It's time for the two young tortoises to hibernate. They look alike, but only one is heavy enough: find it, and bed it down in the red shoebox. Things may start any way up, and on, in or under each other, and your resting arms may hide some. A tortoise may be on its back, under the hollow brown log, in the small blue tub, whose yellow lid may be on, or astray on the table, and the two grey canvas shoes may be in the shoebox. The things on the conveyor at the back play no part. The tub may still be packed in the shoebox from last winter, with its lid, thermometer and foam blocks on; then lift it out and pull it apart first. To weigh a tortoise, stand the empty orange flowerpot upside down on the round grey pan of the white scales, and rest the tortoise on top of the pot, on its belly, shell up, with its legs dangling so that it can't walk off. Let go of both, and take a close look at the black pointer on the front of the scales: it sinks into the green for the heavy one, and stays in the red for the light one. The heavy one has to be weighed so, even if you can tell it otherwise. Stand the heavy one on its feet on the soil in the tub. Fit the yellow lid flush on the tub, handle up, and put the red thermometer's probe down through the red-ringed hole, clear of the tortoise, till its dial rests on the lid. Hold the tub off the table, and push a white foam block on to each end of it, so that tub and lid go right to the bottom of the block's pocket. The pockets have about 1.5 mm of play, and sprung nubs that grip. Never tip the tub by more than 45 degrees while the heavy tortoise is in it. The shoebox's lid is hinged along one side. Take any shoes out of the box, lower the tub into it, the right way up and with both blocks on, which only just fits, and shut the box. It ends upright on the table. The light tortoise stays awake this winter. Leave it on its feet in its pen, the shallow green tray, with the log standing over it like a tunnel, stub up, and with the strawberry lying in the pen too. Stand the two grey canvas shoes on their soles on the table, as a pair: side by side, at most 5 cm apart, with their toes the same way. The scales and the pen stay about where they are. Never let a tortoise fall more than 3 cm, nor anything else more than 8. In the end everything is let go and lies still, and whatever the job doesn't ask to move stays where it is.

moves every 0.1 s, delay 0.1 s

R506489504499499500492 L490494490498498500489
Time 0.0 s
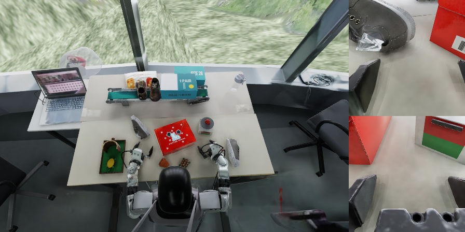C563 R550763341455541580587501549082e567739260 L461760339533521592594497467082e454746251

R513477509497497500492 L481488481496496501489
R516469512497496501495 L474483475495495501493
R515466513497496502489 L473480476495494500485
R514467513496496502490 L471480476495493500485
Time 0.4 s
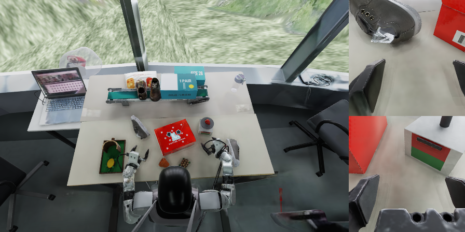C563 R554756345453544577585501552073e570735264 L456757332529527592596497471069e452743245

R516469513495497501494 L471481476495492501492
R514470516494497500489 L469482477494491501485
R512470519494497499490 L467483478493490501486
R509474517494497498494 L469485481493491501492
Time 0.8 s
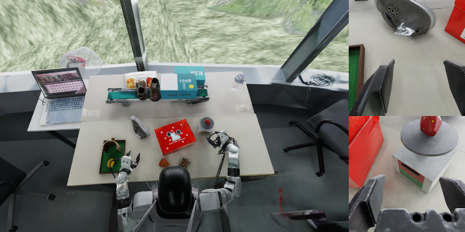C563 R559744351450547572583502556060e575728273 L446751324520534592598497480048e448739237

R507479517493497497494 L466487484492490502492
R505482518493497495494 L465489487492489502493
R505487515495498495500 L471493491493491501500
R504495509495500495500 L475496496494491501500
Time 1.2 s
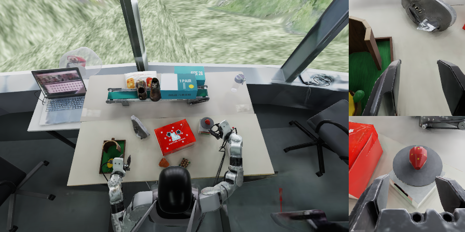C563 R559735358447553566579503561052e576719284 L436747319510542590600498490037e445734235

R503498507496500496500 L476498500494492501500
R501495508498500496500 L477500501494492501500
R503496505 L480501502495493500500
R503497503 L483502503496494500500
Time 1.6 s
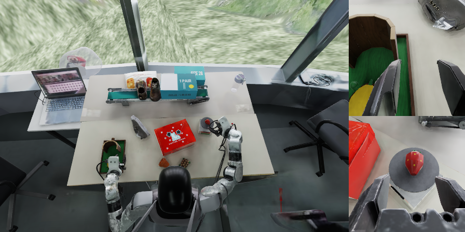C563 R559735360449558563579502562052e575716288 L429746319502547588600499498037e442733237

R503496502 L485501503497496500500
R503495502 L487502503497496500500
R502494502 L490501501498497500500
R502494502 L491501502498497500500
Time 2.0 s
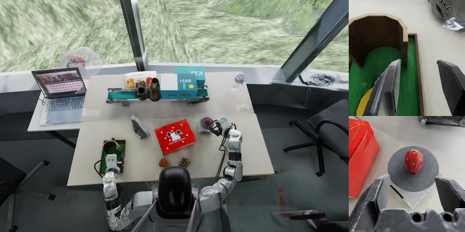C563 R559735360449559563579502562052e575715288 L426746321499550587600499502037e440732239

R502494502 L491502502498497500500
R502494502 L492502502498497500500
R502494502 L493502500
R502496501 L494501500
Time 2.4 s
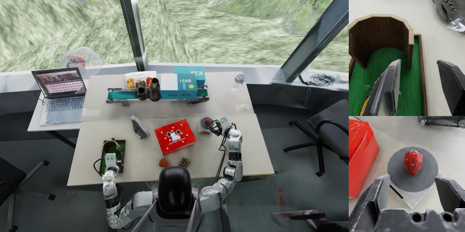C563 R559735360450559563579501562052e575715288 L424747322497551586600499504037e439733241

R502497501 L495500500
R502498501 L495500499
R501498501 L496500499
R501498501 L496500499
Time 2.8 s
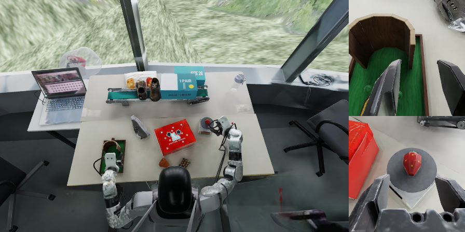C563 R559734360450559563579501561052e575715288 L424747322497551586600499504037e439732241

R501498501 L496500499
L496500499
L495499499
L495499499
L496499499
L497499499
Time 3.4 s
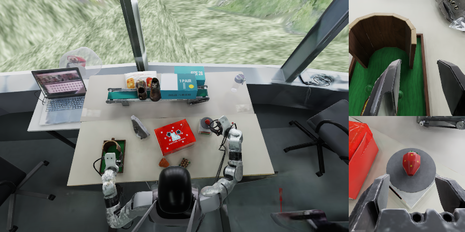C563 R560734361450559564579501561052e575715288 L424747322497551586600499504037e438732242

L497499499
L497500499
L498500499
L498500499
L498499499
L498499499
L498499499
L498500499
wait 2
R494506507500504500500 L497504509500501500500
R489512514500507500500 L495508519
R486515518500506500500 L496512523
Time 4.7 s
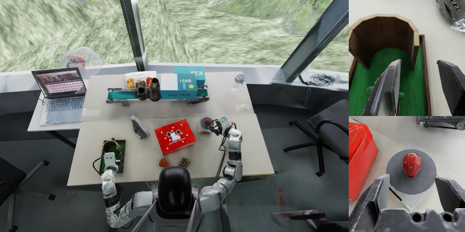C563 R558735362451558565580501560051e574715289 L423747324497551586600498504037e438732243

R488515517500504500500 L497514519
R493514512 L498512513
R494512508 L498509510
R496507505 L498505506
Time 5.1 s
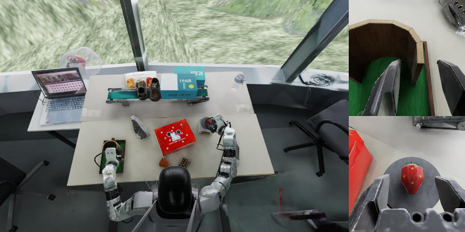C563 R555739367454558567583501556051e570717292 L422751330498551586600497504037e437733248

R496505503 L499502505
R497503501499499499461 L499500503500501501463
R496503501499499500461 L499500502500501501463
R496502500499499500475 L498499501500501502477
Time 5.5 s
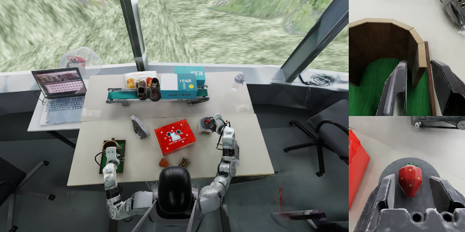C563 R555740368455558567583501555032e569717293 L422752331498552586600498504014e437734250

R497502500500499500488 L500500500500501501495
R497502500500499500488 L500500500500500501495
R497502500500499500488 L500500500500500501495
R497502500
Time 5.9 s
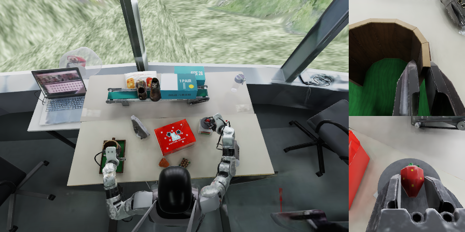C563 R555740368455558567583501555025e569717293 L422752331498552586600498503006e437733250

R497502499
R497493499 L500492500
R497484500 L500485501
R496477500 L499478501
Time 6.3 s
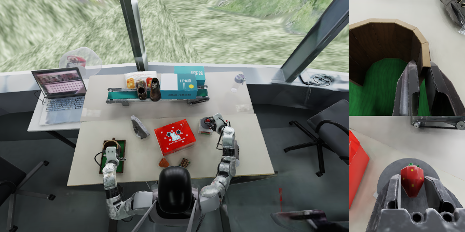C563 R555739368455558568584501555025e569716294 L422751331498552585600499503006e436733250

R496476500 L500474502
R496486499 L500482501
R497495499 L501490501
R496500499 L500495501
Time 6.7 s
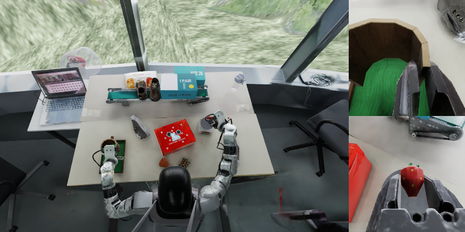C563 R555732369456558568584500554025e569713295 L422746331498553585600499503006e435731251

R497500499 L500496502
R497500499 L500496502
R497500499 L500496502
R497501499 L500496501
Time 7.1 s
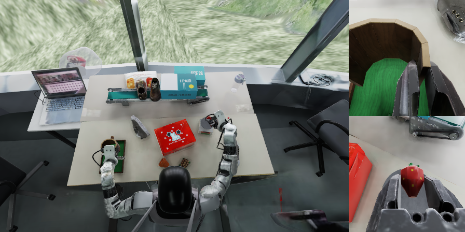C563 R555732369456559568584500555025e569713295 L422745331498553585600499503006e435731251

R497501500 L500496501
R497501500 L500496501
R497501499 L500497502
R497501499 L500497502
R497501499 L500497501
R497501500 L500498501
R497501500 L500498501
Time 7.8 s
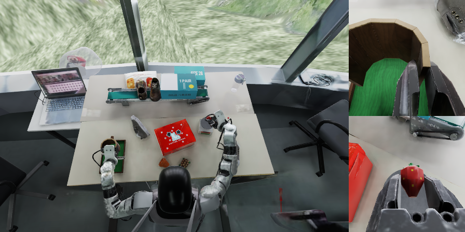C563 R555732369456559568584500555025e569713295 L422745331498552585600499503006e435731251

R498501500 L500498501
R498501500 L500498501
R498501500 L500498501
R498500500 L500498501
R498501500 L500498501
R498501500 L500498501
R498501500
R498501500
R498500500
R498501500
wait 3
L512496496502508501495
L524493492503516503495
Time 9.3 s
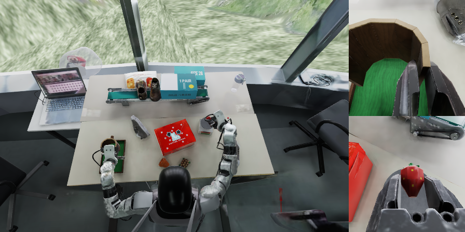C563 R555732369456559567583500555025e570713294 L422744331498552586600499502006e435731251

R497500485500494501490 L529492490503520504495
R496501469500488501490 L527493491503518504495
R495498462502485501490 L523495491502516503495
R492496462503484502490 L522498490501516502495
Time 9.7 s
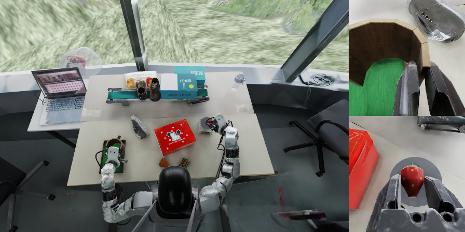C563 R555734362450560563579502561025e573715290 L431742328515549586598502481006e434729247

R490498462504483502490 L521499490500516502495
R491500463503484502490 L520500490500515502495
R491502464504484502490 L520502489499515502495
R492505464503484501490 L520504489498516501495
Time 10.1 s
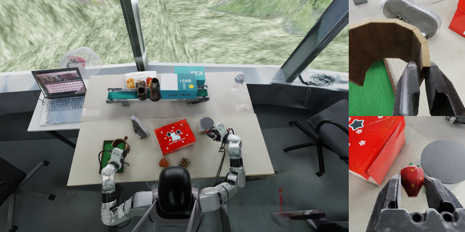C563 R553737348438558552566503575025e578719280 L439741326531548582593504463006e433727245

R492507464503484501490 L519505490498516501495
R492509465503485500490 L517506490498515501495
R491511465503485500490 L515508490497514501495
R491513465503485499490 L515508490497515500495
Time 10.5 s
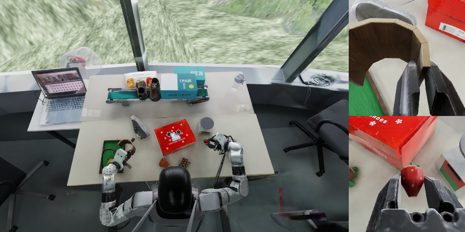C563 R550741335428557540551504586025e580721272 L447741323546549574584504446006e432725244

R494507477503490500490 L509507494497510500495
R494510477502491500490 L508507495497509500495
R493515474501490499490 L509508494497511500495
R491522467501488498490 L512510493496514500495
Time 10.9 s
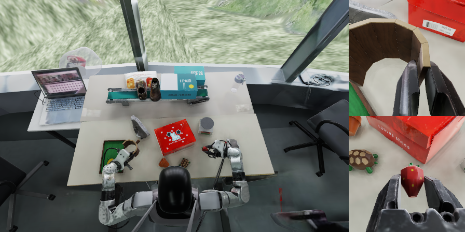C563 R547745325423556531538503592025e581723265 L451742321556551566575503434006e431724245

R494515477501492498490 L507508495497509500495
R495516480501493498490e501498487 L506510496497508500495
R496517482500494498490e502497489 L505512496497508499495
R495519480500494499490 L506513496497509499495
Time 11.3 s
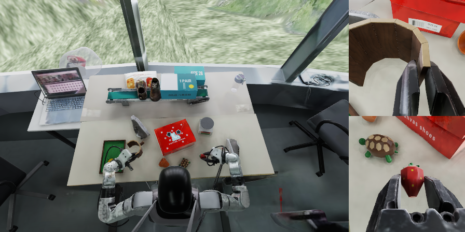C563 R545751316421557522527501596025e581725260 L455744320564551557566501425006e431724248

R496516484500495500490 L504512496497507500495
R499511490 L502508497498504500495
R501511493 L501509498498503500495
R502512493 L500510499
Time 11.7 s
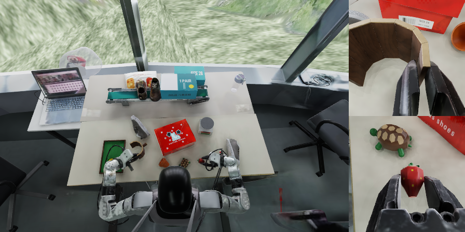C563 R543755312420557518521499598025e580725257 L457747319569552550559499419006e431724250

R502513493498500499490 L500511499498502500495
R502512493e502497498 L500510498
R502511494e502496499 L501509498499502500495
R501509496 L500509498
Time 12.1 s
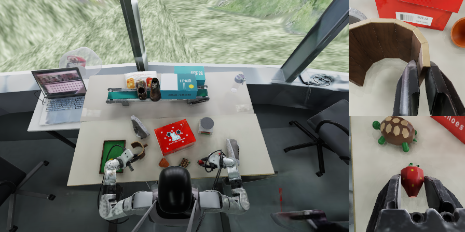C563 R543759310420558516520500598025e580726257 L457749319570552548557499418006e431725251

R501508497 L500510499
R502507498 L499509499
R502506498 L500507499
R503505498499500500522 L499504499499499500530
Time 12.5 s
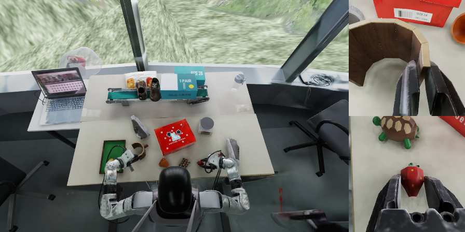C563 R542760310419557516520500598025e580725257 L457751319571552547556499417006e431726251

R503504497499500500522 L499503499499499500530
R503503497499501499516 L499503499499499500522
R503503497 L499503499
R502503497 L499503499
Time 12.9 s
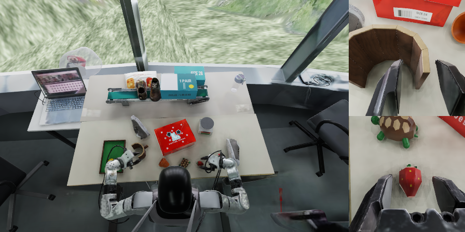C563 R542761310419557516520500598045e580726257 L457751319571552547556499417034e431726251

R503503497 L499503499
R503502497 L499503499
R503502497 L499503499
R503502497 L499503499
R503502497 L499502499
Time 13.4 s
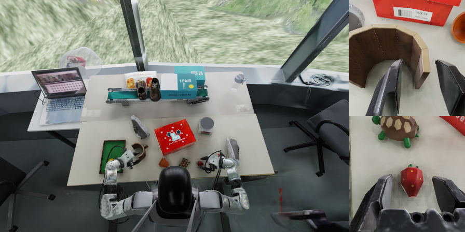C563 R542761310419557516519500598045e580726257 L457752319571552547556499417034e431726251

R503503498
R503502498
R503502498
R502502499
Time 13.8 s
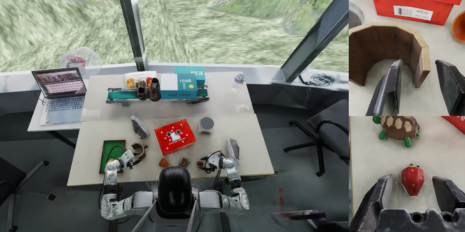C563 R542761310420557516520501598045e580726257 L457752318571553547556499417034e431726251

R502502499
R502502499
R502501499
R502501499
R502501499
R502501499
R502501499
R502501499
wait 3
R509492497 L489493493
R518483495 L478486487499499500500
R508475499500503502500 L467483484498496501500
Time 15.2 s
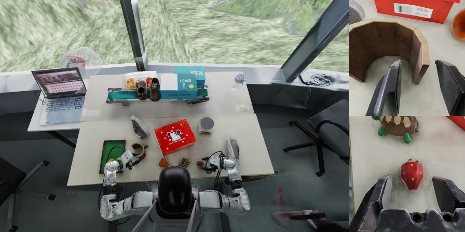C563 R545760309421559516521501598045e581725256 L455752317570554547557498418034e431725249

R492472505500505504500 L465482487498494501500
R487479505500504504500 L474487492498495501500
R478484506499505503508 L478491495497493502511
R470487508498507503508 L477494496495491503511
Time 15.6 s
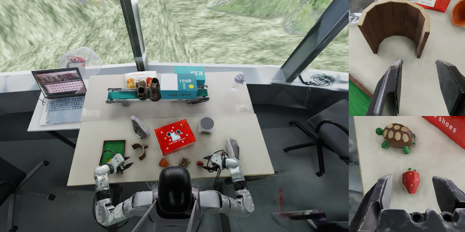C563 R544753310420557519525502597047e583721255 L444748312566557549562496422036e430721245

R461486509497508503505 L474496495494489504506
R458490507496507503506 L475495497494488504508
R457495504495506502506 L478496498494487504507
R456498502495506501500 L479496499494487504500
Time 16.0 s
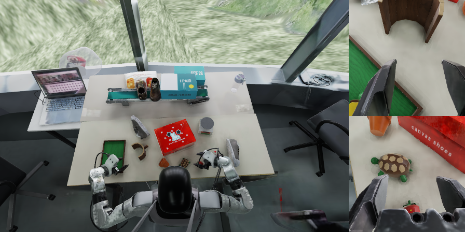C563 R532748313421556526533503594056e582722258 L436748309557564551572492431049e429717243

R470500499495504501500 L487497500496492503500
R470503496494503500500 L487497501496491503507e497488499
R466505496494503499500 L486498501494489504507
R461505494494502499500 L485497501494488504500
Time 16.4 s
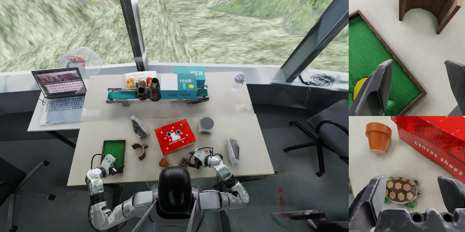C563 R520747314423557528539507592058e579725265 L430747308547571553580491441055e429714242

R462510487493501497500 L482497502494485505500
R464512484493501496500e479515524 L480498502493484506500
R473510485494499496500e484510518 L485498501494488505500
R479511483495498496500 L485499500494487505500
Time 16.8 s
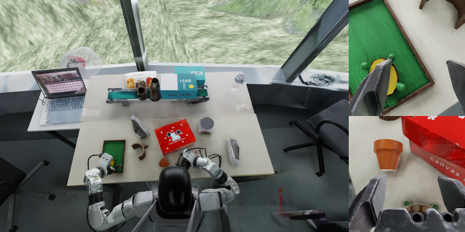C563 R508749312425560528541510590058e573731273 L424747308533578553589492455057e428711242

R482510483496499497500 L483501499494486505500
R484506486497499498500 L486501500495489504500
R489504488498498498500 L486501499496490503500
R492504490498498499500e499498505 L486501499496491503500
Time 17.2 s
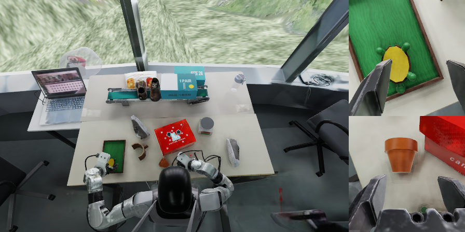C563 R503752308428564526542512590058e568734275 L419748307522583552595495469057e427709243

R492503491e502497504 L486501499497491503500
R492501492 L488501499497493503500
R493500495 L490501499498494502500
R494500496 L490501498498494502500
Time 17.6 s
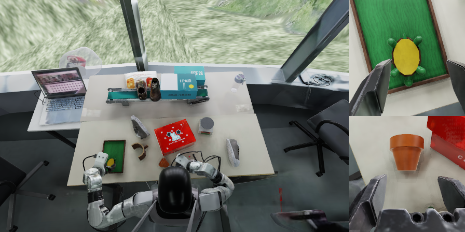C563 R502753306429566525542512590058e568734276 L415749306514586550597497477057e427709244

R495500496 L492501499499495501500
R495500497e502496505 L493501499499496501500
R496500497e503495505 L493500500499496501500
R496500497 L494500500499497501500
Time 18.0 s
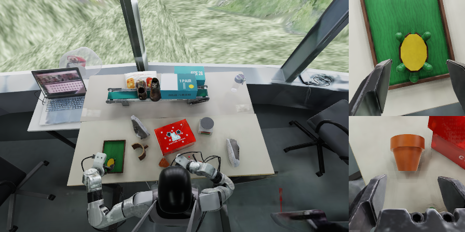C563 R501753306429566525542511590058e569733276 L413749306510587549598498483057e427709244

R495499497 L496500500
R496499497 L498500500
R496500497
R496500498
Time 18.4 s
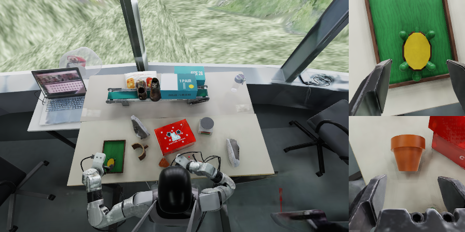C563 R501753306428565525542512590058e569732277 L412749305509587548599498484057e427708244

R496500498
R497500498
R497500498
R497499498
R497500499
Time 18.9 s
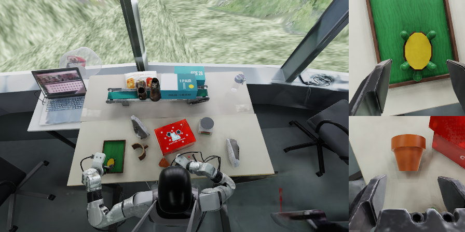C563 R501753305428565524542512590058e569732277 L412749306509587548599499485057e427708244

R497500498
R497500498
R497500498
R497500498
R497500498
R497499498
R497500498
R497500498
R497500498
R498499499
R498499499
R498499499
R498499499
R498499499
R498500499
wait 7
R495505502 L501509504
R489511504500502500500 L502518509
R485515506 L503521511
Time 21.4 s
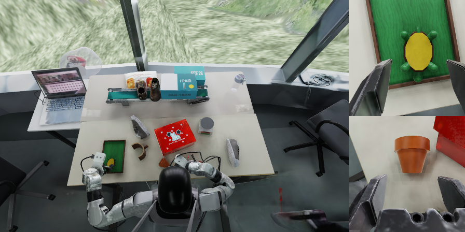C563 R499754305427565523541514590058e568733277 L412751307508587549599499485057e427709245

R484517507 L503522508
R486517507 L503518506
R487515506 L502516505
R491511504 L502512504
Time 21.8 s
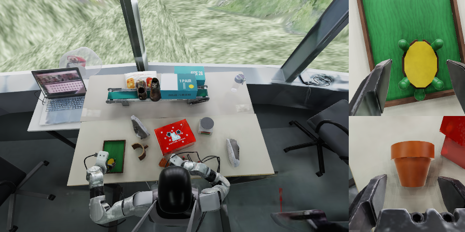C563 R493759307428565524543514589058e564736278 L412757310508587548599499484057e427711248

R493507503 L502509503
R496504501 L501505502
R497502501 L501503501
R498500500501500500467 L501502501500500500472
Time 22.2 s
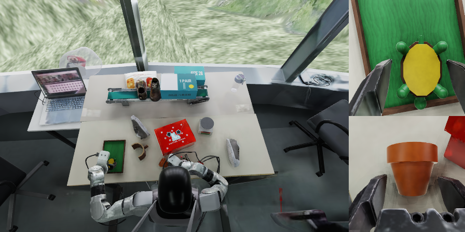C563 R491762308428565525543513589058e562737279 L413759311509587548599499485057e427713249

R499500500500500500467 L501501502500500500472
R499499500501500500479 L501500501500500500483
R500499500500499500489 L501500501500500500488
R500499500500500500489 L501500500500501500488
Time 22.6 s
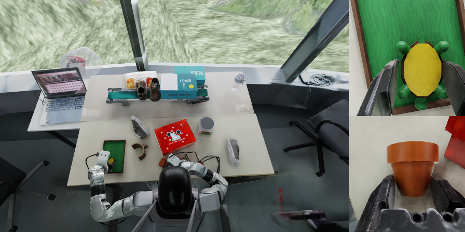C563 R491762308429566525543513589037e562737279 L413760311508588548599499485043e427713249

R500499500500500500489 L501500500500501500488
R500499499
R500499500
R501488496 L500489501
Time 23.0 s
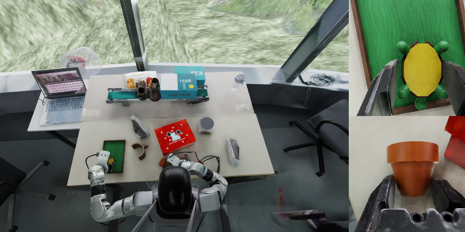C563 R491762308429566525543513589037e561737279 L413760311508587548599499485043e426712249

R503477492 L500477501
R503467489 L500468501
R503465487 L502464503
R503477491e496497508 L502475503
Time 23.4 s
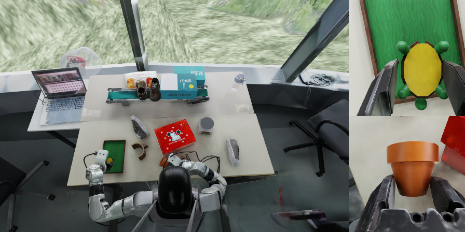C563 R492755307429566526544512589037e560737280 L412753310507588546599500484043e426709249

R503490494e503496505 L502486504
R502498496 L502495502
R499499497 L501497502
R498499497 L501496502
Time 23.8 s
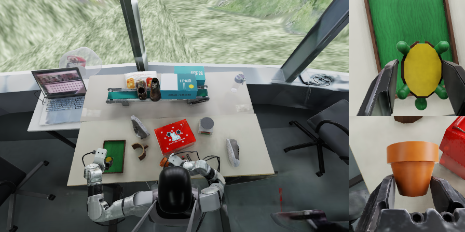C563 R493751306429566526544512589037e559736282 L412749311507588547599500485043e426707250

R499500498 L500497502
R499500498 L500497502
R499500498 L500498502
L500498502
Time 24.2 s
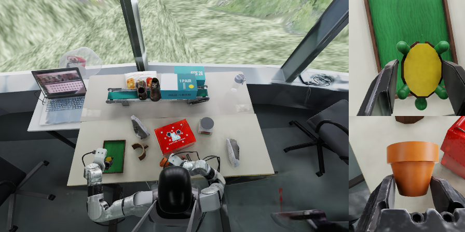C563 R493750305429566526544512589037e560736282 L412749311508588547599500485043e426707250

L501498502
L501498502
L501498502
L501498502
L501498501
L501498501
L501498502
L500498502
L500498502
L501498501
L500498502
L501498502
L500498501
L500498501
L501498501
L500498502
L500498502
L500498501
L500498502
R513494504504496497490 L510491505503500494490
R526487509507492495490 L520485507505500488490
R533483512509490494490 L525481508506501485490
R531480514510490494490e538459504 L528481509506502484490
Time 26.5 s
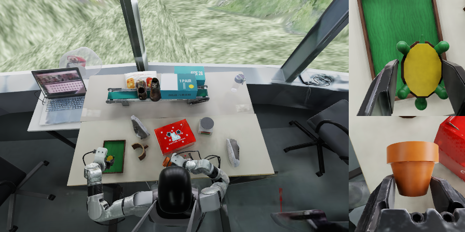C563 R499749306430568523537507592037e565731283 L416746312514586550599493484043e426707250

R531478517512490494490e536456499 L530483510506502483490
R526481515511491495490 L527486509506501484490
R524480516512490494490 L528488508506502483490
R527478521515489492490 L530488508506502481490
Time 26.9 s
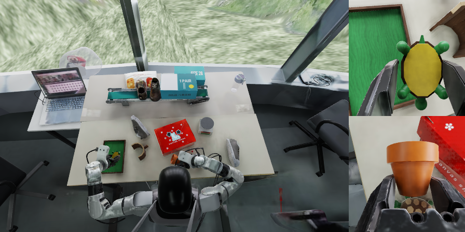C563 R509743310433571521525495597037e577718283 L425741316530578555595476482043e426709251

R522482520513493493490 L524490507505502485490
R522481521513493493490 L527491506504502483490
R524479523515492491490 L530490508505503481490
R531476529518491488490 L537487509507504477490
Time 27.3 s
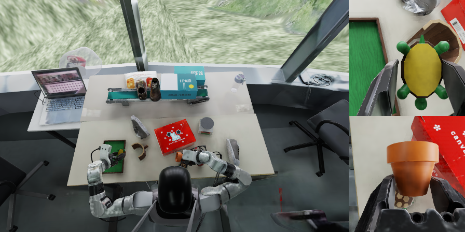C563 R517738313436574521511482598037e581709281 L434738319545566560589460478043e426713253

R529476529519490487490 L538487508507504477490
R528477528519490486490 L539487506507505477490
R527479528519491485490 L541485505507506477490e507517503
R526480528518492484490 L541484503507507477490e507516502
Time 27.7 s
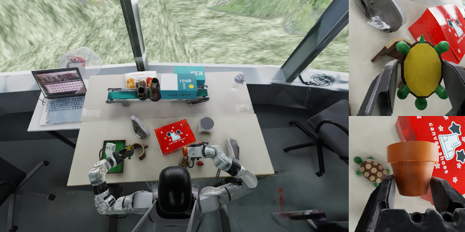C563 R525732321443578527494463593037e584701278 L446734323562546564575441471043e429721255

R525481528518493483490 L543481503508507477490
R525482527518493482490 L543480501509507478490
R525484526517494482490 L542479499509507479490
R524485526517494482490 L539481497508508481490
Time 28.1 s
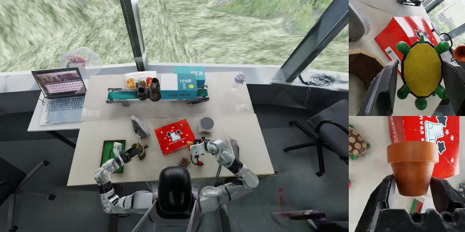C563 R531727328453581536475449582037e583698279 L459729325574523563556427461043e432728256

R524485526517495481490 L537482496507508483490
R523486526517495481490 L532484496506507487490
R522487526516495481490 L529486495505506489490
R521489526515495480490 L523488496504505491490
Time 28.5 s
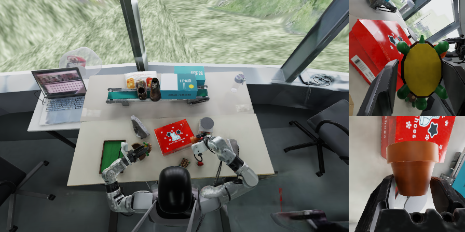C563 R537724335466582546456443569037e583696280 L470725325580505560541422453043e437734258

R521490526515495480490 L519490496504505493490
R521491525515495480490 L513492497503504495490
R521492525515495480490 L510494497502504497490
R520492525515495480490 L508494497502503497490e507506505
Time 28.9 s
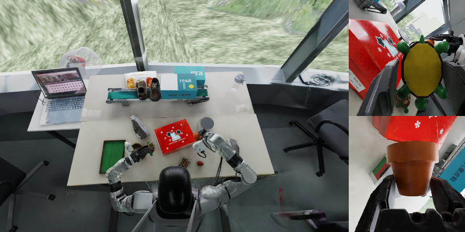C563 R541723342478580556437445555037e581696283 L474723324581499558535421450043e439737258

R520492525515495480490 L507494497502503498490e507506505
R519493525514495479490 L505495497502502498490
R519494525514495479490 L504497498
R519496526514494479490 L505497498
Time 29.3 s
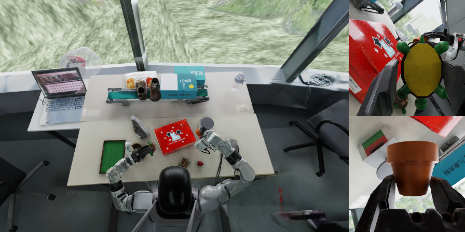C563 R545724349490575565421454540037e580696285 L475723324582498558534421449043e440738259

R520496525514495479490 L505497498
R519498526514494479490 L505497498
R519499526514494479490 L505497498
R519501526513495480490 L505497498
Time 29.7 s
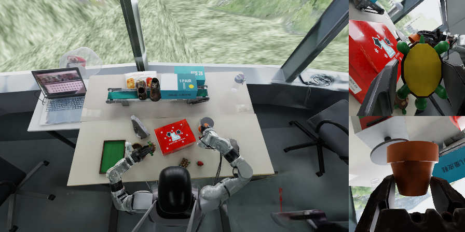C563 R549726356498567574408470526037e579698287 L475723324582498558534421449043e441738259

R517501524512496482490 L505497498
R514497519509498487490 L505497498
R513496516508499489490 L505497498
R513496515508499490490 L504497498
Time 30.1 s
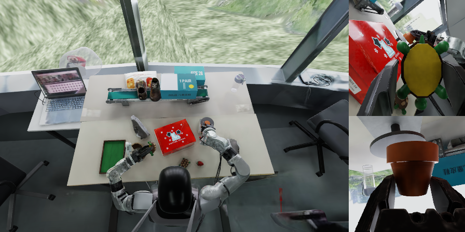C563 R552730362504560580403485516037e577700289 L475723324582497558533421449043e441738259

R512495515508499491490 L503498499
R511493512507500493490 L502499499
R510493511506500495490 L501499499
R510493511506500495490
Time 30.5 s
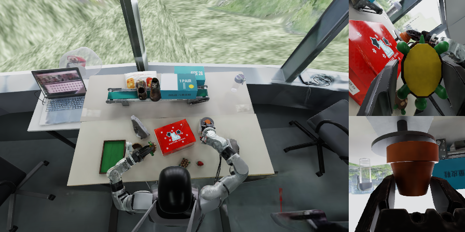C563 R553733365505556583401492511037e576701291 L476722324582497557533421448043e441738259

R511493512506500494490
R510492509506501495490
R509491509506502496490
R508491509506501496490
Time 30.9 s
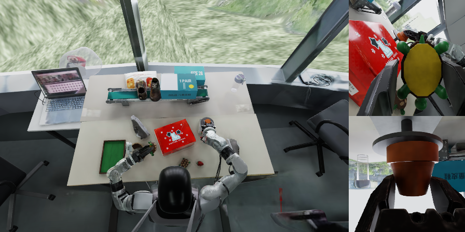C563 R554734367506554584400497509037e576701291 L476722324582496557532421448043e441738259

R508491508505501497490
R509490507504502497490
R508489506504502499490
R508489505504502499490
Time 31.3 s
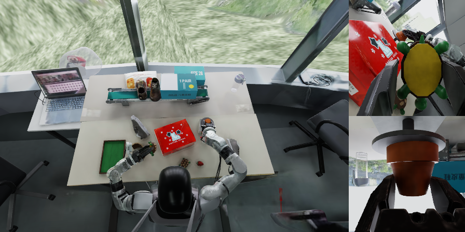C563 R554735368506552585400499508037e576702291 L476722324582496556532421448043e441738259

R507488505504502499490
R508488505504503499490
R509488505504503499490
R508488505504502499490
R507488505504502499490
R508488505504503499490
R508488505504503499490
R508488505504502499490
R507488505504502499490
R508488505504502499490
R508488505504503499490
R508488505504502499490
R508488505504503499490
R508488505504502499490
R508488505504502499490
R507488505504502499490
R508488505504503499490
R508488505504503499490
R507488505504502499490
R507488505504502499490
R507488505504502499490
R507488505504502499490
R507488505504502499490
R508488505504502499490
R508488505504503499490
R508488505504503499490
R508488505504503499490
R507488505504502499490
R507488505504502499490
R507488505504502499490
R507488505504502499490
R507488505504502499490
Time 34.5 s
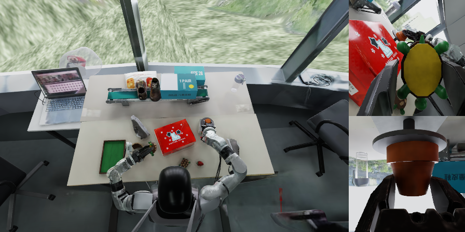C563 R554735368506552585400499508037e576702291 L476722324582496556532421448043e441738259

R506489505503502500490
R504492504
R502495502
R501497501
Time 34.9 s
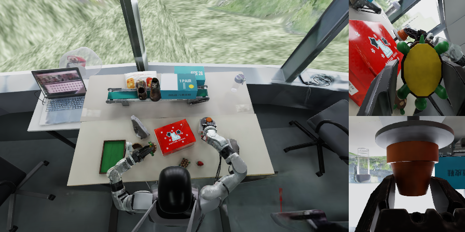C563 R555733369508550586400499509037e576702292 L476722324582496556532421448043e441738259

R500498501
R500498501
R500498502
R499499503
R499501503
R499502503
R500503502
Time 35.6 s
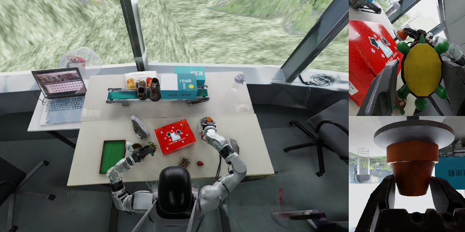C563 R555733370508550586400499510037e575702292 L476722324582496556532421448043e441738259

R500505501
R500504501
R500503501
R501502500500500500530
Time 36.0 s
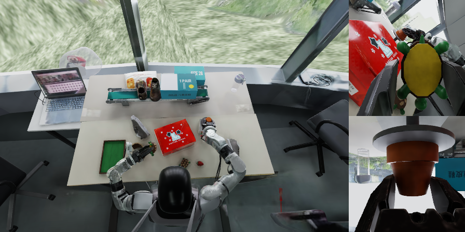C563 R555734370508550586400500510037e575703292 L476722324582496556532421448043e441738259

R500501500500500500530
R500501500500500500521
hold
hold
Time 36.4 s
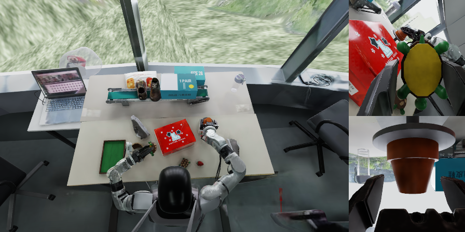C563 R555734370508550586400499510065e575702292 L476722324582496556532421448043e441738259

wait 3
R498494487 L508499505502498493490
R497487475500500501500 L515498510505496485490
R492484471499500506500 L520496512507494481490
R486485474497499510500 L520494511508493482490
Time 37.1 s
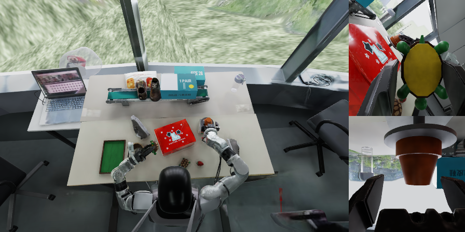C563 R556732365510549587401501511065e577701289 L479722326579484559524419446043e447742260

R485490481495500516500 L520492507509494484490
R486494486494500520500 L519490505509494484490
R485497490493501523500 L517490502509495487490
R486497491492501524500 L515490499508496488490
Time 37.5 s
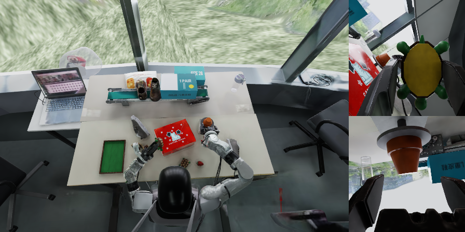C563 R553729359502555583402484512065e580698285 L485719329568462562511421439043e459748259

R485497491492502524500 L512491497507497491490
R487497491491502524500 L511491497506497492490
R487498492491503524500 L509493497504498495490
R488497492491503524500 L509494497503499496490
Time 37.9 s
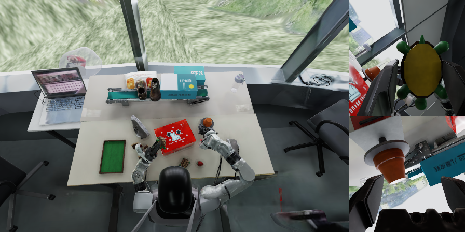C563 R548728356488562578410461517065e581698284 L487716330559449563506425434043e467749258

R487497492491504523500 L507495496503501498490
R488496492491504523500 L507496497
R487496492490504523500 L506498497
R488497492489504524500 L506499498
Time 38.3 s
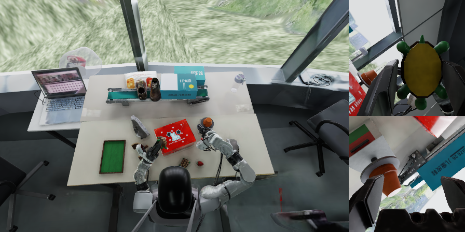C563 R544728353475566571423442526065e582698283 L488715329556446563505426433043e469750258

R487496492489505524500 L505499498
R487496492489505523500 L505499498
R487495492489505523500 L505498498
R487495492489505523500e501508498 L505498498
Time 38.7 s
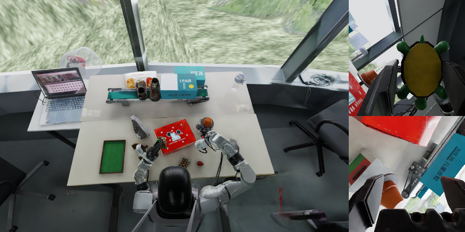C563 R540727350462566564442429539065e582698282 L488715329556446563505426432043e469750258

R487496492488505523500e501509499 L505498498
R486493493488505522500 L505498498
R487492493488505522496 L505498498
R487494492488505522500 L505498498
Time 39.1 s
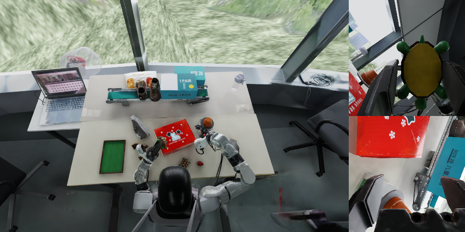C563 R535726348450564558463424553065e582701282 L488715329557446562505426432043e469750258

R487495491487505522500 L503498498
R485494492487505522500 L502499499
R485494492487504520500
R487495492489503517500
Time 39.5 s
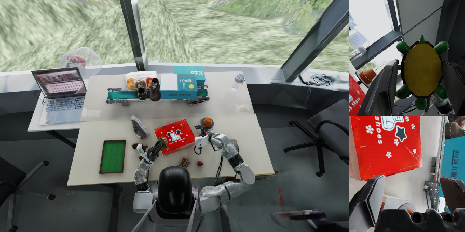C563 R532726345440561552485427567062e582702281 L489714329557446562504427432043e469750258

R489495493490502515500
R490496493491502514500
R490495493491502514500
R490495493491503514500
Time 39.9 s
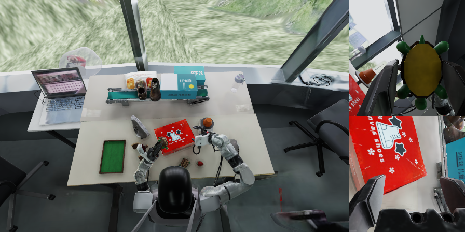C563 R529725343433557548499435576062e582704281 L489714329557446561504427432043e469750258

R491495495493501511500
R494496497496500506500
R497497498499500503500
R499497499
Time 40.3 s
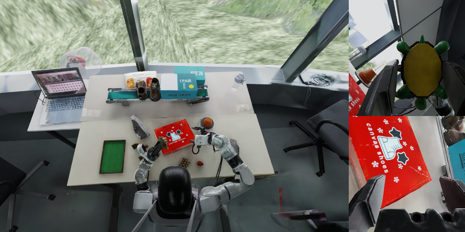C563 R527725342429554545506440580062e582704281 L489714329557446561504427432043e469750258

R498497499
R498497498
R498497498
R498497498
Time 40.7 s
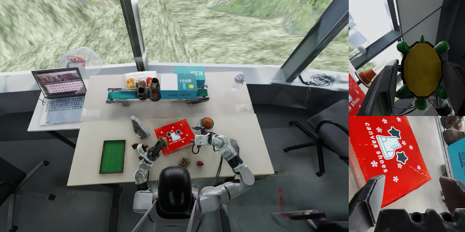C563 R527725342429553546507440580062e582704281 L489714329557446561504427432043e469750258

R498497499
R498497499
R498497498
R498497498
R498497498
R498497499
R498497499
R499498499
R499498499
R499498499
R499498499
R499498499
R499498499
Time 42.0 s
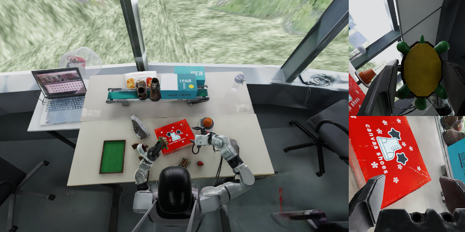C563 R527724342429553546507440580062e582704281 L489714329557446561504427432043e469750258

hold
hold
hold
R496499497494501506500
R492499495489502513500
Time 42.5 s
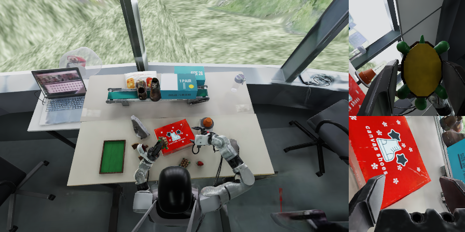C563 R527724342428552545508441580062e582704281 L489714329557446561504427432043e469750258

R489498493485503517500
R488498492485504518500
R488497493484504518500
R487497492484503518500
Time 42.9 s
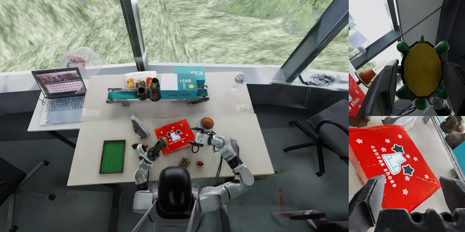C563 R524723339421546540521457588062e582706281 L489714329557446561504427432043e469750258

R487496492484502518500
R488497492484502518500
R487496492484502518500
R487496492483502518500
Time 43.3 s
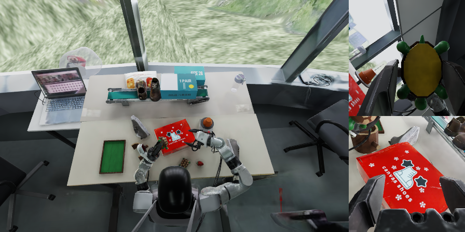C563 R520722337414536535530481593062e582709280 L489714329557446561504427432043e469750258

R486496491483501518500
R486497491483500518500
R487497491483499518500
R487497492484499518500
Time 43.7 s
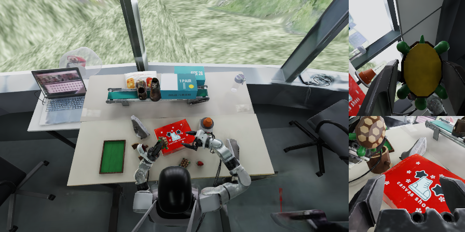C563 R515721334408524531533507594062e581712280 L489714329557446561504427432043e469750258

R488497492483499518500
R488497492483499517500
R488496492483498517500
R488497492484498518500
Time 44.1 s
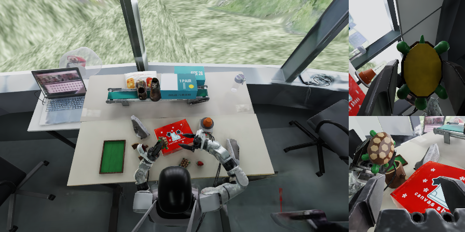C563 R511720331404511528530532590062e579716280 L489714329557446561504427432043e469750258

R488497492484497518500
R488497491484497518500
R487497491485496517500e490519498
R488499491487496516500e489519497
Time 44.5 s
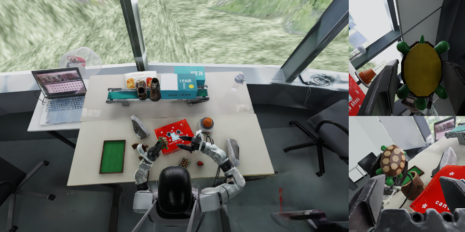C563 R507718329403495525519553583062e577721280 L489714329557446561504427432043e469750258

R492498494491497511500
R494498495493498509500
R492498494492497510500
R493499495493497509500
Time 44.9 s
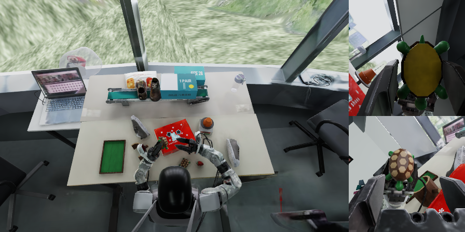C563 R505718327404485524509564576062e574726279 L489714329557446561504427432043e469750258

R493500495494497507500
R493501494494497507500
R493500494495497507500
R495500495496497506500e491511497
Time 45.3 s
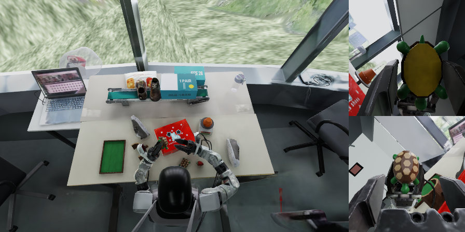C563 R503717326405478524502570572062e573728278 L489714329557446561504427432043e469750258

R496500496497498503500e492510498
R497501496
R497502497
R496501496
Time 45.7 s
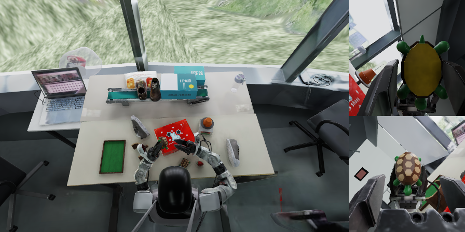C563 R503717326406475524499572569062e571731277 L489714329557446561504427432043e469750258

R496501496
R496501495
R496501495
R496501496
R496501496
R496501496
R496501496
R496501496
R496500496
R496500496
R497500496
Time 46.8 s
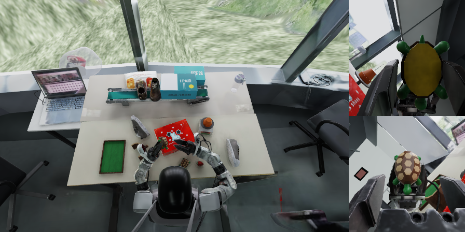C563 R503717326406475524499572569062e571731277 L489714329557446561504427432043e469750258

R497500497
R497500498
R498501498
R498501498
R498501498
R498501498
R498500498
R499500498
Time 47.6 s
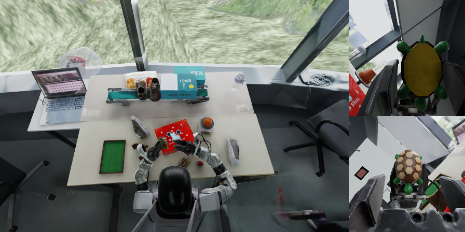C563 R502717326406475523498572569062e570731277 L489714329557446561504427432043e469750258

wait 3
R491498501
R484497502499500500500
R481496502
R488497501
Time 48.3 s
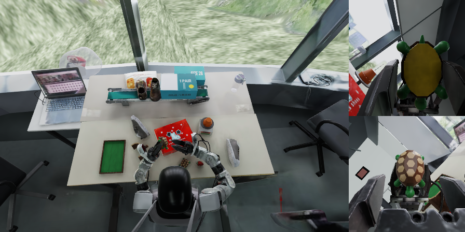C563 R499717326406475523498572569062e569732279 L489714329557446561504427432043e469750258

R491497502499501500500
R491497502e490506503
R490496502e489506504
R491496502
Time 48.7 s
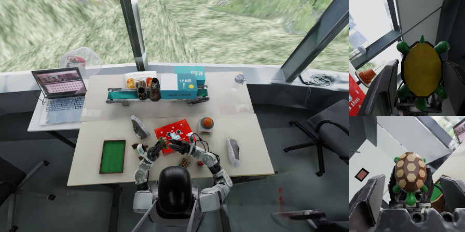C563 R495716326406475524498574568062e566733280 L489714329557446561504427432043e469750258

R495498502
R494498502
R493499502
R494499502
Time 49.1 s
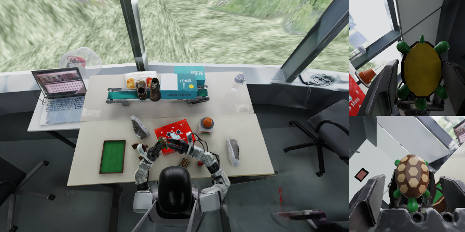C563 R493715326406475524498573568062e564734281 L489714329557446561504427432043e469750258

R496500502
R498500502500500500465
R498500501500500500465
R499500501500500500479
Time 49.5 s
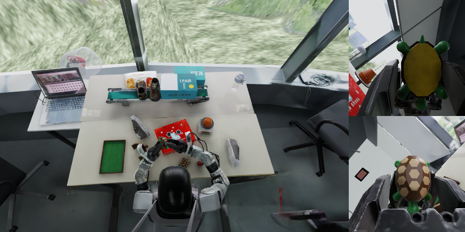C563 R492715327406476524498573568045e563734282 L489714329557446561504427432043e469750258

R499499500500500500487
R499499500500500500487
R499499500500500500487
hold
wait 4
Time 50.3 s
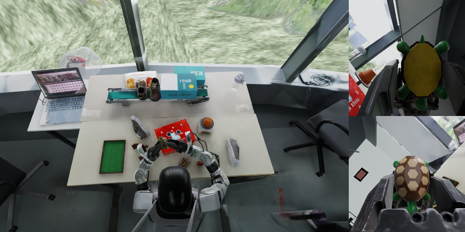C563 R492715327406476524499573568042e563734282 L489714329557446561504427432043e469750258

hold
L500500500500500500518
L500500500500500500518
L500500499500500500513
hold
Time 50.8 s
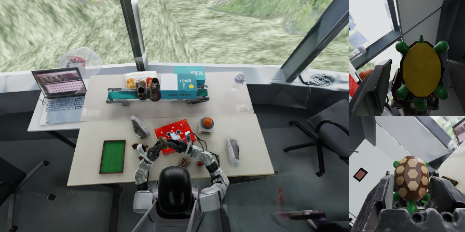C563 R492715327406477524499574568041e563734282 L489714329557446562504427432058e469750258

hold
hold
hold
hold
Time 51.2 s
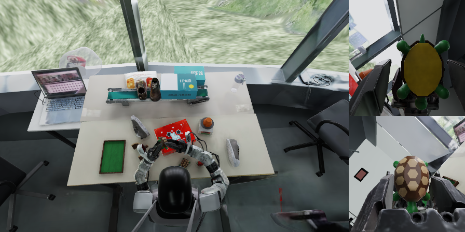C563 R492715327406476524499573568041e563734282 L489714329557446562504427432059e469750257

R505497506 L493506494
R511493511501501499490 L486513487499499502500
R520494519501503494490 L483515486499499506500
R527497524501505491490 L483512488499498509500
R532499527501507487490 L486508492499498514500
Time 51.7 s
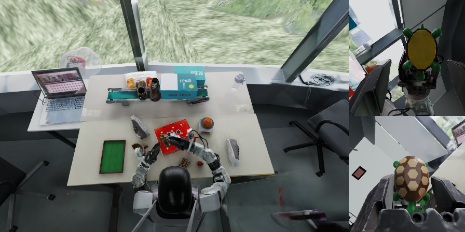C563 R495712330405479524502572570041e565731284 L486719325559450563508426434059e466749253

R534500529501509485490 L487507495498497517500
R526501522501507488490e507488505 L491503498499497513500
R527502522500508487490e505489505 L491503499498496514500
R531503524500510484490 L490504499497496517500
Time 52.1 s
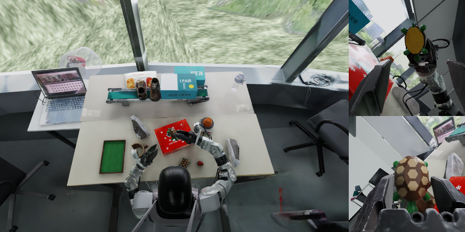C563 R504712338405493530517569571041e570723287 L482721323565462566522427436059e460748250

R537503528500512479490 L489505498497496521500
R535503526500512479490 L489504498497497521500
R534505524499512479490 L490504498498497522500
R534506523498512479490 L491504497498497522500
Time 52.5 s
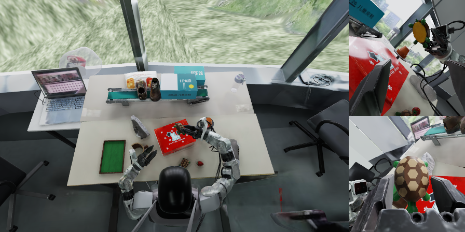C563 R514712346409513540539561569041e573716290 L479723322570482569541432440059e453745249

R534507522497511479490 L491504497498497522500
R534507521497511478490 L492504497499497522500
R535509520496511478490 L492504497499498522500
R536509519496512478490 L493504496499498522500
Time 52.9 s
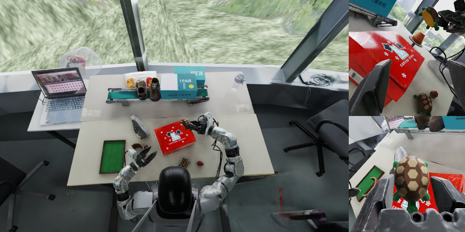C563 R523712353419535548559549564041e574707292 L478725321571503570559444442059e446741249

R537510519496512478490 L494504496499499522500
R538510518497512478490 L495503496500499522500
R540510517497512478490 L495503497500499521500
R542511516498512478490 L495503497500499520500
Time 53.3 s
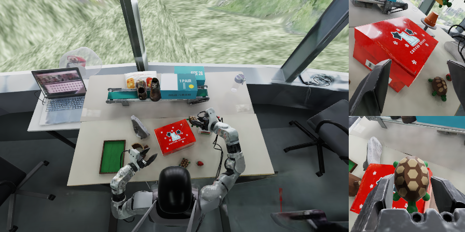C563 R532714358435553554575533557041e573699295 L477727319569523569571460442059e440736250

R542511515499512479490 L495502497500500517500
R541511514499511481490 L496502498501500515500
R531507510500509487490 L495500500501499509500
R528506509500508489490 L495499501501499507500e493490499
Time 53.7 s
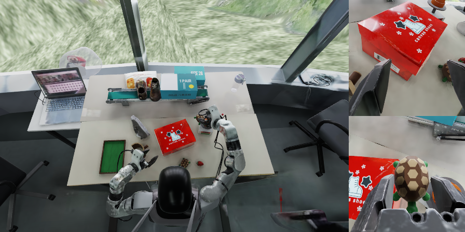C563 R542717363453566559585515550041e571695296 L477729317564537567576475441059e435732252

R525504508501507491490 L494499502501498506500e493490499
R526503509501508491490 L495499502501498506500
R519501506501506494490 L495498503501498503500
R518500506501505495490 L495498503
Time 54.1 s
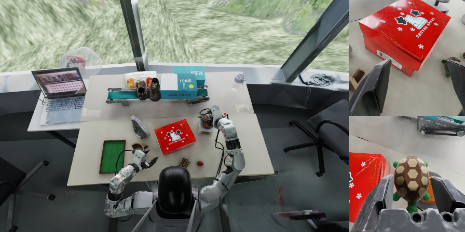C563 R548719364463570561588507546041e571694296 L478729316562542566578480440059e433729252

R517500505502505495490 L494498504501498502500
R518500506502505495490 L494498504501498502500
R517500505502505495490 L494498504501498502500
R518500505501505494490 L495498503
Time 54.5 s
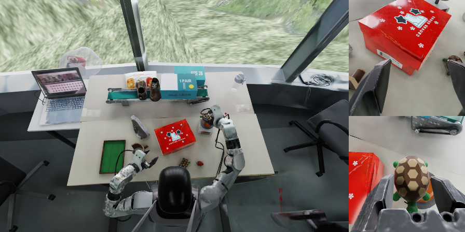C563 R550720365466571562589504544041e571694297 L478729316561543566578482440059e433729252

R517500505501505495490 L495498503
R516499504501505496490 L494497503
R512499503501504497490 L494498504
R510498502502503498490 L494498504
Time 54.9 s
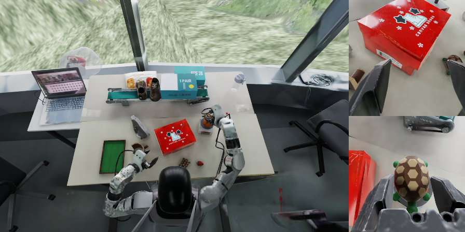C563 R553721366471572562591500542041e570693297 L478729316562543566578482439059e433729252

R510498502502503498490 L493498504
R509497502501503498490 L493498504
R508496502501503499490 L493497505
R509497502501503499490 L493497505501497502500
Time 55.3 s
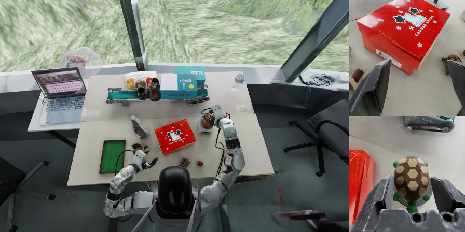C563 R553721366471572563590500543041e571694297 L478730316562543566577482439059e433729252

R509498502501503499490 L493497505501497502500
R510498502501504499490 L494498504
R510498502501504498490 L494498504
R509498502501503499490 L494498504
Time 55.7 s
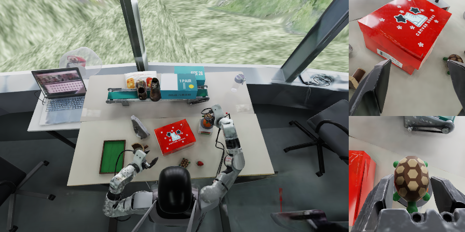C563 R553721366471572563590500543041e570693297 L478730316561544566578483440059e433728253

R509498501501503499490 L493497505
R509498502501503499490 L493497505
R509498502501503499490 L493498505
R508497502501503499490 L493498505
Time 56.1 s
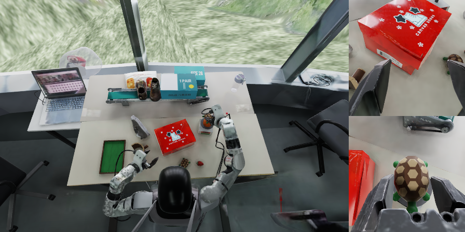C563 R553721366471572563591499542041e571694297 L478729316561544566578483439059e433728253

R508497502501503499490 L493498505
R509497502501503499490 L493497505
R508497502501503499490 L493497505
R509497502501503499490 L493498505
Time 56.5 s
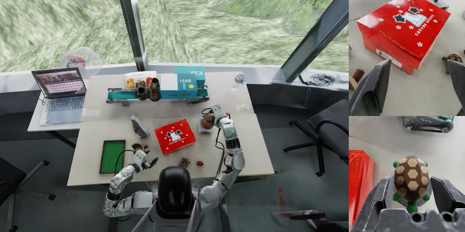C563 R553721366471572563591499542041e571694297 L478730316561544566578483439059e433728253

R509497502501503499490 L493497505
R509497502501503499490 L493497505
R509497502501503498490 L493497505
R509497502501503498490 L493498505
R509497502501503498490 L493498505
R509497502501503499490 L494498504
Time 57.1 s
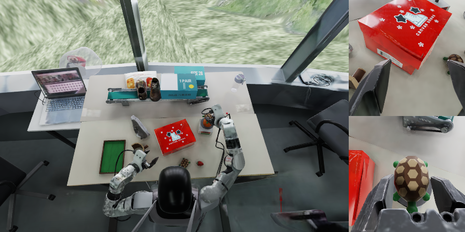C563 R553721366471572563591499542041e571693297 L478730316561544566578483440059e433728253

R509497502501503499490 L494497504
R509497502501503499490 L495498504
R509497502501503498490 L495498504
R509497502501503498490 L495498504
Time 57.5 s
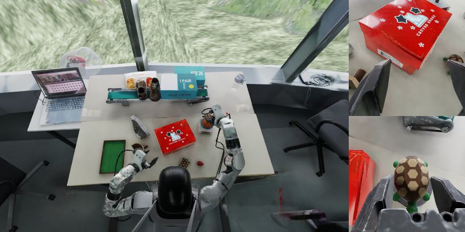C563 R553721366471572563591500542041e571693297 L478729316561544566578483440059e433728253

R507498502501503498490 L495498503
R507498502501503499490 L495498503
R506498501 L495498503
R505498501 L495498503
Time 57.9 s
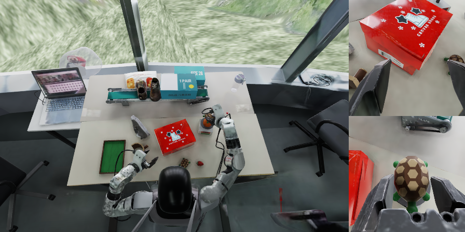C563 R554721367472572563591499542041e570693297 L477729316560544566578483440059e432728253

R505498501 L495499503
R505499501 L497499502
R505499500 L497500502
R505499501 L497500502
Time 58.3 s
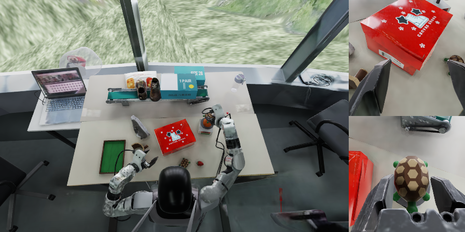C563 R554721367472572563591499541041e570693297 L477729316560544567578483440059e432728253

R505499501 L497499502
R505499501 L497499502
R505499501 L497499502
R505499501 L497499502
R504499500 L497499502
R503499500 L497499502
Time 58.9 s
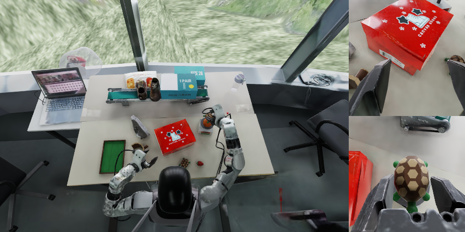C563 R555721367472572564591499541041e571693297 L477729316560544567579483440059e432728253

R502499500 L498499502
L498500501
L498500501
L498499501
L498499501
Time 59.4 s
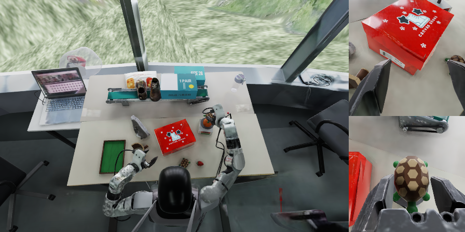C563 R555720367473572564592499540041e571693297 L477729316560544567579483440059e432728253

L498499502
R501505500 L498500501
R501509500 L498500501
R500512500 L498500501
R498510501 L498500502
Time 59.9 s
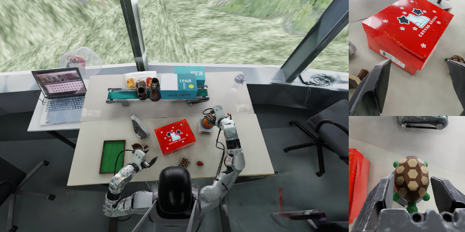C563 R556723367474573564592498539041e571694296 L477729316560544567579483440059e432728253

R497507501 L498500501
R496505501 L498500501
R496506501 L499500501
R496507501 L499499501
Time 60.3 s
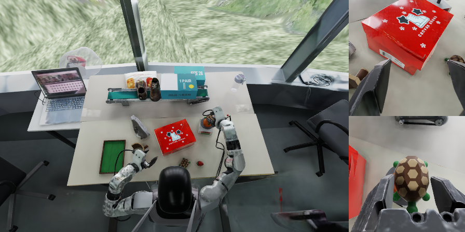C563 R557726367475573564592497539041e572697296 L477729316560544567578483440059e432728253

R496507501 L498499502
R496506500 L498499501
R496504500 L499499501
R496503500
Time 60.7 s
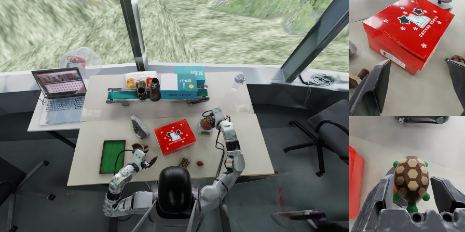C563 R557728367475572564592497539041e572698295 L477729316560544567579483441059e432728253

R497502500500499502530
R497501500500499502530
R497501500500499502522
R497501500500499501505
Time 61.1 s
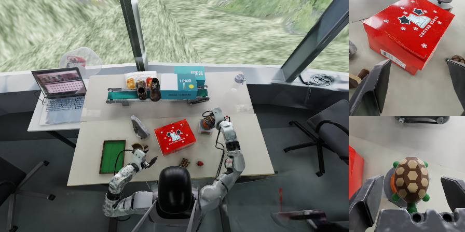C563 R556729367475572565592497539067e572698295 L476729317560544567579484441059e432728253

R498501500
R498501499
R498501499
hold
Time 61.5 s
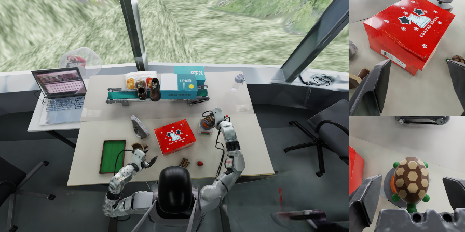C563 R556729367475572565592496540069e572698295 L476729317559544567579484441059e432728253

hold
hold
hold
hold
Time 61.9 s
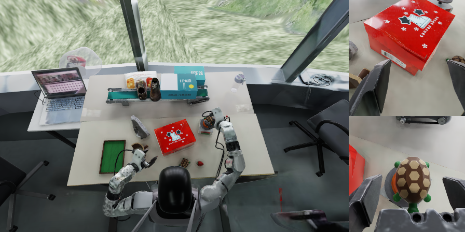C563 R556729367474572565592497540069e572698295 L476729317559544568579484441059e432728253

hold
hold
R504493489
R509487478500501500500
R510492467500503501500
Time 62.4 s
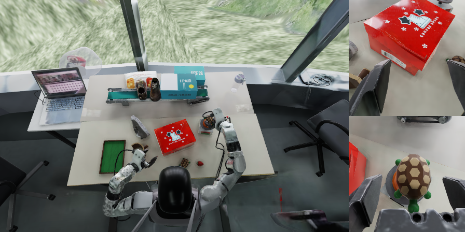C563 R557728365474572565592498540069e574698293 L476729317559544568579484441059e432728253

R505502464501504502500
R499502475502502502500
R493504480505504503500
R492511481506506503500
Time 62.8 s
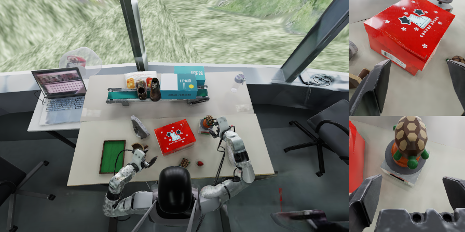C563 R561730353477573565594498535069e581700283 L476729317559544568579484441059e432728253

R494514480506507503500
R490506488509506503500
R491505493510507503500
R492507495509507503500
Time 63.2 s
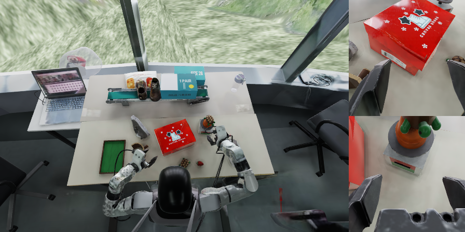C563 R560738346481570569596499527069e585705275 L476729317559544568579484441059e432728253

R494503498507504502500
R497502499506504501500
R499504499505504501500
R500507498504504501500
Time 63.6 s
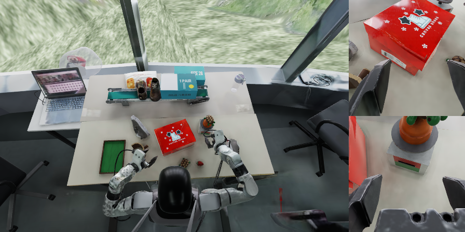C563 R557740344483564575598501521069e585708271 L476729317559544568579484441059e432728253

R501506499505503500500
R502503500504503499500
R502503500503502499500
R502504499503503500500
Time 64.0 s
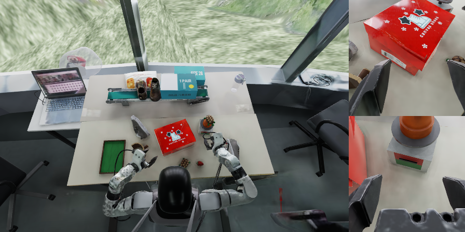C563 R557742343485562577598501518069e585711268 L476729317559544568579484441059e432728253

R502506499502502500500e498511495
R502504499502502500500
R503501500
R503502499
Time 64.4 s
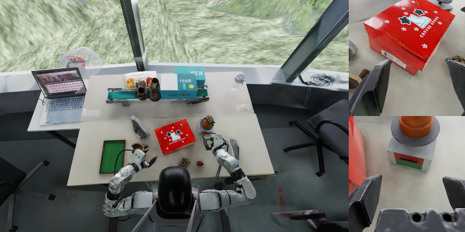C563 R557744343486560579599502517069e585714267 L476729317559544568579484441059e432728253

R502501500
R502502500
R502502499
R502501499
R502501499
R502501500
R502502500
R502502499
R502502499
R502502499
R502502499
R502502499
R502502499
R502501500
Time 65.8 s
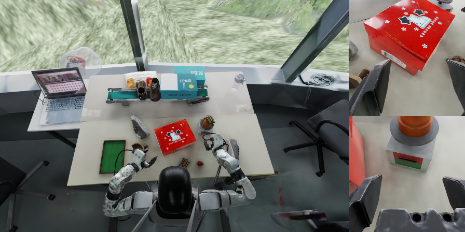C563 R557744343486560579599501516069e585714267 L476729317559544568579484441059e432728253

hold
hold
hold
R505482511503494500495
R510463521505487501495
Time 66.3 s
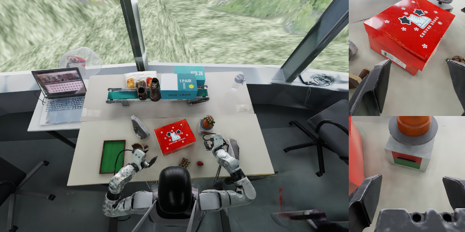C563 R557743343486559579599501517069e585713268 L476729317559544568579484441059e432728253

R515454526506484501494
R516457524505485502500
R513470518503489501500
R511481512501493501500
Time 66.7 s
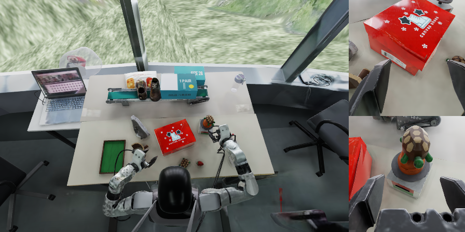C563 R560727352470552580594501535063e585706272 L476729317559544568579484441059e432728253

R508493505499497500500
R506498502
R503500500
R502499500
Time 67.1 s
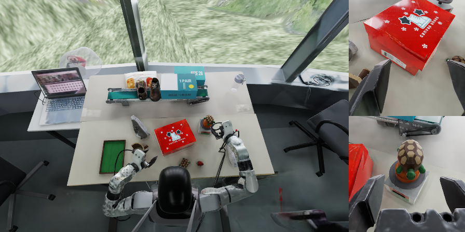C563 R562725354466551579592501539063e585704275 L476729317559544568579484441059e432728253

R502499501
R502498501
R502498501
R502498500
R502498500
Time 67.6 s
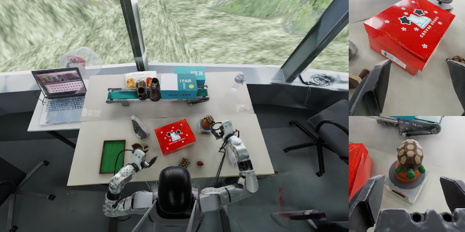C563 R562725354466552578592501539063e585704275 L476729317559544568579484441059e432728253

R502498500
R502498501
R502498501
R502498501
R502499500
R502499500
R501498500
R501498501
R501498501
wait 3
R496505509
R491511517500502500500
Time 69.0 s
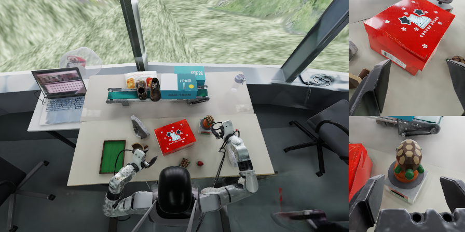C563 R562724355466552579592501539063e584704276 L476729317559544568579484441059e432728253

R490518523
R493521522
R495520520
R495516518
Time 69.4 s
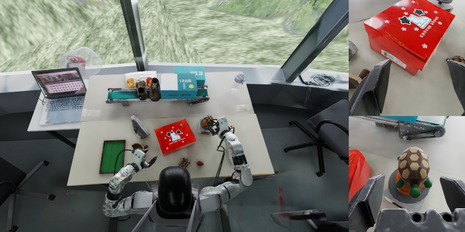C563 R558729362466551579592502538063e581708282 L476729317559544568579484441059e432728253

R496512514
R497509510
R498505506
R497502504
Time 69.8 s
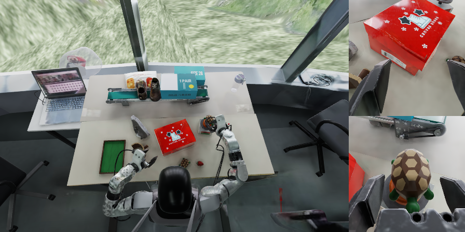C563 R557733367468552579593501537063e578710286 L476729317559544568579484441059e432728253

R497500502501499500467
R496499501501499500467
R497499501501499500480
R497500500500499500482
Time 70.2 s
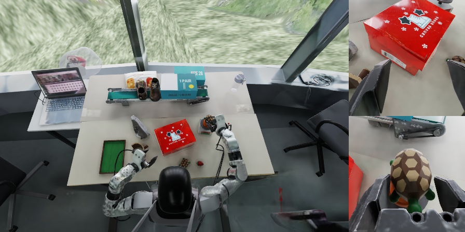C563 R557733367468552579593500537049e578710287 L476729317559544568579484441059e432728253

R496500500500499500482
R497500500500499500482
R497499500
R496500500
R497488500
R497477500
R496469500
R495466500
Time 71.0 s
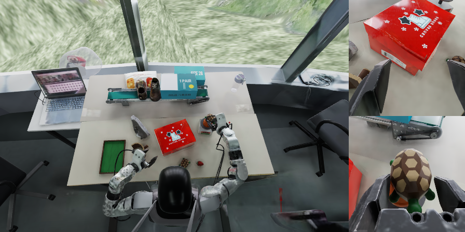C563 R558729368470553579593499536049e578708288 L476729317559544568579484441059e432728253

R495477500
R496490499
R497498499
R497497500
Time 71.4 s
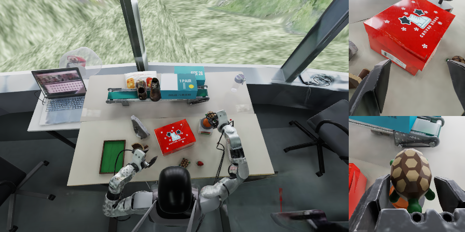C563 R557723368469553579593499537049e577704289 L476729317559544568579484441059e432728253

R497497500
R497497500
R497497500
R497497500
R497497500
R497497500
R497497500
R497497500
R497497500
R497497500
R497497500
R497497500
R497497500
R498497500
R499498500
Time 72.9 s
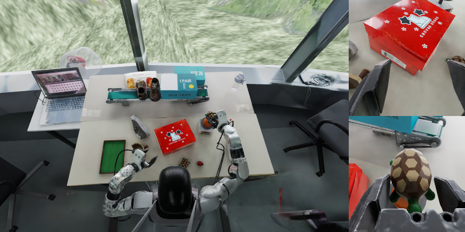C563 R557722368468553579593500537049e578704289 L476729317559544568579484441059e432728253

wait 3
R499508500
R499516500
R498515500
R498512501
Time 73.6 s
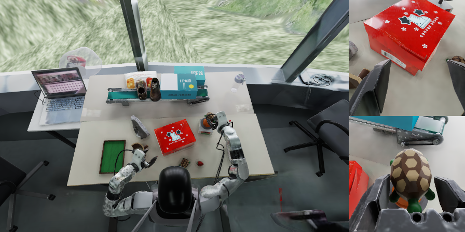C563 R556725367467553578592501538049e578706288 L476729317559544568579484441059e432728253

R499511501
R499513500499500500490
R499512500
R500512500
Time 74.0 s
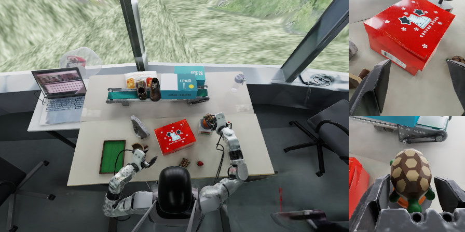C563 R555729367466552578592502539049e578708288 L476729317559544568579484441059e432728253

R501512500
R501510500
R501509501
R501509501
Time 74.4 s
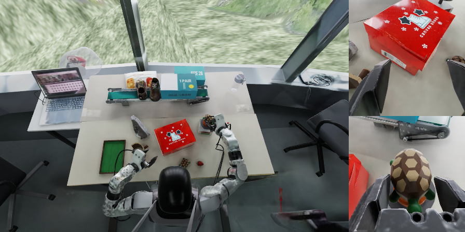C563 R555731367466552578592502539049e578709287 L476729317559544568579484441059e432728253

R501508500
R502507499499501499514
R502505499499500499514
R501504500499500499511
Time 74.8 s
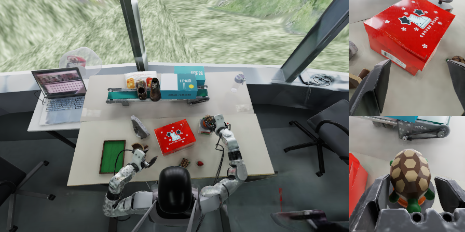C563 R555732367466552578592502538055e577710287 L476729317559544568579484441059e432728253

R501504500
R502504500
R501504500
R501504500
R501504500
R501504499
R501504499
R501503500
R501503500
R501503499
R501503500
R500503500
R500503499
R501503500
R500502499
R500503499
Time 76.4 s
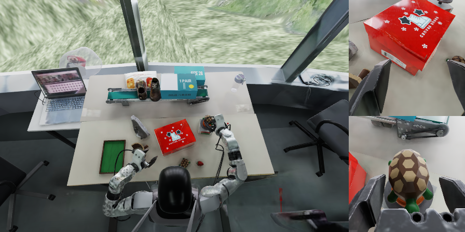C563 R556733367467553578593501538061e577709288 L476729317559544568579484441059e432728253

R500502500
R500502500
R500502499
R501503499
R500503499
R500503499
R500503499
R500502499
R500502499
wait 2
R499501500495499498500
R499500500491498496500
R500501500487498494500
R502504498486498494500
R503505498485498494500
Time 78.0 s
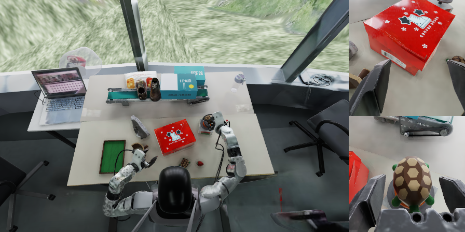C563 R554731368467560573591500541061e575706291 L476729317559544568579484441059e432728253

R502506498485497494500
R503507498489499495500
R505508497493501497500
R504506497497501498469
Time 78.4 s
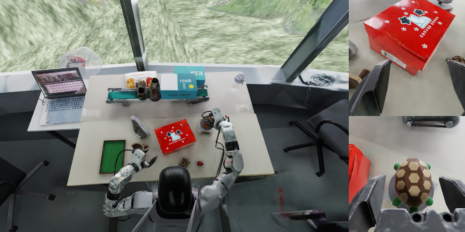C563 R554730368469570564590500544061e572700296 L476729317559544568579484441059e432728253

R501503499499500499469
R501502500499500499480
R501501500499500499488
R501501500499500499488
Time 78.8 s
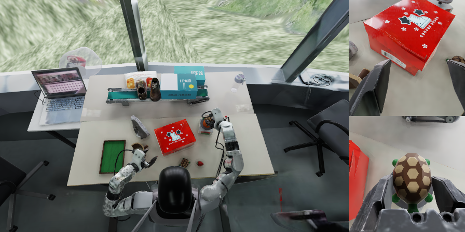C563 R555731367469572563590501544043e572700296 L476729317559544568579484441059e432728253

R501501500500500499488
hold
hold
R500492501
R500483500
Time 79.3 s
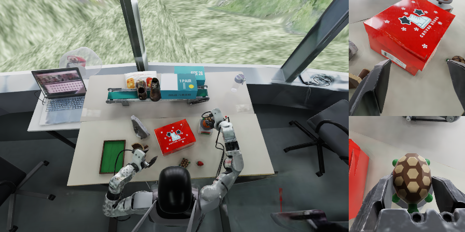C563 R555731367469572562590500544043e571700296 L476729317559544568579484441059e432728253

R501477500
R503476500
R503486500
R504495499
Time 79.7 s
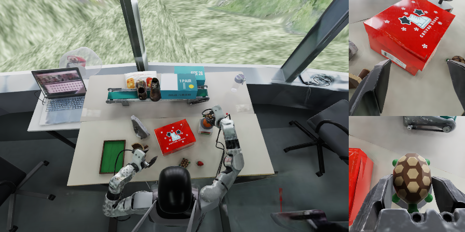C563 R554723367469571563590500545043e571696297 L476729317559544568579484441059e432728253

R503501499
R502500500
hold
hold
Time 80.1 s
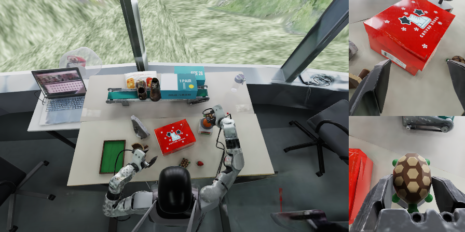C563 R555723367469572563590500544043e571695296 L476729317559544568579484441059e432728253

R494500487500496499490 L500504497500505502500
R488499473500491499490 L500507494500510504500
R479496463501487500490 L498510494500512506500
R478493475502488501490 L498508496500508504500
R477495476503488501490 L498508496500508505500
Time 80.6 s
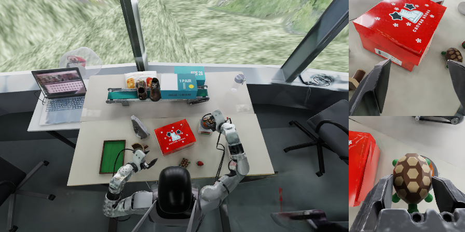C563 R553724358466573559586498552043e576697291 L477730315565546560572486432059e432728252

R477498473502488501490 L499508494500510505500
R474499465502485501490 L499510493500512506500
R478495477503489501490 L499507496500508504500
R478497478503489501490 L499507496500508505500e494488496
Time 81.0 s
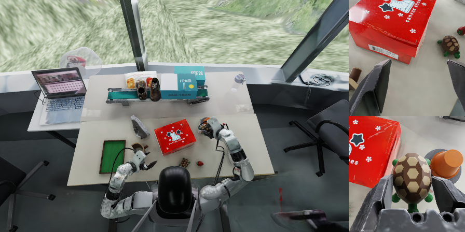C563 R546725348458573554578498563043e580697285 L477733312570549552564489424059e431725251

R475500475502488501490 L499508494500510505500e494486497
R472503468501485501490 L499510493500513506500
R479499478502489501490 L500506496501509504500
R479500479502489501490 L499507496501509505500
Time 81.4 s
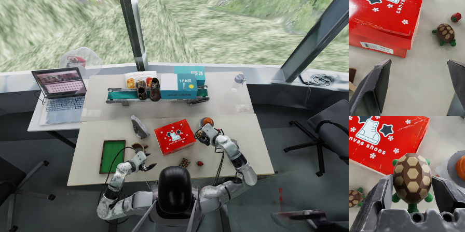C563 R539726339451573548568497574043e582698281 L477736310573554543555492417059e429722250

R476504477501489501490 L499508494501510505500
R471507471500486501490 L499510493500512506500
R479504480500490501490 L499507495500508504500
R479506481500490501490 L499507495500509504500
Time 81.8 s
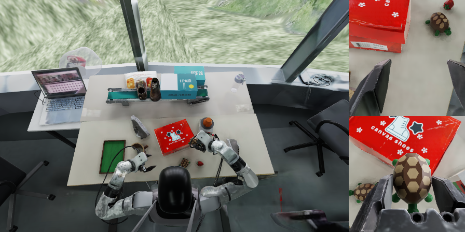C563 R531728330445573541556496583043e583698279 L477738308574558534545494411059e428720251

R477509479500489501490 L499507494501510505500
R470513472499486501490 L499509493501512506500
R479509481499490501490 L499506496501509505500
R478511481498490501490 L499505496501508504500e497492504
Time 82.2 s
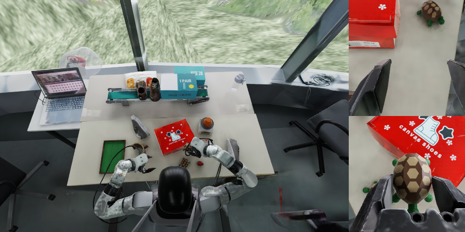C563 R524731322440572533544495590043e583701280 L477741306575561525534496406059e428718252

R476514481498489501490 L499506495500509505500
R470518476498486501490 L500507494500511505500
R481514483498491500490 L500505496500508503500
R481515485498492500490 L499505496501507503500
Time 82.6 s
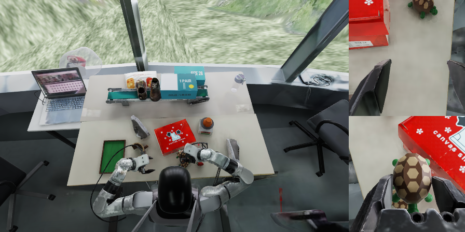C563 R515735314434572522530499595043e581705283 L477743304574565516524497403059e427715254

R477518484498490500490 L499505496501507503500
R470522480497487501490 L499506496501508504500
R481516487498491500490 L499504498501505503500
R481518488498492499490 L499503498500504503500
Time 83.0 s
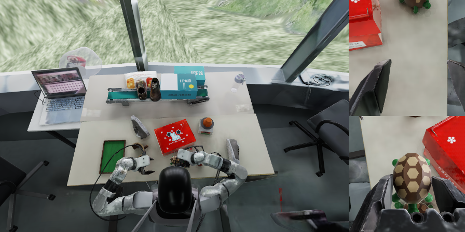C563 R506740308431571512517501598043e577710288 L477745303573567510516498401059e426715255

R478522488498490500490 L499503498500504503500
R471526485498487500490 L499503498501505503500
R482519492499492500490 L499502498501504502500
R485519493499494500490 L499501499501503502500
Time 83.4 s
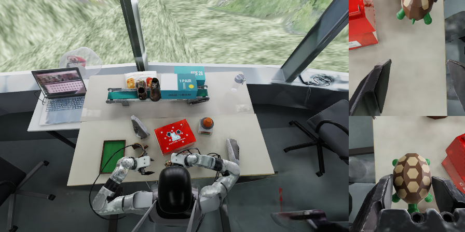C563 R498747304430571502505502600043e571715291 L477746302572569506511498401059e426714256

R487520495499495500490 L499501500
R484520493498494501490 L499501500501502501500
R487518495498494500490
R492512496499496500490
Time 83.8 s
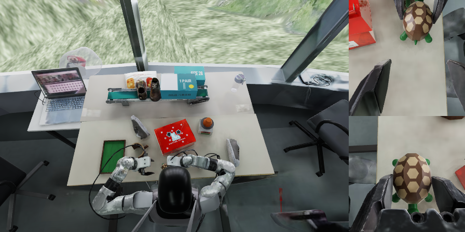C563 R494752302430571497498502600043e568719293 L477746301571570505508498400059e426714256

R494511497
R495509497499499501490
R495510497 L500500501501501501500
R496510497499498501490
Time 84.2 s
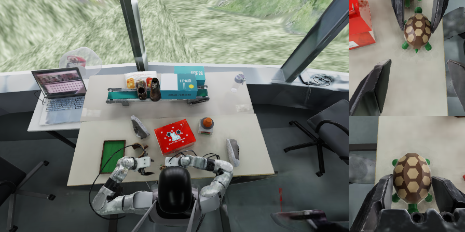C563 R492756302430571495496503600043e566721293 L477746301571570505508499400059e426714257

R495508497
R496507497
R497507497
R498506497
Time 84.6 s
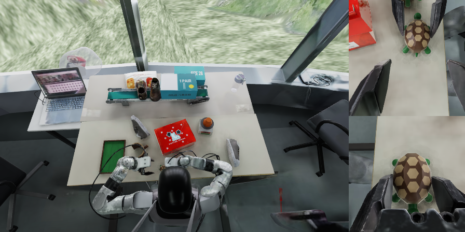C563 R491759302430571495495503600043e565722293 L477747301571570504507499400059e426714257

R498504497
R498502497499499501530
R498501497499499501530
R498501497499499500522
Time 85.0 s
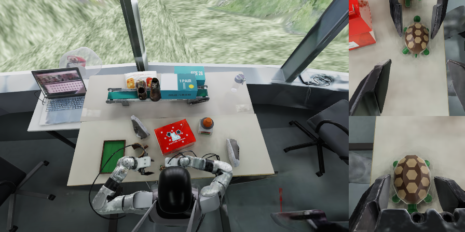C563 R491760302430571494495502600058e565722293 L477747301571571504507499400059e426714257

R499501497499500500505
R499501497
R499501497
R498501496
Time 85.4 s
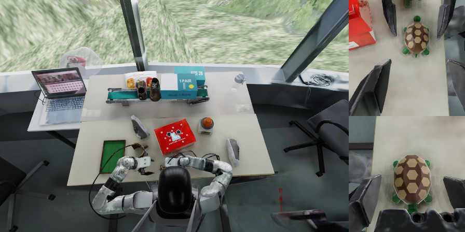C563 R491760301430571494494503600071e565722293 L477747301571571504507499400059e426714257

R498500496
R498500496
R498500496
R498500497
R498500497
R499500497
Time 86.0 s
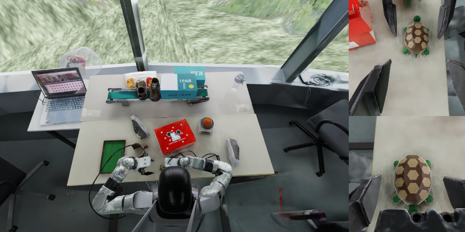C563 R491760301430571494494503600071e565722293 L477747301571571504507499400059e426714257

R499500497
R499500497
R499500497
R499500497
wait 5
R509491501 L508507500500502500500
R519482502500499500500 L517515501500503500500
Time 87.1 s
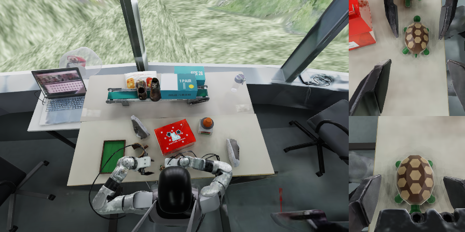C563 R492760301430571494494503600071e566722292 L477747301571571504507499400059e426714257

R530478504499495500500 L518517499499503500500
R532479505500492501500 L514517497497502500500
R535485509500488502495 L507510497
R536490513501486502495 L504505498
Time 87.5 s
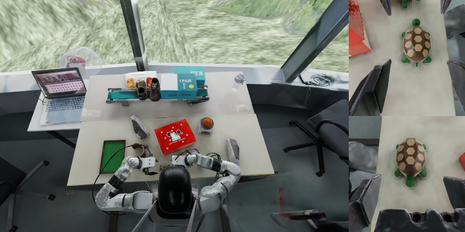C563 R502754303431571489489504599071e573715290 L482751302571571501503499400059e427717261

R528495513502489501500 L501502499
R529497514502488501500
R531498514502487500500
R528500514502490499500
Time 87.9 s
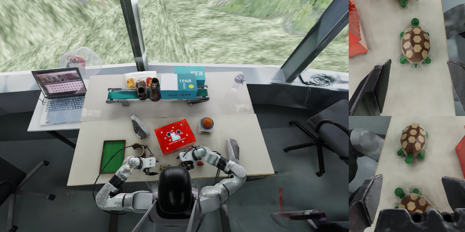C563 R512752306431570479473503596067e577711287 L483752301570571500502498400059e427717261

R525500512502492499500
R522499511501493500500
R521499511501493500500
R515499509501496500500
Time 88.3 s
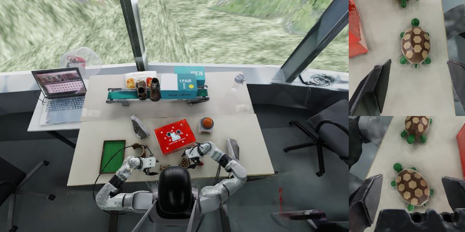C563 R520752309434570471462502593067e578711286 L483752301571571500503498400059e427717261

R513498508502497500500
R511497507502497500500
R511498507501497500500
R510498507501498499500
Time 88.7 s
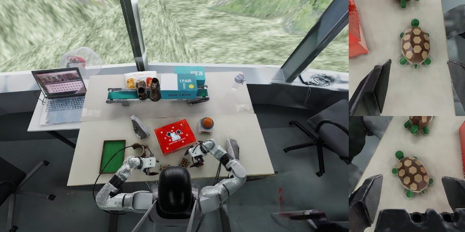C563 R524752311436570468457501590067e577711287 L483752301571571500503498400059e427717261

R508498506
R508498506501499500500
R509498506501498500500
R508498507e499492504
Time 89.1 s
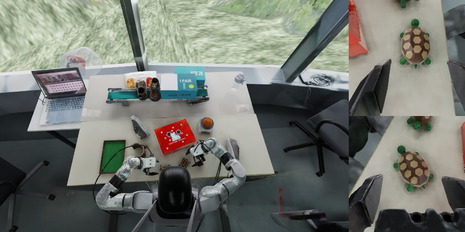C563 R526752312437570466454501589067e577711287 L483752301571571500503498400059e427717261

R506498506e500490504
R504499502
R502500501
R502499503
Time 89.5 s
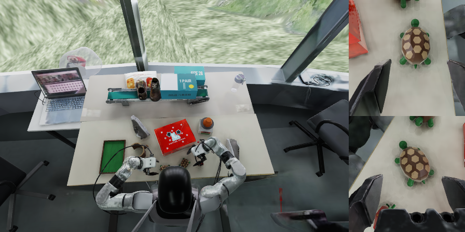C563 R527752312439571465451501587067e577709288 L483752301571571500503498400059e427717261

R502498503
R502498504
R502498503
R502498503
R501498503
R501498503
R502498503
R501498503
R501498503
R501498503
R501498503
R502498503
R502498503
R501498502
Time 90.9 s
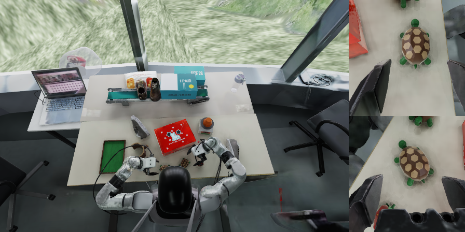C563 R528752313438571465452501588067e577709288 L483752301571571500503498400059e427717261

R501499502
R501499501
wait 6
R494506500 L507507501
R488513498500499500500 L514514502
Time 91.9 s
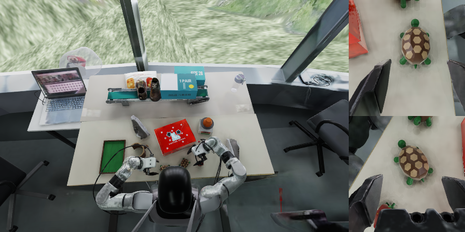C563 R528752313438570466453501588067e577709288 L483752302571571500503498400059e428718262

R485518496 L517520501
R486519495 L516521499
R489517494 L513519498
R490515494 L510516499
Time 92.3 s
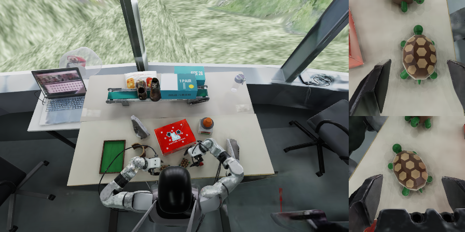C563 R523756312437570466453501588067e575712290 L490757302572570500502498400059e430723264

R493511495 L506512499
R495508496 L504508500
R498506496 L502505500
R498504497 L502503500
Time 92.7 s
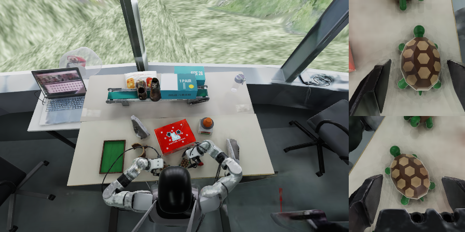C563 R520759311438570466453501588067e574714290 L492761302571571500502498400059e431725265

R499503497500498499465 L500502500501499500470
R499503498500498499465 L500501500501499500470
R499502498500498500478 L500500500501500500482
R499502499501499500487 L500499500500501501487
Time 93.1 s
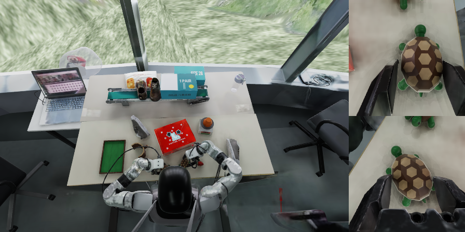C563 R520760310438570465452501588047e574714290 L492762302571571501503498400043e432726265

R500502499501499500487 L500500500500501501487
R500502499500499499487 L500500499500501500487
R500502499
R500502499
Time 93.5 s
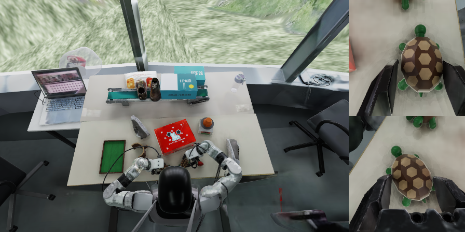C563 R520760310438570465452501588047e574714290 L492761302571571501503498400043e432726266

R500488499 L500486500
R500474499 L500472500
R498476499 L501474499
R496486498 L502486498
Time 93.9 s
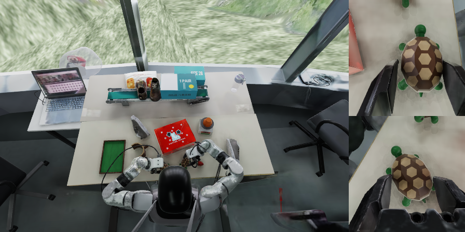C563 R521756311439572466453501588047e575711290 L492757303570571502504500400043e431724266

R497496498 L501497498
R498497500
R498498500 L500498499
R498498500 L500498499
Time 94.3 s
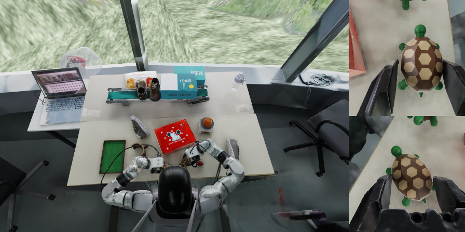C563 R520754310439571465452502588047e575710290 L492755303570571502504499400043e431723267

R498498501 L500498499
R498498500
R498498500
R498498501
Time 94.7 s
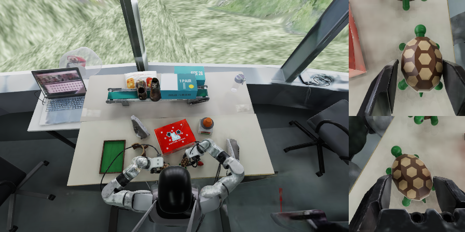C563 R520754310439571465452502588046e575710290 L492755303570571502504499400043e431723267

R498498500
R498498500
R498498501
R498498500
R498498501
R498498501
R498498500
R498498501
R498498501
R498498500
R498498501
R498498501
R498498501
R498498501
R498498501
R499498500
hold
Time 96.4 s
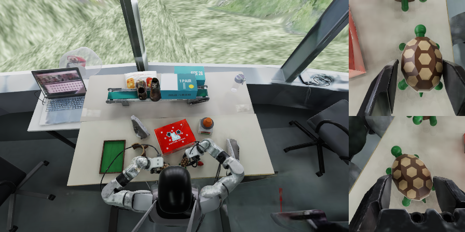C563 R520754310439571465452502588046e576710290 L492754303570571502503499400043e430723267

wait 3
R516486505501506499490 L484486504499491501490
R532472511502513497490 L469471507498483502490
R540462519502518495490 L458464511498478503490
R535460522501519497490 L459461514499477501490
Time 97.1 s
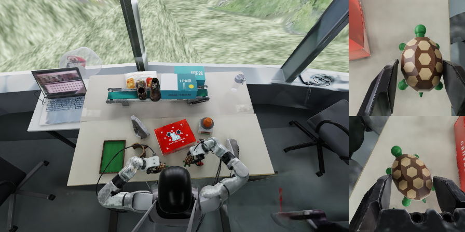C563 R528748313438574473461501592046e579705287 L485750303568573507515496401043e428718263

R528464526501519498490 L461468516500478501490
R526469527501519499490 L463474516501479501490
R520477523500516499490 L469482514501483501490
R520479525500518499490 L466485514501482501490
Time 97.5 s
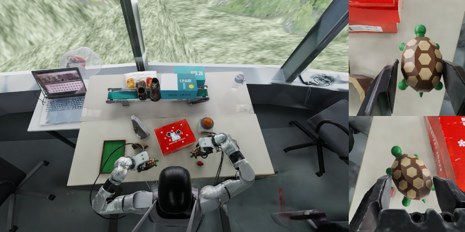C563 R537736322436576488480499598046e581698284 L472740307563574523538496408043e426713256

R520478528501520500490 L463486515500480502490
R517483522501517500490 L469490513500483502490
R516485523501517500490 L466492514500481502490
R517484526501519500490 L462494515500479502490
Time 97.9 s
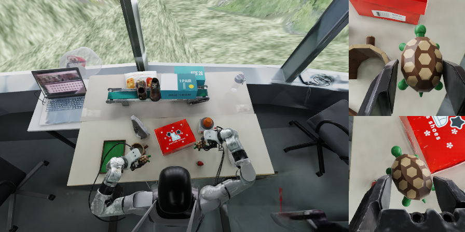C563 R542729330435576500498499600046e581695284 L462736310557575533554496416043e426712254

R514487522501516500490 L468496513500482502490
R515490522500518501490 L467497513501482502490
R515490525500520501490 L462499515501479502490
R512491521501516501490 L468500512501483501490
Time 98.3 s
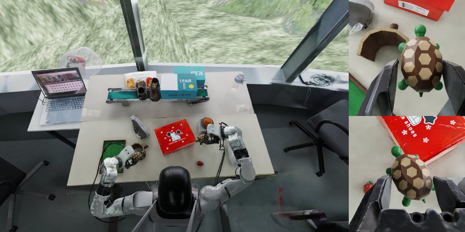C563 R545724337436576512517498599046e580693285 L453734313549576543569497427043e426711253

R513492521501517500490 L466503512501481501490
R514493524501519500490 L462505513501479501490
R516491530501524501490 L455509516501475501490
R517493531500525502490 L454511517501474501490
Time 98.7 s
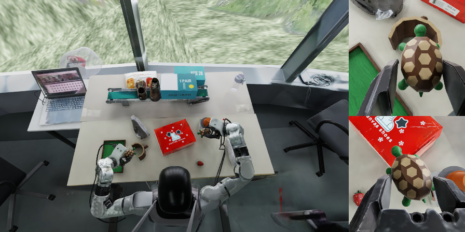C563 R547721345438574526536497593046e578692287 L442735317539575554583498444043e426713252

R518495530500525502490 L455516516501474500490
R517497529500525501490 L456519514500474500490
R513499519500517500490 L469515508499482500490
R512500518500516500490 L471517507499484501490
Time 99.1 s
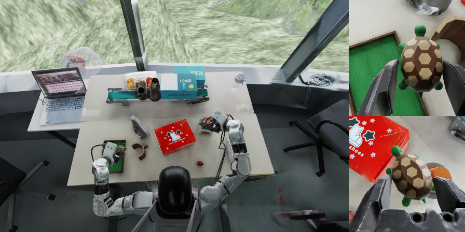C563 R551719354445572542559499581046e576692291 L428739323523573564595498469043e427717254

R512501519500516501490 L470519507500483501490
R510501516500513500490 L475517506500486500490
R510501514500512500490 L478517504500488501490
R509502513500511500490 L480516504500489501490
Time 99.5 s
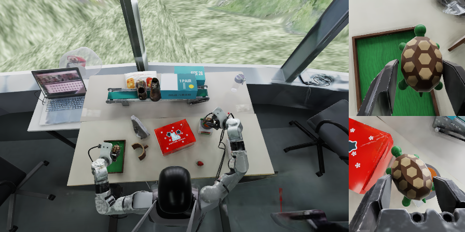C563 R553720360450572549571500571046e573692294 L421744325513573567599496485043e428720255

R508502513500510500490 L480517504500489501490
R507501509500507499490 L486511502499493501490
R507500507501506499490 L488510501499494501490
R506501506500505499490 L490509501499495501490
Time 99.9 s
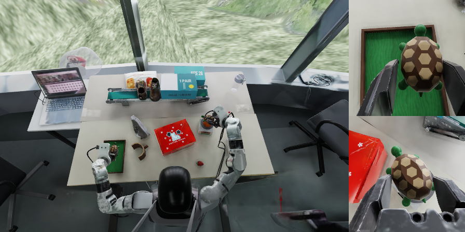C563 R554720363454571553577501564046e572693295 L417749326507572569600496494043e429723256

R505501506500505499490 L489510502500494501490
R506502506500505498490 L490509501499495502490
R506501505500504498490 L492508500499496502490
R505500505500504499490 L492507500499496502490
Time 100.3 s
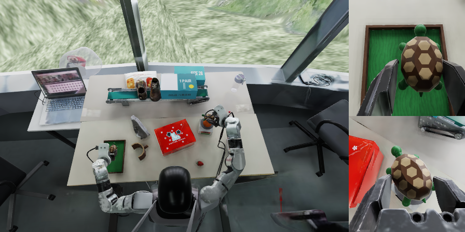C563 R554721365456571555579502561046e571693296 L415751327504572569600495499043e430725257

R505500505500504499490 L492508501500496501490
R505501504500504498490 L492506501500497501490
R505500503500503498490 L494505500
R504499502501502498490 L495503499499498502490
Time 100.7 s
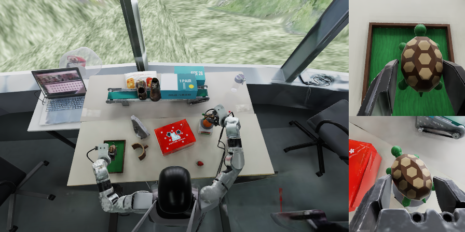C563 R555721366457571556581503558046e570693297 L413753328502572570600495502043e431726257

R504499502 L496502499
R503499502 L496502499
R504500501 L497501499
R503500501 L497501499
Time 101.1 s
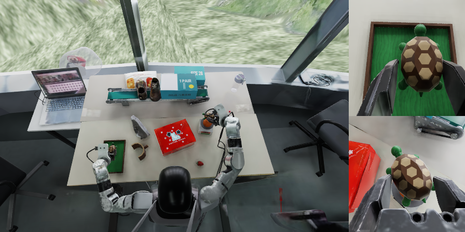C563 R555721367458570557582502557046e570693297 L413754328501572570600495503043e431726258

R503500501 L497501499
R504500501 L497501499
R504500501 L497502498
R503500501 L497502498
R504500501 L497502498
R503500501 L497502498
R503500501 L497502498
R503500501 L497502498
R503500501 L498501499
R503500501
R503500501
R503500501
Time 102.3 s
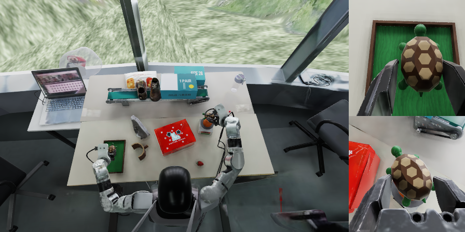C563 R555721367458570557582502557046e570693297 L412754327500572569600496504043e431726258

R503500501
hold
hold
hold
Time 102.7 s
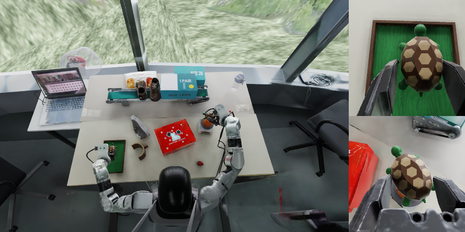C563 R556721367459571558582501557046e570693297 L412754327500572569600496504043e431726258

hold
R500506500500500499490 L499504501
R500513500499501499490 L498509501499501500490
R499517500 L497512501
R498516500 L498512500499501499490
R497510500 L499508501
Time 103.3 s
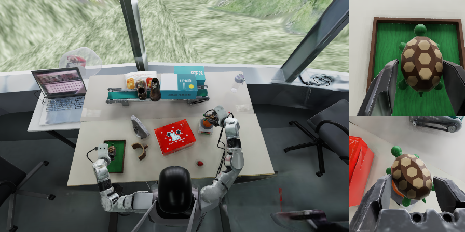C563 R557726367462573557583499556046e570695297 L411757328499573568600497504043e431726258

R496508500501499500490 L500506500
R496507500 L500505500
R497508500 L501505500
R497506500 L500505500
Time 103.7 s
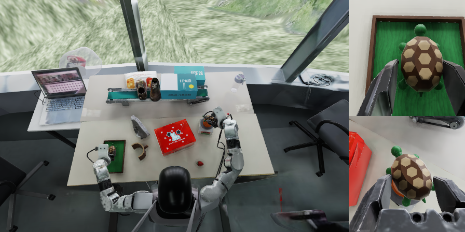C563 R557729367463573558583498556046e571697297 L411758328500573568600497503043e431727258

R497507499 L501505500
R498508499 L500505500
R498506499 L500505500
R499504499 L500504500
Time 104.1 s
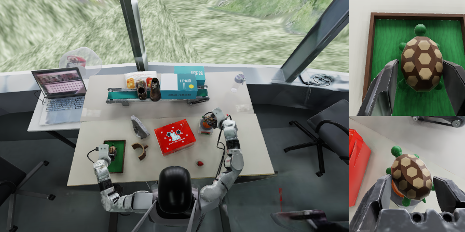C563 R556731367463572558583498556046e571698296 L411760328500573568600497503043e432727258

R499503499499500502530 L501503500500500499530
R499502499499500502530 L501502500500500499530
R499503499499500501521 L501502499500500499522
R500502499 L501502499
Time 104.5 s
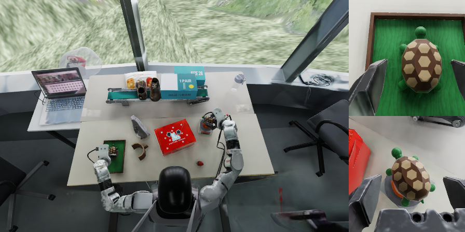C563 R556732367463572558583498556072e571698296 L411760328500573569600497503069e432727258

R500502499 L501502499
R500502498 L500502499
R500502498 L501502499
R500502498 L501502499
R500502498 L500502499
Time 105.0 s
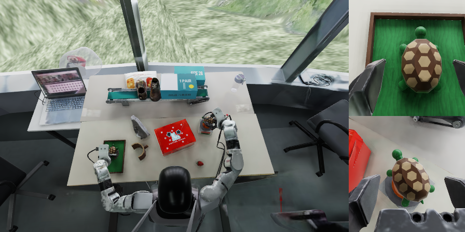C563 R556731367462572558583497556074e571698296 L411760328500573569600497503071e432727258

R500502498 L501502499
R500502498 L500502499
R500502498 L501502499
R500502498 L501502499
R500502498 L501502499
R500502498 L501502499
R500502499 L501502499
L500501499
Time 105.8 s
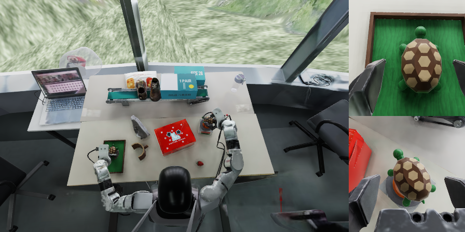C563 R556732367462572558582498557074e571698296 L411760328500573569600497503071e432727258

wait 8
R504493491500501501500 L501490491
R509486483 L501480482499501500500
R508490475503503501500 L507470485498505500500
R502499473505505502500 L513465494498508500500
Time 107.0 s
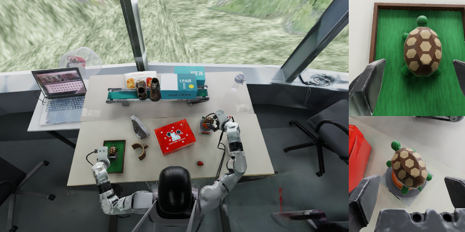C563 R559730363463572559584499554074e575698292 L410757323500575567600497503071e431725255

R497510471507507504500 L520469503496511500494
R491512474510508505500 L524475506494512500494
R490507481510507505500 L522483508494511500500
R490505484512508505500 L526486508492513500495
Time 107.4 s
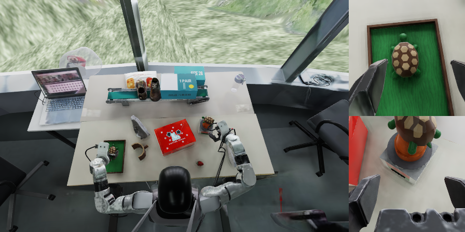C563 R562739351468570564590500544074e583702279 L416746325507577563600499490067e427718257

R493509483512510505500 L530486509490516500495
R495505488509507503500 L521491506492511500500
R494496496509504503500 L522495503491512500494
R497498496508504502500 L527494504490514500495
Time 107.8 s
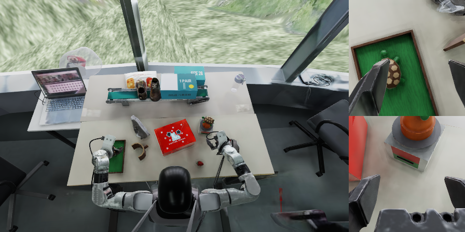C563 R560744345472563572594501535074e586704270 L425740329516582555596499474061e426709264

R500502495504503501500 L532488507489518503492
R498497499504501500500 L533496503486517504494
R499495502e500504499 L531503499485517506492
R500497501 L528506499485516509494
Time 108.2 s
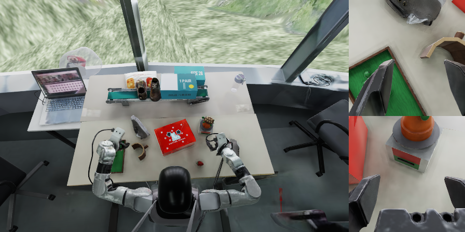C563 R560745343473559576595501532074e587704267 L438733333526586543588498452051e428702273

R501498501 L529508499485516510493
R502499500 L529507500486515512500
L526511499487514513500
L526512500488514514500
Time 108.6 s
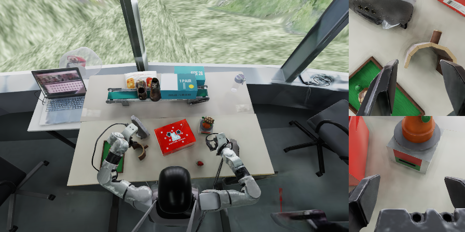C563 R559744343473559576595502532074e587705267 L450733334524594524576497435043e432698284

L523515500490512514500
L520516502491511514500
L510511502495506509500e514490513
L507510503497504508500e512490511
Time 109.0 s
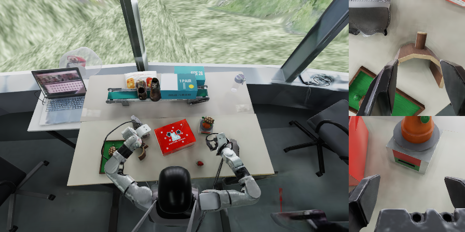C563 R560744344473559576595501532074e587705267 L458738334512599508564498423043e438697292

L507512501496503506500
L509513501495504506500
L506509503498503505500
L504506504499502504500
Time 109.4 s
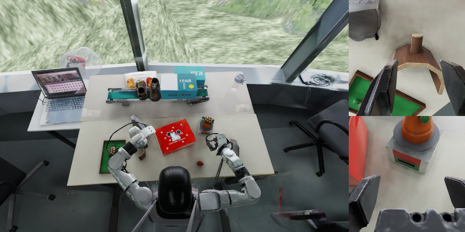C563 R560744343473559576595501532074e587705267 L461743333506600501560497420043e442696295

L504505505500502503500
L502505505500502504500
L501502505501501503500
L501502505501501503500
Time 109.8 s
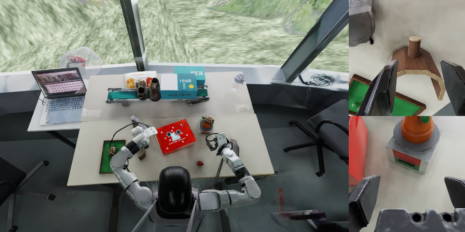C563 R560744343473559576595501532074e587705267 L462746333503600498558496419043e444696297

L502503505501501503500
L502502505502501502500
L501500505e504494502
L501498506502501501500e503492501
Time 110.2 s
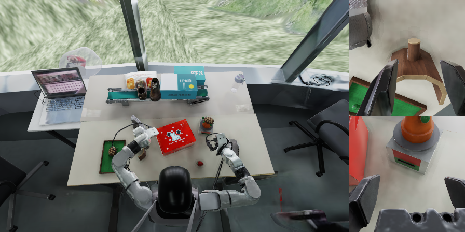C563 R560744343473559576595501532074e587705267 L462748333500600497557498418043e445697298

L503497503
L501498504
L502496504
L502495505
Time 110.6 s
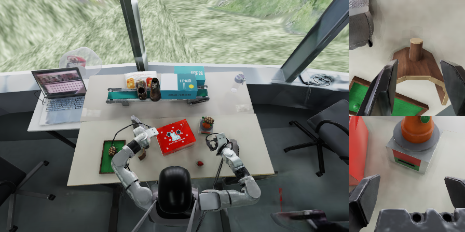C563 R560744343473559576595501532074e587705267 L462748333500600496557497418043e445696298

L502495505
L502495505
L502495505
L502495505
L501497503
L501499502
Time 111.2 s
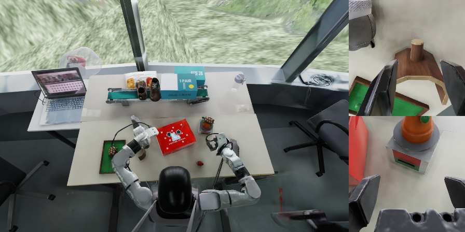C563 R560744343474559576595501532074e587705267 L462748334500600497557498418043e445696298

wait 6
L502510501501501500500
L503521502501503500500
L504526501
L503523502
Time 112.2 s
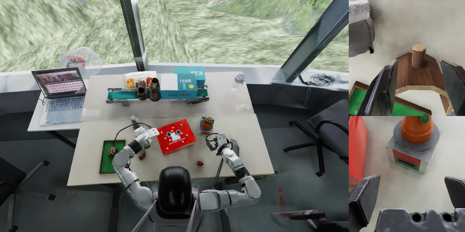C563 R560744343474559576595501532074e587705267 L463752334499600498555499417043e446698299

L501516502
L500511501
L500506501
L501504500
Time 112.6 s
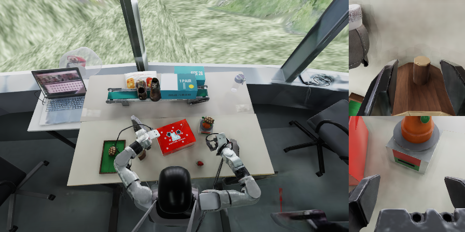C563 R560744343474559576595501532074e587705267 L463758335499600499555500416043e446702299

L501503499499501500463
L500502499499500500463
L500502499499500500477
L499502499499500500491
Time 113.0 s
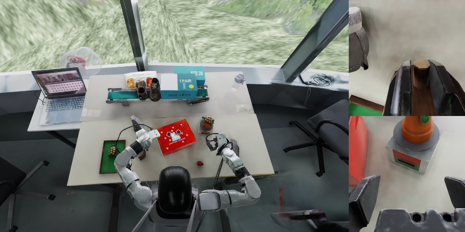C563 R560744343474559576595501532074e587705267 L463758335500600499554500416016e446702299

L499502498499500500491
L499502498499500500491
L500502498
L499502498
L498491496
L497481494
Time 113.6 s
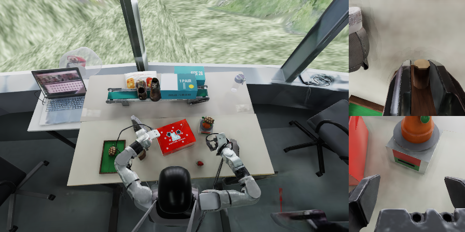C563 R560744343474559576595501532074e587705267 L463758335500600499555499416016e446702299

L495473493
L495472492
L496483493
L498494495
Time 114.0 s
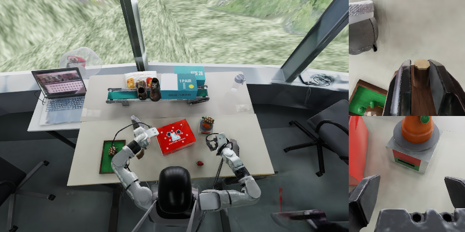C563 R560744343474559576595501532074e587705267 L462749334499600500555501416016e445697298

L499501496
L499501498
L499501498
hold
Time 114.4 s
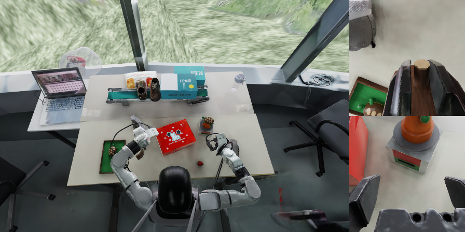C563 R560744343474559576595501532074e587705267 L462748333500600499555500416016e444696297

hold
hold
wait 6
R486502494502497502479 L508497491503502495490
R473504487505493503479 L515494481505503490490
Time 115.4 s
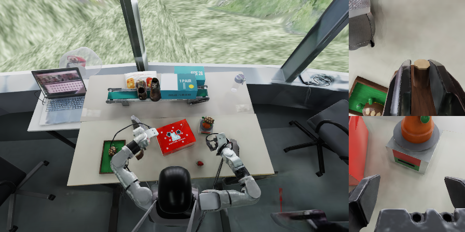C563 R559744343473559576595501532070e587706267 L462748332500600499555499416016e443696297

R464504484507491504488 L521491476507504487490
R461501485509490505477 L523488480509504487490
R459501485509490505478 L521486484511502487490
R460504483508490504487 L518485487511501487490
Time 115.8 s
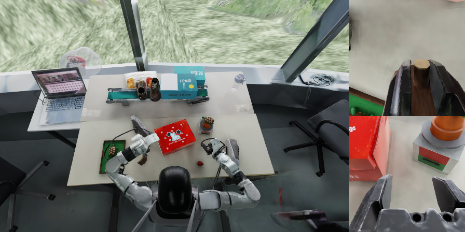C563 R549746338463552577591503541040e586709264 L467747325513599505553497415016e438699291

R460505482507490504479 L515485491512500487490e487508484
R459506481507490504480 L512485494512499487490e487505482
R460507481507490504488 L511486494511499487490
R459507480507490504491 L512487495511499487490
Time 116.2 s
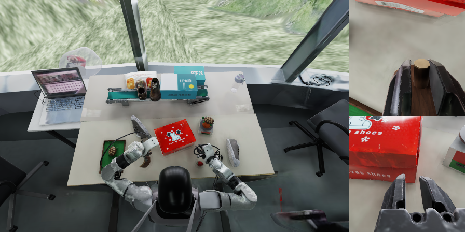C563 R536747332453542577586504551015e585715261 L471744321526595517554500416016e433703285

R459507479507489504493 L510486497513498487490
R461506479506490504500 L508486498513497488490
R460507479506489504496 L506485500514496488490e486489468
R458507478506489505500 L506484501515495487490e486482462
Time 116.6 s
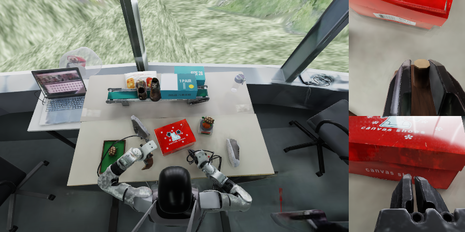C563 R524749326443533575580502560002e582723260 L473742319537588529558503418016e429706277

R466506481504491504500 L506487501512496489490
R469506482504492503500 L510484503514497485490
R467506481505491503500 L504481506517495486490
R467505482505491504500 L498479508520492486490
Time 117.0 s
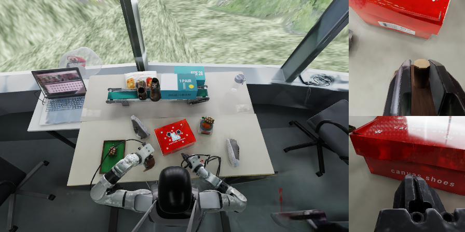C563 R513751321436526572575501566000e578728259 L473741317545579541564503423016e426704265

R471505483504492503500 L497472514525491486490
R477503486502494503500e489511496 L488478512522488488490
R481502487501495503500e490510495 L484484509520488490490
R487501490500496502500 L480487508518488490490
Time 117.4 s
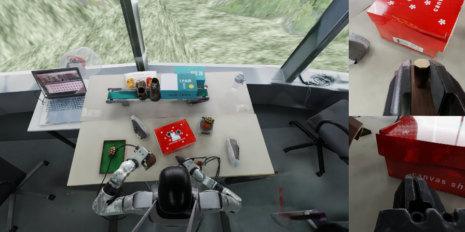C563 R506752318430520569570500571000e574733259 L472735320551559563575506434016e427716254

R491501492500497501500 L478488508517487491490
R492500493499497502500 L475490508516486491490e515517470
R492500493499498502500 L473492507515486491490e516514473
R492500493499498502500 L468494508514486491490
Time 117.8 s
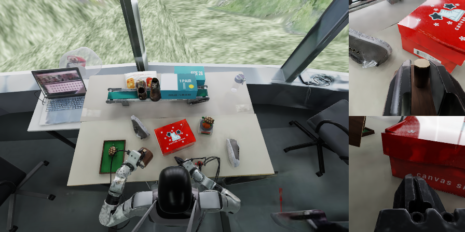C563 R505752317429520568569499572000e573734258 L464732322545539581586507449016e433725243

R492499494499498502500 L464495509513485491490
R493500494498498502500 L461498508511485493490
R493500494498498502500 L460500507510485494490
R493500493498498502500 L469501505507489496490
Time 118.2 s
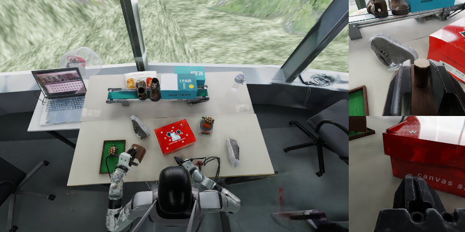C563 R504752317429519568569498572000e573734258 L450730325531521593595504468016e439731238

R493500494499498502500 L469501505506491497490
R493499494499498502500 L466502505505491497490
R493500494498498502500 L464502505505490497490
R493499493498498502500 L463503505504490498490
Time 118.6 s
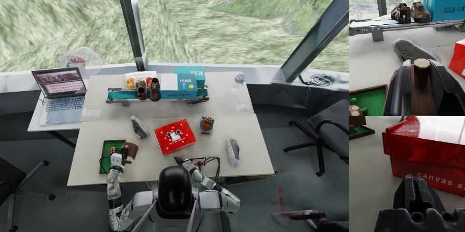C563 R505753317429519568569498572000e573734258 L438730328519512597598501481016e441734239

R493499493498498502500 L461504505504491499490
R493499493499498502500 L465504504503492500490
R493498493499498502500 L469504503503493500490
R493499493499498503500 L474503503502495501490
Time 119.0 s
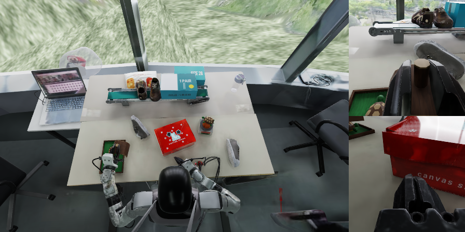C563 R504753317429520568569498572000e573734258 L425732330508507599600498492016e441736243

R493499493499498503500 L476502503502496501490
R493499494499498502500 L485502501
R493500494498498502500 L488501500501498501490
R493500493498498502500 L490499500
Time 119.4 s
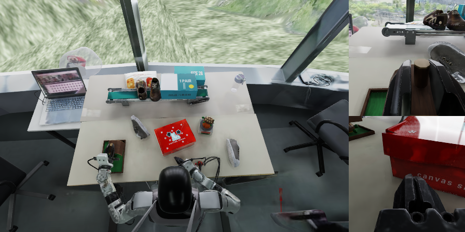C563 R505752317429519568569499572000e573734258 L417733331503505600600497497016e441736246

R492499493498497502500 L490499501501498502490
R493499493499498502500 L491499501
R493499494498498502500 L494499500
R493499494499498502500 L495499500501500501490
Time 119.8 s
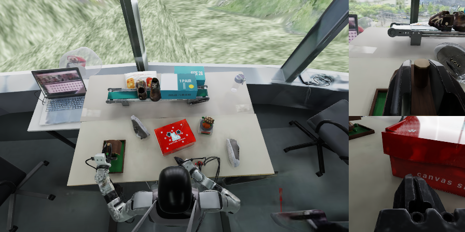C563 R505753317429519568569498572000e573734258 L413734331500504600600497500016e440736248

R492499493499498502500 L495498500501499501490
R493498493499498502500 L495498501
R493498493498498502500 L497498500
R492498493498497502500 L498497500
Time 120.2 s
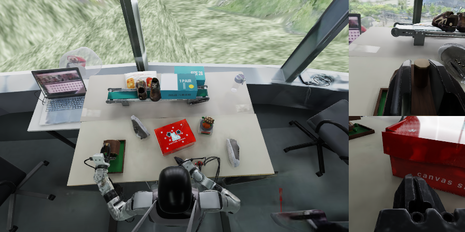C563 R505753317429520568569498572000e573734258 L411734332498504600600496502016e440736249

R492499493498497503500 L501497499
R493499494499498503500 L501497499
R493499494499498502500 L502497499
R493499494 L502497499
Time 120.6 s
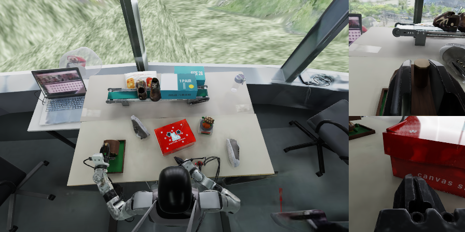C563 R504752317429519568569498573000e573734258 L410734332498504600600496502016e440736249

R493499494498498502500 L503497500
R493499493499498502500 L503497500
R493498493499498503500 L503497500
R493498494499498503500 L503497500
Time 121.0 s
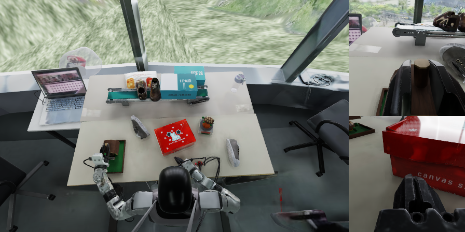C563 R504753317429520568569498572000e573734258 L410734332498504600600496502016e439736249

R493499494498498503500 L503497499
R493499494498498502500 L503498499
R493499494498498502500 L502498499
R493499494 L502498500
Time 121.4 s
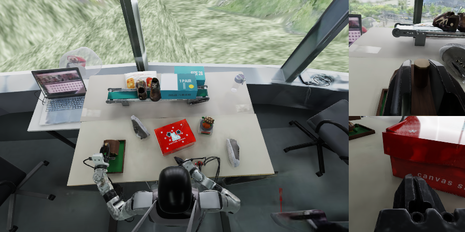C563 R505753317429519568569498572000e573734258 L410734332498503600600497502016e439736249

R493498494499498502500 L502499500
R493498494 L502499499
R493498494499498502500 L502498500
R493498493499498502500 L502499500
R493498493499498503500 L502499499
R494499494 L502499499
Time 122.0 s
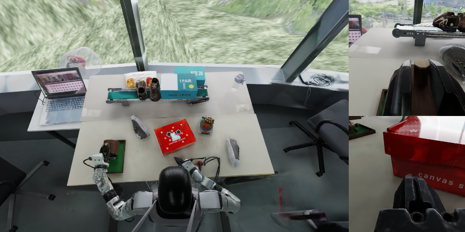C563 R504753317429520568569498573000e573734258 L410734332498503600600497502016e439736249

R495499495 L502499500
R495500496 L502499500
R495501496 L502499499
R495500496 L502499499
R496501496 L502499500
R496500496 L502499500
R496500496 L502499499
R496500496 L502501499
R496500496 L502503499
R496500496 L502508499
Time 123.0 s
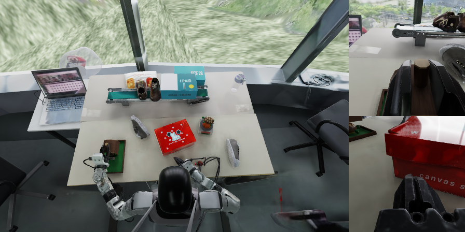C563 R504752316429519567569499573000e573734258 L410734332498503600600497502016e440736249

R496500496 L502512499
R497500497 L502515499
R498499498 L502516499
R499499499 L502514499
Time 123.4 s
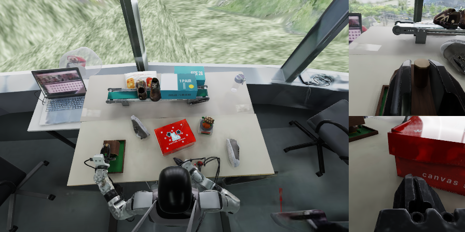C563 R503753316428519567568500573000e573734258 L410737331498503600600497502016e440737250

R499499499 L503511500
L503510500
L503510500
L503508499
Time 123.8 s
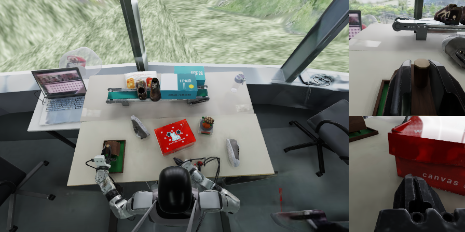C563 R503753315428519567568500573000e573734258 L410741331498503600600498502016e442738251

L503507499
L504507500
L503506500
L503504500
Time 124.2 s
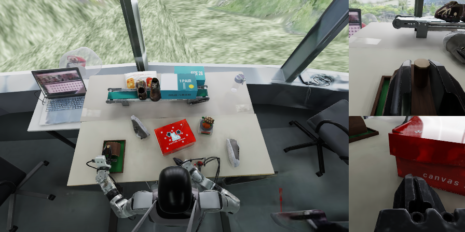C563 R503752315428519567568500573000e573734258 L410744331498503600600498502016e442739251

L503502499500501500530
L504501500500501500530
L504501500500501500522
L504501500
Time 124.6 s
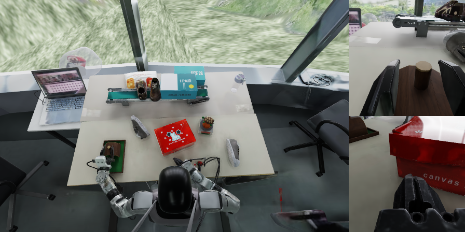C563 R503752315428519567568500573000e573734258 L410744331498503600600498502042e442739252

L504501500
L504501500
L504500500
L504500500
L504501500
L503501499
L503501499
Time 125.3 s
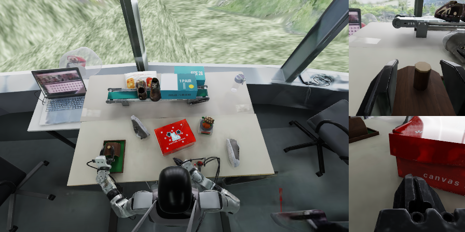C563 R503752315428519567568500573000e572735258 L410744331498503600600498502044e442739251

L503501500
L503502499
L503501499
L503501499
L503501500
L503502499
L503502499
L503501499
L503502499
L503501500
L503502499
L503501499
L503501500
L503501500
L503502499
L503501499
L503501500
L503501500
R493502506 L505498489499503501500
R487504511 L508495478499504502500
R485509515 L517485481500510503500
R487512515498500497500 L525476491502514503500
R489510512 L533476505501518504500
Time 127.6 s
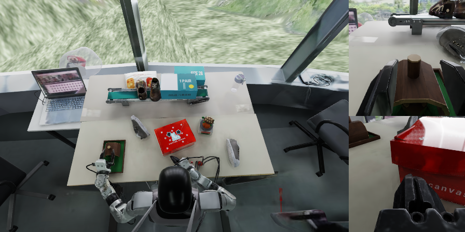C563 R498752319427517566567502574000e569737261 L413742326504505600600501496044e442738246

R491509510 L537479511499518505500
R494507507 L534486512498516504500
R496506506 L536491512497516504500
R498505505 L538494513497516504500
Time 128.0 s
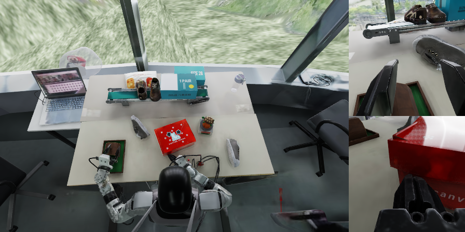C563 R494754321427519565567502574000e565739265 L424735330523506597597507477044e439735247

R498503504 L537496513496515504500
R499502503 L539499512495515505500
R499502503 L541501512494516505500
R499502503 L539502511494515505500
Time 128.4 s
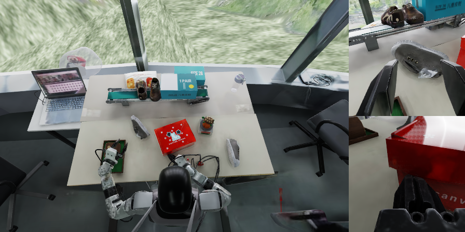C563 R494755322427519565567502574000e565739265 L436733335539511591591510460044e436733251

R499497502 L539504510493515505500
R500492502 L541505509493515506500
R500491501 L535505507494513505500
R501487502 L534506505494513505500
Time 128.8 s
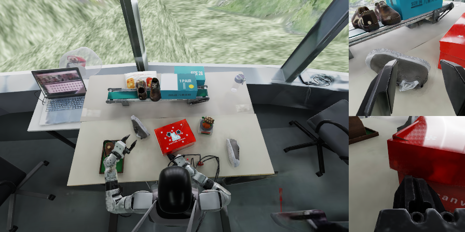C563 R493754322427520565566501575000e565739266 L449732340554519582582512444044e434731258

R501484501 L536506504493513505500
R501480501 L535505502493512505500
R501478502 L532506500494511504500
R501477503 L523506498495508503500
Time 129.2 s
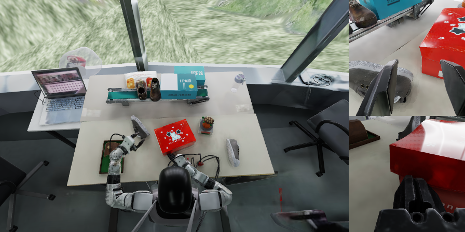C563 R493749322427520565566500575000e566738267 L461733342564527572572512431044e433729264

R501477504 L518504498496506503500
R500476506 L510503498498503502500
R500476507 L507501499
R498473511 L503500499
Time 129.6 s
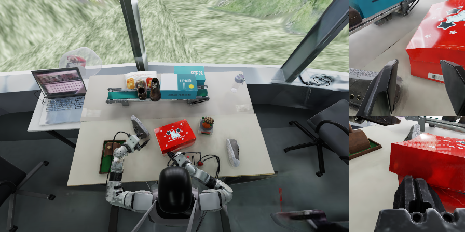C563 R493742322426520565566500575000e566737271 L466734342568531567567511427044e433728266

R497471514 L503500499
R496468519
R495468521
R494469526e482492532
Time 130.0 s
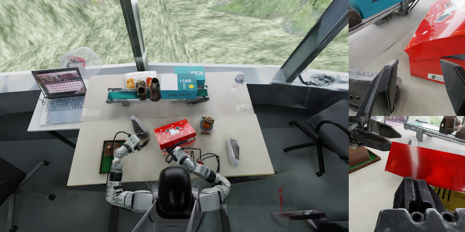C563 R491731327426519565566499575000e564735279 L466734342568531567567511427044e433728266

R493472529e480490531
R494477534499503499500
R493479536499503499500
R492483539498503500500
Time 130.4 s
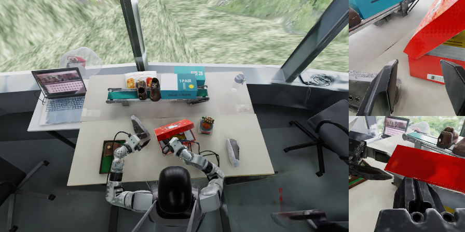C563 R486720336426518565566499575000e557731290 L467734342568531567567511427044e433728266

R491484540
R491488542
R491489543
R491493543
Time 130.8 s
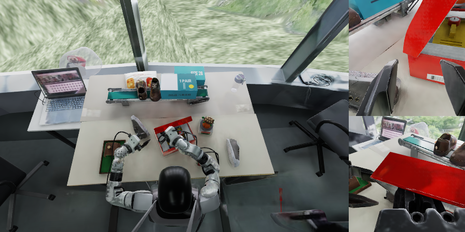C563 R481716347426520564566501575000e550725298 L467734342568531567567511426044e433728266

R492497539
R496498529
R497498524
R497497521
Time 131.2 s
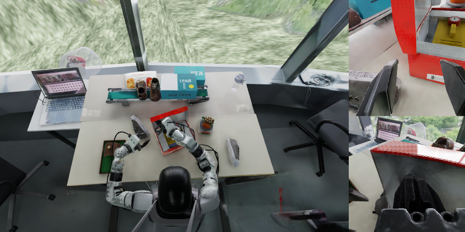C563 R478716358427520565567502574000e545720302 L467734342568531567567511426044e433728266

R496496520
R499496515
R499496513
R499495511
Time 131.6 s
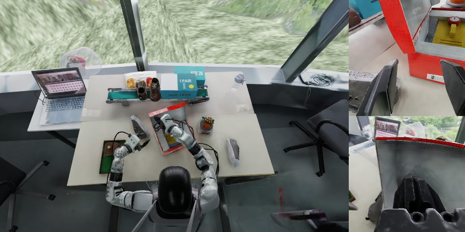C563 R476717363427521565567502574000e542718303 L467734342568531567567511426044e433728266

R497494511
R498494511
R498494511
R498494510
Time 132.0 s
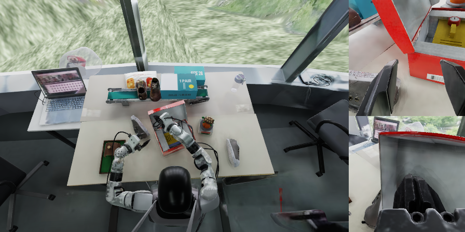C563 R475718366427521566567502574000e540717304 L467734342568531567567511426044e433728266

R499493508
R499493506
R500492504
R499492503
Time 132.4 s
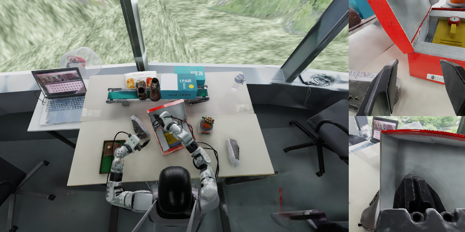C563 R475719367428521566568502574000e539717304 L467734342568531567567511426044e433728266

R500491503
R500491503
R500491503
R500491503
R500491503
R500491503
R500491503
R500493502
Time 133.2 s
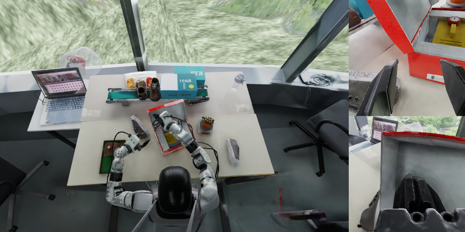C563 R475718368428520566568501574000e538716304 L467734342568531567567511426044e433728266

R501496501
R501497501
R500498501
R500498501
R500498501
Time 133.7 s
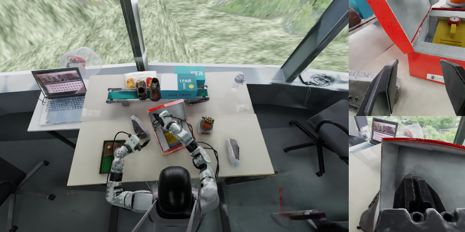C563 R475717368428520566568501574000e538716304 L467734342568531567567511426044e433728266

R500498500
R500497500
R500498500
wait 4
R510497491 L513498493500502499500
R519495482 L526497486500503498500
R524493476 L536495481500505497500
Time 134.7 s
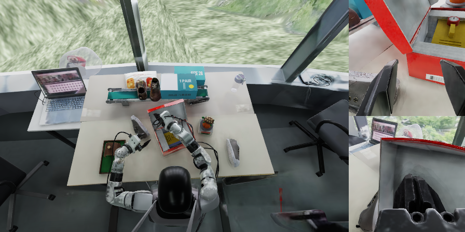C563 R477717367428520567568500573000e540716304 L469734341568531566567511426044e434729266

R523495474499498500500 L540494480499506497500
R527498477498499499500 L540496480499506497500
R529501479 L540498479499506498500
R532505482497500499500 L540499479499507498505
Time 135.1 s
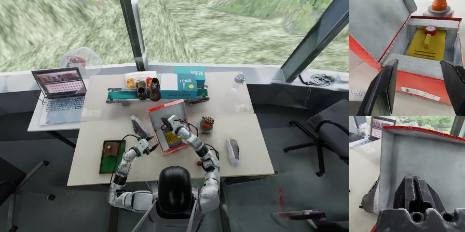C563 R488716360429521567568499573000e551720301 L482732335572529562563510423044e435731265

R534508485496500499500 L540500479498507499505
R537510487495500498500 L541500479498508500500
R537511488495500499500 L540502478497509501500
R537512489495501499500 L539505477496509502500
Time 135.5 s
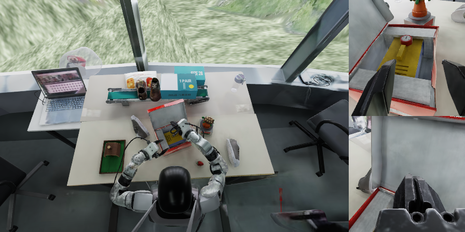C563 R501719356431526567570499572000e561722296 L495731329577529557557509418048e437733267

R537512490496501499500 L538507476495509503500
R525507493497500499500 L527506482496507502500
R526507493497500499500 L526509482495508503500
R530509492496501499500 L529511481495509504500
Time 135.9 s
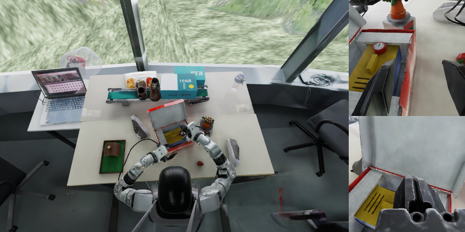C563 R512723353432531566570500572000e570721289 L506732324581533549549508413048e441734273

R540513491496502498500 L536511477494512506500
R526506494 L524511483495508505500
R526505494498501500500 L523515482494509506500
R531508493497502499500 L526519481494510506500
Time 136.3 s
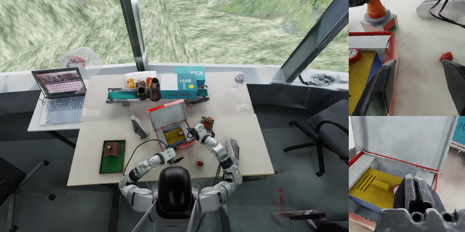C563 R523727351434536566570501571000e575720283 L516735319583539539540507409048e445735279

R537511493496503498500 L529518480494512507500
R537510494497502499500 L527525482494512509500e515497517
R537510495497502499500 L526528484494512509500e515496516
R529507497498503499500 L520524487495510507500
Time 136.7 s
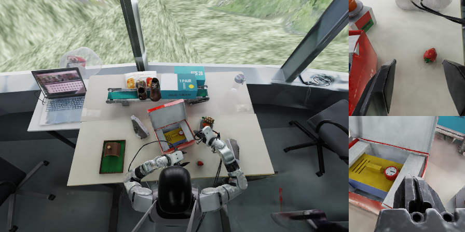C563 R533731348435540564571503570000e579718278 L525741313584548525527504404048e450735285

R525505498498503499500 L516521490496508505500
R521505498498502499500 L513520494498507505500
R523506498498503498500 L513519495498507504500
R516504499 L509512497499505503500
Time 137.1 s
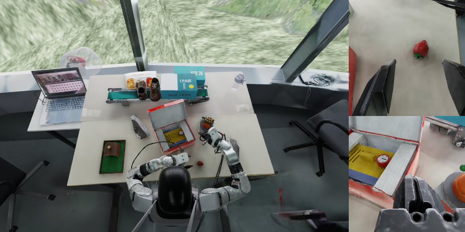C563 R540732347436542564572503570000e582717275 L530748310582554516518501402048e453734288

R513503499 L507510498499504502500
R512503499 L507509498500504501500
R512504499 L507509499500504501500
R512503500 L507508499500504501500
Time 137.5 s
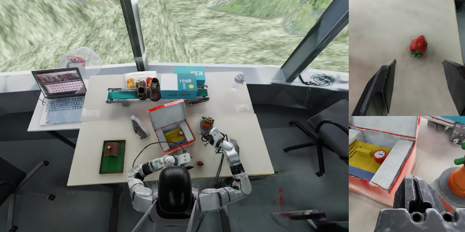C563 R542733346436543564572503569000e582717273 L532753310581557511514499401048e455734289

R510502500 L506505499500503501500
R510502500 L505505499
R509503499498502499500 L505505499501503501500
R509503500 L505504499501503501500
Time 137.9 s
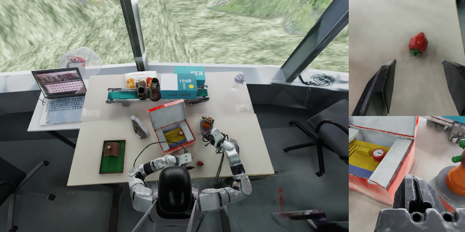C563 R543733346436542564572503570000e582717273 L533755310581558509512498401048e456734289

R508503500 L505503499
R507502500 L504501499
R507502500 L503499499
R506502500 L503498499
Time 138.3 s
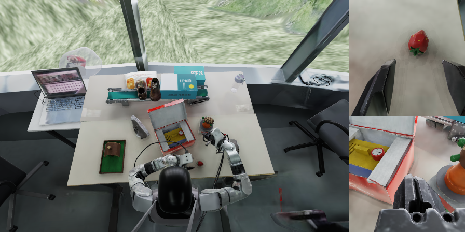C563 R544734346436543564572503569000e582716273 L534757310580559508511499401048e456734290

R506502500 L503498499
R506502500 L503498499
R506502500 L503498499
R506502500 L503498499
R506503500 L502499499
R506502500
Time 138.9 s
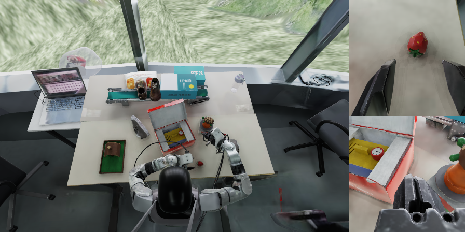C563 R544734346437544564572503569000e582716273 L534757310580559508510499401048e457734290

R504501500
R503501500
R503501499
R503501499
R502501500
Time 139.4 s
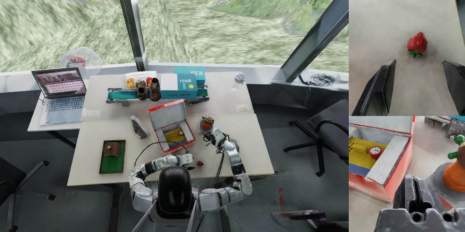C563 R545734346437544564573503569000e583716273 L534757309580559507510499400048e457734290

R502500500
hold
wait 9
L503501502500507500500
L507503504500514500500
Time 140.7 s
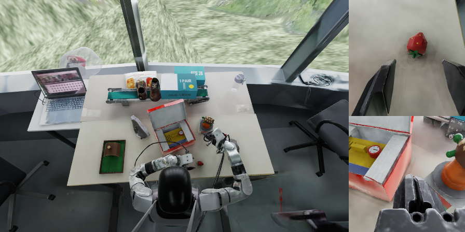C563 R546734346438544565573503568000e583716273 L535756309581559506508499400048e457734290

L510506505500517500500
L511509503499517500500
L513510501499513500500
L514511501500510500500
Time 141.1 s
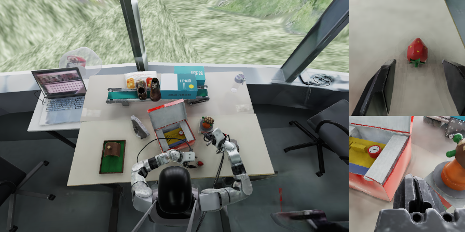C563 R546734346438544565573503568000e583716273 L539758310581558491489499401048e461731294

L513511500500505500500
L512511501
L508508500
L506505500
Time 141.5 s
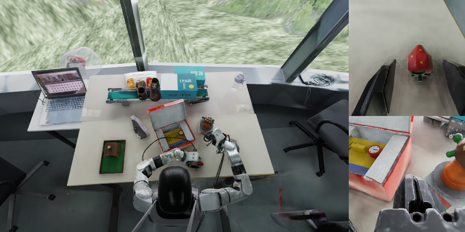C563 R546734346438544565573503568000e583716273 L543762310580558485482499402048e466731296

L503503501
L502502500
L501501501500500500463
L500500501500500500463
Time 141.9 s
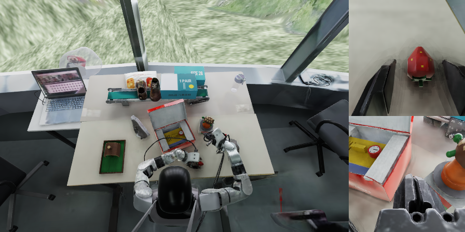C563 R546734346438544565573503568000e583716273 L544763310580558485482499402042e467732295

L500500501500500500476
L500499501500499500487
L500499501500499500487
L500500500500499500487
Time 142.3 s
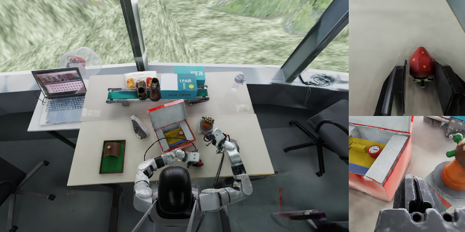C563 R546734346438544565573503568000e583716273 L545763310580558485482499402025e467732295

hold
hold
L500484500
L500469500
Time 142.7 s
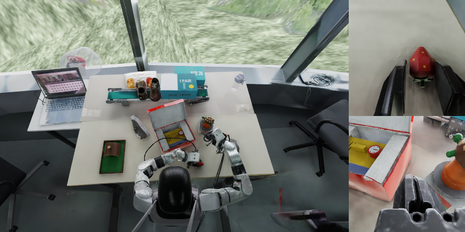C563 R546734346438544565573503568000e583716273 L545763310580559485482499402025e467731296

L500472501
L500484500
L500496500
L500497501
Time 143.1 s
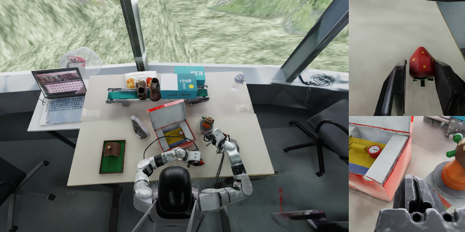C563 R546734346438544565573503568000e583716273 L545756310579559485482499402025e467729297

L500497501
L500497501
L500497501
L500497502
L500497502
L500498501
L500498501
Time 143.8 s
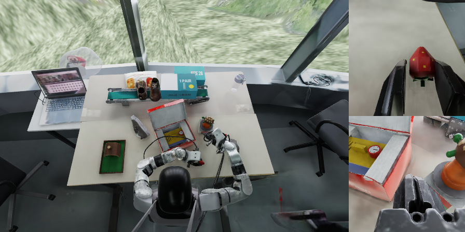C563 R546734346438544565573503568000e583716273 L545756310579559485482499402025e467729297

L500498501
L500498501
L500498501
L500498501
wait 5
L485498497499496502490
L471497494499491503490
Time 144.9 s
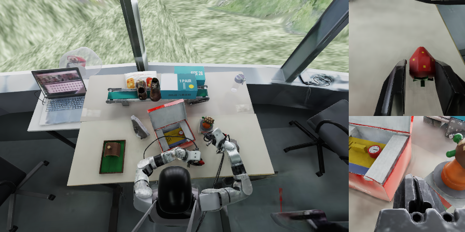C563 R546734346438544565573503568000e583716273 L544755310580559486483499401025e466729297

L461495490498488503490
L476495490498492502490
L476494491499492502490
L471496492498490503490
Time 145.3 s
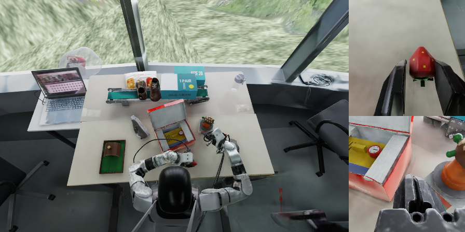C563 R546734346438544565573503568000e583716273 L533754308579562495496497400025e456730293

L461497492498487503490
L460495493498487503490
L460495495498487504490
L461495496497487504490
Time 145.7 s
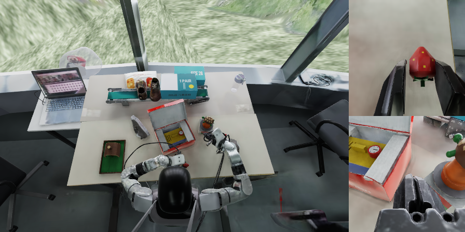C563 R546734346438544565573503568000e583716273 L520753306576565505511495401025e446730286

L460497497497486504490
L459498498497486504490
L460498499497486504490
L460497501497486504490
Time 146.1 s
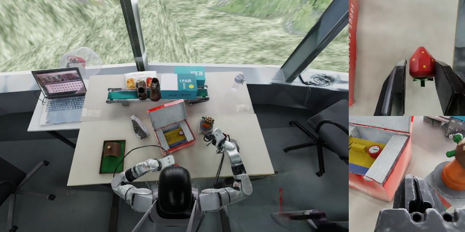C563 R546734346438544565573503568000e583716273 L505752304571569516528493404025e437728277

L459497502497486504490
L460497503497486504490
L460497505497486504490
L460497505497486504490
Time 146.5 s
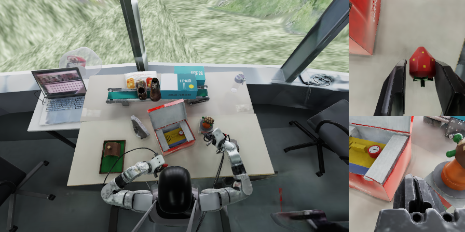C563 R546734346438544565573503568000e583716273 L490751305563574525545492411025e430721266

L458498506497486504490
L457498508498486504490e492477473
L456498510499485505490e494480476
L454497512500485506490
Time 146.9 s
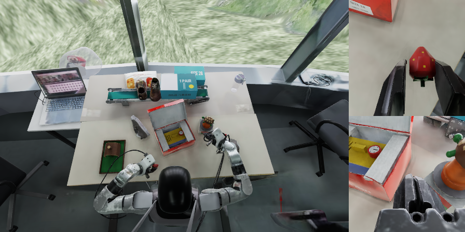C563 R546734346438544565573503568000e583716273 L477751304555578529559489420025e427715256

L455497512499485505490
L452499511498485506490
L451502509497484507490
L450503507497484507490
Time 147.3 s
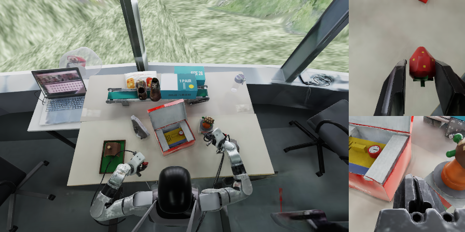C563 R546734346438544565573503568000e583716273 L463750307546581536571490431025e426711250

L450504507497484507490
L449504506496484506490
L464503504497489505490
L464504503497489505490
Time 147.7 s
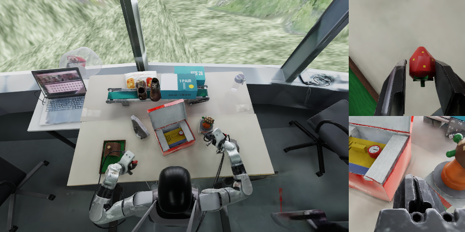C563 R546734346438544565573503568000e583716273 L448751308535585540582493444025e426710247

L461505502497488505490
L451506502496484506490
L450506502495484506490
L450507501495484506490
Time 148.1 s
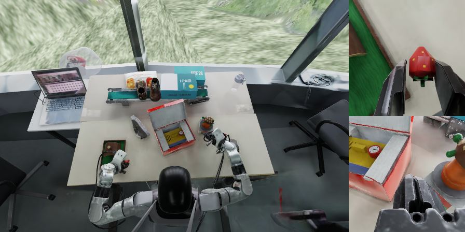C563 R546734346438544565573503568000e583716273 L436752309526587542590494456025e426709247

L452508500495485506490
L467507498496489504490
L472508497497491504490
L475510496497492503490
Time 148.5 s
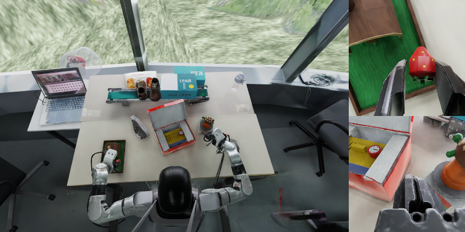C563 R546734346438544565573503568000e583716273 L424753310517589542595496470025e426707249

L474511496497492504490
L476511496496493504490
L483507496497495503490
L486508495497496503490
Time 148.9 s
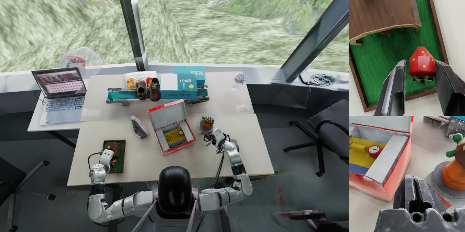C563 R546734346438544565573503568000e583716273 L418756310513590542597496477025e426708249

L489509495497497503490
L488511495497497503490
L488511495497497503490
L490511495498498502490
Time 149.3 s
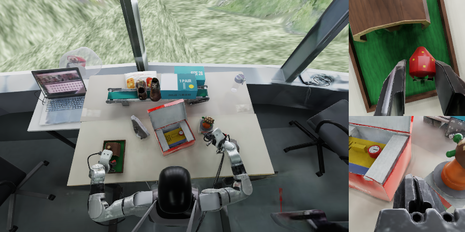C563 R546734346438544565573503568000e583716273 L417758310512590542598497479025e426708250

L492510495498498502490
L492509494498499502490
L493506495497499503490
L493504495497499503526
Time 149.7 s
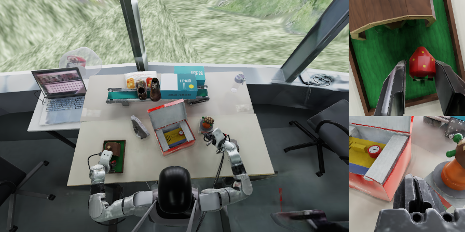C563 R546734346438544565573503568000e583716273 L416760310512590542598497479025e426709250

L493503495497498502526
L493503495498499502519
L493502495498499502500
L493502495498499502500
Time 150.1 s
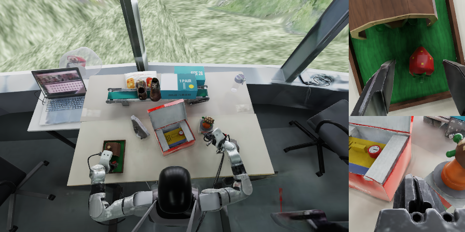C563 R546734346438544565573503568000e583716273 L416760310511590542598497480049e426710250

L493503494497499502500
L493503495498499503500
L493503495498499503500
L493502495498499503500
L493502494497499502500
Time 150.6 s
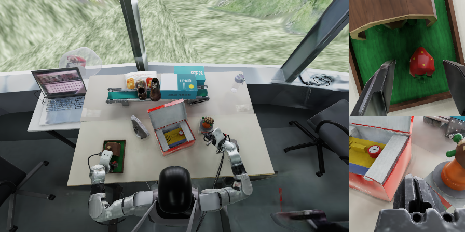C563 R546734346438544565573503568000e583716273 L416760310512590542598497479050e426710250

L493502494497499502500
L493502495498498502500
L492502495498498503500
L493502495498499503500
L494502495498499502500
L493502495498499502500
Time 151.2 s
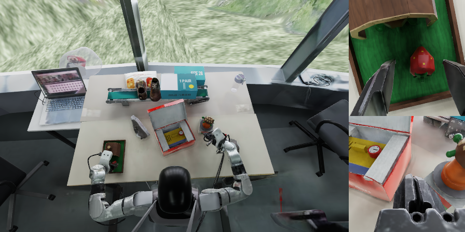C563 R546734346438544565573503568000e583716273 L416760309511590542598497480050e426710250

L493502495498499502500
L493502495498499502500
L493502495498499503500
L492503495497498503500
L493502495497499503500
L493503495497499502500
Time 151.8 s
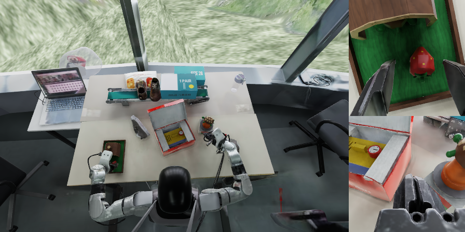C563 R546734346438544565573503568000e583716273 L416760309511590542598497480050e426710250

L493503495498499502500
L493503495498499502500
L493502496498499503500
L493502495498499503500
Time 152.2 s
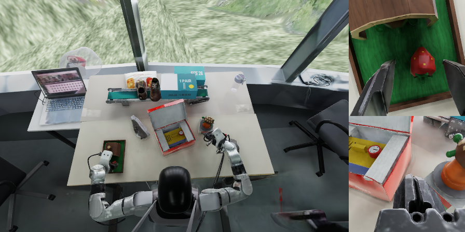C563 R546734346438544565573503568000e583716273 L416760310511590542598497480050e426710250

L493502495497499502500
L494502495498499502500
L493502495498498502500
L493502495498499502500
L494502495497499502500
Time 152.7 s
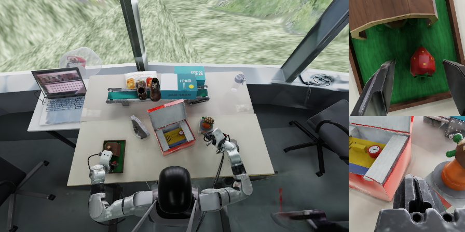C563 R546734346438544565573503568000e583716273 L416760310511590542598497480050e426710250

L493502495497499502500
L493502495498499503500
L493503495498499503500
L494502495498499502500
L494502495498499502500
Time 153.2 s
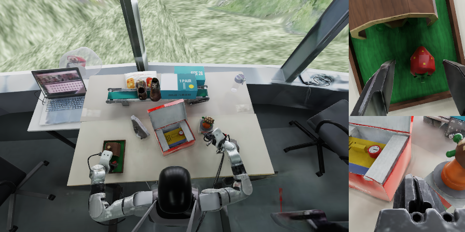C563 R546734346438544565573503568000e583716272 L416760309511590542598497480050e426709250

L493502495498499502500
R497498495507498497515 L495490491
R495495490514496493515 L497479487499499501500
R491490487520494490527 L510474493501499498500
R490486488522493490517 L522473504504500495500
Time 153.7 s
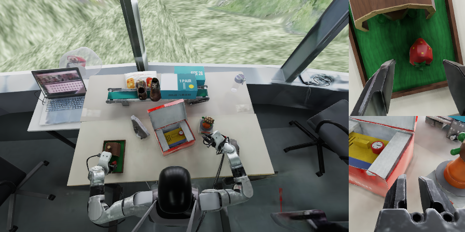C563 R545735344438542566571496570017e583717269 L416757307510591541598498480050e426708248

R490486490520494491525 L532481508504500492510
R492488491518494492517 L534487509503501491510
R492490491516495493509 L536492509502501491506
R493492491515495494517 L536494508501503491523
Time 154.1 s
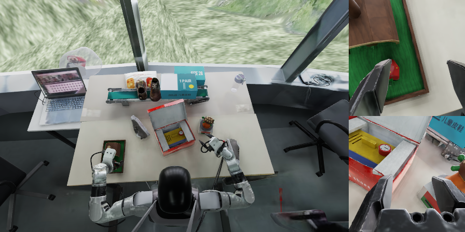C563 R543732340437533570565473571044e584718263 L428749312520585548597490477059e426710249

R492492491515495494516 L537496506500505491523
R493492491515495494509 L537496506500506491513
R494494493510497496500 L524500502499503494500
R495495493510497496523 L524500502498505494500
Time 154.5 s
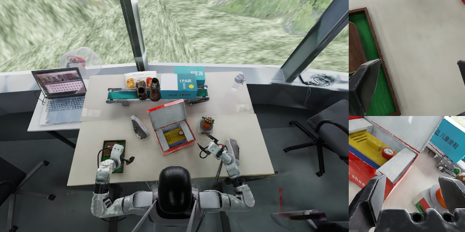C563 R541730337435526572559458569060e584719260 L441745317532579552594482470081e426712253

R494495492511496495523 L527498505499507495500e498491509
R493495490513496494513 L535494508500510494500e498488513
R492494489514495493500 L537493510501511494500
R492494489514495493500 L538493511501512494500
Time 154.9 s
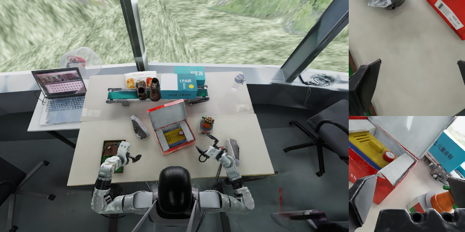C563 R540728334434521572554445564081e583720257 L452742321542576550589478460081e426711258

R493494489514495494500 L534497509499512495500
R493494489514495494500 L532500509498513497500
R492494488515495494500 L532502510498514499500
R493496489513496494500 L527505508498512500500
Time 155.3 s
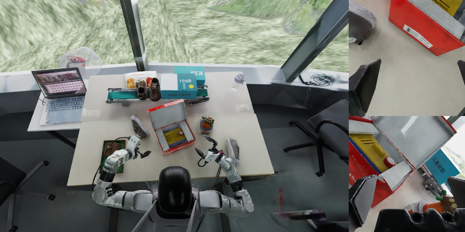C563 R538726331432513572545431556082e582721254 L466736327555570545578476442081e426709267

R494497489512496494500 L526509508497512503500
R494496489512496494500 L526511511498513505500
R495497491510497495500 L521509511499511505500
R495498492510497496500 L520513512499510507500
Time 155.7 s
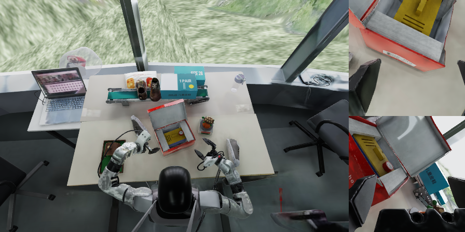C563 R536724328429508570537419546082e582722253 L479734331563569536565478428081e430710279

R495498492509497496500 L523512516501511508500
R496499493507497497500 L518510515501509507500
R497499493506498497500 L516514516501509508500
R497500494506498498500 L518514518503510508500
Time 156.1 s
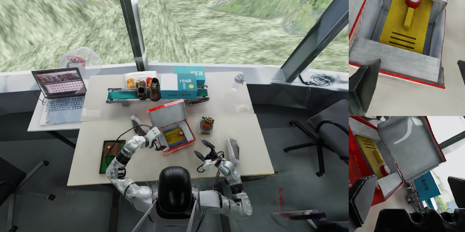C563 R535723325427504568531413538082e581723252 L488736335563572528555484418081e437710289

R497500495504499499500 L516511516503508507500
R498501496502499500500 L509513515503505507500
R498500497501499500500 L508512514503504507500
R498500496 L510511515503505506500
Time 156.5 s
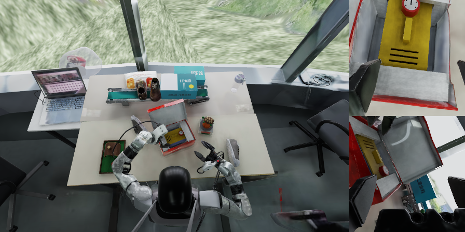C563 R535723324426502567528410533082e581724251 L495739340561575523546490412081e442709295

R499501497 L504508511502502505500
R499501498500500501500 L501508510502501504500
R498501498 L502507509502501504500
R498501498 L503506510502502503500
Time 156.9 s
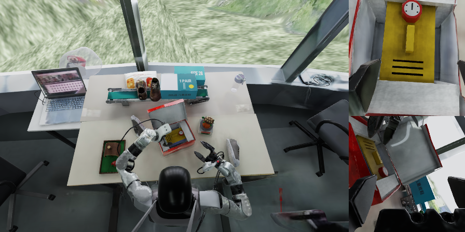C563 R535723324426502567527409532082e581724251 L499741343559578522542494409081e446709298

R498501498 L502505510502501503500
R498501498 L500504508502500503500
R499501498 L501504507502501503500
R499501498 L501504508502501503500
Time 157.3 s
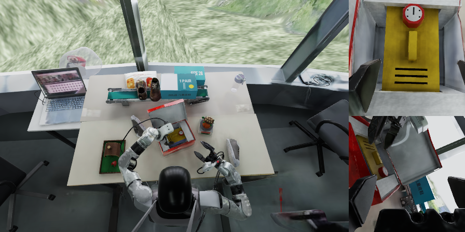C563 R535723324426502567527409532082e581724251 L501743345558579521539496408081e449709300

R499501499 L500503507502500502500
R498501499 L499502506
R498501498 L498501505502499502500
R498502498 L497501505
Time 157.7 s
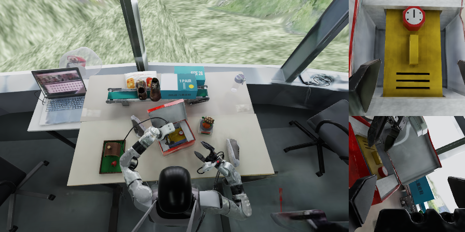C563 R535722324426501567527409532082e581724251 L502743345557579521537497407081e450709301

R498501498 L497501505
R498501498 L497500504
R498501498 L497500504
R499502499 L497500504
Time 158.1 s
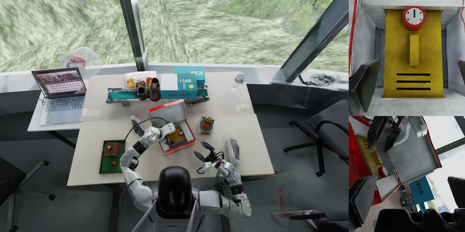C563 R535723324426501567527409532082e581724251 L502744346557579521537498407081e450709301

R499502499 L497500504
R499501499 L497500504
R499501499 L497500504
L496500504
L497500503
L498500502
L498500502
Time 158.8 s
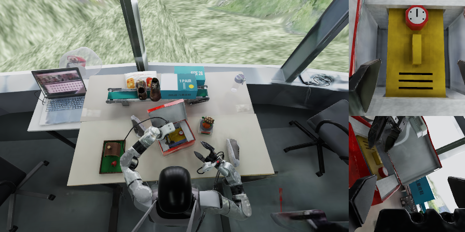C563 R534723324426501567527409532082e581724251 L501744346556580522538499407081e450709301

L498500502
L499500501
hold
hold
L502504503
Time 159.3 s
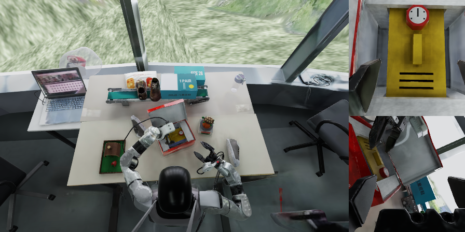C563 R534723324426501567528410533082e580724251 L501744346556580522538499408081e450709301

L505508504501501500500
L506511506
L505512506
L505513505500501500500
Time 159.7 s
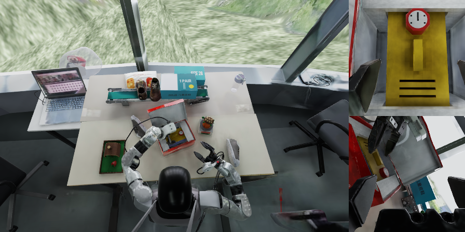C563 R534723324426501567528410533082e580724251 L503746347557579522537499407081e452710302

L506514505
L507515504
L507515504
L504511503
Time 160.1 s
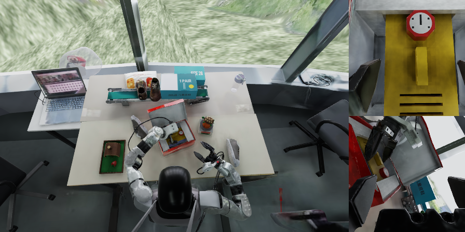C563 R534723324426501567528410533082e580724251 L506750349558579521535499407081e455712302

L503509503
L502509502
L503510502
L502509502
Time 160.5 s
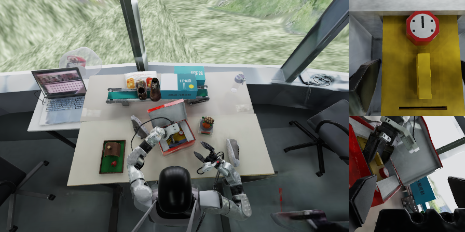C563 R534723324426501567528410533082e580724251 L508752350558579521536499407081e457713303

L503508502
L503509502
L502507501
L500506501
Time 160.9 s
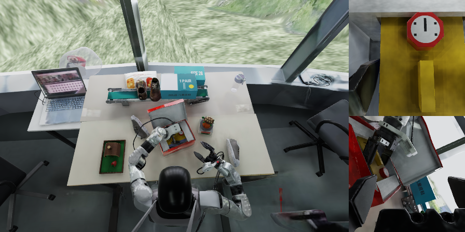C563 R534723324426501567528410533082e580724251 L510754350558579521536499407081e459714303

L499504500
L499504500
L499503499
L500503499
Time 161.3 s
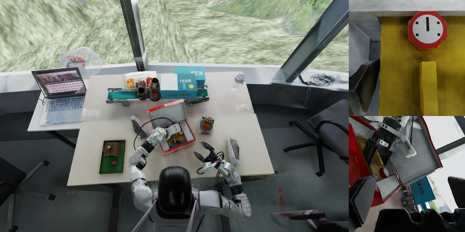C563 R534723324426501567528410533082e580724251 L510755351557579522536499407081e459714303

L500503499
L500503499
L499503499
L499503499
L499503499
L499502499
L499502500
L499502500
L499502500
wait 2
L500501499500500501464
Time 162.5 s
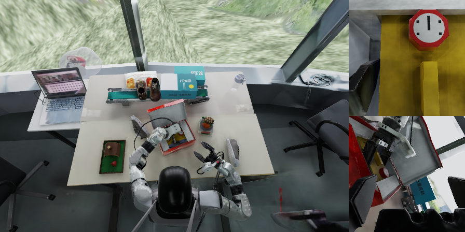C563 R534723324426501567528410533082e580724251 L510755351557579522536500407081e459714303

L500501499500500501464
L500501500500500500470
L500501500500500500470
L500501500500500500470
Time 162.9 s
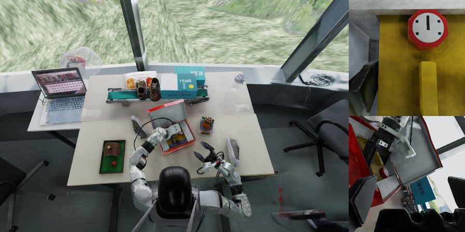C563 R534723324426501567528410533082e580724251 L510756351557579522536500407077e459714303

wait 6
L500493499
L500486499
L500479499
L500472501
L502468502
L503469501
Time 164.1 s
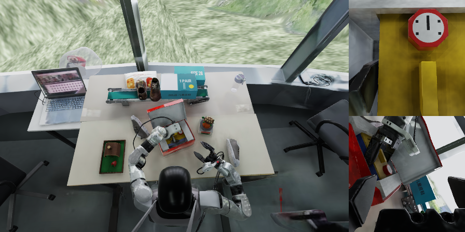C563 R534723324426501567528410533082e580724251 L508751351554581522537501407077e459712304

L503470500
L503470500
L502469500
L502470500
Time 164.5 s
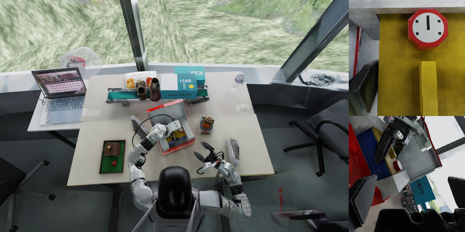C563 R534723324426501567528410533082e580724251 L509744351555581522537501407077e459708305

L502470500
L502470499
L502470499
L501470500
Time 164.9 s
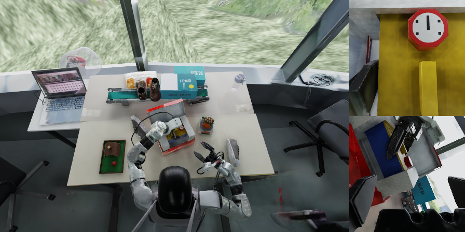C563 R534723324426501567528410533082e580724251 L509736351555581522537501407077e459703305

L501478500
L501486501
L501492500
L501492500
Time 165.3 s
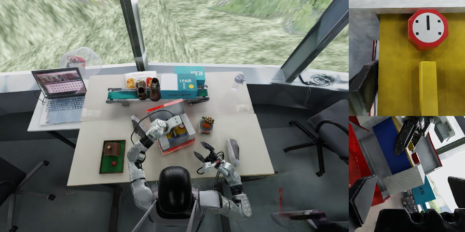C563 R534723324426501567528410533082e580724251 L509732351555581522537501407077e460700306

L502491500
L502491500
L502491500
L502491500
L502491500
L502491500
L502491500
L501493500
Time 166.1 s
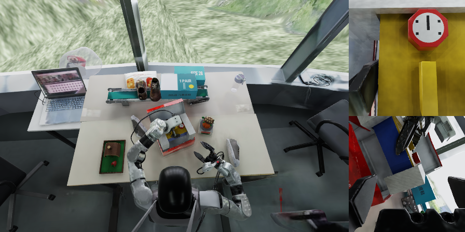C563 R534723324426501567528410533082e580724251 L509731351555580522537501407077e460700306

L501496500
L500498500
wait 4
L504495486500502500490
L508491473499504499490
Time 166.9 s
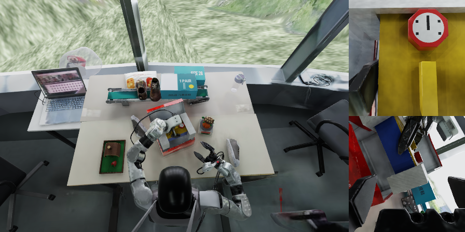C563 R534723324426501567528410533082e580724251 L509730351556580523537501407077e459699305

L506489461498509499490
L501490457497513499490
L498494471498510499490
L494496471498512499490
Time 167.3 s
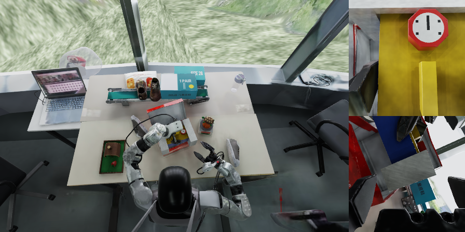C563 R534723324426501567528410533082e580724251 L511725339559579516527499404077e455699304

L489498467497514499490
L485497468498513499490
L486499466498514499490
L484501465499514499490
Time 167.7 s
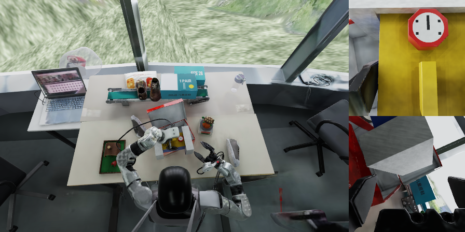C563 R534723324426501567528410533082e580724251 L507724329561579506513497401077e448698300

L481502465499513500490
R496502495506496498500 L481505464499513500490
R492505490511493496500 L480508465500513501490
R491507489512492495500 L483509471499510501490
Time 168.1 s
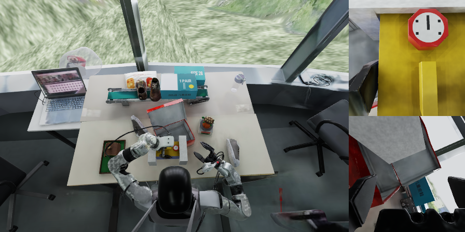C563 R534723323424499565528409530082e580725251 L500724317561579497498497400077e440699294

R489509487512490495500 L486511474500510501490
R488510485514488495500 L486515475500510501490
R486511482515485494500 L487519478500508502490
R485513480514484493500 L491518483500507502490
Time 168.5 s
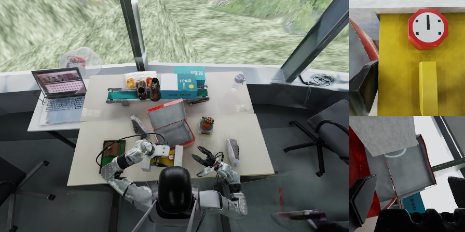C563 R530724318417492555521404517082e578728253 L494729307558581490487497401077e434700287

R485513480512482493500 L495515490500505501490
R485513480511481494500 L495513495500503501490
R486513480509480494500 L497510498
R486514479507480494500 L498508499
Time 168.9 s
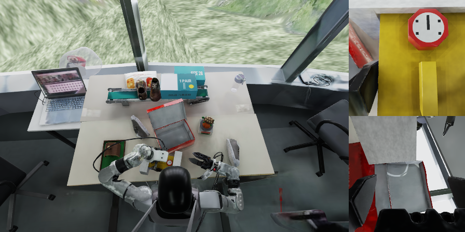C563 R525727312407489535513401504082e576731258 L493732303557581487480498402077e432701283

R487514480504480494500 L498506500
R488513482502482495500 L498505500
R492510487500488496500e504494510 L498504501
R493508489500490497500e506491507 L498504501
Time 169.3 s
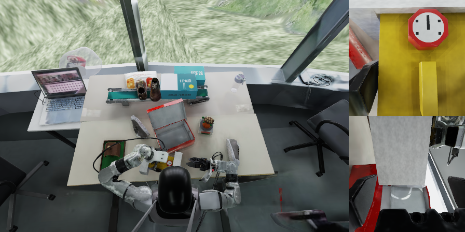C563 R521730306401493513507400499082e574732265 L493733303556581486479498402077e432701283

R493507491500491496500 L498505501
R492506492500491497500 L498505501
R495504494499494497500 L498504501
R496504494499495497500 L498504501
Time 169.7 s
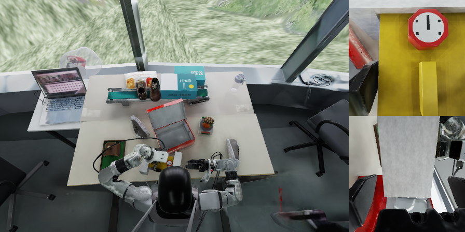C563 R519732303400496503504400499082e576730267 L493733303556581486479499402077e432701283

R496504495499494497500 L498504501
R496501496500495499500e506490507 L498504501
R497502496499495499500e508488506 L498504501
R498505496499496497500 L499504500
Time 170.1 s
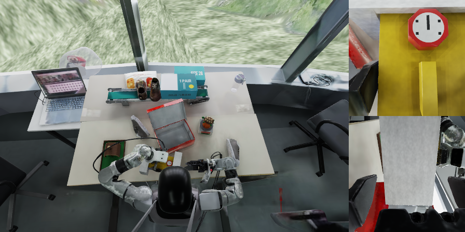C563 R518733301400498497502400501082e577728269 L493733303556581486479498402077e431701283

R497502497500497499500 L499502500
R498502499
R499501500
Re504493502
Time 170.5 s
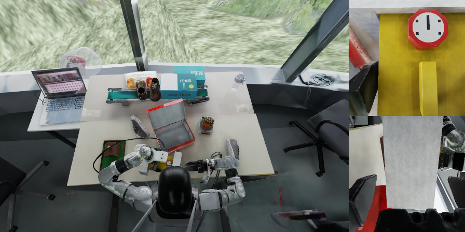C563 R517734300400499494500400501082e578726270 L493734303556581486480497402077e431701283

Re504493502
hold
hold
hold
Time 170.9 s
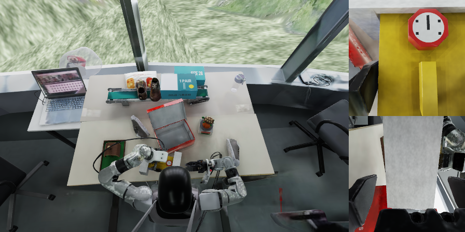C563 R517734300400499495500400501082e579725270 L492734303556581486480497402077e431701283

hold
hold
hold
hold
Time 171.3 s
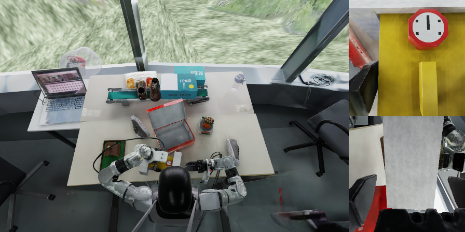C563 R517734300400500494500400501082e579725270 L492734303556581486480497402077e431701283

R495500501
R490499501499500500500
R487498501
R486497501e502495505
R486497500e501495505
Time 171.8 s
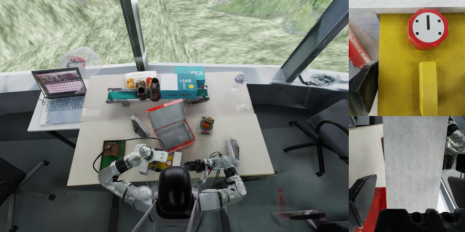C563 R514734300400501494499400501082e579725271 L492734303556581486480497402077e431701283

R485498499
R489497499
R491498500
R492498500
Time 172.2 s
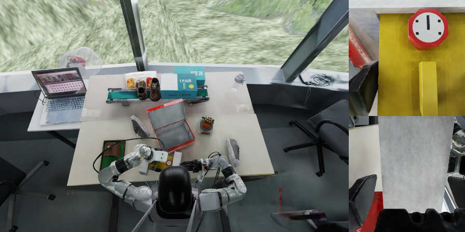C563 R510734300400501494499400501082e579724272 L492734303556581486480497402077e431701283

R490498500
R493497499
R493497500
R493497499
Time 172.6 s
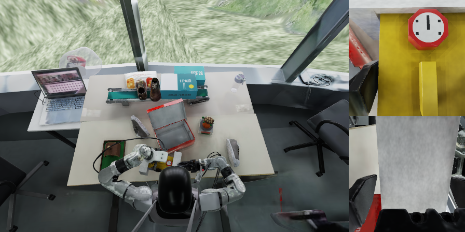C563 R508734300400501494499400501082e578725273 L492734303556581486480497402077e431701283

R493498500
R495498499
R497498500
R498497500
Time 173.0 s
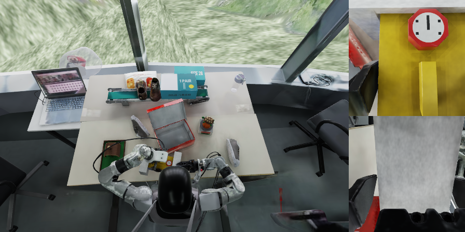C563 R506734300400501494499400501082e577725273 L492734303556581486480497402077e431701283

R499497499
R499497499
R499498499
R499498500
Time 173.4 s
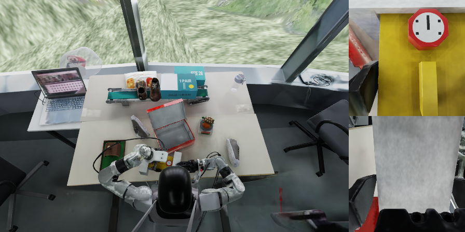C563 R506734300400501494499400501082e577725273 L492734303556581486480497402077e431701283

hold
hold
hold
hold
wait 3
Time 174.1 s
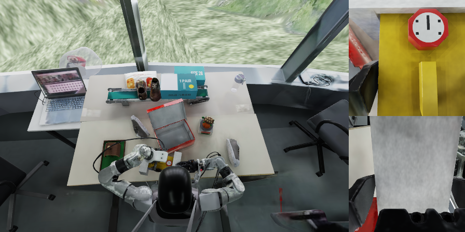C563 R505734300400500494500400501082e577725273 L492734303556581486480497402077e431701283

hold
R500500500499500500463
R500500500499500500463
R500500500499500500470
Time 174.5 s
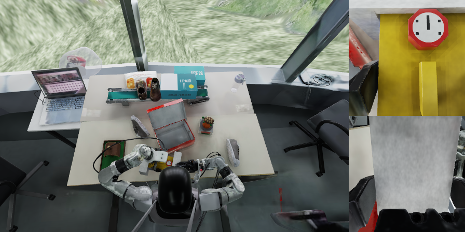C563 R505734300400500494500400502076e577725273 L492734303556581486480497402077e431701283

R501500500500500500470
R501500500500500500470
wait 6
R504500500
R507500499
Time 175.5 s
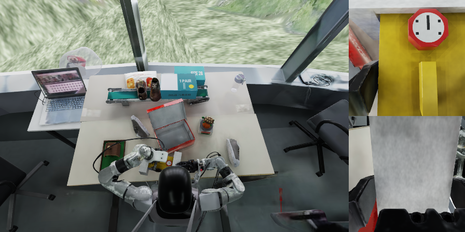C563 R506734300400500494500400502076e577725273 L492734303556581486480497402077e431701283

R510501498
R511501498
R513500497
R513500497
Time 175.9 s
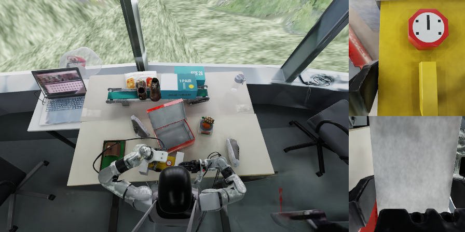C563 R509734299400500495500400503076e579724272 L492734303556581486480497402077e431701283

R510500497
R508500498
R508501498
R509501498
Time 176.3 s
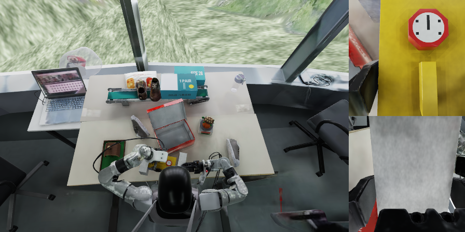C563 R512733298400499494501400502076e580723270 L492734303556581486480497402077e431701283

R507501499
R507501499e505492500
R507501499e505491499
R504502498
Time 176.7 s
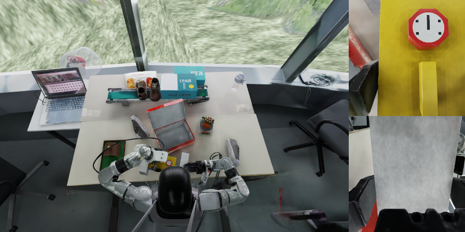C563 R515733298400499495500400502076e581722270 L492734303556581486480497402077e431701283

R500500498
hold
R500502499
R500502499
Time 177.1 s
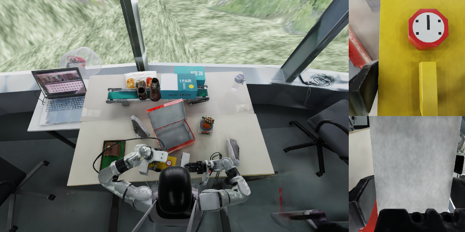C563 R516733298400499495501400502076e581720269 L492734303556581486480497402077e431701283

R500502499
hold
hold
L492492509501495502490
L483484519501490503490
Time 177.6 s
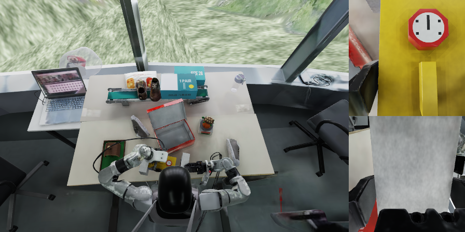C563 R516734298400500495500400502076e581720269 L492734303556582486480497402077e431701283

L477477527502486503490
L475478530502484502490
L474479530503482502490
L477483527503484502490
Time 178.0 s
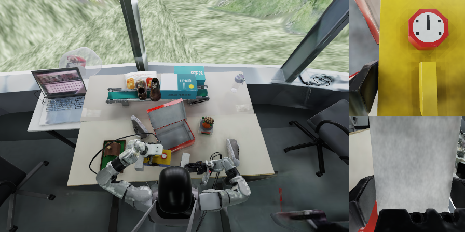C563 R516734298400500495500400502076e582720270 L485727311555584495495497400077e431698281

R500503503495502494490e505487503 L476485528503482501490
R501506506490504489490e508479505 L474487530502480501490
R501503506490505491490 L479491523502484501490
R499503506488506492490 L479493523502483500490
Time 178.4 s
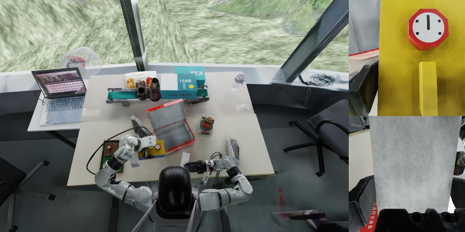C563 R517736299401509497490401507076e583716271 L477723320553584508516500401077e430695280

R500504507487506489490 L477494525502481500490
R501505509485507486490 L472494531502476500490
R501506509484508485490 L472496532502475500490
R502507509484508485490 L473499530502475499490
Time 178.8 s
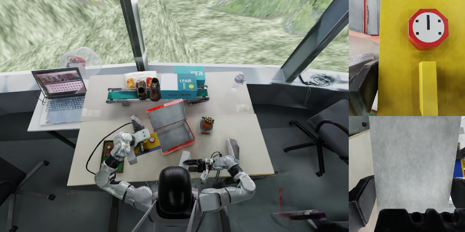C563 R517738302403525501475406522076e584710273 L469721328550584520537500407077e431695280

R502508509484508485490 L473499529502475499490e502497503
R503508508484508484490 L474499529502476499490
R504508508484509484490 L475501528501476498490
R505508508484509483490 L477504526500476498490
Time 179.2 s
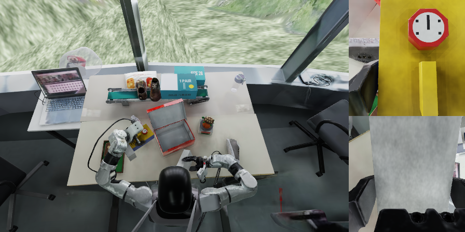C563 R518741305411545503460418540076e585704275 L460721338542584535562501422077e432695282

R505509508484509483490 L476503526500476498490
R505509508485509483490 L476501526501476498490
R507509507485509483490 L476500526502476498490
R508509507486509482490 L475500525502477499490
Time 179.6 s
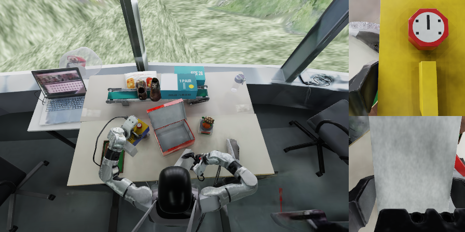C563 R520744307423563502448436556076e584701277 L452724346533583544581498442077e434696286

R509509506486510482490 L476500524502478499490
R510510505487510482490 L478499521502480499490
R511510505487511482490 L481498519502482500490
R513510504488511482490 L484497516502485500490
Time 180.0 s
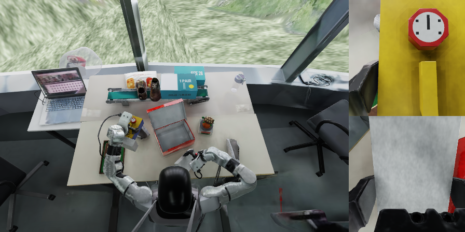C563 R522747309439579498443457570076e583700280 L445726354523583551593496464077e437698291

R515509504488512482490 L487497513502488500490
R518510502489513482490 L489497509501491501490
R520510501490514483490 L492496507501494501490
R523510499491515483490 L495495505502497501490
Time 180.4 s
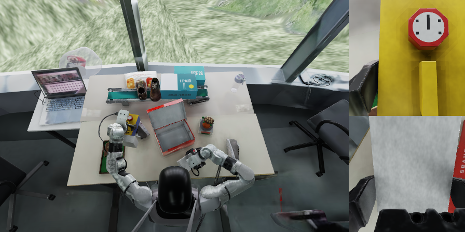C563 R527751310456590494446479582076e581699283 L441727357516583554597495478077e440698294

R525509499492516484490 L496495504
R517505499495511489490 L498494503502500502490
R515506499496509492490 L498495502
R514507500498508493490 L500495502502501502490
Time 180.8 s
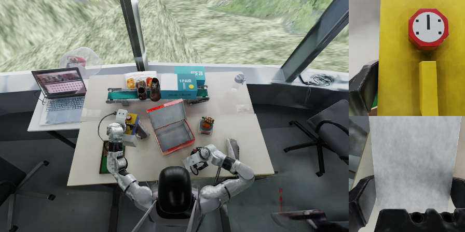C563 R534754309471595491458495590076e581698284 L439728358515583554598495481077e440697294

R514507500498508493490 L500495502502501502490
R511508501499506495490 L500494502502501502490e498493498
R508507502500504497490 L500495502e498493498
R506507503500503498490 L502495502
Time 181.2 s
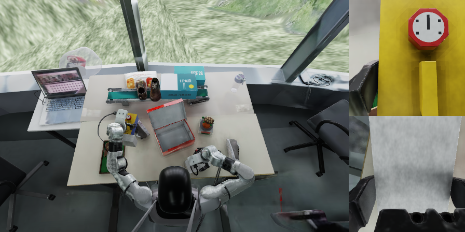C563 R537757308475596489464501593076e581699284 L439727358513583554598496481077e440697294

R505506504501503497490 L502496502
R504506505502502498490 L500495502
R504506504 L501495501
R503505504 L501494501
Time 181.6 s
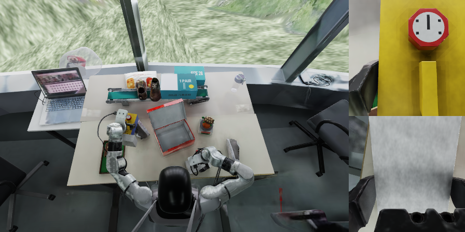C563 R538759308477597489467503594076e581700284 L439728358514583554598496481077e440696294

R502503505 L501494501
R502502505502500499514 L501495501
R502500505502500499508 L501495501
R502500505502500499506 L501495501
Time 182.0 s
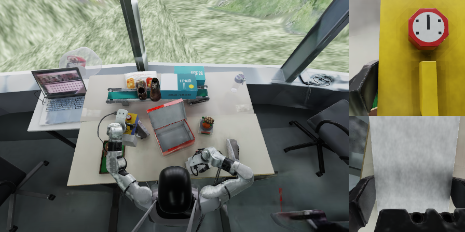C563 R538760307476597489467503594078e581700284 L439727358514583554598496481077e440696294

R502499504 L501495501
R502499504 L501495501
R502499504 L501495501
R502499504 L501495501
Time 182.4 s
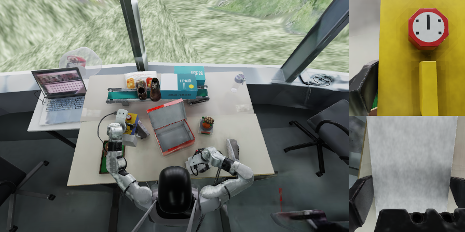C563 R538760308476597489467502594081e581700284 L439727358514583554598496481077e440696294

R502499504 L501495501
R502499504 L501495501
R502499504 L500497501
R502499504
R501499503
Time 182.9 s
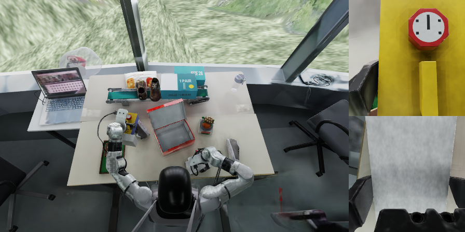C563 R539760308477597490467502594081e581700284 L439726358514582555598497480077e440696294

R500499502
hold
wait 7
R502493501
R503487501
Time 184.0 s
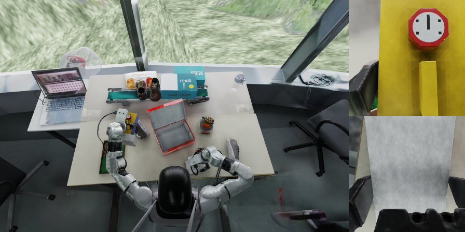C563 R539760309477597491467501594081e581700284 L439726358514582555598497480077e440696294

R504482501
R503481499
R497477499498501503500
R492474500498502505500
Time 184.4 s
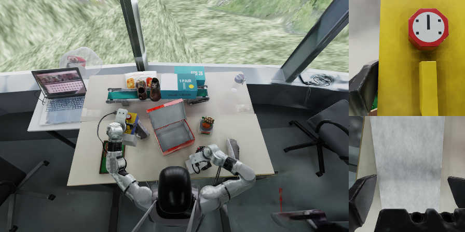C563 R541754311478597493467499594081e582697283 L439726358514582555598497480077e440696294

R479469503498505510495
R469466505497507514495
R462470507497508516492
R461476507497508516494
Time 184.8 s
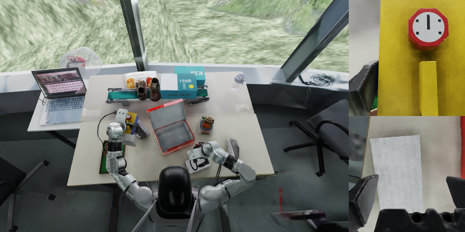C563 R533743312467594493471497596077e581695284 L439726358514582555598497480077e440696294

R464480509497508515500
R463483511497508515494
R462486513498508515495
R463487513498508515500
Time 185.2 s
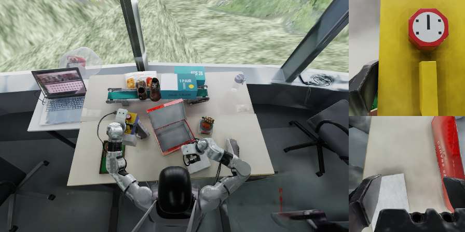C563 R519737315450586493479496598070e577697290 L439726358514582555598497480077e440696294

R463489514498509515495
R462490515498509515495
R461491515499508515500
R462491515499508514500
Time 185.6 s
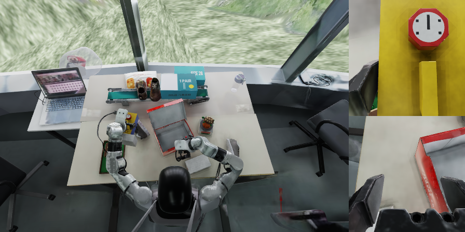C563 R505734319435576497489495599064e571702296 L439726358514582555598497480077e440696294

R462491515499508515500
R463492514499508514500e478521511
R463492514499508515500e477522509
R462491514500508515500
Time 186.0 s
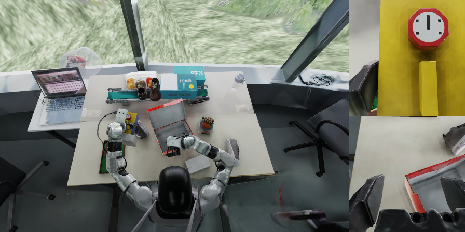C563 R490732322423564500497496600064e563708301 L439726358514582555598497480077e440696294

R465491515501508514500
R464490513501508514500
R463490513501508515500
R469491510501506513500
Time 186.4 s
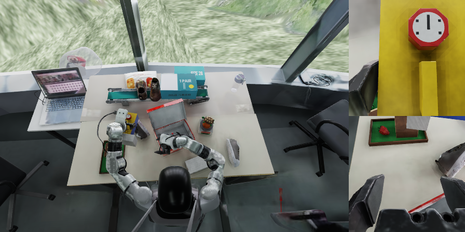C563 R477730326414550507507498600064e554715302 L439726358514582555598497480077e440696294

R472490509502506511500
R475490507502505510500
R476491504501504510500
R485493503501503506500
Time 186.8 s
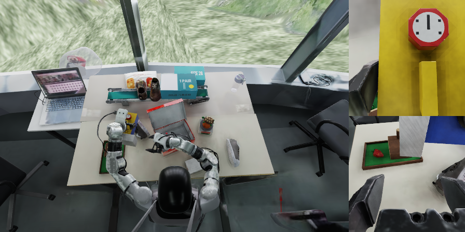C563 R467727328409539513514499599064e547719303 L439726358514582555598497480077e440696294

R488493502501502505500
R489493501501502505500
R487493500501501505500
R488493499501501505500
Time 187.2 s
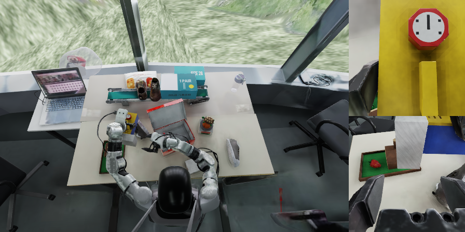C563 R462726329407534517518500598064e544720302 L439726358514582555598497480077e440696294

R491495500501501503500
R492494499501500503500
R492495499501500503500
R491494498501500504500
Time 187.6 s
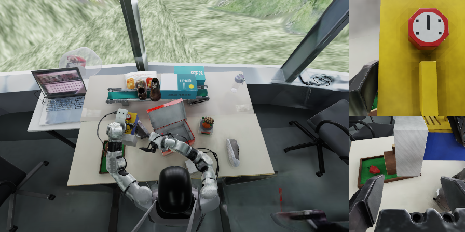C563 R460725330407531518519500598064e541721302 L439726358514582555598497480077e440696294

R493494498501500503500
R494496498
R496497498
R497497498
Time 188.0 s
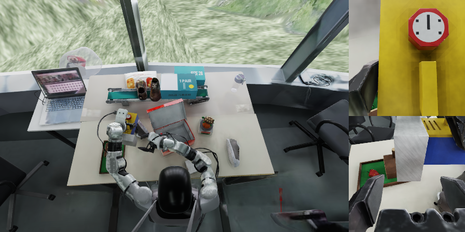C563 R458725330406529519521501598064e540721302 L439726358514582555598497480077e440696294

R497495497
R497495496
R497495496
R497496496
R497496496
R497496496
R497496496
R497496496
R497496496
R497496496
R498497497
R499498498
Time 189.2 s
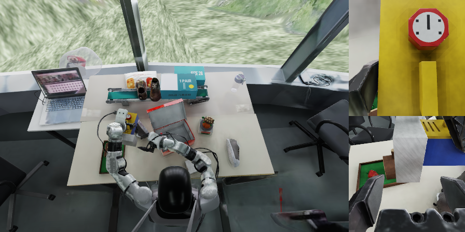C563 R458724330406528520521500598064e540721302 L439726358514582555598497480077e440696294

R499499498
R499499498
R499499498
R499499498
R499499498
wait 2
R489500502
R479500505498499500500
R476503508
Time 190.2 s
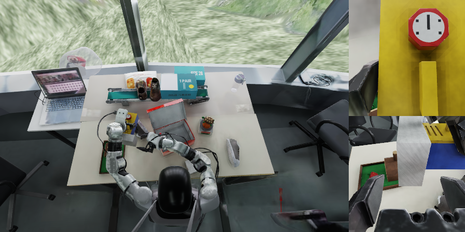C563 R455723329406527519519500598064e538721302 L439726358514582555598497480076e440696294

R480508509
R486508508
R491507507
R495505504
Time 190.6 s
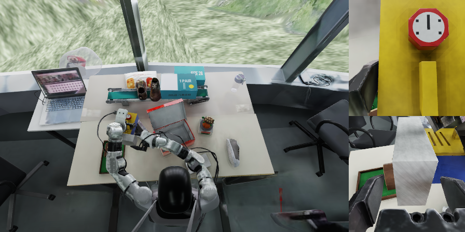C563 R448724331406528518520502598064e531718302 L439726358514582555598497480076e440696294

R497504503
R499503501500500499460
R500502501500500499460
R500502500500499499474
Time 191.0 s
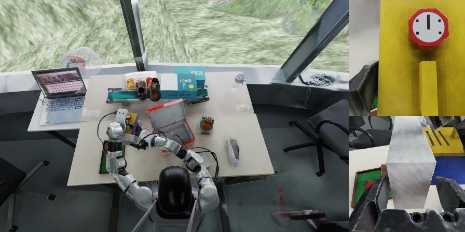C563 R447724332406528518520502598044e530718302 L439726358514582555598497480076e440696294

R500502500500500499487
R500502501500500499487
R500501500501500499487
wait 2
R499502496
R498501492
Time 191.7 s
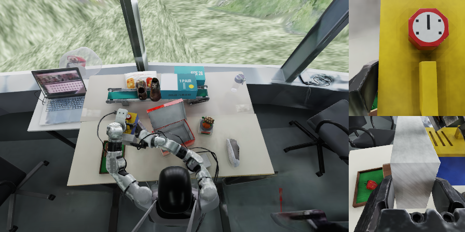C563 R447724332406528518519502598038e530718302 L439726358513582555598497480076e440696294

R498501489
R498501488
R497501485
R497502485
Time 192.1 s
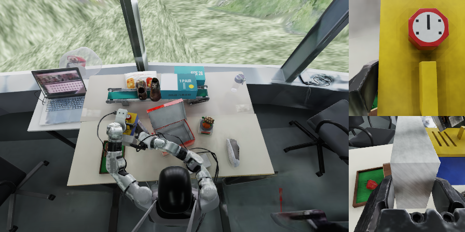C563 R447724330406529520521499598038e530719302 L439726358513582555598497480076e440696294

R497502487
R497502489
R498500491
R498500489
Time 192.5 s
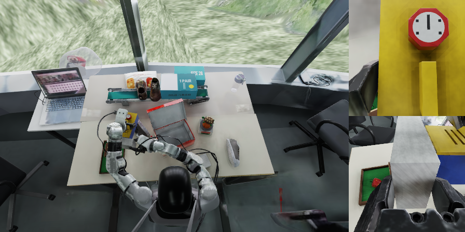C563 R446725326406530519520499598038e530720301 L439726358514582555598497480076e440696294

R498500491
R498500491
R498500492
R498500493
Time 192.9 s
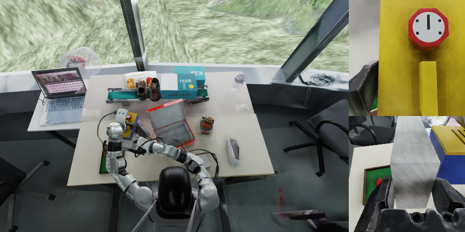C563 R446725323406530519520499598038e530721301 L439726358514582555598497480076e440696294

R499500496
R499500497
R500500498
hold
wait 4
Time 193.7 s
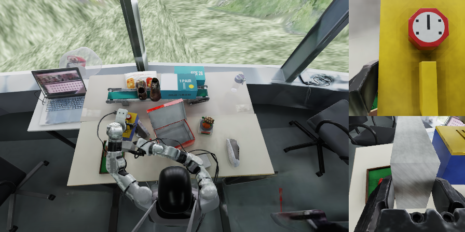C563 R445725322406530519519499598038e530721300 L439726358514582555598497480076e440696294

hold
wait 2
R514500497
R529499493
R532499491
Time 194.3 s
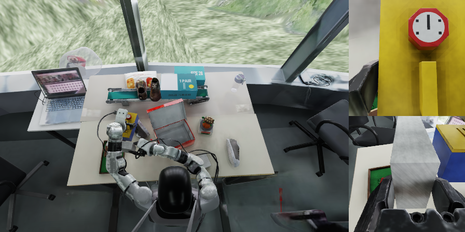C563 R448725322406529519520501598038e532722300 L439726358514582555598497480076e440696294

R532497488
R534496487
R532496489
R532495490500499501490
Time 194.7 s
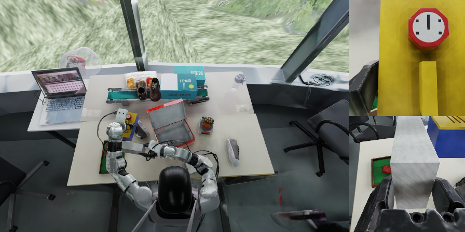C563 R461726319406530519520501598038e544726299 L439726358514582555598497480076e440696294

R535495491499500502490
R532496492
R531491496499502504490
R533486502499505506490
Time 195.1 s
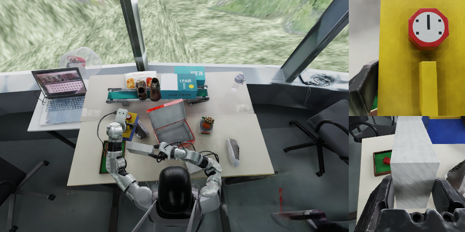C563 R473725317406529520521502598038e555727295 L439726358514582555598497480076e440696294

R530486504499505506490
R529483508498507509490
R530481512497510510490
R529483514497510510490
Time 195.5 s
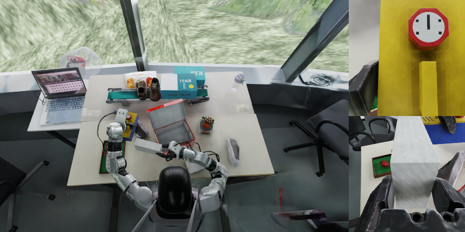C563 R484721319406522526528507596038e563728290 L439726358514582555598497480076e440696294

R530483515498511510490
R534486517497513510490
R531488515497512509490 Le499495498
R533490514498513508490e508506480 L508500492500506500490e492497492
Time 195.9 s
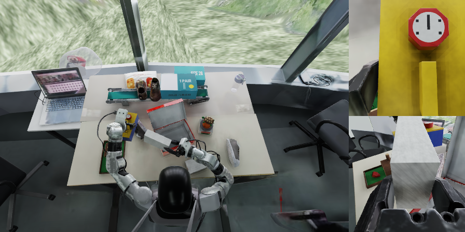C563 R494716324409513538540515590038e568729283 L439726358514582555598497480076e439696293

R536493514498514508490 L516502483499512499490
R536496513498514507490 L518503481499514500490
R536498511499514505490 L520503480498516499490
R539499509499514505490 L521502479499516498490
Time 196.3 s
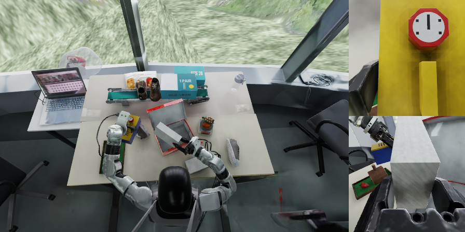C563 R506714329415507553553522582038e571731275 L443726354519583553595498469076e436695290

R538501508499514504490 L518502480499515499490
R539503506499514503490 L520501480499515499490
R539506503499514501490 L520499481500516498490
R541508502499515500490 L518502479499515498490
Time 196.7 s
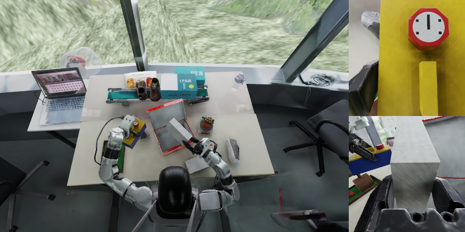C563 R519716332425505566565526571038e574732266 L450727347529583547588497452076e433695285

R540509499499514499490 L519502479499515498490
R541512497499514497490 L520501480499515498490
R541515495499514496490 L519501479500516498490
R528509497500510496490 L512501486500510499490
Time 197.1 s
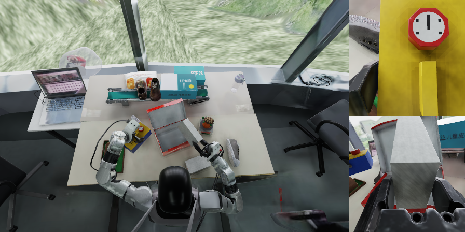C563 R533720331437507578576528559038e575732256 L457728341538583540577495437076e431695282

R526511495500509495490 L511501486500510499490
R529515492499509494490 L514500485499511498490
R537522490498512493490 L517501480499514498490
R526514494499509494490 L512501486499509498490
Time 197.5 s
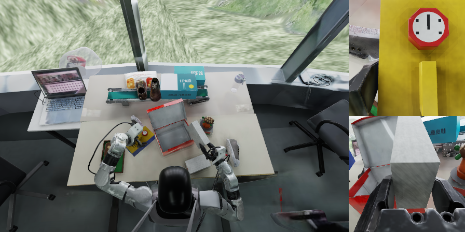C563 R543724329447510584584525549038e575731247 L462728335544583534567494426076e430695280

R526517493499508493490 L511501486500510498490
R528521489498508492490 L514501484500511498490
R535528486497510491490 L516501480500514498490
R525519490497507493490 L513500486500510498490
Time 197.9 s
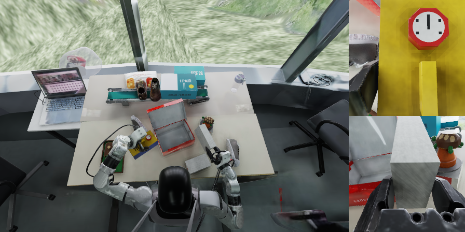C563 R552730326457514589590519540038e572730240 L467729330549583526556493418076e430695278

R523522490497506492490 L512499486500510498490
R524527488497506491490 L513500484500511498490
R530534485496508489490 L516501479499513498490
R520526489496505492490 L512500486499509498490
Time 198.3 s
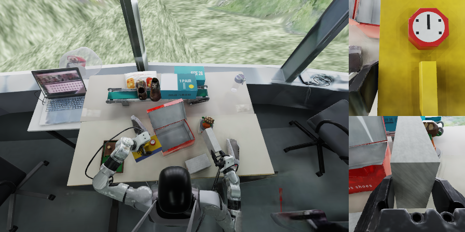C563 R560736323466518592594512532038e570730235 L472730324553583519544492410076e429694277

R517528490496504493490 L514500483500511498490
R517534489496504493490 L517501479500513499490
R517534488496504493490 L518501478500513498490
R512530490496502494490 L520503475501514499490
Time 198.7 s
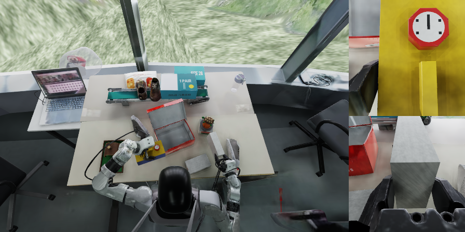C563 R567745320473522594596505526038e567731233 L478730318556582510530492405076e429694276

R508527492496501496490 L522505473502515499490
R505523493496501497490 L518505476501512499490
R503517494497500498490 L516512478501510499490
R501513495 L517519478502509500490
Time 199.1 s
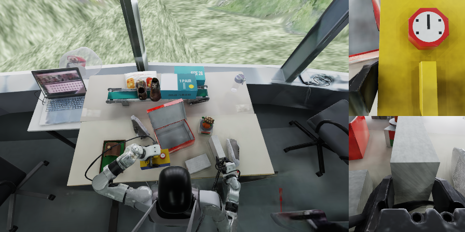C563 R570752319476524594597501525038e565732233 L485732309557582502513493401076e429695276

R501511496 L514530481502507500490
R500510495 L509536487501504500490
R500508495 L503531495
R500507495497500500526 L501527500
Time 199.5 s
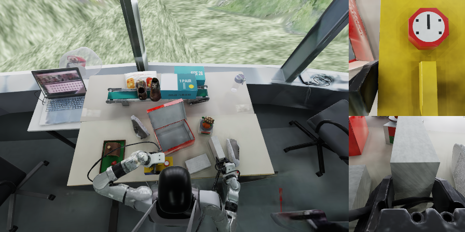C563 R570753319476524594597500525038e564733234 L489742302557582498505494400076e428698276

R500507495497500500526 L500525502
R500507495497500500519 L499525501
R500507495497500500500 L499520502
R500507495497500500500 L498517502
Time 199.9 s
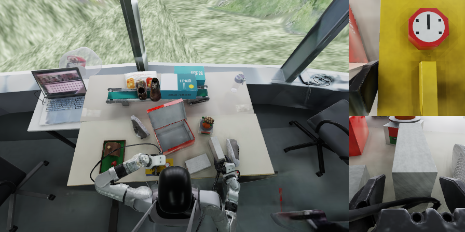C563 R570753319476524594597500525062e564733234 L490750302557582498505495400076e429702276

R500507495497500500500 L499514502
R500507495497500500500 L499512501
R500506497 L499511500
R500506497 L499510500
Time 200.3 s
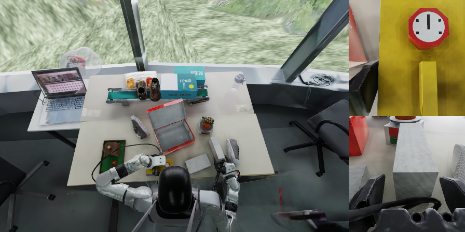C563 R570753319476524594597500525062e564733234 L489754303557582499505496400076e429704277

R500505497 L499509500
R500505497 L499509500
R500505497 L498507499
R500504497 L499506499
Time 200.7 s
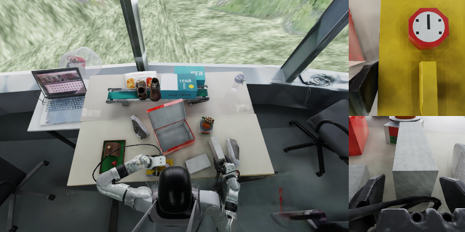C563 R570754319476524594597500525062e564733234 L489757303557582500505496400076e429705277

R500505497 L499503499500499500514
R500505497 L498503499500499500507
R500504497 L498502499500499500506
R500505497 L498503499
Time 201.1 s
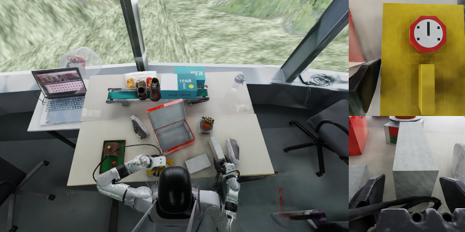C563 R570754319476524594597500525062e564733234 L490757303557582500505497400081e429706277

R500505497 L498503499
R500504497 L498503499
R501505497 L498503498
R500504497 L498503498
R500505497 L498503498
R500504497 L498503498
R500504497 L498503498
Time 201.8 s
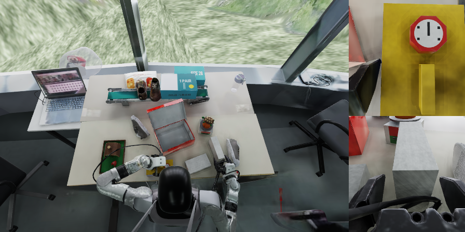C563 R570754319476524594597500525062e564733234 L490757303557582501506497400081e429706277

R500504497 L498502499
R500504497
R500504497
R500504497
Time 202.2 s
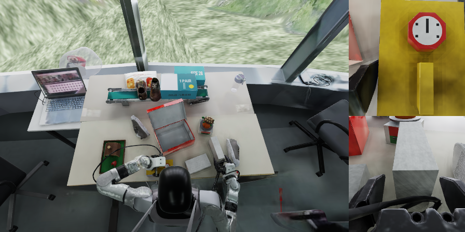C563 R570754319476524594597500525062e564733234 L489758303557582500506496400081e429706276

R500504497
R500504497
R500503498
R500502499
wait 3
R503496487 L499494501500501492500
R506490475 L497488501500501485500
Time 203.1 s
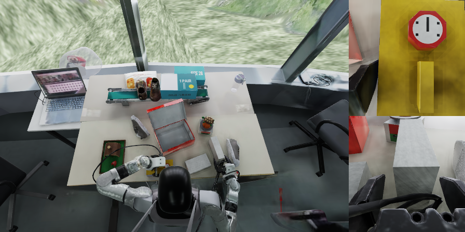C563 R570755318476526594597501525062e564732233 L489758303558582500506496400081e428706276

R509474475502497500500 L497482502502501479500
R509461484505494502500 L501479502503502477500
R508455499506492503500 L502480503503502478500
R508456509505491504500 L502482503502501480500
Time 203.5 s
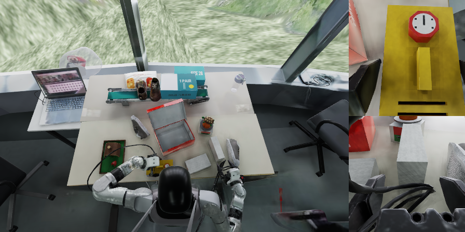C563 R572748310471526592595500530062e566726228 L487754303573568502505497400081e427703270

R507461514505492503500 L500486502501501484500
R507467520503492502500 L499488502501500486500
R508472526502492502500 L499490502501500486500
R508475529501492501500 L499491501500500486500
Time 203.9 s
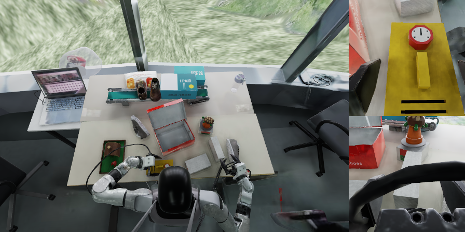C563 R573735316459522589591500542062e574722233 L487750304584554502504498400081e426704268

R507482533499494500500 L500491501500500488500
R506487536496495499500 L500492501500500489500
R505492538495495498500 L500493501500500490500
R503496538492497497500 L500494501499499491500
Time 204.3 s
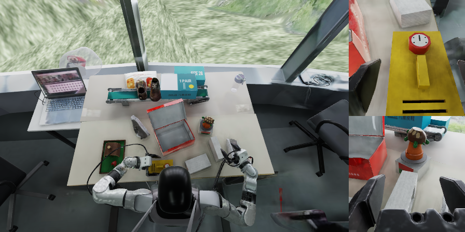C563 R573729328450524583586499552062e582719246 L487748304590543502503499400081e426706268

R502499538490498496500 L499495501499499492500
R501502536489499494500 L500496500499499493500
R499503536486500493500 L500496501499500494500
R497504537484501491500 L500496501499500495500
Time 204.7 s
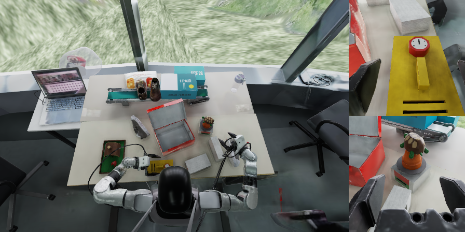C563 R571726342446534577582499558062e585714262 L486747304593536502502500400081e426708267

R499505528486502492500 L500497501499499496500
R498508522485503492500 L501497501499499496500
R496505520485503492500 L501498500499499497500
R497500517488503493500
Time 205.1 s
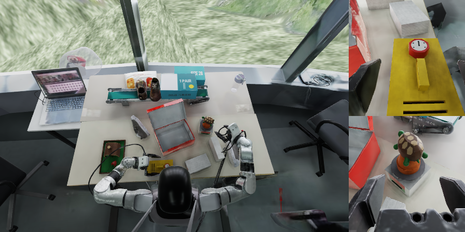C563 R567727352449551570581500559062e584709275 L486746304594533502502500400081e426708267

R499502512489504494500
R496501510491503495500
R494496511492502496500
R498497507495502497500
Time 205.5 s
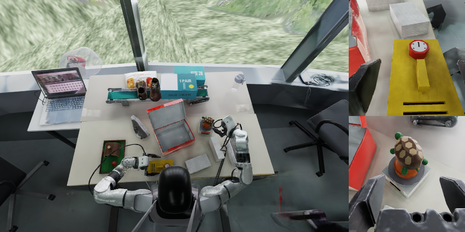C563 R564727357455563563582500558062e581705284 L486746304595532502502500400081e426709267

R500497505496503498500
R498495505497502498500
R495491507498502498500
R496492506498501498500
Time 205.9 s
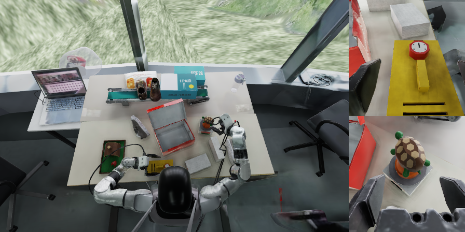C563 R562727358458569560582501557062e578703288 L486746304595532502503499400081e426709267

R497493506498501499500
R497492506498501499500
R498493505
R499493504
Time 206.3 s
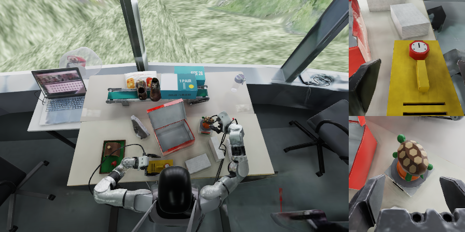C563 R560727359460572557582501557062e576701291 L486746304595532502503499400081e426709267

R500493504
R500491504
R500491504
R500490504
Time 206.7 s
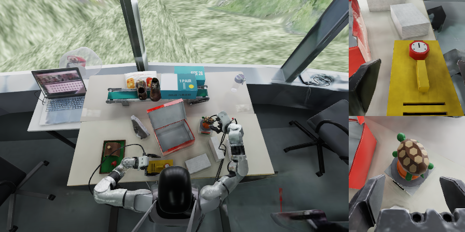C563 R560728359460573556583502556062e576701291 L486746304595532502503499400081e426709267

R500490504
R500490504
R500491504
R500491504
R500491504
R500491504
R500490504
R501493503
R500495502
R500496501
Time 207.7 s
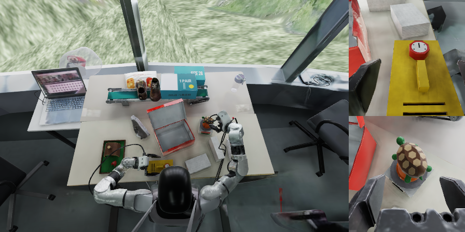C563 R560726360461572557583501556062e576700292 L486746304595532502503499400081e426709267

R500496501
R500496501
R500496501
R500496501
R500497501
R500496501
R500496501
R500497501
R500497501
R500496501
R500496501
R500497501
R500497501
R500497501
R500497501
R500497501
R500497501
R500496501
R500496501
R500497501
R500497501
R500497501
R500497501
R500497501
R500497501
R500497501
R500498501
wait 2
R500498501
hold
R497505506 L509503499501499502476
R494512512 L517505498502497504476
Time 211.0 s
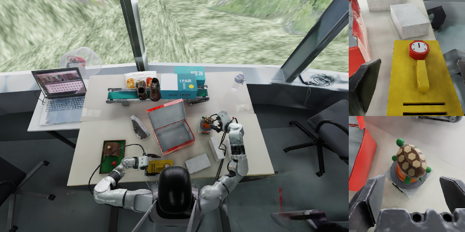C563 R560726360460572557583501556062e575700292 L487746304595531502503499400077e426709268

R492516515 L522508497502498504478
R494516515 L522509498502499503490
R495514513 L518508499501499502495
R495512512 L514507499
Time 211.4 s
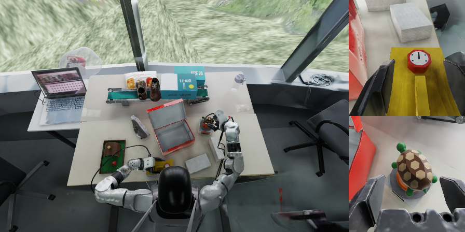C563 R557731364459571557582502557062e572703295 L494747303594534505506500400050e427710268

R497509508 L509505500
R498506506 L507504500
R499503504 L504503500
R499502503 L503502499
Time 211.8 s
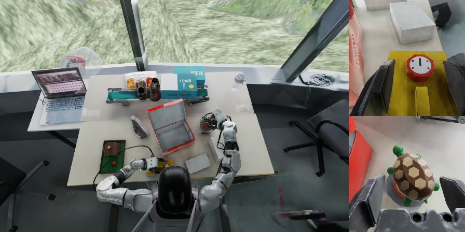C563 R556734367460571557583502556062e570704297 L497749303594535506506500400050e428712269

R499500501500500499470 L502501499501501501464
R499499501500500499470 L502500500501501501464
R498499500500499499481 L501500500501501501477
R498499500500499499488 L501500499501501500488
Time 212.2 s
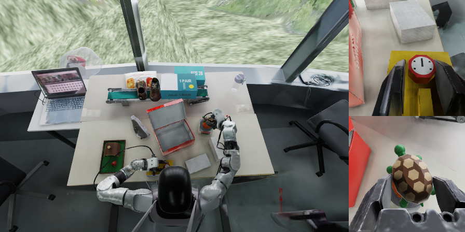C563 R556735367460572557583502556045e569704297 L497749304593535506507500400027e428713270

R498499500500499499488 L501500499501501500488
R498499501500499499488 L501500499501501500488
R498499501
hold
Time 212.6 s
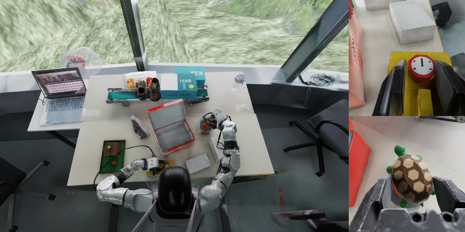C563 R556735367461572557583501556045e569704298 L497749304593535506506500400027e428712270

R499492500 L501487500
R499484500 L500473500
R499479500 L501462500
R499478500 L502458501
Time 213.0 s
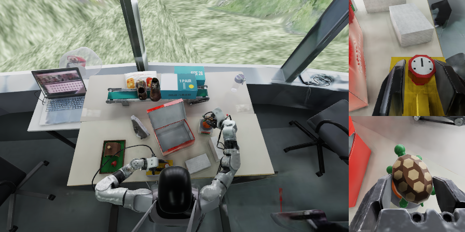C563 R556732368461572557583501556045e569702298 L497744304593537506505502400027e427709269

R501485500 L502472500
R502493500 L501486500
R502498500 L501496500
R501497500 L500498501
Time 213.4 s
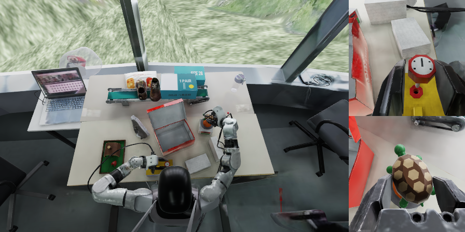C563 R556728368461572557583501556045e568699299 L497736304593536506505502400027e426703268

R500496500 L500499501
R500496501 L499499502
R499497501 L499499502
R499497501 L499499502
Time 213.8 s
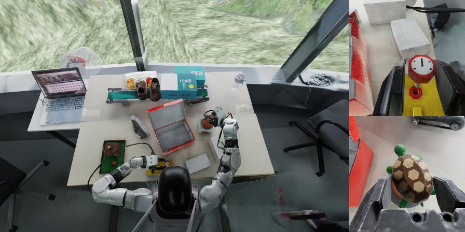C563 R556728368461572557583501555045e568699299 L498736303593535505505502400027e426703268

R499497501 L499499502
R499497501 L499499502
R499497501 L499499502
R499497501
R499497501
R499498500
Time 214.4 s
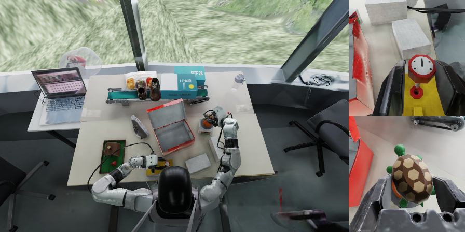C563 R556727368461572557583501556045e568699299 L497736304593535506506502400027e426703268

hold
hold
hold
hold
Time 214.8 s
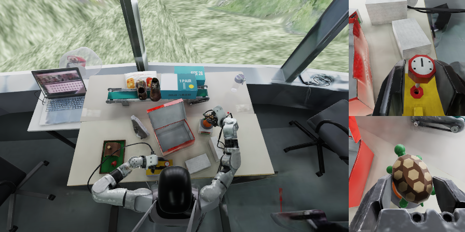C563 R556727368461572557583500556045e568699299 L497736304593535506506501400027e426703268

L494498504506504503490
L489496508512509507490
L485494512517513509490
L483495512518514510490
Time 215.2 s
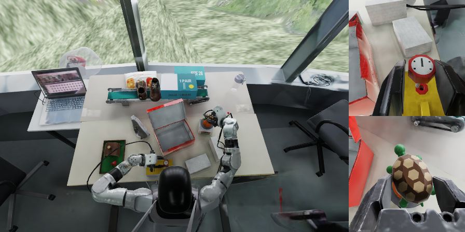C563 R556727368461572557583500556045e569699298 L495734306592539503500509400027e426702269

L483495512518513510490
L483496512518513510490
L483496513519512510490
L482496513519512511490
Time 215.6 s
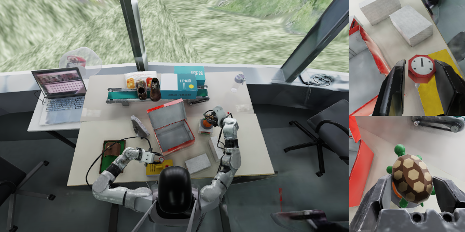C563 R556727368461572557583500556045e569699298 L489732309587550497481527406027e427702271

L482496513520511511490
L482497514520510511490
L482498514520510511490
L482498515520509512490
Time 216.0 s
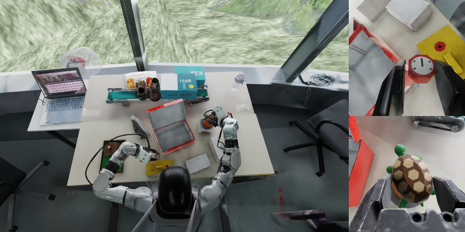C563 R556727368461572557583500556045e569699298 L483731313579561497464543417027e427702273

L481498515520509512490
L480499515520508513490
L480501515520508513490
L480502514519507514490
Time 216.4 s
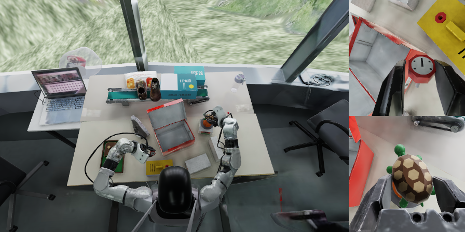C563 R556727368461572557583500556045e569699298 L477731317569572504449553433027e428701274

L480504514519507515490
L479505514519506515490
L478508515518505516490
L477509515517504517490
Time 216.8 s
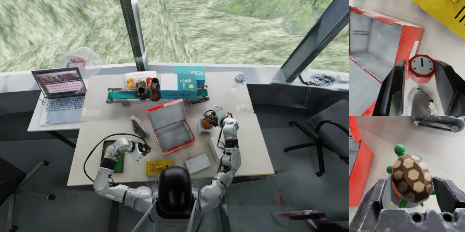C563 R556727368461572557583500556045e569699298 L470732321556581515434555449027e428701275

R500500500500507500490 L476513514515504519490
R500500500501514500490 L475515514514503520490
R498499500501518500490 L475519513512503522490
R496497500501519500490 L475522512511502522490
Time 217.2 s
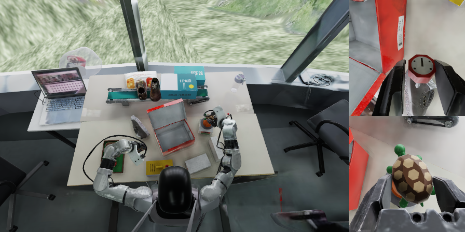C563 R557728368468573561588499547045e569701298 L462737325538588527421546461027e428701275

R496497500501519500490 L476524511509502523490
R497497499501519500490 L476526510507502523490
R498497499501519500490 L476528510505501524490
R498497499501518500490 L477530508503501524490
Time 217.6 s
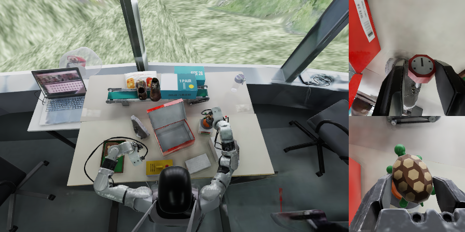C563 R556728368485572567597497525045e567705299 L454746328515593533410527466027e428702275

R499498499501513500490 L484521506502501517490
R501502499500506500490 L486518505502500513490
R502506500 L488518504501500511490
R499509501 L490519503501500510490
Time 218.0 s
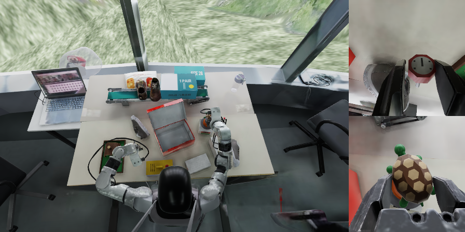C563 R556728367494572569599497511045e564708300 L448754329497594534406509467027e429705276

R498506501 L493513503501501508490
R496505501e505501496 L494510503501500506490
R496506501e506501496 L497510503501501504490
R495507501 L497510502501500503490
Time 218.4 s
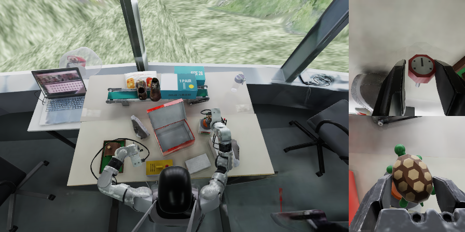C563 R557730367495572569599496511045e565709300 L446758330490593534405502468027e429708277

R496508500 L497509502
R498506500 L498506502
R498507500 L498506502e501508500
R498508500 L499507502e502509500
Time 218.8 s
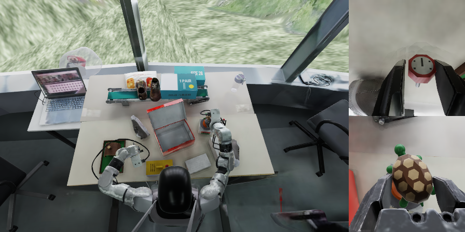C563 R556732368494572569599497511045e566710299 L446761329489593534405500468027e429709277

R497507500 L499504504
R497505500 L498500505
R496504500500499500516e504499498 L499500503502500502518
R496503500500499500516e504498497 L500499502501500501518
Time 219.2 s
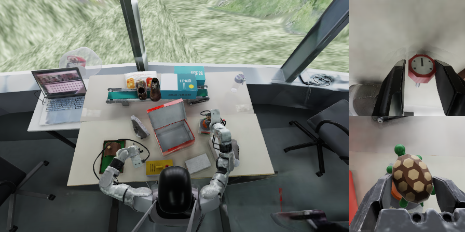C563 R557733368495572569599497511047e566711298 L446763329489593534405500467029e430711277

R496503499500499500512 L500499502501501501513
R496505498 L500499502
R498504499 L500499503
R498503499 L500499503
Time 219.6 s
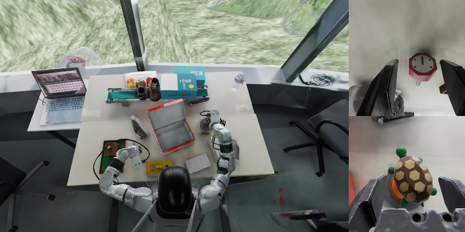C563 R556733368495571570599496511060e567710298 L446763329489593534405500468043e430711277

R498503499 L500499503
R498503499 L500499503
R498503499 L500498503
R498503499 L500498502
R498503499 L500499502
R498503499 L500499502
R498503499 L500499502
R499502499 L500499502
L500499502
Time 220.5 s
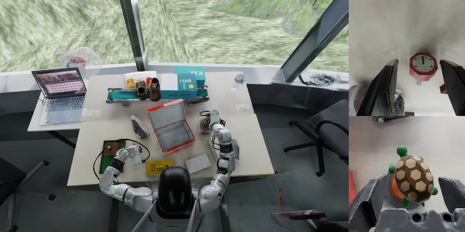C563 R556733367495571570599496511060e567710298 L446763329489593534405500468043e430711277

L500499502
L500499502
L499499502
hold
hold
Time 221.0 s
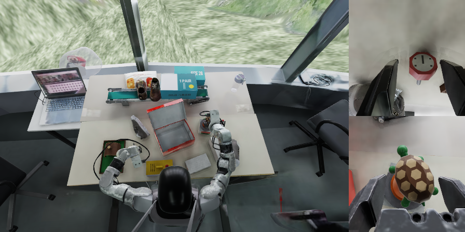C563 R556734367494571570599496512060e567710298 L446763330488593534405500468043e430711277

hold
R500494499498498500500 L502487497501499500500
R500487499497496500500 L504475493501498499500
R503486497495492500500 L507469493500494496500
R505491495493489499500 L510471495500491493500
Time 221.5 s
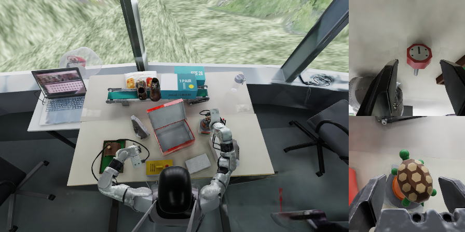C563 R555730367491572569599497516060e567707298 L446758329487592536406499467043e429709276

R508496494491487498500 L510477500500485490500
R508499495491486497500 L510481504500482489500
R509501495492487497500 L510483507500480488494
R509502495492489497500 L510484507500479487494
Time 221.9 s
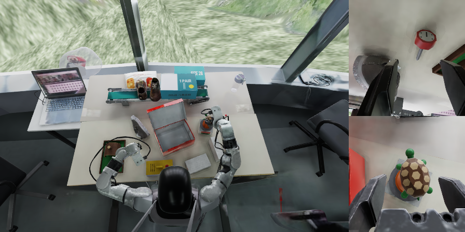C563 R556727366480578560594499533060e568698299 L448750330489593535413508451043e429707276

R508502496494491498500 L509484507500479487500
R509501497495493498500 L510484507500479486500
R508501498496496498500 L510484506500480486500e501491503
R508499499498497498500 L510484505500480486500e500489502
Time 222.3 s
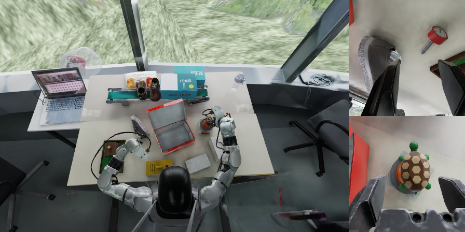C563 R557727364474582551590501544060e567694299 L451744332494594534430520432038e429707278

R505500500 L509488502499480486500
R504499501 L511491501499481484500
R504498501 L511489501500482484500
R504498501 L511487501500482483500
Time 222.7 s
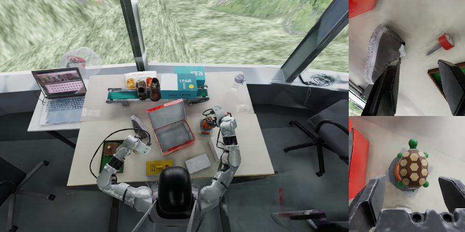C563 R558727364473583549588501547060e567693300 L454740334501594534451530418038e429704279

R503498501 L512488499499483482500e498492496
R503498501 L512489498499484481500e497490494
R504498501 L512492494498486481500
R503498501 L514495491497487480500
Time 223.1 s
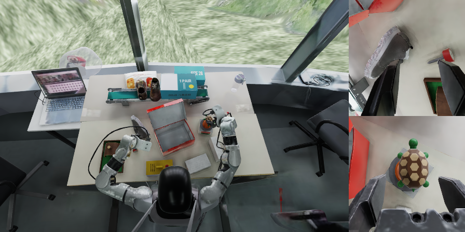C563 R557727364473583549588501547060e567693300 L457735334513592536475538411038e429702277

R503498501 L515495488497489479500
R504498501 L516495486497491478500
R503498501 L516497482496494477500
R504498501 L517497480496496477500
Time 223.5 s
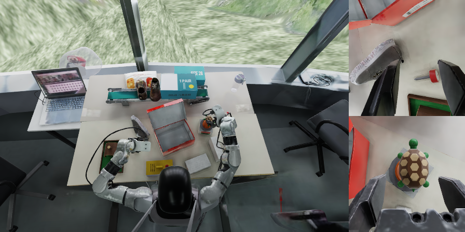C563 R557727364473583549588501547060e567693300 L461736329530589535497537407038e427700272

R504499501 L519498477495499477500
R504498501 L521499476494501476500
R504498501 L521500475492503477500
R504498501 L521500475491504477500
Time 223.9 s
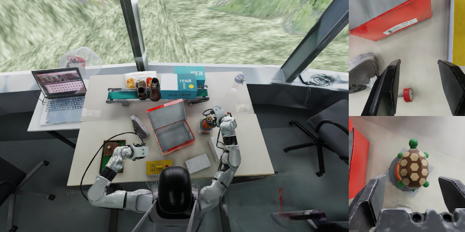C563 R557727364473583549588501547060e567693300 L466739320550582527508527404038e427694264

R504498501 L518501476491503479500
R504499501 L514505476490502482500
R504499501 L509504483492501488500
R504498501 L506504486492501491500
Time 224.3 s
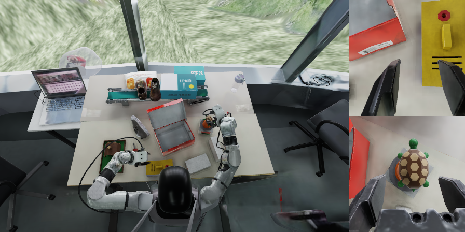C563 R557727364473583549588501547060e567693300 L472740311568572517508516402038e428689263

R503498501 L504505487492501493500
R504499501 L504506487492500493500
R504499501 L502505491494499495500
R503498501 L502504492494499496500
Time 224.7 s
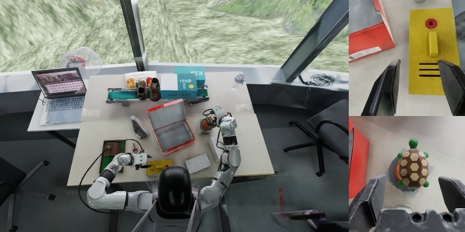C563 R557727364473583549588501547060e567693300 L474741307573567511507509401038e427690263

R503498501 L503504492494500496500
R504499501 L503504491494500495500
R503498501 L502504492495500496500
R503498501 L501503493495500496500
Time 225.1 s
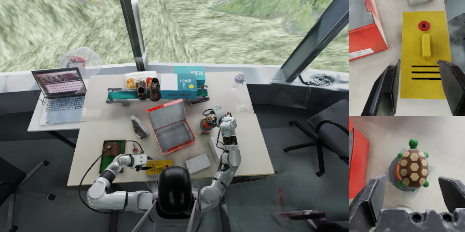C563 R557727364473583549588501547060e567693300 L475742305576565508506504400038e427691263

R504499501 L502503494495499496500
R504499501 L501503495496499497500
R503498501 L500503496497499498500
R504498501 L500501498498499499500
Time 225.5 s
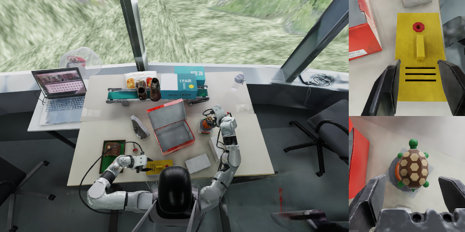C563 R557727364473583549588501547060e567693300 L476743303578563505506501400038e427692263

R504499501 L500501498498499499500
R504499501 L500501498
R504498501 L499501499
R504499501 L499502499498498499500
R504499501 L499502499498498499500
R504499501
R504499501
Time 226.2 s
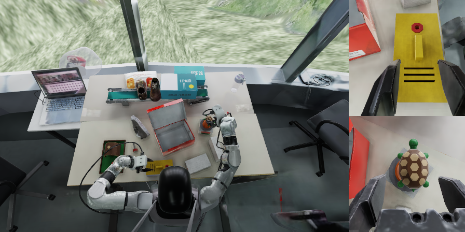C563 R557727364473583549588501547060e567693300 L476743303578562505505501400038e427692263

R504498501
R504499501
R504499501
R504499501
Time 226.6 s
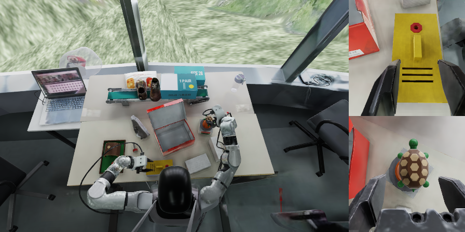C563 R557727364473583549588501547060e567693300 L476743302579562504506499400038e427692263

R504499501
R504499501
R504498501
R504499501
R504499501
R504498501
R504499501
R504499501
R504499501
R504498501
R503498501
R503499501
R503499501
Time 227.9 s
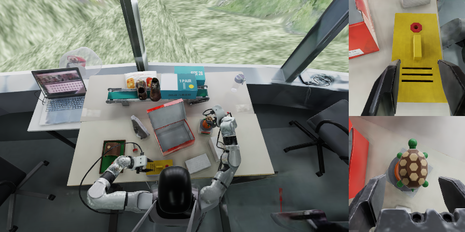C563 R558727364473583550588500547060e567693300 L476743302579562504506499400038e427693263

R502499501
R502501502 L508505501
R502502503 L516511501501501499500
R500506505 L520515501
R500509507 L519517500502502501500
R499511507 L515515499
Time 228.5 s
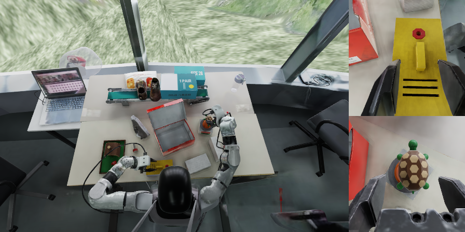C563 R557728365473583549588501547060e566693300 L481746303581559505507499400038e426700263

R501510507 L513514498
R502508505 L509509499
R502506504 L507506499
R502503503 L504504499
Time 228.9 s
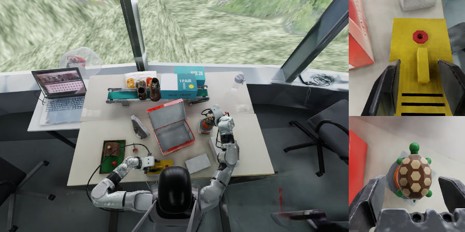C563 R556731367472582550588501547060e564694302 L485750304580560505507499400038e426706264

R502503502 L503502499
R503502501499500499467 L503500499501501500462
R502500501500500499467 L503500500502501500462
R502500500500500499480 L503499500502501500476
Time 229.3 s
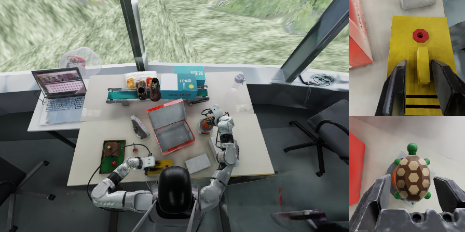C563 R556732367473583550588501547045e563695302 L486751303580560505507499400017e426707264

R502499500500500499487 L502499500501501500491
R501499500500501499487 L502500499501501500491
R502500500500501499487 L502500499501501500491
hold
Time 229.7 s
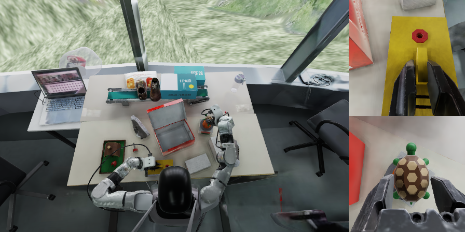C563 R556732367473583550588500547041e563695302 L486751303580560505507499400010e426707264

L502499499
R501491500 L502486499
R501482500 L501472500
R502476501 L502460500
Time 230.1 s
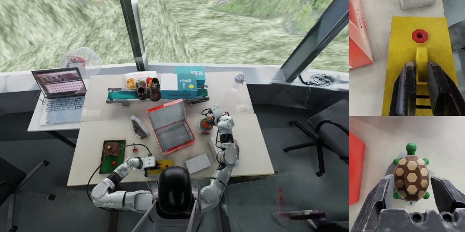C563 R556730367473583550588500547041e563694302 L485749303579562505507500400010e426705264

R503475500 L504457500
R503485500 L505470500
R504494500 L505483500501501497491
R502499500 L504493500501501497491
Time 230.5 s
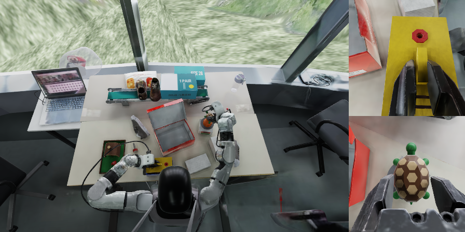C563 R557723367473583550588500547041e560689303 L485739304578562506507500400010e426695263

R501498501 L502496500
R501497501 L502497501
R501497501 L501498501
R501497501 L501498501
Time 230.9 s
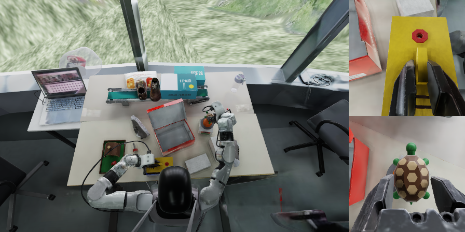C563 R557724367474583549589500546041e560689303 L486738304579561506507501400010e426695263

R501497501 L501498501
R501497501 L501498501
R501498501 L501498501
L501498501
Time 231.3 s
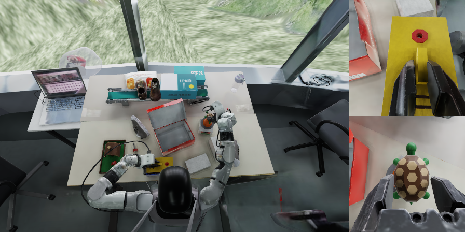C563 R557723367474583550589500547041e560689303 L486738304579561506507500400010e426695263

L501498501
L501498501
hold
hold
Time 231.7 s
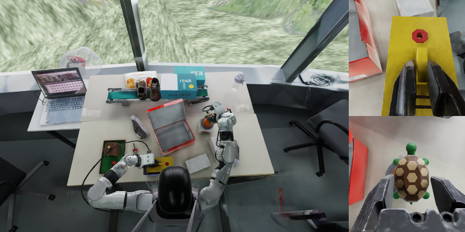C563 R557723368474583550589500546041e560689303 L486737304580560506507501400010e426695264

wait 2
Le500500500
L500500501e500502500
L500500502500499500491e499505500
L500499504501498501491e498509499
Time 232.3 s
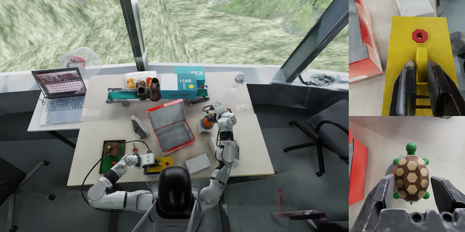C563 R557723368474583550589499546041e560689303 L486737304580560506507501400010e426696263

L498499507502497501491e498511498
L497497510503496501491e498514497
L493496512503495501491e498516496
L489496515503492501491e498517493
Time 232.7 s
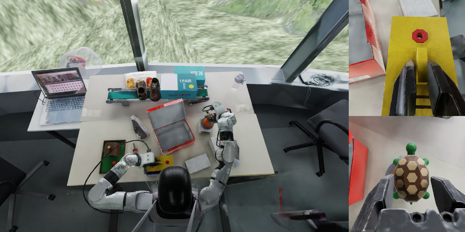C563 R557723368474583550589499546041e560689303 L486736306580559509510501401010e426700263

L485495517503489502491e499518491
L480494518503485502491e499518488
L474493518503483502491e500518485
L468493517502480502491e501516483
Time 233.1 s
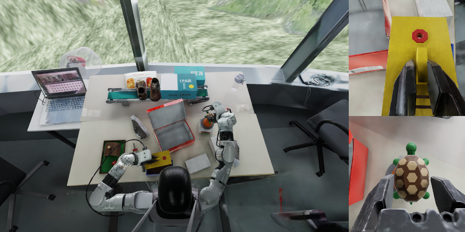C563 R557723368474583550589499546041e560689303 L481735310579558521524502403010e425707259

L464493516502479502491e502515482
L460494513500477501491e503514481
L457495510500476501491e503512480
L456496506499476502491e504510480
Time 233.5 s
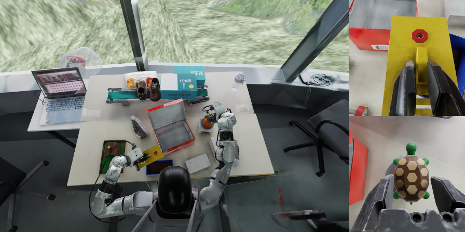C563 R557723368474583550589499546041e560689303 L469733314571558539548501412010e426712253

L458496503498478502491e504507482
L461497500498480502491e504506484
L466498497498483502491e504504486
L473500497499486502491e503503488
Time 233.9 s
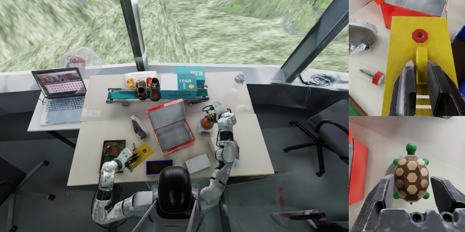C563 R557723368474583550589499546041e560689303 L456732314560559554568498427010e428715246

L482500498499491502491e502501493
L491501499499496501491e501500496
L495501499
L497502499
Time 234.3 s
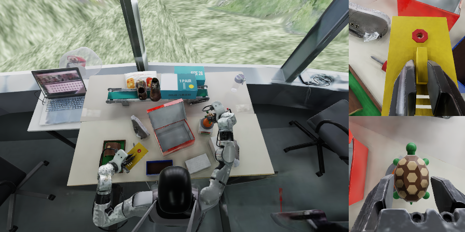C563 R557723368474583550589499546041e560689303 L451732314554560559575498434010e429716244

L498502499
L498502500
L498502500
L498502500
L498502500
L498502500
L498502500
L499502499
hold
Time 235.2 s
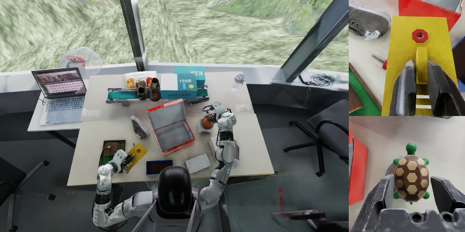C563 R557723368474583550589499546041e560689303 L450732314554560559575498434010e429716244

hold
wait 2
R488496490498494504490
R477491481497488507490
R475491481497488507490
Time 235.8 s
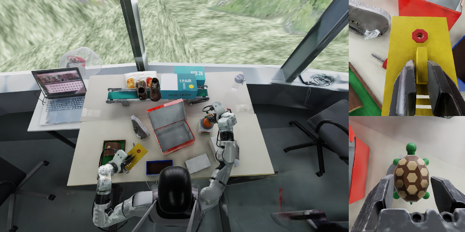C563 R556722366472583549587500549041e561689302 L450732313553560559575498434010e429716244

R469493479497486508490
R467495476497486509490
R472495477497487509490
R468495476498486509490
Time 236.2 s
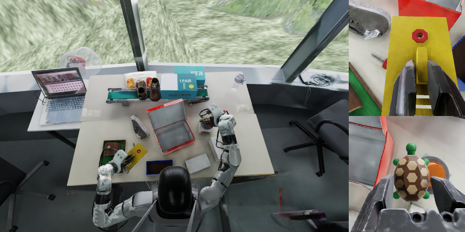C563 R548720359460582540579509561041e566689299 L450732313553561559575498434010e429716244

R467496474498486509490
R468497473498487508490
R466497473499486508490
R466498472500486508490
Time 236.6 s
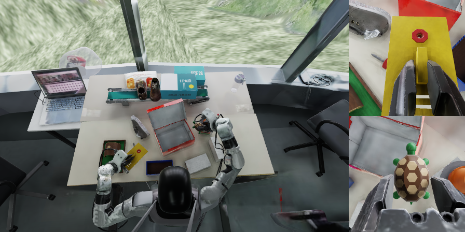C563 R538720350448580530567516572041e570691297 L450732313553560559575498434010e429716244

R466498472501486508490
R465498471502487507490
R465498471502487506490
R464500470502486506490
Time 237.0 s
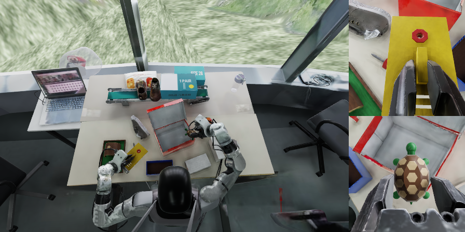C563 R527721341439576522554520582041e572695296 L450732313553560559575498434010e429716244

R465501471502486505490
R466503471502487504490
R467504471503487504490
R467506471503488502490e497507502
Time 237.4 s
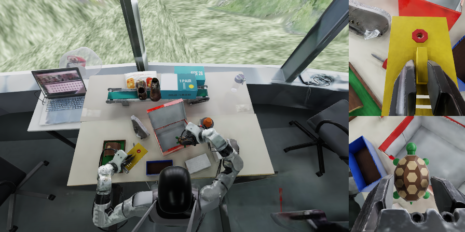C563 R515723331434574513540520590041e571700297 L450732313553560559575498434010e429716244

R468507472504488501490e496504503
R467509471503488501490
R466512471502487500490
R467513472503488499490
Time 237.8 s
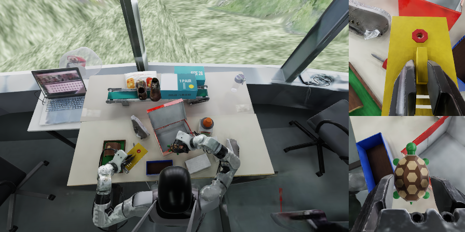C563 R505727321433574507526515595041e568702299 L450732313553560559575498434010e429716244

R471514474503489498490
R472516475503489497490e483502510
R472517476503489496490e481499511
R475515480502491497490
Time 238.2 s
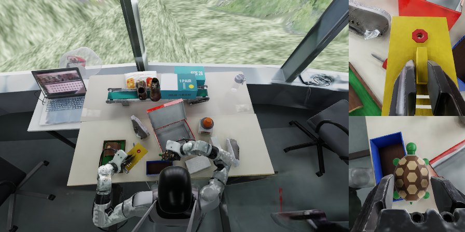C563 R494732312436577502512508599041e561705303 L450732313553560559575498434010e429716244

R477516482500492497490
R482514486501493497490
R483512489501494498490
R490508495
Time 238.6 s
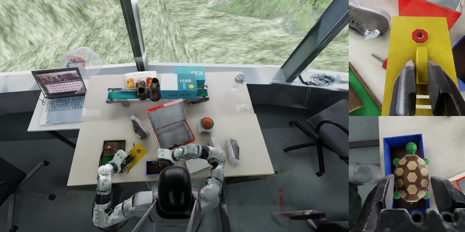C563 R487738305440580495500506600041e554705305 L450732313553560559575498434010e429716244

R491506498501498500490
R491505498501499500490e494497502
R490505497500498500490e493497502
R492505496499498500490
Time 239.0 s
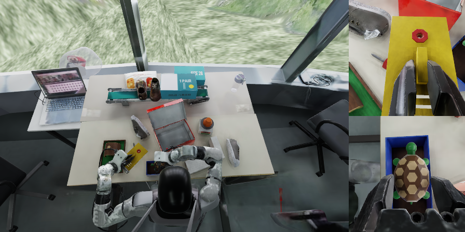C563 R484740304442582496496503600041e550706306 L450732313553560559575498434010e429716244

R494504496
R493503497499499501490
R492502498500499501490
R493502498
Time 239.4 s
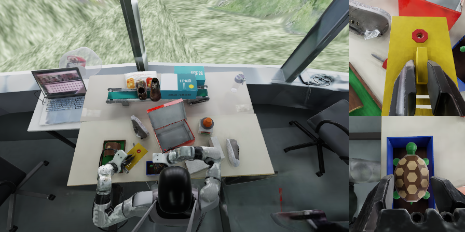C563 R482743303444583494494503600041e549705307 L450732313553560559575498434010e429716244

R495500499
R496499499499500501490
R496499499
R497498500
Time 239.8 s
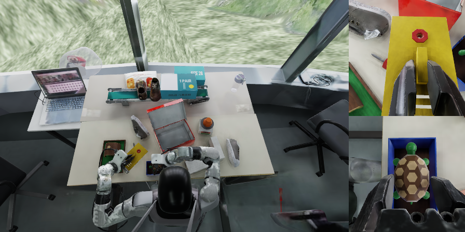C563 R481744302445583494493503600041e547706307 L450732313553560559575498434010e429716244

R498498500
R498498500
R498498500
R498498500
R498497500
R498497499
R498497499
R498497499
R498497499
R498497499
R498498499
hold
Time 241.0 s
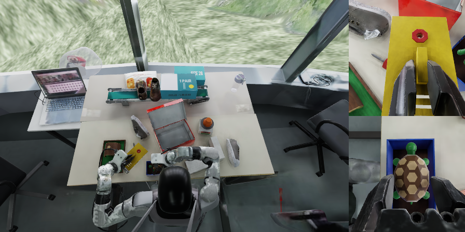C563 R481743303444583494493502600041e547706307 L450732313553560559575498434010e429716244

hold
hold
R499502500
R499504500498500499490
R499508500498500498490
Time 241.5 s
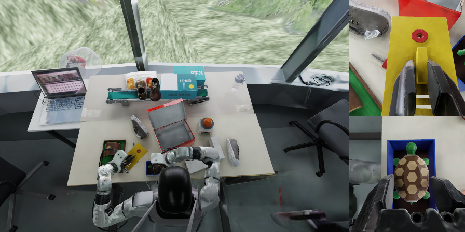C563 R481744302444583494493503600041e547706307 L450732313553560559575498434010e429716244

R500512501498500497490
R500517502
R500519501
R500516501
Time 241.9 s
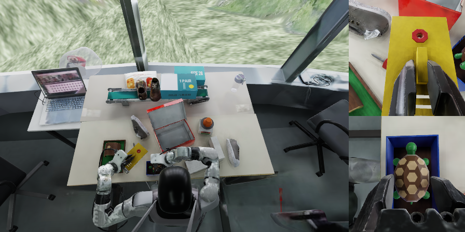C563 R481748302446584492494506600041e546708307 L450732313553560559575498434010e429716244

R500513501
R500511501
R500511501
R500510500
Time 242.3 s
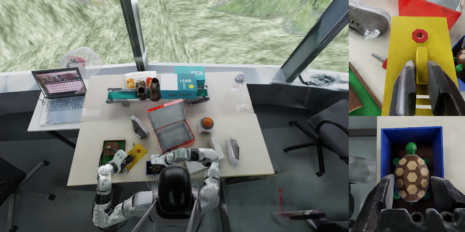C563 R481752302446584492494506600041e547710306 L450732313553560559575498434010e429716244

R499509500
R499509500
R499507500
R500505500
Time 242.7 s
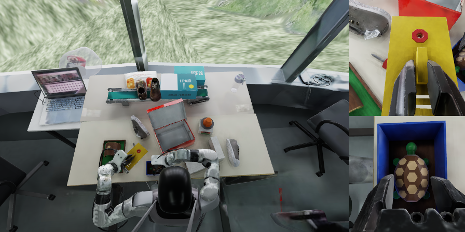C563 R481755302446584492494506600041e547712305 L450732313553560559575498434010e429716244

R500502499500499500514
R500501499500499500506
hold
R502502501
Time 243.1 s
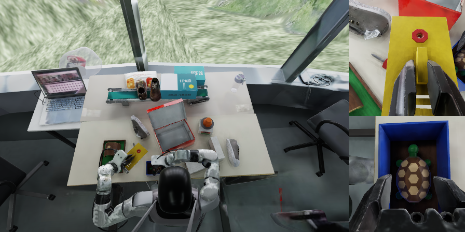C563 R480755302446583491493506600047e547712305 L450732313553560559575498434010e429716244

R502502501
R502502501
R502502501
R502502501
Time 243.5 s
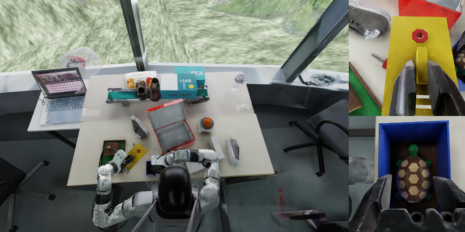C563 R480755302446583491492506600047e547712305 L450732313553560559575498434010e429716244

R502502500
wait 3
R507490501499501501500
R514480501499502502500
R512473499497504506500
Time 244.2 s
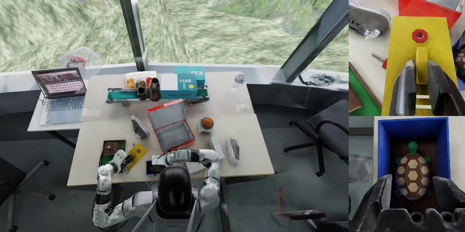C563 R483755303446584492494505600046e549712305 L450732313553560559575498434010e429716244

R505471494495505511500
R500476493492507515500
R499479493491510518500
R500481493492511520500
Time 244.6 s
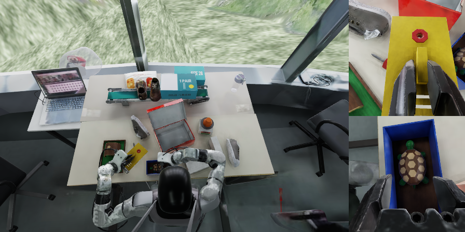C563 R486748303437577493502511599046e557712303 L450732313553560559575498434010e429716244

R504482493493512520500
R510483494495513519505 L508504493500507501491
R513483494496514519505 L517508486500515501491
R517484494497515518505 L524511481500520502491
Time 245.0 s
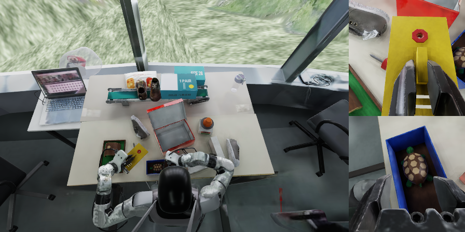C563 R490745302423563499517522596049e568717293 L451733312556561557573498431010e429716243

R520485495498516517500 L526512480500522501491
R524486496500517516500 L526513480499522501491
R527487496502517515500 L526513479499522501491
R530487498504518514500 L525513479499522501491
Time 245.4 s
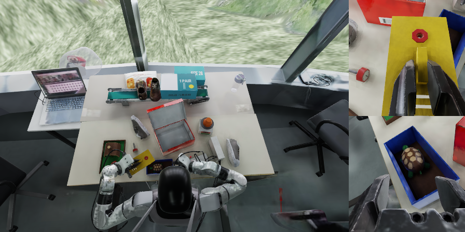C563 R500743300415550514534532588052e580718276 L460737306567561542553499416010e429717242

R532487499505518513500 L525513479499522501491
R534488500507519511505 L523512480499520501491
R535488501508519509505 L522511481499519501491
R523488502508512507500 L515507487499513501491
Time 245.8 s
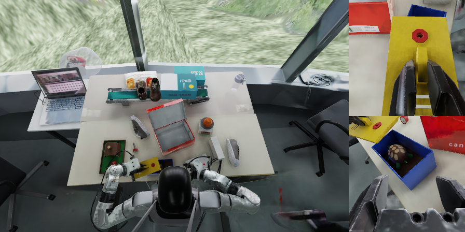C563 R514744299417542536552537577055e586710257 L468740300575562524532499405010e429717243

R524490503508512505500e498485473 L512506490499511501491
R531495502507515504500 L512506490499510501491
R529498500504514503500 L510505491499509500491
R530497502506513501500 L509505491499508500491
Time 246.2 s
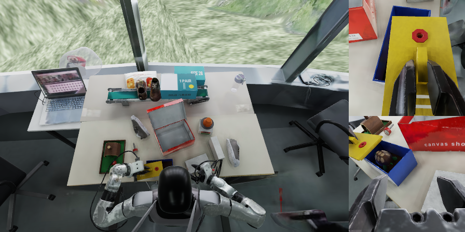C563 R524743299423536553564535569056e586703245 L473742297576563514520499402010e429716244

R534499501506514501500 L508504492500507500491e498494503
R532502499505513501500 L507504493500506500491e497493503
R534502501506513499500 L506502495500505500491
R536504500505514498500 L506501496499503499491
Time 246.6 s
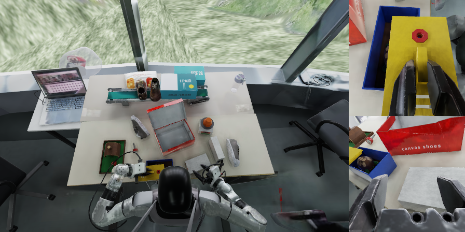C563 R535743300433531567574530560056e584701238 L475744294576564508512499401010e428715245

R535506498503514498500 L505501497499503499491
R535506499504514497500 L504500497
R538508499504514495500 L503500497
R536508499503513495500 L502500498
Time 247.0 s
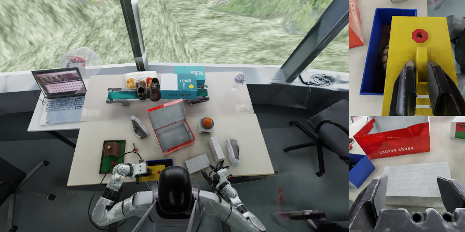C563 R548744302446528579584524548056e582702233 L476744294577564507509499400010e428715246

R536510499503512494500 L502500498
R537511500503512494500 L502500498
R532511500503511494500 L502500498
R527511500502509494500 L502500498
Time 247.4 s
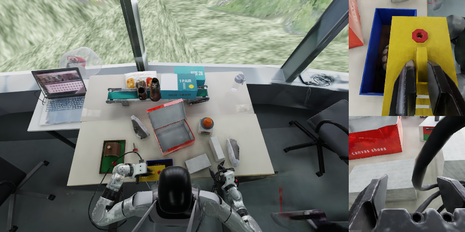C563 R560747303460526588592515537056e580705230 L476744294577564506509499400010e428715246

R523511501501507494500 L502500498
R521511500500507494500 L501500498
R514509498499505496500
R511508498499504497500
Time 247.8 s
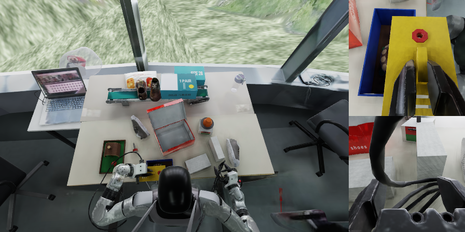C563 R567749305469526591595507530056e579709230 L476744293577564506509499400010e428715246

R510508499499503497500 Le499495501
R510508499500503497500 Le498495501
R508508498499503498500
R506507497499502499500 L500499502
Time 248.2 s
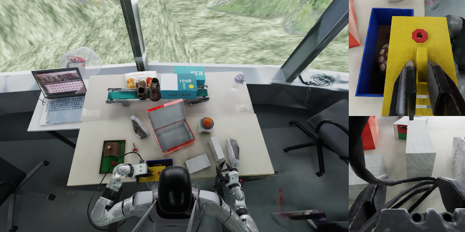C563 R570751307472525593596503528056e579711231 L476744293577564505508498400010e427714246

R506507498499502498500
R507507498499502498500
R506506497499502498500
R504505496
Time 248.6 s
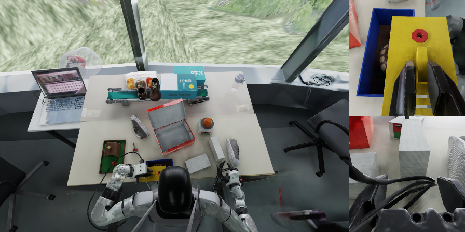C563 R572752308474525593596501526056e578713232 L476744293577563505508498400010e427713246

R503504496
R502503496
R501503495
R501503495
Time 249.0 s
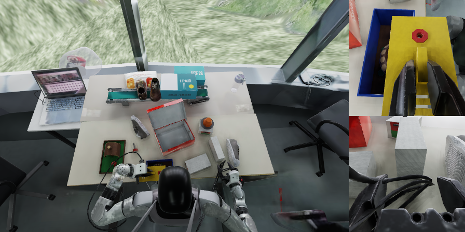C563 R573753308475525594597500526056e578713232 L476744293577563505509498400010e427713246

R501503495
R501503495
R501502495
R501502495
R500502497
R500502497
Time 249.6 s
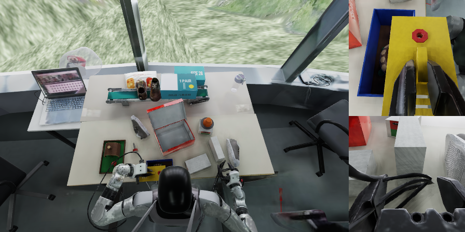C563 R573753308476526594597500525056e578713232 L476744293577563505509498400010e427713246

R500502497
R500501497
R500501497
R500501497
R500501497
R500501497
R500501498
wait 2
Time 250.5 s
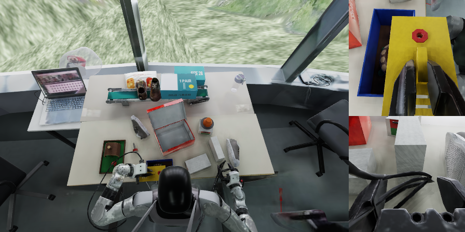C563 R573753307476526593597500525056e578713232 L476744293577563505509498400010e427713247

L508500508
L516500515
L520502519
L520505516496498499491
L512506509496498499491
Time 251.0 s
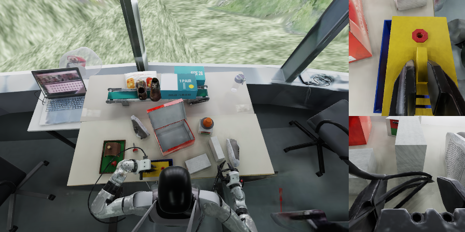C563 R573753307476526593597500525056e578713232 L481743300577563507508501400010e426713254

L510508506496498500491
L509508507497498500491
L508505507
L505507503
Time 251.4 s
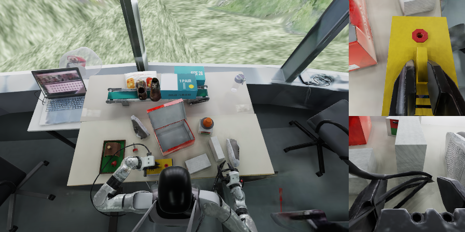C563 R573753307476526593597500525056e578713232 L485745303577563507509499400010e426714260

L503507503
L502506503
L500506502
L499504501
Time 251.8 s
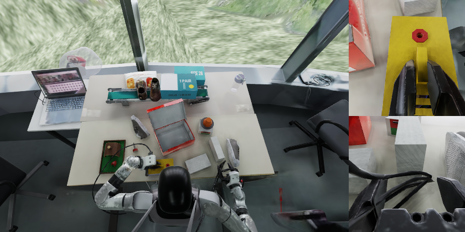C563 R573753307476526593597500525056e578713232 L487747304578562505510496401010e427716261

L500502501
L500503501
L500505502
L500507502
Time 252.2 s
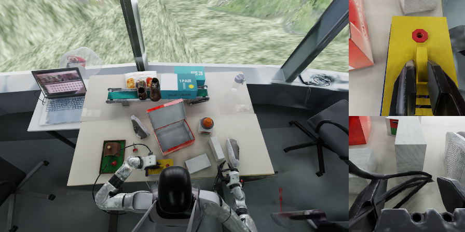C563 R573753307476526593597500525056e578713232 L487748303578562505510496401010e427716261

L499508502
L499508501
L499508501
L500506500
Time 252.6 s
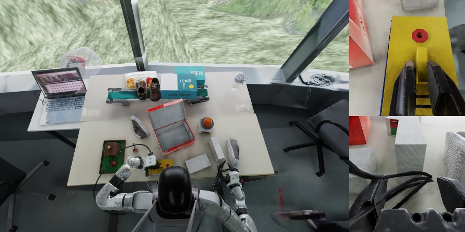C563 R573753307476526593597500525056e578713232 L486750304578562506510497401010e427717261

L500504500
L499504500
L499504500
L499504500
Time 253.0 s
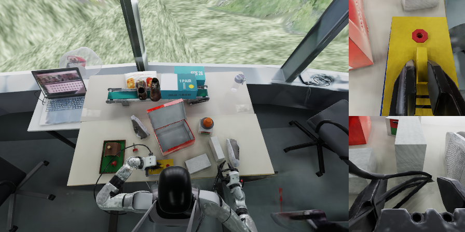C563 R573753307476526593597500525056e578713232 L487750304578562506509497400010e428718261

L499504500
L499504500
L499504500
L499504500
L499504500
L499503500500500502518
L499503500500500502518
L499503500500500502514
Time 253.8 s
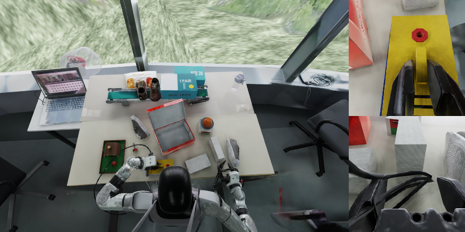C563 R573753307476526593597500525056e578713232 L487750304578562505509497400018e428718261

L499502501
L499502501
L499502501
L499502500
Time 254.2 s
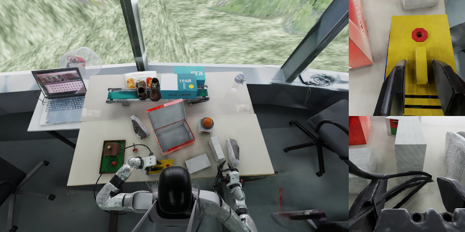C563 R573753307476526593597500525056e578713232 L487750304578562505509497400026e428718261

L499502500
L499502500
L499502501
L499502500
L499502500
L499502500
L499502500
L499502501
L499502500
L488494500
L478486500
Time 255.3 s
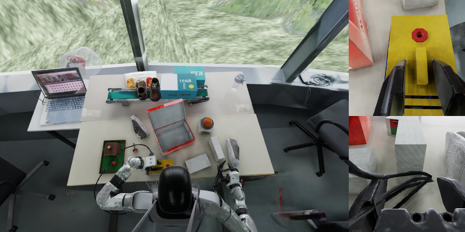C563 R573753307476526593597500525056e578713232 L486751304578563506509498400026e427717261

L473482505504501502500
L476479510509504501500
L479482517515507504505
L479488520517508507505
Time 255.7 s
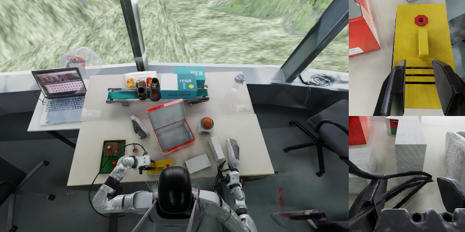C563 R573753307476526593597500525056e578713232 L478747305575565507508502400027e426713258

L479492522519509510507
L479494521519510511505
L479496520519510512506
L479498519518510513500
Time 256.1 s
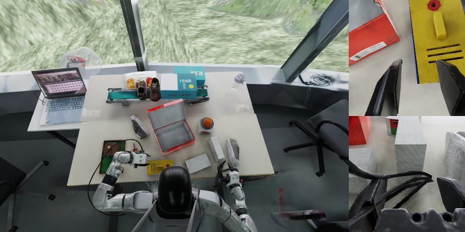C563 R573753307476526593597500525056e578713232 L471744311569571513495522402035e426712260

L479498519517510513506
L480498519517510514500
L481499517516510514506
L481500516515510515500
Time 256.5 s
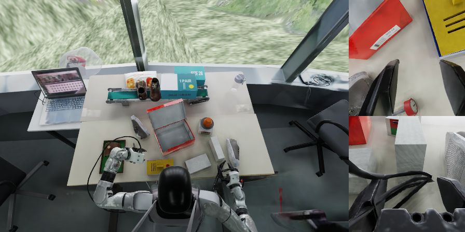C563 R573753307476526593597500525056e578713232 L464744317558579520479538410042e426712263

L482501515514510516505e500491508
L483501514513510517500e500490508
L484502512512511518500
L485502512511511517500
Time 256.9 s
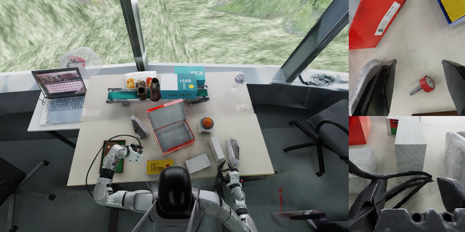C563 R573753307476526593597500525056e578713232 L458744322545586526460545420048e426710266

L485503510509511518500
L486505508508511519500
L488506506507511519500
L489506505506512519500
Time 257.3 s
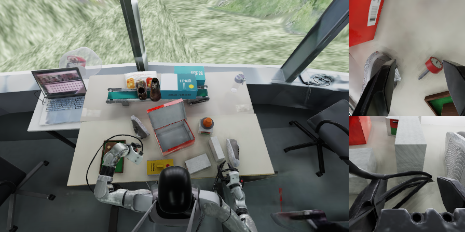C563 R573753307476526593597500525056e578713232 L453746325529591530441542431048e427710269

L491505504505513519500
L491506504504513519500e502495508
L492507502503513519500e501494507
L492508501502514519500
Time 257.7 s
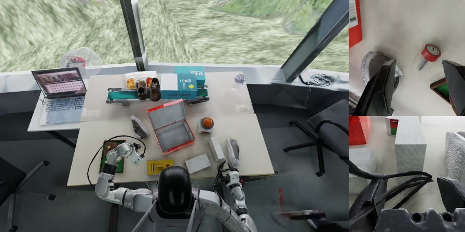C563 R573753307476526593597500525056e578713232 L450748326513594532423530443048e427710271

L493507500501514517500
L493506501501513516500
L496503501501509511500
L497503501501508509500
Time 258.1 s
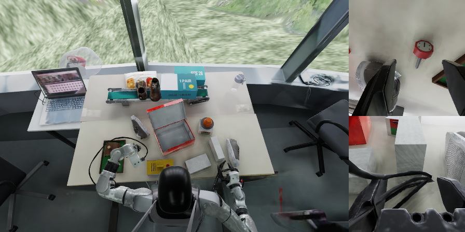C563 R573753307476526593597500525056e578713232 L448752326500595531411514456048e428709274

L497502501501508509500
L497502501501509509500e501495504
L498501501501508508500e500493504
L498501501500506506500
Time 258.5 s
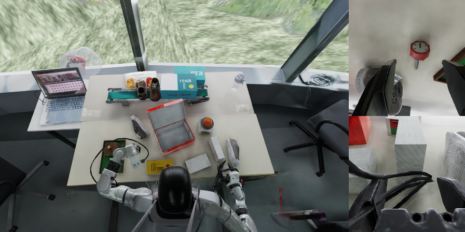C563 R573753307476526593597500525056e578713232 L447753326493595531407505465048e428709275

L499501501500504504500
L498499502501503503500
L499498502
L500497502
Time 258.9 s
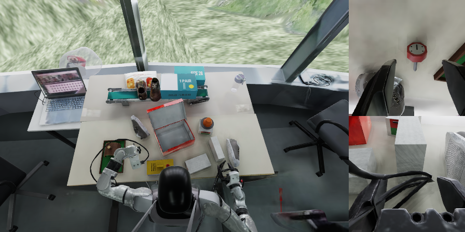C563 R573753307476526593597500525056e578713232 L446754325489594531405500469048e428708275

L501497502
L500497502
L500498502
L500498502
L500497502
L500497502
L500497502
L500498502
L500498502
L500497502
L500497502
L500497502
L500497502
L500498502
L500498502
L500498502
L500498501
L500498501
L500498501
L500498501
L500498501
L500498501
L500498502
L500498502
R497502509 L499507504
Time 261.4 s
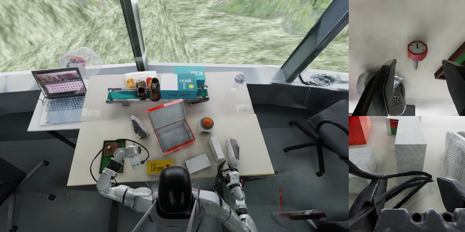C563 R573753307476526593597500525056e578713232 L447754326489594532405499470048e429709275

R495504518 L499516505
R493507523 L498522507
R493508521 L497522507
R495508517 L496519506
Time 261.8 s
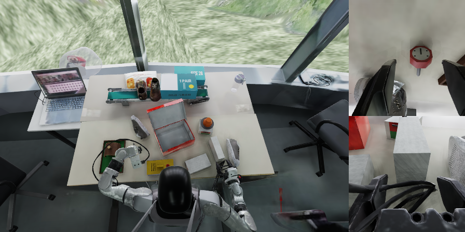C563 R571754313476525594597501525056e579716235 L447759327490594532405500470048e429711276

R497507514 L496516504
R498505510 L497511503
R498504507 L498508502
R499502504 L499505501
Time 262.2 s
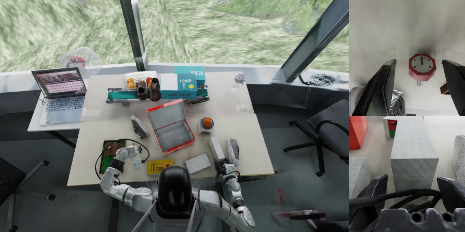C563 R570756318476527593597501525056e580718238 L446763329490594532405500470048e430714277

R499501503 L499503501
R500500502500500499468 L500502500499500500465
R500500502500500499468 L500501500499500500466
R499499501500500500480 L501500500500500500478
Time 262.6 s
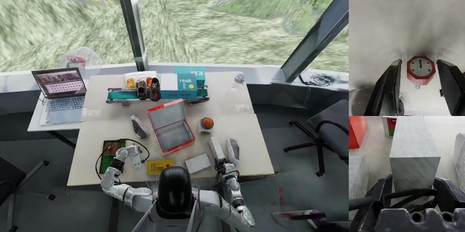C563 R570757318476527593597501525041e580719239 L445765329489594532405499470032e431714278

R499499501500500500487 L501500500500500500488
R499499502501500500487 L501500500500500500488
R499498502501500500487 L501500500500500500488
R499499502
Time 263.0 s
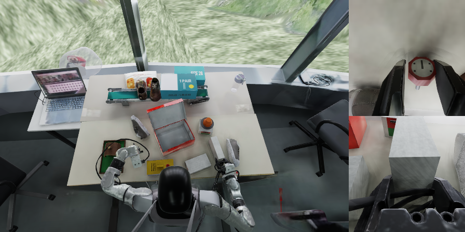C563 R570757318476527593597501524038e580719239 L445765329489594532405499470027e431714278

hold
R499486502 L501491500
R499474501 L501483500
R498462503 L502476500
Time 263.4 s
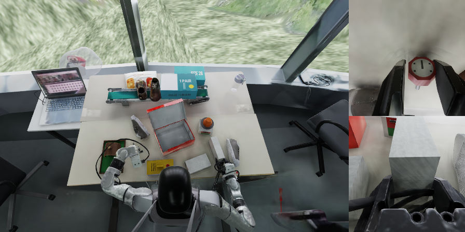C563 R570756318477529593597500525038e580717238 L445763329488594532405499469027e431714278

R498456506503500501490 L502474500
R498468507504500501490 L502482500
R498480507504500501490 L502491500
R500491505503500501490 L502497500
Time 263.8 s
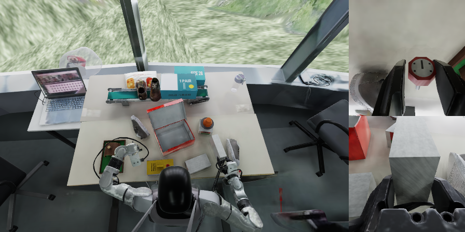C563 R570746317476529593597499525038e583708237 L445757329489594532405499470027e430711278

R500494503 L501497500
R499495503 L501497501
R499495503 L501497501
R499495503 L501498501
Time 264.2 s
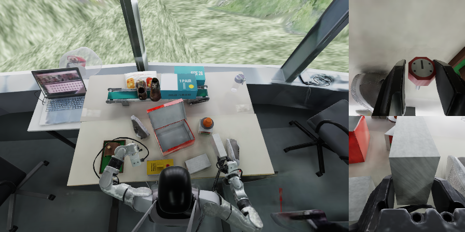C563 R570745318477529593597499524038e583708237 L446756329489594532405499470027e430711278

R499495503 L501498501
R499495503 L501498501
R499495503 L501498501
R499495503 L501498501
R499495503 L501498501
R499495503
R500496502
R500498502
R500498501
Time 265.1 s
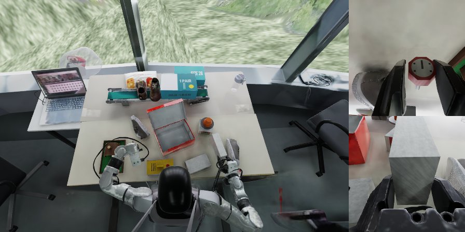C563 R570745318477528593597499525038e583708238 L446756329489594532405500470027e430710278

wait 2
R500498502
R500499502 L506496498499493495490
L513491496499486491490
L518488495498481488490
L520488493497480488490
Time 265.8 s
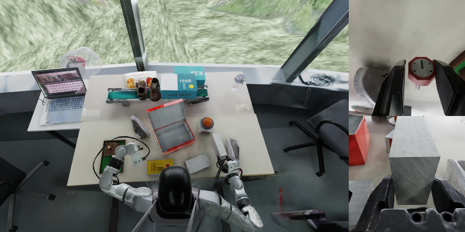C563 R570744319476527593597499525038e583708238 L448754329492595531408505461027e430710278

L520488493497480487490
L521488493497480486490e497490498
L521489493498480486490e497488497
L521490492497481486490
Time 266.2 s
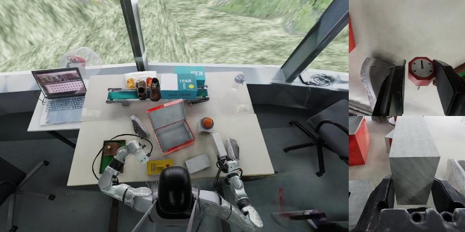C563 R570744319476527593597499525038e583708238 L454749328498596528422516440027e429709277

L523493490496482484490
L521491492497482484490
L521489492497482484490
L521488492498482483490e497490496
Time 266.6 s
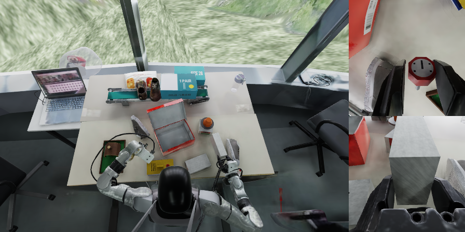C563 R570745319477527593597499525038e583708238 L462745325510596525441526424027e429707276

L521489492498483482490e497489494
L521491490497484482490
L524493490496487480490
L523491490496487480490
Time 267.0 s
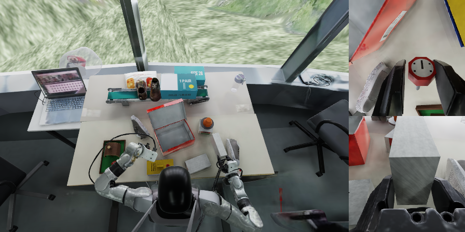C563 R570745319477527593597499525038e583708238 L469741322525593527464535414027e428705274

L522491490496489480490
L522491490496490479490
L521492490496492479490
L522491490496493478490
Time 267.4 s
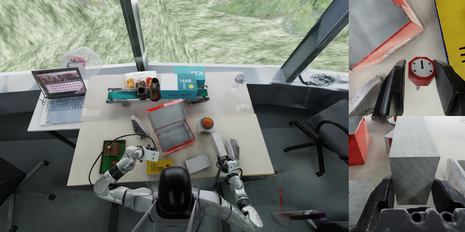C563 R570745319477527593597499525038e583708238 L477739319544586527485536408027e427706272

L522492489495495478490
L522492488494497477490
L521493488493499478490
L521493488492500478490
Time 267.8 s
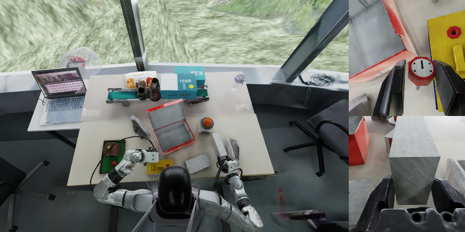C563 R570745319477527593597499525038e583708238 L484737314563574524500531405027e427710268

L520495489491500479490
L518497488489500480490
L516498488488500482490
L514499488489501484490
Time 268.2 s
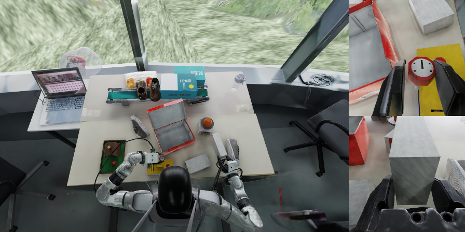C563 R570745319477527593597499525038e583708238 L491735311580557517506520402027e428716266

L510500491492501489490
L509501492492501491490
L508502492492501492490
L509503491491501492490
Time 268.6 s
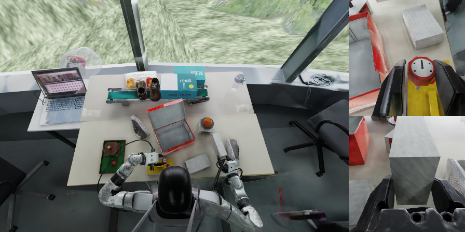C563 R570745319477527593597499525038e583708238 L495734308588547512508511401027e429720265

L508503491492501493490
L508502491492501493490
L506502494494501495490
L504502495495501496490
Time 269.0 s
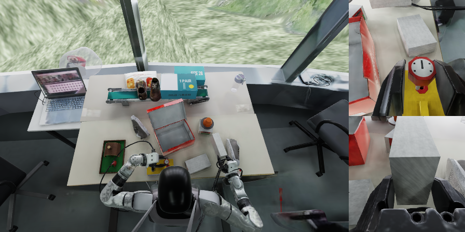C563 R570745319477527593597499525038e583708238 L497734306591540508508502400027e430723265

L504503495496501497490
L504502495497501497490
L503502495497501498490
L502502496
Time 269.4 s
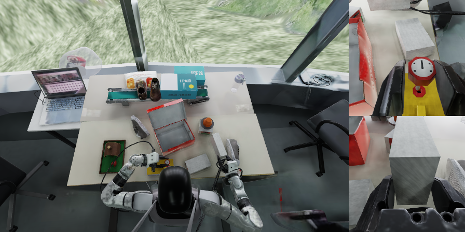C563 R570745319477527593597499525038e583708238 L498734306592537507508500400027e430724265

L502502496
L502503497
L502503497
L501503497
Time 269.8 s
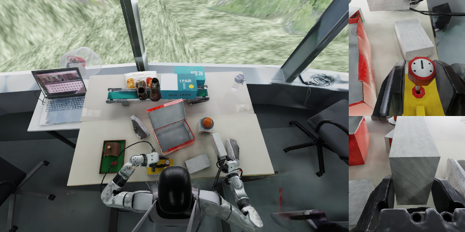C563 R570745319477527593597499525038e583708238 L498734306593537507507499400027e430724265

L501502497
L501502497
L502502497
L502502497
L502502497
L502502497
L502502496
L502502496
L502502497
L501502496
L501502496
L501502497
L502501497
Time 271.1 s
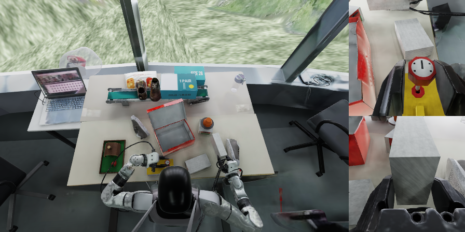C563 R570745319477527593597499525038e583708238 L498735306593537506508498400027e430724264

L502501497
L502501497
L502501497
L502501497
L501501497
L501501497
L501501497
L501501498
L501501498
L501501498
L501501498
L501501498
L501501498
L501501499
L501501499
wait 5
L500502500
L500503500
L500506501500499501490
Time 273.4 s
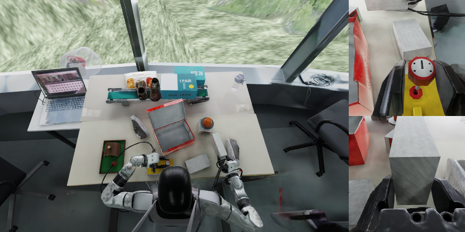C563 R570745319477527593597499525038e583708238 L499735305593536505507497400027e431724264

L500508501
L500509501
L500509500
L499510500
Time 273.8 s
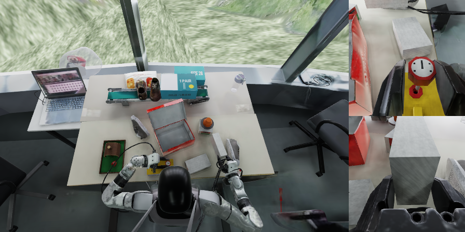C563 R570745319477527593597499525038e583708238 L499737305593536506507497400027e431725264

L499508500
L500508501
L500508500
L500509500
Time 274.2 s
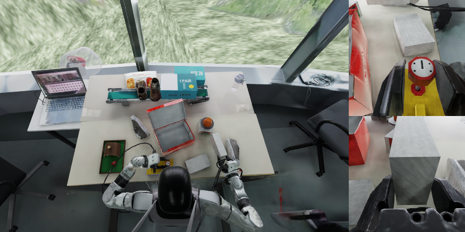C563 R570745319477527593597499525038e583708238 L499740306593537507508497400027e432726263

L500509499
L500508499
L500508499
L500508499
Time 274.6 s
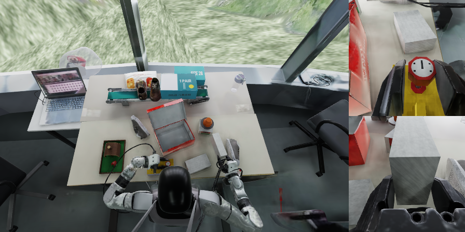C563 R570745319477527593597499525038e583708238 L499742306593537507508497400027e432727263

L500509499
L500509499
L500508499
L500508499
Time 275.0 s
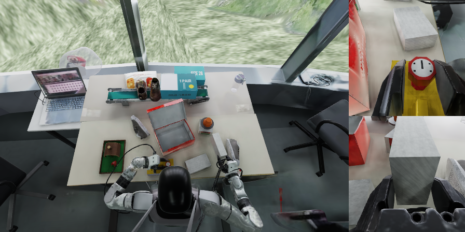C563 R570745319477527593597499525038e583708238 L499745306593537507508497400027e433729262

L500508499
L500509499
L500508499
L500507499
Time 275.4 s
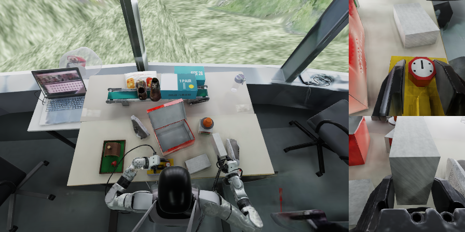C563 R570745319477527593597499525038e583708238 L499747306593537507508497400027e434730262

L500507498
L500505499
L500503499
L500502499
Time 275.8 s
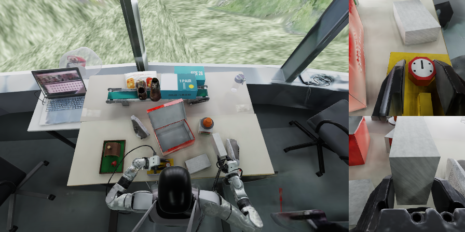C563 R570745319477527593597499525038e583708238 L499749306593536507508497400027e434730261

L500502499
L500502498
L500501499
L500501499
L500502498
L500501499
L500501499
L500502498
L500501498
L500501499
L500501498
L500502498
L500502498
L500501498
L500501499
L500501498
L500502498
L500501499
L500501498
L500502498
L500501498
L500501498
L500501498499500501526
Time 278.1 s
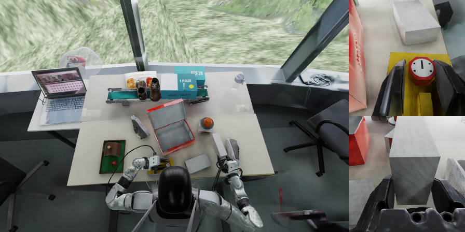C563 R570745319477527593597499525038e583708238 L499749306593536507508498400027e434730261

L500501498499500501526
L500501498500500501518
hold
hold
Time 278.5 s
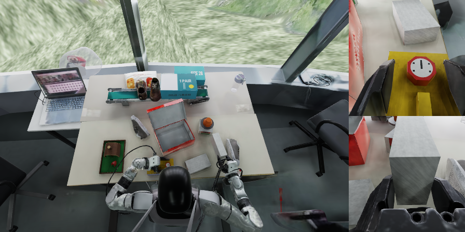C563 R570745319477527593597499525038e583708238 L499749305593537506508497400051e434730261

hold
hold
hold
hold
hold
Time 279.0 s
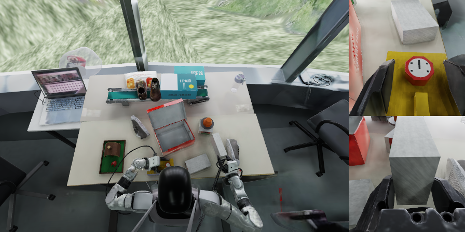C563 R570745319477527593597499525038e583708238 L499749305593537506508497400051e434730261

hold
L493490500
L487480500
L484476499498500503505
L484477498498501504505
L484486496497502510511
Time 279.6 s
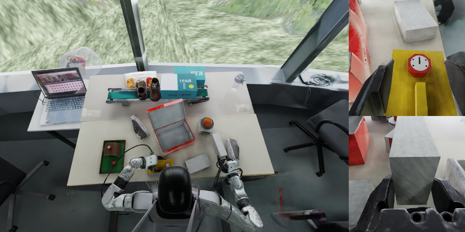C563 R570745319477528593597499525038e583708238 L494745305591541507509498400054e431725261

L483493496497502513508
L484499495496502516523
L485501496497501517519
L487503497498501517511
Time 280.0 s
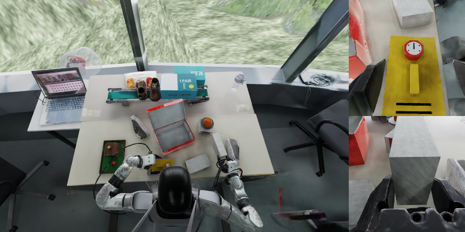C563 R570745319477528593597499525038e583708238 L488743303582557503506496400076e427717262

L488505498499500516500
L490506500500499514500
L491507501500498512500
L493505503500498508500
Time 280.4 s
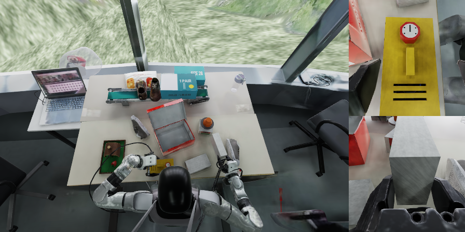C563 R570745319477528593597499525038e583708238 L484744302570572501505496400081e426710264

L493505504501498506500
L493505506502498506500
L494504506502499505500
L495503506501499504500
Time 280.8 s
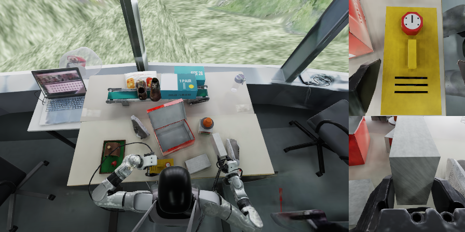C563 R570745319477528593597499525038e583708238 L482746302564576502506497400081e426709265

L495504506501498504500
L495503506501498503500
L496502505
L497501504
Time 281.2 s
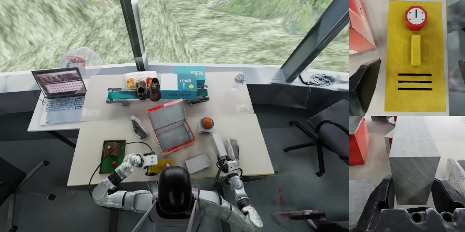C563 R570745319477528593597499525038e583708238 L482747303562579502507498400081e426709265

L498500504
L498500504
L498500503
L498500503
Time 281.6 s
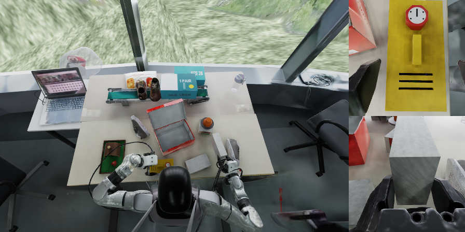C563 R570745319477528593597499525038e583708238 L481747303561579503507498400081e426709266

L498500503
L498500503
L498500503
L498500504
L498499504
L498499504
L498500504
L498500503
L498500504
L498499503
L498499504
L498499504
L498499503
L498500503
L498500504
L499499504
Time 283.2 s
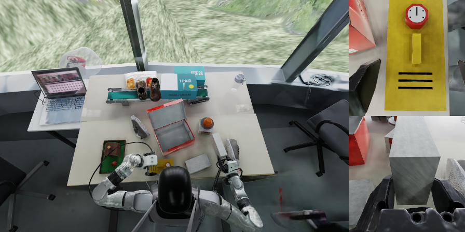C563 R570745319477528593597499525038e583708238 L481747303561579502507498400081e426709265

L499499504
L498500503
L498500503
L498500503
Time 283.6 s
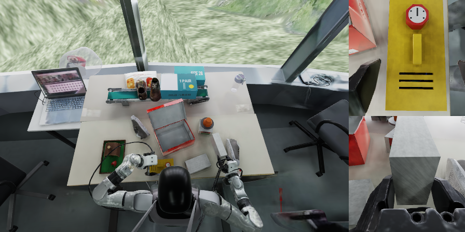C563 R570745319477528593597499525038e583708238 L481747303561579503507498400081e426709266

L499499504
L499499504
L498499504
L498500503
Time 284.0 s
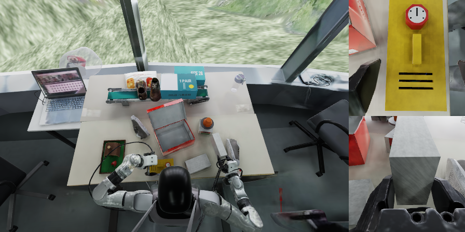C563 R570745319477528593597499525038e583708238 L481747303561579503507498400081e426709266

L498500503
L499499504
L498499504
L498499504
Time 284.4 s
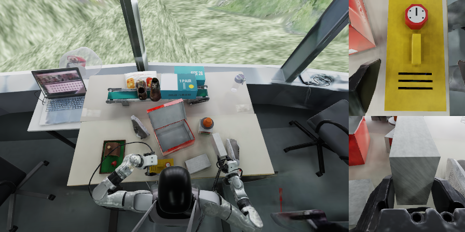C563 R570745319477528593597499525038e583708238 L481747303561579503507498400081e426709265

L498500503
L498500503
L498500503
L499499504
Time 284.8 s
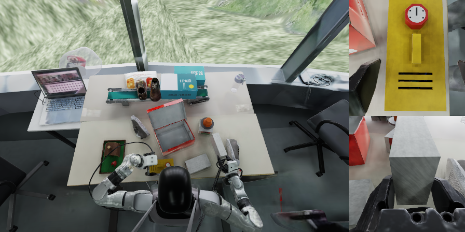C563 R570745319477528593597499525038e583708238 L481747303561579502507498400081e426709265

L499499504
L498499504
L498500502
L498500503
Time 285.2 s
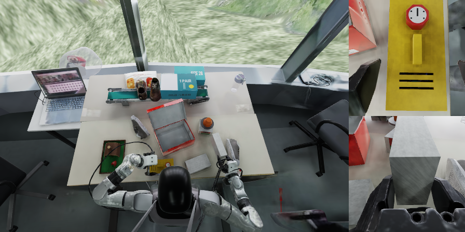C563 R570745319477528593597499525038e583708238 L481747303561579503507498400081e426709266

L499499503
L499499503
L499499503
L498499504
L498499504
L499499503
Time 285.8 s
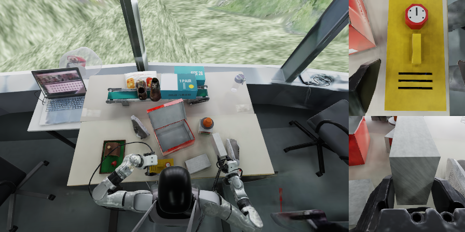C563 R570745319477528593597499525038e583708238 L481747303561579503507498400081e426709265

L499499503
L499499503
L499499503
L499499503
L499500503
L499500502
L499500502
L499500502
L499499502
L499499502
L499499502
L499500502
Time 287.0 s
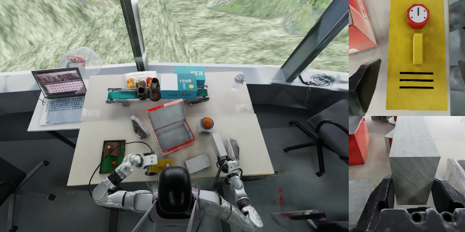C563 R570745319477528593597499525038e583708238 L481747303561579503507498400081e426709266

hold
L502504502
L506508503500501500500
L508512503
L508514502499501500500
L506514501
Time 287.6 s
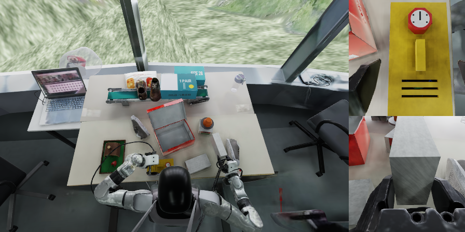C563 R570745319477528593597499525038e583708238 L484749304562579502505499400081e427711268

L507513501
L508514501
L509514501
L506510501
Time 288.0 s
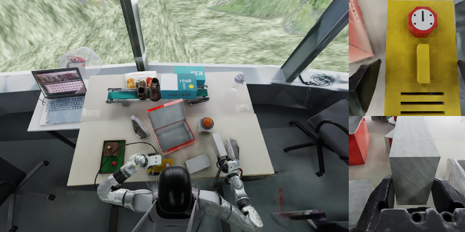C563 R570745319477528593597499525038e583708238 L487753304562578502505498400081e428715269

L504509501
L504508501
L506508501
L504507501
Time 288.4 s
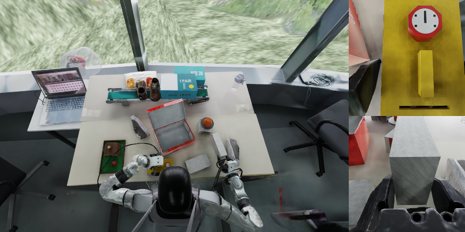C563 R570745319477528593597499525038e583708238 L489756304562579502505498400081e429718271

L504507501
L504507501
L504505501
L502503501
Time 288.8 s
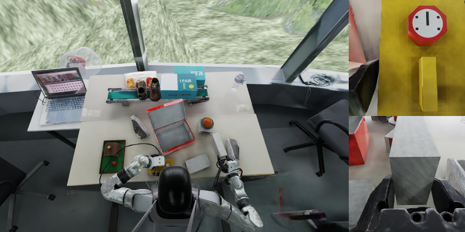C563 R570745319477528593597499525038e583708238 L490759304562579502506498400081e430720272

L502502501
L501501501
L501501501
hold
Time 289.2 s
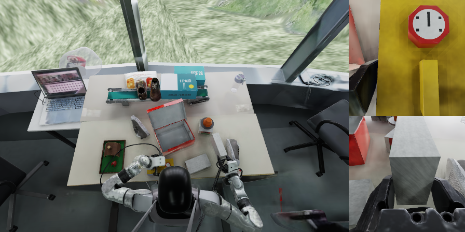C563 R570745319477528593597499525038e583708238 L490759305561579502506498400081e431720272

hold
L501500500501501500464
L501500500501501500464
L501500501501500500470
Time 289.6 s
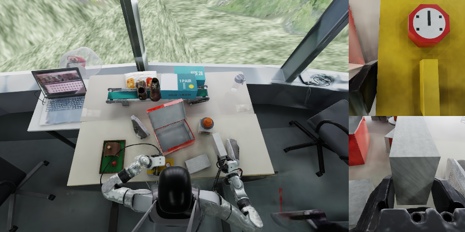C563 R570745319477528593597499525038e583708238 L490759305561579502506498400077e431720272

L501500501501500500470
L501500500501500500470
hold
hold
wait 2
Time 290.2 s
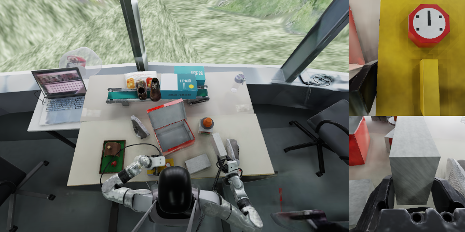C563 R570745319477528593597499525038e583708238 L490759305561579502506498400077e431720272

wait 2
L500488500
L500475500
L500464500
L502460498
L501462497
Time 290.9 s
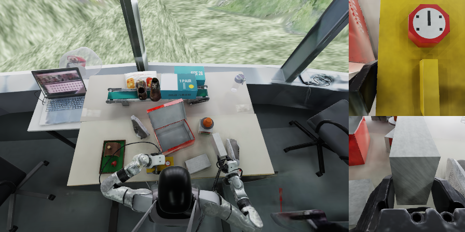C563 R570745319477528593597499525038e583708238 L490752306560580505507501400077e430717274

L501462497
L500462497
L500463497
L499476497
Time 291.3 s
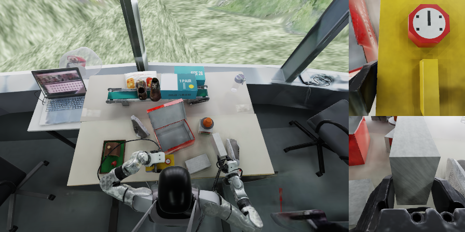C563 R570745319477528593597499525038e583708238 L491739306561579505506502400077e430712278

L499489497497500499490
L499497498
L500497500
L500497500
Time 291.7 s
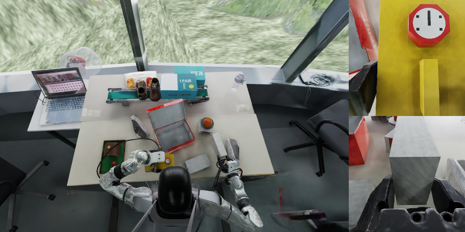C563 R570745319477528593597499525038e583708238 L491735305561579503505500400077e430710279

L500497500
L500497501
L500497501
L500497501
L500497501
L500497501
L500497501
L500497501
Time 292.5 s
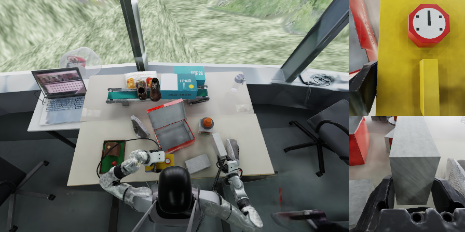C563 R570745319477528593597499525038e583708238 L491735305561579503505500400077e430710279

L500497501
L500498500
L500498500
L500498500
L500498500
L500498500
L500498500
L500498501
hold
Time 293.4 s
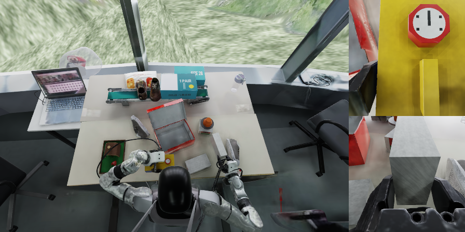C563 R570745319477528593597499525038e583708238 L491735304561579503505499400077e430710279

hold
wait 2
R494493502503496501490 L490495511500494500490
R488486504507492503490 L480490521501488500490
R484481506509489503490 L474486528502485500490
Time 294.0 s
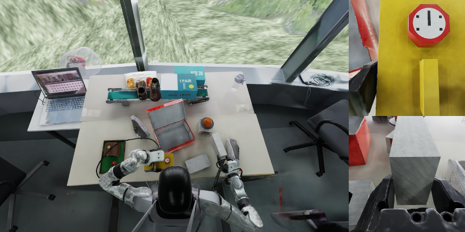C563 R569744319474526593596500527038e583708238 L489734306561579504509498400077e430709279

R483480506509488503490 L473485530502484500490
R480482505507487502490 L473485531502484500490
R480483504506488501490 L473486530502484500490
R476485503505486500490 L473486531502484500490
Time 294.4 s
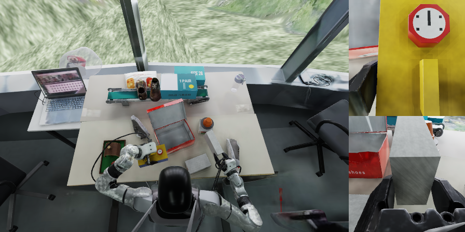C563 R562737321460516590591499541038e584709240 L479729315559579516527499404077e428705276

R472486502504484500490 L471488531502483500490
R473488502503485500490 L474490528501484500490
R470491500501485499490 L472491528501483500490
R467492499499484499490 L472491530500481501490
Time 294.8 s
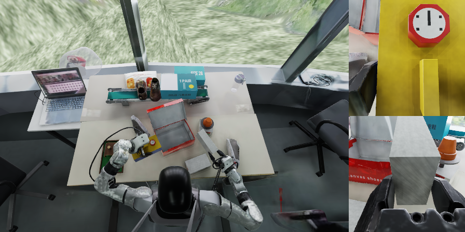C563 R554733322445512582583496556038e585709244 L470725325556578528544500410077e428702276

R470493498499486499490 L474494526500483501490
R468494498498485498490 L474496527500482501490
R465494497497483498490 L472498528499481500490
R471496498497486498490 L478497523500484501490
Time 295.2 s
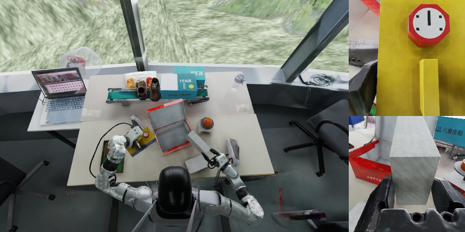C563 R543730321431514571570494571038e586708248 L462722334549578538561500421077e429701279

R470498496496486499490 L477500523499483501490
R466498496495484498490 L476501525499481501490
R472498496496486498490 L482500521500485501490
R471500494494486498490 L479503521499483502490
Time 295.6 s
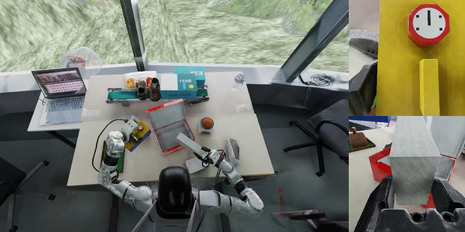C563 R531728321419518556556493583038e587707255 L455722342541579546576498435077e431701283

R467500494493484498490 L479504522499482502490
R472499496495487498490 L484502519499485501490
R472503494493487497490 L481504517499484502490
R467503494493485497490 L482504519499483502490
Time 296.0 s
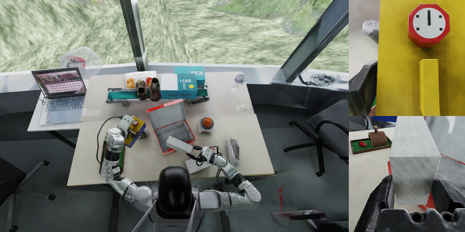C563 R521727319411522540541495591038e587708263 L448723348532580551587497451077e434701287

R472500495494487498490 L487503516500487501490
R471505494493491498490 L487502514500488502490
R468504495494493498490 L487502512500489502490
R467500496497492499490 L491501512500491502490
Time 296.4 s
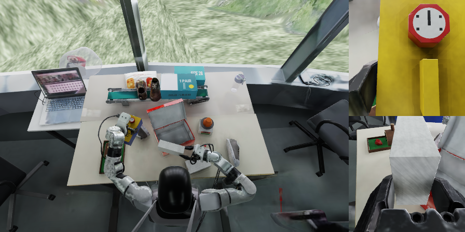C563 R510726318407526526526499596038e584712272 L444726353523581553594496465077e437701291

R468503496497495498490 L491500510500492502490
R465503497497498498490 L492499510501492502490
R463502497 L494499509501493502490
R462503497 L495498507501495502490e503494502
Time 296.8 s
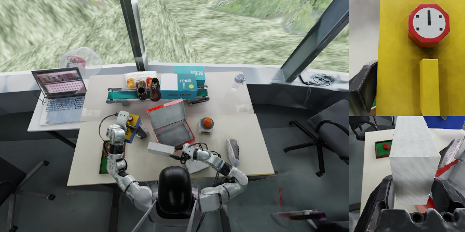C563 R498726316406527519520501598038e578717281 L441728356518582554597495475077e439701293

R461503498 L496496506501497502490e501492501
R462501498 L499497504501499501490
R463502501 L502498504
R462503503 L501497503
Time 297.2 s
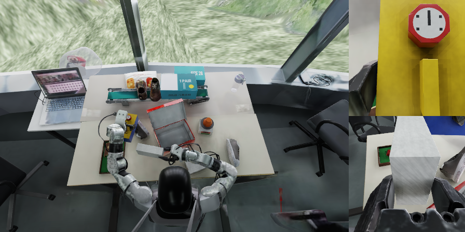C563 R484726315405527518520502598038e569721290 L439728357514583554598496481077e440700294

R468502503e469509517 L502496503502501501490
R468503506 L503495503
R466501510 L503495502
R474499510503501499490 L503496502
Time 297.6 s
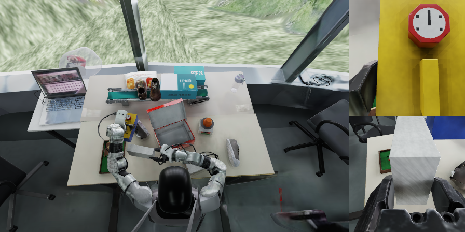C563 R471727315406528517519504598038e557724296 L439728357513582555598496481077e440700294

R473501509 L503497502
R468499511 L503497502
R473496507 L503497502
R475498508 L503497502
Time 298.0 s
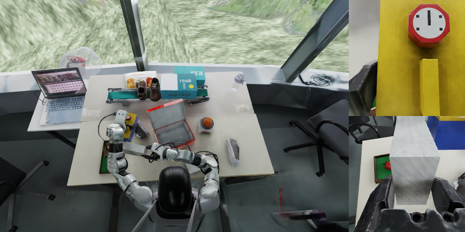C563 R461728317406529518520503598038e547724299 L439728357513582555598496482077e440700294

R475498508 L503497502
R472496508 L503496502
R478496508 L503496502e499494499
R481496507 L503496502e499494498
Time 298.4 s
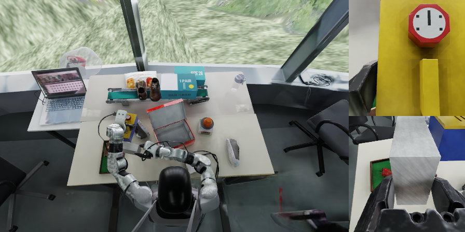C563 R453728320406529519521503598038e539723301 L439728357513582555598496482077e440699294

R483495506 L504496502
R486495505 L503496502
R490495503 L502495502
R492494504 L502495502
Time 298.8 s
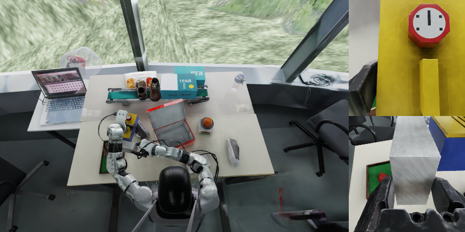C563 R448729322407530520522503597038e534721301 L439728357514583555598496481077e439699294

R492493504 L501495502
R492493505 L501495502
R493493503 L501495502
R495493503 L501495501
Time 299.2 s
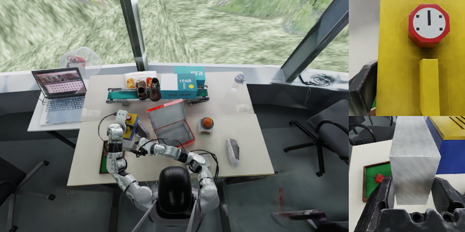C563 R447729324407530520522503597038e533721301 L439728358514583555598496481077e439699294

R497492503 L501495501
R497492502 L502495501
R497491500502499501490 L502496501
R497491500 L502496501
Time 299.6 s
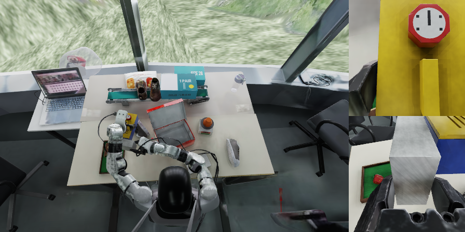C563 R447729325407530520522503597038e532720302 L439728358514582555598497481077e439698293

R497491499 L502496501
R497492498503499501490 L502496501
R496493498503499501490 L502497501
R496492498503498501490
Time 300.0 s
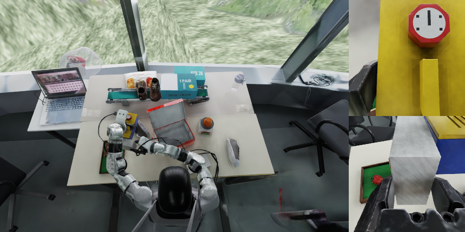C563 R447729326407530520522503597038e532720302 L439727358514582556598497480077e439698293

R496492498502498501490
R497493498
R497493498
R496492497503498501490
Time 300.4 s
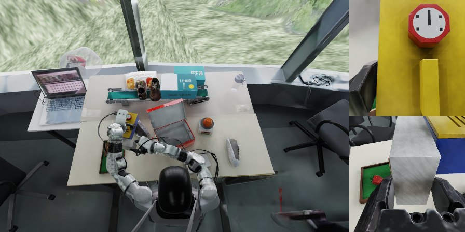C563 R447729326407530520522503597038e532720302 L439727358513582556598498480077e439698293

R496493497503498501490
R496493497
R497493498
R497493498
R497493498
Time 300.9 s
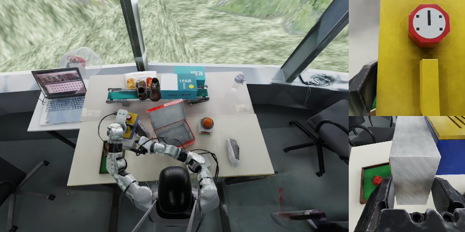C563 R447729326407529520522503598038e532720302 L439727358513582556598498480077e439698293

R496493498
R496493497
R497493498
R497493498
R496493498
R496493497
R497493498
R497493498
R496493498
R496493497
R497493498
R497493498
R496493497
R496493497
R497493498
R497493498
R496493497
R496493497
R497493498
R497493498
R496493497
R496493497
R497493497
R497493498
R496493497
R496493497
R496493497
R497493498
R497493498
R496493497
R496493497
R497493498
R497493498
R496493497
R496493497
R497493498
R497493498
R497493497
R496493497
R495491496505500500490
R494490495507502499490
R493489494509502499490
R492489493509502499490
R492489493510502499490
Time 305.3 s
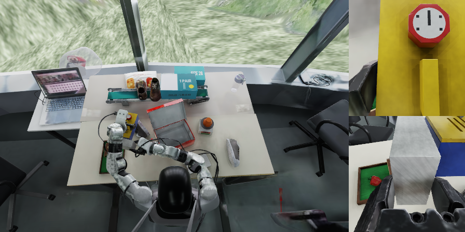C563 R446728325408530524525498597038e532720302 L439727358513582556598498480077e439698294

R492489493510502499490
R494490494508501500490
R495491496505500500490
R496492496503499501490
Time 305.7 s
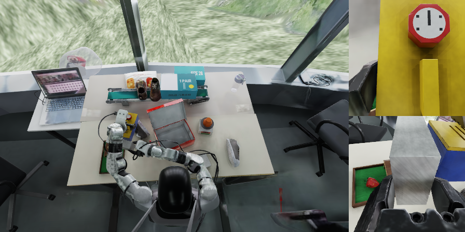C563 R445727324409529530528491596038e531720301 L439727358513582556598498480077e439698294

R496493497503498500490
R496492497503498501490
R496493497503498501490
R497493498503499501490
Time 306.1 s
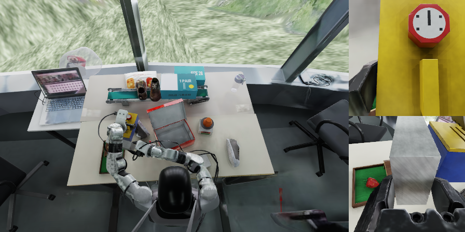C563 R445727324409529530528491596038e530720301 L439727358513582556598498480077e439698294

R497493498
R497494497
R497494497
R497494497
R496494497
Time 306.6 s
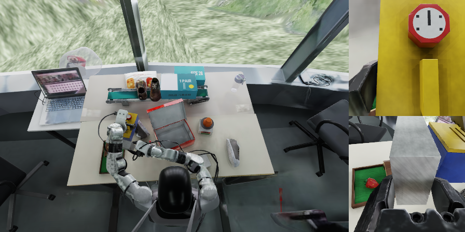C563 R445727324409528530528491595038e530720301 L439727358513582556598498480077e439698294

R496494497
R497494498
R498494498
R498494498
R497495498
R498495498
R498495499
R498495499
R498495499
R498495499
R498495499
R498496499
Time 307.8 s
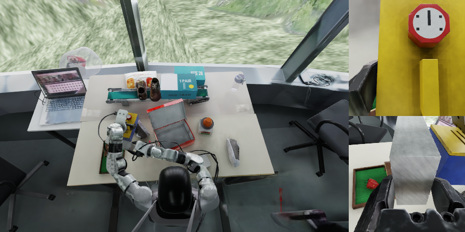C563 R444726324409528529528490596038e530720301 L439727358513582556598498480077e439698294

R499498499
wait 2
R500500500
R501501500499500500490
R501502501
R502503501498500501490
R503503502
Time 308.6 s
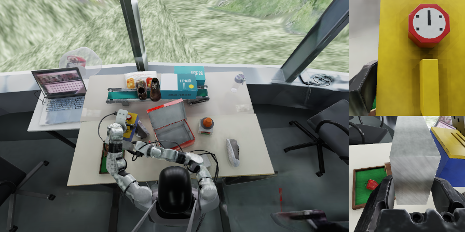C563 R444726323408528529527489596038e530720301 L439727358513582556598498480077e439698294

R503503503497500501490
R502502502
R501502502
hold
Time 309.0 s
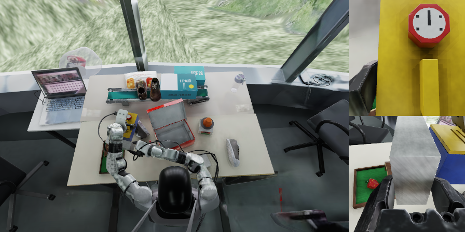C563 R445727324408528528527491596038e531720301 L439727358513582556598498480077e439698294

hold
hold
hold
hold
hold
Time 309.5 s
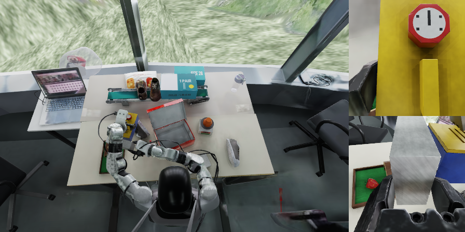C563 R445727324408528529527491596038e531720301 L439727358513582556598498480077e439698294

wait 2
R501500502
R501500503
R501500504
R501500505
R501499503
R500499502
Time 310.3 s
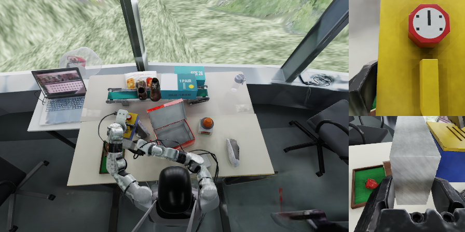C563 R445727325408528529528492596038e531720301 L439727358513582556598498480077e439698294

R501496500
R503494499
R504493497
R504492495
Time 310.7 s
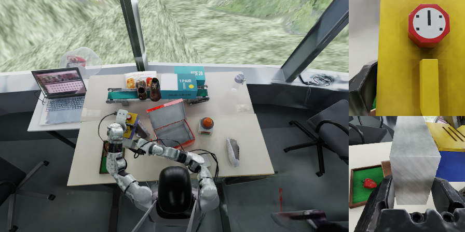C563 R446726326408528529528492596038e532720302 L439727358513582556598498480077e439698294

R502495496
R501496497
R499496497 L497500501
R499496497 L498500501
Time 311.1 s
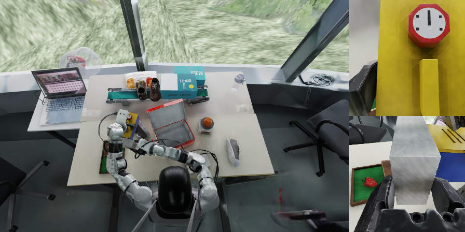C563 R447726326409528529528492596038e533720302 L440727358515582555598496479077e439698294

R500496500498498501490 L497500501
R500496502497497501490 L497501500
R501496506496496502490 L497501500
R501497507496496502490 L497501500
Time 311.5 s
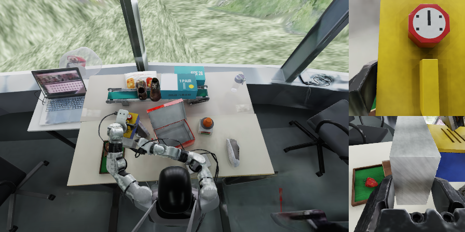C563 R447725326408529527527494596038e533719302 L440727358515582556598496479077e440698294

R501498508496497502490 L497501500
R501498509496497501490 L498501500
R501499509496498501490 L498502499
R501499509497498501490 L498501499
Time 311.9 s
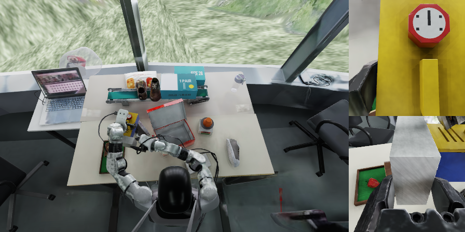C563 R448725328406528521522499598038e533718303 L440727358514582556598497479077e440698294

R501500508 L499501499
R501500509 L499502498
R501501509500503500490 L498502498
R500500508500503500490 L499502498
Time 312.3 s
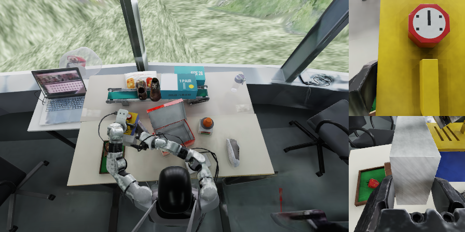C563 R448726331406528519520503598038e532717303 L440727358514581556598498479077e440698294

R500500505 L499502498
R500500505 L499502498
R501500504 L499501498
R501500504 L499501498
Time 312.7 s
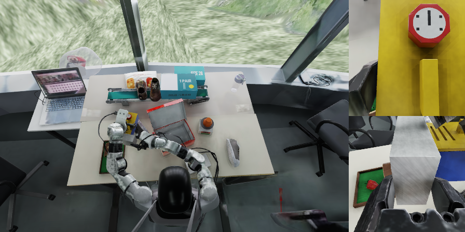C563 R447726331406527519521504598038e532717303 L439727359513581557598499480076e439698294

R501500504 L500501498
R501500504 L500501498
R501500504 L500502498
R501499503 L499501498
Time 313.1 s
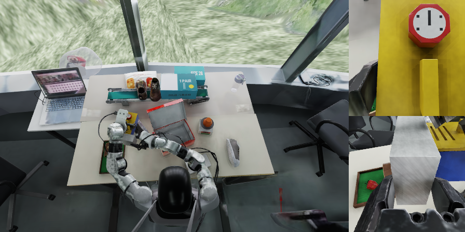C563 R447726331406527519521504598038e531717303 L439727359513581557598499480076e439698294

R501499503 L500501498
R501499503 L500502498
R501500503 L500502498
R501499504 L500501498
R501499503 L499501498
R501500503 L500501498
R501500503 L500502498
R501500503 L499502498
R501500503 L499501498
R501500503 L500502498
R501500503 L499502498
R501500503 L499502498
R501500502 L499502498
R501500502 L499502497
L499502497
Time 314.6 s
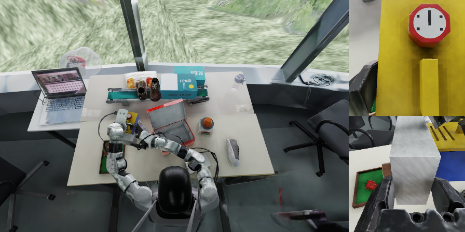C563 R447726332406528519521503598038e531717303 L440726359513581557598499479076e439698294

L499502497
L499502497
L499502497
L499502497
L499502497
L499502498
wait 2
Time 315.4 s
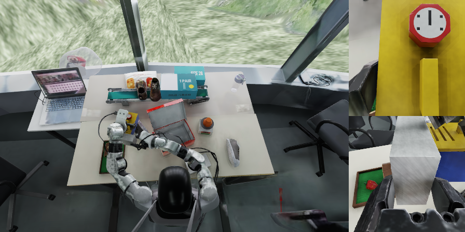C563 R447726332406528519521503598038e531717303 L440727359513581557598499480076e439698294

R501500502500502500520
R501500502500502500520
R501500500500500500514
R499500496
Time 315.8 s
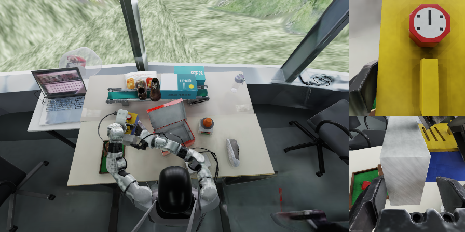C563 R448726333407528523524503597056e531717303 L439727358513582556598498480076e439698294

R499500495
R498500495
R498500495
R498500494499497500500
R498500494499497500500
R498500494499496500500
R505498492499496500500
R511497491499497500500
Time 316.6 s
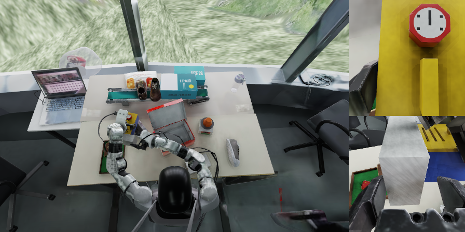C563 R448726333407528522524502597056e532717303 L439727358513582556598498480076e439698294

R514496490
R508497490498497501500
R505497490498496501500
R503498488498495501500
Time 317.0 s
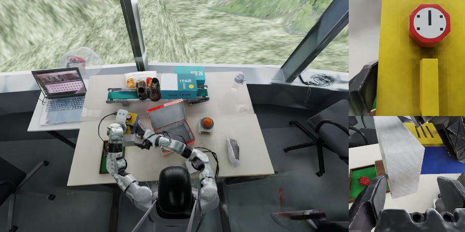C563 R453724334407528524525500597056e537717304 L439727358513582556598498480076e439698294

R504498488498496501500
R504498487498496501500
R504498488498496501500
R504498488498496500500
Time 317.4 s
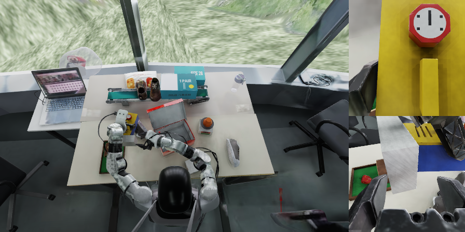C563 R456724333407528524525500597056e539718304 L439727358513582556598498480076e439698294

R502499489498496500500
R499500489497495501500
R497501490497496501500
R497501491498496501500
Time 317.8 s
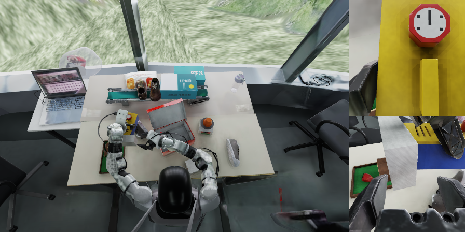C563 R457723333407528524525500597056e541718304 L439727358513582556598498480076e439698294

R497501491498496501500
R497501490498496501500
R497500491498496501500
R497500491498496501500
R497500491498496501500
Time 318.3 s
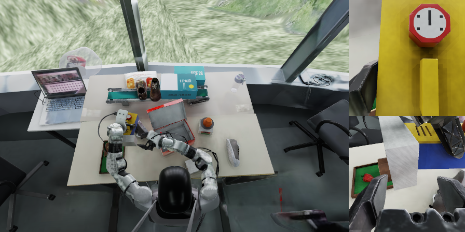C563 R457723332407528524525501597056e541718304 L439727358513582556598498480076e439698294

R497500492498496501500
R497500492498496501500
R497501491498496500500
R497500492498496500500
R497501492498496500500
R497500491498496501500
R497501492498496501500
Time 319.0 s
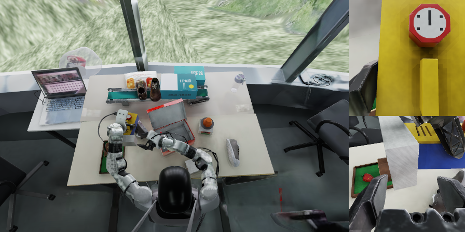C563 R457723332407528524525500597056e541718304 L439727358513582556598498480076e439698294

R497501492498496501500
R497500492498496501500
R497501492498497501500
R497501492498497500500
R497501492498496500500
R497501491498496501500
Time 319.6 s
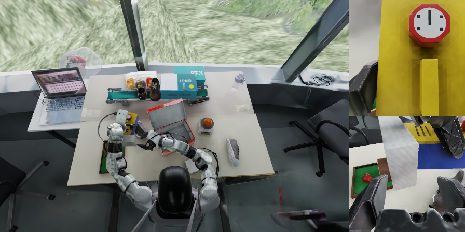C563 R457723333407528524525500597056e541718304 L439727358513582556598498480076e439698294

R497500491498496501500
R497500492498496501500
R497500491498496501500
R497500491498496501500
R496500492499493500500
R496500492500489500500
R496501494501488500506
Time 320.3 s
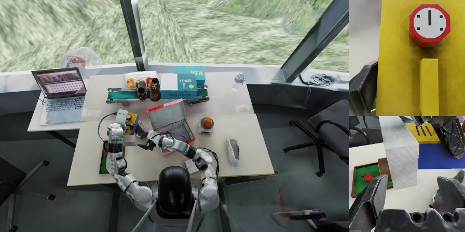C563 R457723332407528522523501597056e541717304 L439727358513582556598498480076e439698294

R497503494501488500506
R497503494501488499507
R497503494501488499500
R497503494501488499505
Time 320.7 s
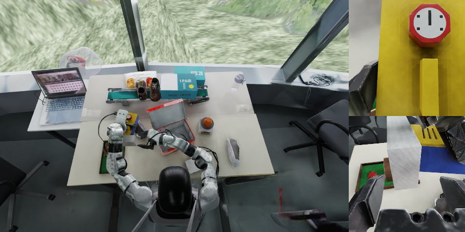C563 R457723333405528513513499599064e540715305 L439727358513582556598498480076e439698294

R497503494501487499500
R497502493500490499500
R498502493499494500500
R498502492499495500500
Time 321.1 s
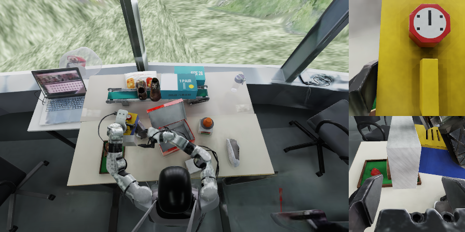C563 R457723333404528506505497600067e539714305 L439727358513582556598498480076e439698294

R497502492499496500500
R498502492499496500500
R497502491498496500500
R497502491498496500500
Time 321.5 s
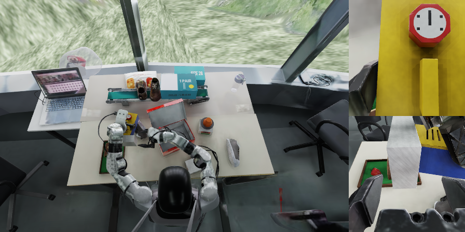C563 R457723333404528505504496600067e539714305 L439727358513582556598498480076e439698294

R497502492498496500500
R498502492499496500500
R498502492499496500500
R498501491499496500500
R498502491498496499500
R498502491498496499500
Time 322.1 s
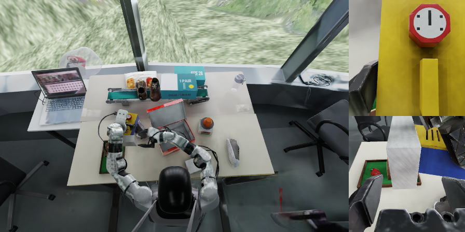C563 R457723333404527505504496600067e538714305 L439727358513582556598498480076e439698294

R498503491498496499500
R497501492499496500500
R497501492499496500500
R497501492499496500500
R498501492499496500500
R497501492499496500500
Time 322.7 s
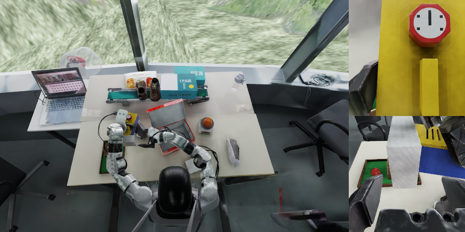C563 R457723333404528505504497600067e538714305 L439727358513582556598498480076e439698294

R498501493499497500500
R498501494
R499501495
R499501494
R499501494
R499501495
R499502495
R499502495
R499502495
R499501495
R499501495
R499502495
R499502495
R499501495
R499501495
R499501495
R499502495
R499502495
R499501495
R499501495
R499501495
R499502495
R499502495
R499501496
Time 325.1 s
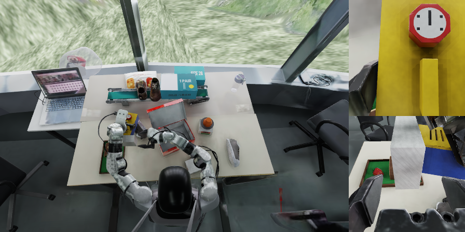C563 R457723332404528503502497600067e538714305 L439727358513582556598498480076e439698294

R499501496
R499501496
R499501496
R499501496
R499501496
R499501496
R499501496
R499501497
R499501497
R499501497
R499501497
R499501497
R494503497
R489504498
R492504501
R493503503
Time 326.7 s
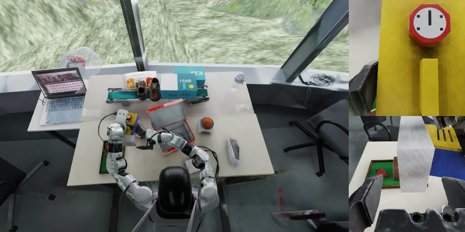C563 R454724331404528501500498600067e536714305 L439727358513582556598498480076e439698294

R493503503
R492503503
R493502502
R493502502
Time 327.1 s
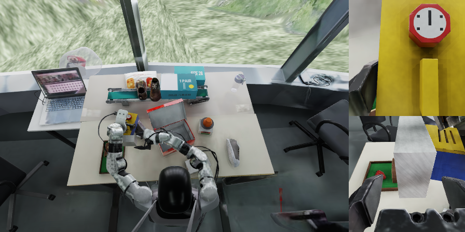C563 R451725331404528501501498600067e533714305 L439727358513582556598498480076e439698294

R495502501
R496502501
R497502501
R496501500
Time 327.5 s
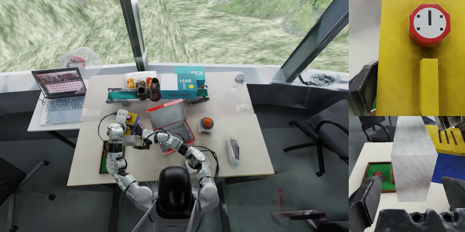C563 R450725331404528502501498600067e531714304 L439727358513582556598498480076e439698294

R497501500
hold
hold
hold
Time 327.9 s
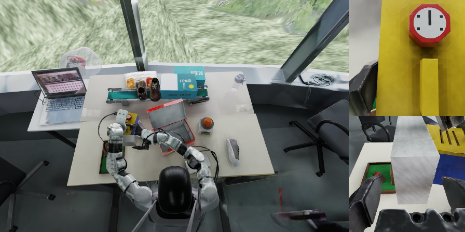C563 R449726331404528502501498600067e531714304 L439727358513582556598498480076e439698294

hold
R500500500501499500460
R500500500501499500460
R500500500501500500470
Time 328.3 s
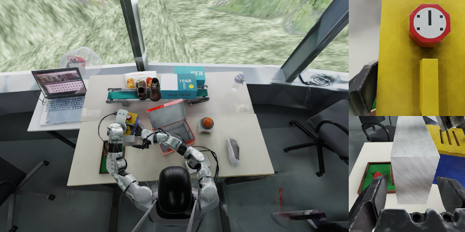C563 R449726331404528501501497600046e530713304 L439727358513582556598498480076e439698294

R500500500500500500487
R500500500500500500487
R500500499500500500487
hold
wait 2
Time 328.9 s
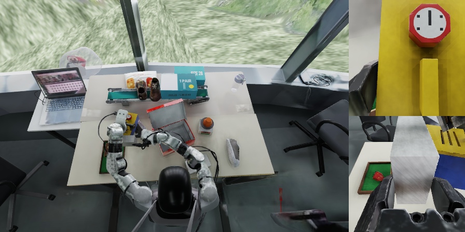C563 R449726331404528501500497600038e530713304 L439727358513582556598498480076e439698294

hold
hold
hold
hold
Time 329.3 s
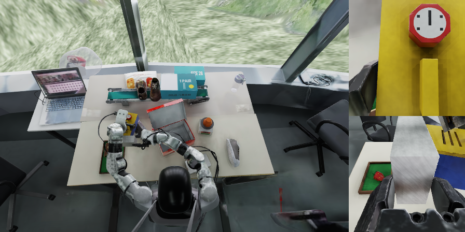C563 R449726331404528501500497600038e530713304 L439727358513582556598498480076e439698294

hold
R499500501
R498500501
R497501501
R497500500
R498500500
hold
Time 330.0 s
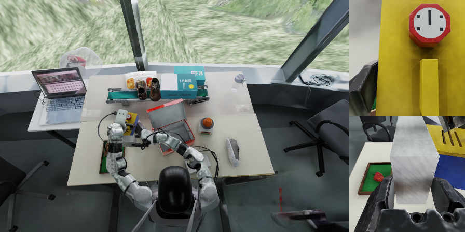C563 R448726331404527501500497600038e530713304 L439727358512582556598499481076e439698294

R498500500500502500490
R498500500499503500490
R498500500498505500490
R498500499498505500490
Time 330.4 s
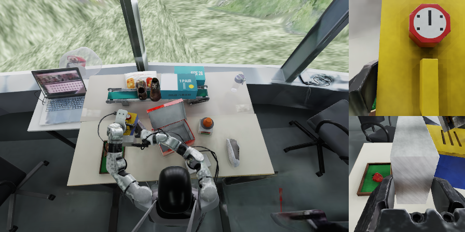C563 R448726331404527502502497600038e530714304 L439727358512582556598499481076e439698293

R499501500498506500490 L502500500
R499501500497506500490
R499501500497506500490 L502500500
R500500501497506500490 L503500500
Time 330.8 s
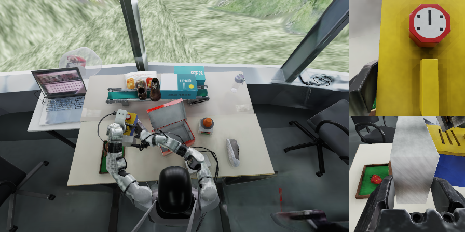C563 R447726331404528508507498600038e531715304 L438727358512582556598499481076e439698293

R500500501497506500490 L503500500
R501500502497505500490 L503500500
R502500502498505500490 L503500500
R502500503498506500490 L502500500
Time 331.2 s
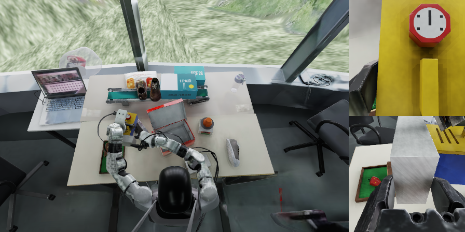C563 R447725330405528512513500599038e531716304 L438727358512582556598499481076e439698293

R502501504498506500490 L502500500
R503501505498506500490
R503501506499505500490
R503500506499505500490
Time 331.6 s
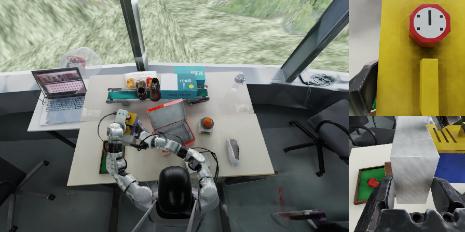C563 R447725331406528517517501598038e531716303 L439727358512582556598499480076e439698293

R504500507499504500490
R504501508499505500490
R504501507499504500490
R504501508500504500490
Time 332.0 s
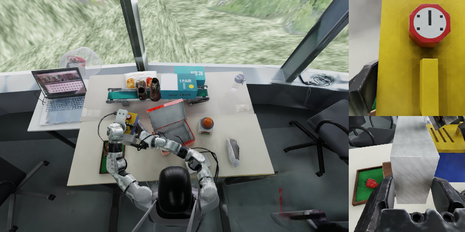C563 R448725331406528519520501598038e532716303 L439727358513582556598498480076e439698294

R503501507500503500490
R503501507500503500490
R503501507500503500490
R504501507500503500490
R503501507500503500490
R503501507499503500490
R503501507499503500490
R504501507500503500490
R504501507500503500490
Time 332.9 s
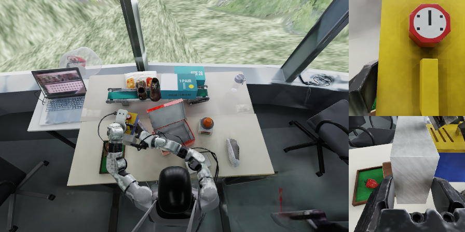C563 R448725331406528518520501598038e532716303 L439727358513582556598498480076e439698294

R504501507500503500490
R504501507500503500490
R504501507500503500490
R503501507500503500490
R503501507500503500490
R503501506500503500490
R503500506
R503500506
R503500505
R503500505
R503500506
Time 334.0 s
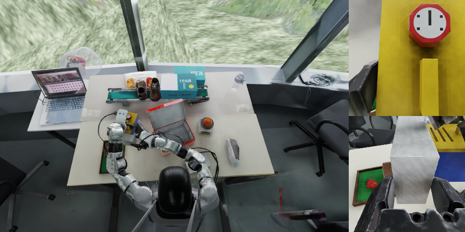C563 R448725331406528519520502598038e532717303 L439727358513582556598498480076e439698294

R503500506
R503500506
R503500506
R503500506
R502500506
R502500505
R502500504500502500540
R501500502500501500540
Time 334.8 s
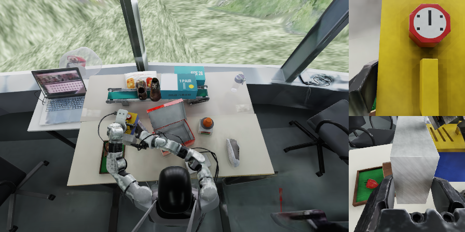C563 R448725332406528520521502598043e532717303 L439727358513582556598498480076e439698294

R500500499500499500535
R497500491499495500515 L500498502
R495500488499494501505 L500498502
R495500488499494501500
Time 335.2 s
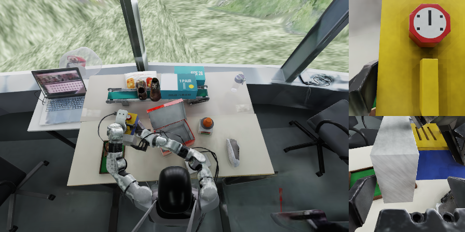C563 R449726335407529524525501597081e532717303 L439727358513582555598498481076e439698294

R496499487499495501500
R497499486499495500500
R500498484500495500500
R502497484500495500500
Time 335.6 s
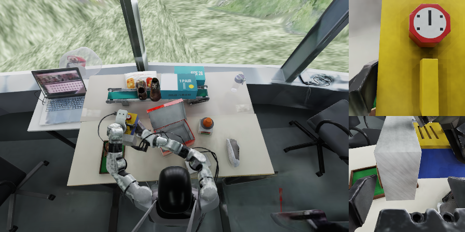C563 R450726334407528522524501597082e533717303 L439727358513582555598498481076e439698294

R505496483499495501500
R506495483499495501500
R505494484499495501500
R503494485499495501500
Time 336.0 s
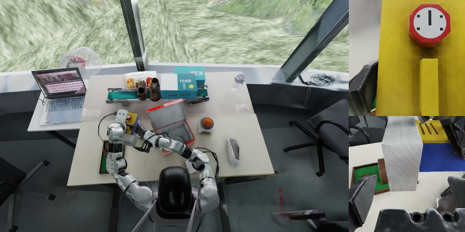C563 R454725332407529523524500597082e537718303 L439727358513582556598498480076e439698293

R502495486498495501500
R503496487498496501500
R502496487499496501500
R502496487499496501500
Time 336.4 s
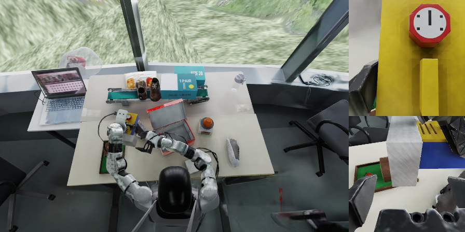C563 R456724331407529522524501597082e540718304 L439727358513582556598498480076e439698293

R501496487499495501500
R499497488499495501500
R497498489499495501500
R496498490498496501500
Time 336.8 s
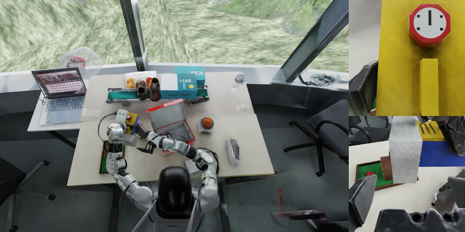C563 R458723331407529522524500597082e542718303 L439727358513582556598498480076e439698293

R496499490498496501500
R496499490499496501500
R496498490499496501500
R495498490499496501500
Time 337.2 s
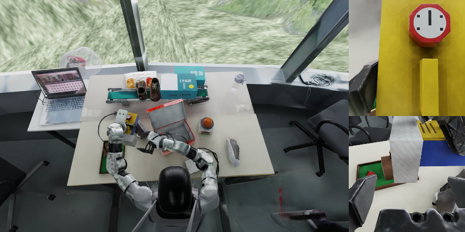C563 R458723330407529522523501597082e542718303 L439727358513582556598498480076e439698293

R496498491499496501500
R496498490499495501500
R495498490499495501500
R495498491499496501500
R495498491499496501500
R495498491499496501500
R495498490499496501500
R495498490499496501500
R495499490499495501500
R495498490499495501500
R495498490499495501500
R495499491499496501500
R495499491499496501500
R496499491499496501500
R495499491499496501500
R495499491499496501500
R495499491499496501500
R495499491499496501500
R508497483499495501500
R523496478499496500500
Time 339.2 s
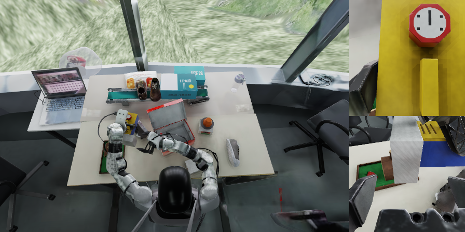C563 R458723330407529522523501597082e543718303 L439727358513582556598498480076e439698293

R527494474499496500500
R527494473500494499500
R529496474500492497500
R532497476500492496500
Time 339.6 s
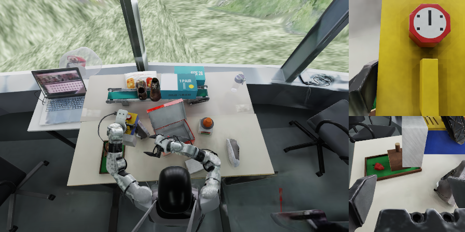C563 R469723325407531521522500598082e553719301 L439727358513582556598498480076e439698293

R532499476500490494500 L506501493500505501490
R534502478500489493500 L511501485500510501490
R537504480500489492500 L516500479500514501490
R524502484499492495500 L515498485500511500490
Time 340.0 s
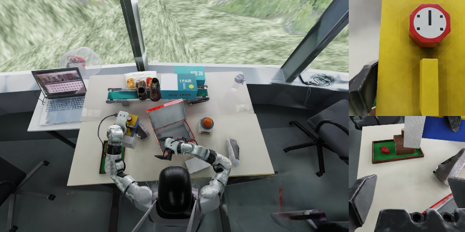C563 R483723320409538515515497599082e564715297 L440728355515582555597500474076e437699291

R523503485500492494500 L517498486500511500490
R527505484500490492500 L517499484500512499490
R538509486501491489500 L517500479500514500490e489494484
R537509486501490488500 L521499479500516500490e490493484
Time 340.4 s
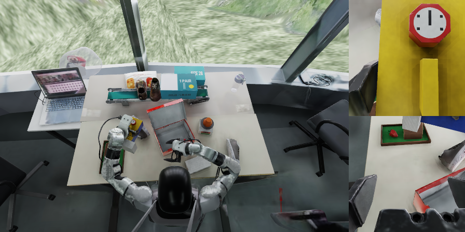C563 R494725316412547507506496600082e572711293 L446728349522583552592500461076e434700287

R538511487501490487500 L524500479500518499490
R533511489501490488500 L524501482499517499490
R534514490501491486500 L522501480499517500490
R534515490502490485500 L523501479499518500490
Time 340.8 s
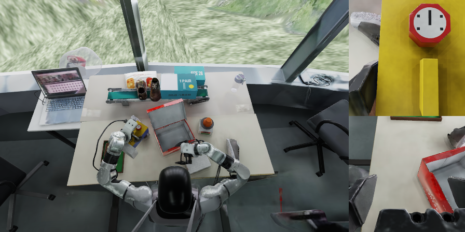C563 R507728313419559500495494600082e579705286 L453727343532583546582500443076e431698282

R529514492501493487500 L518501482500514500490
R529517493500492485500 L520500481500515499490
R532520493500492483500 L523500479500518499490
R526517495500494486500 L519498484500514499490
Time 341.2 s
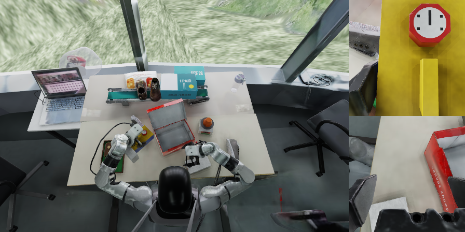C563 R517733311431572495485492598082e582701282 L460728336539583538569500428076e430697279

R527517496500494485500 L520499483500515499490
R530520495500493483500 L522501480499517499490
R536524496500493479500 L526502476499521499490
R535524497500493479500 L528503474498522499490
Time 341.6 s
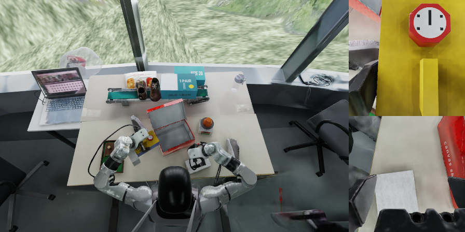C563 R527738310446584492475493597082e583699281 L469728329547583529552501415076e429697278

R530522497499494481500 L526504474499522500490
R528520497500495483500 L526504474499522500490
R523516497499496486500 L527505474499523499490
R520514497499497488500 L525506475499522499490
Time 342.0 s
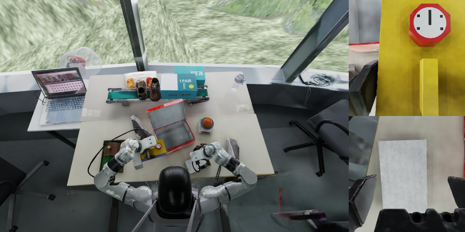C563 R536745310465593491466496594082e583698280 L479729319554583513526498403076e430697279

R515511497498498491500 L522507476500520499490
R511508497499499494500 L518507478500518499490
R507505498499499496500 L512506485499512499490
R505504498498500497500 L509506488499509499490
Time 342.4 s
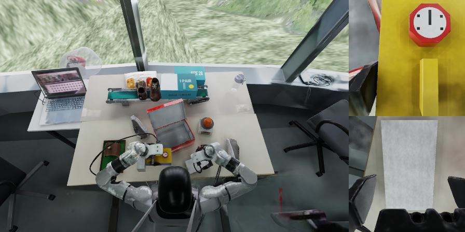C563 R540748310473596491464498593082e583698280 L487731311556583499501498400076e430698281

R504504497498500498500 L507506490499508499490
R504503497 L507507490499508499490
R504502498 L505505494500505499490
R503502497 L504504495500503499490
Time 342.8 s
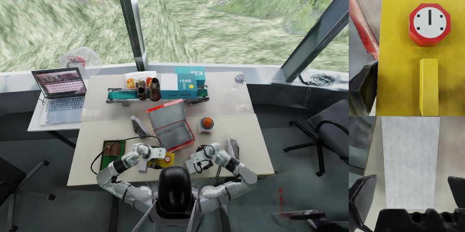C563 R540748310474596491463499593082e583698280 L490733307557582493490498400076e431700281

R503502497 L503504496499503499490
R503502497 L503504496499504499490
R503502497 L503504496499503499490
R503502497 L502505496499503499490
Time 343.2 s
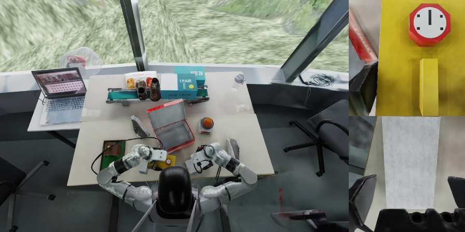C563 R540748310474596491463499593082e583698280 L491734304557582490485498401076e431700282

R503502497 L503505496499503499490
R503502498 L502503498
R503502499 L501502499
R502502499e499495501 L500502501
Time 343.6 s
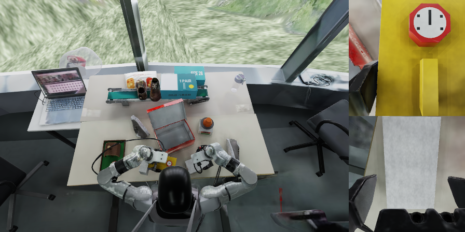C563 R541748310474596491463499593082e583697280 L492734303557581488481499402076e431701282

R502501499e499495501 L500502502
R502502497 L500501502
R501503495497501500500 L500501502
R501502497 L500501502
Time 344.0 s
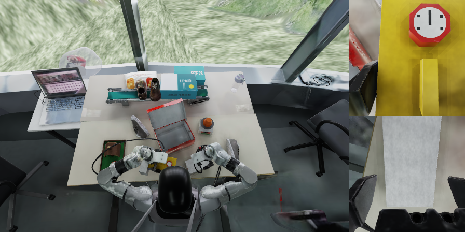C563 R541748310476597491462499593082e583696280 L492735302557581487480498402076e431701282

R501502497 L500501502
R502501498 L500501502
R501501498 L499501502
R501501498 L499501502
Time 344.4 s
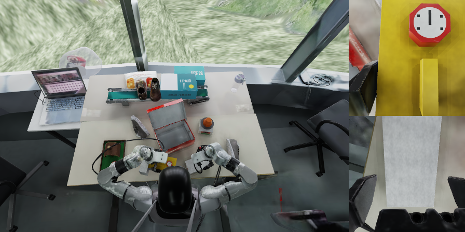C563 R541749310476597491463499593082e583696280 L492735302557581487481498402076e431701282

R501501497
R501501497
R501501497
R501501498
R501501498
R501501498
R501501498
R501501498
R501501498
R500501498
R501501498
R501501499
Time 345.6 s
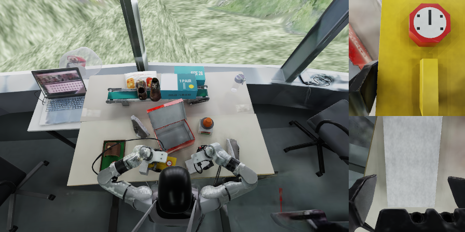C563 R541749310476597491463500593082e583696280 L492735303557581487482498402076e431701282

R499506499
R498511500
R498515500
R499515501
R499515501
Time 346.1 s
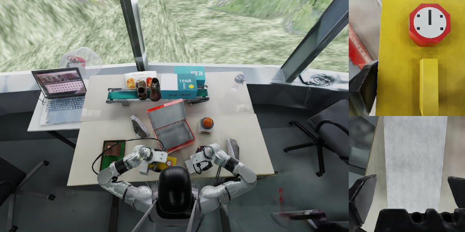C563 R540752309475596489463501593082e583698281 L492735303557581487482498402076e431701282

R498515500
R499511500
R500509500
R500508500
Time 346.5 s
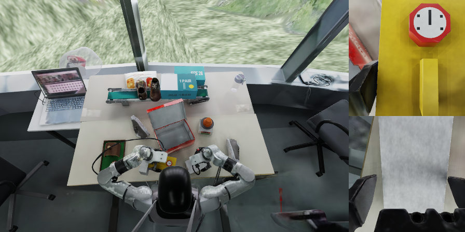C563 R539756308475596489463501593082e582700282 L492735303557581487482498402076e431701282

R499509500
R499507500
R499508500
R500508500
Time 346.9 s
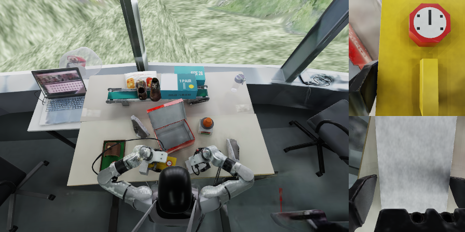C563 R539758308475596489463501593082e582702282 L492735303557581487482498402076e431701282

R500507500
R500505500
R500503500
R500502499
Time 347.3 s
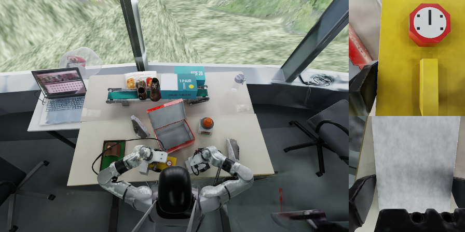C563 R538760308475596489464501593082e581703283 L492735303557581487482498402076e431701282

R501502500
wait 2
R500501499500500499463
R500501499500500499463
R500501499500500499471
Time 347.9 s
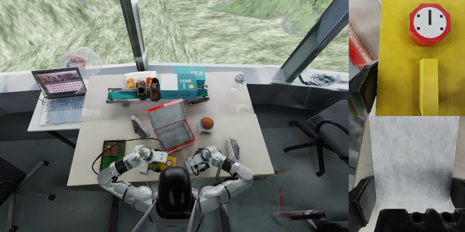C563 R539760309476596490464501593075e581703283 L492735303557581487482498402076e431701282

R500501499499500499471
R500501499499499499471
hold
hold
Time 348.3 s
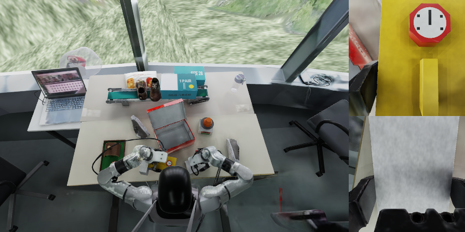C563 R538760309476596490464501593075e581703283 L492735303557581487482498402076e431701282

hold
hold
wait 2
R501490500
R501478500
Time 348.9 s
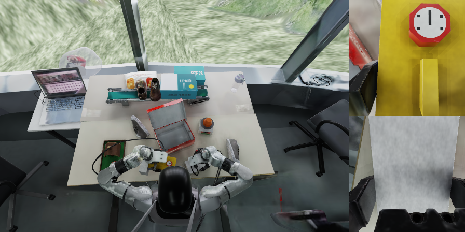C563 R538760309476597490463501593075e581702283 L492735303557581487482498402076e431701282

R499469500
R496465500
R496477499
R497488499
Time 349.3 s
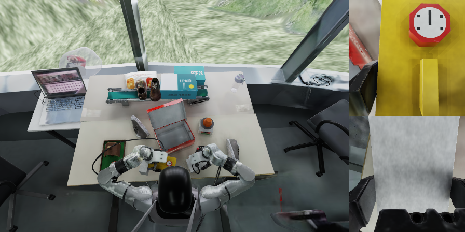C563 R539751310478597490464501593075e582699283 L492735303557581487482498402076e431701282

R497496499
R498496500
R498496500
R498496500
R498497501
R498497501
R498497501
R498497501
R498497501
R498497500
R498497500
R498497500
R499498501
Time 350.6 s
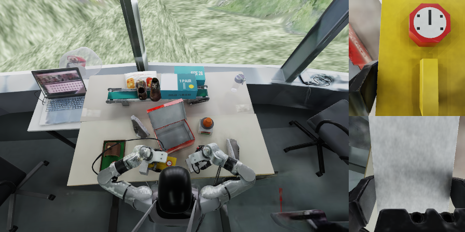C563 R539750309477597490463501593075e582698282 L492735303557581487482498402076e431701282

R499498501
R499498501
R499498500
R499498500
R499498501
R499498501
R499498501
R499498500
R499498500
R499498501
R497499503505495504490
R495500505510489506490
R493501507514484508490
R492500509515482508490
R493500508515482508490
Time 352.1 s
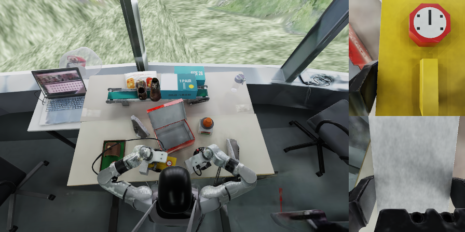C563 R537751309471596494452491587075e583698280 L492735303557581487482498402076e431701282

R493499508515482508490
R494499507515483509490
R493498506514483510490
R494497505513483511490
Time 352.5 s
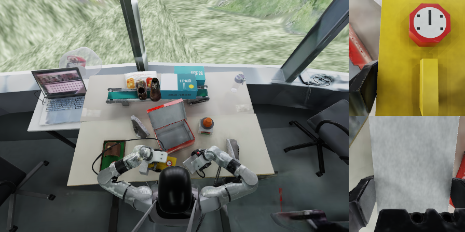C563 R535752311462592503438472573075e584698278 L492735303557581487482498402076e431701282

R494496504513483512490
R495495502513484513490
R495494500512485515490
R495492498511487516490
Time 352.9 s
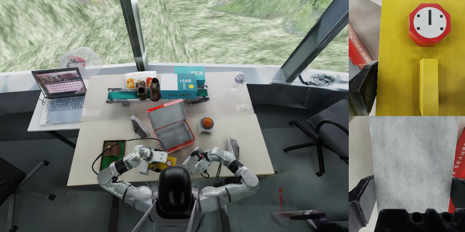C563 R533751312448585507431453555075e585699276 L492735303557581487482498402076e431701282

R495490497510488517490
R494488494510489519490
R494486492510490520490
R493485490509492521490
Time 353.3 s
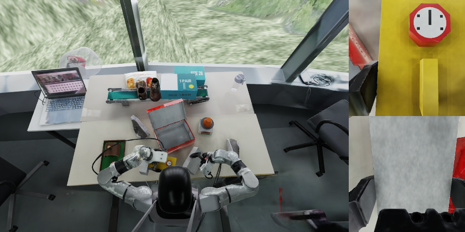C563 R532749311431572508436434540075e585701274 L492735303557581487482498402076e431701282

R491483489509493521490
R490483489509493522490
R489482488510494522490
R488481487510494521490
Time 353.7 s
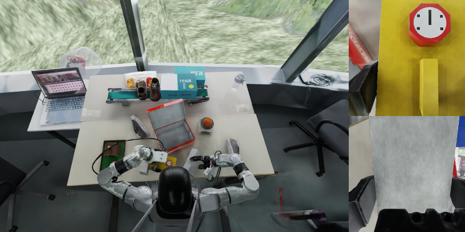C563 R529745307415551508453417529075e586704272 L492735303557581487482498402076e431701282

R487481487510494520490
R483480487511492521490e497524492
R483481487510491521490e495528493
R483482487511491520490
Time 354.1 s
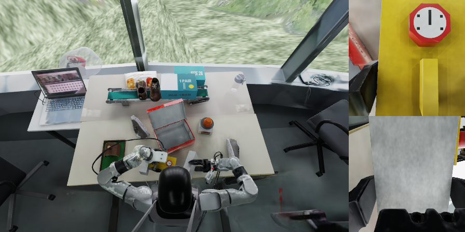C563 R524740302404528505474405517075e585710269 L492735303557581487482498402076e431701282

R485485488510492517490
R489490491507494511490
R490490492505495509490
R490492494504495508490
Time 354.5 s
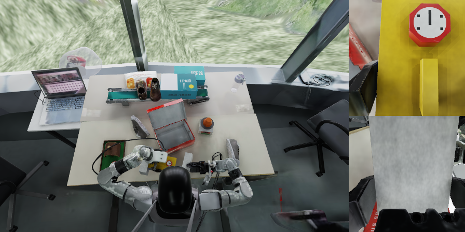C563 R520737299401510500490401505075e583719268 L492735303557581487482498402076e431701282

R488491494504495509490
R492494495502496505490e500499503
R493495496501498504490e502496503
R492496496500498503490
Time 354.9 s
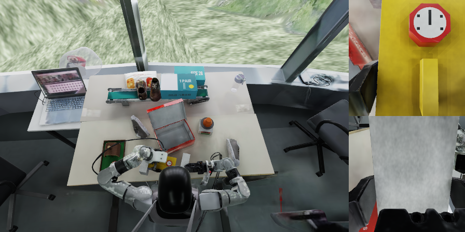C563 R517735298400504496496400501075e581721269 L492735303557581487482498402076e431701282

R490495497500498504490
R492495497500498504490
R493495497500499503490
R494495498
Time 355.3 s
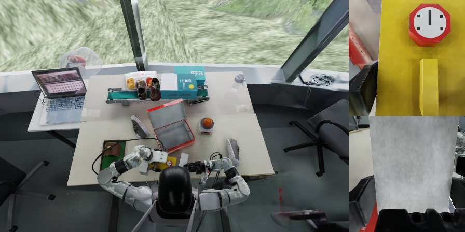C563 R514735298400502494498400500075e581721270 L492735303557581487482498402076e431701282

R495495498
R496494498498499503490
R497494497498499503490
R498494497499499504490
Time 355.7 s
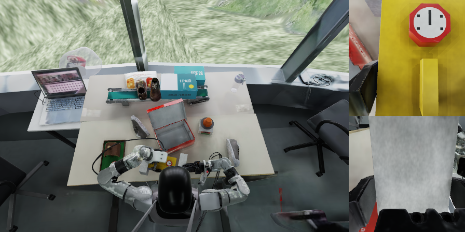C563 R513736298400503494497400499075e581721270 L492735303557581487482498402076e431701282

R499494497499500503490
R499495497499500503490
R499496498
R498495498499499503490
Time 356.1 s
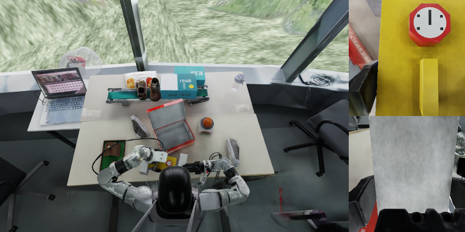C563 R513735298400503495497400500075e581721270 L492735303557581487482498402076e431701282

R499495498
R499495498
R499496498
R499496498
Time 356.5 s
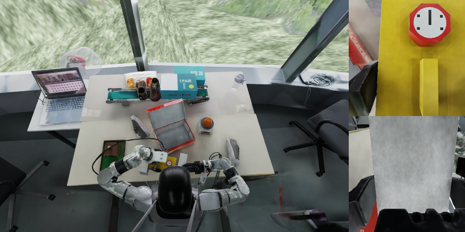C563 R513735298400502495498400500075e581721270 L492735303557581487482498402076e431701282

R499496498
R499496498
R499496498
R499496498
R499496498
R499496498
R499496498
R499496498
R499496498
R500498498
R500499499
hold
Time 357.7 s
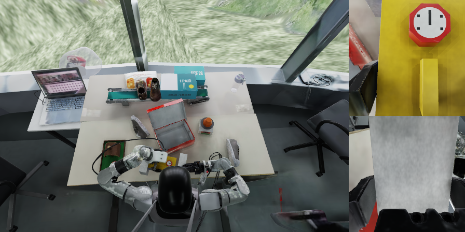C563 R513734298400500494500400501075e581722270 L492735303557581487482498402076e431701282

hold
R499500499501501502490
R499500499501503504490
R498501500502504505490
R498502501503504505490
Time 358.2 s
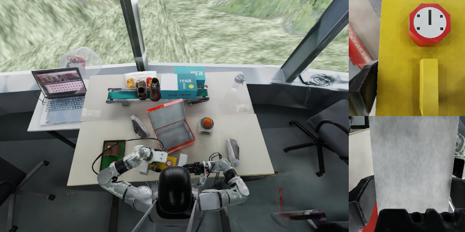C563 R513734297400496496504400501075e580723269 L492735303557581487482498402076e431701282

R498502501503504505490
R498502500502504505490
R499502500502503503490
hold
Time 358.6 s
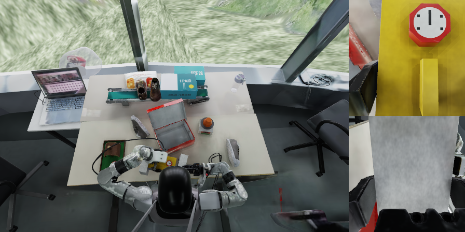C563 R512734297401490501510401500075e579725266 L492735303557581487482498402076e431701282

hold
hold
hold
hold
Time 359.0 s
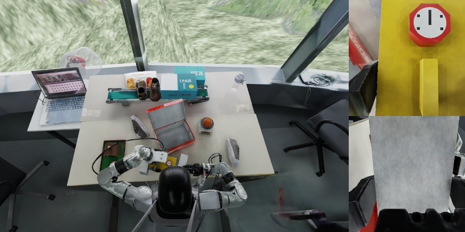C563 R512735297401489501511401498075e579726265 L492735303557581487482498402076e431701282

hold
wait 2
R498500501
R496499501
R495499502
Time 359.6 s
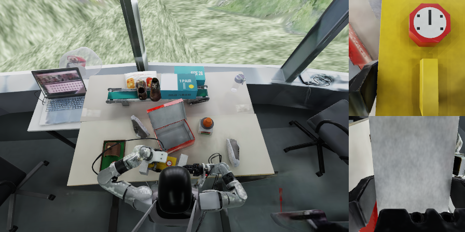C563 R512735297401489501511401498075e579726265 L492735303557581487482498402076e431701282

R495498501
R497498501
R498499500
R500497502
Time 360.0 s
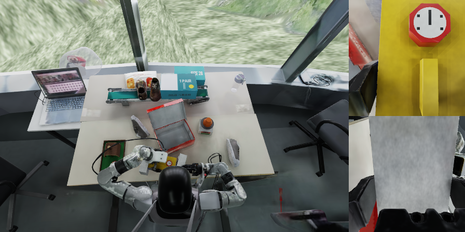C563 R510735298401490501510401498075e579727266 L492735303557581487482498402076e431701282

R501495504
R502494505
R502494506
R502495504
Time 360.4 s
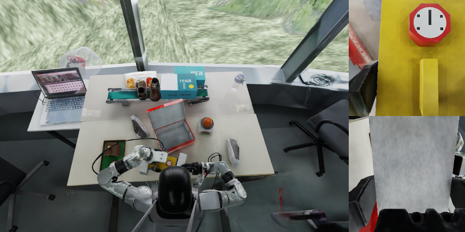C563 R511734299400490501510401497075e579726267 L492735303557581487482498402076e431701282

R501496503
R501496502
R501496502
R499496503499500501490
R496496503498499499490
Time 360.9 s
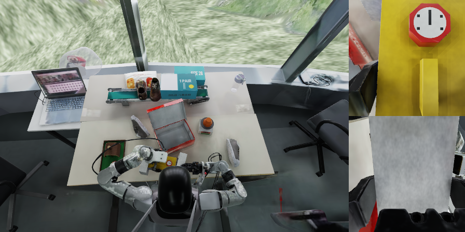C563 R511734299400491500509400498075e579726268 L492735303557581488482498402076e431701282

R495496504498498498490
R494496504498497498490
R494496504498498498490
R494496504498498499490
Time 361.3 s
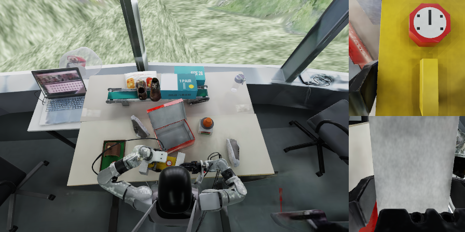C563 R509734299400496497504400499075e579725270 L492735303557581488482498402076e431701282

R494496503498499499490
R493497503499498499490
R493497503
R493498502499499500490
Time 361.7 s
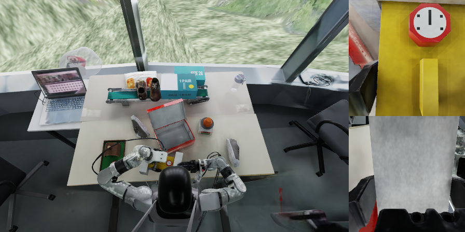C563 R507734300400499494501400500075e578724273 L492735303557581488482498402076e431701282

R494498502
R494498501
R495499502
R494498502
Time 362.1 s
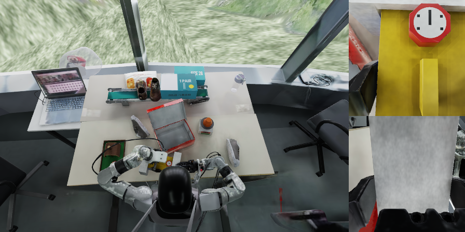C563 R505734299400499493500400501075e578724274 L492735303556581487482497402076e431701282

R495498503
R495498503 L502499500
R496497502 L503499500
R496497502 L503499500
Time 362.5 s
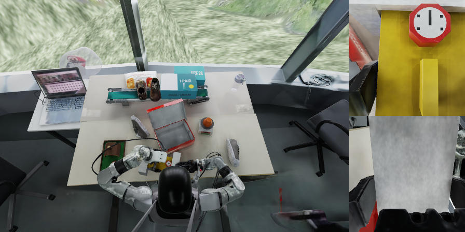C563 R505734300400500493500400502075e577725274 L491735303556582487482496402076e431701281

R497497502 L504499501
R497497502 L504498501
R497497502 L504498501
R497497502 L503498500
R497497502 L503498500
R497497502 L504498500
R497497501 L504498500
R497497501 L504498500
R497496502501500502490 L504498500
R497496502501499504490 L504498500
R496497502502499505490 L504498500
R497497501502499506490 L504498500
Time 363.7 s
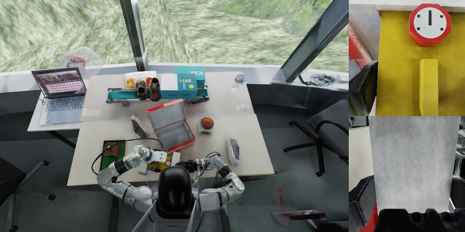C563 R504734300400498494502400502075e577725274 L491735303555582487483496402076e431701281

R497496501502499504490 L504498500501502498490
R497496501501499503490 L504498500501502498490
R498496501 L504498500501502498490
R498496501 L504498499501502498490
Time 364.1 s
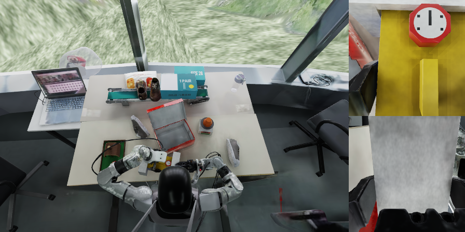C563 R504735300400495493504400501075e576727274 L491736303555582487483496401076e431701281

R498496501 L504498499501502498490
R498496501 L504498499501502498490
R497496500 L504498499501502498490
R497496500 L504498499501502498490
R497496501 L504498500501502498490
R497496501 L504498500501502498490
R498496500501499501514 L504498500501502498490
R498496500501499501509 L504498499501502498490
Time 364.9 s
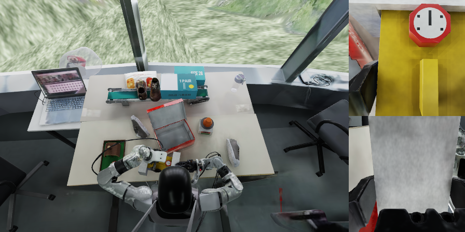C563 R504735300400495493505400501075e576727274 L491736303555582487483496401076e431701281

R498496500501499501507 L504498499501502498490
R499498501
hold
R500500500
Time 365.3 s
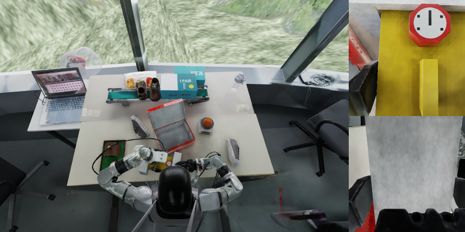C563 R504734300400495492506400500081e576727275 L492735303557581487481497402076e431701282

R501501500499501500500
R502502501
R502502501
R502501501500501499500
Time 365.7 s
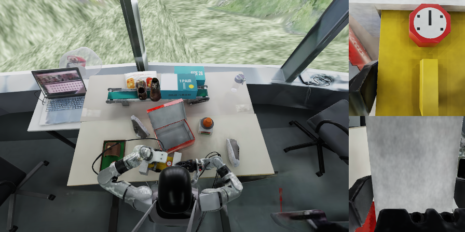C563 R504734300400494492506400501081e576727274 L492735303557581487481497402076e431701282

R506502501
R511502501
R514501501
R515503502
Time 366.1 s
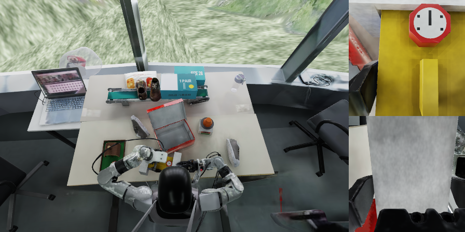C563 R506734300400494493506400500081e577726274 L492735303557581487481497402076e431701282

R515503503
R513503502
R512503502
R510503502
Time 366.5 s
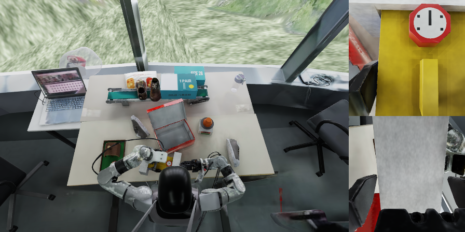C563 R510734300400493493507400500081e578725273 L492735303557581487481497402076e431701282

R510503502
R510503502
R509503502
R506503502e504493501
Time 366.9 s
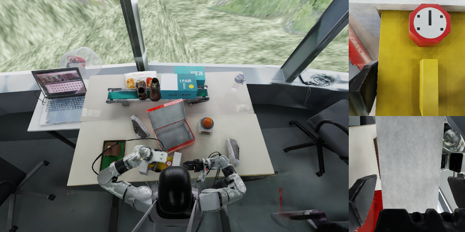C563 R513734301400493493507400500081e579724273 L492735303557581487481497402076e431701282

R504503501e503494501
R502503501
hold
R501502500
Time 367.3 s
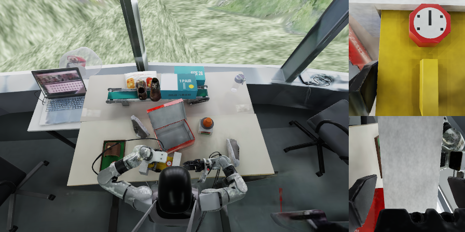C563 R514734301400494494506400501081e580722272 L492735303557581487481497402076e431701282

hold
hold
R501502501
R501502501
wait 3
R503501501496507500500
R505501502493515500500
R505496502490519503500
R504492504492520504500
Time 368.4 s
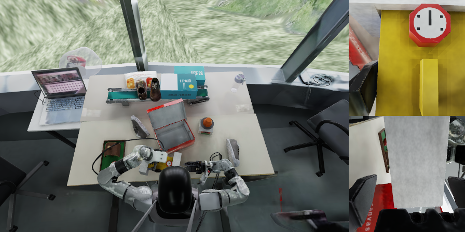C563 R516736301400496504504400507081e581722268 L492735303557581487481497402076e431701282

R505492505491520504500
R506493506491520504500
R506493507491518504500 L503490511500495500490
R506494507492515504500 L506480522500491500490
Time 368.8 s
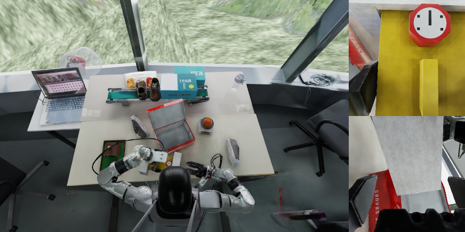C563 R518736302404496529510402517081e584719258 L492735303557581487482497402076e431701282

R506495505492513504500 L508475527500488500490
R506496505492512504500 L508481530499486500490
R507497505491513504500 L510487534498485501490
R506497505491511504500 L510491533498486501490
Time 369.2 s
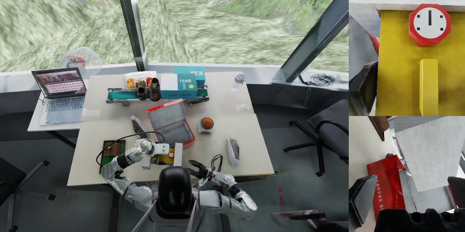C563 R520735304411496545516405525081e584717252 L495727312558581496494499400076e435699289

R507497504490511504500 L511496537499485501490
R507498505490511505500 L512502540500484502490
R507498504490511505500 L514503537501486502490
R508498506489512506500 L514505538501485502490
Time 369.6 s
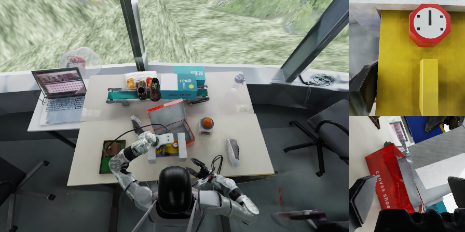C563 R523735305418499557524409533081e584715248 L500726324558581503509496401076e443698296

R509499506488512506500 L515507538501485502490
R507499505490510505500 L513505531502488501490
R508500505488510506500 L512504529503488501490
R510500505486511508500 L513502528503488501490
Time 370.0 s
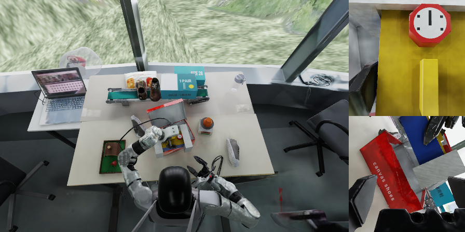C563 R526735308426503568533415540081e584713245 L505729335556582511525496403076e451700302

R512501507483512510500 L516500526503490501490
R512501507483512511500 L513498523503490501490
R513501507482510512500 L508497517503493501490
R513502506482509512500 L507496512503495501490
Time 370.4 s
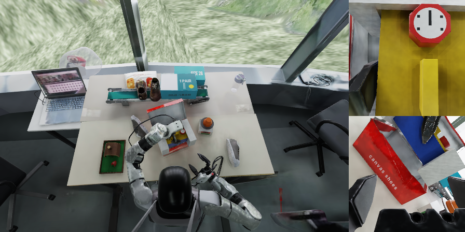C563 R530735311436509576547427549081e584710244 L510731342553583517537496407076e458700305

R513503506481507513500 L504494509503497500490
R512503505481506514500 L504494506503499500490
R511503503481503515500 L502494504503500500490
R512504502482502515500e501494500 L502494503504501501490
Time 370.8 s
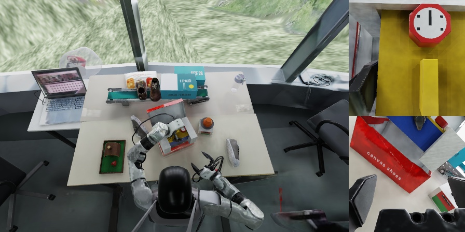C563 R535736313440518578561446559081e585707244 L511731345552583519541495409076e460700306

R511504501483500516500e501496500 L503494502504501501490
R510504500484499516500 L503494502504501501490
R507503499489498511500 L503494502504501501490
R505503498490497510500 L503493502504501500490
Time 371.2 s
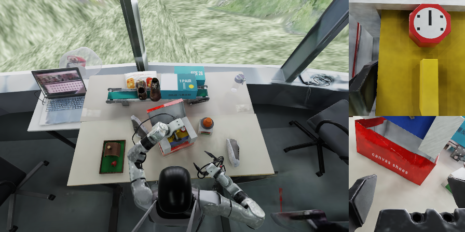C563 R538738314437523574567470567081e586705245 L511731345552583520541495409076e460700306

R504504496489495511500 L503493501503501500490e499492499
R505504496489494512500 L503493501503502500490e498491499
R505504495490494512500 L503495500
R504504495491495510500 L503497500
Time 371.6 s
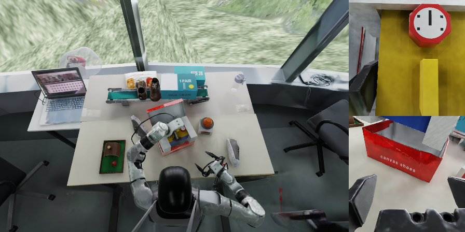C563 R540739313429524567565486574081e586705247 L510730345552583521542497409076e460699306

R503503495492496508500 L502496501
R503503497494497505500 L502494501503501500490
R502502498496498504500 L502495501
R502502498498499502500 L502495500
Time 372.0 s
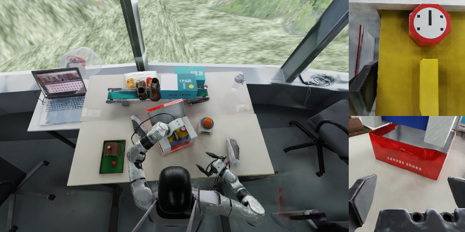C563 R540739312425522562563498578081e586705248 L511731345552583521541497409076e460699306

R501502498 L502495500
R501501498 L502495500
L502495500
L502495501
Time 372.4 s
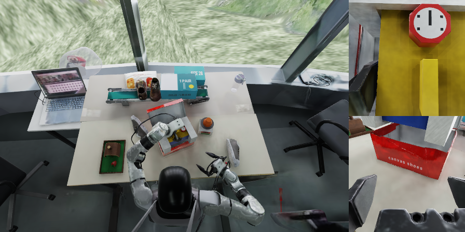C563 R541740312424522561562499578081e586706248 L511731345552583521541497409076e460699305

L502495501
L502495501
L502495501
L502495501
L502495501
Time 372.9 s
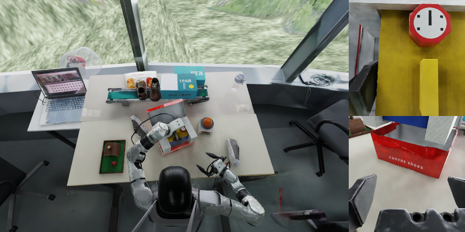C563 R541740312424522561562500578081e586706248 L511731345552583521541497409076e460699305

L502495501
L502495501
L502495501
L502495501
L502496500
L501498500
hold
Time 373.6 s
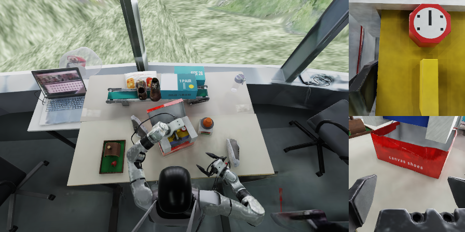C563 R541740312424522561562500578081e586706248 L511730345552583521540498409076e460699305

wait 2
L500500501501501499490
L500501502502501497490
L500502503503501497490
L499504503502500497490
L499503506502500497490
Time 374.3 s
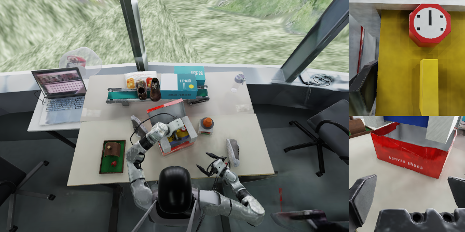C563 R541740312424522561562500578081e586706248 L511730346554581522539499408076e459700305

L498503508
L498503507
L496505507
L497506506
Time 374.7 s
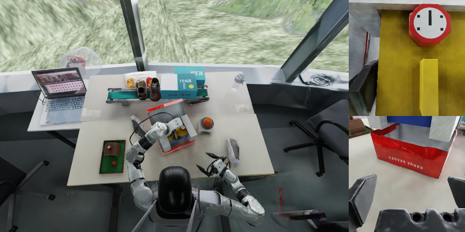C563 R541740312424522561562500578081e586706248 L511731348556579524540500408076e458701305

L496506507
L497506505
L498505504
L499504503
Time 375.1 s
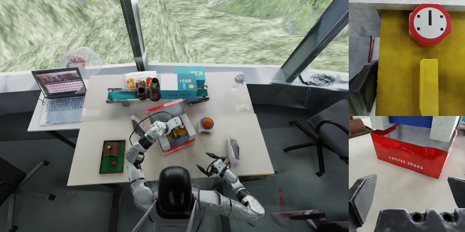C563 R541740312424522561562500578081e586706248 L510732350556579524540500408076e458701305

L500503502
L500503500
L500502500
hold
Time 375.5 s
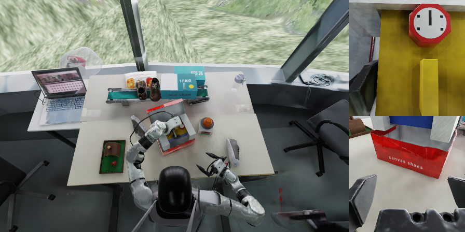C563 R541740312424522561562500578081e586706248 L509732350556579524540500408076e458701305

hold
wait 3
L500502500
L500502500499501500490
L500504500
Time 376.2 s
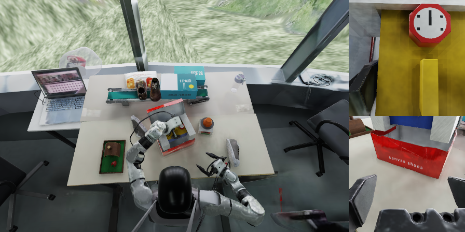C563 R541740312424522561562500578081e586706248 L509733350556579524540500408076e458701305

L500506500
L500507500499501500490
L500509500
L500509500
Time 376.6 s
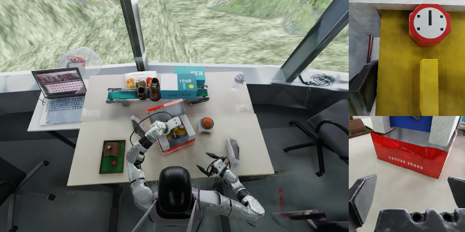C563 R541740312424522561562500578081e586706248 L509735350556580523539499408076e458702305

L500509500
L501506500
L501506500
L501507500
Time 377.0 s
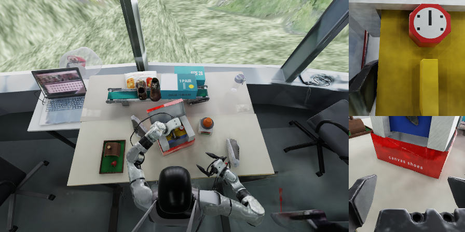C563 R541740312424522561562500578081e586706248 L509738350556580521539498408076e458704305

L501509499
L501509499
L502508499
L502507500
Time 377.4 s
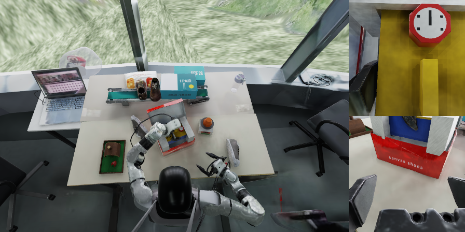C563 R541740312424522561562500578081e586706248 L509741350556580521539497408076e458705305

L502505500
L501506500
L501507499
L501509499
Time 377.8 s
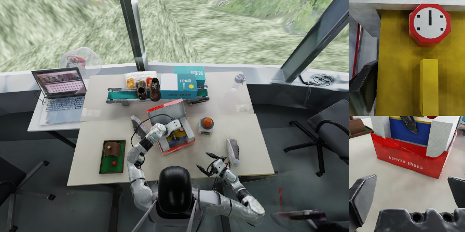C563 R541740312424522561562500578081e586706248 L509743350556580521539498408076e458707305

L501509499
L502508500
L502508500
L502506500
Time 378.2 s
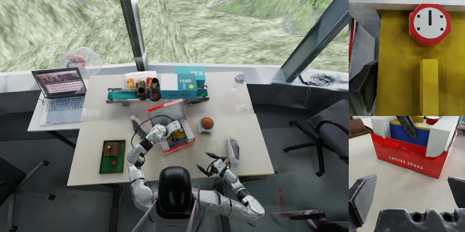C563 R541740312424522561562500578081e586706248 L509746350556580521539498408076e458708304

L501506499
L501507499
L501508499
L502508499
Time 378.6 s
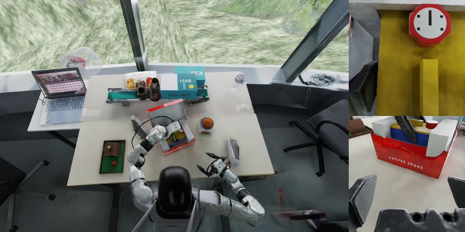C563 R541740312424522561562500578081e586706248 L509748350556580521539498408076e458710304

L502508500
L502509499
L501507499
L501506499
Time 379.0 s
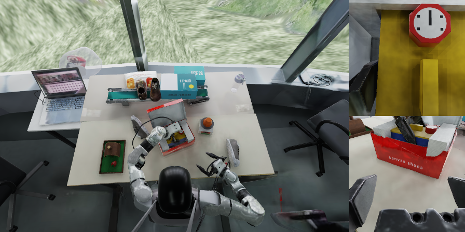C563 R541740312424522561562500578081e586706248 L509751350556580522539498408076e458711304

L502507499
L502508499
L502509499
L502508500
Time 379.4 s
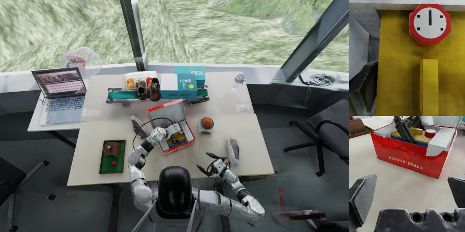C563 R541740312424522561562500578081e586706248 L509754350556580522539498408076e458713303

L502506499
L501506499
L501507499
L501507499
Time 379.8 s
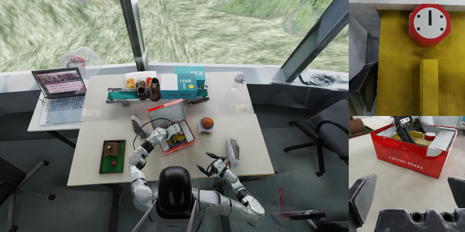C563 R541740312424522561562500578081e586706248 L509756350556580522538498408076e459714303

L501505499
L500500500
hold
hold
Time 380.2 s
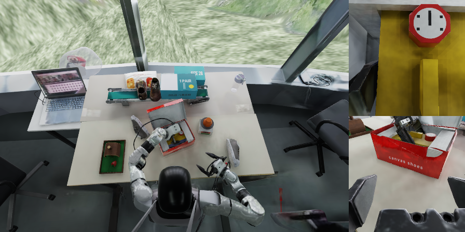C563 R541740312424522561562500578081e586706248 L509756350557579522538498408076e459714303

hold
L500501500500500500514
L500500500500500500507
L500500500500500500506
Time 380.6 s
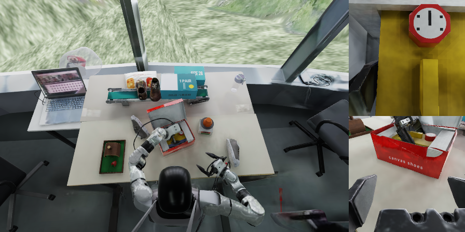C563 R541740312424522561562500578081e586706248 L510756350557579522538498407078e459714303

L499502499
L499503498
L499503498
L499503498
L499503498
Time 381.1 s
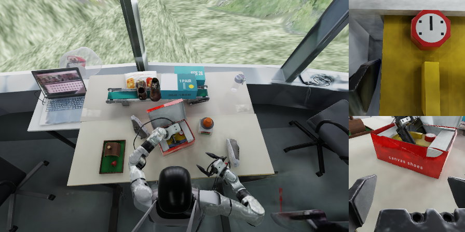C563 R541740312424522561562500578081e586706248 L510755351557579522538499407081e459714303

L499503498
L499503498
L499503498
L499503498
L499503499
L499503499
L499502499
L499502499
L499502499
L499502499
L499502499
L499502499
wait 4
R515498505500507499500 L499492499
R529496510500514497500 L499484499
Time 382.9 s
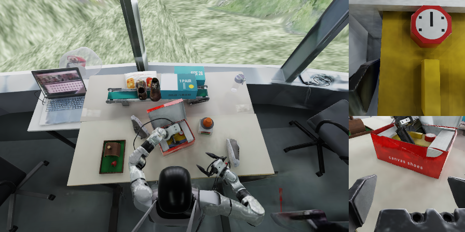C563 R541740311424523561563500578081e586705248 L509756350557579522538498408081e459714303

R528494510501513497500 L499484500
R530492511502513494500 L501481500
R535493511502514492500 L500480499
R533494510502513492500 L500481500
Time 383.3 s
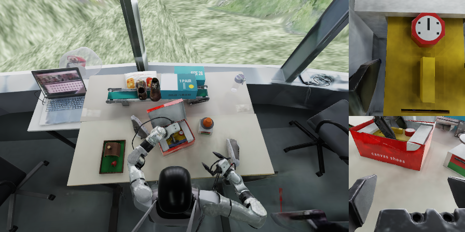C563 R551740314436527572574497567081e586701246 L508751351556580522539499408081e458711304

R535495507502512492500 L501481499
R538497504500512492500 L500481500
R538498503499512492500 L500482499
R539499500497512492500 L500482499
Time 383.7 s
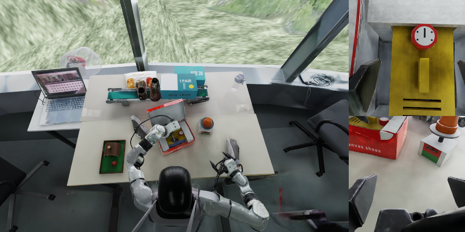C563 R563739315450534580582490556081e586696244 L508745351555580523539500408081e457708304

R541501496495512493500 L501481499
R541502494494512494500 L500481499
R541503493493512495500 L496480498500499498500
R542504490492512495500 L491479497501498497500
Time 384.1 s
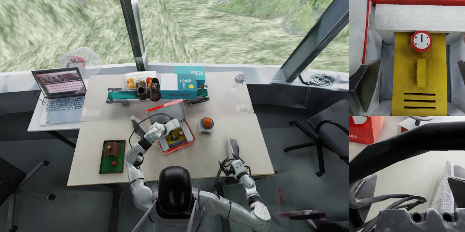C563 R576740313463542583588486546081e585692242 L507740351556580523539499408081e456705304

R536504490492510496500e497497492 L491481497501498496500
R533504490493509498500e498499493 L484480496502497494486
R531505490492509498500 L475480495502495491486
R527505491493508498500 L474481495502495491492
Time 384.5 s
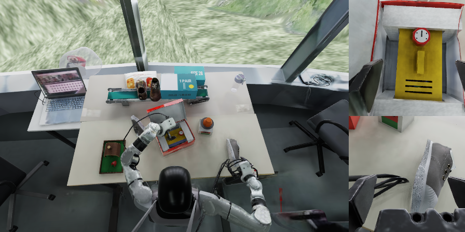C563 R587742310474551582592487538081e584691240 L501734349558577526543499410073e451704302

R522503492494507499500 L475481495503496490483
R519502493495506499500 L473481495504495489483
R519503493495506499500 L466480495505494488490
R515501496497504499500 L480483497505497491500
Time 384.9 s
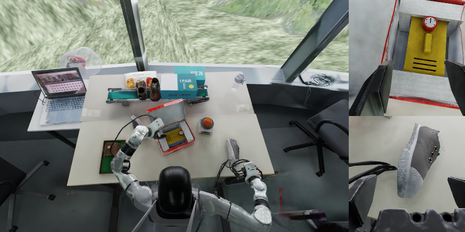C563 R593744307480558579594489532081e584689240 L489730347563570533550496414053e441704295

R512501496498504499500 L480482500506497490479
R511501497498503499500 L475483501506496489479
R511501496498503499500 L463482503507494488488
R510501497498503499500 L465480509510494487478e488509481
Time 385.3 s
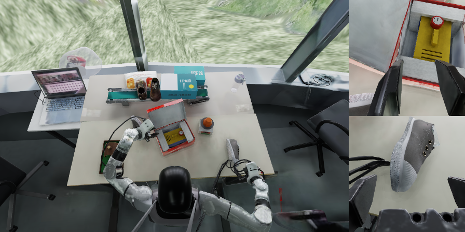C563 R596744306482560578595489530081e584689241 L479726347567562541555496417032e434706287

R508500497 L465481514512494486479e492511486
R507500498 L468482516512494488488
R506499498 L470484524513492490488
R505500499 L472488530513491490489
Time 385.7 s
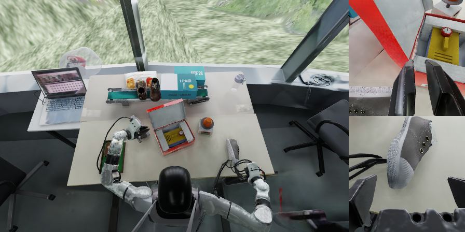C563 R597745306483561577595489530081e584689241 L468721350572546552560496420006e432709282

R505500499 L479494525509493492500
R505500499 L484497525507493493500
R505500498 L489497525507494494500
R505500498 L491499525506494495500
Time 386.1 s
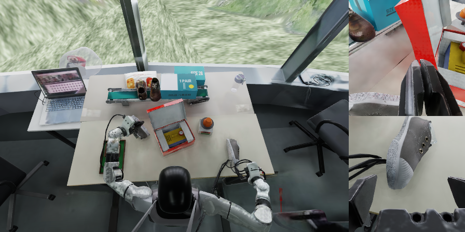C563 R597744306483561577595489530081e584689241 L462719359571533562566498425000e434711285

R505500498 L492500515503496497500
R505500499 L495501512502496498500
R505500498 L498501511502497498500
R505500498 L499501513502497498500
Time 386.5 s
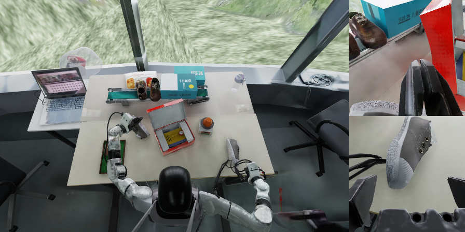C563 R597744306483561577595489530081e584689241 L460719365569527567570498429000e437712289

R505500498 L498501511502497499500
R505500498 L498502508
R505500498 L500501507501498499500
R504500499 L500500508501498499500
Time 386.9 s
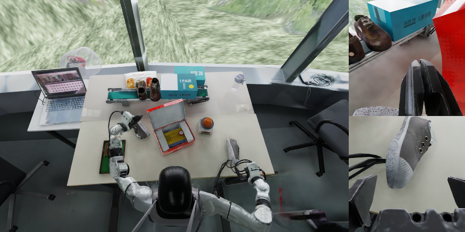C563 R597744306483561577595489529082e584689241 L459719369567524570572498431000e439712291

R502500499 L501500508
R502500500 L500500506501499500500
L500501503
L501501501
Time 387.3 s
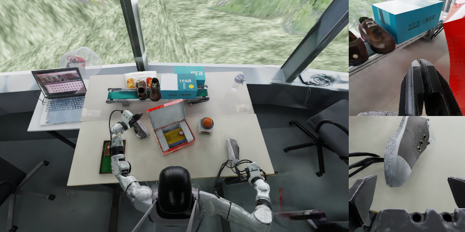C563 R598745306484561577595489528082e584689241 L459719371566523572574498433000e441712293

hold
L502500500
L502500500
L502500500
L503499500
L503500500
L503500500
L503500500
L503500500
L502499500
L502500500
L502500500
L502500500
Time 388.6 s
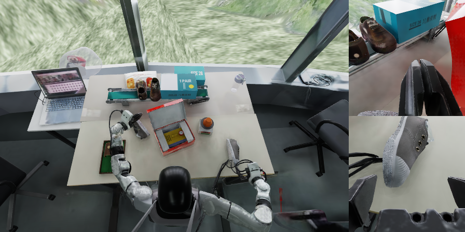C563 R598744306484561577595489528082e584689241 L459720371565523572574498433000e441712293

L502500500
L502500500
L503499500
L503499500
L502499500
L502499500
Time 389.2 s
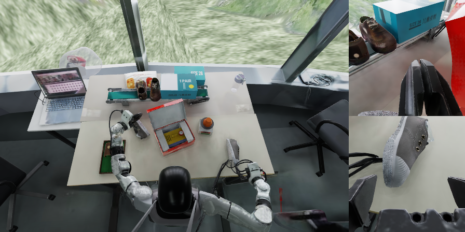C563 R598744306484561577595489528082e584689241 L459720371565523572574498433000e441712294

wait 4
R493499499499507500500 L510506504
R487499499497514499500 L519513508
R483500505498514499494 L524516510
R484500513500511499494 L522516509
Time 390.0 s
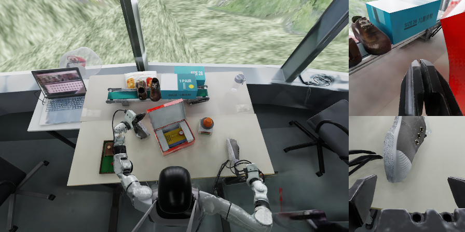C563 R597745304493564576598488518081e583686240 L464722373567523570573498431000e443713295

R491507517500507499500 L519506503
R495513518499504500500 L516497497
R499518519 L513484486
R503519517 L514474479
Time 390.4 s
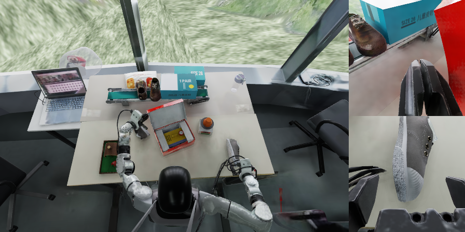C563 R593748311499565576599488512077e584686244 L469724374565525572574500433000e444716294

R504518513 L517471471
R505518510 L519474466501501497500
R505515504499503499500 L519483462501501497500
R505513500498502499500e502509503 L520488460502501497500
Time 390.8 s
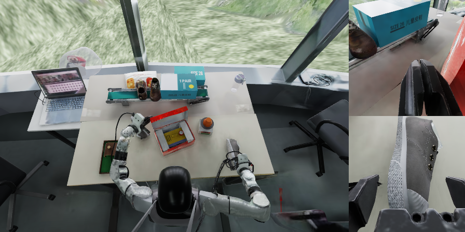C563 R593752318499564577599488511077e586689252 L475718364565525572574499433000e438717288

R503510495497502500500e501507497 L514491471
R502507497 L513494471
R499505498 L512501470
R499502500 L509502475
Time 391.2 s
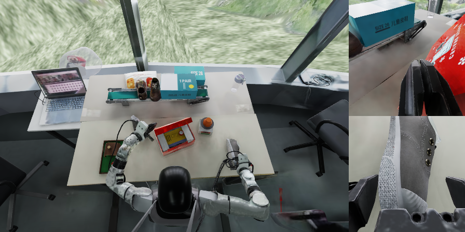C563 R594755318501565576599489508077e587691253 L481718353566524571573499432000e434719280

R499502499500499499460 L511504476
R499501500500499499460 L510510475e499515481
R499501500500499499460 L508511478e500514483
R499500500500498499467 L508512480
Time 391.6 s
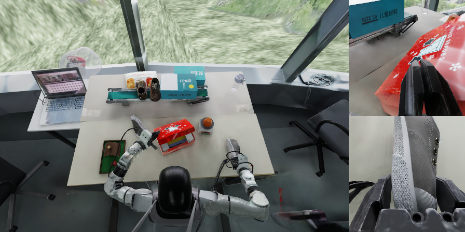C563 R594755318501565576599489508043e587692253 L486722344567523570573497431000e433723274

R499500501500498499472 L506520481
R499499501500498499473 L506518484
R499488501500499499473 L506520485
R499477501 L506527485
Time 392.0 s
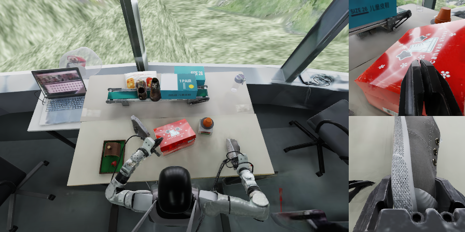C563 R594755317501566575599488508039e587691253 L489728337567522571573498431000e433728267

R496476507503498500490 L504523488
R494469514506498501490 L503520492
R494464514506498500490 L503523492
R496474507503498499490 L502526493
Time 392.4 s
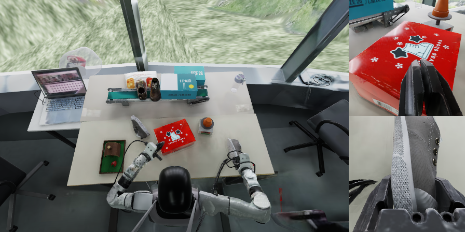C563 R594750316502567574599488508039e586687251 L491735334567521571573498432000e435731263

R496483508502497499490 L501522495
R496492507502497499490 L500515498
R497495504 L499512498
R498496503 L498508498
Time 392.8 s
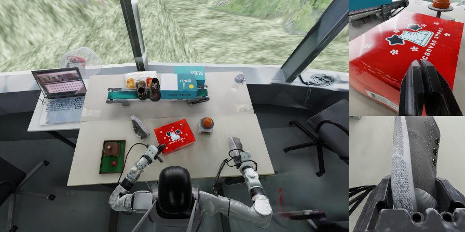C563 R594745317501566575599489508039e585686248 L492741333566521572574499432000e437734260

R498496503 L498506498
R499497503 L491494491498499501514
R499497502 L485483484498499501507
R499497502 L485479483
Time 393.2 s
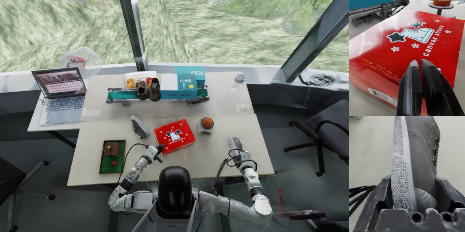C563 R594745317501566575599489509039e585686248 L490741331566523572574500432005e436733259

R499497502 L486476484500500498520
R499497503 L485478484500500498523
R499497502 L485479484500500499514
R499496502 L487480487501500499539
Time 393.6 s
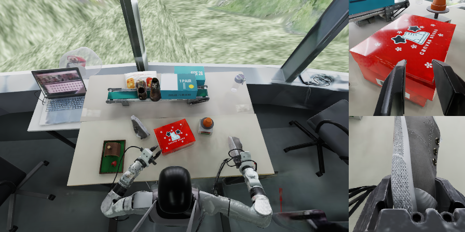C563 R594745317501566575599489509039e585686248 L485734326566523572574500433026e431726253

R499496502 L489484489500499499538
R499496503 L490487491500499499524
R499497503 L492490492500499499505
R499497503 L493493494
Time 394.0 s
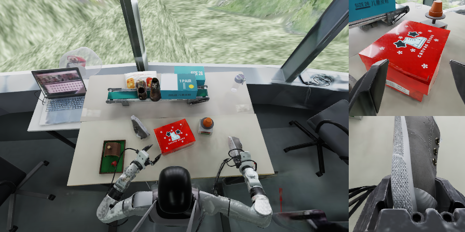C563 R594745317501566575599489509039e585686248 L481728322565522572574500433064e430721248

R500497502 L495496495
R500496502 L495497496499500500517
R500496502 L494498495498500500517
R500496503 L493497494498500500510
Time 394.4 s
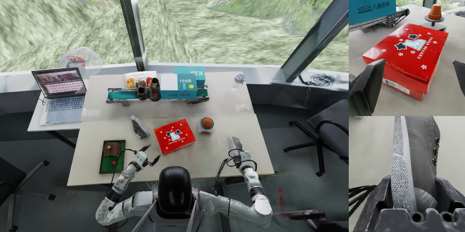C563 R594745317501567575599489509039e585686248 L480726321566521572574500433076e430720246

R499496503 L494498495
R499496503 L496500497
R500496503 L497502498
R499496503 L498504498
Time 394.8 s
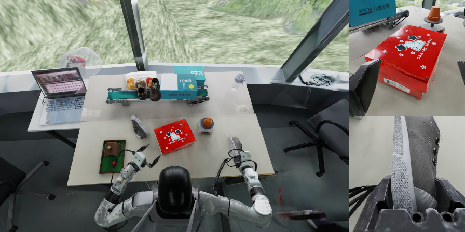C563 R594745317501567575599489509039e585686248 L479724319566520572574500433081e430719244

R500496503 L498504498
R500496503 L498505499
R500496502 L498505499
R500496502 L498505499
R500496503 L498505499
R499497503 L498505499
R499497503 L498505499
R500496502 L498504499
R500496502 L498504499
R500496503 L498503499
R499496503 L498503499
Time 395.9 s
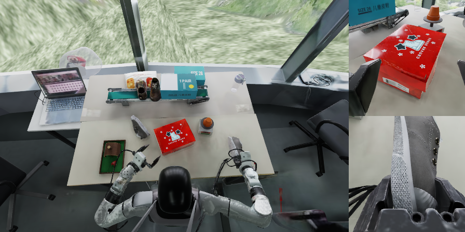C563 R594745317501567575599489509039e585686248 L479724319566521572574500432081e429719244

R499496503 L498503499
R500496503 L498503499
R500496503 L498503499
R500496503 L498503500
R500496502 L498503500
R500496502 L498503500
R499497503 L498503499
R499498502 L498503500
R499498502 L498503500
R500498502 L498503500
R500498502 L498503499
R496496501505493496490 L503502501497506501500
R492494501509486493490 L507501503495514501500
R488493501512480491490 L509501503493518501500
R488494499512480491490 L508503502491518500500
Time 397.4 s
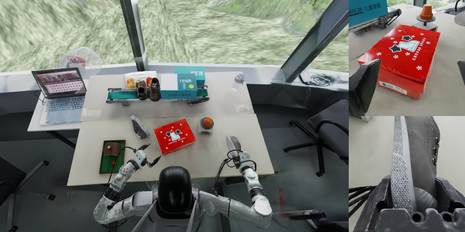C563 R592744318496562579597484518039e585687247 L481723320573523564566500425081e428717249

R488495498511480491490 L508503499491518500500
R487495498511480490490 L507504498490519501500
R485495499510479490490 L506505495488518501500
R484496498510479490490 L505506493487517501500
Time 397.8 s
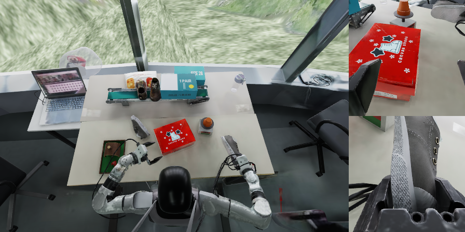C563 R588741318483551584588470536039e586690247 L485723320586529543546494411081e426713258

R484497498509479490490 L505507490487515501500
R484497498509480490490 L505507488487513501500
R482498498508480490490 L507507487489511502500
R481498499508480490490e501516500 L508505487491510502500
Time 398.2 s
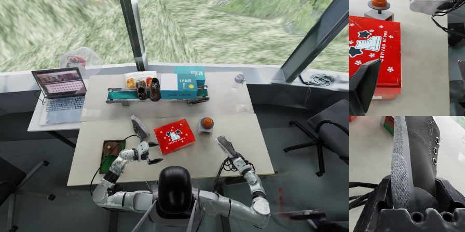C563 R583740319468543584573455551039e586694247 L488724316592534521528483405081e426710265

R479497500508479490490e501516501 L510503488493508503500
R479498500508480489490 L510502489495507503500
R477498501508479488490 L510501491497505502500
R477497501508480489490 L508501494498503501500
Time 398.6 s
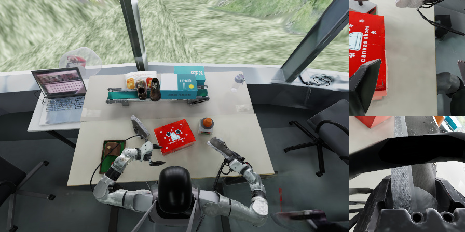C563 R576738319453539579554441561039e587699248 L492725312592538509519478404081e427709268

R475496502507479489490 L505500497
R474496501507480489490 L503499499500501500500
R473496502507479489490 L501498501
R471495502508479488490 L501498501
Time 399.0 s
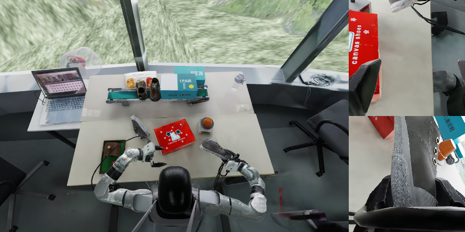C563 R568737320440538570530430564039e587702251 L494725311592539506516477404081e427710270

R470495502508480488490
R469495501507480488490 L499499502
R465492502508479488490 L499499502
R464492501508479488490 L499499502
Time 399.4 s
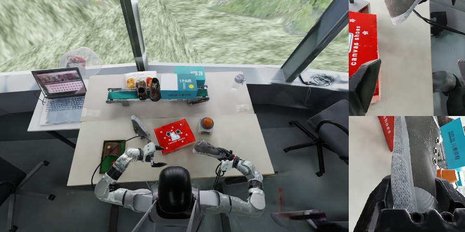C563 R559735322431541559506421561039e588703256 L494725311592539506516477404081e427710270

R463493499508479488490 L499499502
R462493499508480487490 L499499502
R461493497508480487490 L499499502
R461493495508481487490 L499499502
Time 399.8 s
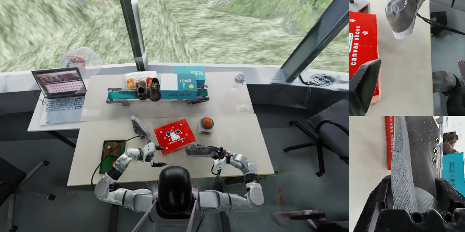C563 R547732322424546546480416551039e587703261 L494725311592539506516477404081e427710270

R461492493509481487490 L499499502
R460492492510482487490 L499499502
R461493491510483487490
R465494490509485488490
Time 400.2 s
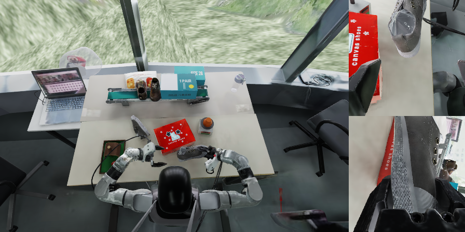C563 R534729320422553535458416534039e587703266 L494725311592539506516477404081e427710270

R476496492506490492490
R480497492505492494490
R482496494505493495490
R481495494505493495490
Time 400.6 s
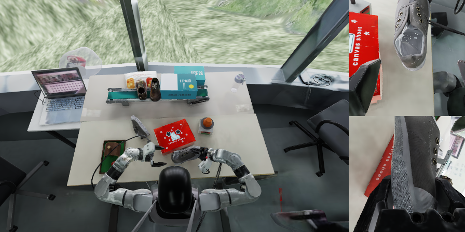C563 R525728318424558530446418522038e586703270 L494725311592539507516478404081e427710270

R487497495503495496490
R490497495503496497490
R491497496503496497490
R490496496504496497490
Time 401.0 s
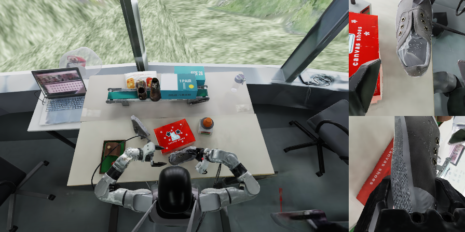C563 R522727316425560527442420516038e586704272 L494725311592539507516478404081e427710270

R490496497504496497490
R490497496503496497490
R490496497503496498490
R493497497502497498490
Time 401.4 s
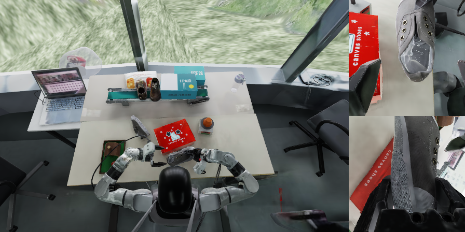C563 R519727316426562526438422511038e585704274 L494725311592539507516478404081e427710270

R495498498502498499490
R497498498
R497498499
R498497499
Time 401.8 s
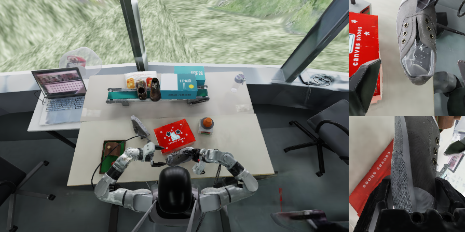C563 R518727315426563526437423509038e585704275 L494725311592539507516478404081e427710270

R498497500
R498497499
R498497499
R498497499
R498497499
R498498500
R499498500
hold
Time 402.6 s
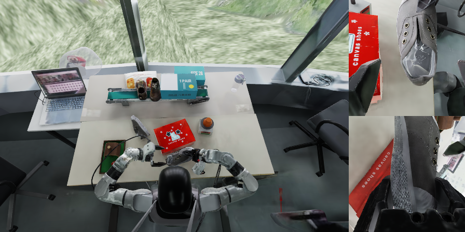C563 R517726315426563526437423509038e585704275 L494725311592539507516478404081e427710270

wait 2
L508505498499498500500
L516509497497495499500
L523512496497496499500
L525512496497498500500
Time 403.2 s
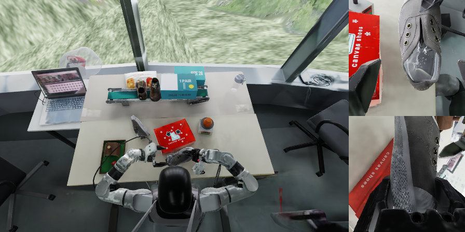C563 R517726315426562526437422508038e585704275 L497727312592538510520477405081e428712271

L517509497
L515509497
L515509499
L517507499
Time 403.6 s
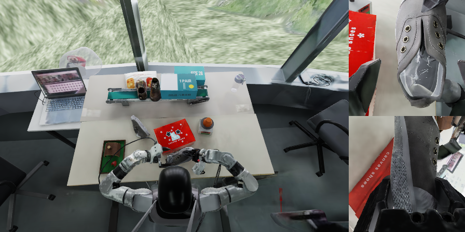C563 R517726315426562526437422508038e585704275 L503729312592538511521476405081e430716274

L509507499
L507506499
L507505499
L509505499
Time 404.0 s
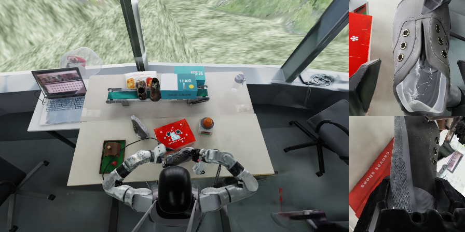C563 R517726315426562526437422508038e585704275 L507731312592538510521475406081e432719277

L509505499
L506503499
L505503499
L506504499
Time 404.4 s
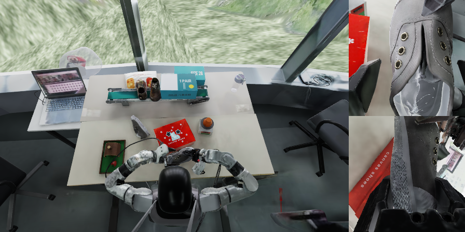C563 R517726315426562526437422508038e585704275 L510732312592538510521475406081e433720279

L506503499
L504502499
L502501500500500500460
L501501499500500500460
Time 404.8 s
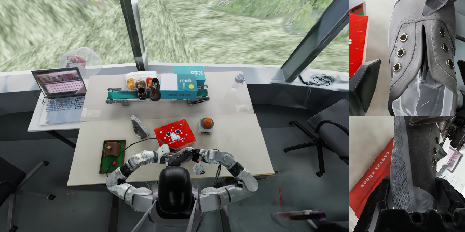C563 R517726315426562526437422508038e585704275 L511733312592538510521475406075e434721279

L501501499500501500470
L501501499500501500481
L501501499500501501481
L501501498500501501482
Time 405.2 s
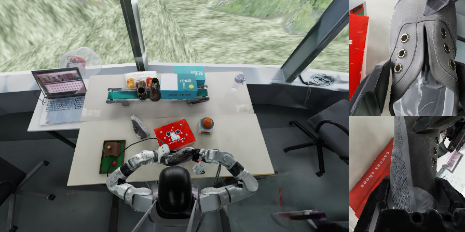C563 R517726315426562526437422508038e585704275 L511733312592538510521475406058e434721279

L501501498
hold
L501501498
hold
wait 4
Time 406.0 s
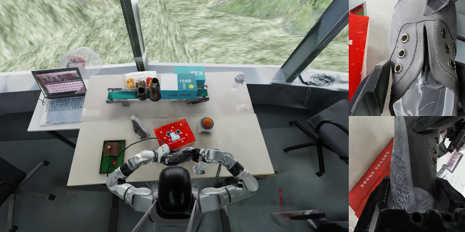C563 R517726315426562526437422508038e585704275 L511733312592538510521475405058e434721280

hold
hold
hold
R499499500500500501536
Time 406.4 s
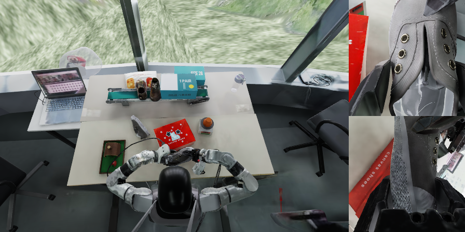C563 R517726315426563526437423508038e585704275 L511733312592539510521475405058e434721280

R499499500500500501536
R500500500500500500528
R501501500500500499509 L500497502
L500497502
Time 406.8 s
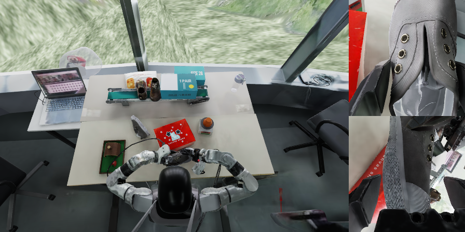C563 R517726315426562526438422507072e585704275 L511734311591540509521474406058e434721280

L500498502
L500498502
L500498502
L500498502
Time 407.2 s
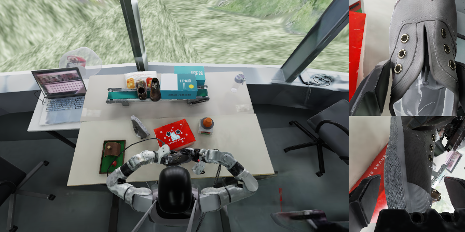C563 R517726315426562526438422507073e585704275 L511734311591540509520474405058e434721280

L500498502
L500498502
L500499502
L499499502
L499499502
L500498502
hold
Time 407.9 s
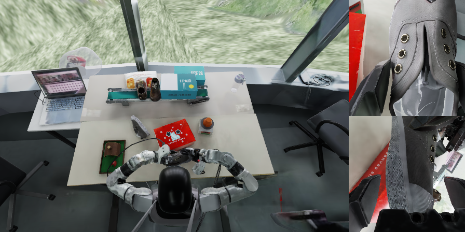C563 R517726315426562526437422507073e585704275 L511733311591539509520475405058e434721280

hold
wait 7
R509492496
R519484492
R524475489 L491503500
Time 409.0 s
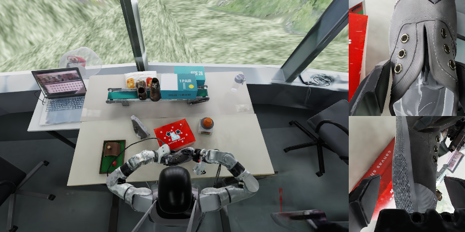C563 R520726314428564526436424508073e585702273 L511733312591539509521475405058e434721279

R522471490500499503500 L483506501
R512477494501498504500 L472504499503499499490
R503483498502498504500 L467499498506498499490
R498490500502499503500 L462494496509498499490
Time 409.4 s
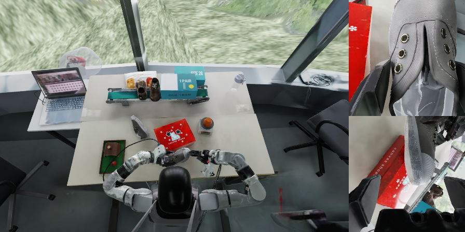C563 R527720311427564525436424509073e587693266 L504735311591539511522474406058e431719274

R499496500 L462490494512500498490
R499497500 L465489495513501499490
R499498500 L464492499514502501490
R499498500 L462495502515502502490
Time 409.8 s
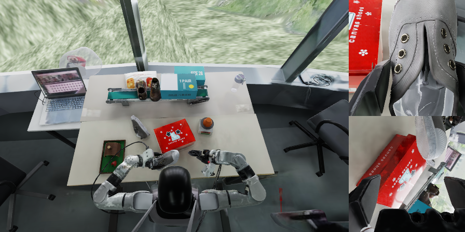C563 R527718311427563526437423507073e587693266 L490735309591538516524483404058e426712261

R499498500 L459500504514502504490
L472499504511502503490
L473504506509503506490e501505496
L469511506507503509490
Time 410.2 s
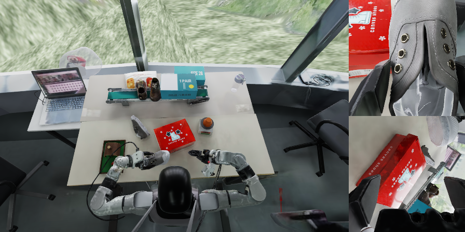C563 R527718312427563526437423507073e587693266 L479735309590539519522497403058e426710256

L463516508506503511490
L463519510504504516490
L464523512502504519490
L475520507499502515490
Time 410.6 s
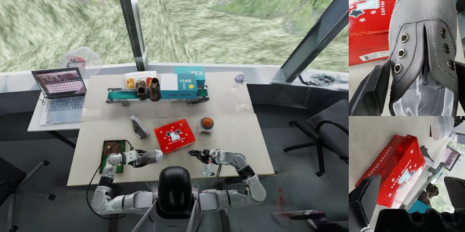C563 R527718311426562526437422507073e587693266 L467739313585549519517508402058e426712258

L479520506496502516490
L481519507495503519490
L481520510493502523490
L482522508490501524490
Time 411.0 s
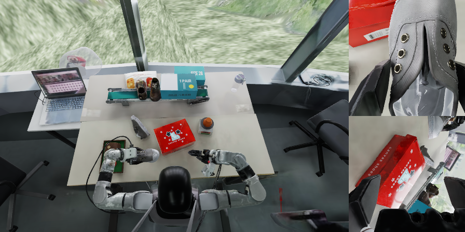C563 R527718311426562526437422507073e587693266 L461744317574565515511511401058e426711263

L485522506489500523490
L487522505489500521490
L490526503490499516490
L492525502493499511490e503500511
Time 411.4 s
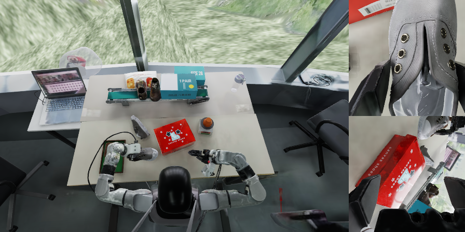C563 R527718311426562526437422508073e587693266 L458749320557582507506504400058e427711270

L492521500495499507490e502498507
L494517499497499504490
L496514499
L497511500
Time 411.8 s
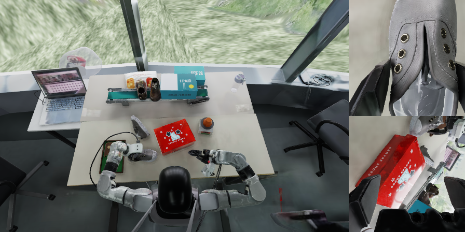C563 R527718311426562526437422508073e587693266 L456756321551586502506499400058e428711273

L496510500
L497508500
L497508500
L497508499
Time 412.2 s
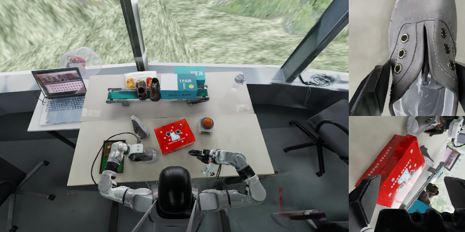C563 R527718311426562526437422508073e587693266 L456759321551586502506499400058e429713274

L497507499e499496501
L497506499e499494501
L496505499499498501522
L497504498498498501522
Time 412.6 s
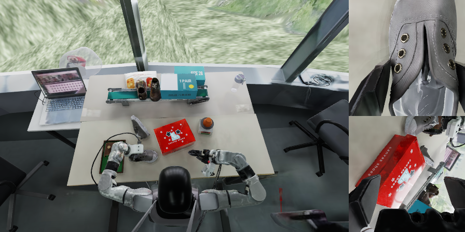C563 R527718311426562526437422508073e587693266 L456760321550587502504500400060e429712274

L497502498498498501516
L498500499
L498500499
L498500499
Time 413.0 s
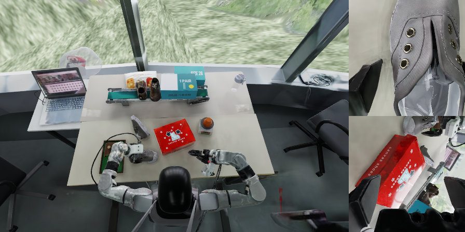C563 R527718311426562526437422508073e587693266 L456761321549587502506499400078e429712275

L498500498
L498500498
L498500498
L497500499
L497500499
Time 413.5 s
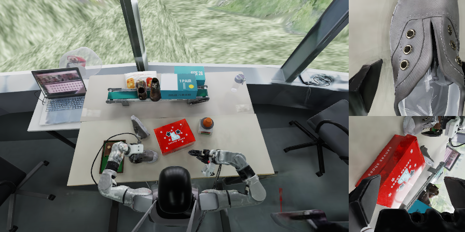C563 R527718311426562526437422508073e587693266 L456761321549587502506499400078e429712275

L498501499
L498501499
L498500499
L498500499
L498500499
L498500499
L498500499
L498501499
L498500499
L498500499
L498500499
L498500499
L498500499
L498500499
L498500499
L498500499
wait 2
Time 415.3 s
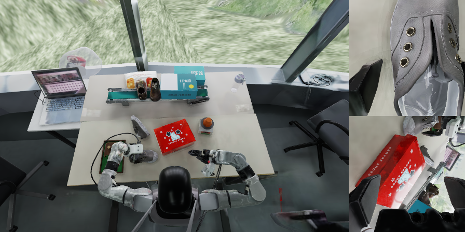C563 R527718311426562526437422508073e587693266 L456760321549587502507499400078e429712274

hold
L497496498
L496490497
L495481497
L496475498
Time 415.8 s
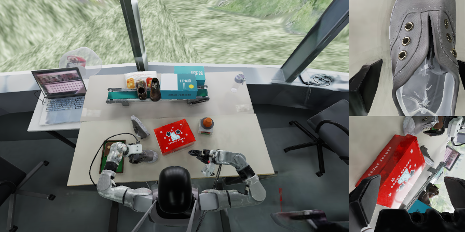C563 R527718311426562526437422508073e587693266 L454759320549587502508498400078e428710274

L497470503502499498500
L499468507503498498500
L500472515504493497500
L501477521504489496500
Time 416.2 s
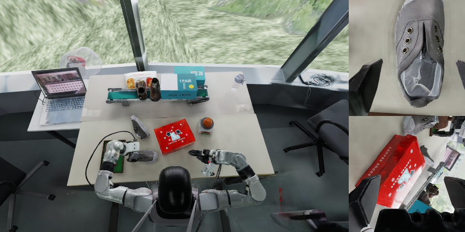C563 R527718311426562526437422508073e587693266 L453749321550587505510500400078e427706273

L502484528506484495500
L503488532507481495500
L502492532507479495500
L501494530507478495500
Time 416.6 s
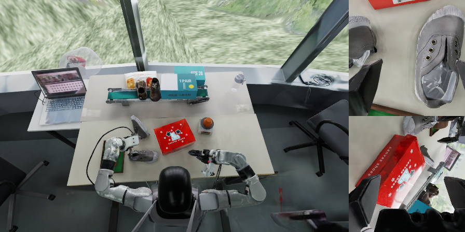C563 R527718311426562526437422508073e587693266 L453744330551584519527505404078e428706274

L500496527507477496500e500499501
L500496526507477496500
L500497523506478496500
L499498522506478496500
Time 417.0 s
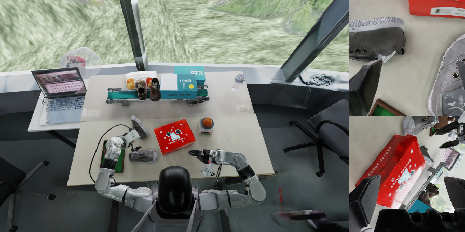C563 R527718311426562526437422508073e587693266 L452743339546580539553511416078e428706275

L500497521506478496500
L500498520505478496500
L499498519505478496500
L499498518504478496500
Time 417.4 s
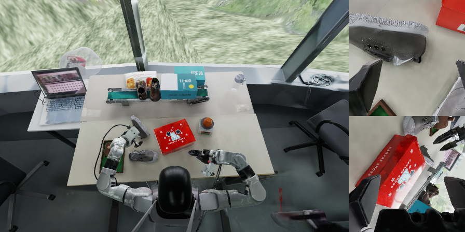C563 R527718311426562526437422508073e587693266 L452743346537575555573513433078e429708276

L498498517504478496500
L498498516503478497500
L498496516503477497500
L498498515502477497500
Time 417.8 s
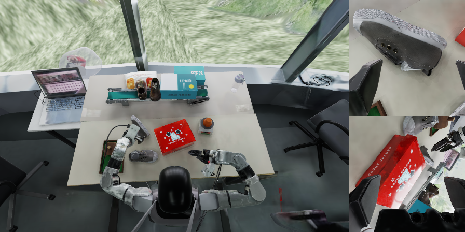C563 R527718311426562526437422508073e587693266 L451744351523572565589512456078e431713279

L499497514502477497500
L497497513501477498500
L498497512499477498500
L497497511498477499500
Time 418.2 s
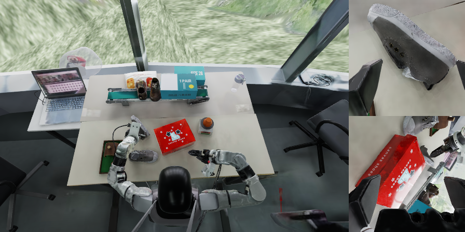C563 R527718311426562526437422508073e587693266 L451745356506571570598509482078e437719285

L498499509497478499500
L498499507497478500500
L500499506496478500500
L501498506494479501500
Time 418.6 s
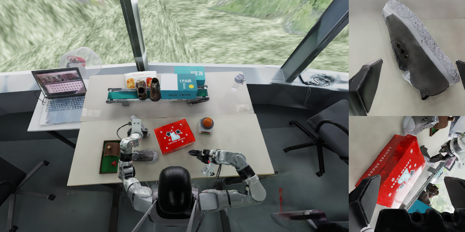C563 R527718311426562526437422508073e587693266 L450745359488574566599508509078e445723292

L501498504493481501500
L502499503492482502500
L504499502493485503500
L504498502493487503500e513489511
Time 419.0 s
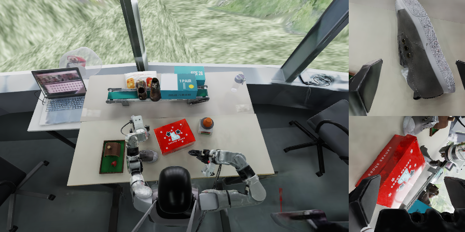C563 R527718311426562526437422508073e587693266 L450745360473579555594510531078e454723298

L503497502495490503500e509489509
L505497502496492503500
L507497502497495503500
L506496503498497503500
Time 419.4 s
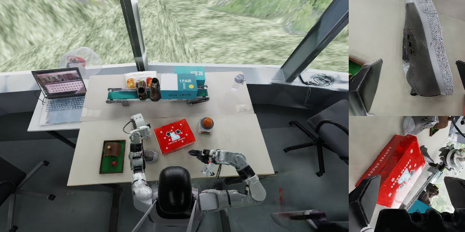C563 R527718311426562526437422508073e587693266 L450746359465583544589515543078e458720301

L504495503500498503500
L504494503
L504493503502501503500
L504493504502501502500
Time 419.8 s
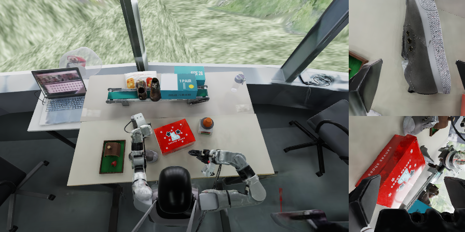C563 R527718311426562526437422508073e587693266 L451746359464584541588516546078e459719301

L505493504502502502500
L505494504502502502500
L505493504502502502500
L504493504502502502500
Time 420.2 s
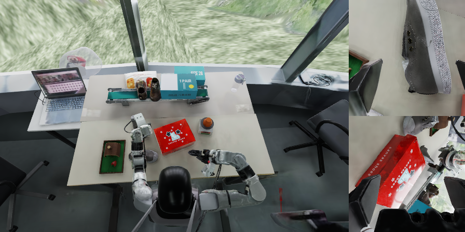C563 R527718311426562526437422508073e587693266 L451746359464584540587516546078e459719302

L504493504502502502500
L504493504502502502500
L504493504502501503500
L504493504503501503500
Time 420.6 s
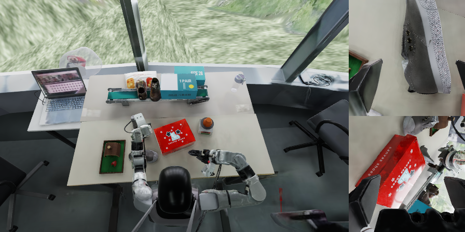C563 R527718311426562526437422508073e587693266 L451746359464584540588516546078e459719302

L504492504503502503500
L504492504503502503500
L504494503502502502500
L504494503502502502500
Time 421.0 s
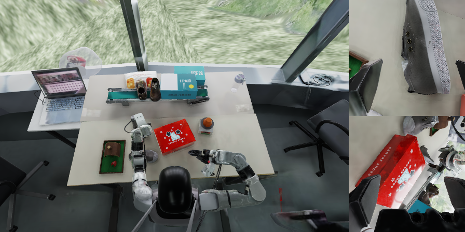C563 R527718311426562526437422508073e587693266 L451746359464584541588516546078e459719302

L504494503502502502500
L503494503502501503500
L503494503502501503500
L503495503502501503500
L504495503502502502500
L504495504502502502500
L504494504502502502500
L504494503502502503500
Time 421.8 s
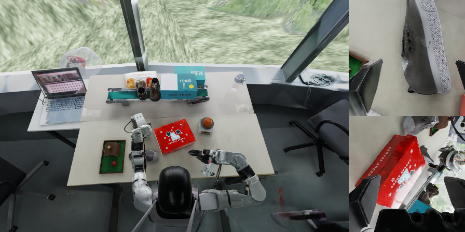C563 R527718311426562526437422508073e587693266 L451746359464584541588515546078e459719302

L503494503502501503500
L503494503502501503500
L504494503502502503500
L504494503501502502500
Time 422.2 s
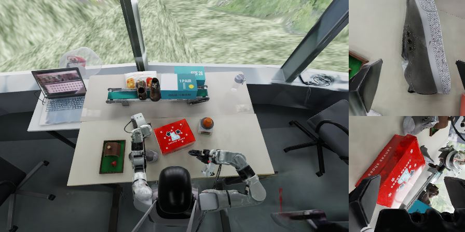C563 R527718311426562526437422508073e587693266 L451746359464584541587516546078e459719302

L504494503502502502500
L504495503502502503500
L503493504502501503500
L504494504502501503500
L504495503502502502500
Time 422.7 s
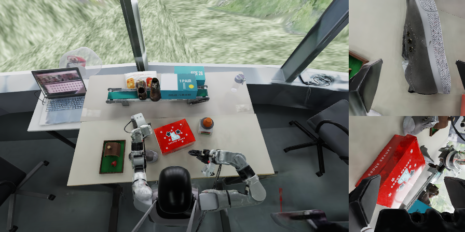C563 R527718311426562526438422508073e587693266 L451746359464584541587516546078e459719302

L504493504502502502500
L504493504502502502500
L504494503502502503500
L504493504502502503500
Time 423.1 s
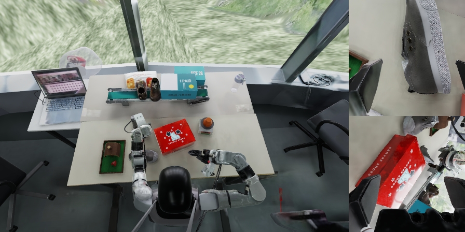C563 R527718311426562526438422508073e587693266 L451746359464584540588516546078e459719302

L504493504502502503500
L504494503502501503500
L504493504502502502500
L504493504502502502500
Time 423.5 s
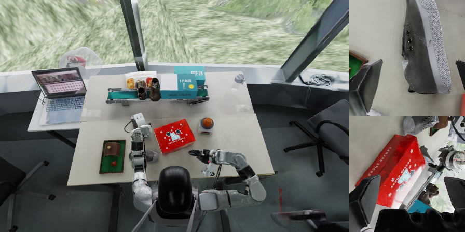C563 R527718311426562526438422508073e587693266 L451746359464584540587516546078e459719302

L504494504502502502500
L503493504502501503500
L503493504503501503500
L503493504503501503500
L504492504503502503500
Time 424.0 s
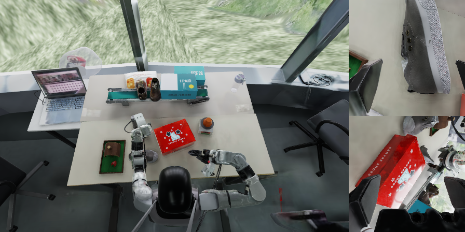C563 R527718311426562526438422508073e587693266 L451746359464584540588515546078e459719302

L503494503502502503500
L503494503502502503500
L503494503502502503500
L503494503502502503500
L503494503502502503500
L503495503501501503500
L503495503501501503500
L503495503
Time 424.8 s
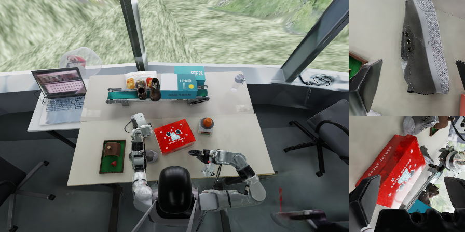C563 R527718311426562526438422508073e587693266 L451746359463584541588516545078e459719302

L503495503
L503495503
L503495502
L503495503
L503495503
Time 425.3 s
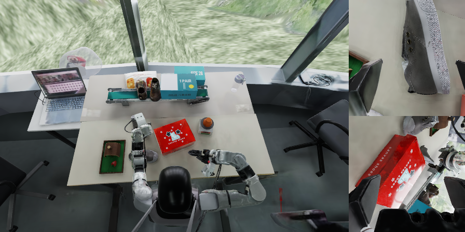C563 R527718311426562526438422508073e587693266 L451746359463583541587517546078e459719302

L504496503
L504495503
L503495503
L504495503
L503495503
L503495503
L503495503
L503495503
L503495503
L503497502
L502498501
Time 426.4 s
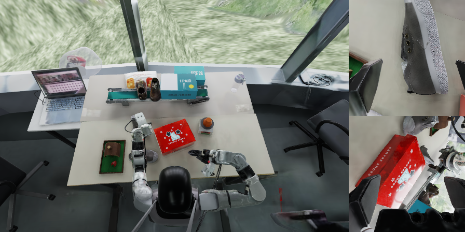C563 R527718311426562526438422508073e587693266 L451745360462583541588517545078e460718302

L501498501
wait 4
L495506506501501498500
L490513511501501496500
L486519513501501496500
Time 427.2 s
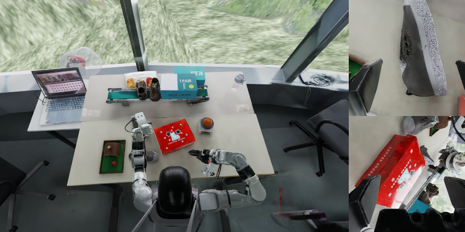C563 R527718311426562526438422508073e587693266 L451745361464583543588516544078e459717302

L487522513
L489523512
L489522511
L489520509
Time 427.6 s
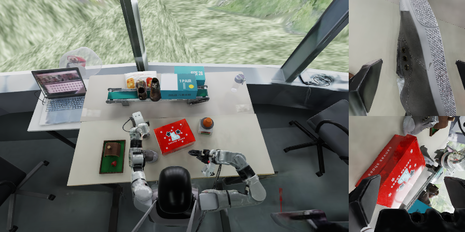C563 R527718311426562526438422508073e587693266 L448752366468584544589512543078e458714303

L489518508
L493515505
L492513501
L493509499
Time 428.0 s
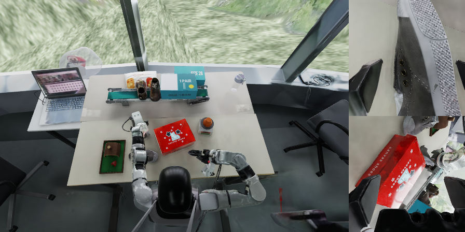C563 R527718311426562526438422508073e587693266 L445757369467584544589511544078e462708305

L496505500
L498502501499500500460
L499501501499500500460
L498500501499500501460
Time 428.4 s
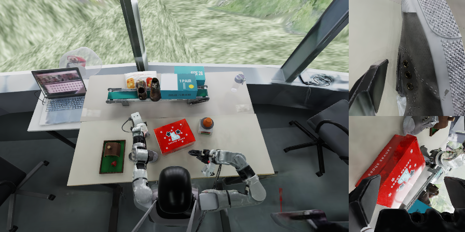C563 R527718311426562526438422508073e587693266 L444759368467584544589511545058e463707306

L498501500499500501471
L499501500499500501474
L499500501499500501475
L499500500499500501475
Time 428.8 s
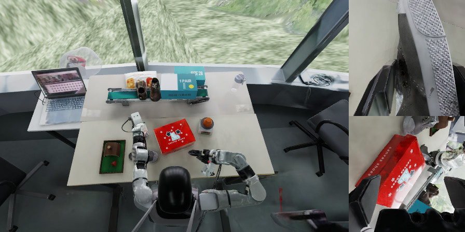C563 R527718311426562526438422508073e587693266 L444759369467584544589511544046e463706306

hold
hold
L499486500
L499473500
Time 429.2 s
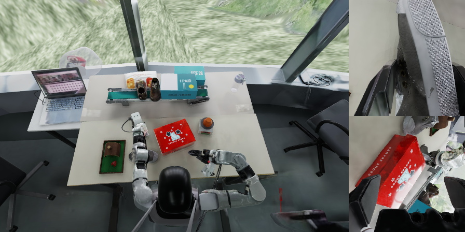C563 R527718311426562526438422508073e587693266 L444758369467584544589512544046e463705306

L499463500
L498462499
L499477498
L499491498
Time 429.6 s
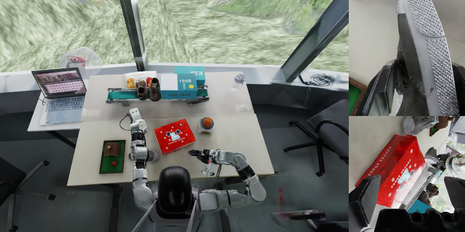C563 R527718311426562526438422508073e587693266 L444746369466583543589513544045e464699306

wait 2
L500498501
L500498501
L501498501
L501498501
L501497501
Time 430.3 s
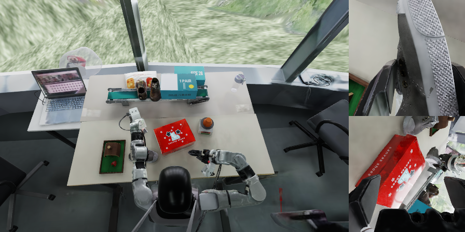C563 R527718311426562526438422508073e587693266 L444746368466584542589514544045e464698306

L501498501
L501498501e497503500
L501498501e497504500
L502498502e496505500
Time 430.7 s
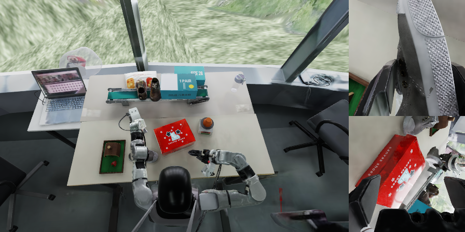C563 R527718311426562526438422508073e587693266 L443746368466584542589513544045e464697306

L502499502e495506500
L502499502e495506500
L502499501e495506500
L502499501e495506500
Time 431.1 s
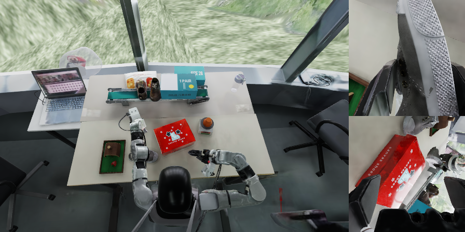C563 R527718311426562526438422508073e587693266 L443745368466584543589513544045e464697306

Le494506499
L502499502e494507499
L501499502e493508499
L500498502e493509499
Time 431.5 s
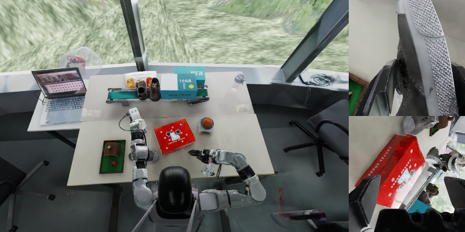C563 R527718311426562526438422508073e587693266 L444745368467584543589512544045e464696306

Le494509500
Le495508500
Le495508500
Le495508500
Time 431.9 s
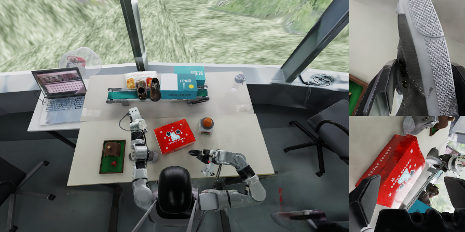C563 R527718311426562526438422508073e587693266 L444745369467584543589513544045e464696306

Le495507500
Le495507500
Le495507500
Le495507500
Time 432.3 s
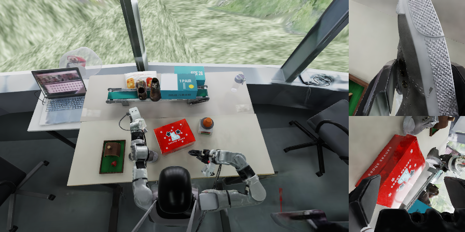C563 R527718311426562526438422508073e587693266 L444745369467584543589513544045e464697306

Le494506499
Le494506499
Le494506499
Le494505499
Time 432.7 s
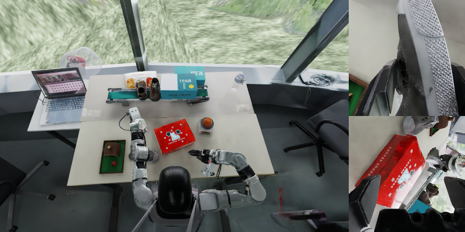C563 R527718311426562526438422508073e587693266 L444745369466584543589513544045e464697307

Le494505499
Le494505499
Le494504499
Le494504499
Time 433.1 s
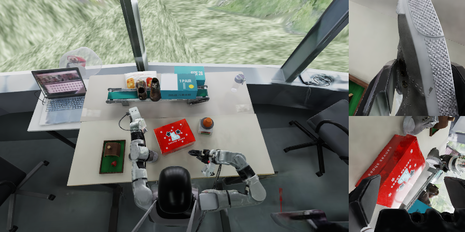C563 R527718311426562526438422508073e587693266 L444745369466583544589513544045e464697306

L500502499e494503499
L500502499e494503499
hold
hold
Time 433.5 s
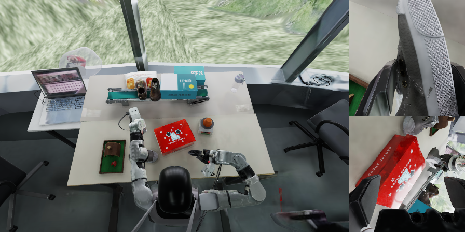C563 R527718311426562526438422508073e587693266 L444745369466583544589513544045e463698306

L499501499
L498501498
L498501499
L498501499
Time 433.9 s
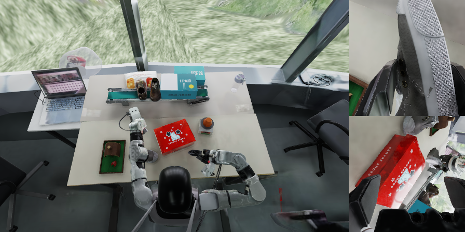C563 R527718311426562526438422508073e587693266 L444745369467584544589513544045e463699306

hold
hold
hold
hold
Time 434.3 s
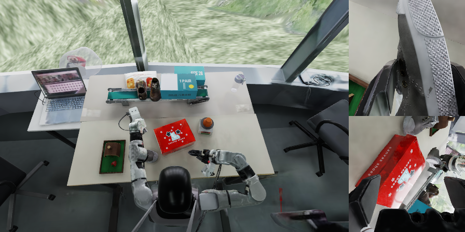C563 R527718311426562526438422508073e587693266 L444745369466583543589514544045e462699306

hold
hold
hold
L501501500e503497501
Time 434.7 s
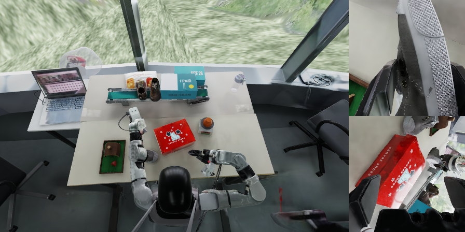C563 R527718311426562526438422508073e587693266 L443745369465583543589514544045e461700306

L499500495505504502490
L497499491511509506490
L501488492518514509490
L518480498520519507490
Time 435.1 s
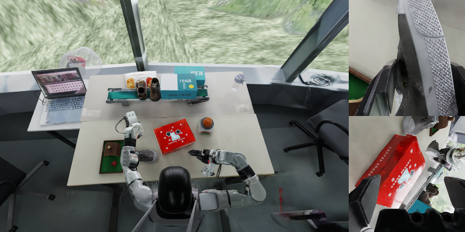C563 R527718311426562526438422508073e587693266 L438748365460579547589520541045e450708300

L510481496519516507490
L504485493517515508490e477516474
L503484494517515510490e480513474
L501481495517515511490
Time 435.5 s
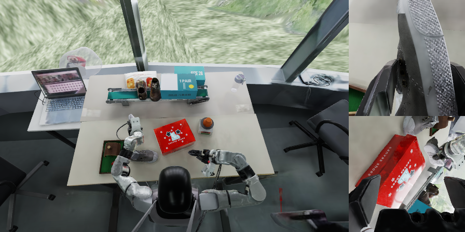C563 R527718311426562526438422508073e587693266 L442747362466565567594525524045e439715290

L498478495518515511490
L500480494517515511490
L502481493516515512490
L503481494515515512490
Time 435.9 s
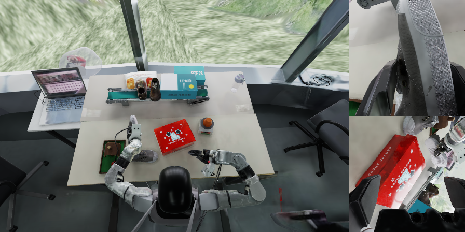C563 R527718311426562526438422508073e587693266 L442744358472549582593536510044e433716281

L503481493515515512490
L503481493515515513490
L505481492516515513490
L506480492516515514490
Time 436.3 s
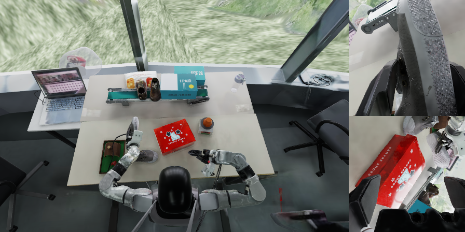C563 R527718311426562526438422508073e587693266 L443741355482535592587549498044e429714274

L507480491516514514490
L507480491516514515490
R494500502493505501510 L509481490516514515490
R488500504486510501510 L510481489515513516490
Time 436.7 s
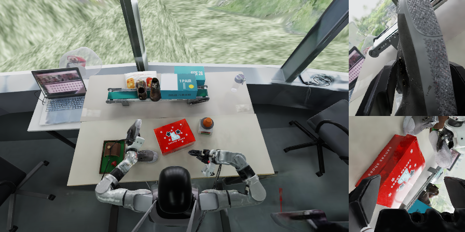C563 R527717312426562526437422508075e586693267 L446737351495519598577564492044e427711269

R483502505480514502506 L511482488515512516490
R483506504477515502500 L511483488516511516490
R483507504475515502500 L512485487516511517490
R483506505475515501500 L513485486516510518490
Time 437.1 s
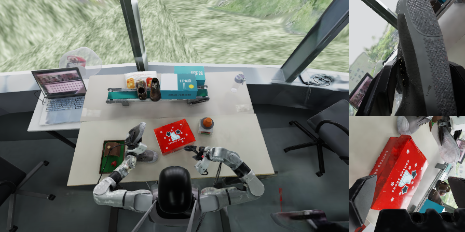C563 R521716314429566525441425530082e585693272 L451733347509504600562578491044e426709266

R483506507476515501500 L513486485515508519490
R483506508476515501500 L515487484515508518490
R482505509476515500500 L515488484515506519490
R481504510477515500500 L515489484515505520490
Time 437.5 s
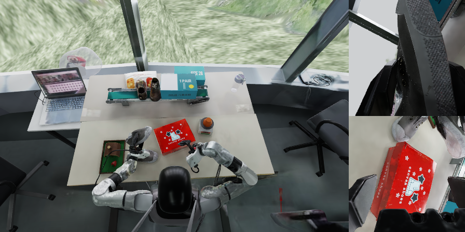C563 R513716316431570518449435557082e581697283 L457729342521491597544590499044e426707265

R481504511477515500500 L515490484515503521490
R482503512477515500500 L515491483515503521490e499503494
R480502513478515500500 L516492483514501521490e499505494
R479501513479515500500 L516489484515501521490
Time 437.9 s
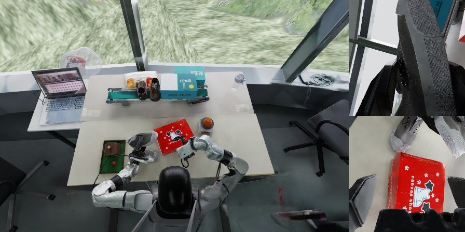C563 R505716319433574510460453579082e574697294 L464727336530484594521597509044e426707264

R479500512480515500500 L517487486515500520490
R481500511483514500500 L514492486513499518490
R487499508488510500500 L509495490509498513490
R489499507491508500500 L507496492508498511490
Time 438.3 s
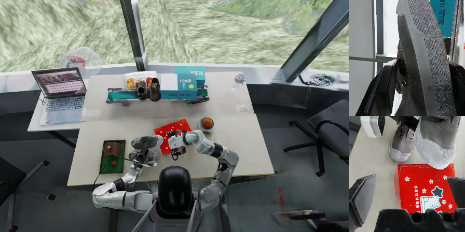C563 R498716322435576503473474593082e564695301 L470724331535478591500597523044e426709263

R489497506493507500500 L506497492506499510490
R488497505494506501500 L506496492506499509490
R492497504496504500500 L503496495505499506490
R493497503497504500500 L503497496504499505490
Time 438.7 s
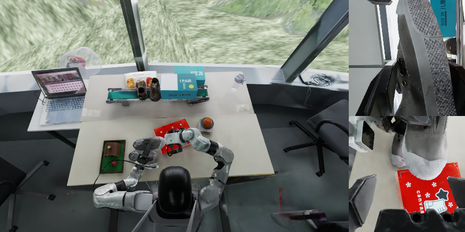C563 R494716324435576500481484597082e560695304 L473724329537477590490595528044e426710263

R492496503497503500500 L503497496504499505490
R490496503497504501500 L504496495505499506490
R491496503497503501500 L504497495505499505490
R492496502498503500500 L503497495504499505490
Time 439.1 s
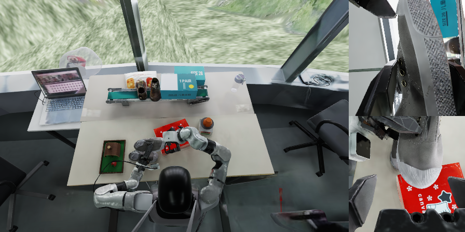C563 R492717324435576498485489598082e557694305 L475723328538477589484594531044e426712263

R494495502 L501497497503500503490
R496495501 L500497498503500502490
R497496501 L499498499e500503495
R497496501 L499497499
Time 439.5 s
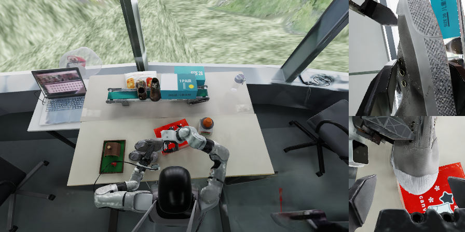C563 R491717325435576498488492599082e555694306 L476723327539476589481592533044e426712263

R497496501 L499497500
R498496501 L499496500
R497495500 L498497500
R497495500 L498497500
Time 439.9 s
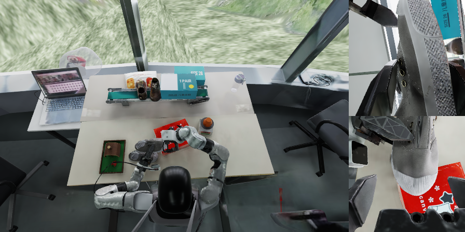C563 R491717325435576498488492599082e555694306 L476723327540476589481592533044e426713262

R498496500 L498498500
R498496500 L498498500
R498496500 L498498500
R498496500 L498498500
R498496500 L498498500
R498496500 L498498500
R498496501 L498499500
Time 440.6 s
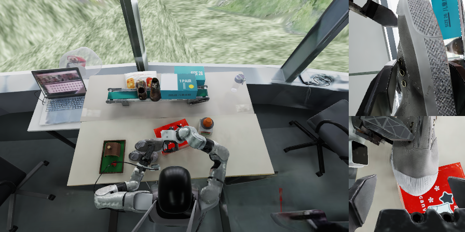C563 R491716325435576498488492599082e555694306 L476723327540476589481592534044e426713262

R498496501 L498499500
R498496501 L498499500
R498496500 L498499499
R498496500 L498499499
R498496500 L498499499
R498496500 L498499500
R498497500 L498499500
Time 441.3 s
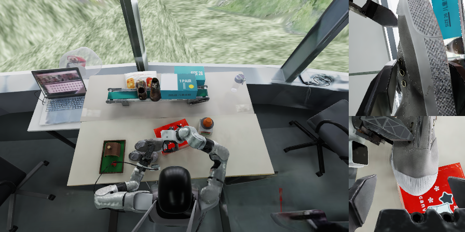C563 R491716325435576498488492599082e555694306 L476723327540476589481592534044e426713262

R498497500
R498497500
R498497500
R498497500
R498497500
R499498500
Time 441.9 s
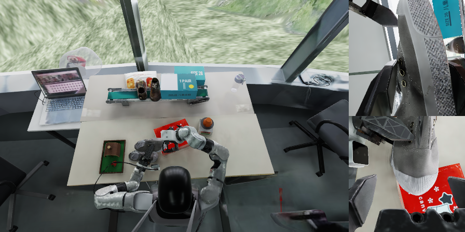C563 R490716325435576498487492599082e555694306 L476723327539475589480592534044e426713262

hold
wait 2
R497501501503500501500
R495503502507500501500
R494504502509500501500
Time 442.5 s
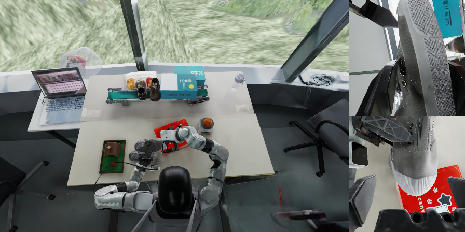C563 R490716325435576500488490599082e555694306 L476723327539475589480592534044e426713262

R494505503510501500500
R496503503507501500500
R499502502504501500500
R497505503
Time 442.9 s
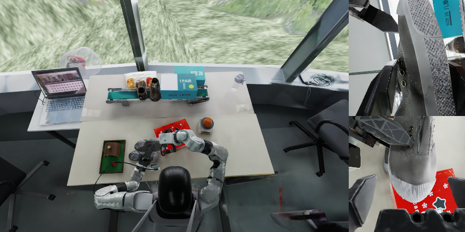C563 R488717325434575506488481597082e554696306 L476723327539475589480592535044e426713262

R493509503
R491512503
R492512504
R494510504
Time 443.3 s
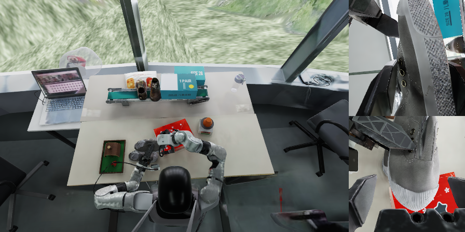C563 R485720325434575507487480597082e553697306 L476723327539475589480592535044e426713262

R495508504
R496508503
R496508503
R497507503
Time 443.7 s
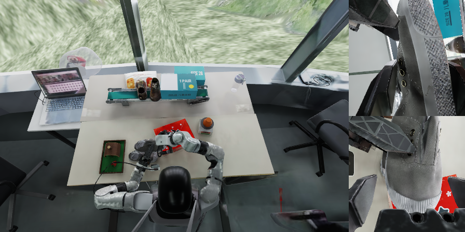C563 R483722325434575507487480597082e551699307 L476723327539475589480592535044e426713262

R497506503
R498504503
R499503502
R500503502500500500463
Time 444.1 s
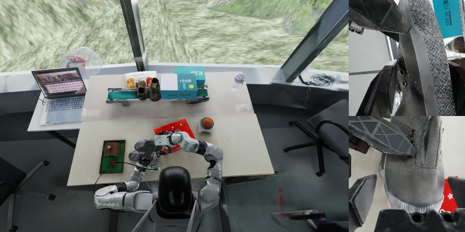C563 R482723325434575507488480597082e550699307 L476723327539475589480592535044e426713262

R500502502500500500463
R500502501500500499476
R501502501500500499485
R501502501500500499485
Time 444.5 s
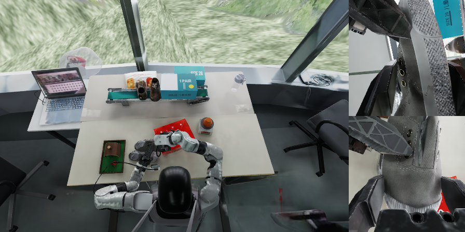C563 R482723326434574508488479597061e550700307 L476723327539475589480592535044e426713262

R501502501500500499485
R501502501
hold
hold
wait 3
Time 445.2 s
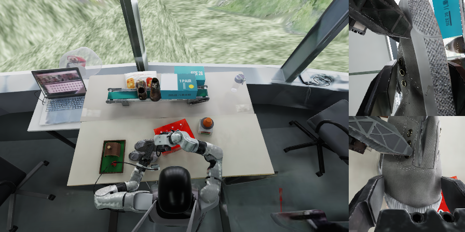C563 R482724326434575508488479597061e550699307 L476723327539475589480592534044e426713262

hold
hold
R500501500500501500514
hold
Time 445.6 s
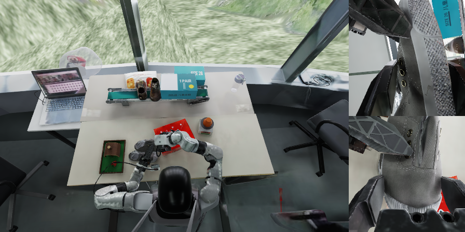C563 R482724326434575508488479597062e550700307 L476723327539476589480592534043e426713262

R500500500500500500519
R498498499500499501510
R498497499500499501506
R498496499
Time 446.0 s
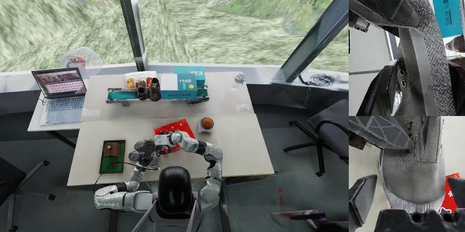C563 R482725326436576508488480597081e550700307 L475723327539475589480592535043e426713262

R498496499
R498496499
R497499500
R497501500499499502500
R496503500498499502500
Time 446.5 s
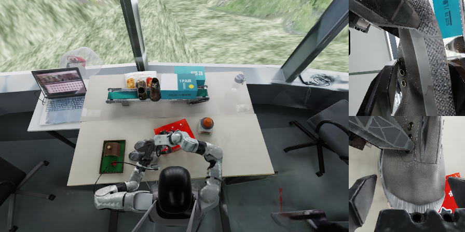C563 R482725326436576507488481597082e550700307 L476723327539475589480592535043e426713262

R496504500497499502500
R496504500497499502500
R497505501498500501500
R497502500
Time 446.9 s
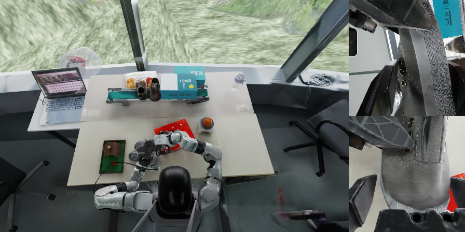C563 R482727326435576505488484598082e549701307 L476723327539475589480592535043e426713262

R497500500
R498498500500499502463
R498498500500499502463
R498497499500499502476
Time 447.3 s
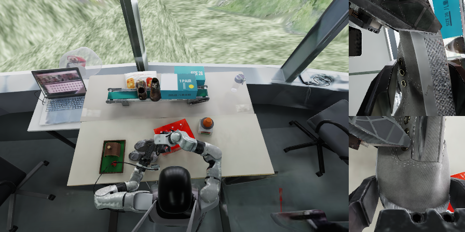C563 R482728327436576505489485598067e549701307 L476723327539475589480592535043e426713262

R498497499500499501482
R498497499500499501482
R498497499500499501482
R498497499
R498497499
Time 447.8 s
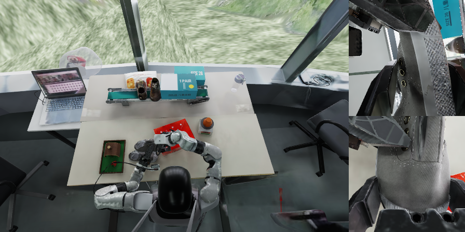C563 R482728327435576505489485598065e549701307 L476723327539475589480592535043e426713262

R498497499
R498497499
R498497499
R498497499
R498498499
R499498499
R499498499
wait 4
L500500500499500500538
L501501500499500500538
L500501500499500500529
L500501499500500500509
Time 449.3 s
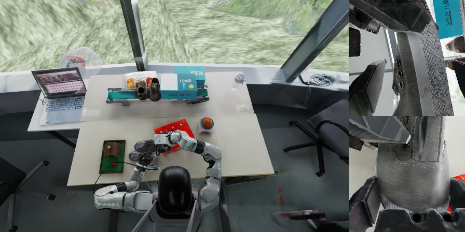C563 R481728327435576504488485598065e549701307 L476722327539475589480592535074e426713262

hold
hold
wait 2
R503499505 L496503490
R505498510 L492506482
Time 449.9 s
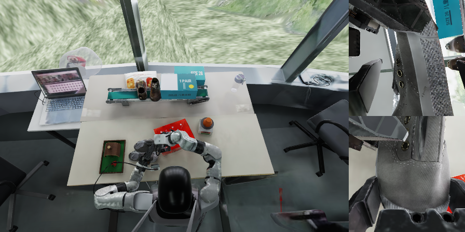C563 R481727327435576504488485598065e549701307 L475723326539475589480592535079e426712261

R507497514 L489506477
R509498517 L489505478501499499500
R508498515 L487503483501495501500
R507499513 L486501488503492503500
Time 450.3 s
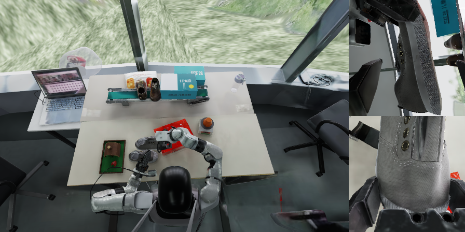C563 R483726330434575503488486598065e549700307 L472725319538475589479591535079e426709258

R505500508 L484496494506488507500
R504500506 L483494498507485509500
R503500503 L479493501508483510500
R502501502 L475493501508482510500
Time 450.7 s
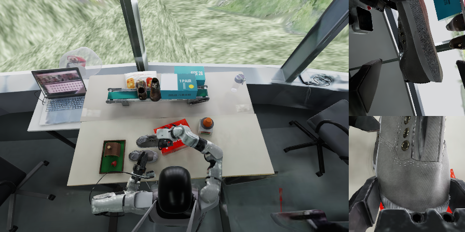C563 R484726333434575503488486598065e550699307 L466724317527472592466587537079e426710256

R502501500 L469494501508482512500e501506489
R501501500 L465494500508482512500e501503488
R501502499 L461491501510484513500
R501502499 L459488502511485512500
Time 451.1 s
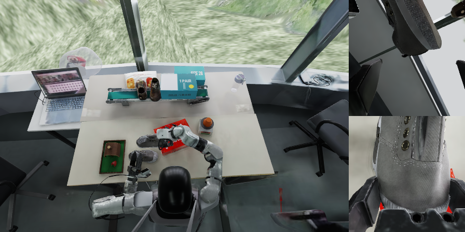C563 R484726333434575503488485598065e550699307 L456722316513467593447578535079e426712252

R500501499 L466494501507488509500
R500502499 L465495500506489508500
R499502498 L462495500506490508500
R498502497 L460496500505490508500e501494486
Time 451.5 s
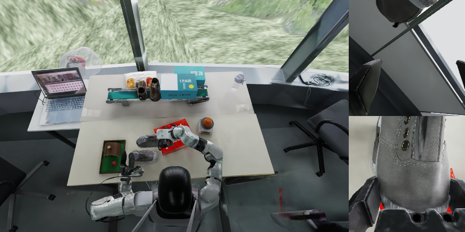C563 R484726332435576504488484598065e550699307 L444719315504459591434567534079e426709250

R494504494498499500490 L459493501506491508500e501495486
R491506491497498500490 L457492500506493508500
R490506490496498500490 L460493501505494507500
R485509482495499500490 L461494500505494506500
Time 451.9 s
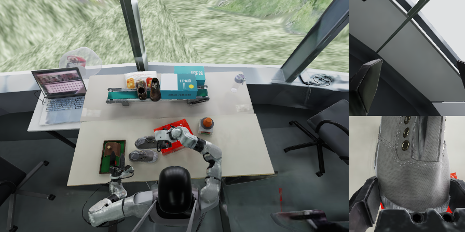C563 R482726331435576502486485598065e548700307 L431718315501454589425558531079e426707246

R479513475494498499490 L462495499505494505500
R481511475494498499490 L468497498503495504500
R483512475495499500490 L473498498501496503500
R483515473495501500490 L477499498501496502500
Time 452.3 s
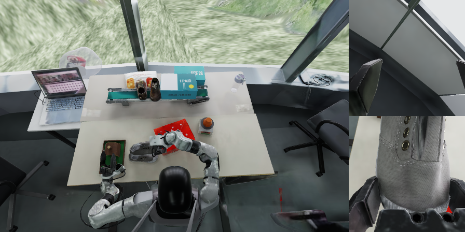C563 R475730323435576497484490598065e543703308 L421716314501450586420552531079e427707245

R481516467495500500490 L477499498501496502500
R483519468495502500490 L480499498501496502500
R486522469496503501490 L483499498501497502500
R487523470496503501490 L486499498501497501500
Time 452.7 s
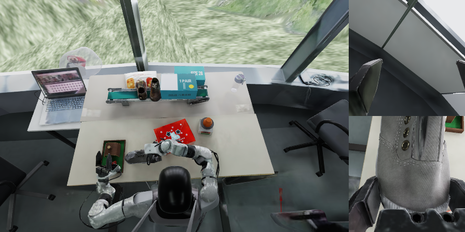C563 R469736312434575494486495599065e538709306 L416716314501449586418549530079e427708245

R491526472497504501490 L488499498
R494530474497505501490 L491499498
R496532475498505501490 L492499499
R498531479499503501490 L493500499e501504496
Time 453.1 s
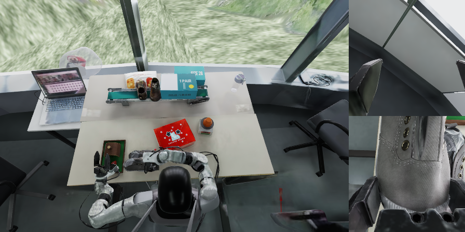C563 R466745304432574495493500600065e536720302 L414715313501448586418548530079e427708245

R499527483500502501490 L493500499e502505495
R499523487 L495499499
R499519489501500501490 L497498500
R499512491 L496499500
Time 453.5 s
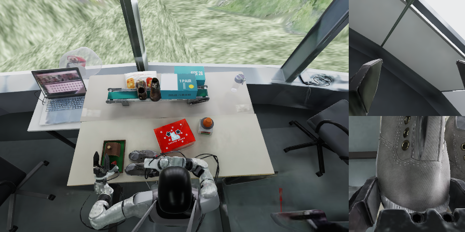C563 R467754299432573497497501600065e537728297 L413716313500448585418549529079e427709244

R499511492 L495500499
R498510492500499501490 L495500499
R499511492 L496500499
R499511493 L496500499
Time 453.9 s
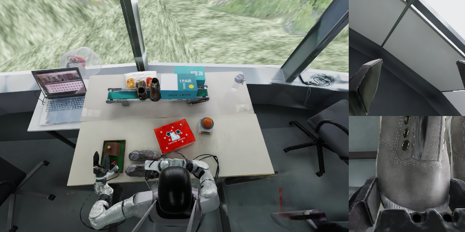C563 R467758298431573498497500600065e539730296 L413716313500448586418549530079e427709244

R500510494 L495500499
R499509493 L495500499
R499509493 L495500499
R499508494 L496500499
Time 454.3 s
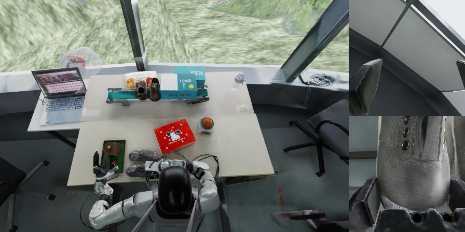C563 R467760298431572499498500600065e539731295 L413716313500448586418549530079e427709244

R499506494 L496500499
R499504494499499500514 L496500499
R499503493499499500513 L495500499
R499502493499499500510 L495500499
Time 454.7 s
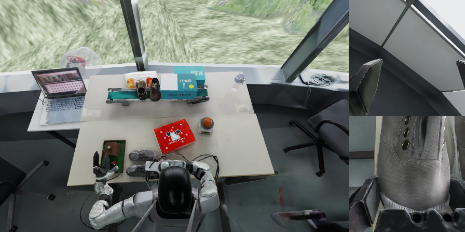C563 R467761298431572499499500600071e540731294 L413716313500448586418549530079e427709244

R499502493 L496499499
R499502493 L497499499
R500502492 L496499499
R500503492 L496500500
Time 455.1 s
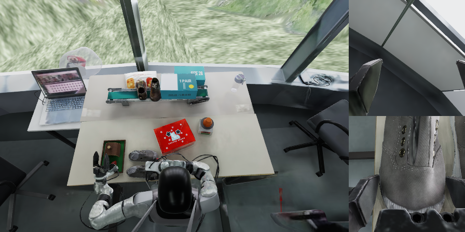C563 R467761298431572499499500600076e540731294 L413715313500448585418549529079e427709244

R500503492 L496500500
R500503493 L497501499
R500503493 L497501499
R500503493 L497501499
R500503493 L497501499
R500503493 L497501499
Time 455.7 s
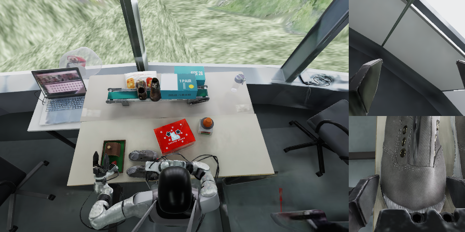C563 R467761298431572499499500600076e540731294 L413715313500448585418549529079e427709244

R499502494 L497501499
R499501495 L497501499
R500501497 L497501499
R500501497 L497500500
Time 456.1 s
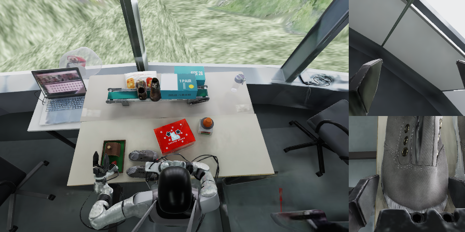C563 R467762297431572499498499600076e540731294 L412715313499448585417549529079e427709244

R500501497 L498500500
R500501498
R500501498
R500500498
R500500498
R500500498
R500500498
R500500498
R500500498
hold
R506495500
R512489502
R518482504
R521478505
R526476507500503501500
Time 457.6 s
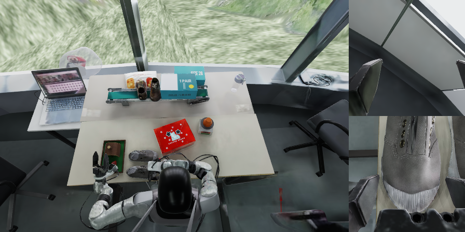C563 R471758298431573499498499600076e543731295 L412715313499448585417548529079e427709244

R529477508500505501500
R528481508500506501500
R524486508500505500500
R519489507500505500500
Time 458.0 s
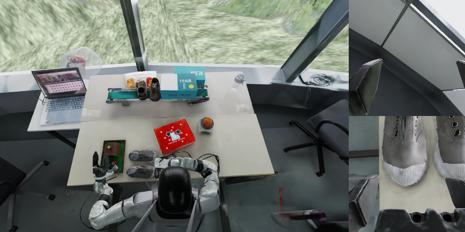C563 R480751300431572501502500600076e549729295 L412715313499448585417548529079e427709244

R513493505500504500500e514491503
R511495504500503500500e514490503
R509497504499503500500
R507497503498503501500
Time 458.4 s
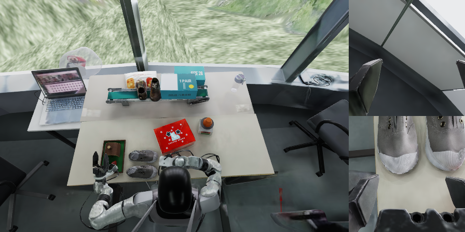C563 R485749302431572504506500600076e554727296 L412715313499448585417548529079e427709244

R508496505499503501500
R507497504e511491502
R507497504500503500500e511489503
R506497503
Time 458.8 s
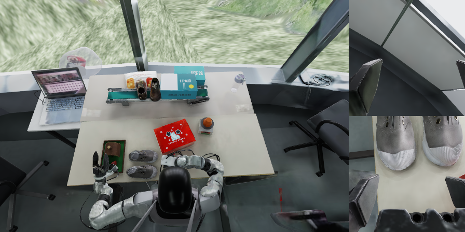C563 R488747303431572506508500600076e557726295 L412715313499448585417548529079e427709244

R504498502
R503498503
R502498504
R502498504
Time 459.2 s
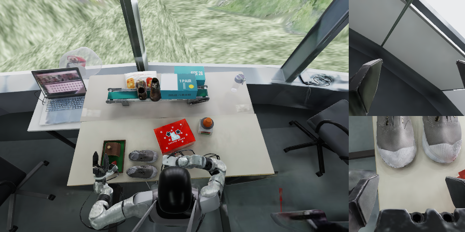C563 R489747303431572506509501600076e559724296 L412715313499448585417548529079e427709244

R501499504e504494502
R501499504e503494502
R500500502
R500500503
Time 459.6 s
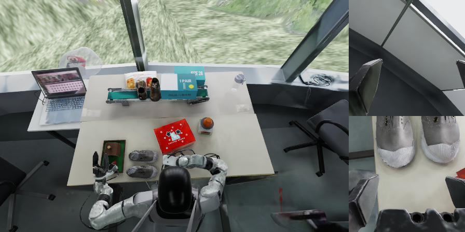C563 R489747303430572506509500600076e560723296 L412715313499448585417548529079e427709244

R501500504
R501500504
R501500504
R501500504
R501500504
R501500504
R501500504
R501500504
R501500504
R501500504
R501500504
R501500504
R501500504
R501500503
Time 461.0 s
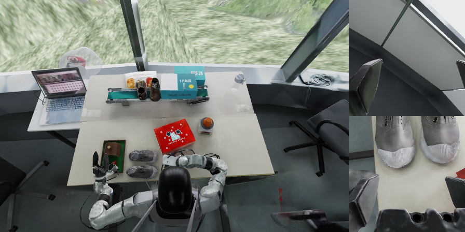C563 R489747303431572506509501600076e560722296 L412715313499448585417548529079e427709244

hold
hold
hold
hold
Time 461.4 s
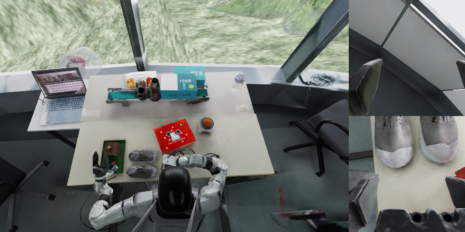C563 R489747303431572506510501600076e560722296 L412715313499448585417548529079e427709244

hold
hold
hold
hold
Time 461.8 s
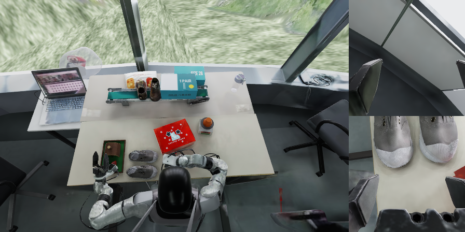C563 R489747304431572507510501599076e560722296 L412715313499448585417548529079e427709244

hold
hold
hold
hold
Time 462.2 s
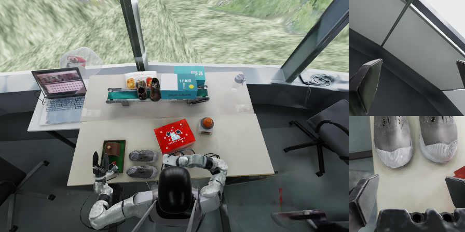C563 R489747304431572507510501599076e560722296 L412715313499448585417548529079e427709244

hold
hold
hold
hold
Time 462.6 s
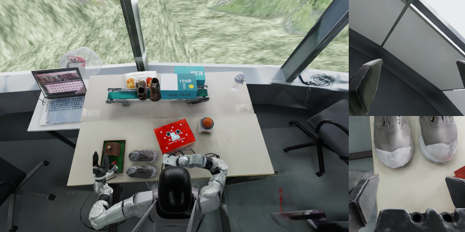C563 R489747304431572507510501599076e560722296 L412715313499448585417548529079e427709244

done
